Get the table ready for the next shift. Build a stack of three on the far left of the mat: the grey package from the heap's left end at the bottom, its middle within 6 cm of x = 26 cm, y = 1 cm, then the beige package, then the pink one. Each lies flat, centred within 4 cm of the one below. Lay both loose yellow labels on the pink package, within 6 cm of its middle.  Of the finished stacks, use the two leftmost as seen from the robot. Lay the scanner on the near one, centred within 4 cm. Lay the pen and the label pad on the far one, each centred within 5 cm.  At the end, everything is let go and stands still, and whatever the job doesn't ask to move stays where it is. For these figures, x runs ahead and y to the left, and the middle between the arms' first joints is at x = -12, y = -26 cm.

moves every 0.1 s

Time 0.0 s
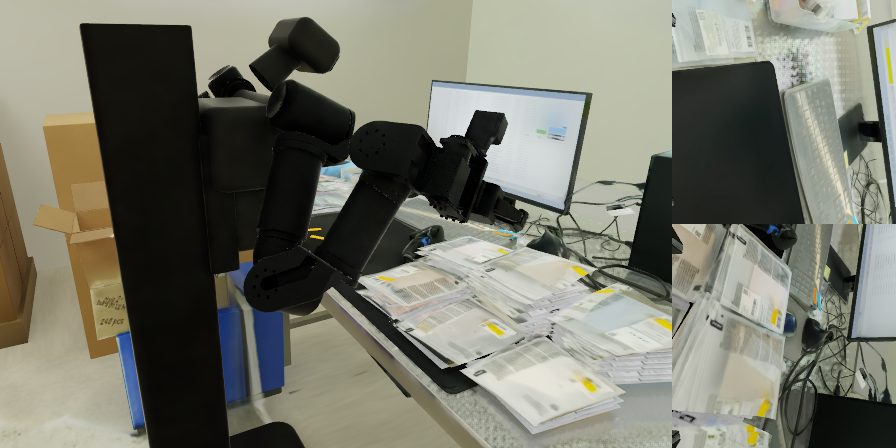C521 R570582451550558564577504437107e485598419 L486613619579558518521503402107e378583558

R500496500500500500460
R500492500500500500460
R500493500500500499460
R501497500500500499460
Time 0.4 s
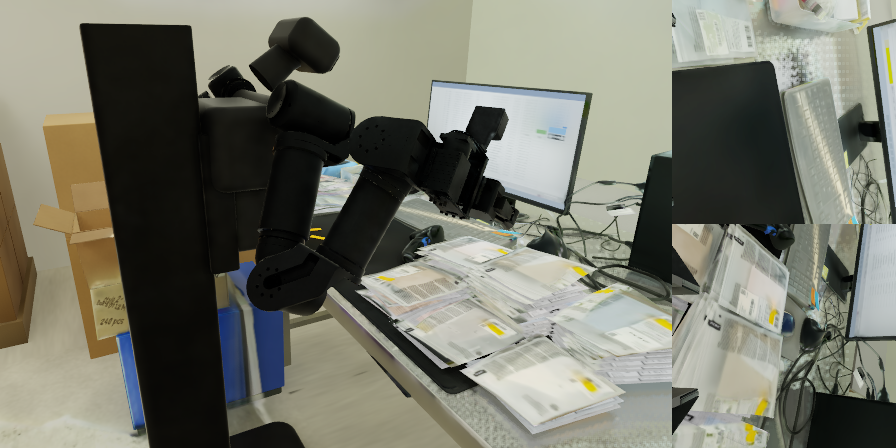C521 R570580451551558564577504436060e486597418 L486613619579558518521503402107e378583558

R500499500500500500466e499497496
R500500500500500500478e499497496
R500500498499500500492
hold
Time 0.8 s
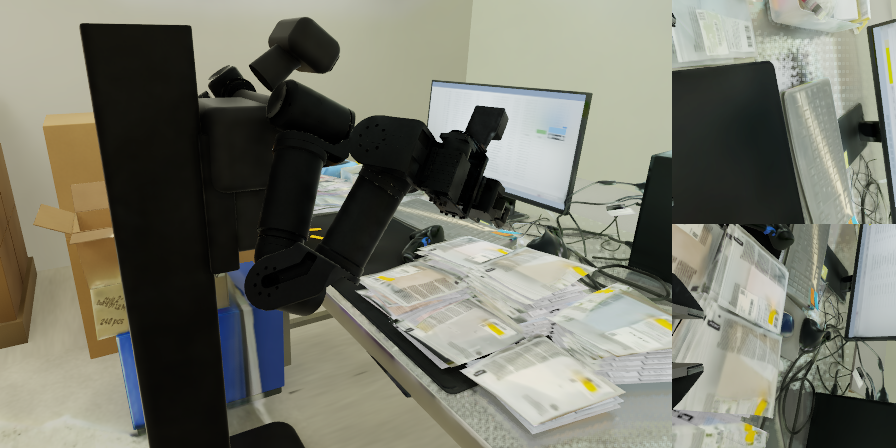C521 R570580451551557564577504436033e486597417 L486613619579558518521503402107e378583558

hold
hold
hold
hold
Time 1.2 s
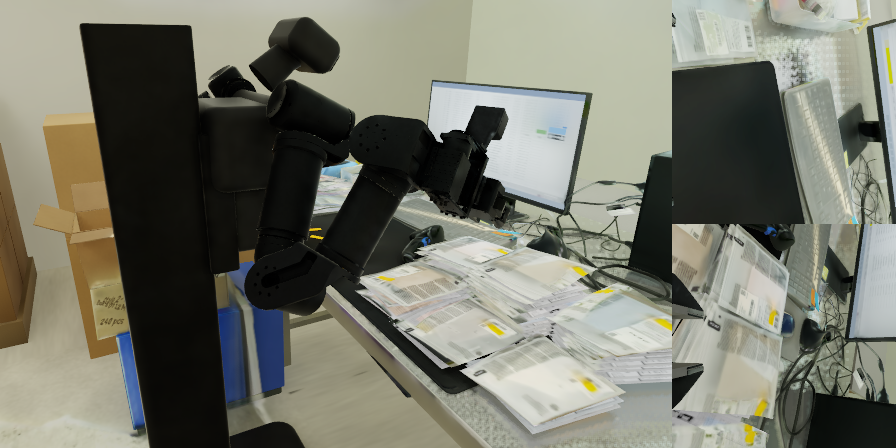C521 R570580451550558564577504437033e486597417 L486613619579558518521503402107e378583558

R501499502e502500499
R503498510500496499500e507500500
R506497521501491498500e515501501
R508495531501487498500e522501501
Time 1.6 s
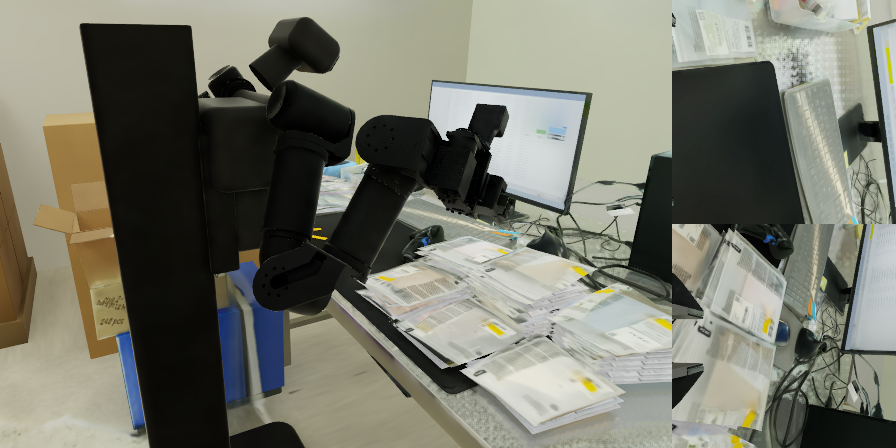C521 R572579457546557569582503443033e490597417 L486613619579558518521503402107e378583558

R509493539500484497500e529500501
R508491547500481496500e534499502
R506491552499479495500e538497503
R503490555498477495500e541494504
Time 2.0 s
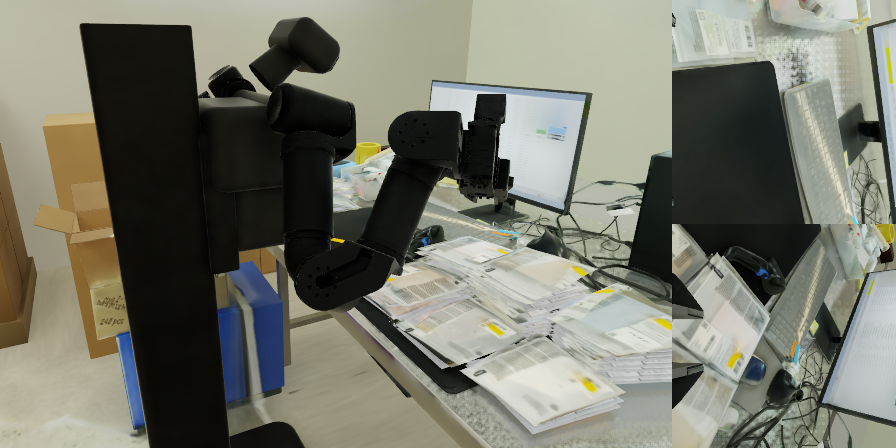C521 R575577473531555577593498464033e501596418 L486613619579558518521503402107e378583558

R499491557496475495500e544491504
R495492555494475494500e544487504
R491495552493475494500e543483503
R488498548492475495500e541480503
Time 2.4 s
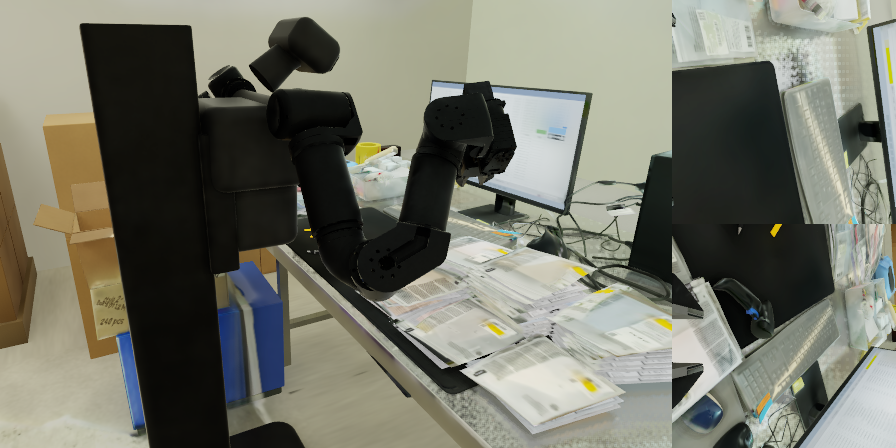C521 R572574498504561579599489504033e520590419 L486613619579558518521503402107e378583558

R487502541490477495500e540477503
R486506533488478495500e536474502
R486510526487480496500e532472500
R489514518487482496500e528471499
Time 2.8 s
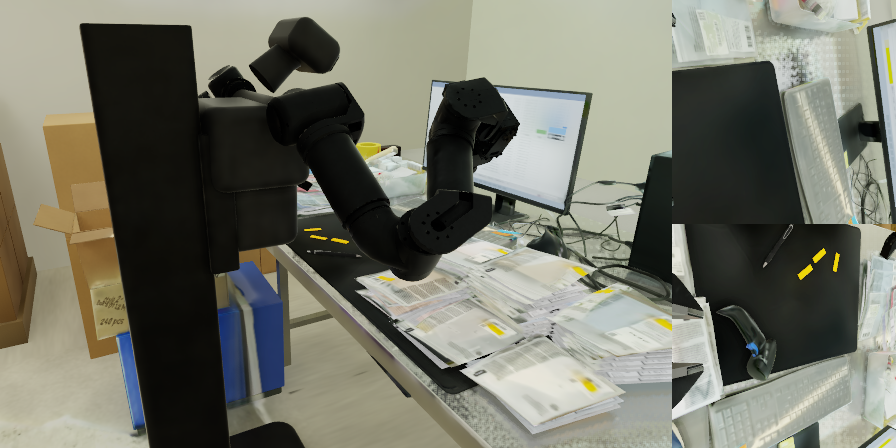C521 R566578510485574566592487536033e534580419 L486613619579558518521503402107e378583558

R491516511487484496500e523471498
R493517504486487498500e520472497
R496517498487490498500e516473497
R498516494488492499500e511475495
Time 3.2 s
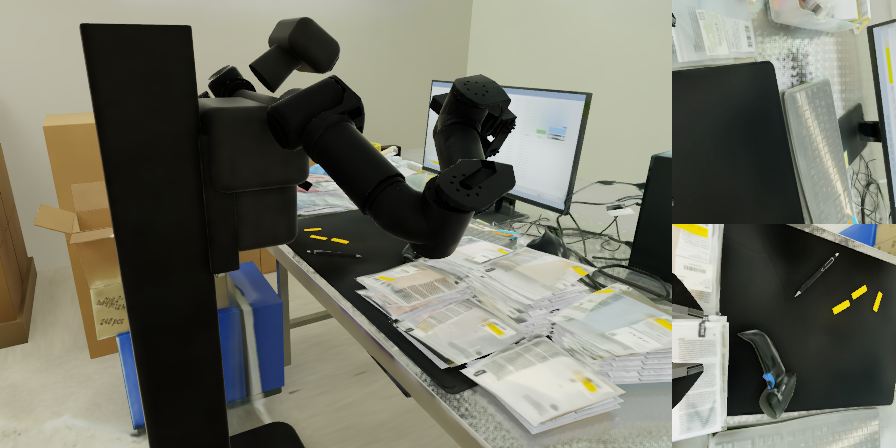C521 R563586511477585547584492554033e541569418 L486613619579558518521503402107e378583558

R499516491489493499500e508478495
R500513490491495499500e506482495
R500510490493497500500e503485496
R501508492495498500500e502489497
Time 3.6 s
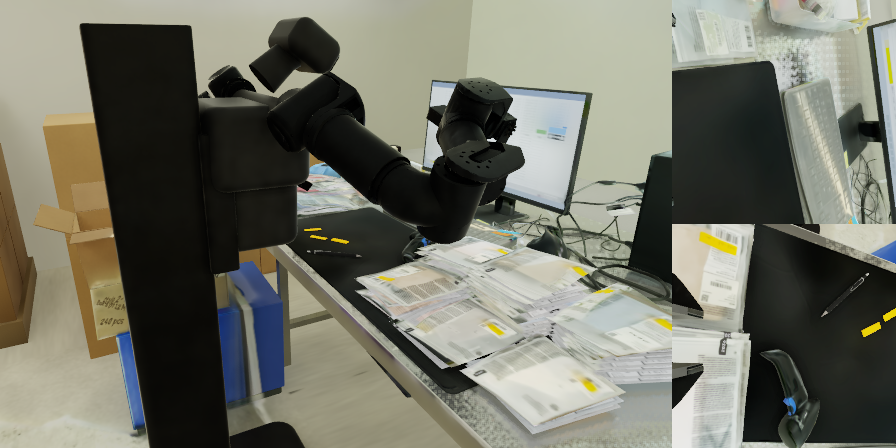C521 R563590508475590536580498559033e543562416 L486613619579558518521503402107e378583558

R501505496497499500500e502493499
R500502499e501497500
hold
hold
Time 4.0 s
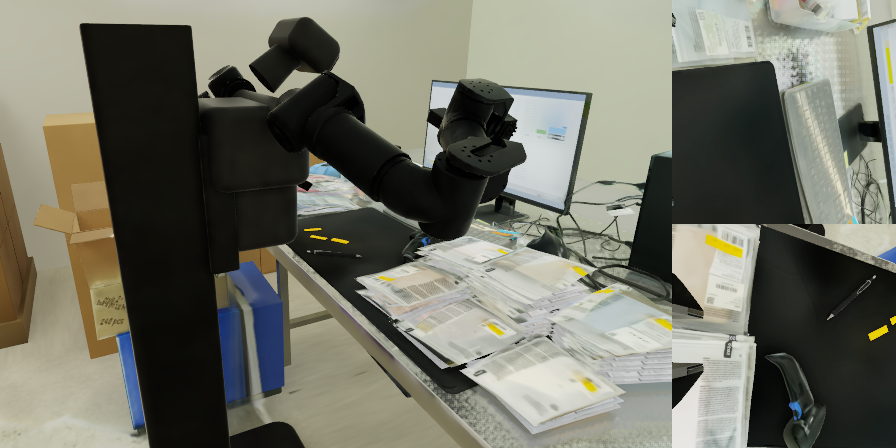C521 R563592507475591534580500560033e544561416 L486613619579558518521503402107e378583558

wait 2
R498504503500499501500e501503503
R493516512500497502500e503513510
R483531526500493504500e505526521
R469545538500489506500e506536532
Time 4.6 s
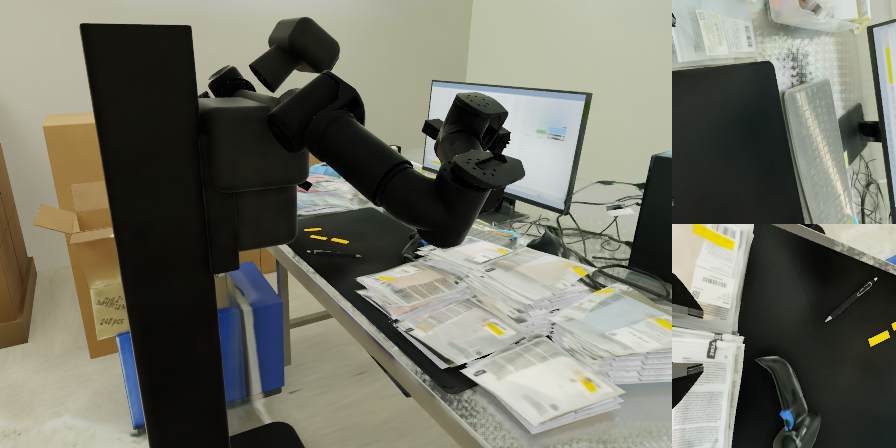C521 R560601514470590532576502565033e545568422 L486613619579558518521503402107e378583558

R456553548500485506500e504542542
R441555554500481505500e501545550
R427553557500478504500e497544556
R417548555500476502500e492540559
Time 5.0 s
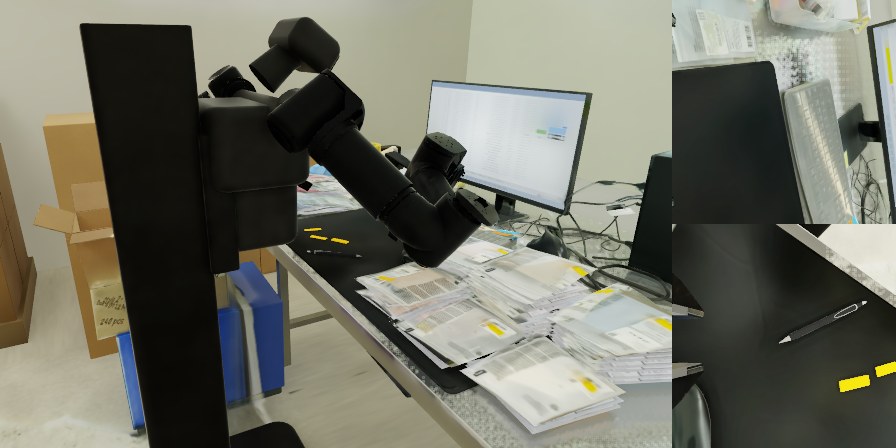C521 R537623535460589522557505582033e545584441 L486613619579558518521503402107e378583558

R414539549501475500500e489534558
R416529541502476499500e486527554
R426521531502479497500e486520546
R441514521502483497500e488513536
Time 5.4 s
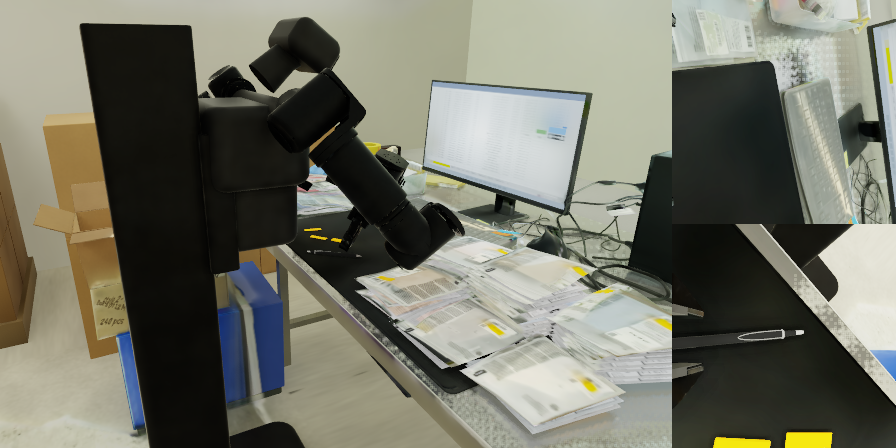C521 R509634549459590512532502595033e540594460 L486613619579558518521503402107e378583558

R464507512502489498500e492507521
R486502506501496499500e497503509
R497499502
R499499501
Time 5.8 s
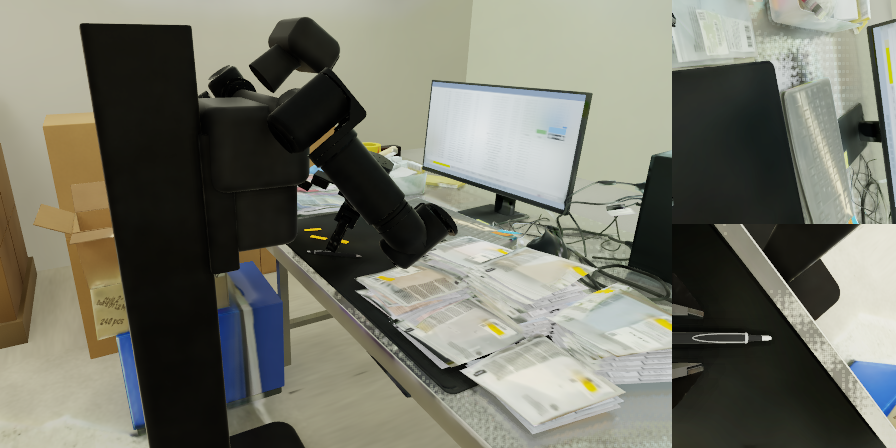C521 R500636552459591509523501597033e539596465 L486613619579558518521503402107e378583558

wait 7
R499500500
R499501500
R499502500
R499503500500499501500e508493501
R499502500e510491502
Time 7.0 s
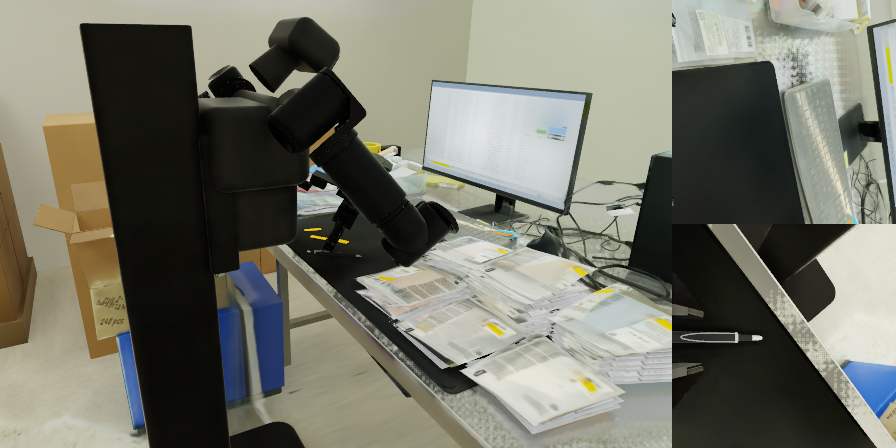C521 R499636552458590509522500598033e539595466 L486613619579558518521503402107e378583558

R504502499
R502503499
R500504498
R500504498
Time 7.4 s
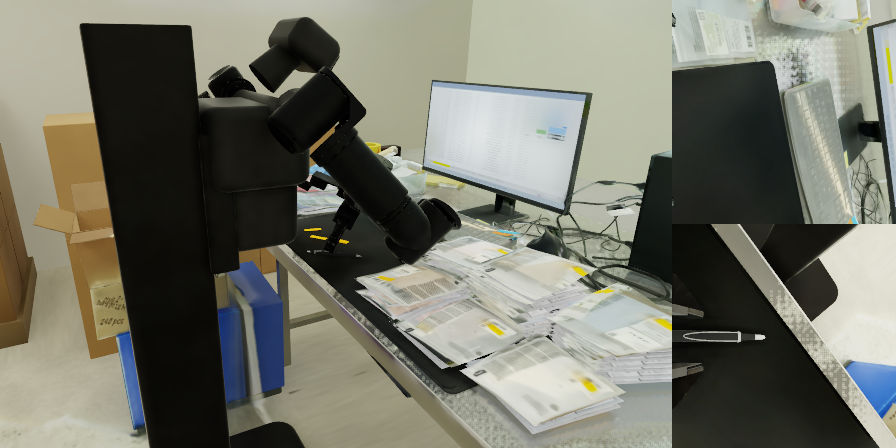C521 R499637552458590509522500598033e541594466 L486613619579558518521503402107e378583558

R500503498e506494500
R501503499e507494500
R503502499
R501503499500499499500
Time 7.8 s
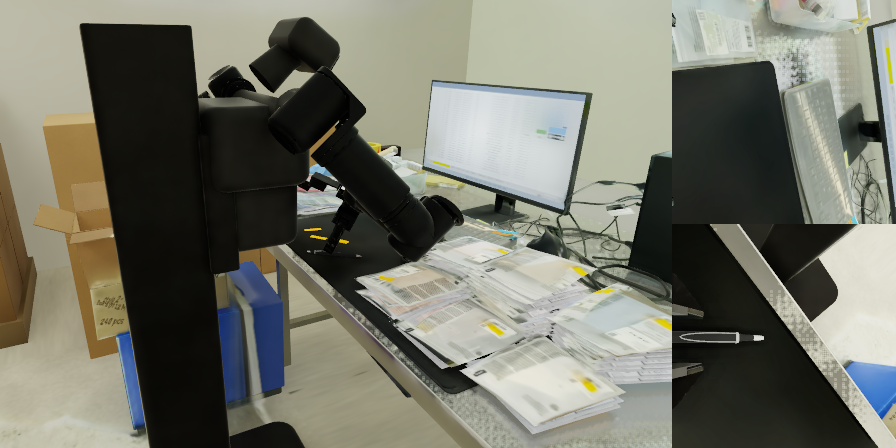C521 R498638552458590509522500598033e542593466 L486613619579558518521503402107e378583558

R500503498
R501502499
R502502499
R502503499
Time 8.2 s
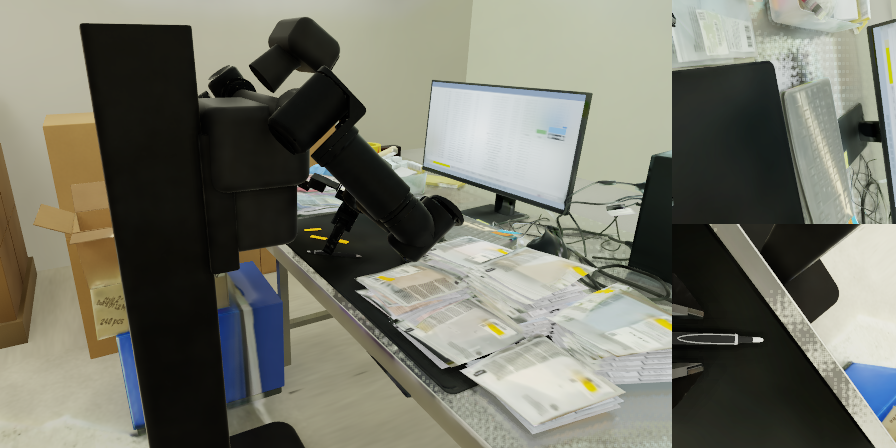C521 R498638552459591509521500598033e542593466 L486613619579558518521503402107e378583558

R502504499
R501504499
R501504499
R501504499e503497499
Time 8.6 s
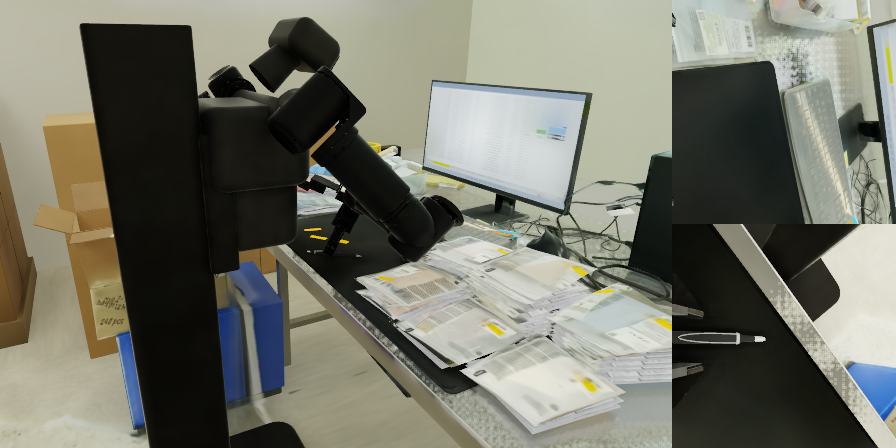C521 R498639552459591509521500598033e542593466 L486613619579558518521503402107e378583558

R501504499e503497499
R503504498
R502504498
R501504499
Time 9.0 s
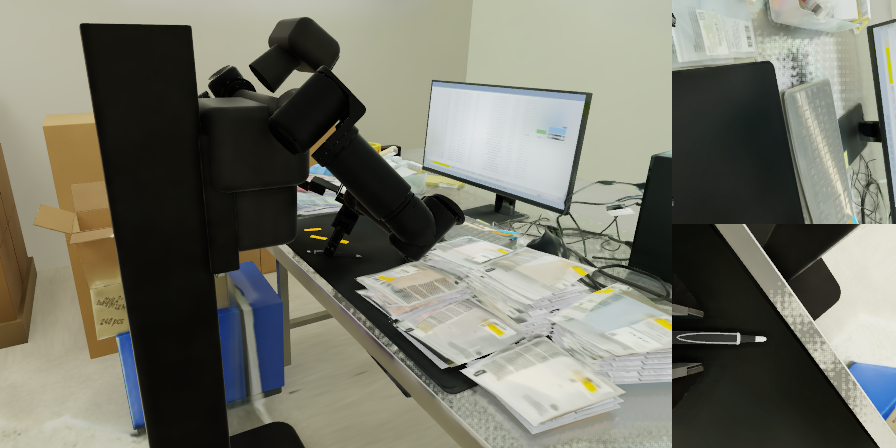C521 R498640552459591509521500598033e543592466 L486613619579558518521503402107e378583558

R501504499
R500500500
hold
hold
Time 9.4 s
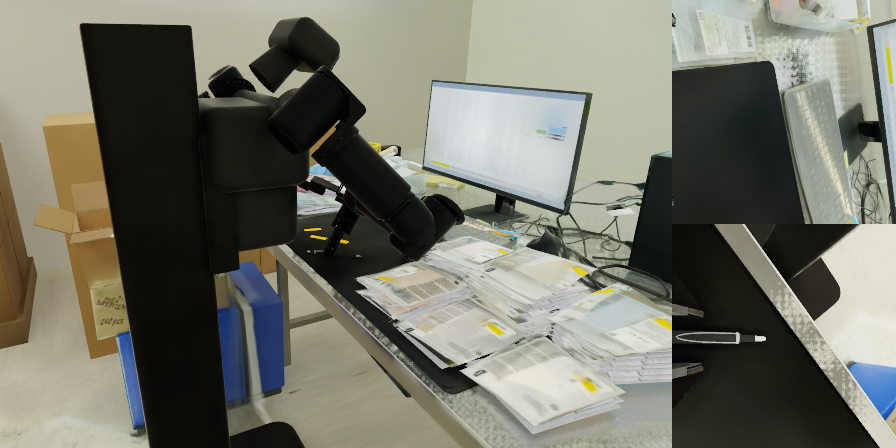C521 R498640552459591509521500598033e542592467 L486613619579558518521503402107e378583558

hold
R500501500500500500467
R500501500500500500467
R500501499500500500479
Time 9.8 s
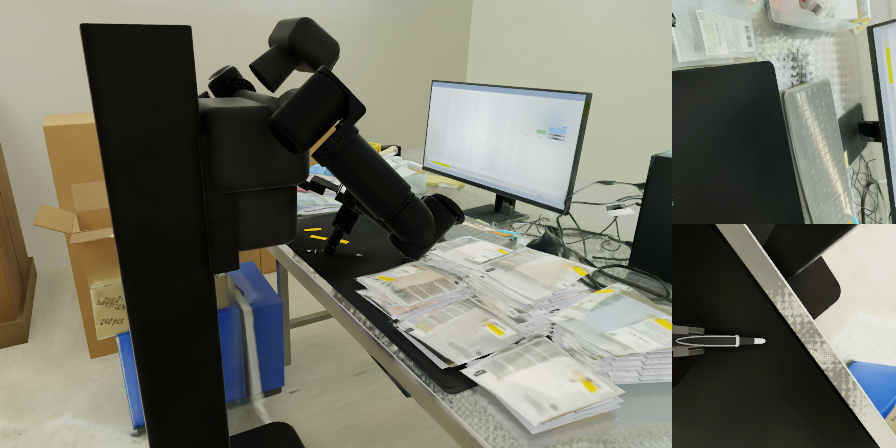C521 R498640553459591510521499598008e543592467 L486613619579558518521503402107e378583558

R500501498500500500492
R500501498500500500492
R500501499500500500492
R510485496
R519469492
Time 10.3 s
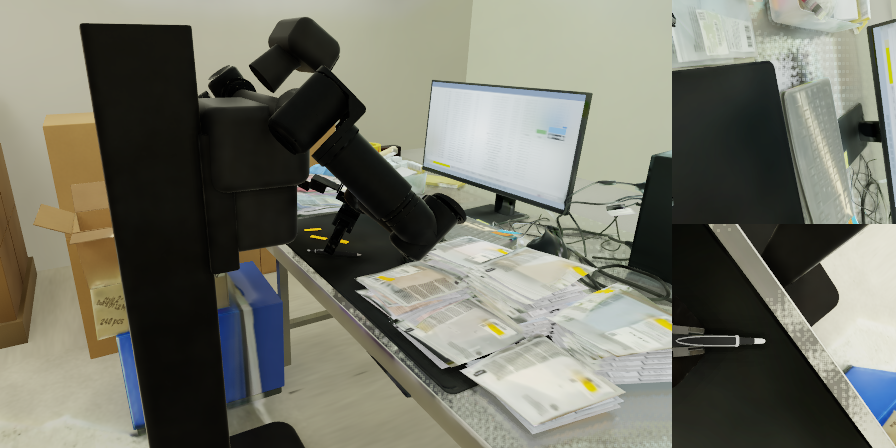C521 R499637550458590508520501598008e544591465 L486613619579558518521503402107e378583558

R531459494
R535460493
R537461493
R536461492e522470487
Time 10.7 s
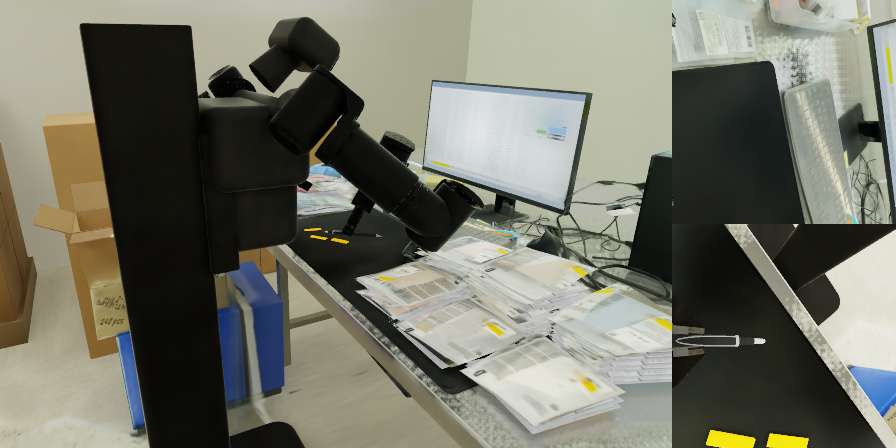C521 R511622546457590508520501598008e550584460 L486613619579558518521503402107e378583558

R536461492e523466486
R540460492502500497492
R538461492
R537461492
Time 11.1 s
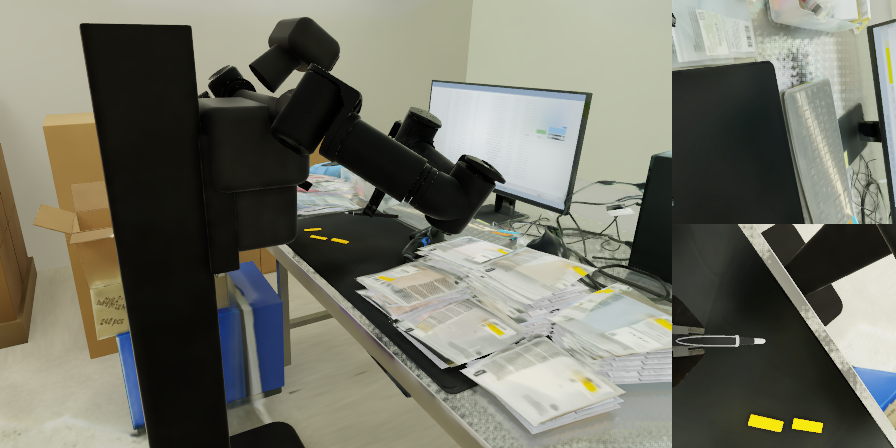C521 R525607541458590508519501598008e557573455 L486613619579558518521503402107e378583558

R523476496e510477491
R510491501e507484496
R503498500
R501498501
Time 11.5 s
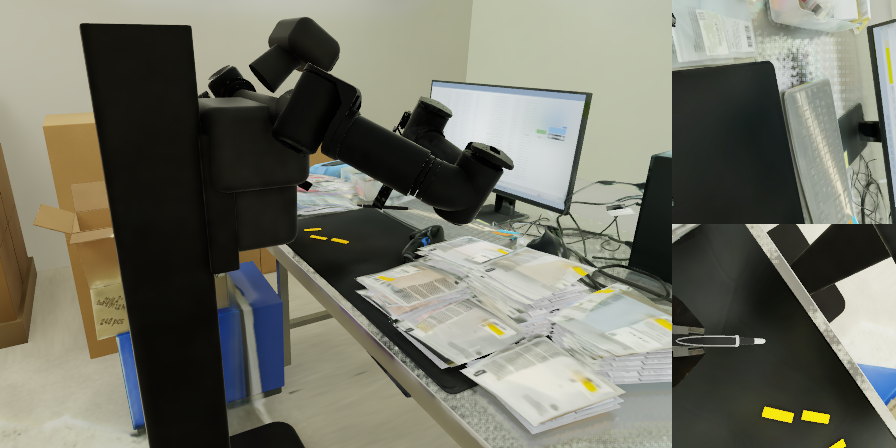C521 R529603541459591509520500598008e559568452 L486613619579558518521503402107e378583558

R501498501
R500498501
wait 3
R516503500500506500492e499499494
R557514496499522500492e496498479
R603527481498539499492e492496462
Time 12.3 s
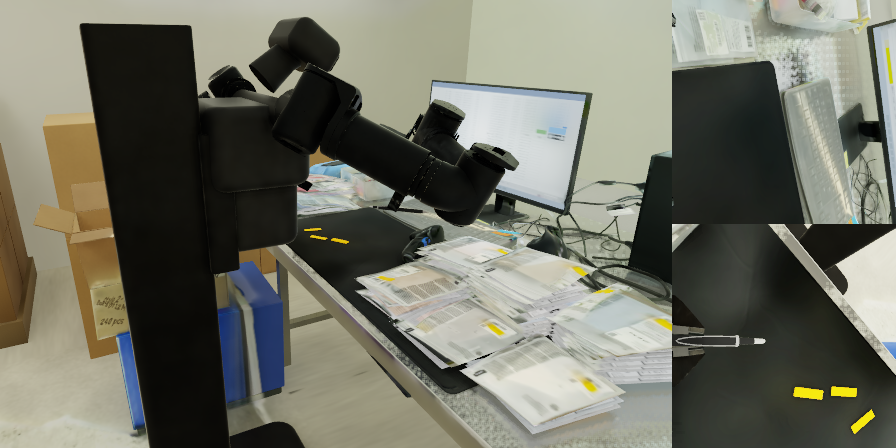C521 R545606540462591518540499592008e558567447 L486613619579558518521503402107e378583558

R628534457496547498492e489493454
R621531440495543497492e488491458
R581520448496529497492e491492472
R532508474498512499492e496496488
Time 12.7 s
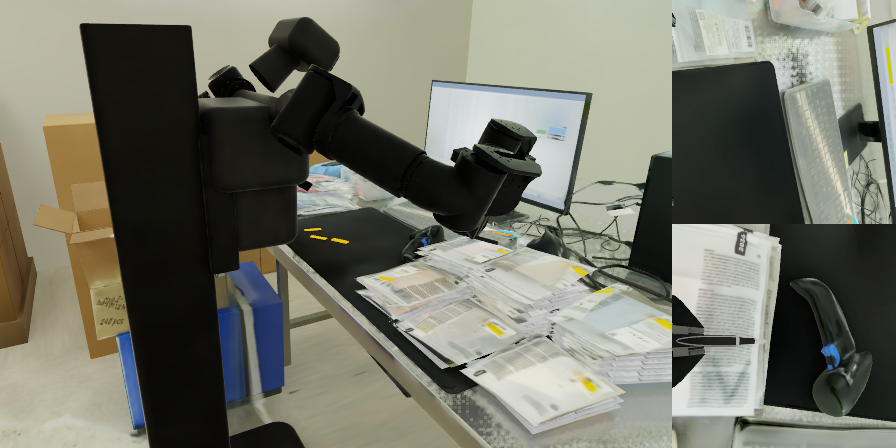C521 R585616522478593529579500561008e554564433 L486613619579558518521503402107e378583558

R505503494
hold
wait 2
R500504500
R500507500
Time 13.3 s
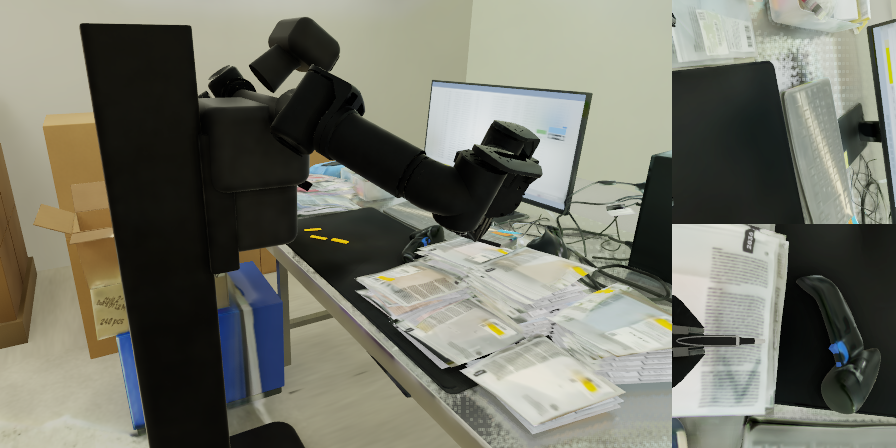C521 R586617521478593529580500560008e554564433 L486613619579558518521503402107e378583558

R499509501
R498510501
R498507501499500500516
R499504500499500500516
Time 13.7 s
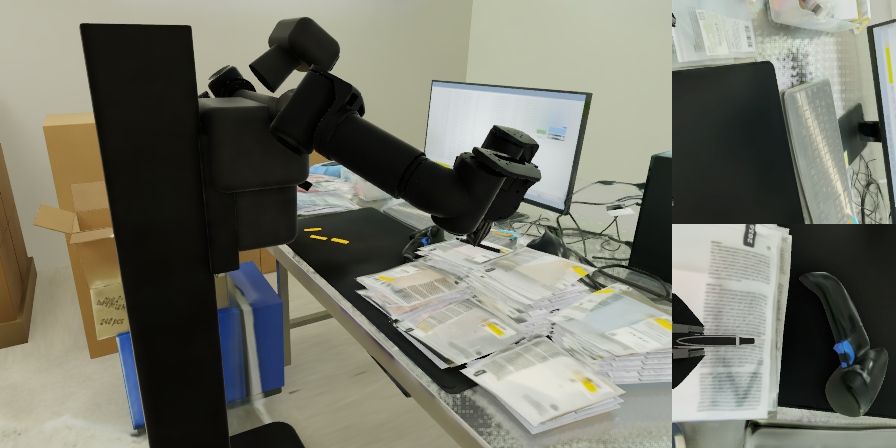C521 R586620521479593529580500560010e554565433 L486613619579558518521503402107e378583558

R499501501500500500513
hold
hold
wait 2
R494485504
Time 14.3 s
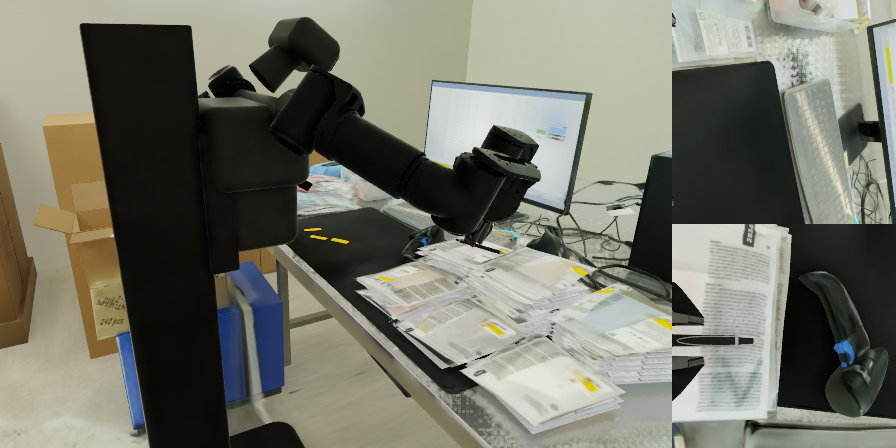C521 R585619521478593528580501560023e554565433 L486613619579558518521503402107e378583558

R488469508
R484462514501499499508
R480463517501499499508
R487478512501499499506
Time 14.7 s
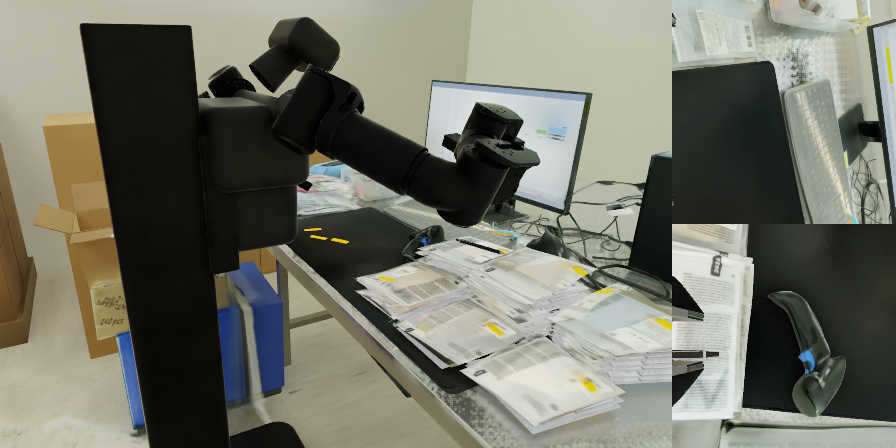C521 R578607526478593528580501560030e556562435 L486613619579558518521503402107e378583558

R497491506
hold
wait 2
R496502506500499501500e501502505
R484512522501497502500e504508516
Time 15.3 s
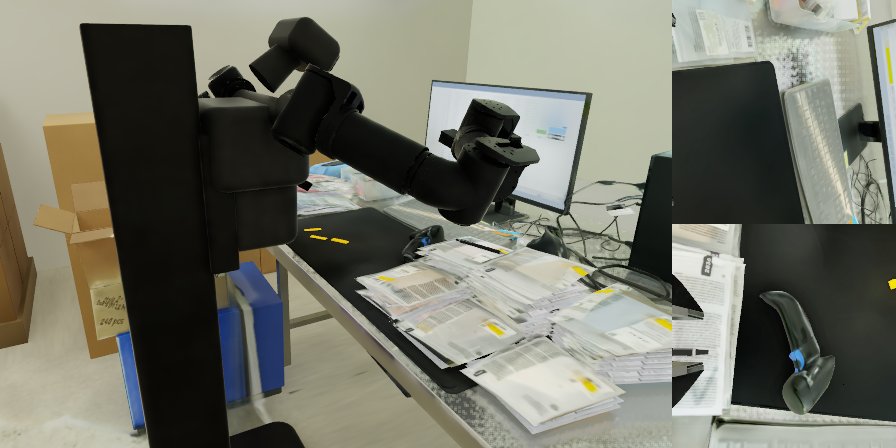C521 R576607529478593529579500561031e556563438 L486613619579558518521503402107e378583558

R467526543502494504500e505515532
R446536559502491506500e505521546
R428540567502488506500e502523558
R414540568501486505500e497523565
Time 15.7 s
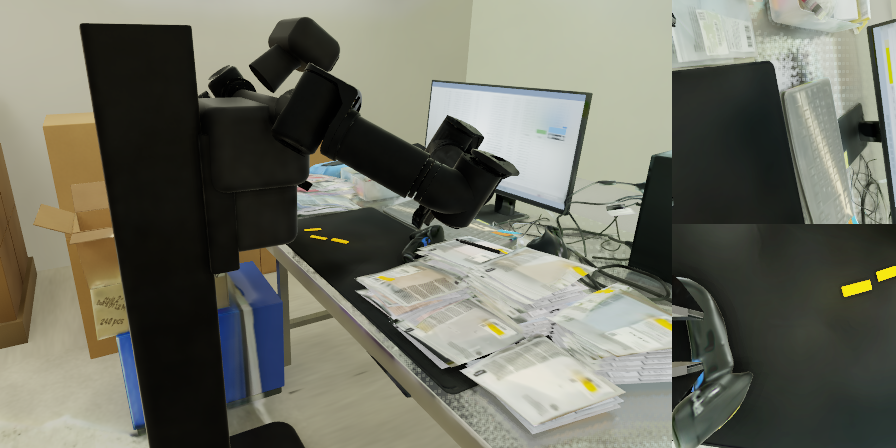C521 R554621553468590529571503570031e557571456 L486613619579558518521503402107e378583558

R405538563500485503500e492520569
R402533554501485501500e486516567
R407528542501485499500e482512561
R419522530500486498500e481508552
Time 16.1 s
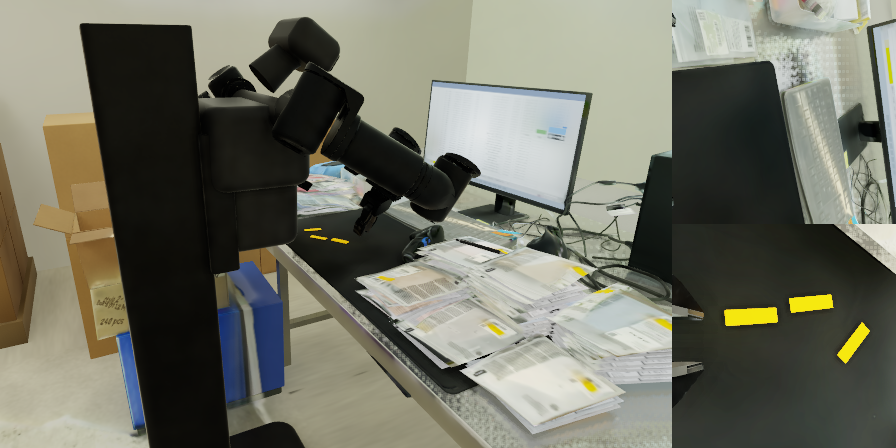C521 R517634574463590523556501583031e553577481 L486613619579558518521503402107e378583558

R438516519500489498500e483505540
R463509510500494498500e489502524
R486504503e496500509
R498501501
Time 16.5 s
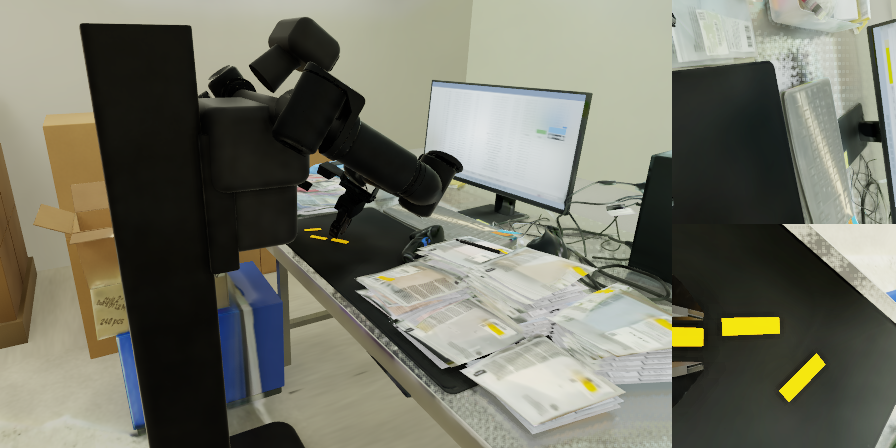C521 R503637578463591521549500587031e548578491 L486613619579558518521503402107e378583558

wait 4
R500502499
R500502499
R500502498
R500503498
R500503498
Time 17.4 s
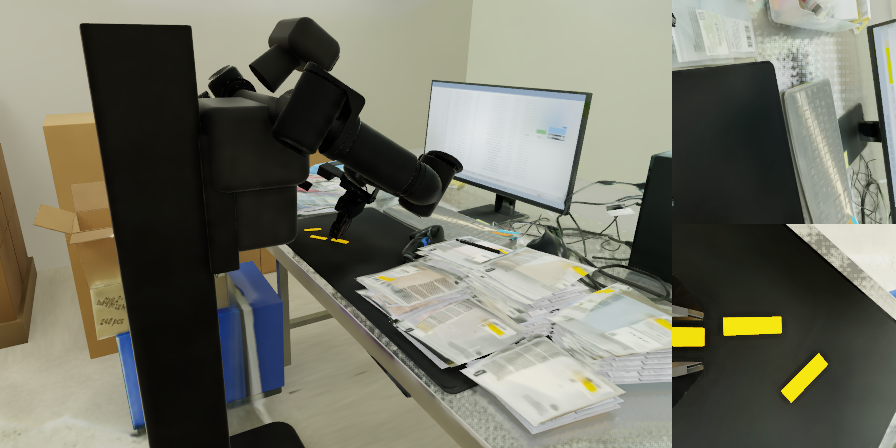C521 R503638578464591521550500587031e548578491 L486613619579558518521503402107e378583558

R500503498
R500503498
R501503498500499500500
R501503498
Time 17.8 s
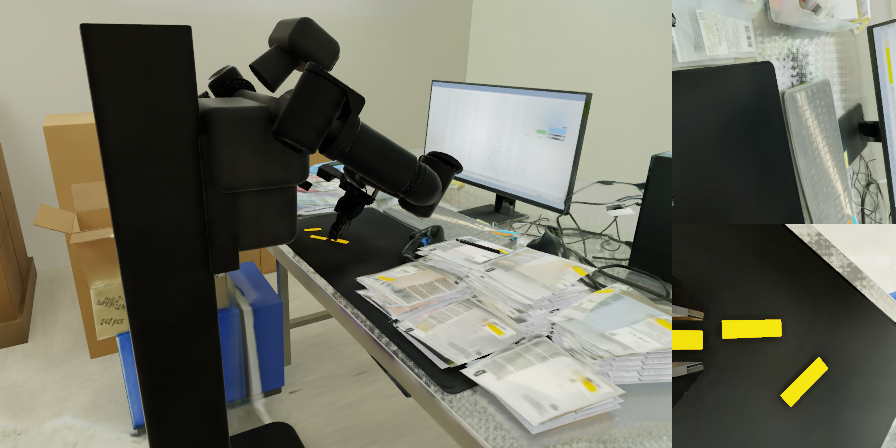C521 R503638577463591520549500587031e548579490 L486613619579558518521503402107e378583558

R502503498
R501503498
R501502498
R501503499
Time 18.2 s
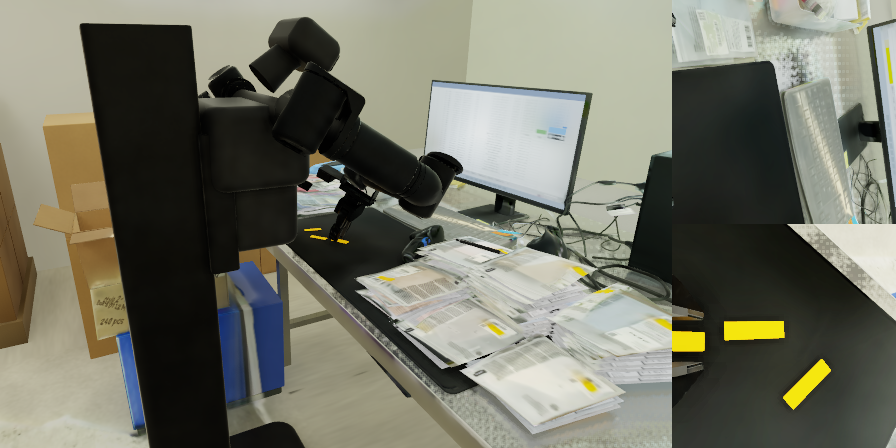C521 R503639577463591520549500587031e548579490 L486613619579558518521503402107e378583558

R501503499
R501504499
R501504499
R501504499
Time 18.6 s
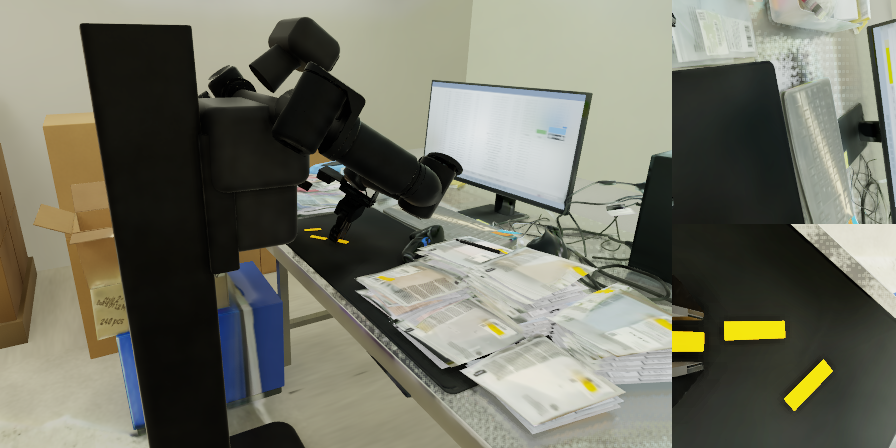C521 R503640577463591520549500587031e548579490 L486613619579558518521503402107e378583558

R501504499
R501504499
R501505499
R500500500
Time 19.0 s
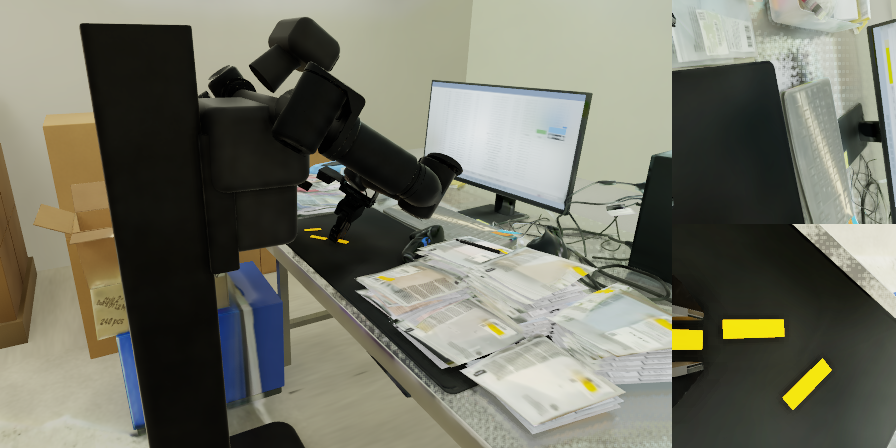C521 R503640577463591521548500588031e548579490 L486613619579558518521503402107e378583558

R500500500500500500500
hold
hold
R501501499500500500477
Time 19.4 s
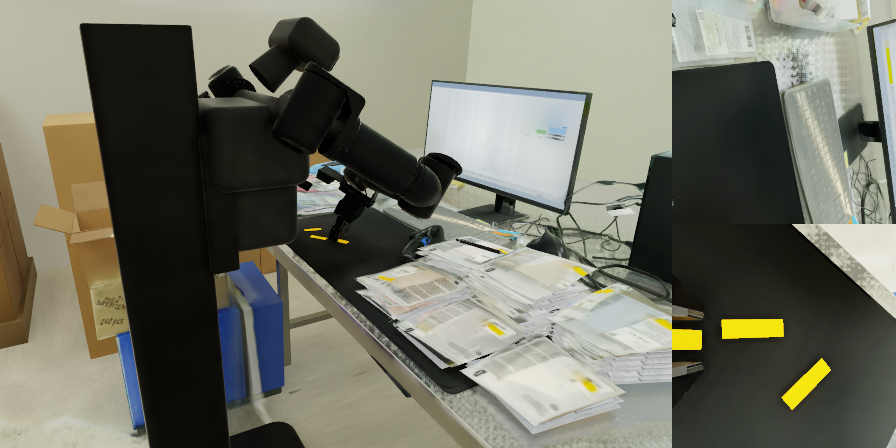C521 R503640578463591521548499588027e548579490 L486613619579558518521503402107e378583558

R501501499500500500477
R501501499500500500485
R500501499500500500495
R500501499499500500495
R500501499499500500495
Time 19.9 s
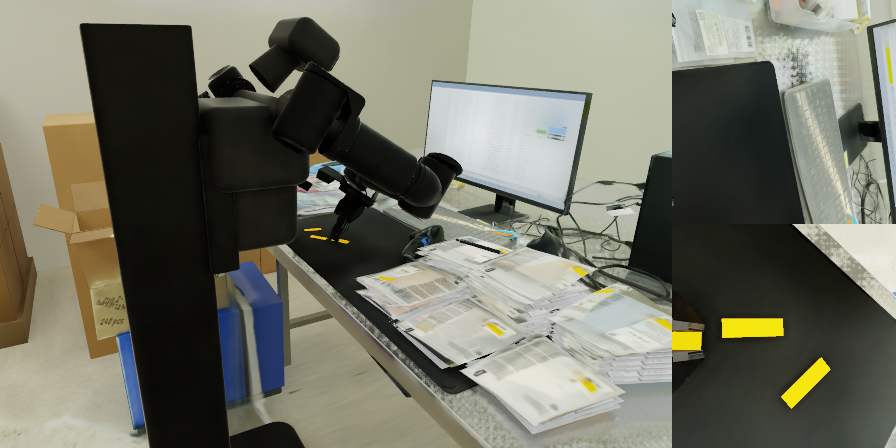C521 R503640578463591521548499588014e549579489 L486613619579558518521503402107e378583558

R509483491
R518465484
R529455483
R532456480
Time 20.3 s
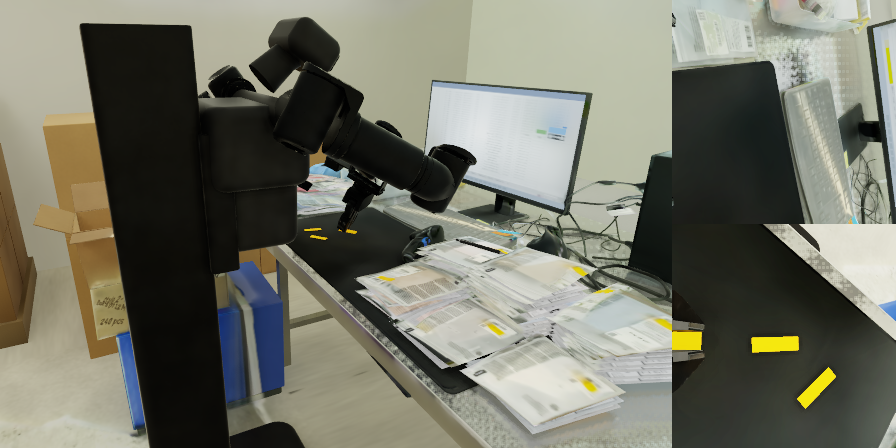C521 R510628570462591519548502588014e554573483 L486613619579558518521503402107e378583558

R534458478
R533458478
R521473489
R508489499
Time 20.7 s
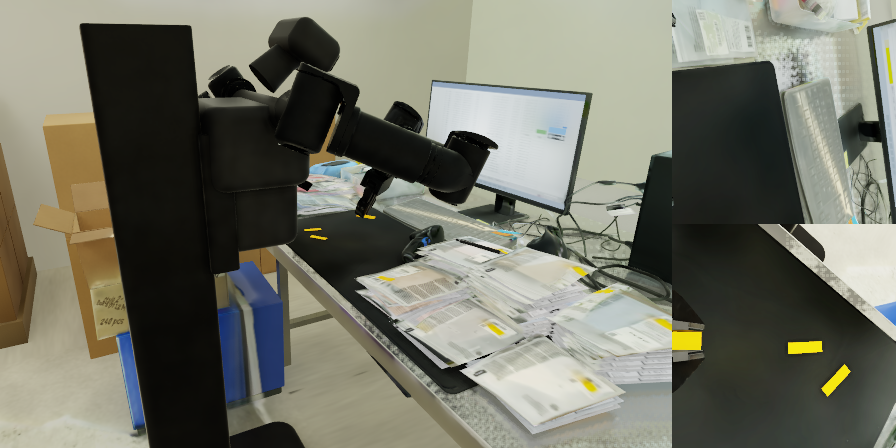C521 R520616563463591520549501587014e560566474 L486613619579558518521503402107e378583558

R499497501
R499498501
R499498501
R499498501
R500498501
R500498501
hold
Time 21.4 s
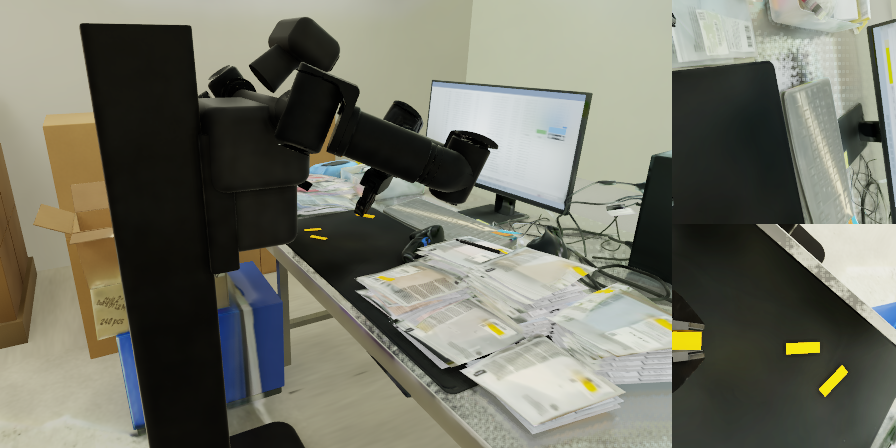C521 R519615563463591520548500588014e560566474 L486613619579558518521503402107e378583558

hold
R504499500e500501496
R514499497501501502490e501501487
R529499491502502503490e502502474
R544500483502503503490e501502463
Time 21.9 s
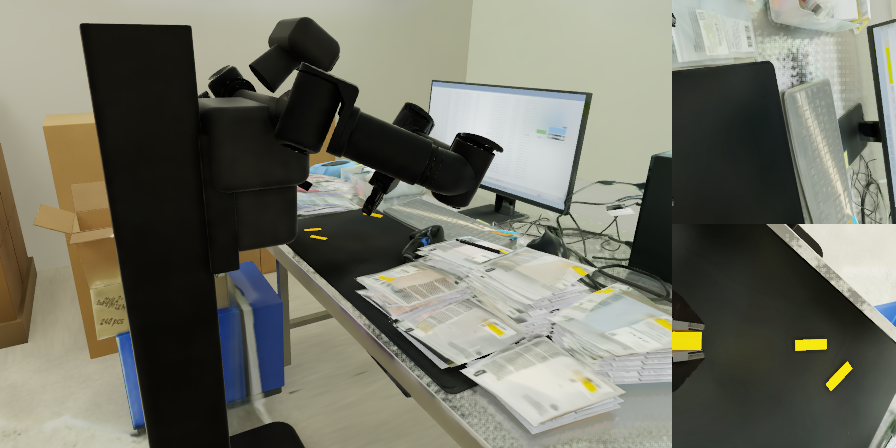C521 R527614560461589522548499588014e560566467 L486613619579558518521503402107e378583558

R554500474502503502490e500500456
R563501463501504500490e497498450
R567502453500503499490e494496448
R566502444498502498490e491493448
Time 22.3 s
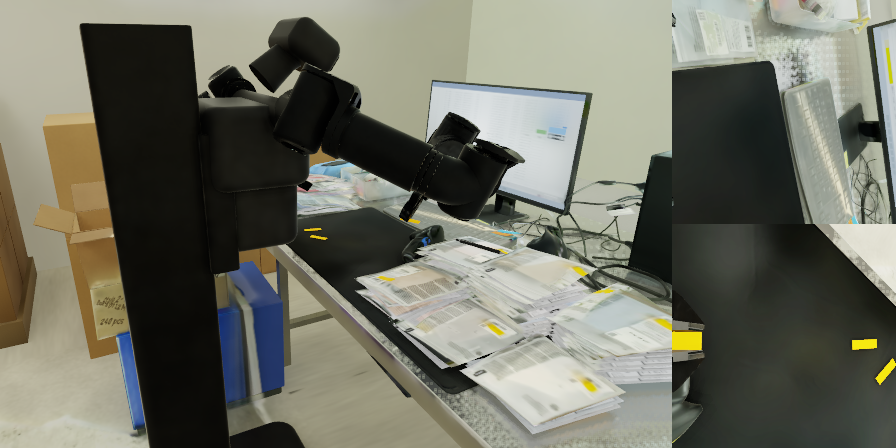C521 R548613548460588525548498587014e560565450 L486613619579558518521503402107e378583558

R562502437497503496490e489491451
R554501436496502495490e487489455
R543500440495501496490e488489463
R532499452496501497490e490491473
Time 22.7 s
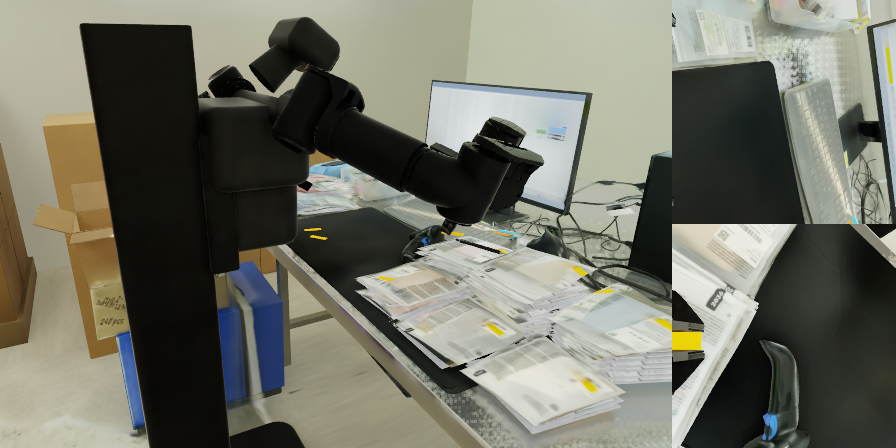C521 R569613523466592520549499587014e555561432 L486613619579558518521503402107e378583558

R519500470497501498490e493494483
R508501487e497498493
R502501497
hold
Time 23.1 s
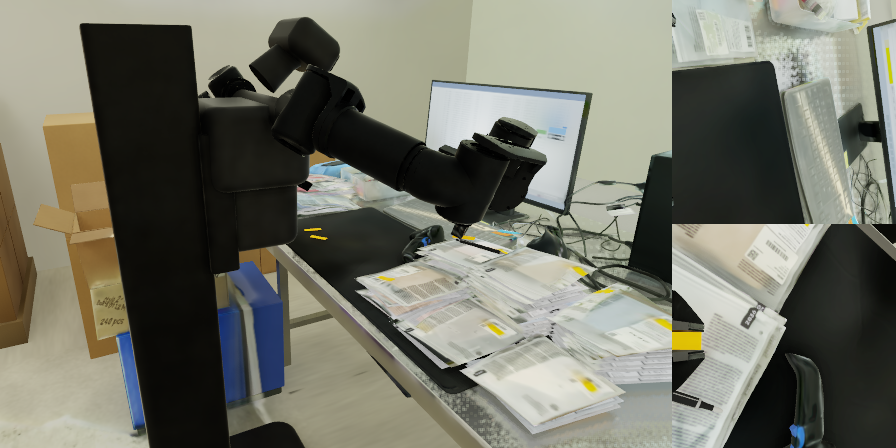C521 R574613515468593518549500587014e553559428 L486613619579558518521503402107e378583558

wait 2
R500506499
R500511499
R499514499
R498514500
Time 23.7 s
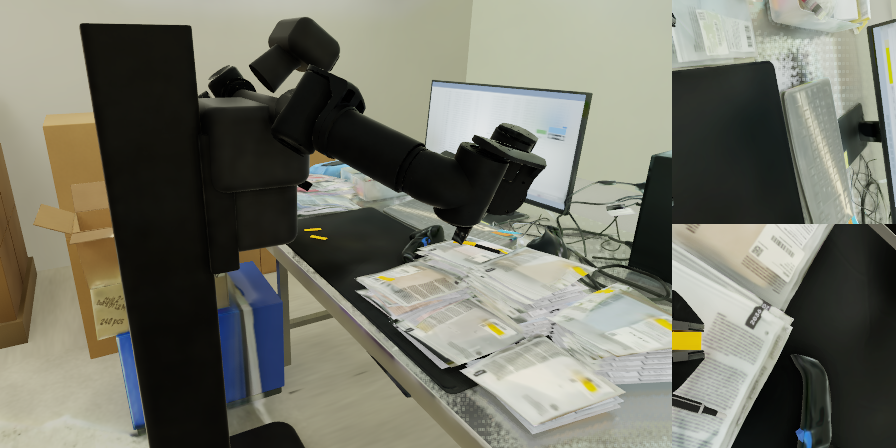C521 R575616515468593518550500587014e553560428 L486613619579558518521503402107e378583558

R498514500
R498514500500499500490
R498509500
R498504501500500500514
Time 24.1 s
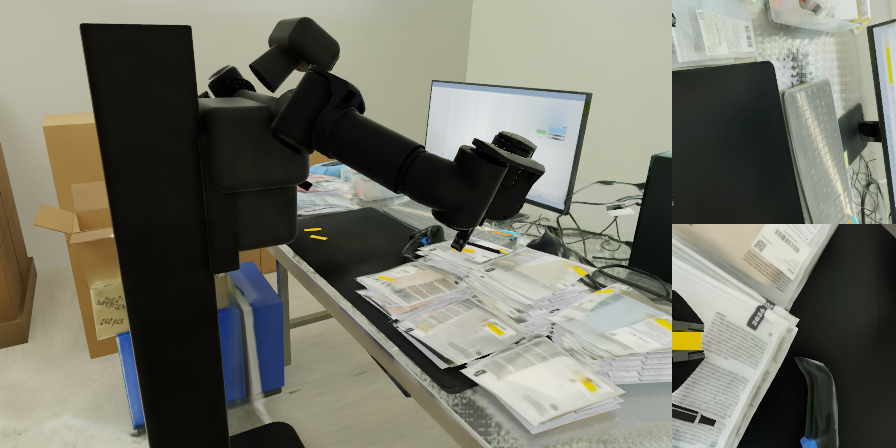C521 R574620515468593518549500587015e553561428 L486613619579558518521503402107e378583558

R499502501500500500513
R498501501500500500510
R498501501
hold
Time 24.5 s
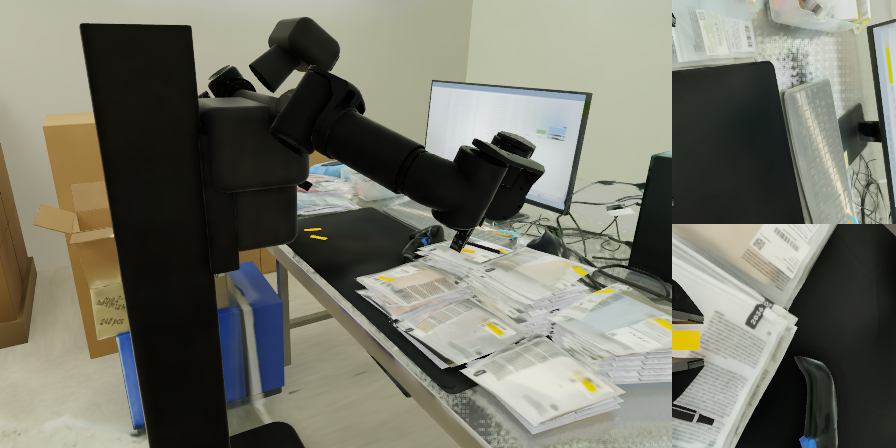C521 R574620515468593518549500587025e553561428 L486613619579558518521503402107e378583558

hold
hold
R500479500500500500526
R500458500500500500526
R504466501501500498517
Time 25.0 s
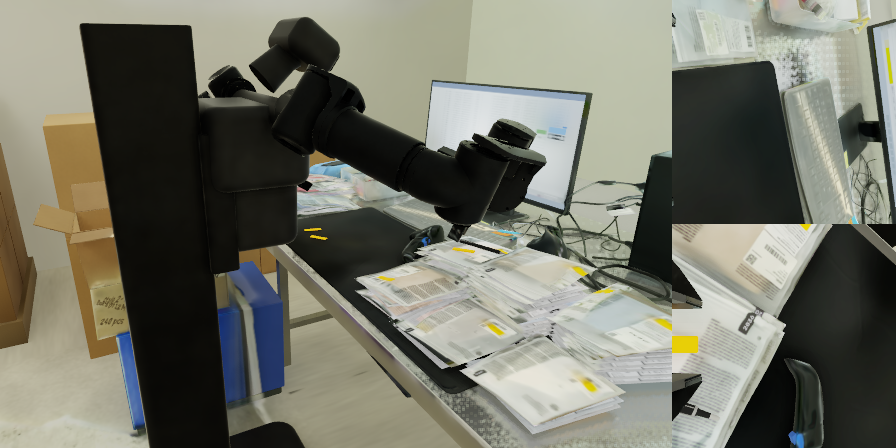C521 R573612515468593518549501587049e553559428 L486613619579558518521503402107e378583558

R504486501501500498505e502490499
R501498499e502494499
R502498499
R502498500
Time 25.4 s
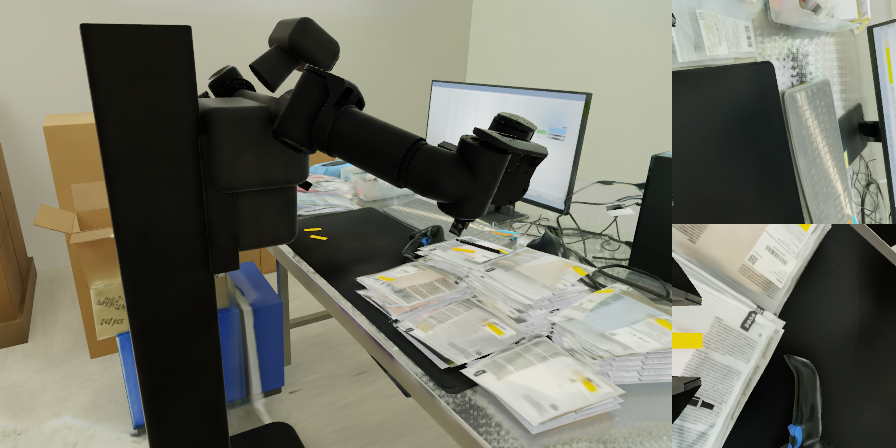C521 R574610515468593518549500587051e554557428 L486613619579558518521503402107e378583558

R501499500
R501499500
hold
R501499503501499499500e501500502
R500501511502494498500e504501508
R498504524504488495500e508502517
R494505536506482493500e512503526
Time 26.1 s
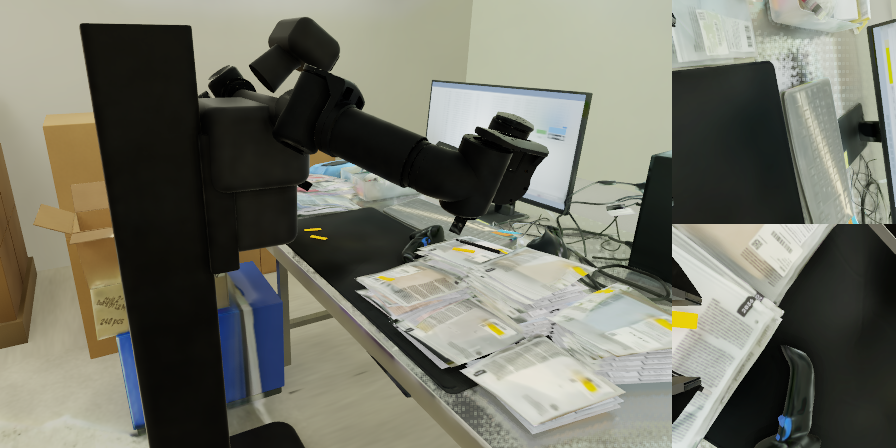C521 R574611521471594518538494592051e556557432 L486613619579558518521503402107e378583558

R489505543506477491500e514501533
R486506548506473489500e516499539
R481506550506468488500e516495545
R478506547505466488500e514492548
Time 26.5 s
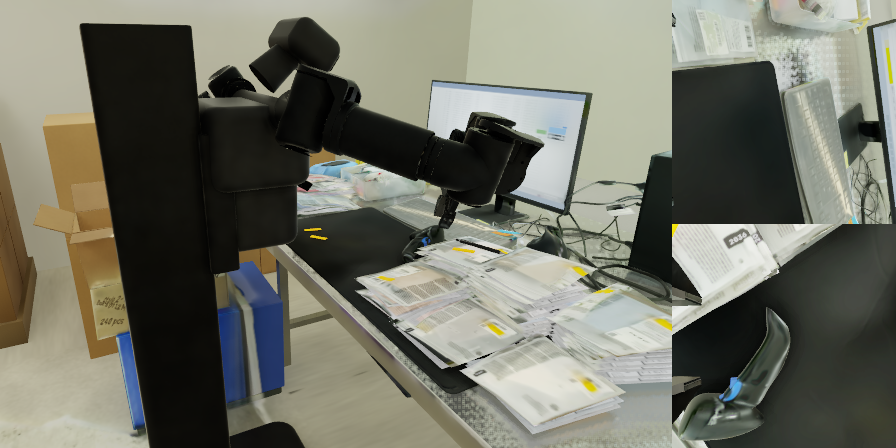C521 R569613538478596517502483598051e561557445 L486613619579558518521503402107e378583558

R477507541502465488500e512488549
R477508533500465488500e509485549
R480509526499466488500e506482547
R484509517497468488500e503482543
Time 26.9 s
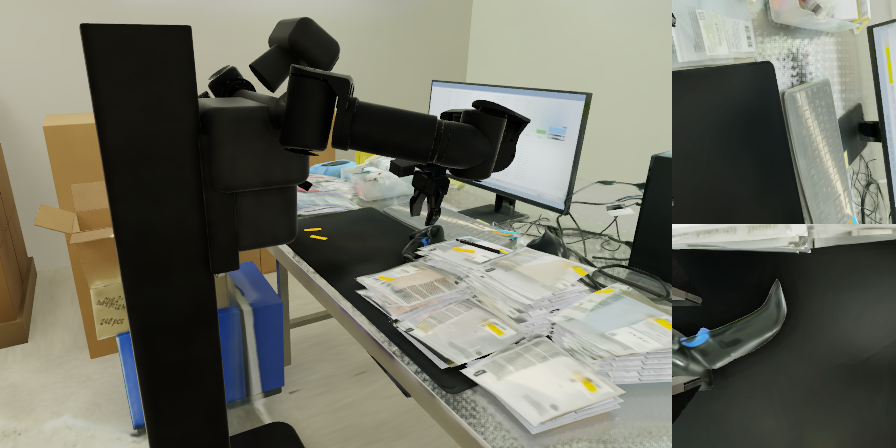C521 R559618552490599509445487583051e565551466 L486613619579558518521503402107e378583558

R489507510495472489500e500482538
R493506505494477491500e499484532
R497504502495483493500e498487524
R499502501497490496500e498492514
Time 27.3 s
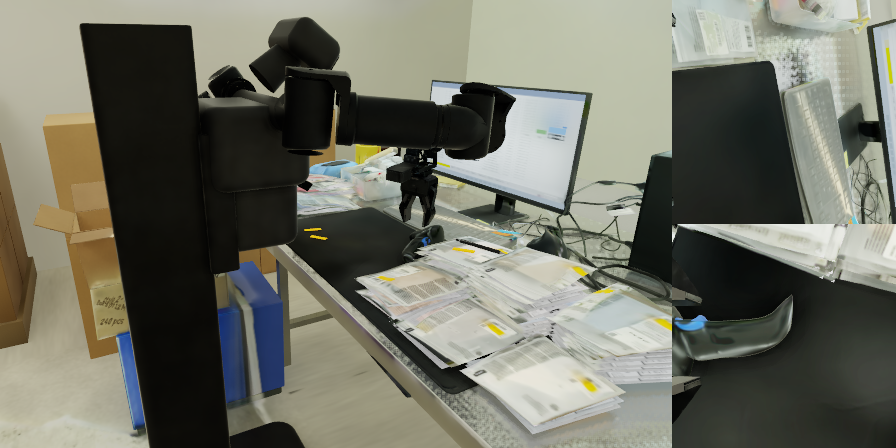C521 R556620553499600501423499563051e565546477 L486613619579558518521503402107e378583558

R500501501499496498500e499497506
hold
hold
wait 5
R499505500
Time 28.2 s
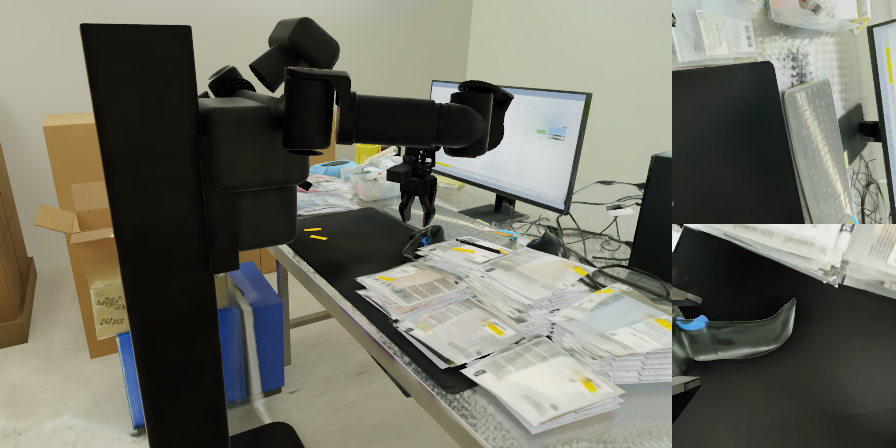C521 R556620553500600500421500562051e565545478 L486613619579558518521503402107e378583558

R499510499
R499514499
R499514499
R499514498
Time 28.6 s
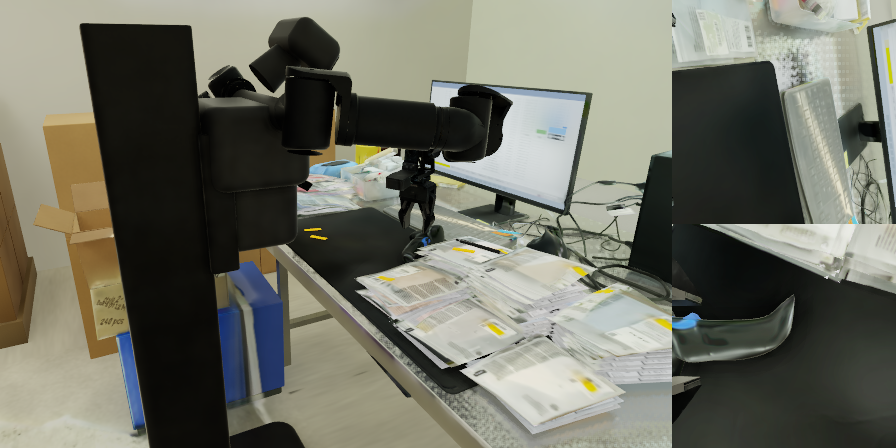C521 R556625553501600501421500561051e564548479 L486613619579558518521503402107e378583558

R499514498
R499514499
R498514499
R499514499
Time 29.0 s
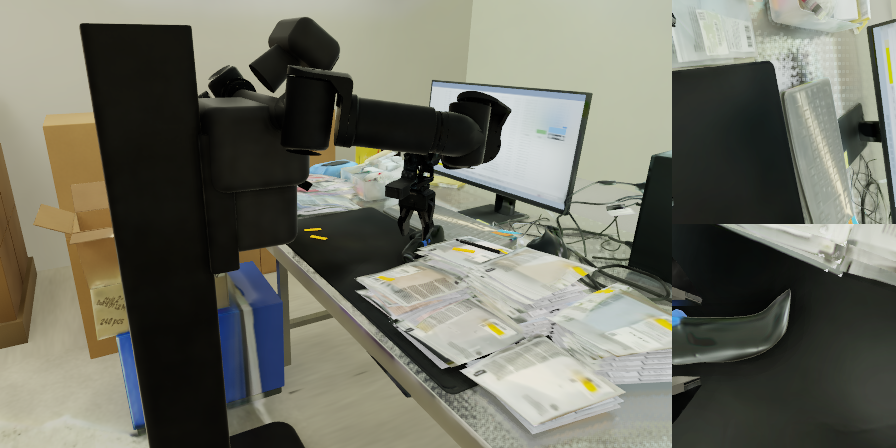C521 R556630553501600501421500561051e564550479 L486613619579558518521503402107e378583558

R499514499
R499514499
R499514499
R500514499
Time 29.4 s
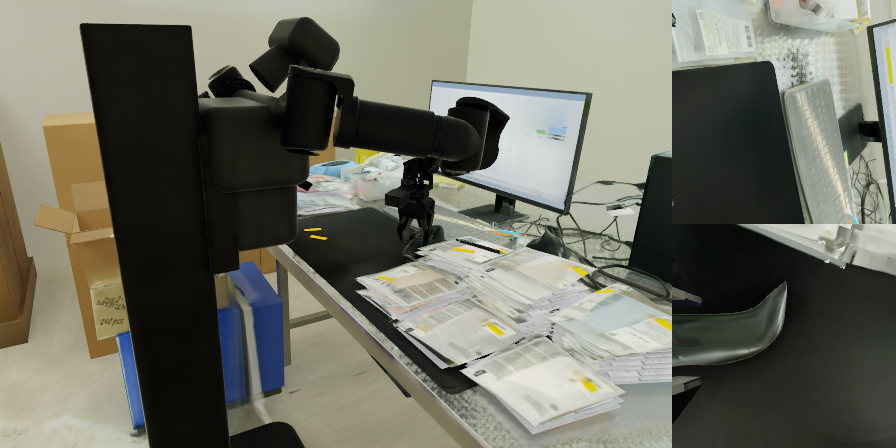C521 R556635553501600501421500561051e563553479 L486613619579558518521503402107e378583558

R500514500
R499509500499501501460
R499504499499500501460
R500501499500500500469
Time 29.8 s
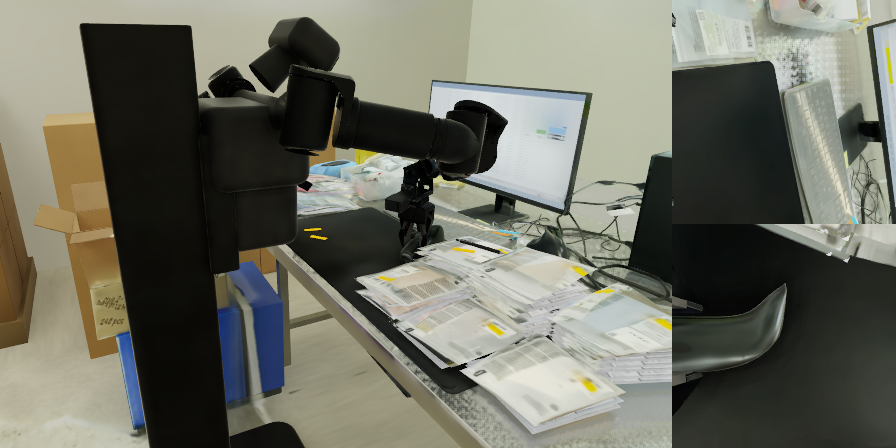C521 R556638553500600500421500562041e563554481 L486613619579558518521503402107e378583558

R499501499500500500469
R499501499500500500469
R499489500
R498476501
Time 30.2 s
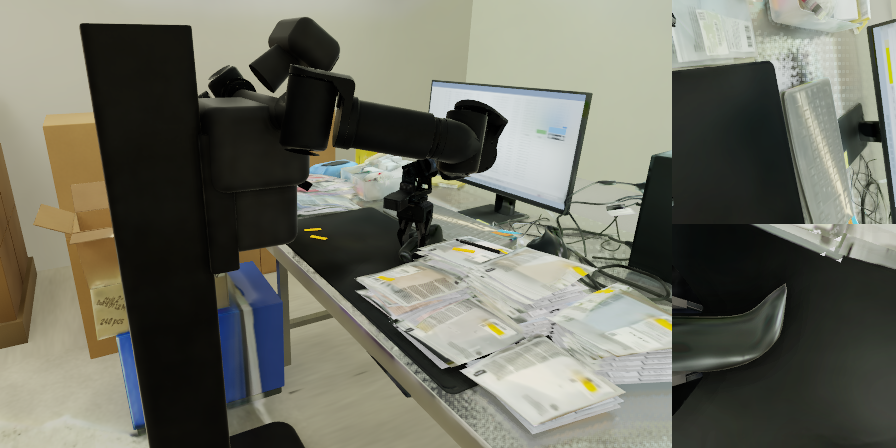C521 R554636552500600499421500561041e563553480 L486613619579558518521503402107e378583558

R493467500
R486464497
R478463492
R476462491
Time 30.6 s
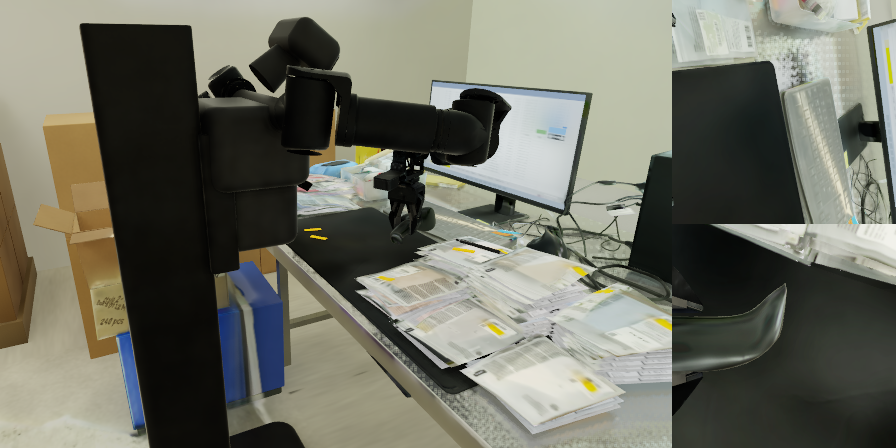C521 R547623550500600499421501562041e565548475 L486613619579558518521503402107e378583558

R474461490
R474462490
R486476495
R498491500
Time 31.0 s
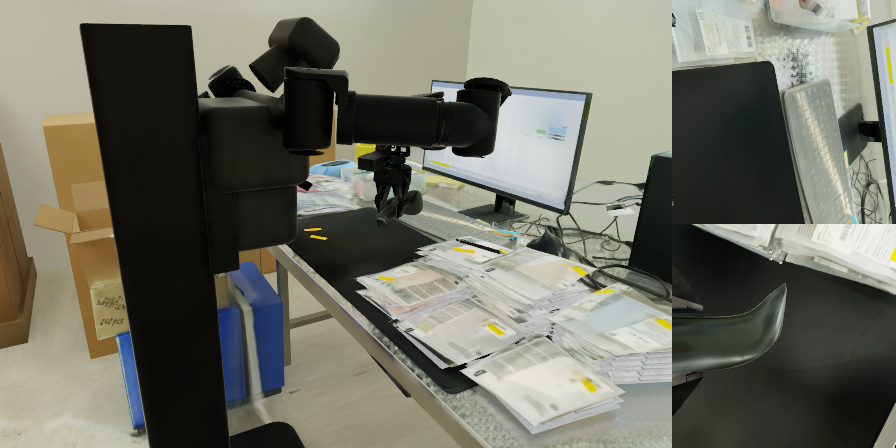C521 R538612547500600500421500561041e566543471 L486613619579558518521503402107e378583558

R502498500
R502498500
R501498501
R501498501
R501498501
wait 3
R502500496e500501495
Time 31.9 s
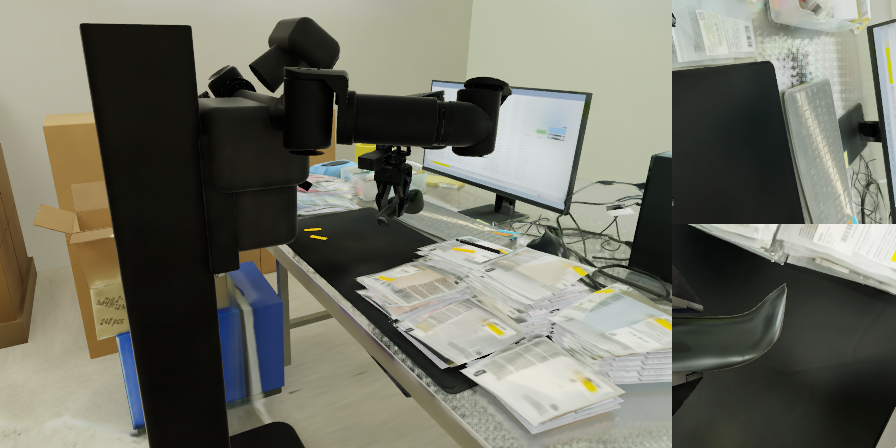C521 R539611547500600500421500561041e566543470 L486613619579558518521503402107e378583558

R505500486501500501490e501502484
R508501471501499502490e501504468
R511502458501498502490e499506454
R512503447501498502490e494506444
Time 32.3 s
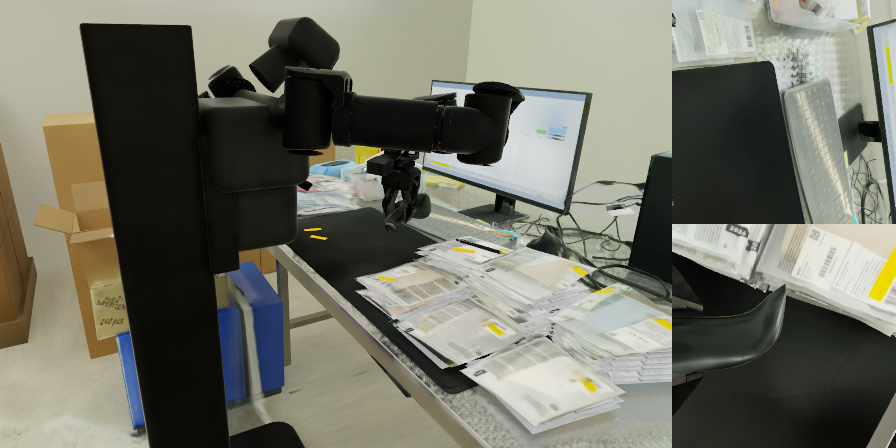C521 R543611534499600502419498559041e565544456 L486613619579558518521503402107e378583558

R510502439501498502490e489505436
R506502433e482503433
R502502432500499500490e476501433
R497501434500498500490e471498438
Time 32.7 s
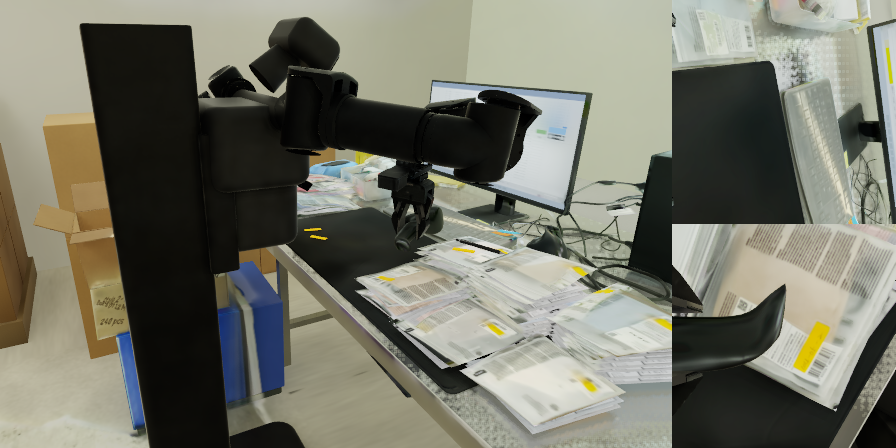C521 R545611507499600503417497556041e558545431 L486613619579558518521503402107e378583558

R494500440499498500490e469496446
R493500448498499499490e471495457
R492500461498499499490e476495468
R494499476e485497481
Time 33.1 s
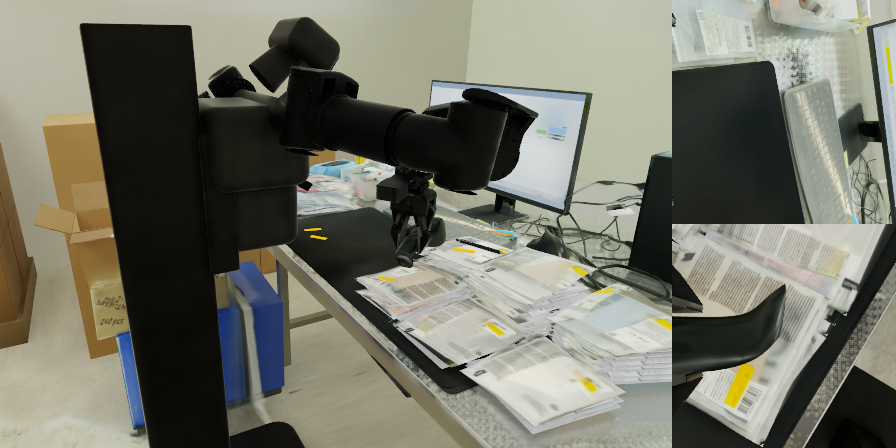C521 R543611489500600500416500554041e548543415 L486613619579558518521503402107e378583558

R497500490e494499492
R499501497
R498501499
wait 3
R499506500
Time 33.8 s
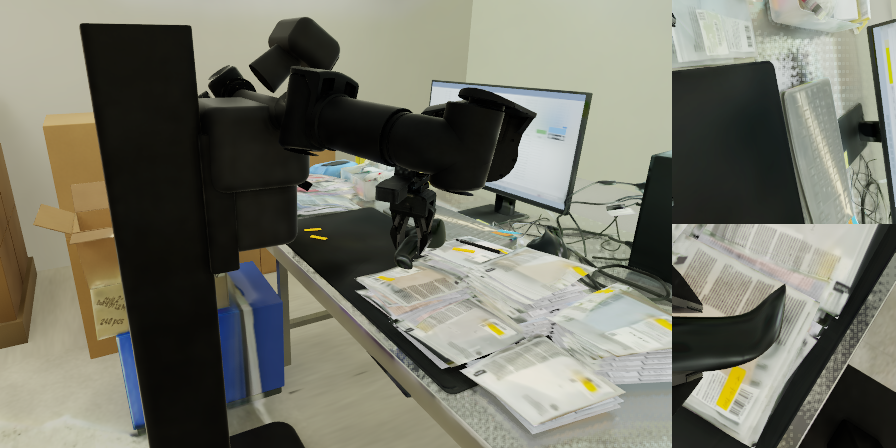C521 R542611487500600500416500554041e546543413 L486613619579558518521503402107e378583558

R500511500
R499514500
R498514500
R498514500
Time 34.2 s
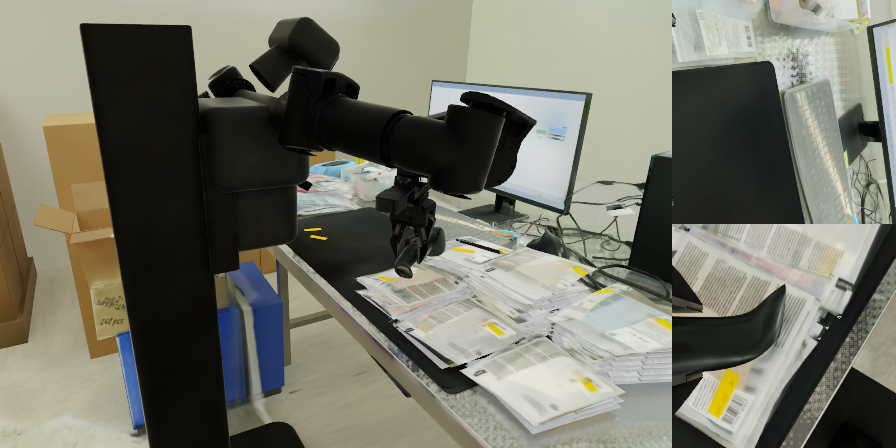C521 R542616487501600501416500554041e546544414 L486613619579558518521503402107e378583558

R498514500
R498514501
R498514501
R498514501
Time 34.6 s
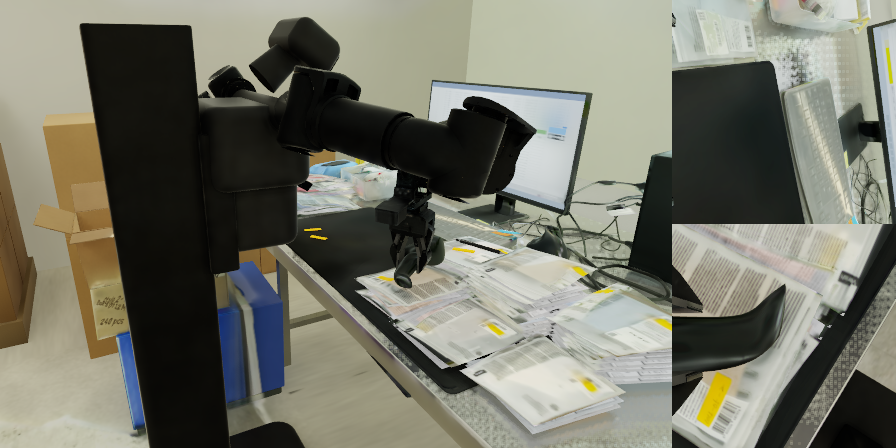C521 R542621487501600501416500554041e547546414 L486613619579558518521503402107e378583558

R498514500
R498511500
R498509500
R499505501499500500519
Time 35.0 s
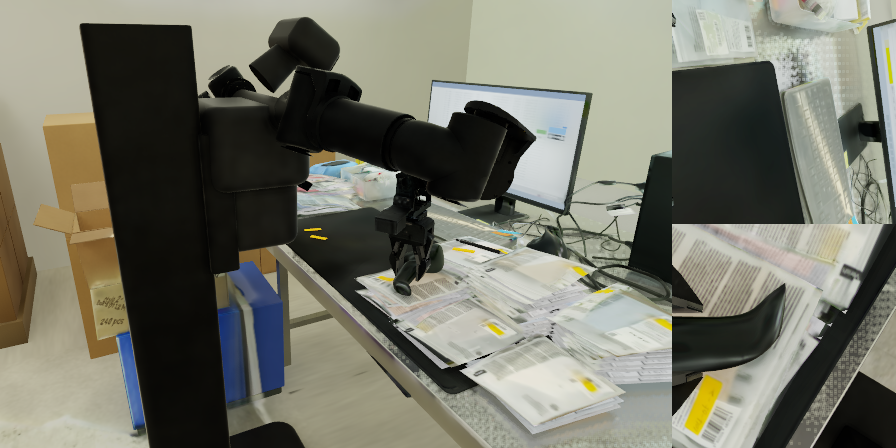C521 R542626487501600500416500554042e547547415 L486613619579558518521503402107e378583558

R499502501499500500519
R499501501500500501517
R499501501500500501505
hold
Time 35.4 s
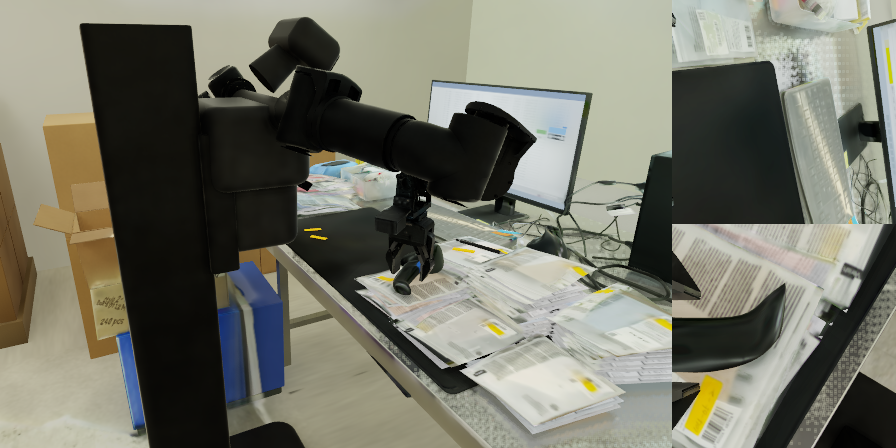C521 R542626487500600500416500555059e547548415 L486613619579558518521503402107e378583558

hold
hold
R499487500
R499475500
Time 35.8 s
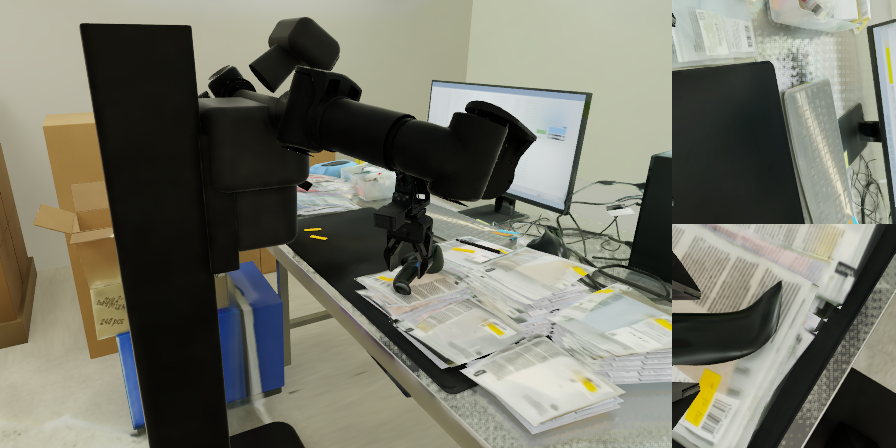C521 R541623487499600499416499554059e547547415 L486613619579558518521503402107e378583558

R504468499
R505466497
R508463489501500498516
R510460481501500498516
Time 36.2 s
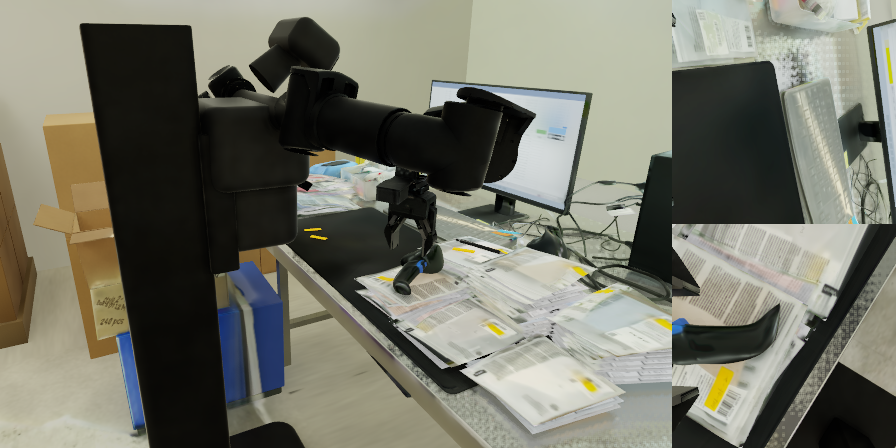C521 R541609483498600499416499554068e544542411 L486613619579558518521503402107e378583558

R512458477501501498525
R512458475501501498517
R509475486501501498511
R506492497
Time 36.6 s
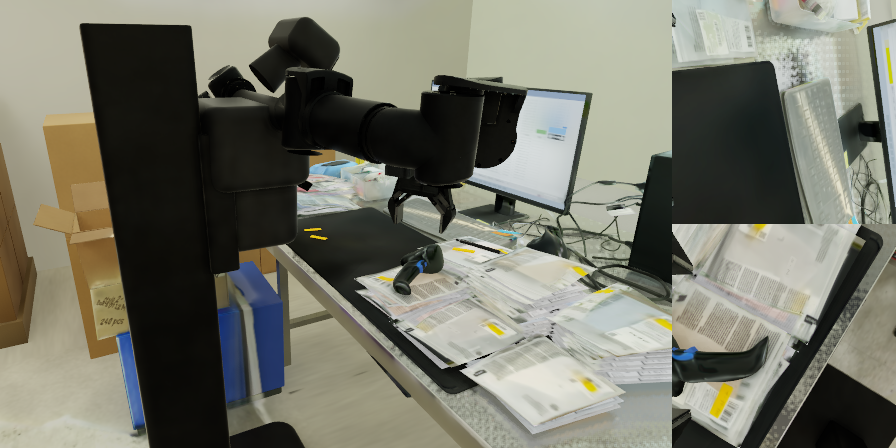C521 R544597476499600500416500554089e538538406 L486613619579558518521503402107e378583558

R502499500
hold
hold
L500496500500500500460
L500492500500500500460
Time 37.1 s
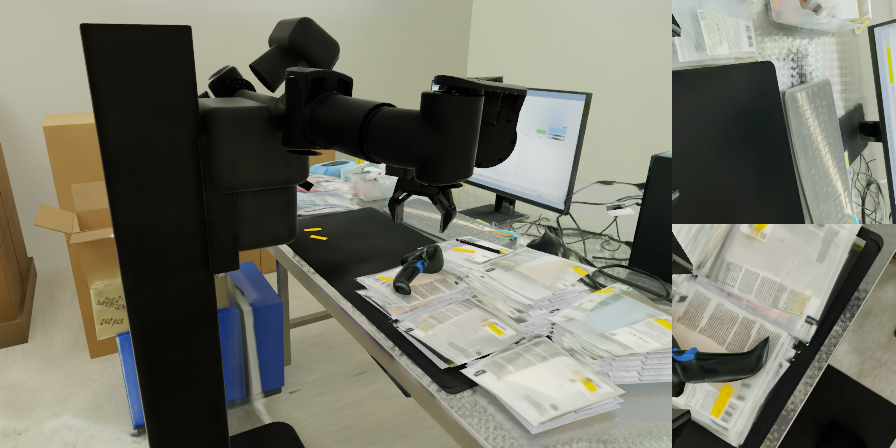C521 R545597476499600500416500554089e538538406 L485612619579559518521502402089e378583559

L501493501500500500460e496495507
L501497501501500500460e495494506
L498501501501500500460
L499501500500500500472
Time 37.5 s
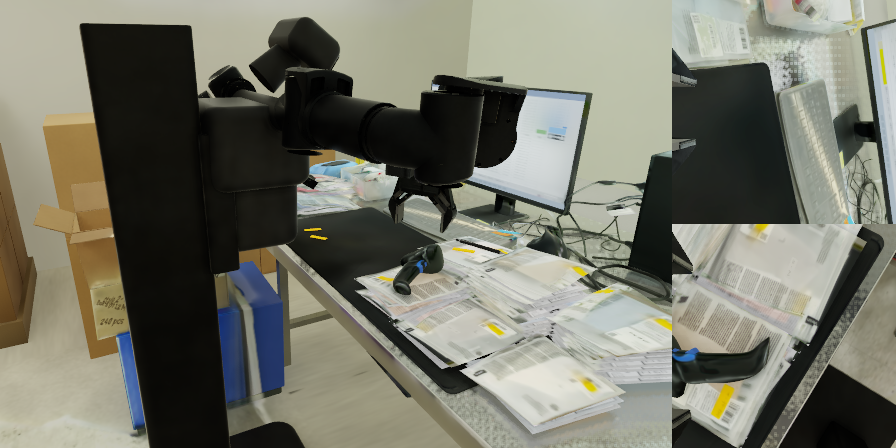C521 R545597476500600500416500554089e538538406 L486611619579558519521503402034e377582560

L499502499499500501487
hold
hold
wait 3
L498500504501500500500e499498500
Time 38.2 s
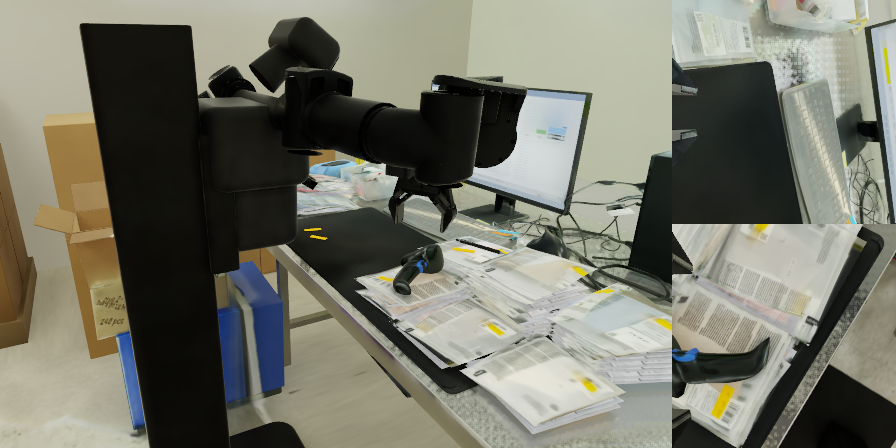C521 R545597476500600500416500554089e538538406 L486611619579558518521503402026e377582560

L491503514504498501500e496494500
L480507528507497504500e492488501
L468510539509496507500e489483503
L459510549513496508500e486477504
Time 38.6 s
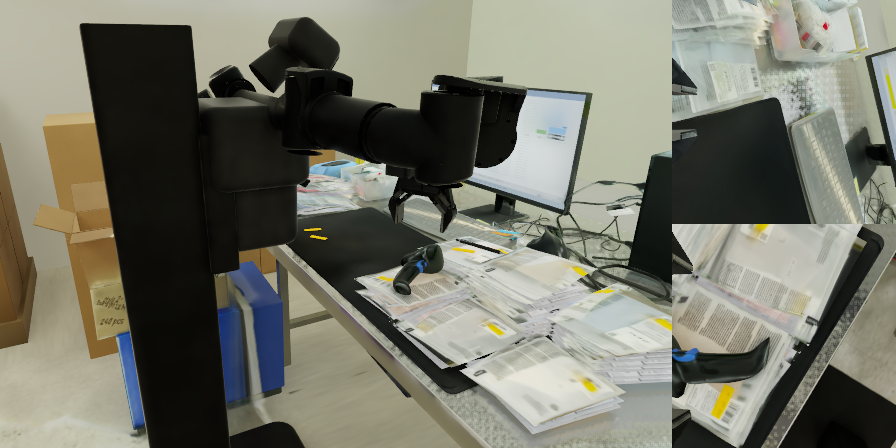C521 R545597476500600500416500554089e538538406 L479612629576559527524513404026e375578561

L450508554516497510500e484472504
L442506556517498513500e484468506
L437500556518500516500e484465508
L435495553519503518500e486463509
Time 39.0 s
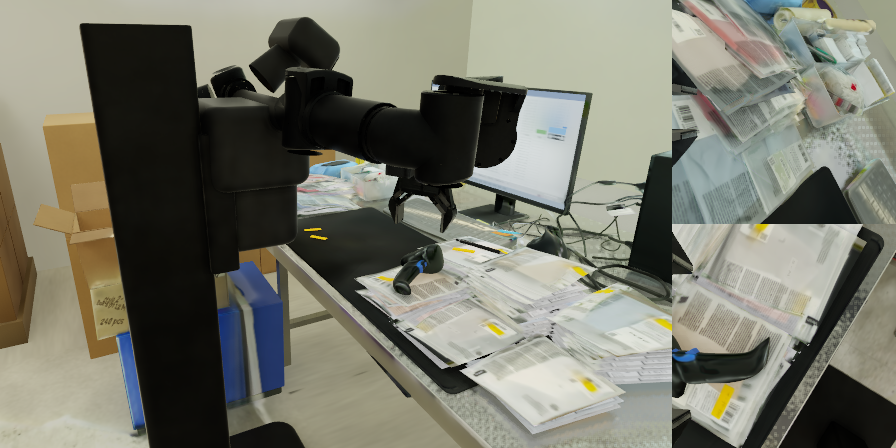C521 R545597476500600500416500554089e538538406 L455612655565561546519546413026e368564564

L435490548519506519500e487461509
L436488542517508520500e490461510
L440486535515510521500e492461511
L445485529513511521500e494463511
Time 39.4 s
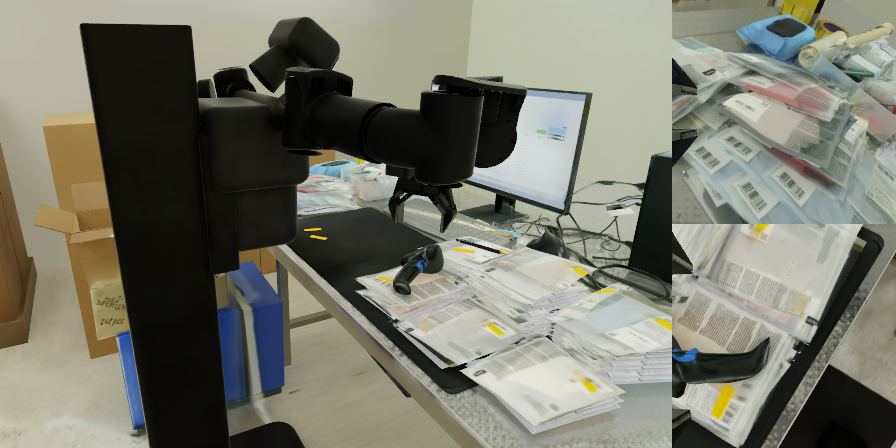C521 R545597476500600500416500554089e538538406 L432606672554564554491568427026e364549568

L450485523510511521500e497465511
L455486518508511520500e498469511
L462487513506510517500e500473510
L469490509503508514500e501478508
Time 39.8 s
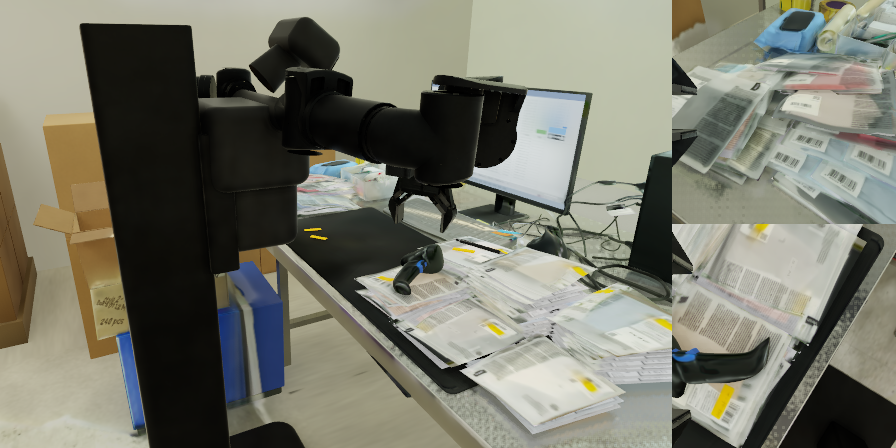C521 R545597476500600500416500554089e538538406 L416600678546571553462570439026e363538572

L477493506502506511500e501484506
L486495504501503507500e501490504
L493498502500501503500e500495501
L497500500
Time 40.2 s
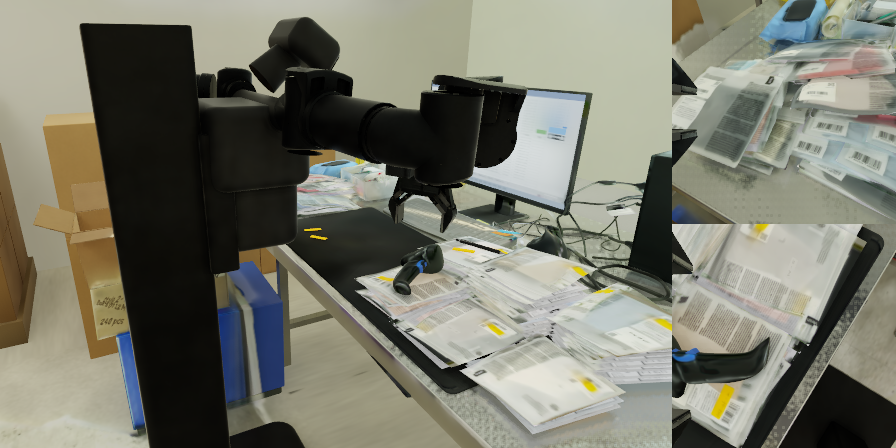C521 R545597476500600500416500554089e538538406 L411598679543574552454567442026e364535574

L498501500
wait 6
L499501502501500499500e500503500
L496504509505500497500e500510502
L494509516509501493500e500520504
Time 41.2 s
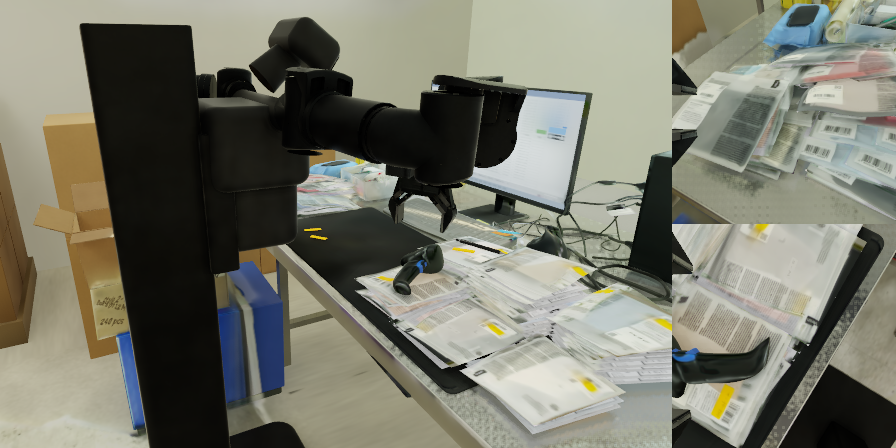C521 R545597476500600500416500554089e538538406 L410599682545570556455571446026e364537574

L492516520510501490500e501529508
L491522520511501488500e503536510
L494528516511502487500e506539512
L497533510510503486500e509541514
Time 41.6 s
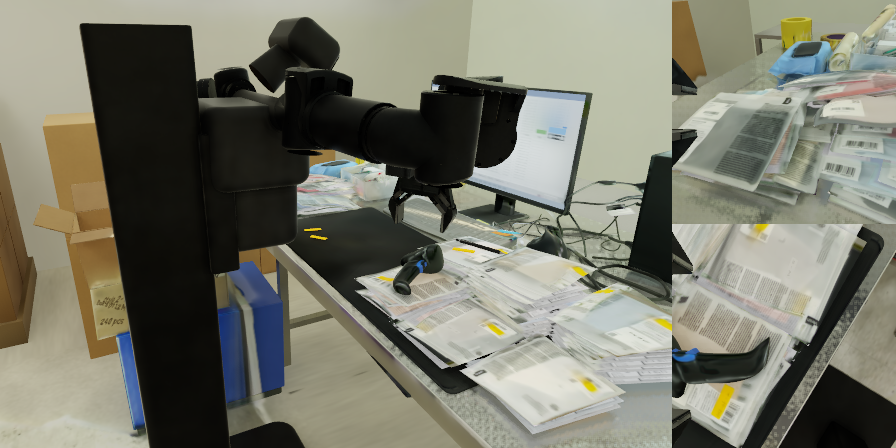C521 R545597476500600500416500554089e538538406 L407608689557551564466586462026e365550578

L502536504508504486500e512540516
L505536499505504487500e513537516
L508533495504504487500e514532515
L510528494503503488500e514527514
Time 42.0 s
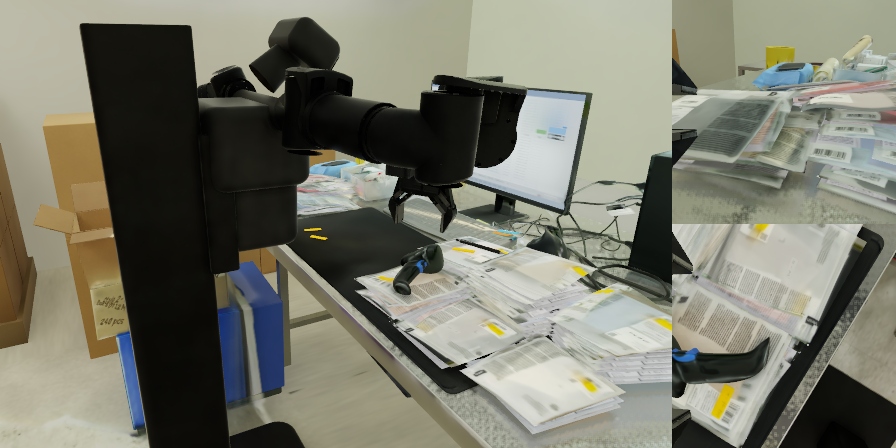C521 R545597476500600500416500554089e538538406 L408622688570534564481594471026e370564584

L509522494500503492500e511520511
L506512496500502495500e507512507
L503504500e503505503
L502501500
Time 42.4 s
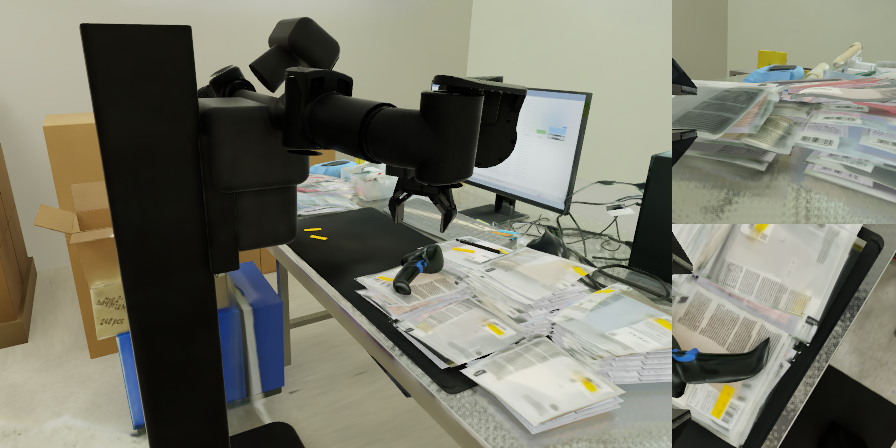C521 R545597476500600500416500554089e538538406 L410626686573529562486595472026e373568587

hold
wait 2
L504503502502499497500
L506507504504499495500
L506511503504499495500
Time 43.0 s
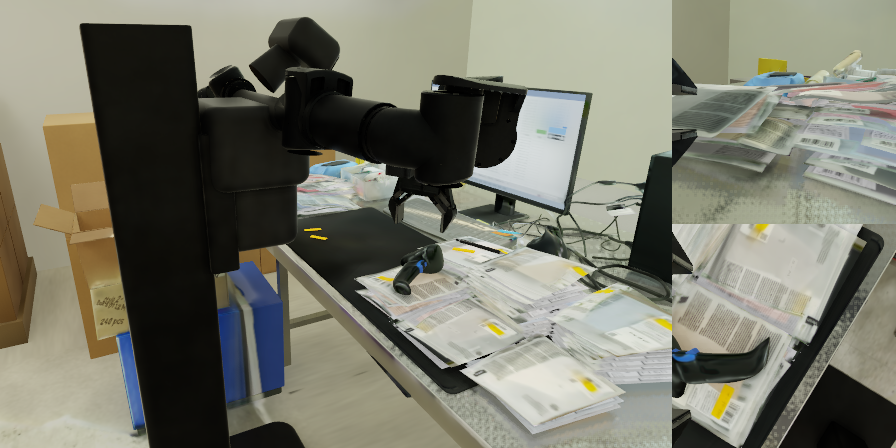C521 R545597476500600500416500554089e538538406 L411628687573524564490596476026e374571588

L507511504504499494500
L507510504504499494500
L507510504504499495500
L509506506503500497500
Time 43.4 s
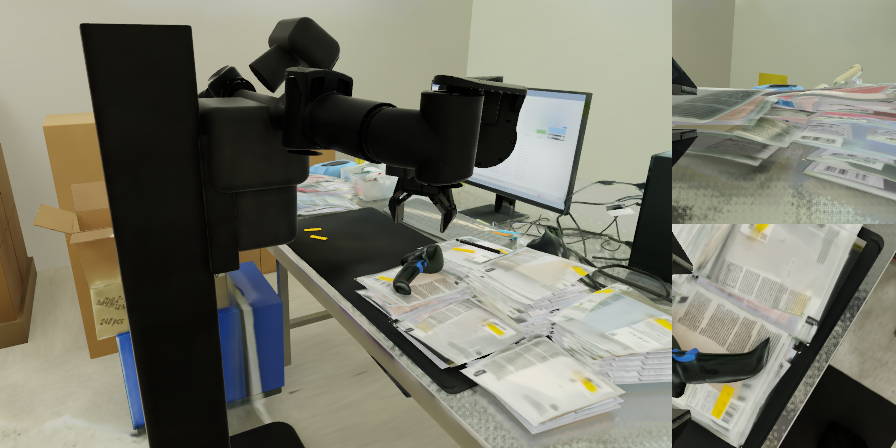C521 R545597476500600500416500554089e538538406 L414632689574514566497598481026e378576591

L511502509
L511498510
L510498509
L507499505500500500475
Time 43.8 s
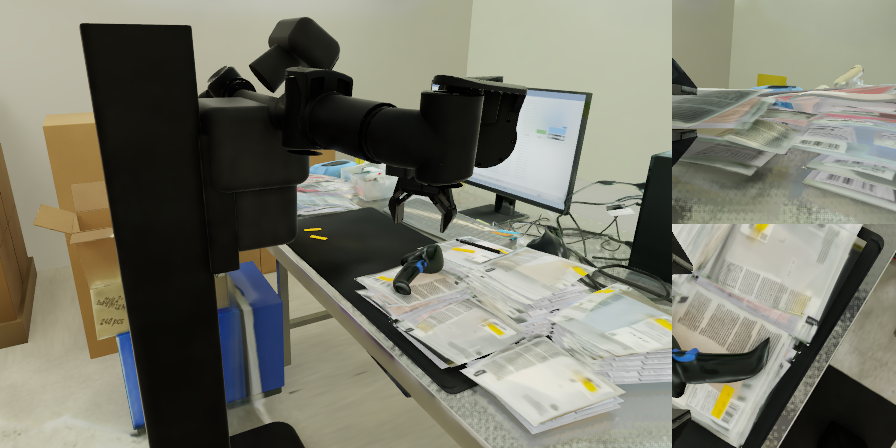C521 R545597476500600500416500554089e538538406 L417632692574514566498598482021e380577593

L504499502500500499475
L501499501500500499486
L501499501500500500492
L501499501500500500492
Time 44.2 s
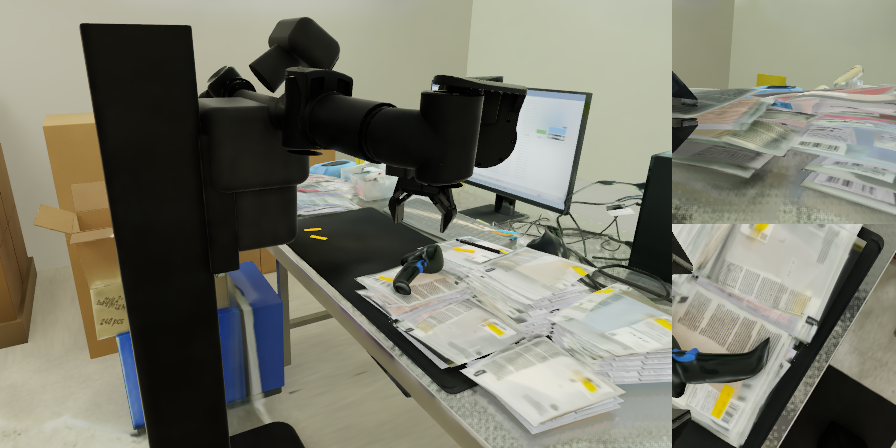C521 R545597476500600500416500554089e538538406 L418632692574514566498598482009e380577593

L501499500500500500492
L501492500
L501485500
L501474500507499500492
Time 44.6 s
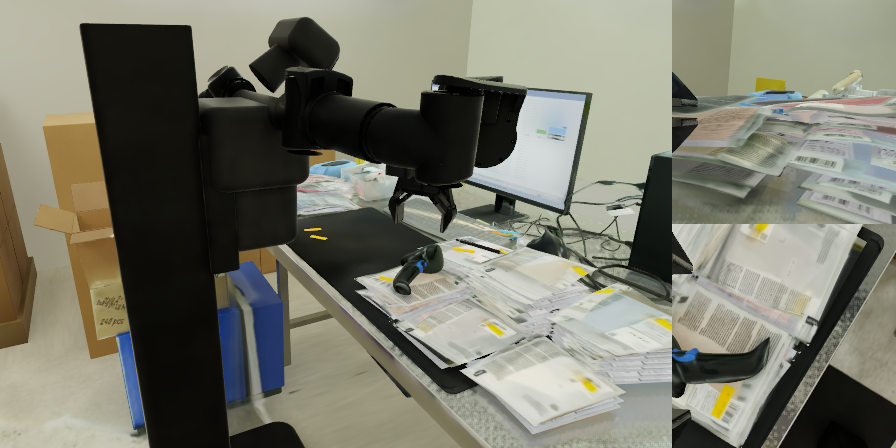C521 R545597476500600500416500554089e538538406 L419627693574512566498599484008e379576591

L499471498513498502493
L505466489511497501494
L512462483507496499494
L517460476504496498494
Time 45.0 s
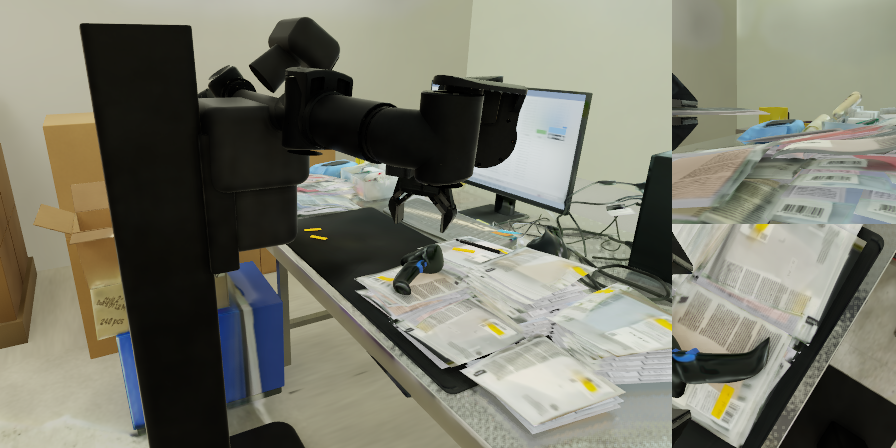C521 R545597476500600500416500554089e538538406 L421616689571505570497600496007e375577579

L520460474503497499495
L520459473503497499495
L520459473502496498495
L520460472502496498495
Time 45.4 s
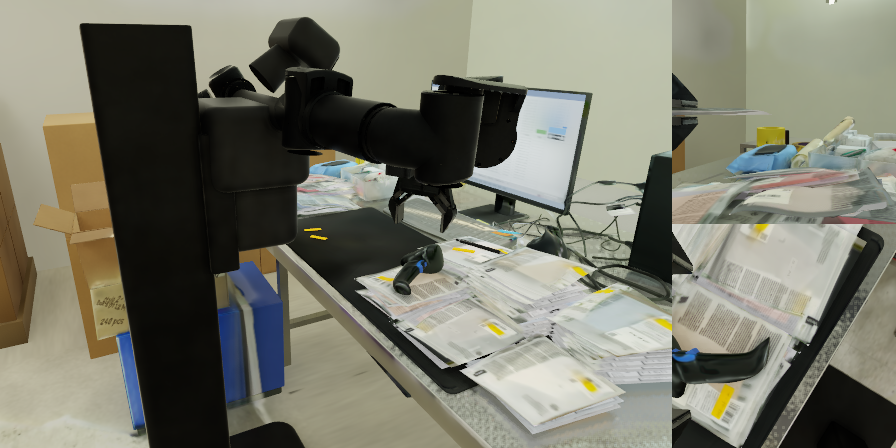C521 R545597476500600500416500554089e538538406 L430598677566502575499600498007e374576559

L520460472502496499495e494481466
L520460473502496499495e492475471
L523463470501498500495
L522463471501497499495
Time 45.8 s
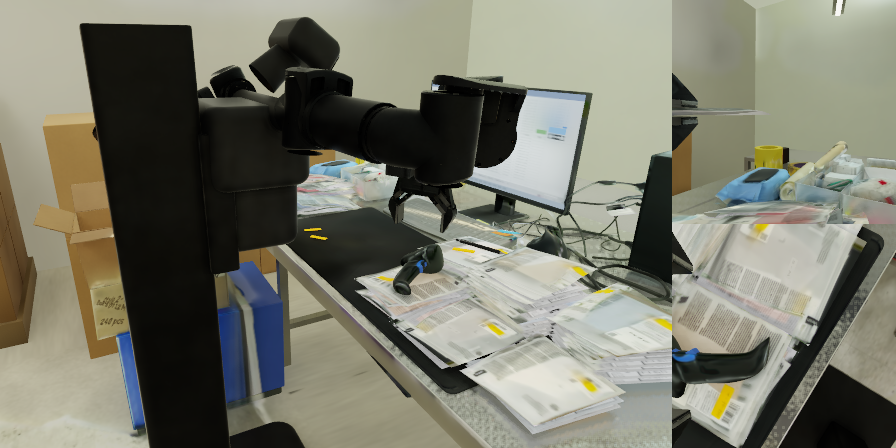C521 R545597476500600500416500554089e538538406 L438584668562499578501600500007e373571547

L521460472502496499495e491464480
L521461472502497499495e483446490
L524466470500498500495
L515482482
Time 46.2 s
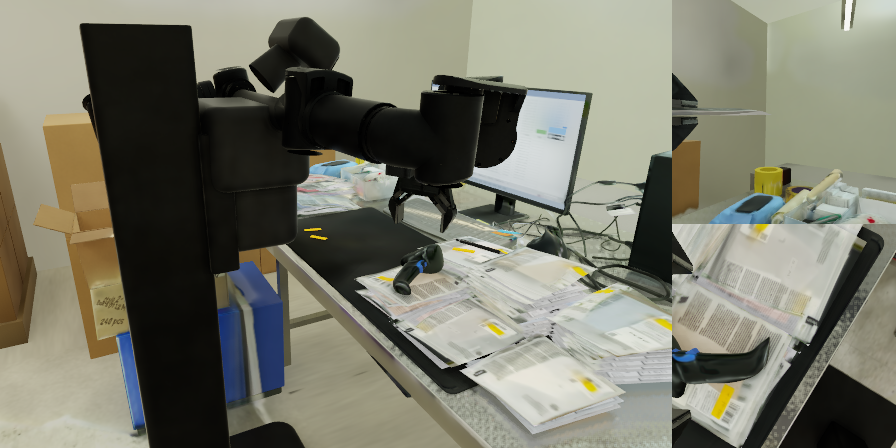C521 R545597476500600500416500554089e538538406 L447566657557496582503600503007e369555541

L506495493e497485500
Le497491502
hold
hold
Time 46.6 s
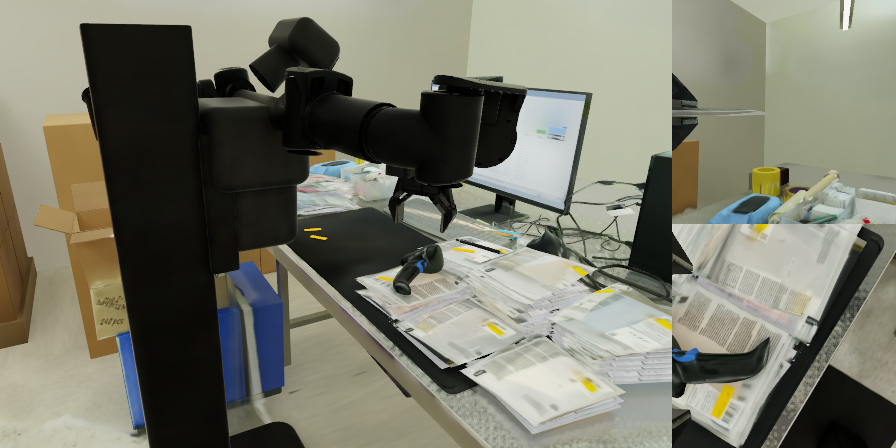C521 R545597476500600500416500554089e538538406 L447566656557496582503600503007e368552541

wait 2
L501503499e500500501
L505511499499501500495e499504504
L512521498497502500495e499510509
L519530496496502499495e499516513
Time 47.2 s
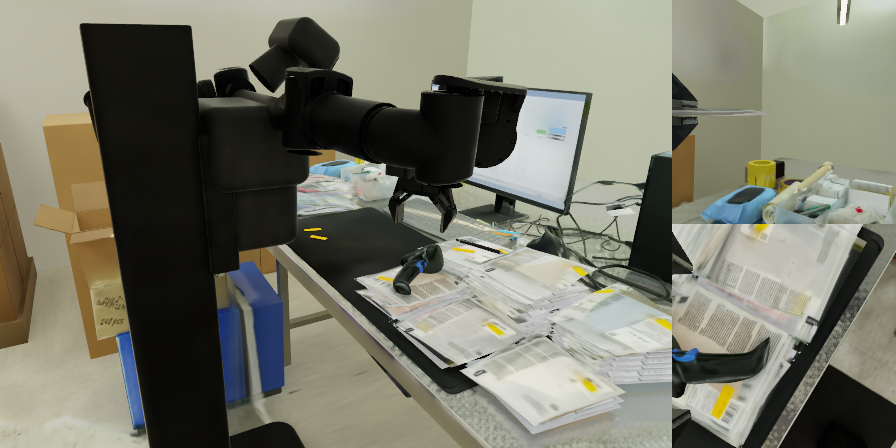C521 R545597476500600500416500554089e538538406 L449570655558498581502600501007e368553543

L526538492495503499495e500520516
L534544487494505499495e501523519
L541547481493507500495e503525522
L547548474494509500495e504526523
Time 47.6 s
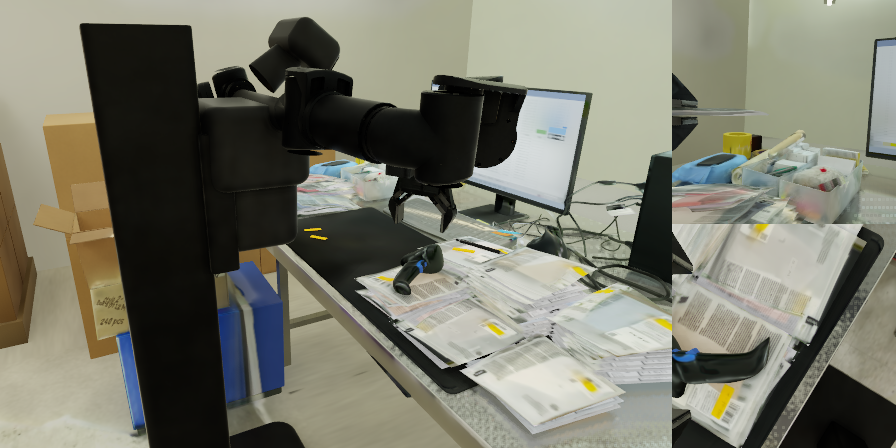C521 R545597476500600500416500554089e538538406 L462587650563504577501600494007e368561550

L551546466495510501495e506526525
L554543459495511502495e507525526
L554538452496513502495e508523526
L550532447498514502494e509521525
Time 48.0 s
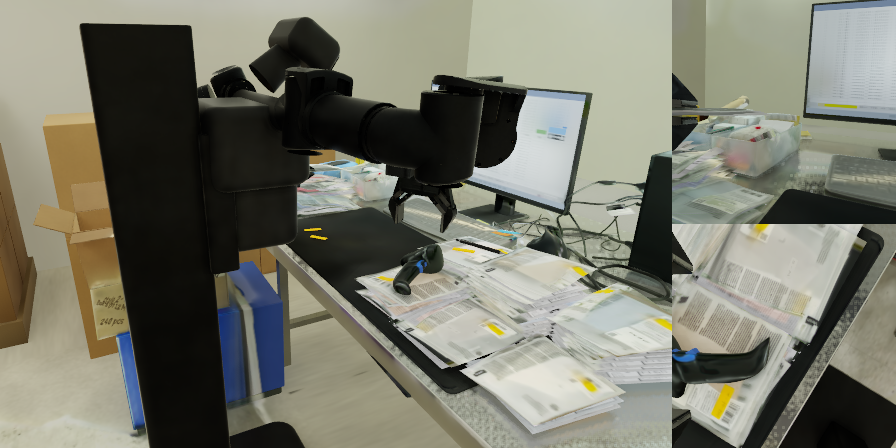C521 R545597476500600500416500554089e538538406 L485606632576510564496599490007e371572562

L545527445499514502495e509518523
L539521445500513502495e509516522
L532516447501512502495e508513520
L525512452501512501494e507510518
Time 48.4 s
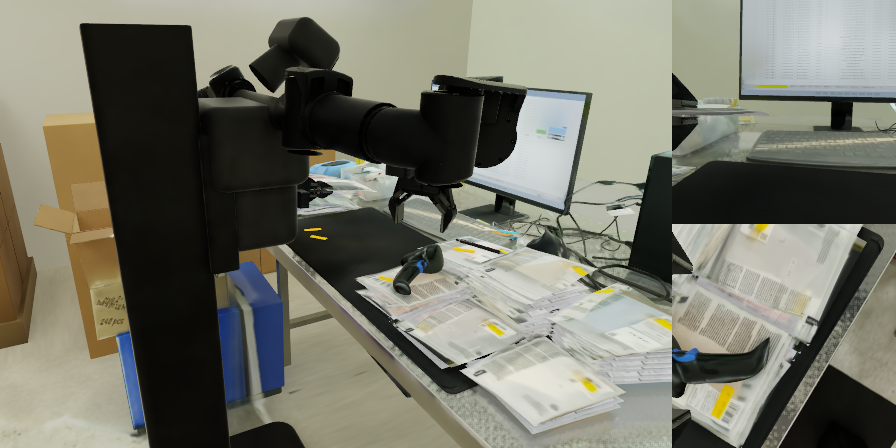C521 R545597476500600500416500554089e538538406 L499613612585512552491599492007e374578569

L518508460501510501494e506507515
L512505471501507501494e504505511
L507503482500504500494e503503506
L503501493e501501503
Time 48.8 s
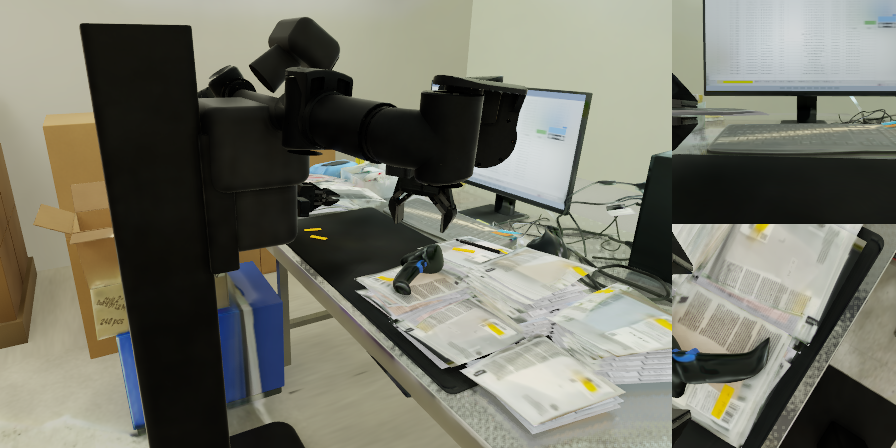C521 R545597476500600500416500554089e538538406 L504616600590512543489599494007e376580574

hold
hold
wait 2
L500505501500500501494
L501511501500500502495
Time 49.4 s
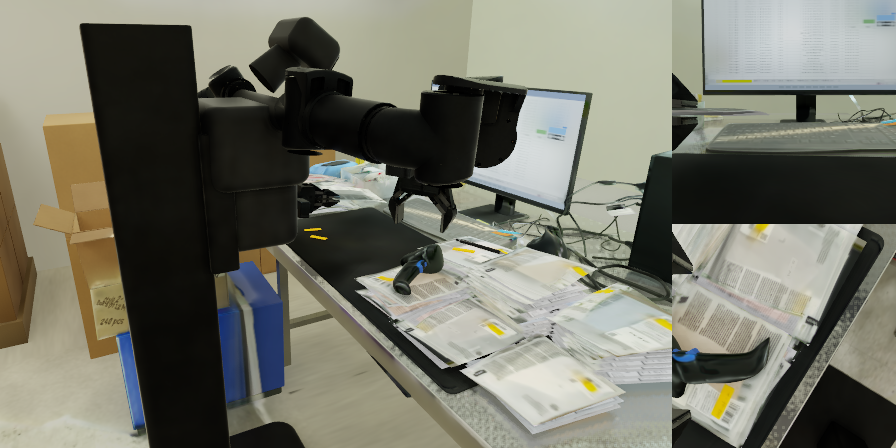C521 R545597476500600500416500554089e538538406 L504617600590513542489599494007e376580574

L502514501499500503494
L502514501499500503495
L502514501499500502495
L502514501498500503494
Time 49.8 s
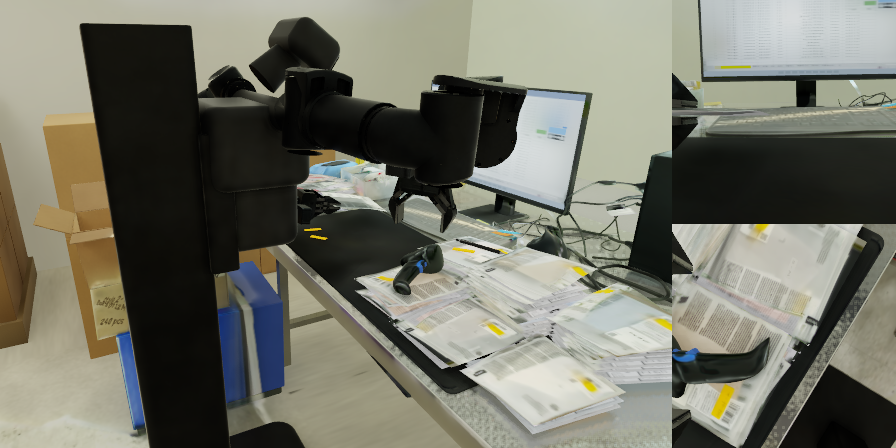C521 R545597476500600500416500554089e538538406 L505623600589517542484599493007e378582574

L502513501498500503495
L502513501
L502514500499500502495
L502514500499500503494
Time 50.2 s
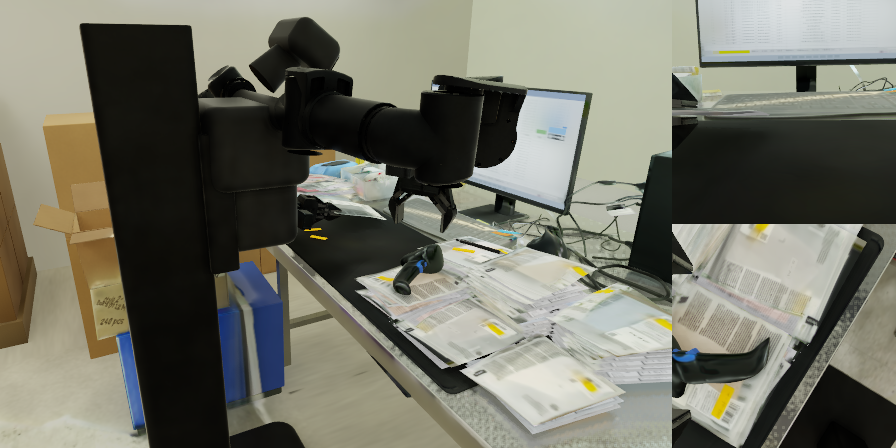C521 R545597476500600500416500554089e538538406 L505628600588521542481598492007e379584574

L502513501499500503494
L502514501499500503494
L502514501498500502494
L502514500498500502494
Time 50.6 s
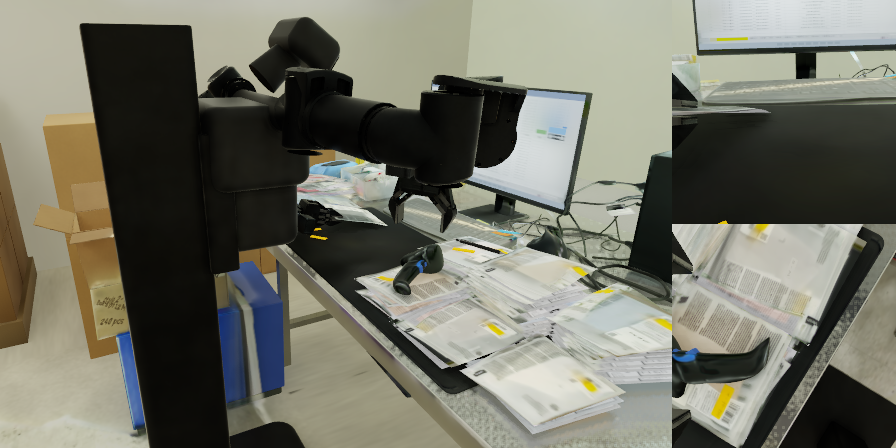C521 R545597476500600500416500554089e538538406 L506633601588524541478597491007e381586575

L500510500499500502520
L499506499499500502519
L500502499499500501514
hold
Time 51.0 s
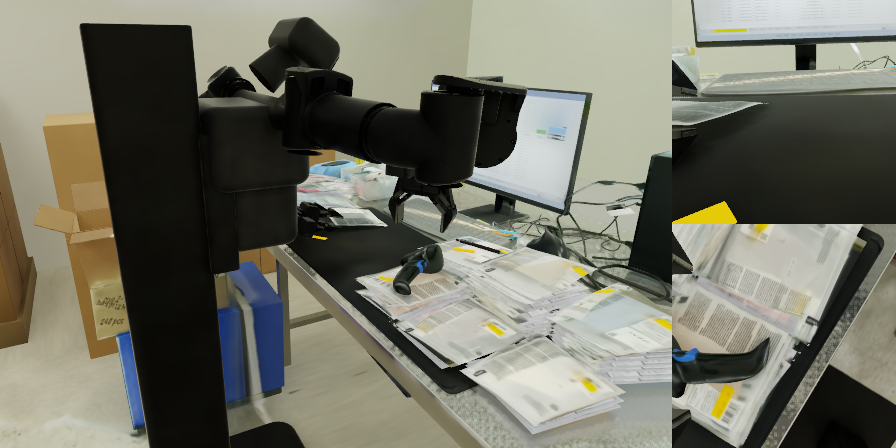C521 R545597476500600500416500554089e538538406 L506635601587526541476597490024e381587575

hold
hold
hold
L500502500496500507500
L500503500493500514500
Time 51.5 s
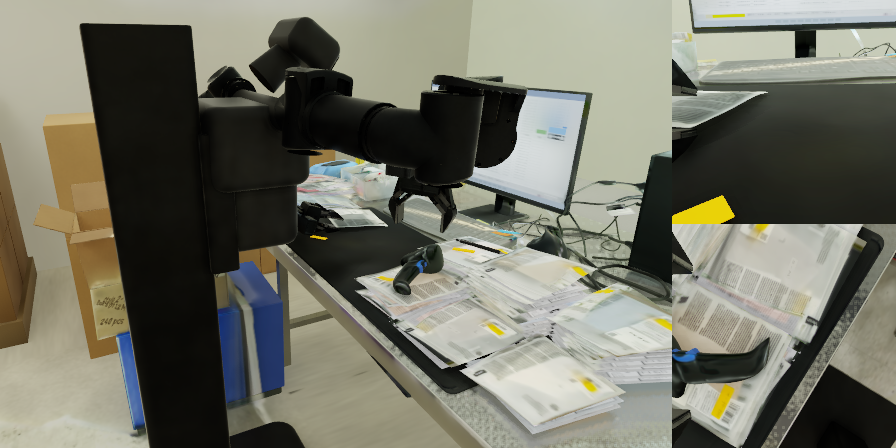C521 R545597476500600500416500554089e538538406 L506637600586532540471595487025e381587575

L501498502493500515500
L502498502494500515500
L499497501496500510500
L496497499497500506500
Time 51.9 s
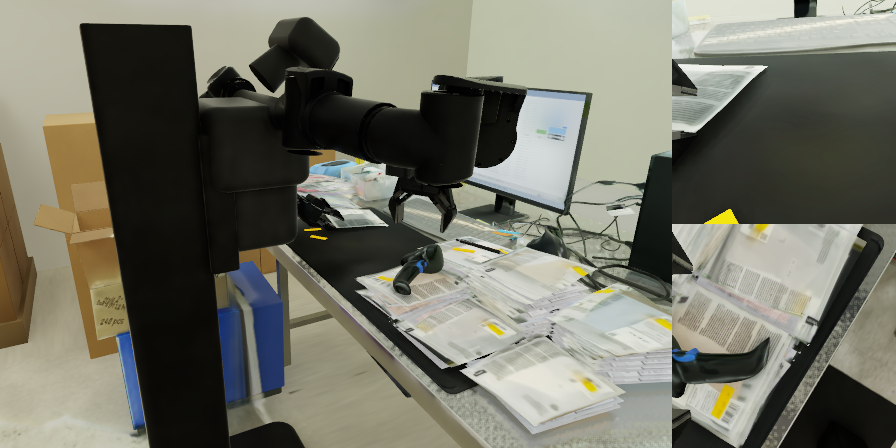C521 R545597476500600500416500554089e538538406 L506637600577553536452585478025e383587578

L491499497498500504500
L488499496
L484483499
L482465502
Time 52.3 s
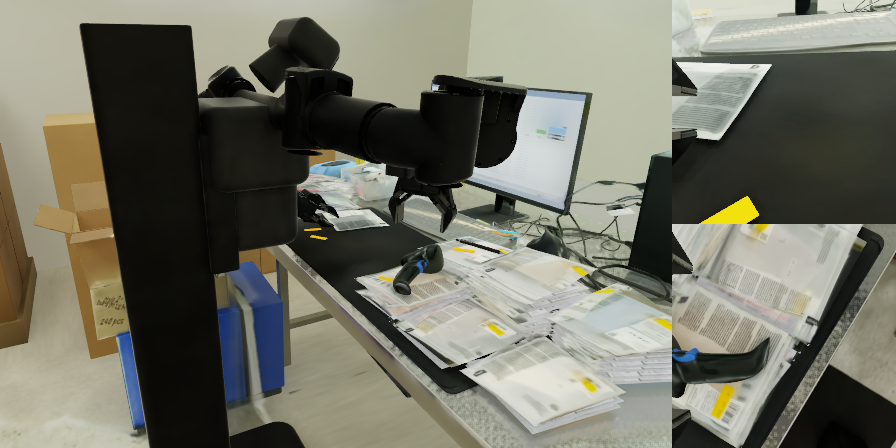C521 R545597476500600500416500554089e538538406 L501632599575556535449583476025e379581580

L480460512
L477464520
L485479514
L494494505
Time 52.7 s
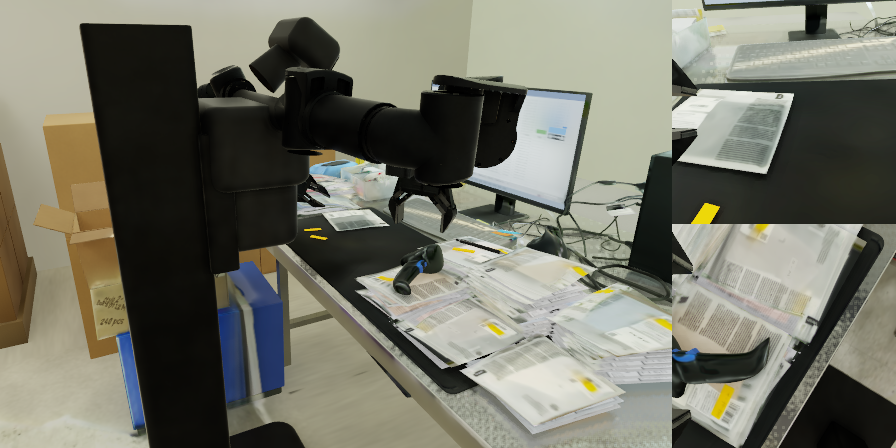C521 R545597476500600500416500554089e538538406 L495620604575556535449583476025e373569586

L498501501
hold
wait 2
L501501504e501502499
L505504514502499501500e504510497
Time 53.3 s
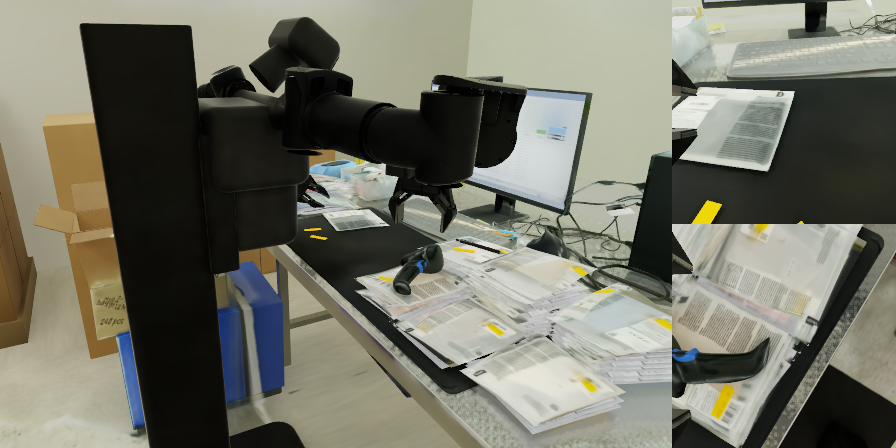C521 R545597476500600500416500554089e538538406 L494620605575556535449583476025e373569586

L509506530504498503500e509520495
L514505546505497503500e514529494
L515500563505494503500e521536493
L512496575504491503500e528541494
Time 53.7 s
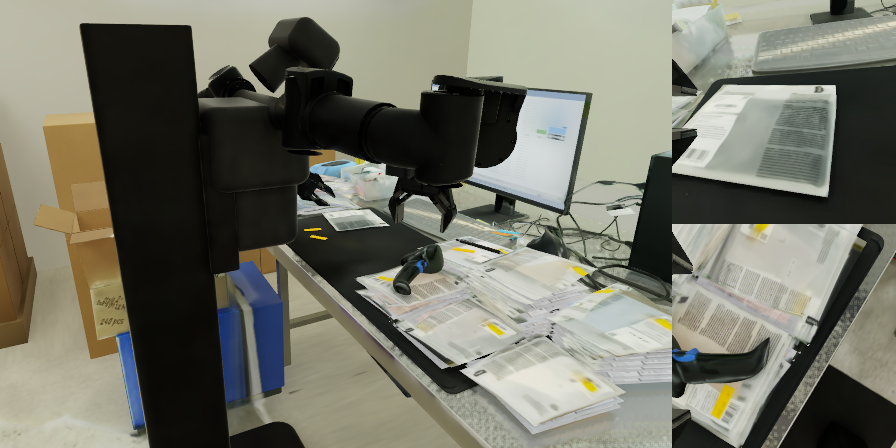C521 R545597476500600500416500554089e538538406 L499625624568560541444579477025e380581583

L508489582502489502500e534544495
L502485583498487501500e540543496
L495481579496486499500e545541498
L491479569493487496500e547536499
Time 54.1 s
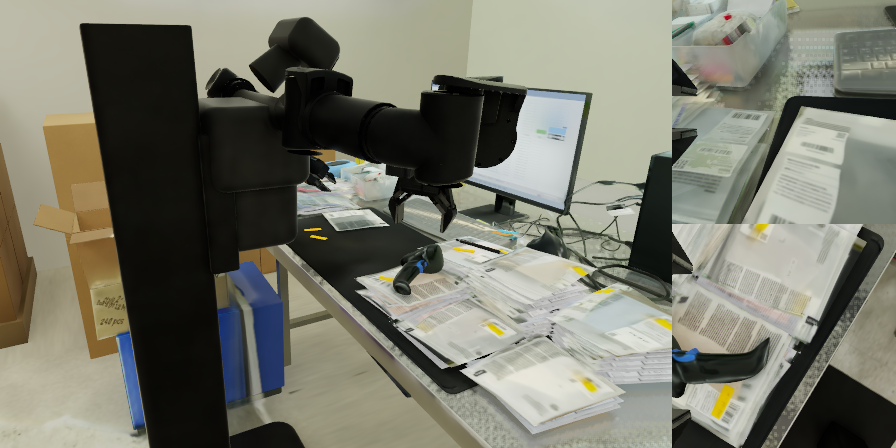C521 R545597476500600500416500554089e538538406 L498621654559566547445575464025e395597581

L488481557491489494500e548531500
L488484545491491494500e546525501
L489488533491493494500e540519501
L493491522493495494500e531512501
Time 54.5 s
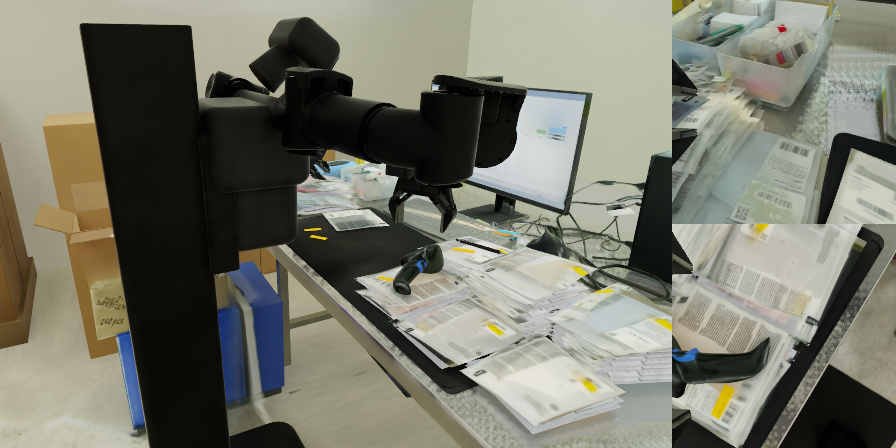C521 R545597476500600500416500554089e538538406 L493617670558568544455572448025e411607581

L496495513496497495500e519507500
L499497505499499497500e508503500
hold
hold
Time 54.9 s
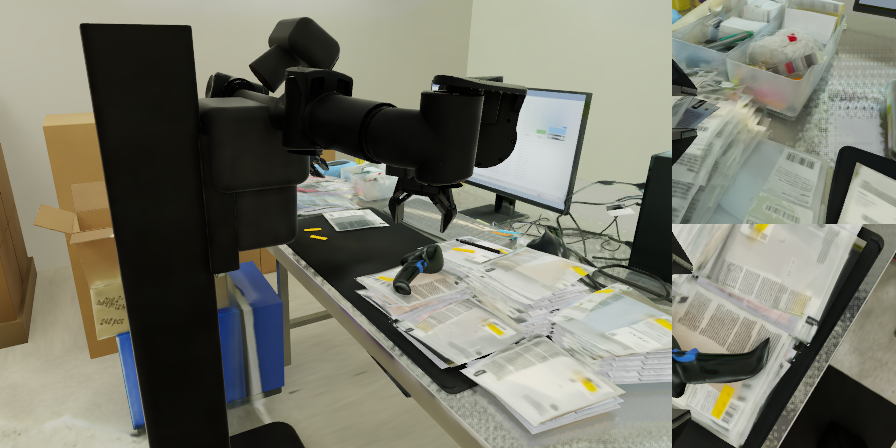C521 R545597476500600500416500554089e538538406 L492616672560567544458573446025e415608581

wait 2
L501504499
L501508498
L500512497e487495501
L500513497e483493503
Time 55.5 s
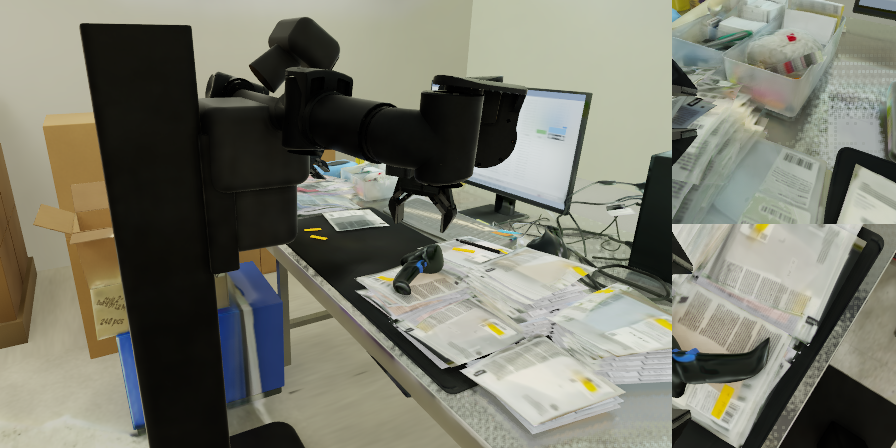C521 R545597476500600500416500554089e538538406 L493618672561566544459574446025e413608581

L498514496
L499513496
L496509500
L492506503e485492507
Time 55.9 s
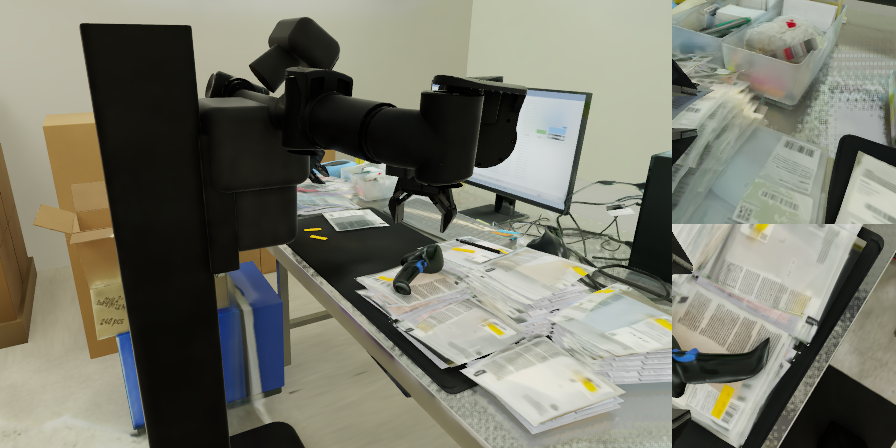C521 R545597476500600500416500554089e538538406 L493621671561567544458573446025e410607580

L490503506e482490510
L489505506
L489505506
L489503507
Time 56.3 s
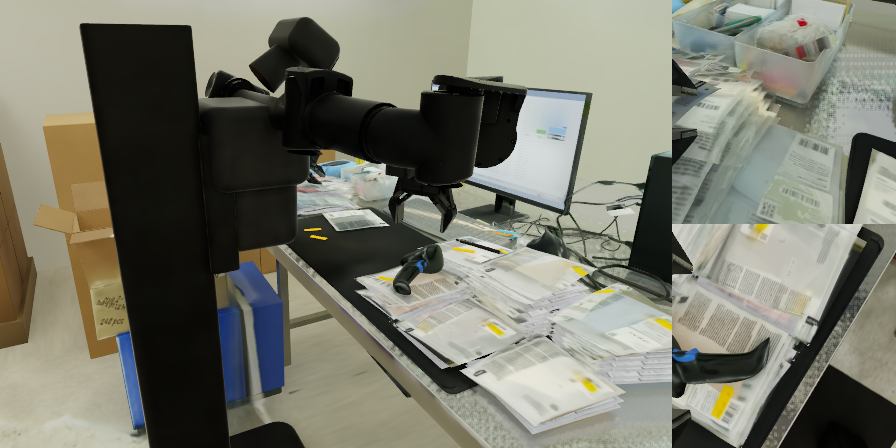C521 R545597476500600500416500554089e538538406 L489622673561566543458573446025e405604583

L489502507
L490502507e490493506
L488484505e489492508
L485466502
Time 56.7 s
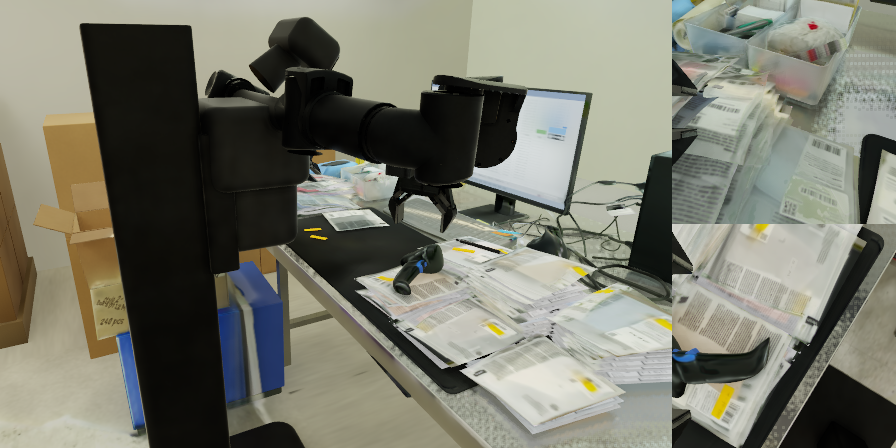C521 R545597476500600500416500554089e538538406 L485620675560567543458572445025e402602585

L477457500
L469460499
L465462499
L465462499
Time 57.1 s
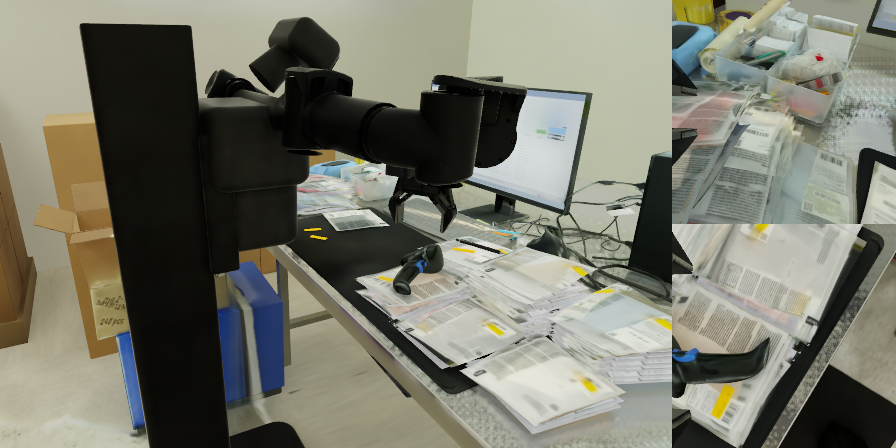C521 R545597476500600500416500554089e538538406 L473602674561567543458573445025e397598585

L478477500
L492493501
hold
hold
L498503502e499499502
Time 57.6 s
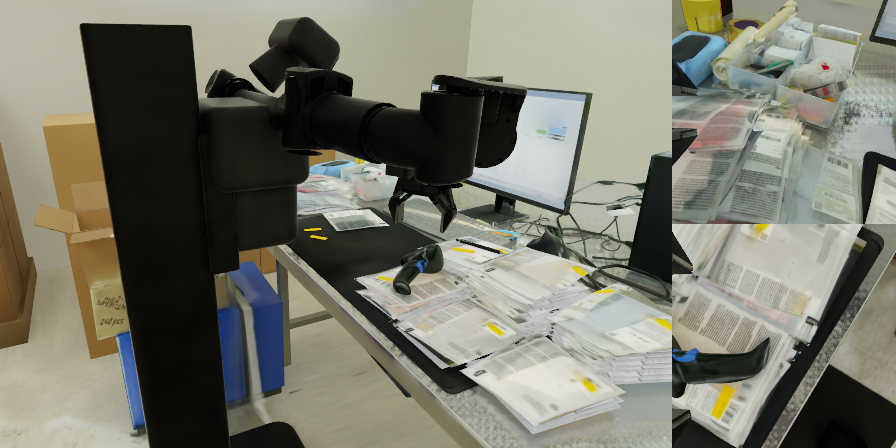C521 R545597476500600500416500554089e538538406 L469598675560567544458573446025e395597585

L494508509500501501500e498497503
L488515518501501501500e497495506
L482522525502502501500e495494507
L476527527503503500500e494493508
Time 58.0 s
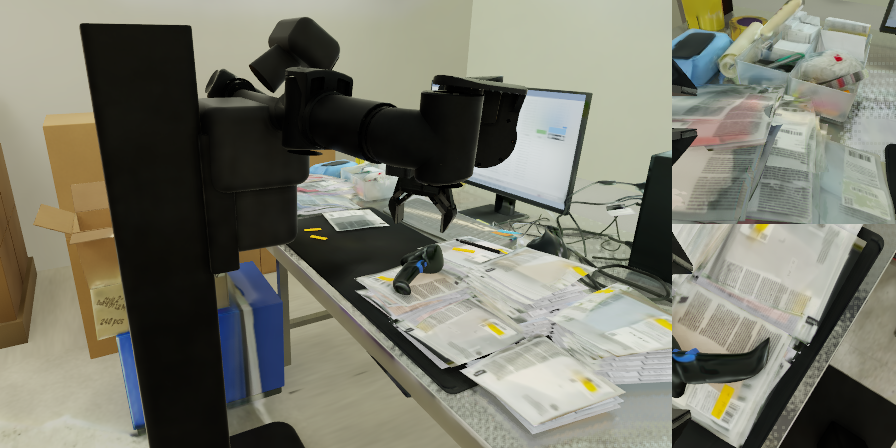C521 R545597476500600500416500554089e538538406 L465604682562565544456575450025e394595587

L471529527502502499500e494492508
L468530524501502498500e494491509
L468527519501503496500e494491510
L468524514501503495500e494491509
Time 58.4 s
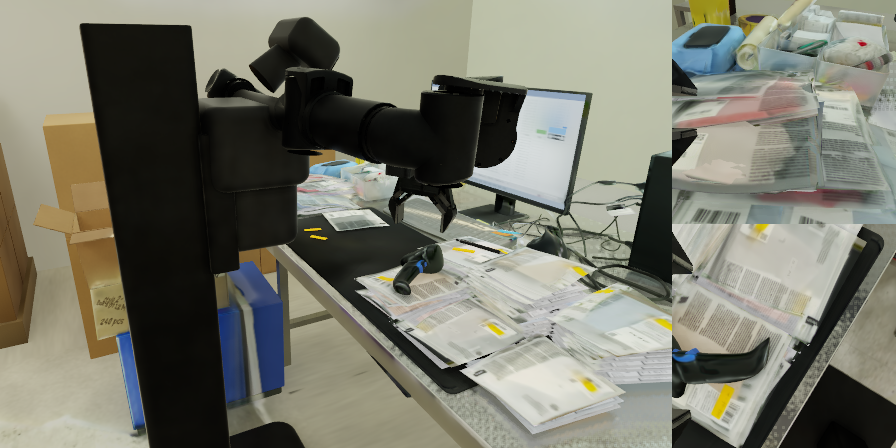C521 R545597476500600500416500554089e538538406 L453615691568560542458579455025e392592591

L470520509501502495500e495491508
L474515505500501495500e496493507
L480510503499501496500e497494506
L487505502500501497500e498496504
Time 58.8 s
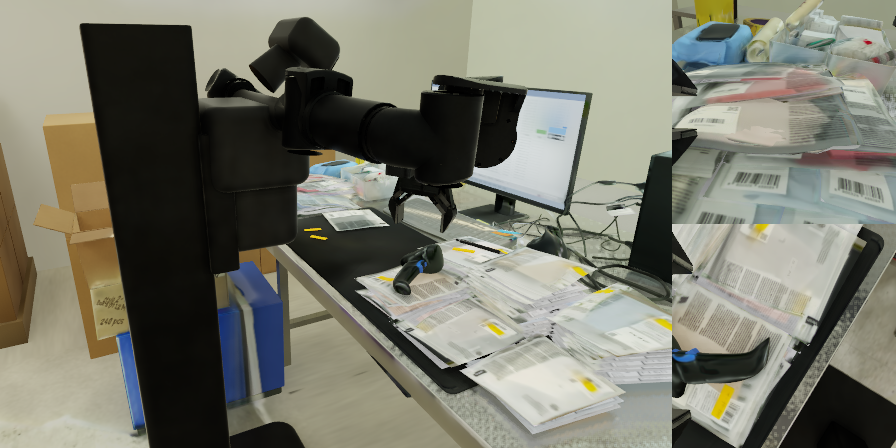C521 R545597476500600500416500554089e538538406 L445620692573555541463582457025e390589593

L494502501e499498501
L498501500
hold
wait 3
L499505500501499499500
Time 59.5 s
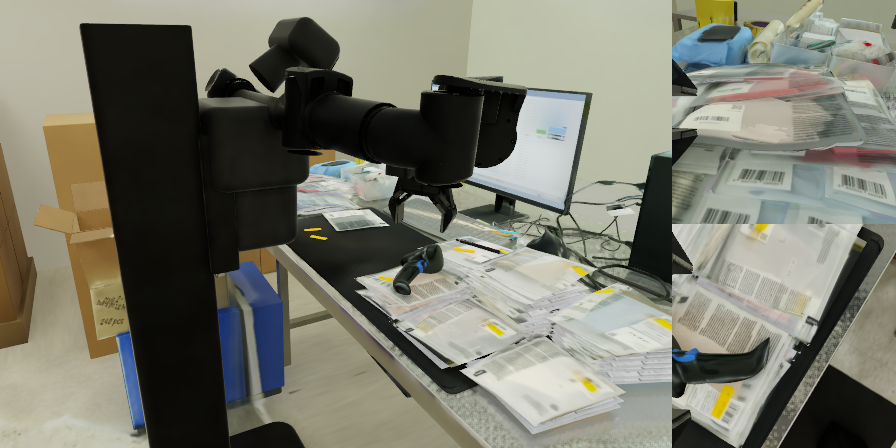C521 R545597476500600500416500554089e538538406 L444620693574554541463583458025e390589593

L500510500502499497500
L501512500502498496500
L502512500502498496500
L503512499503499495500
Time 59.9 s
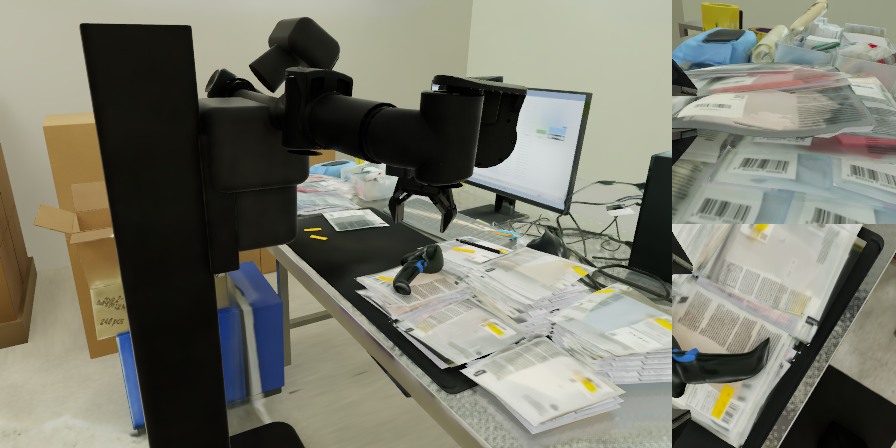C521 R545597476500600500416500554089e538538406 L444625693575548545468586460025e392591592

L502512499503499495500
L504508501
L507504503
L508501504
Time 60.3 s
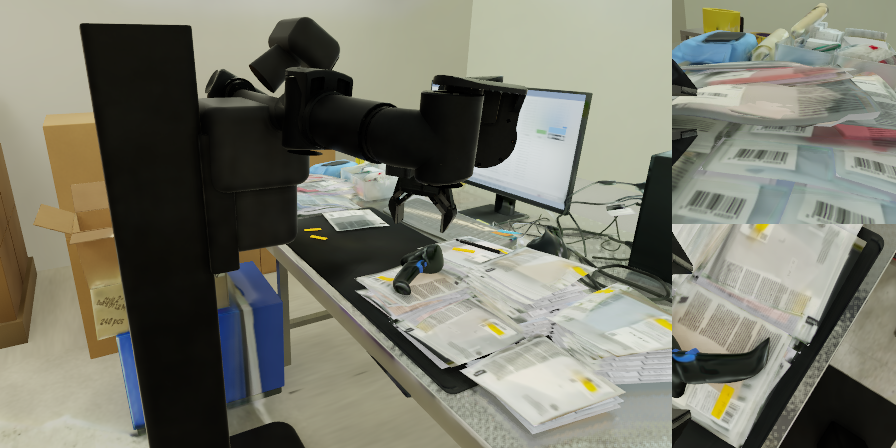C521 R545597476500600500416500554089e538538406 L445628693576545546472588462025e394593592

L508500504
L507500505
L508500505
L508500505
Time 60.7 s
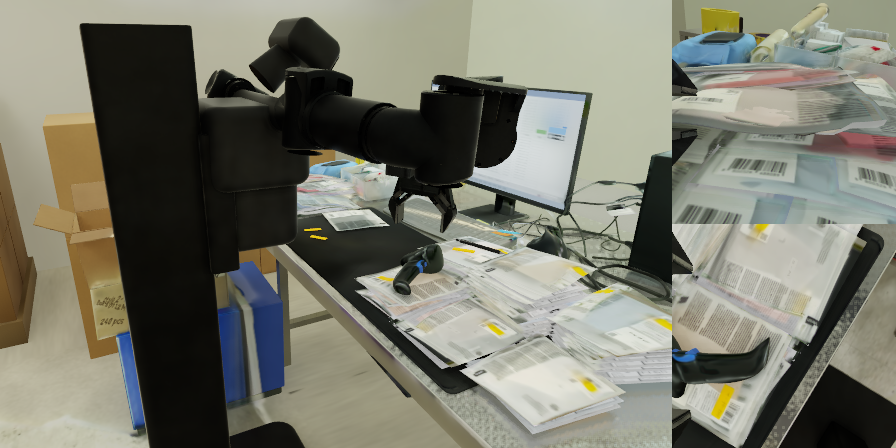C521 R545597476500600500416500554089e538538406 L447628695576545546472588462025e395593594

L508500504
L505500502500500500476
L502500501500500500476
L501500500500501500485
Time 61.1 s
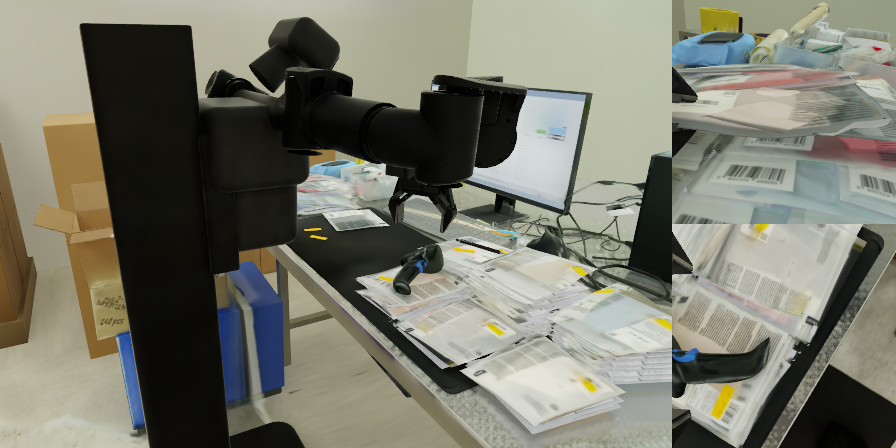C521 R545597476500600500416500554089e538538406 L449628696576545546471588462014e396593594

L501500500500501500487
L502500500500500500487
L502500500500500499487
L500495500
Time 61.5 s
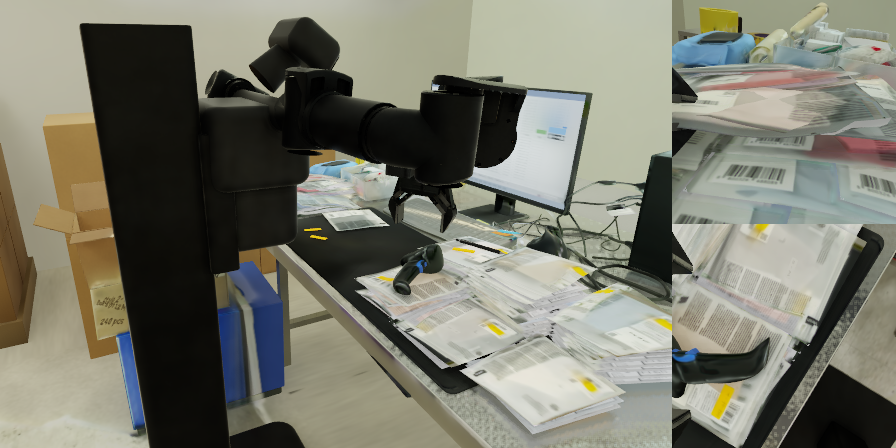C521 R545597476500600500416500554089e538538406 L449628696576545546472588462014e396593595

L499490501
L495490499
L490492496
L487495493
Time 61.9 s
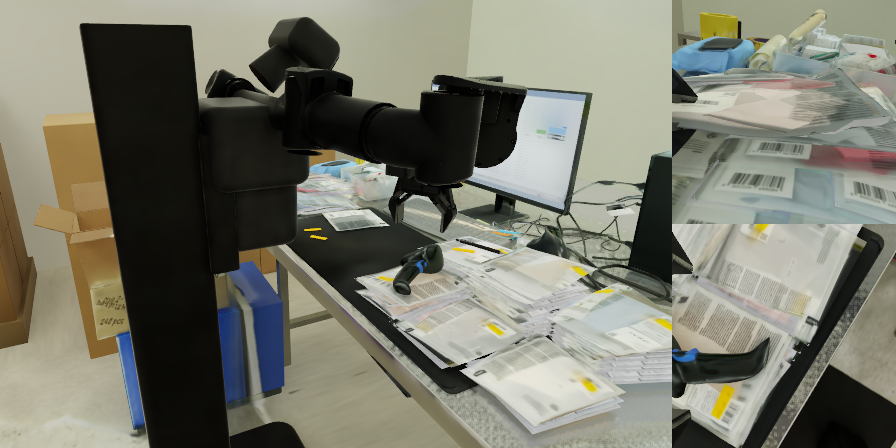C521 R545597476500600500416500554089e538538406 L447625695577544546472588462014e394592594

L487495493
L488495493
L488495493
L487495493
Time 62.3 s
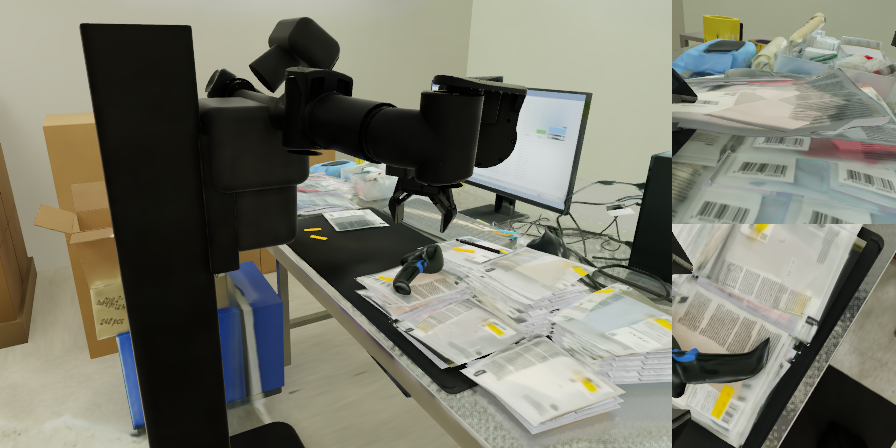C521 R545597476500600500416500554089e538538406 L442623692577544546472588462014e392591591

L487495493
L488495493
L488495493
L491491492504496498490
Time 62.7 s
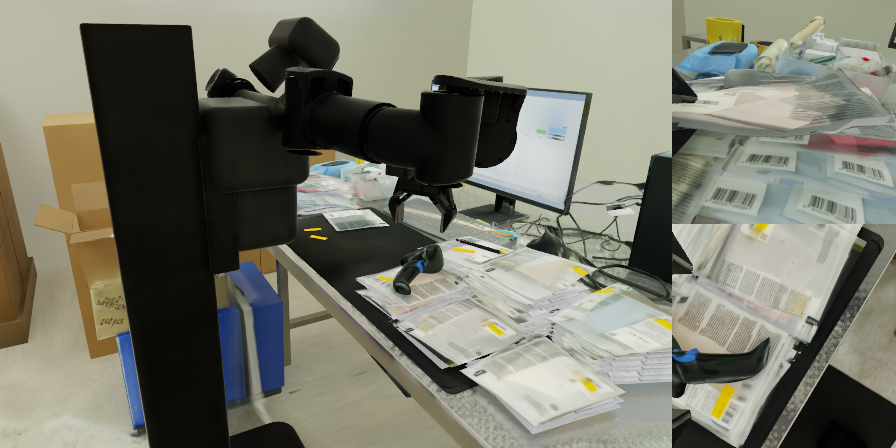C521 R545597476500600500416500554089e538538405 L438620689577544547473589462014e390591587

L494488490508493496490
L497485488511491494490
L499482488513489493490
L500481488514489493490
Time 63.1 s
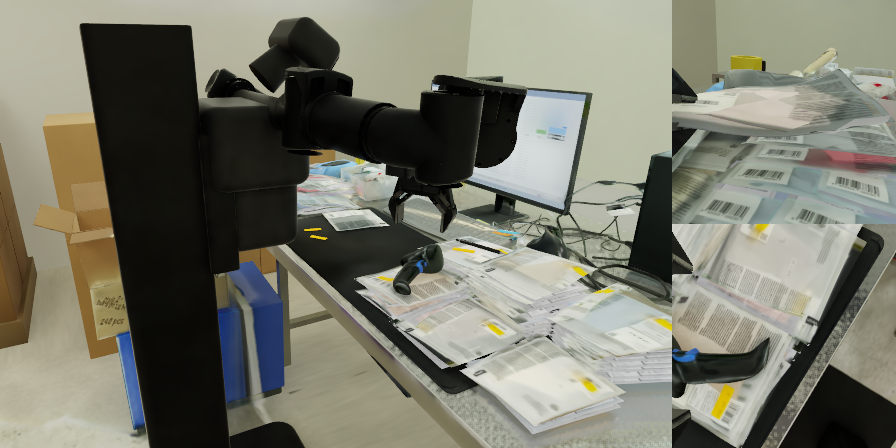C521 R545597476500600500416500554089e538538405 L437615684572529563484595474014e394599572

L500481487514489492490
L500481488514489492490
L499482487514489492490e495494459
L499481487514489492490e452462459
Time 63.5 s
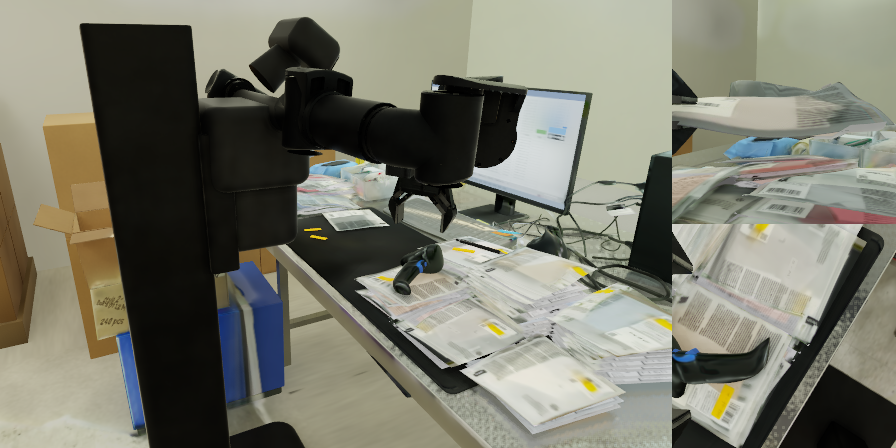C521 R545597476500600500416500554089e538538405 L436606681563506578499600493012e400603559

L502492480510491497490
L505503483503497500493
L504505492500501501493e491490495
L499501499500500500493
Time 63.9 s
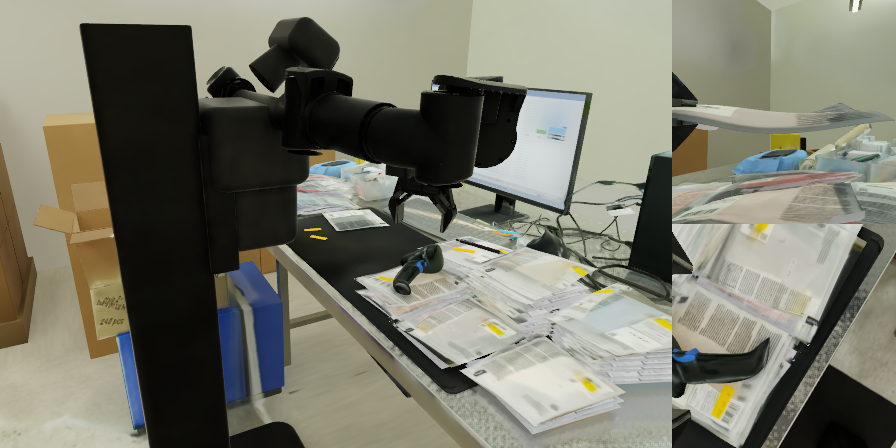C521 R545597476500600500416500554089e538538405 L437604677557497582502600502008e388592550

hold
hold
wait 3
L509500499500502501493e498499502
L535502493500508503493e492495509
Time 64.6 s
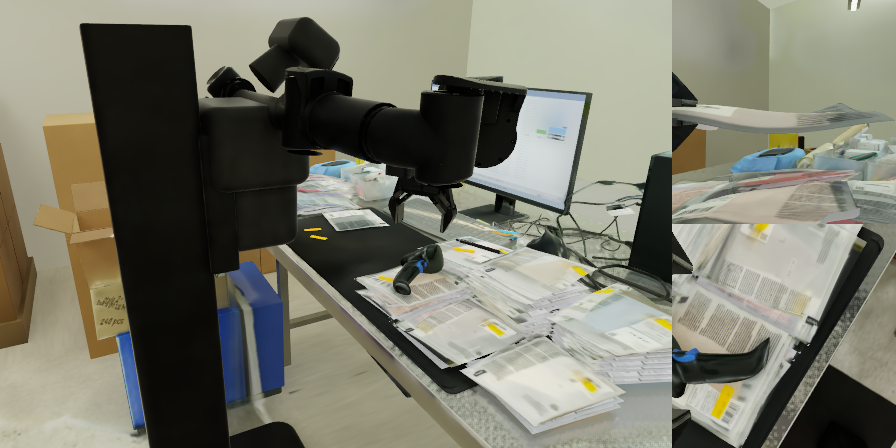C521 R545597476500600500416500554089e538538405 L440604676559498581501600502008e386591552

L566506481500515505493e485490518
L589511464500521505493e481485525
L597518443498526506493e479481530
L592523424496527506493e480478531
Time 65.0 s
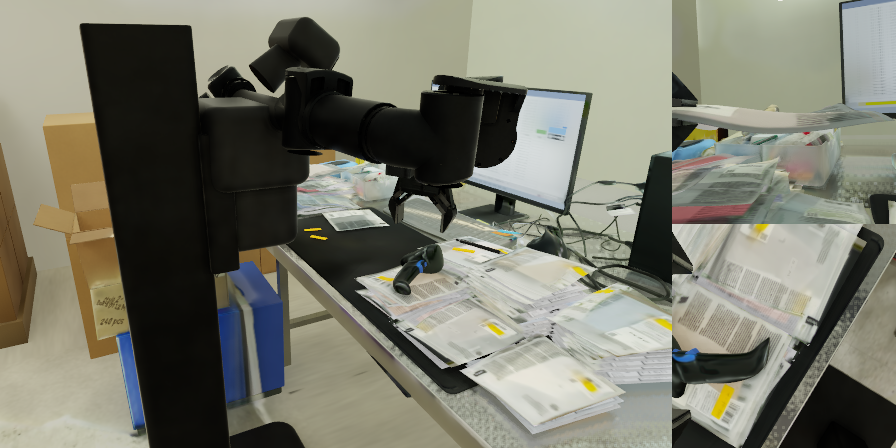C521 R545597476500600500416500554089e538538405 L474609659580503560494600502008e380585562

L577524413494525505493e482477530
L558523412493522504493e486478527
L537518425494517503493e490482521
L519511452495511502493e494489513
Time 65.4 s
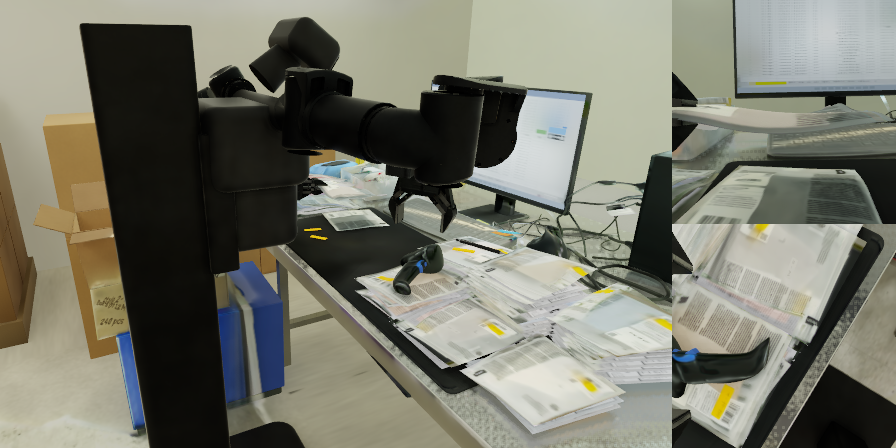C521 R545597476500600500416500554089e538538405 L494616630592511538489599497008e374578571

L507505480498505500493e498495506
L501501496
hold
hold
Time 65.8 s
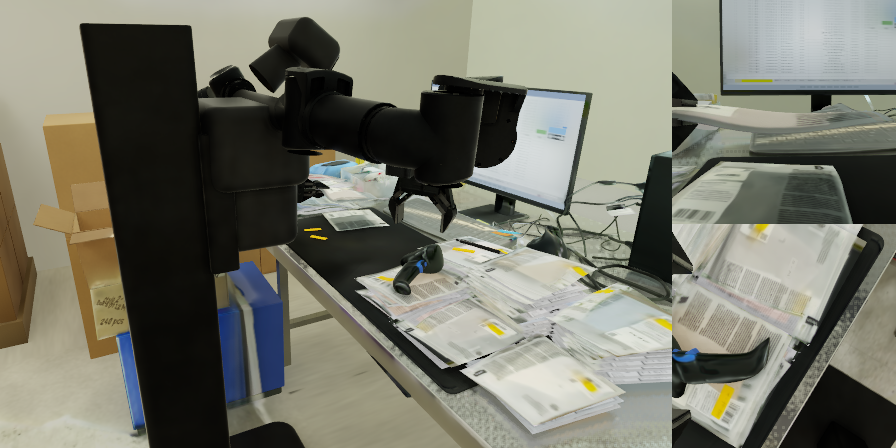C521 R545597476500600500416500554089e538538405 L496617625594512533489599496008e374577573

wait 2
L501506500500500502493
L502512500499500503493
L503513501498500503493
L503513501499500503493
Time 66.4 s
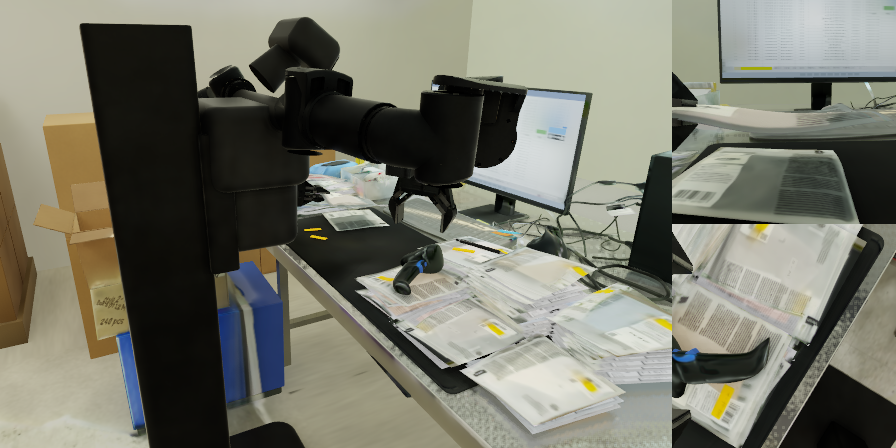C521 R545597476500600500416500554089e538538405 L496622626593516533485599494008e375578573

L503512501499500502493
L503513501499500503493
L503513501499500503493
L503512501499500502493
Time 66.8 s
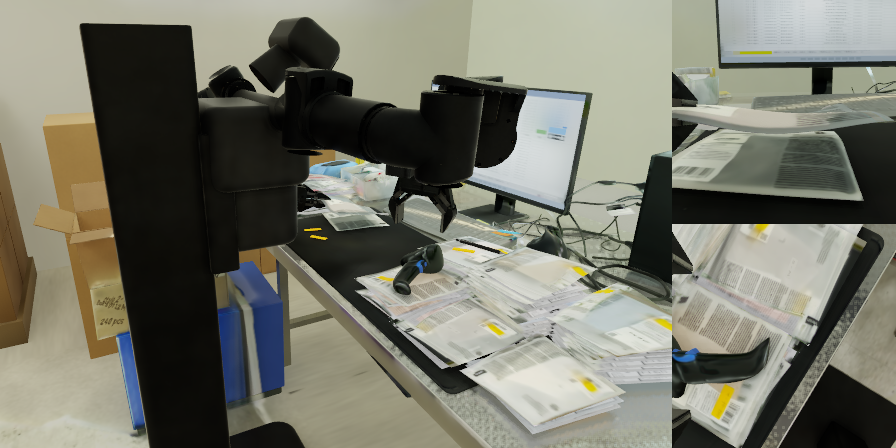C521 R545597476500600500416500554089e538538405 L497627626592520533481598493008e376579575

L503513501499500503493
L503513501499500503493
L504512501499500503493
L503514501499500503493
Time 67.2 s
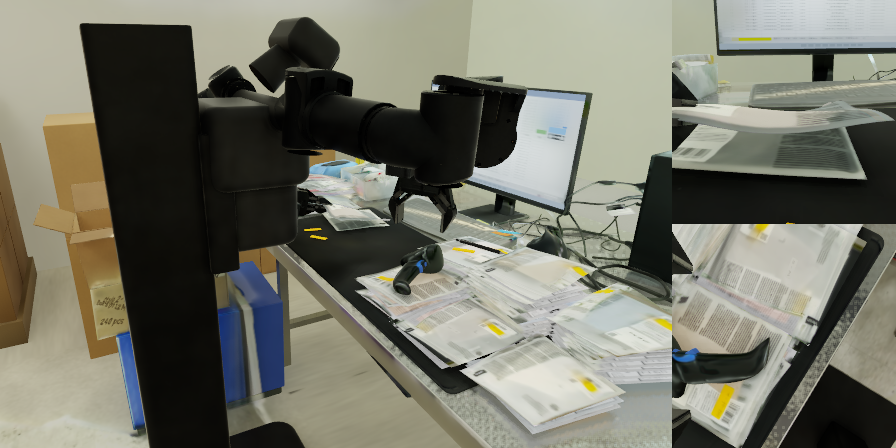C521 R545597476500600500416500554089e538538405 L498632626591524533478597492008e377581576

L501510500499500502518
L500506500499500502518
L500501500500500501514
hold
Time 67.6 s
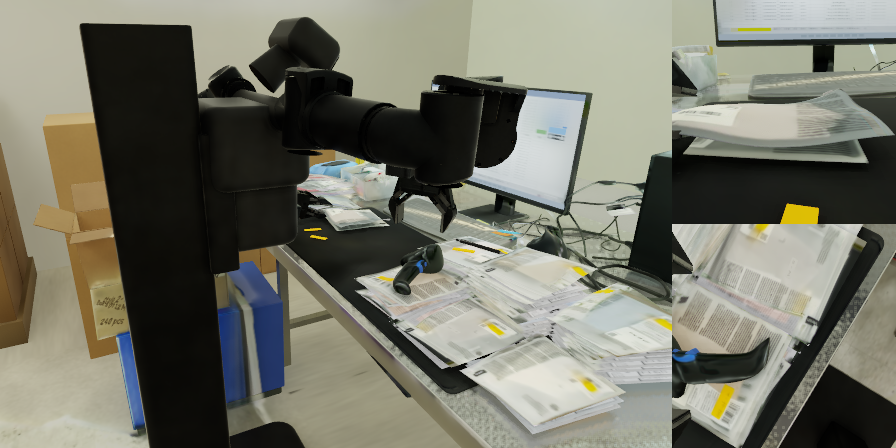C521 R545597476500600500416500554089e538538405 L498634626591526533475596491024e378582576

hold
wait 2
L501501500497500507500
L501502500495500515500
L501497501495501516500
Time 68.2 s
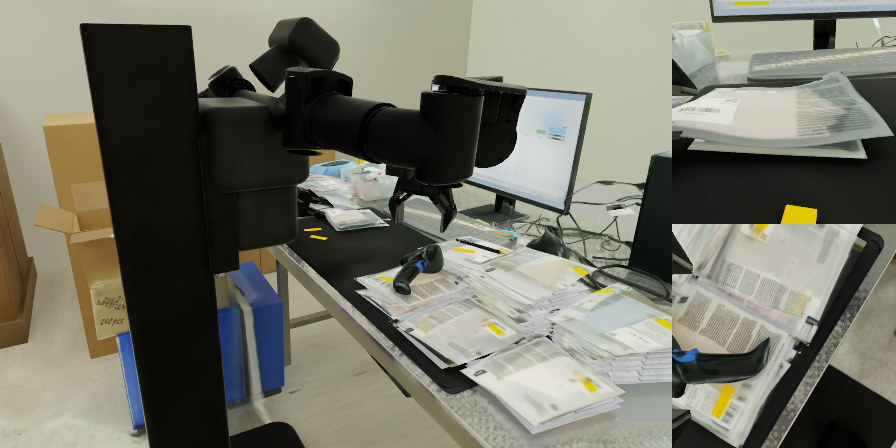C521 R545597476500600500416500554089e538538405 L498635626586541531461591486025e378581578

L500497500494501516500
L497497499496500512500
L495497498498500507500
L490500496499500503500
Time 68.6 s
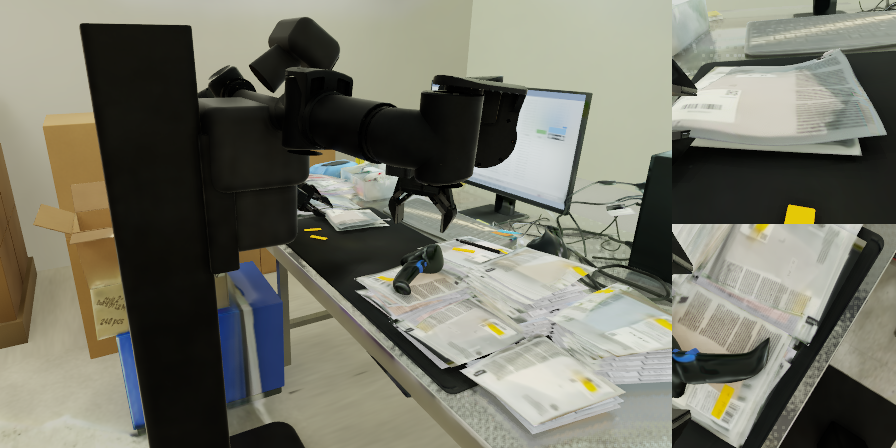C521 R545597476500600500416500554089e538538405 L497635626578556528448583481025e377579581

L488499496
L483481500
L481462505
L477456516
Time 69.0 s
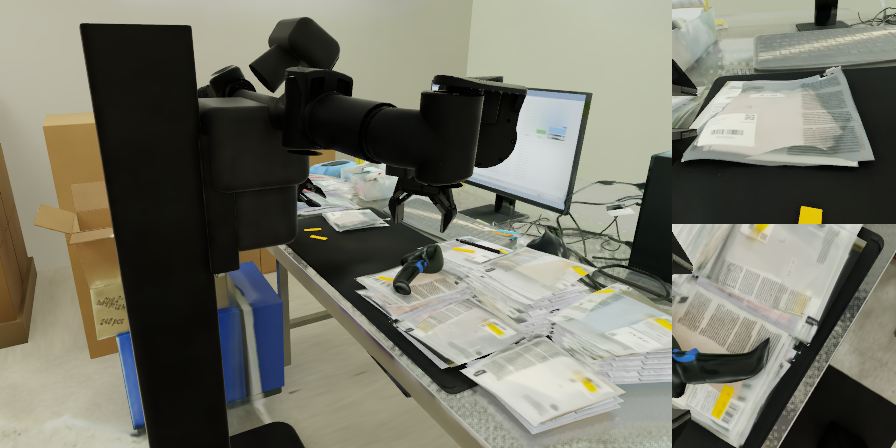C521 R545597476500600500416500554089e538538405 L490625626579555527448583481025e372570579

L474459523
L472460528
L472460529
L482476519
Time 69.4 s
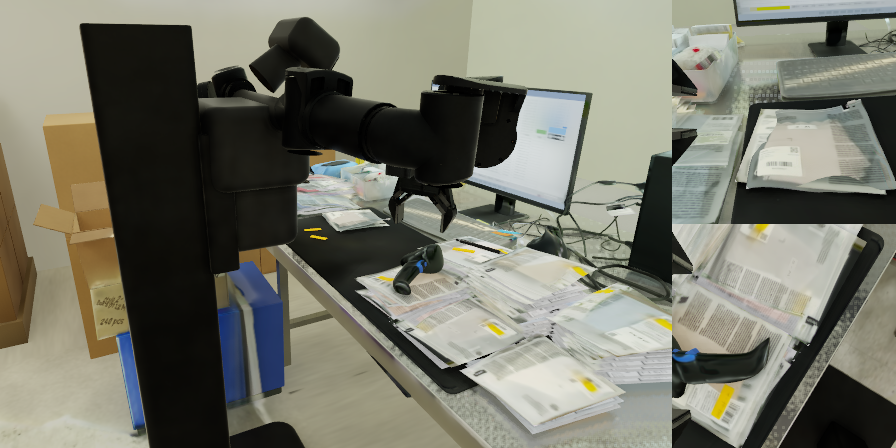C521 R545597476500600500416500554089e538538405 L481609636579555527448583481025e367560577

L492494509
hold
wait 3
L492505510498497500500e499497501
L471514534494488499500e498491503
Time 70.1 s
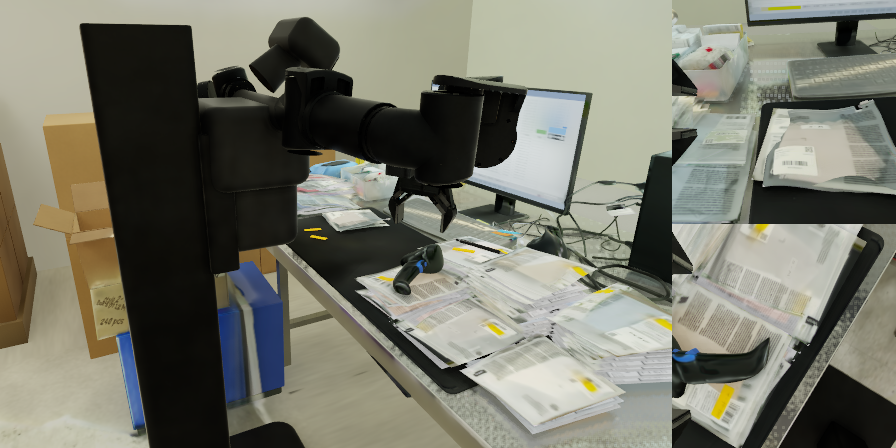C521 R545597476500600500416500554089e538538405 L477610640577556530449583476025e366557577

L445522562491478498500e497485504
L424524577492472498500e497482505
L421517572495473499500e497483505
L442509548498482500500e498488504
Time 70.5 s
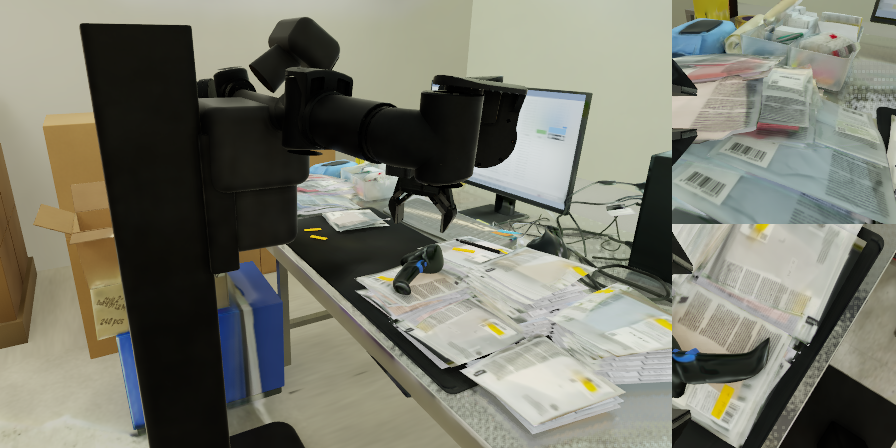C521 R545597476500600500416500554089e538538405 L450617668565557550466581453025e365552579

L475503520500493500500e500495502
L496501504
hold
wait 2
L502504500504499496500
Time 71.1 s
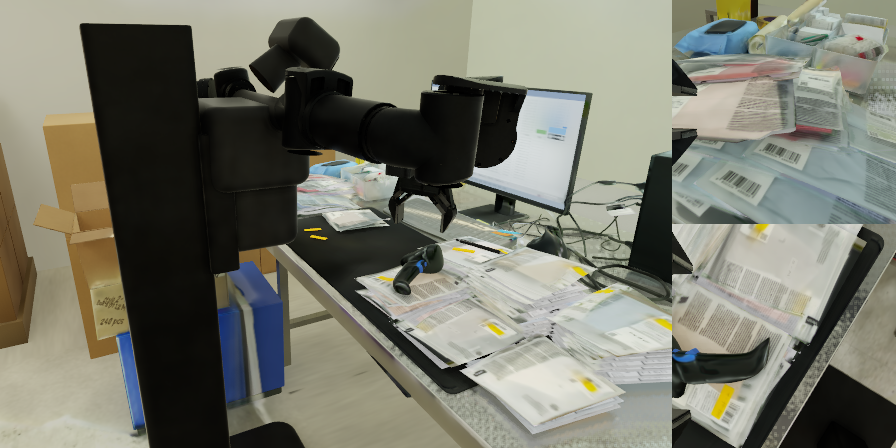C521 R545597476500600500416500554089e538538405 L446617671564555553468582453025e365551579

L503509500507498491500
L502514499507498489500
L502514500508498489500
L502514499508498490500
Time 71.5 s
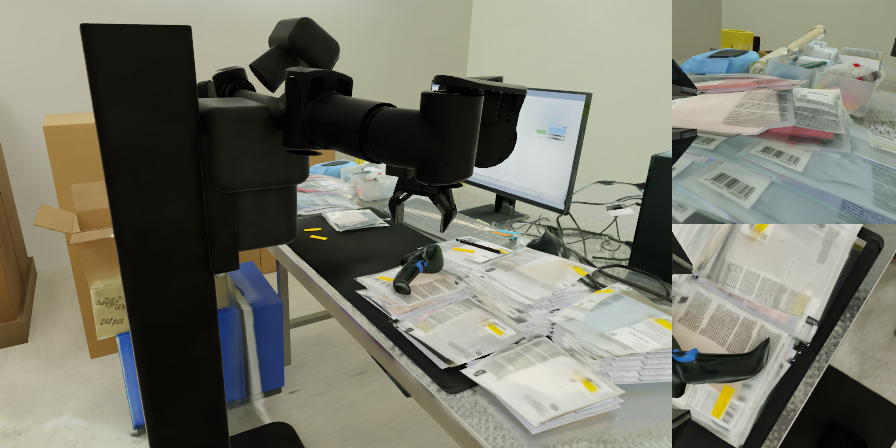C521 R545597476500600500416500554089e538538405 L447622671570538561483591463025e367559577

L503514499508497490500
L505510502504498494500
L507506504
L508500507
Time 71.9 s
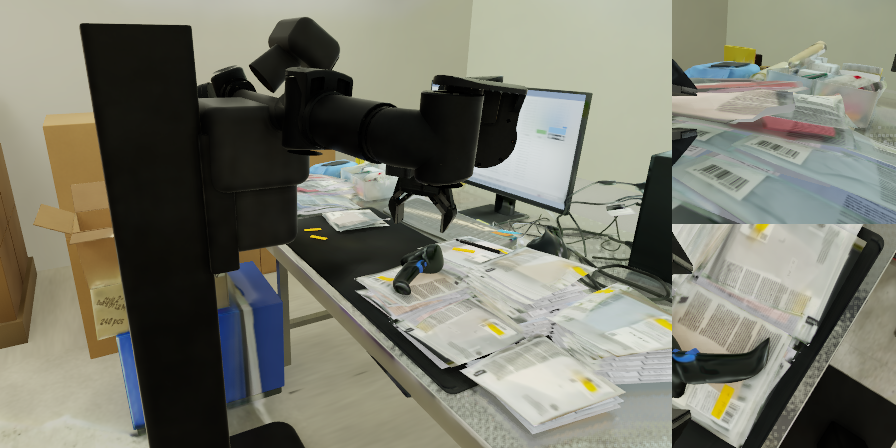C521 R545597476500600500416500554089e538538405 L449625672571530564490594468025e369564577

L508501507
L508501507
L508501507
L505501504500500500475
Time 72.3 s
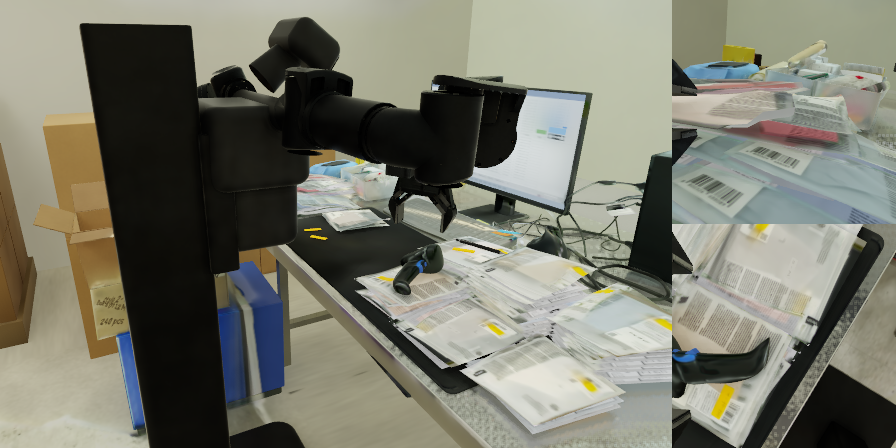C521 R545597476500600500416500554089e538538405 L451625675571530564490594468020e370566579

L503500501500500500475
L501500500500500500486
L501501500500500500494
L501501500500500500495
L500501500500500500495
L499496500
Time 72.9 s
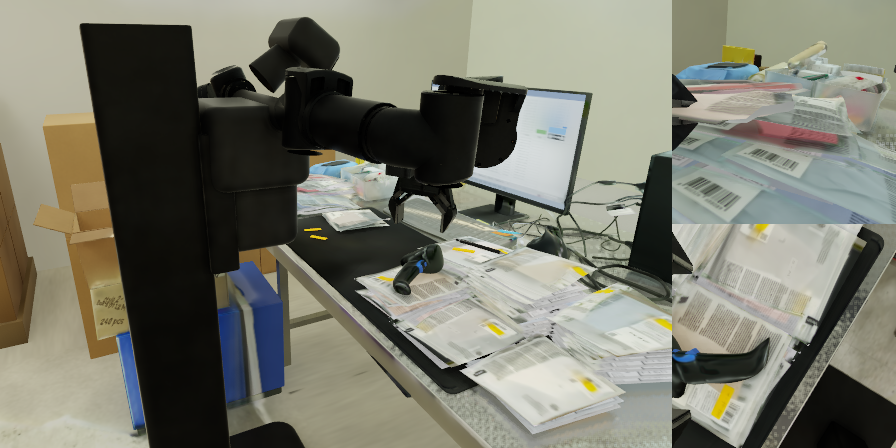C521 R545597476500600500416500554089e538538405 L452625675571529564490594468007e370566579

L498492500
L495491497
L491494493
L489495492
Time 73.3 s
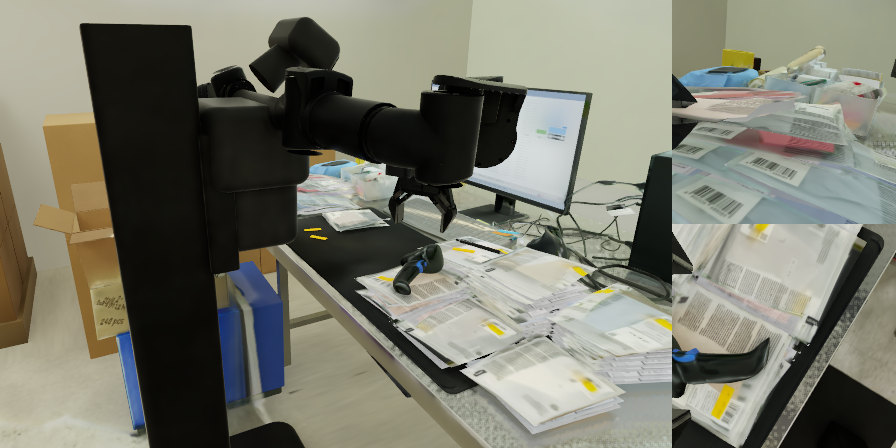C521 R545597476500600500416500554089e538538405 L450622673571529564490594468006e369564577

L489496492
L490492489501499500496
L491489487503498499496
L495478480509495498496
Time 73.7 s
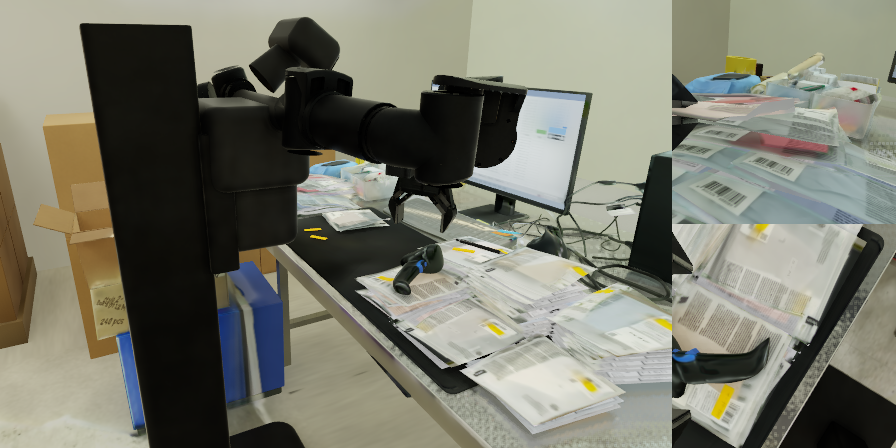C521 R545597476500600500416500554089e538538405 L447619669571528565491595470006e367562572

L498469474514492497495
L501466470514492495495
L500466470514492495494e500489464
L500466470514491495494e500484471
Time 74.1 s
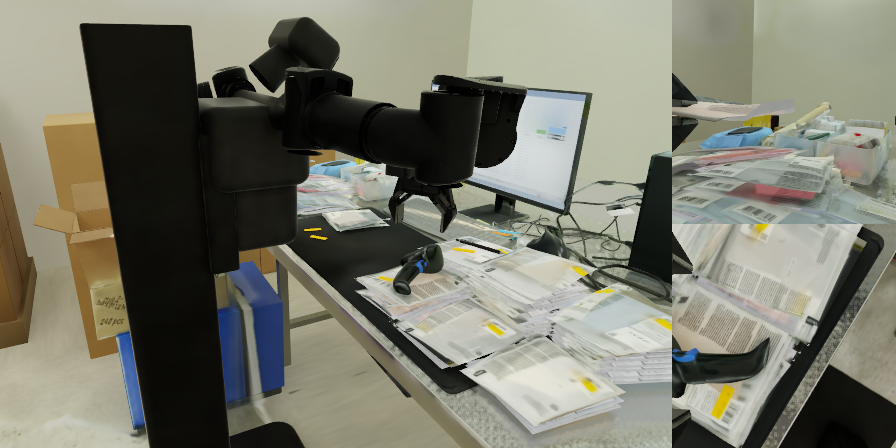C521 R545597476500600500416500554089e538538405 L446604658561505579499600494007e367561554

L501468468513492496494
L501482481507496498494
L500496494e500496497
hold
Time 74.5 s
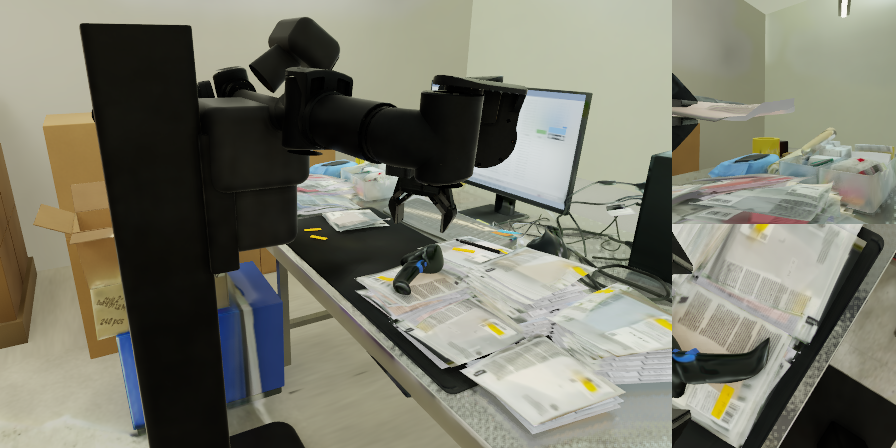C521 R545597476500600500416500554089e538538405 L446598651557497582502600503007e368558547

hold
hold
hold
L514506494499503500494e501506503
L549523478495513500494e504521511
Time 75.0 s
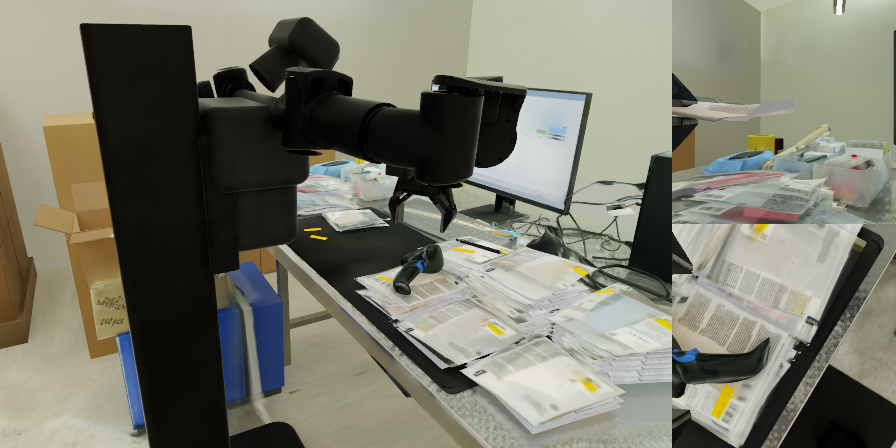C521 R545597476500600500416500554089e538538405 L451600649561499579501600501007e369561549

L589539455492525501494e509538521
L610542434493532503494e515548528
L609536423495534505494e519548531
L589525427498530505494e519539528
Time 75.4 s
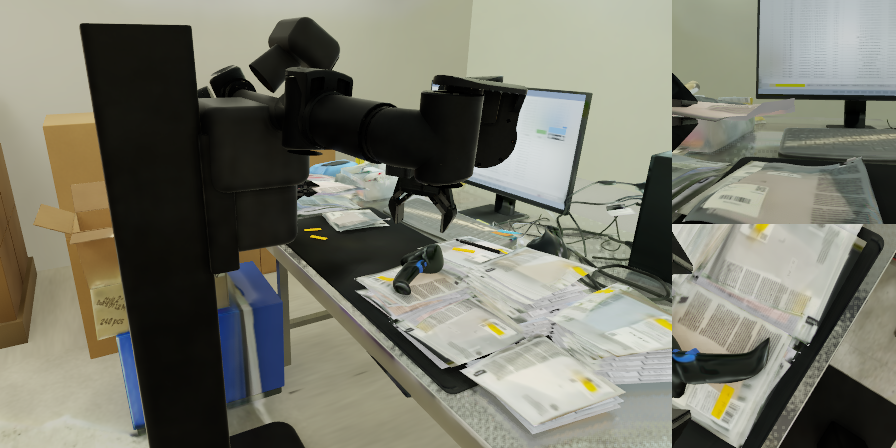C521 R545597476500600500416500554089e538538405 L488616625587510549492599494007e373575557

L555513450501519502494e514525519
L523504479501508500494e507511508
L506501496
hold
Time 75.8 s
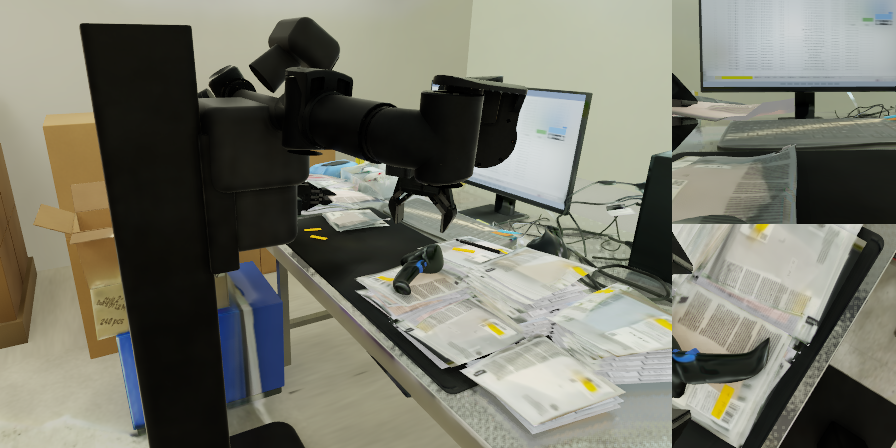C521 R545597476500600500416500554089e538538405 L502619612593512534489599496007e377581562

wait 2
L501506501499500502494
L502511501499500503494
L502513501499500503494
L502513501498499503494e501502512
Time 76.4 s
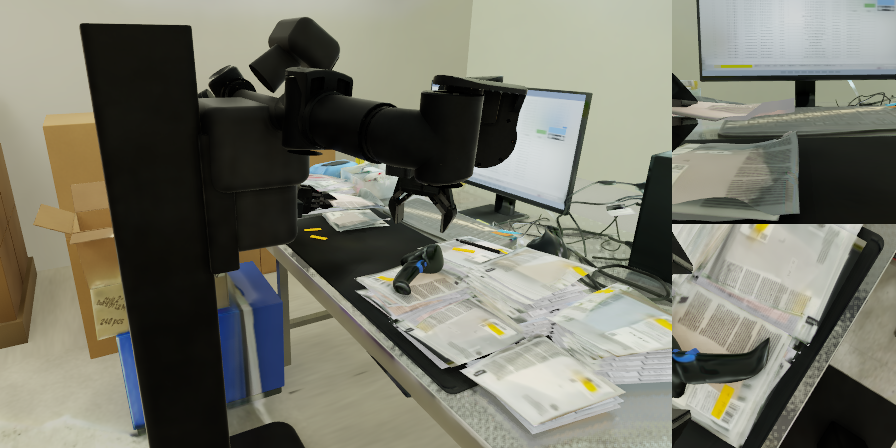C521 R545597476500600500416500554089e538538405 L502623613593516534485599494007e378583563

L503513501498499503494e501502513
L504514499498501504494
L503514501499501504494
L503513501499500503494
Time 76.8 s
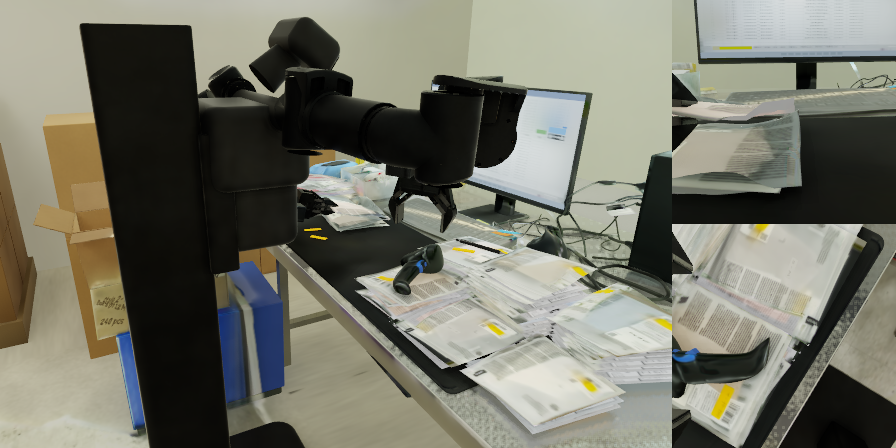C521 R545597476500600500416500554089e538538405 L503629613592522533480598493007e378584567

L503513500499500503494
L502515500498500504495
L500511500498500503520
L499506500499500502520
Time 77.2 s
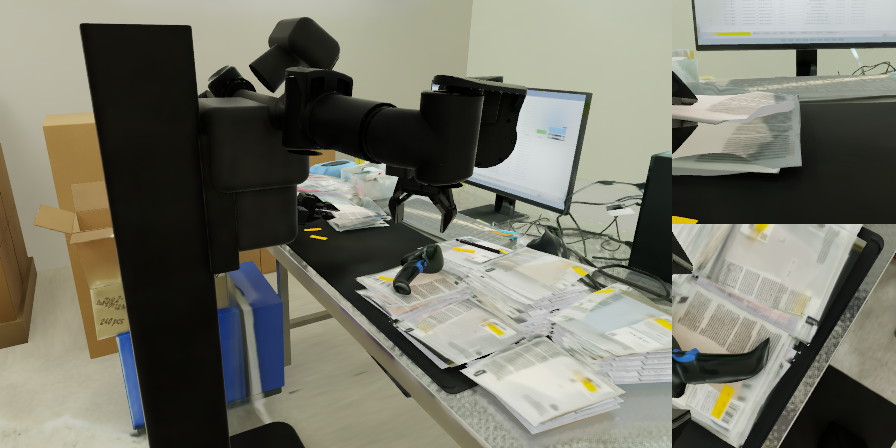C521 R545597476500600500416500554089e538538405 L504633614591526533476597491016e380585568

L500502500500500500515
hold
hold
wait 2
L500500499497500508500
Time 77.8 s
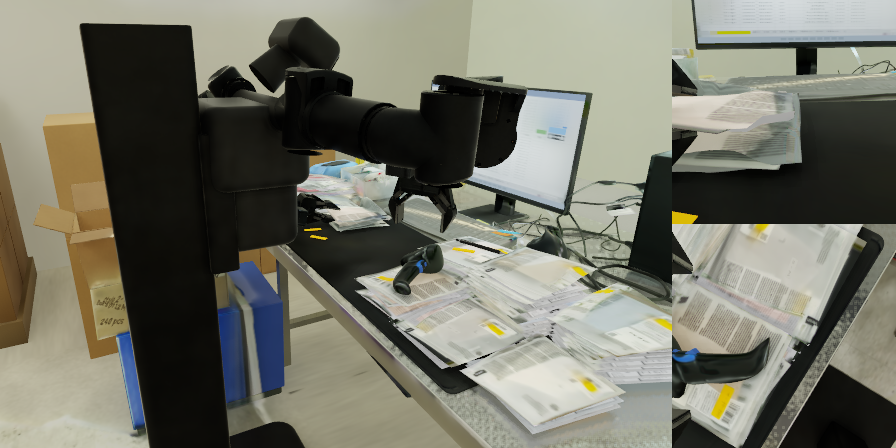C521 R545597476500600500416500554089e538538405 L504633614590528533473596490025e380585569

L500500500494500516500
L500498500494500517500
L499498500494500516500
L497498499496500511500
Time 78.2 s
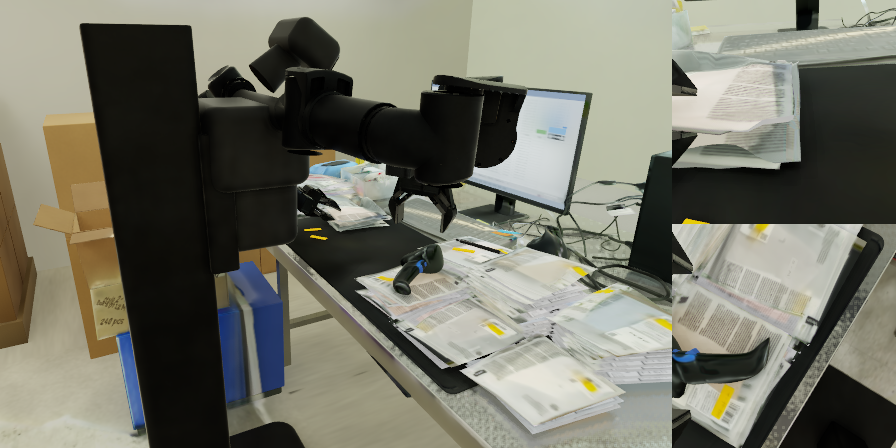C521 R545597476500600500416500554089e538538405 L503634613580552529452586482025e380585572

L494497498498500507500
L490498497499500504500
L487499496
L485483499
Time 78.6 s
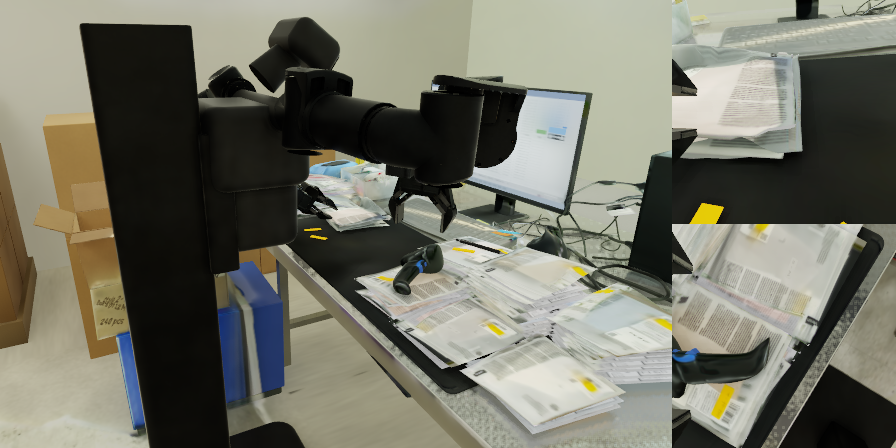C521 R545597476500600500416500554089e538538405 L500631612578556529448583481025e377581572

L484466503
L484460516500500500507
L483463525500500500508
L489478519502500501505
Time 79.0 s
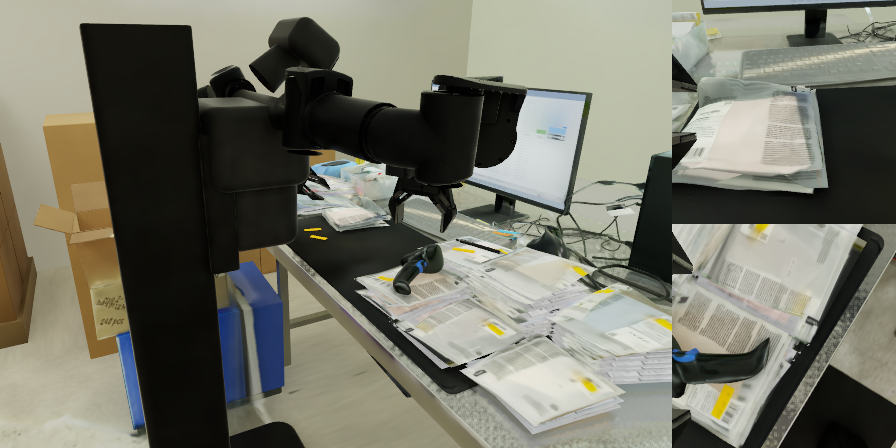C521 R545597476500600500416500554089e538538405 L494617618578556528448583480031e372573573

L496494507
hold
hold
hold
L499501499500501501500e499498502
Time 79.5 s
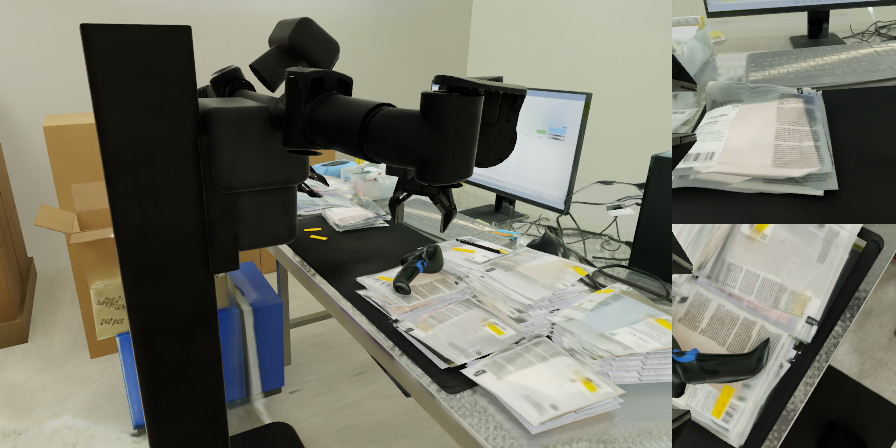C521 R545596476500600500416500554089e538538405 L494617619578556529447583481032e371571575

L500504496501505503500e499496510
L501509491502510507500e499492520
L500513488502514510500e500488530
L499516485503518512500e502483538
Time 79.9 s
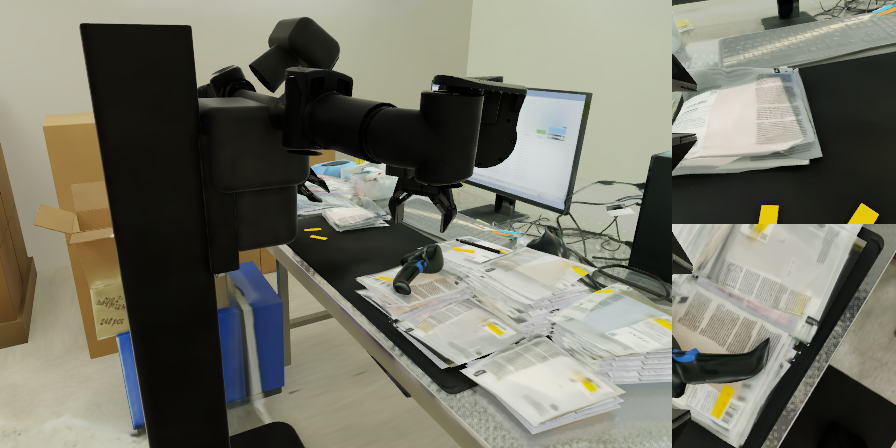C521 R545596476500600500416500554089e538538405 L494620615576562520439578490032e371569581

L496519484505522515500e506480545
L493520482506525517500e511478550
L491520483507527519500e517476553
L489520484507529520500e524475555
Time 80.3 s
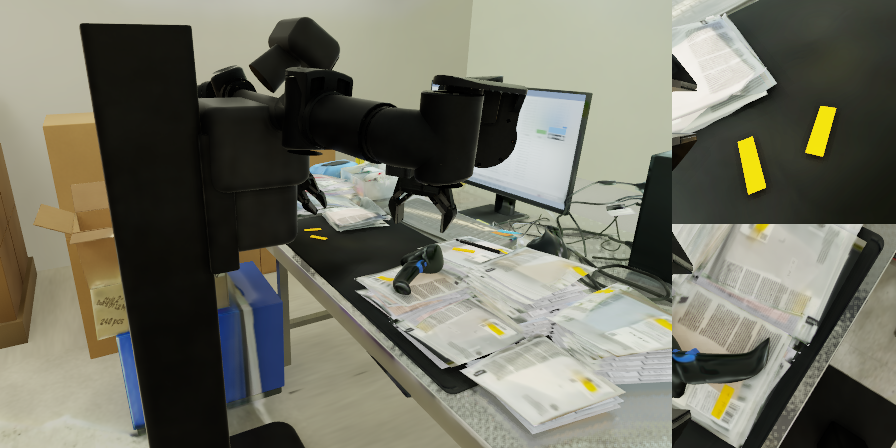C521 R545596476500600500416500554089e538538405 L491629606559581498422557526032e378559604

L488517486508530519500e531475554
L487515489509530518500e537475551
L488513491509530518500e543477548
L490511493510530517500e549480543
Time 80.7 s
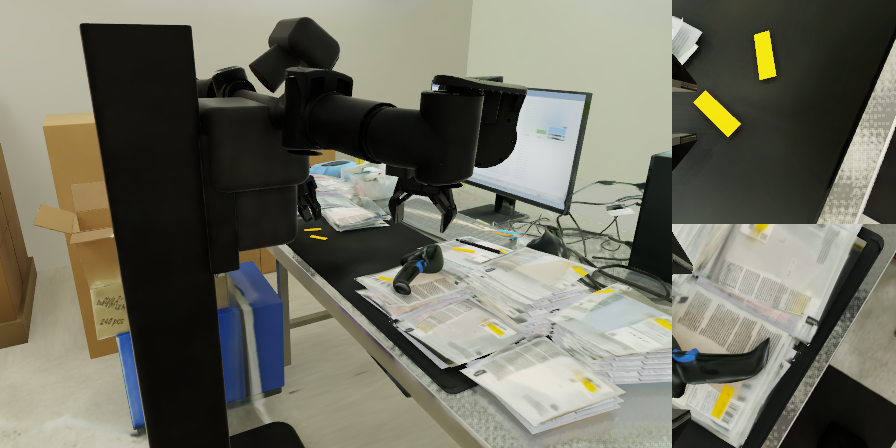C521 R545596476500600500416500554089e538538405 L485635602531594489430531565032e394549624

L493507495510530515500e551483537
L496505495509528514500e552486531
L499503496508526512500e551489524
L501502495507523510500e546492518
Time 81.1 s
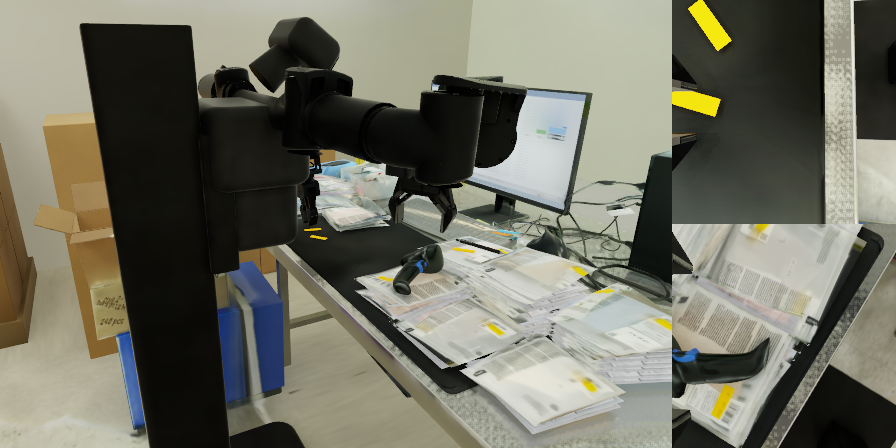C521 R545596476500600500416500554089e538538405 L483637600509599494458509590032e414544636

L502501495506520507500e541494513
L504499497505517505500e533495508
L504499499504512504500e525498505
L503499498502507502500e515499503
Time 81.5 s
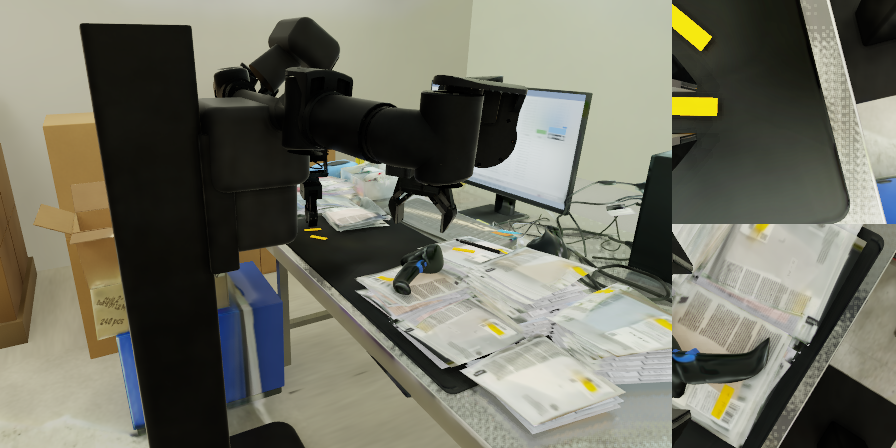C521 R545596476500600500416500554089e538538405 L484637599501600500478501597032e427542640

Le506500501
hold
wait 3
L500502500
L501504499
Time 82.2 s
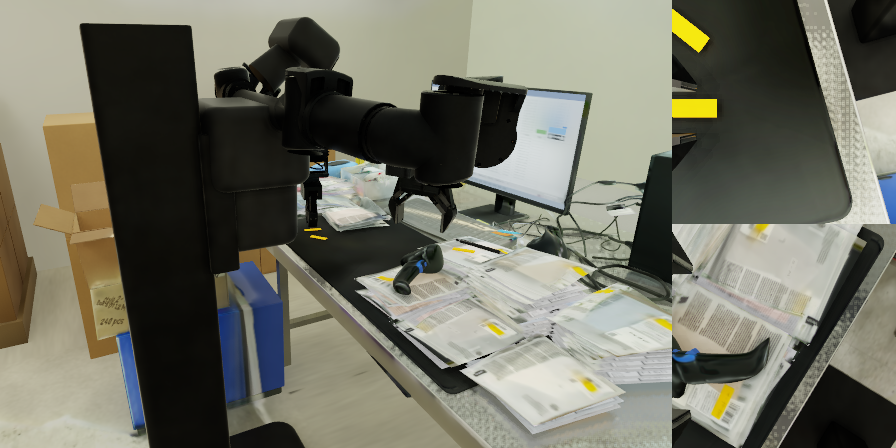C521 R545596476500600500416500554089e538538405 L485637598500600500479500598032e428542640

L501504499
L501504499
L501505499500499501500
L500504499
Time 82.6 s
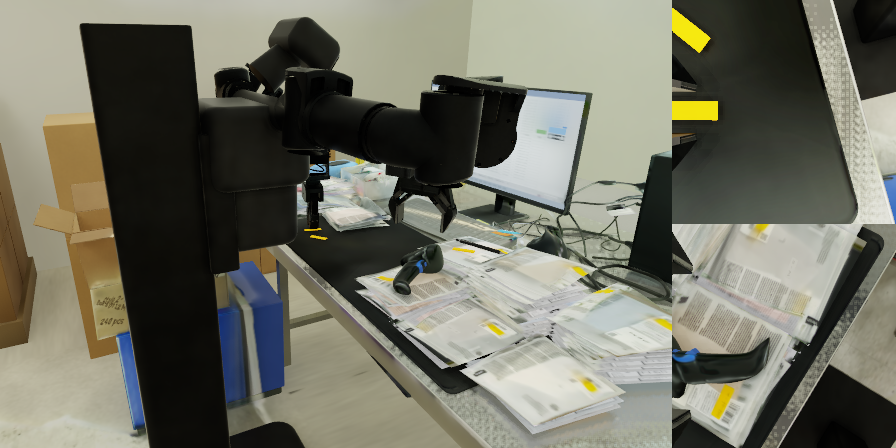C521 R545596476500600500416500554089e538538405 L485638598500600500479500598032e430543640

L499504499
L500505499
L500504499
L500504499
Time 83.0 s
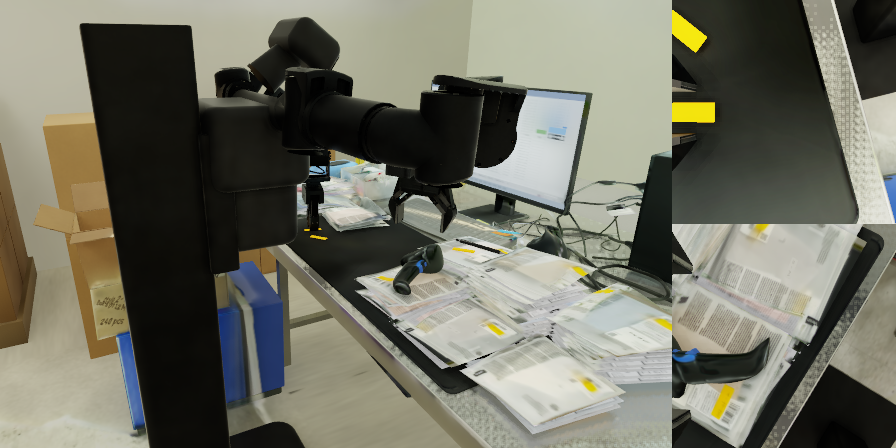C521 R545596476500600500416500554089e538538405 L485640598500600500479500598032e431543640

L501505499
L500504499
L500504500
L500504500
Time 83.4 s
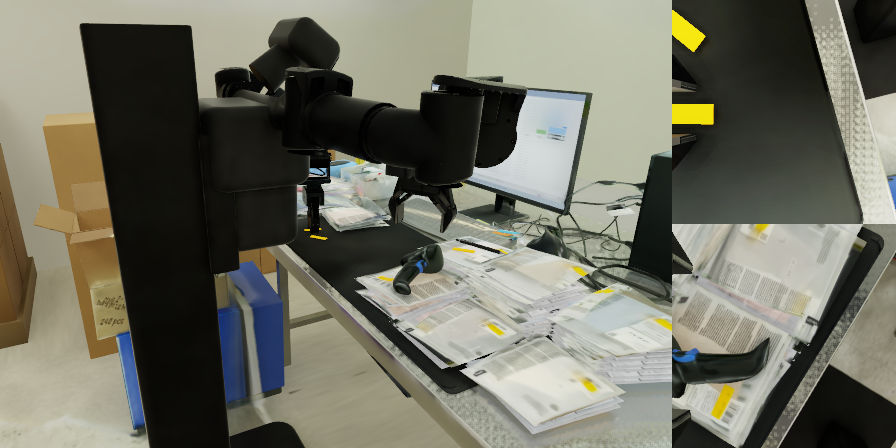C521 R545596476500600500416500554089e538538405 L486641597500600500479500598032e432543640

L499504500
L499504500
L500500500
hold
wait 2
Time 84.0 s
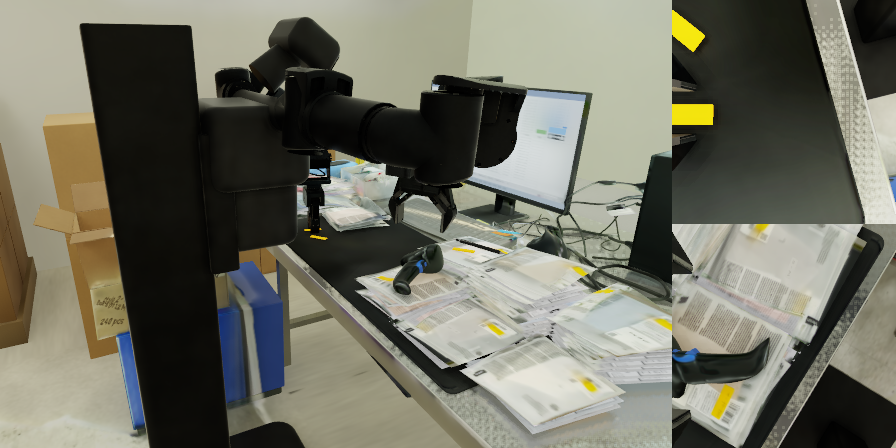C521 R545596476500600500416500554089e538538405 L486642597500600500479500598032e432543640

L500500500500500500477
L500500500500500500477
L500501500500500500485
hold
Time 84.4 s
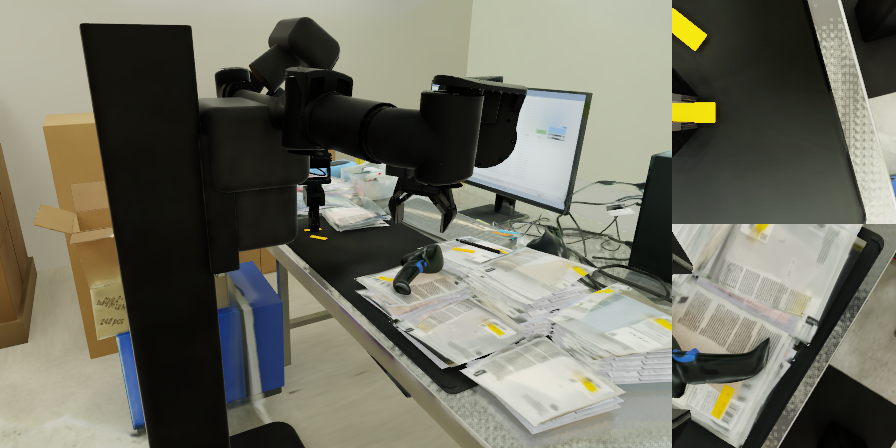C521 R545596476500600500416500554089e538538405 L486641598500600500479500598014e432543640

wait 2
L506487505500500500504
L512472511
L524466520
L528467524
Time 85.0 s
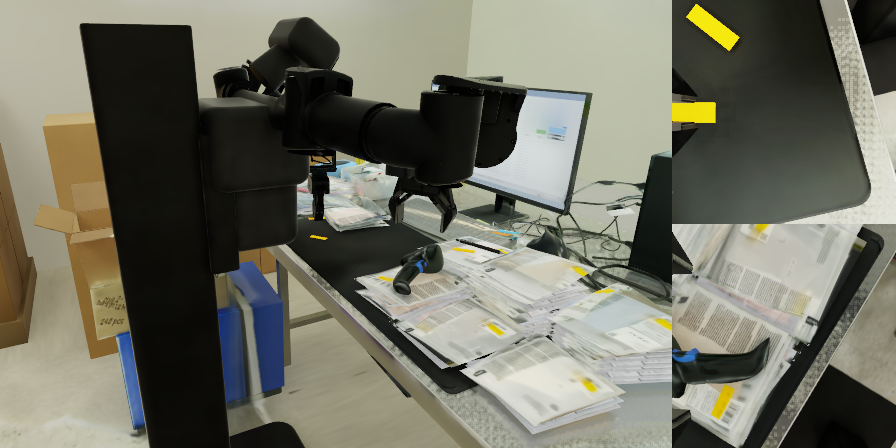C521 R545596476500600500416500554089e538538405 L490632602498600499479500598014e433540641

L529467525
L528467524
L518480515
L508493506
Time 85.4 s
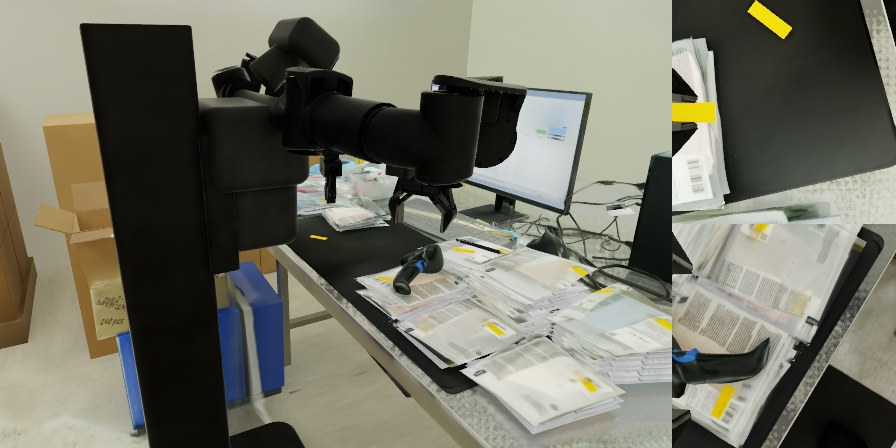C521 R545596476500600500416500554089e538538405 L499622609500600500479500598014e436536641

hold
hold
L504501503e503499500
L513506511e512499500
L523512522e521499500
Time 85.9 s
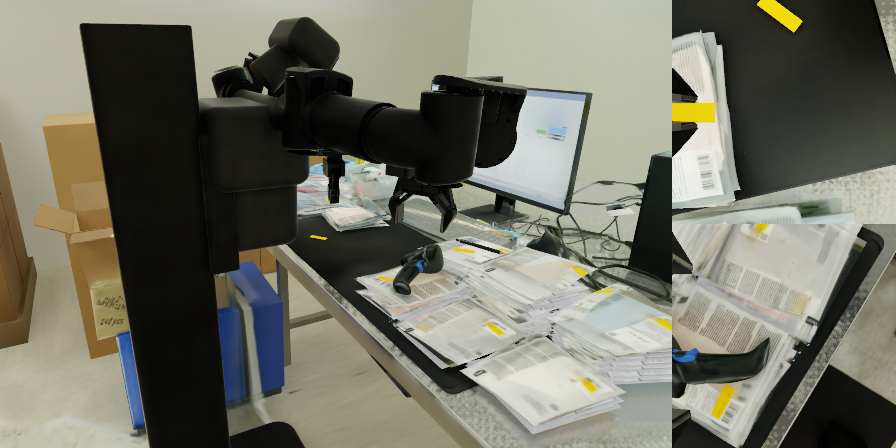C521 R545596476500600500416500554089e538538405 L503624612500600500479500598014e439535641

L529516529e529499499
L532516531e533500498
L532515530e533501496
L528514527e530502495
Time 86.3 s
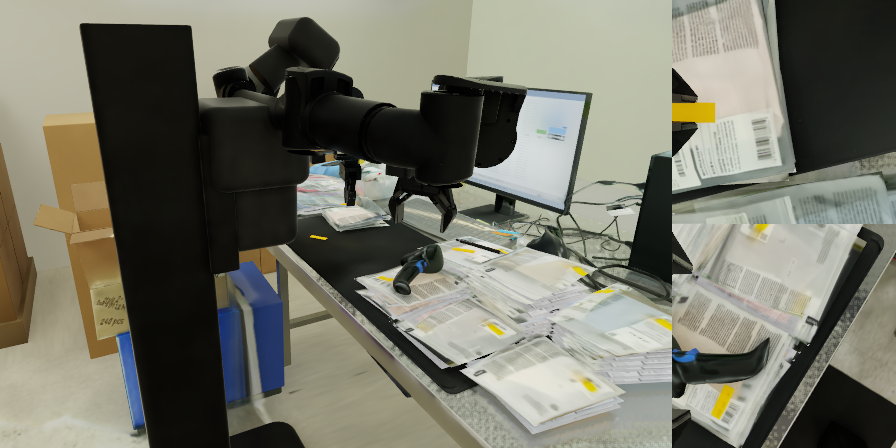C521 R545596476500600500416500554089e538538405 L515630625500600500479500598014e452535640

L521511521e524502495
L513507512e515502497
L505503504e506502499
hold
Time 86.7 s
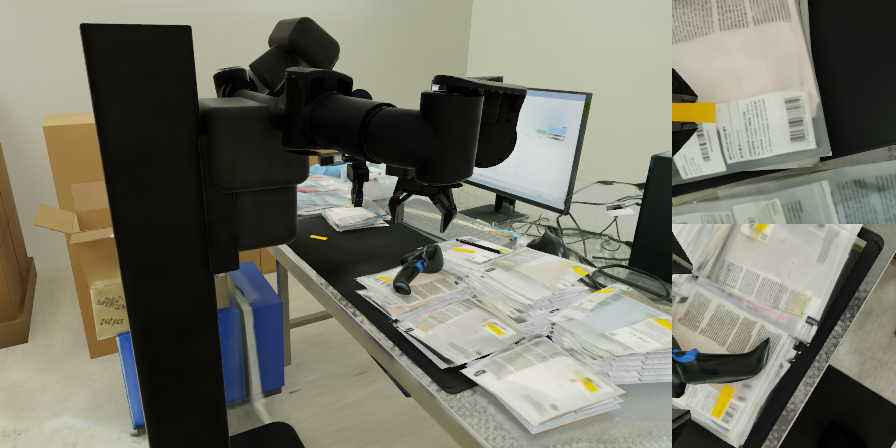C521 R545596476500600500416500554089e538538405 L520632629500600500479500598014e458536638

hold
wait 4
L500504501
L500508501
L500510499499500500500
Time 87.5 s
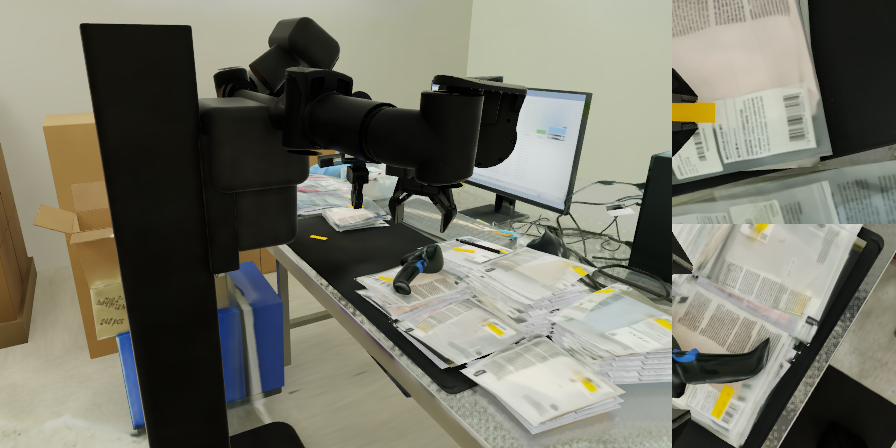C521 R545596476500600500416500554089e538538405 L520634629500600500479500598014e458537638

L500509499
L500505499499500500514
L500502499499500500514
L500502499500500500511
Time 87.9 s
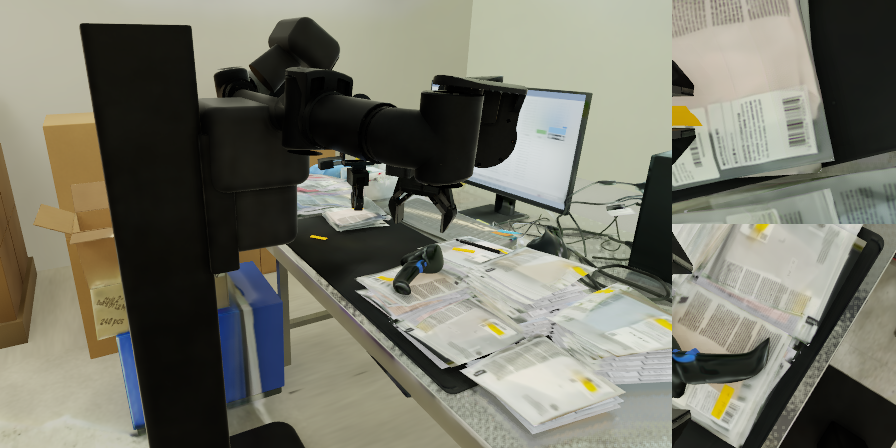C521 R545596476500600500416500554089e538538405 L520635629500600499479501598025e458538638

L499502501
hold
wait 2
L495483493
L490465486
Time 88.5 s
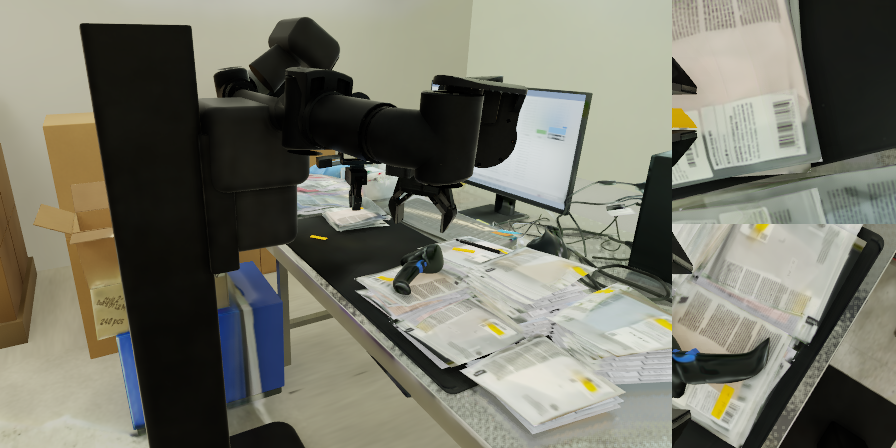C521 R545596476500600500416500554089e538538405 L518634628499600500479500598027e457537639

L490457478
L488458474
L486460472499501499505
L486459472500501498505
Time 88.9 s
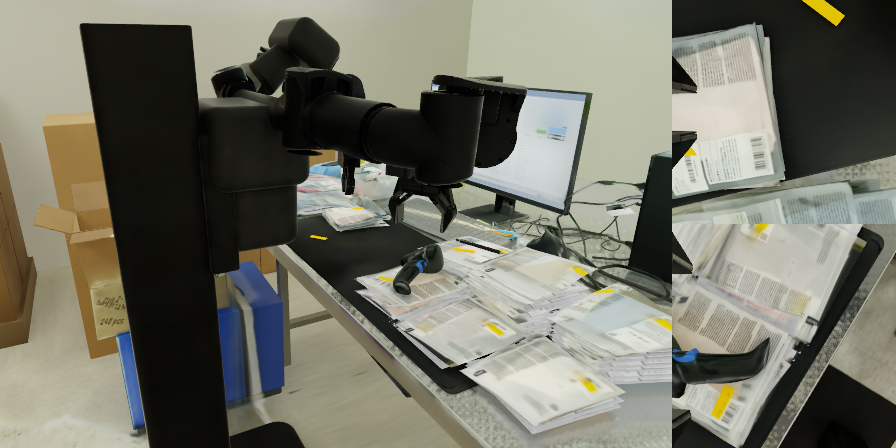C521 R545596476500600500416500554089e538538405 L511616616499600499479500598030e448531640

L493475484
L499491495
L501498500
L502497500
L502497500
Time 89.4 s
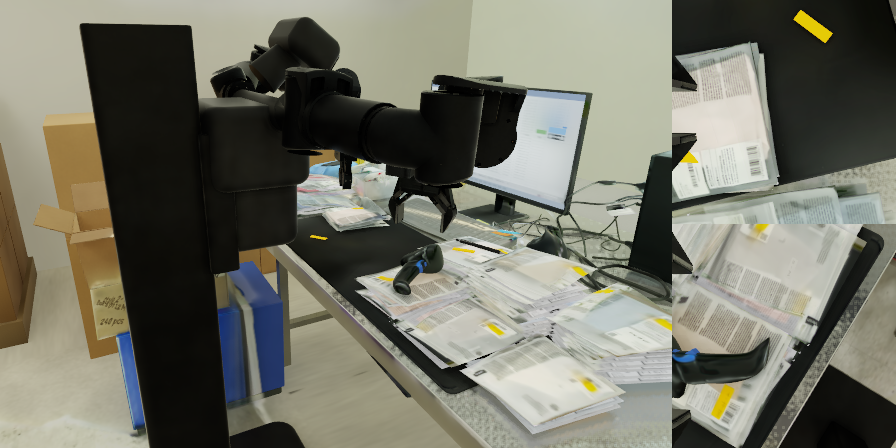C521 R545596476500600500416500554089e538538405 L510612614500600500479500598032e445530640

L501498500
hold
hold
L498504496500502501500e503502500
L490518485501510503500e507508500
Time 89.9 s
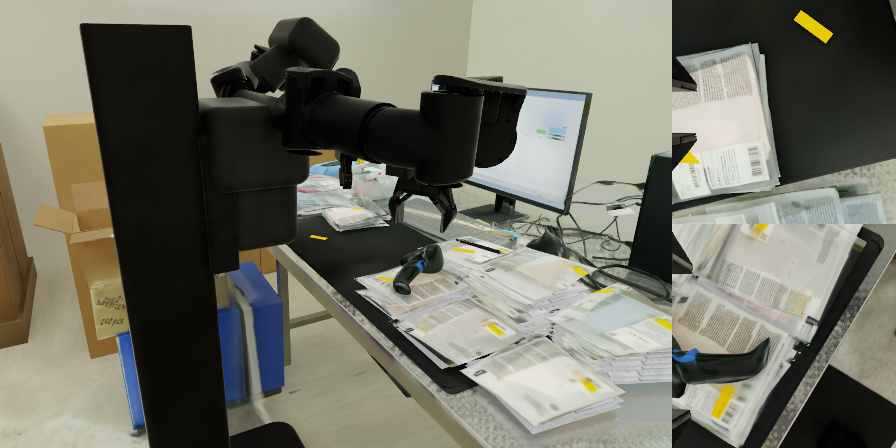C521 R545596476500600500416500554089e538538405 L510612614500600500480500598032e445530640

L480535472503519504500e513517500
L471546458502526504500e515525500
L466547448499529504500e516531498
L465543443497529502500e515535497
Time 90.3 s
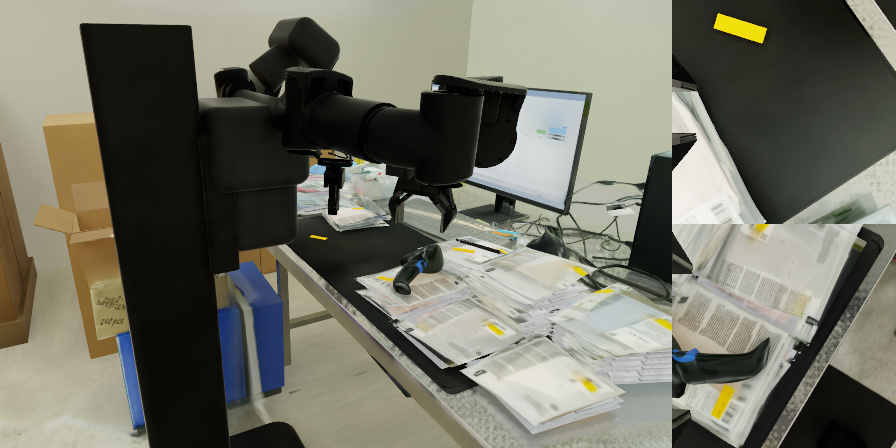C521 R545596476500600500416500554089e538538405 L500630597498600505519495598032e451540640

L468535444495527500500e511534496
L472524451494521499500e508529496
L482514467496513499500e504519497
L491506485498505500500e503509498
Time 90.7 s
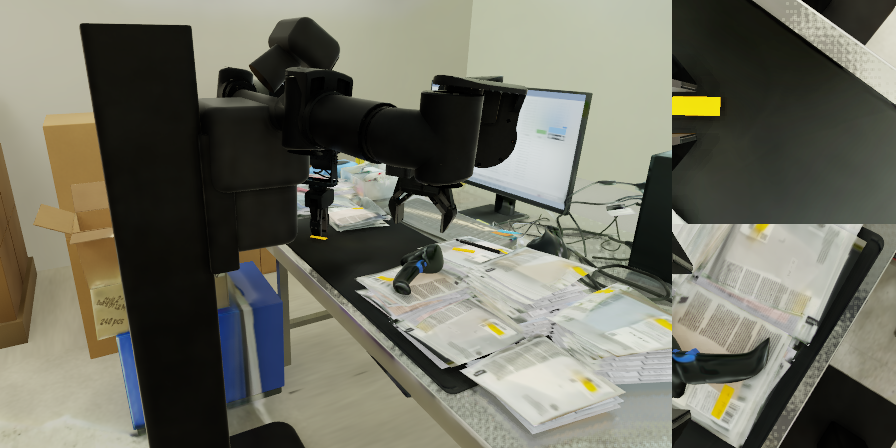C521 R545596476500600500416500554089e538538405 L491638582500600500543500590032e454549638

L498501496
hold
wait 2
L499502499
L499504499
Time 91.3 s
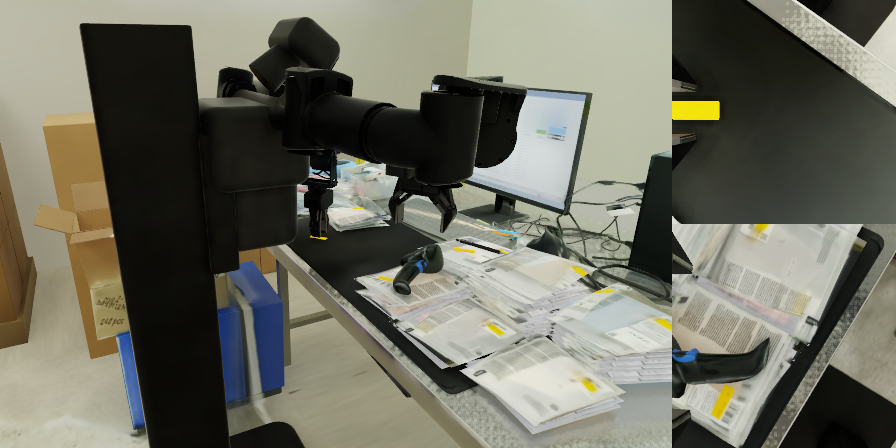C521 R545596476500600500416500554089e538538405 L491639581500600500543500590032e454550638

L498504498
L498504498
L498505499500500501500
L498504499
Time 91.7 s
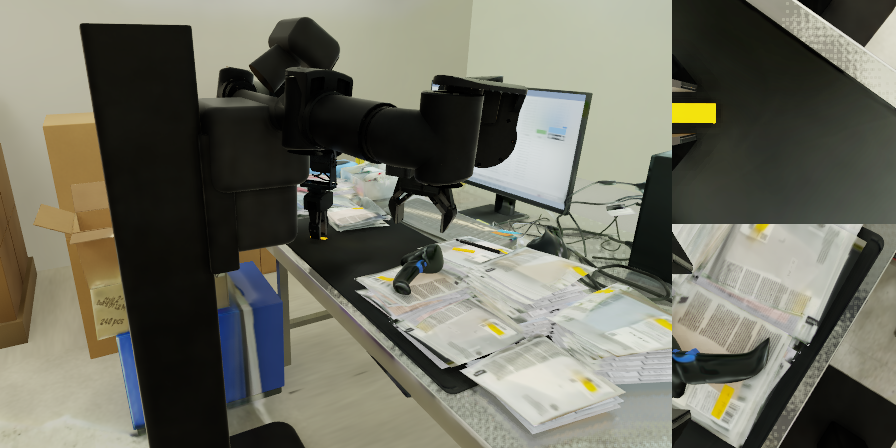C521 R545596476500600500416500554089e538538405 L491640581500600500543500590032e454551638

L499504500
L499505500
L499505500
L499505499
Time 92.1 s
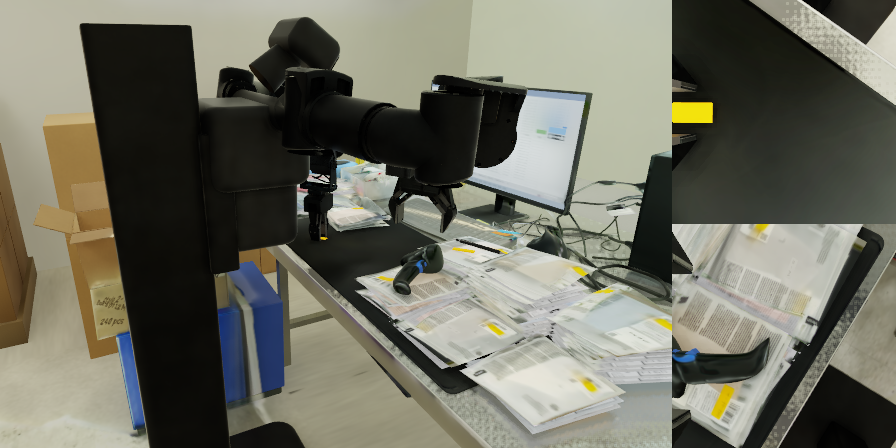C521 R545596476500600500416500554089e538538405 L491641581500600500543500590032e454551638

L499505499
L498505499
L500500500
hold
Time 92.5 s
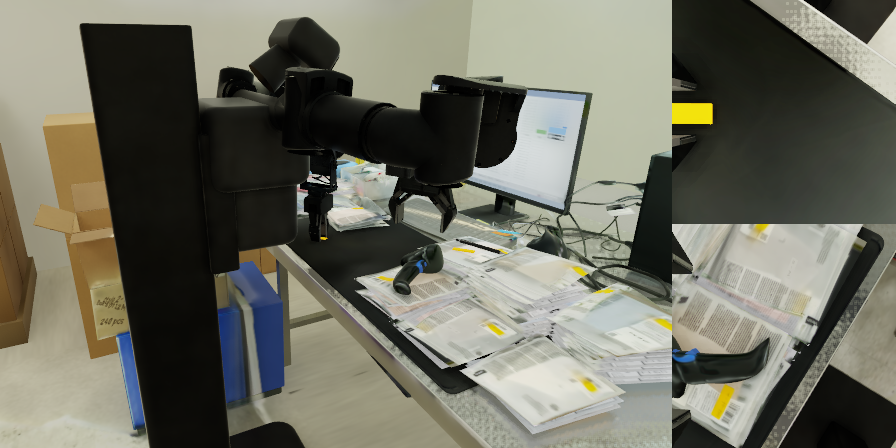C521 R545596476500600500416500554089e538538405 L491642581500600500543500590033e454552638

L500500500
hold
L500500500500500500476
L500500500500500500476
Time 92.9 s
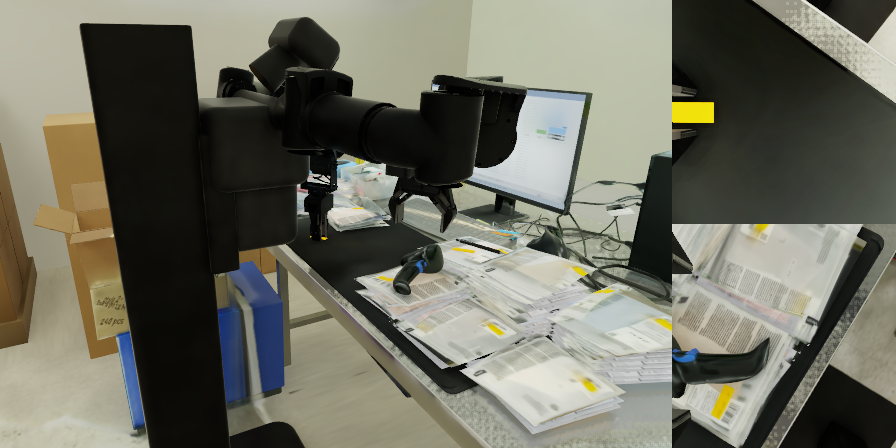C521 R545596476500600500416500554089e538538405 L491641581500600500543500590020e455552638

L499500500500500500485
L499499500
hold
hold
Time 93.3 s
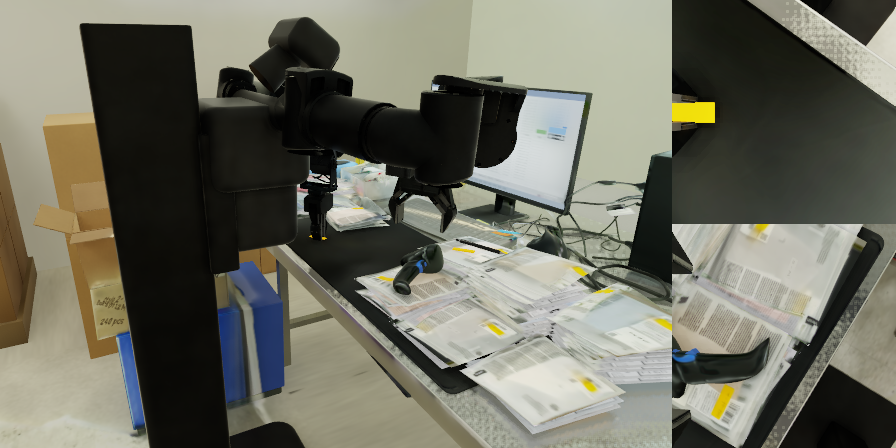C521 R545596476500600500416500554089e538538405 L491641581500600500543500590014e455551638

L508484509500500500504
L515468517
L527463525
L531464527
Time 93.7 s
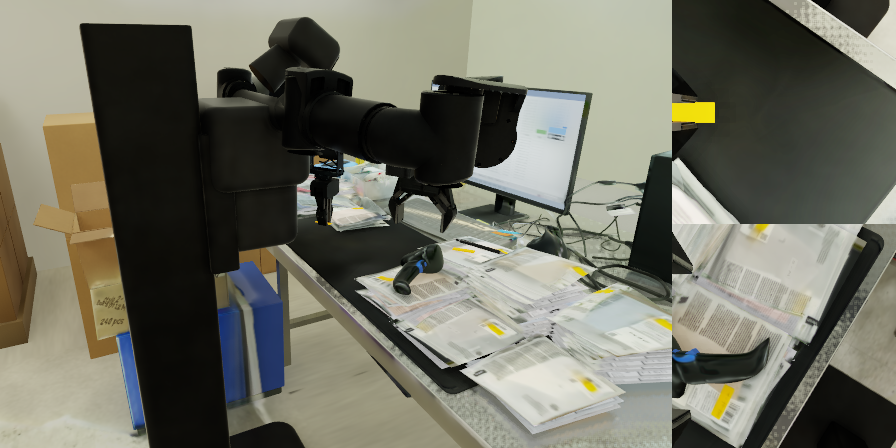C521 R545596476500600500416500554089e538538405 L496630587498600499544502590014e454545639

L521478518
L510493506
hold
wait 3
L502500501e501499500
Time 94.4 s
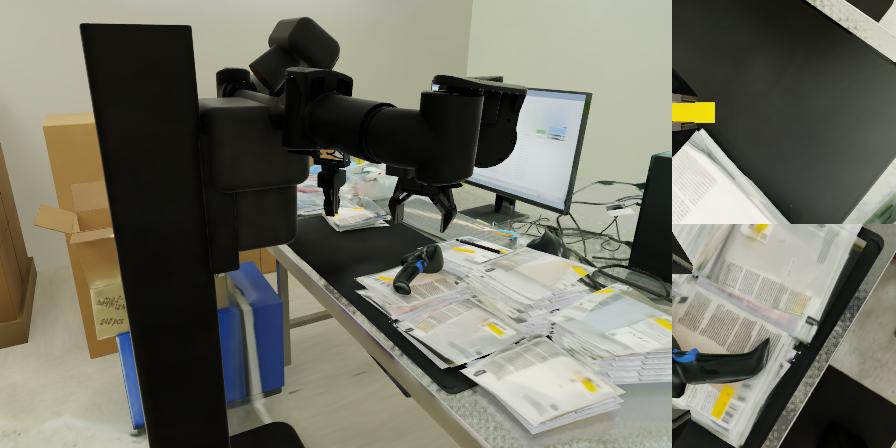C521 R545596476500600500416500554089e538538405 L500626590500600500543500590014e455542639

L507502504e504496499
L515503509499500499500e507492499
L522503514e510489498
L527502520e513486497
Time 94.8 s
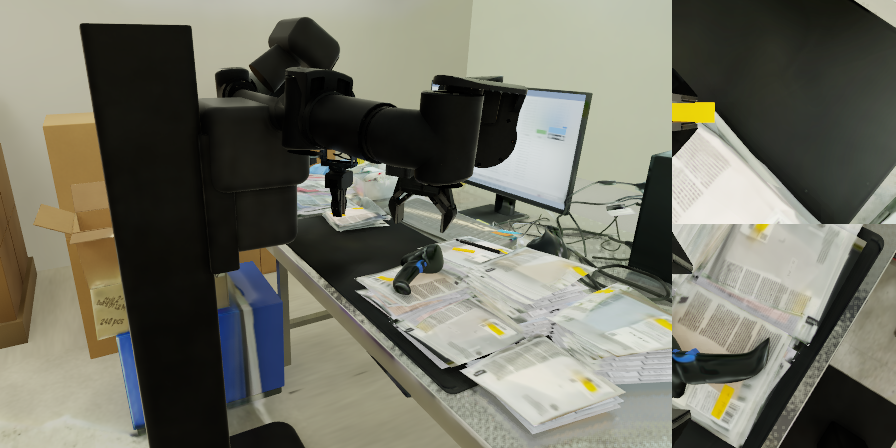C521 R545596476500600500416500554089e538538405 L505628593500600498544502590014e458539638

L529500525500500500500e515483496
L530496529e514480495
L530492532e513479494
L528489534e512479494
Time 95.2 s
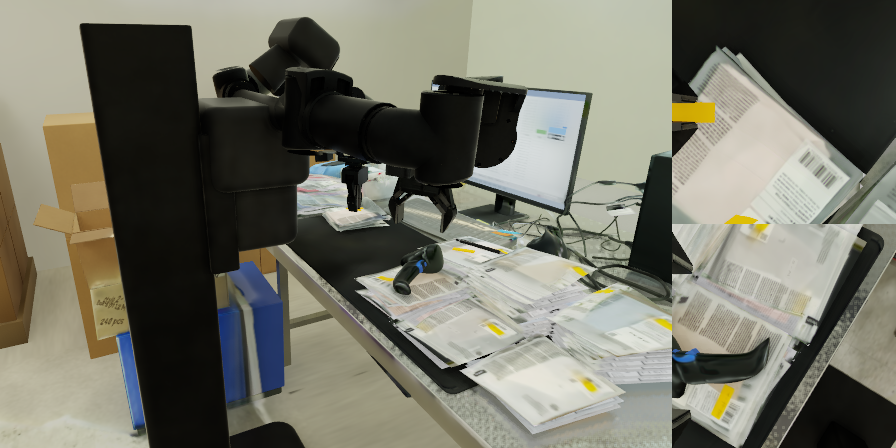C521 R545596476500600500416500554089e538538405 L517627603500600497544503590014e464532636

L524487534502500500500e510480494
L520486530503500500500e509483494
L515488523e507486495
L509492514e504491497
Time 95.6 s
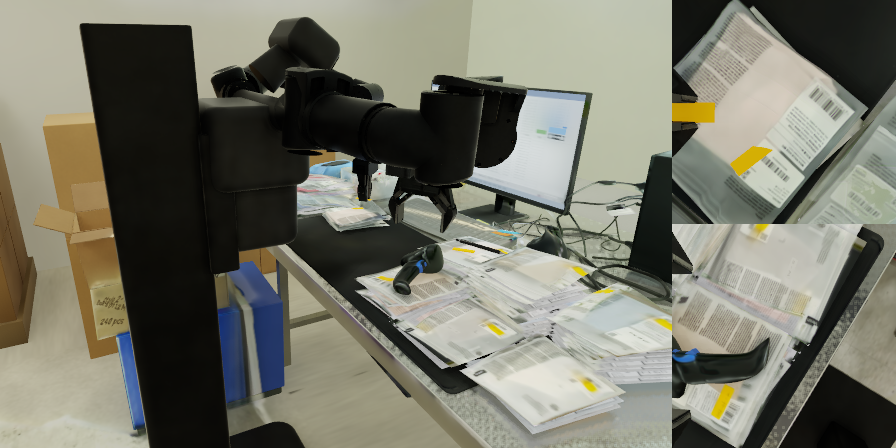C521 R545596476500600500416500554089e538538405 L526622616500600499544501590014e467525634

L504496507e501497499
L501499502
hold
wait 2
L500505500
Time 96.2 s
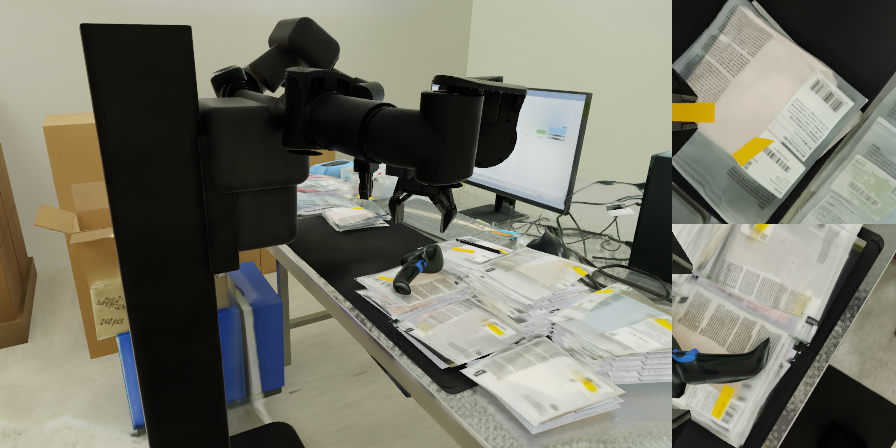C521 R545596476500600500416500554089e538538405 L526622617500600499544501590014e468525634

L500510500
L500514500
L499515500
L498515500
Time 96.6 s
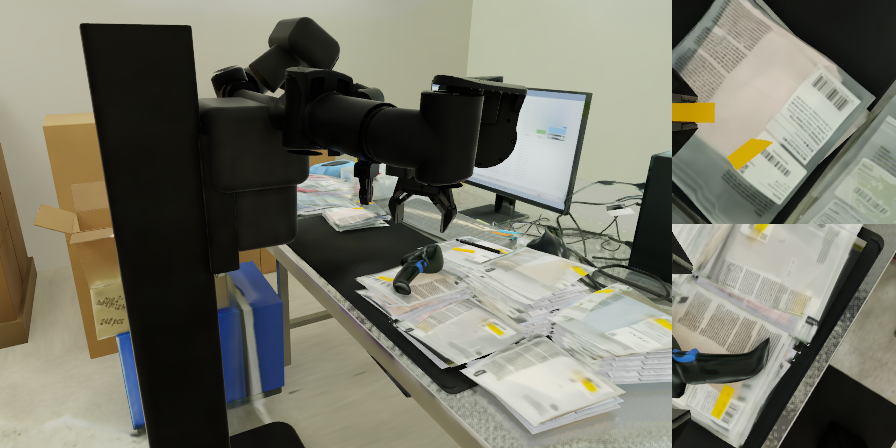C521 R545596476500600500416500554089e538538405 L527626617500600499544500590014e469527634

L499514500
L499514500501499500500
L499514500
L498515499
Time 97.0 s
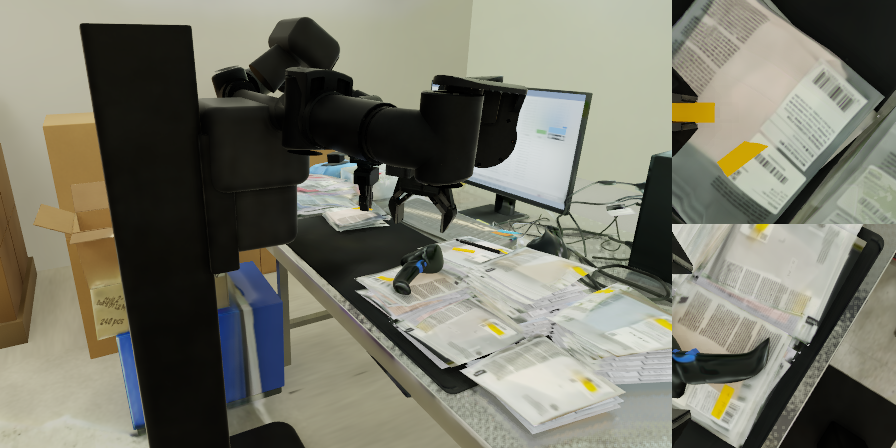C521 R545596476500600500416500554089e538538405 L527631617501600500543500590014e469530634

L499515500
L499509500500500501514
L499504499500500501514
L499501499500500500510
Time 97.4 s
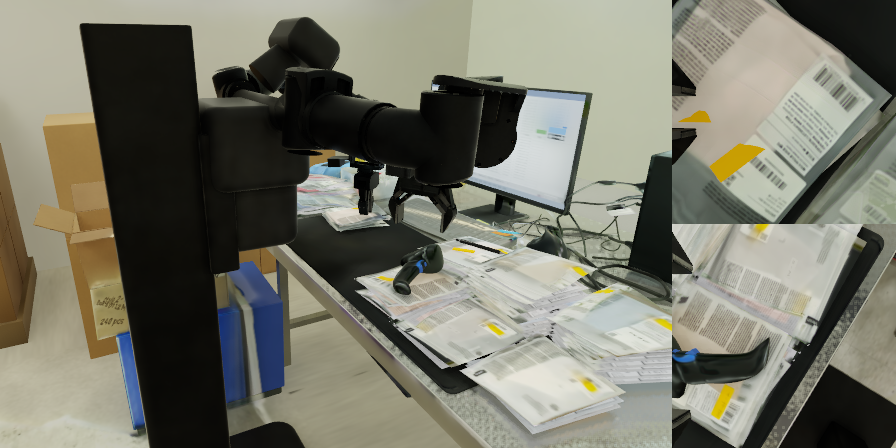C521 R545596476500600500416500554090e538538405 L527634617500600500543500590025e471531633

hold
hold
hold
hold
L497481502500500500511
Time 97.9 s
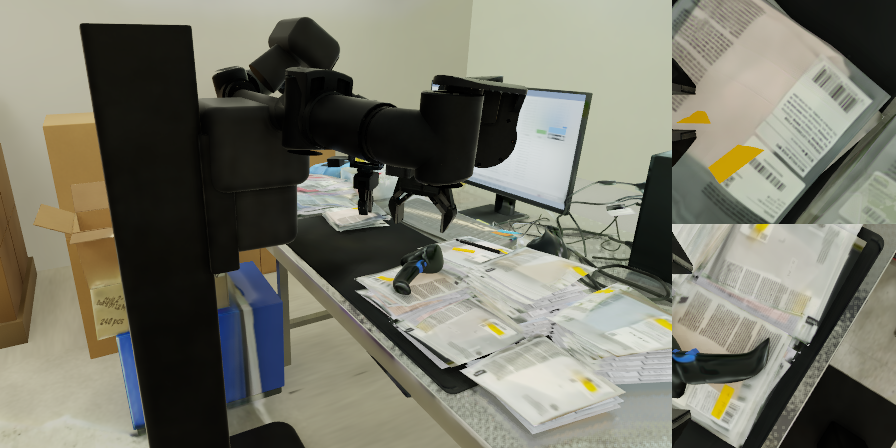C521 R545596476500600500416500554090e538538405 L527635617500600500543500590027e470531634

L495461504500500500511
L498450508500500499524
L496450509500500499518
L495450510501500498528
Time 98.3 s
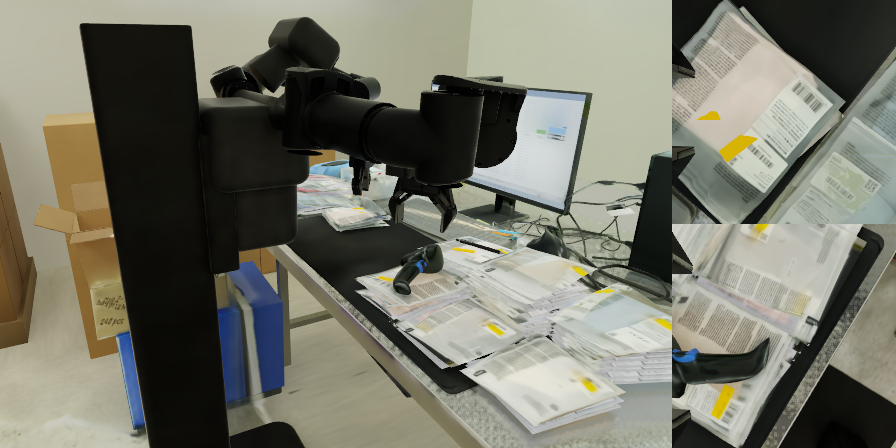C521 R545596476500600500416500554090e538538405 L522616619498600500543501590055e464522635

L495450509501500498520e481468497
L498469505501500498512e490477497
L501488505
hold
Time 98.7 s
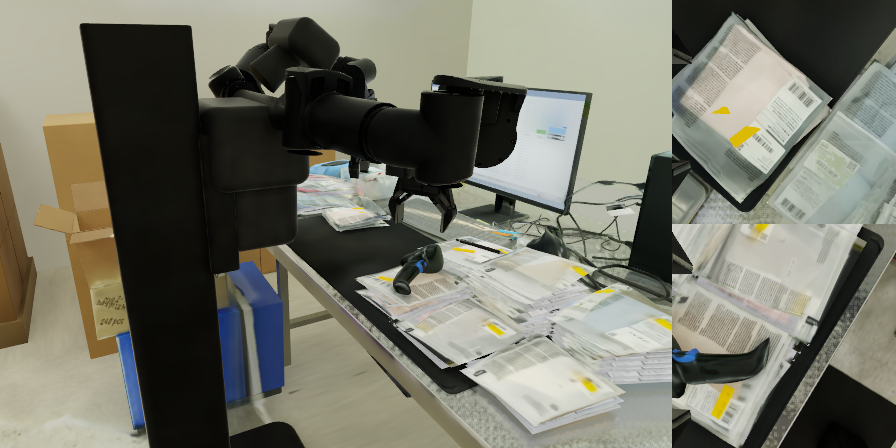C521 R545596476500600500416500554090e538538405 L521606621500600500543500590070e459515634

hold
hold
hold
hold
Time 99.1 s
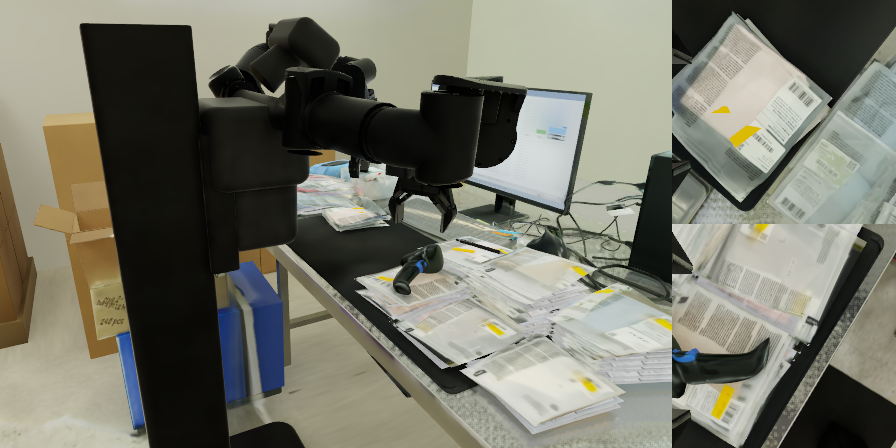C521 R545596476500600500416500554090e538538405 L521606621500600501543499590070e459515634

hold
hold
hold
hold
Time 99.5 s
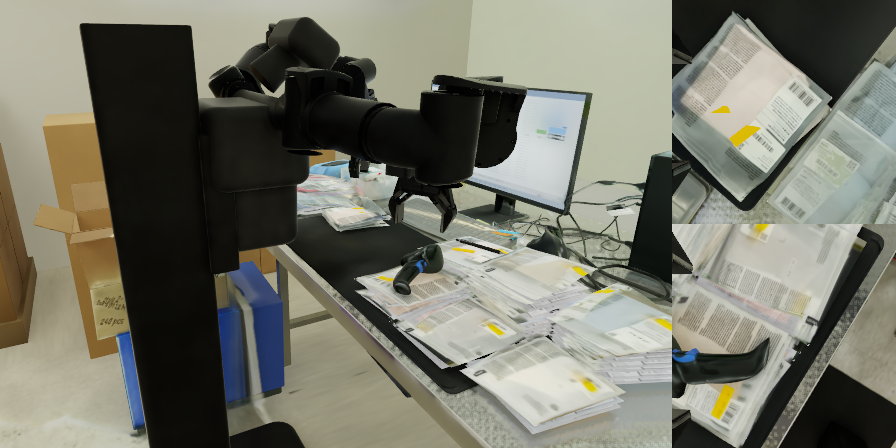C521 R545596476500600500416500554090e538538405 L521606621500600501543499590070e459515634

hold
hold
hold
hold
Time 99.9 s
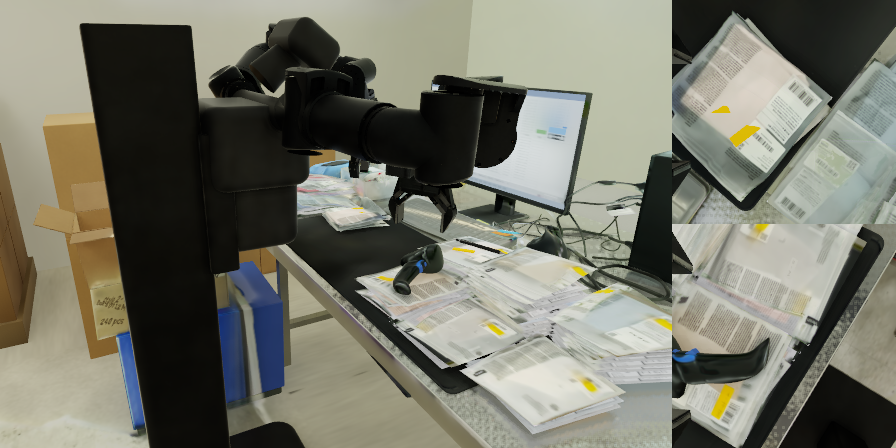C521 R545596476500600500416500554090e538538405 L521606621500600501543499590070e459515634

done
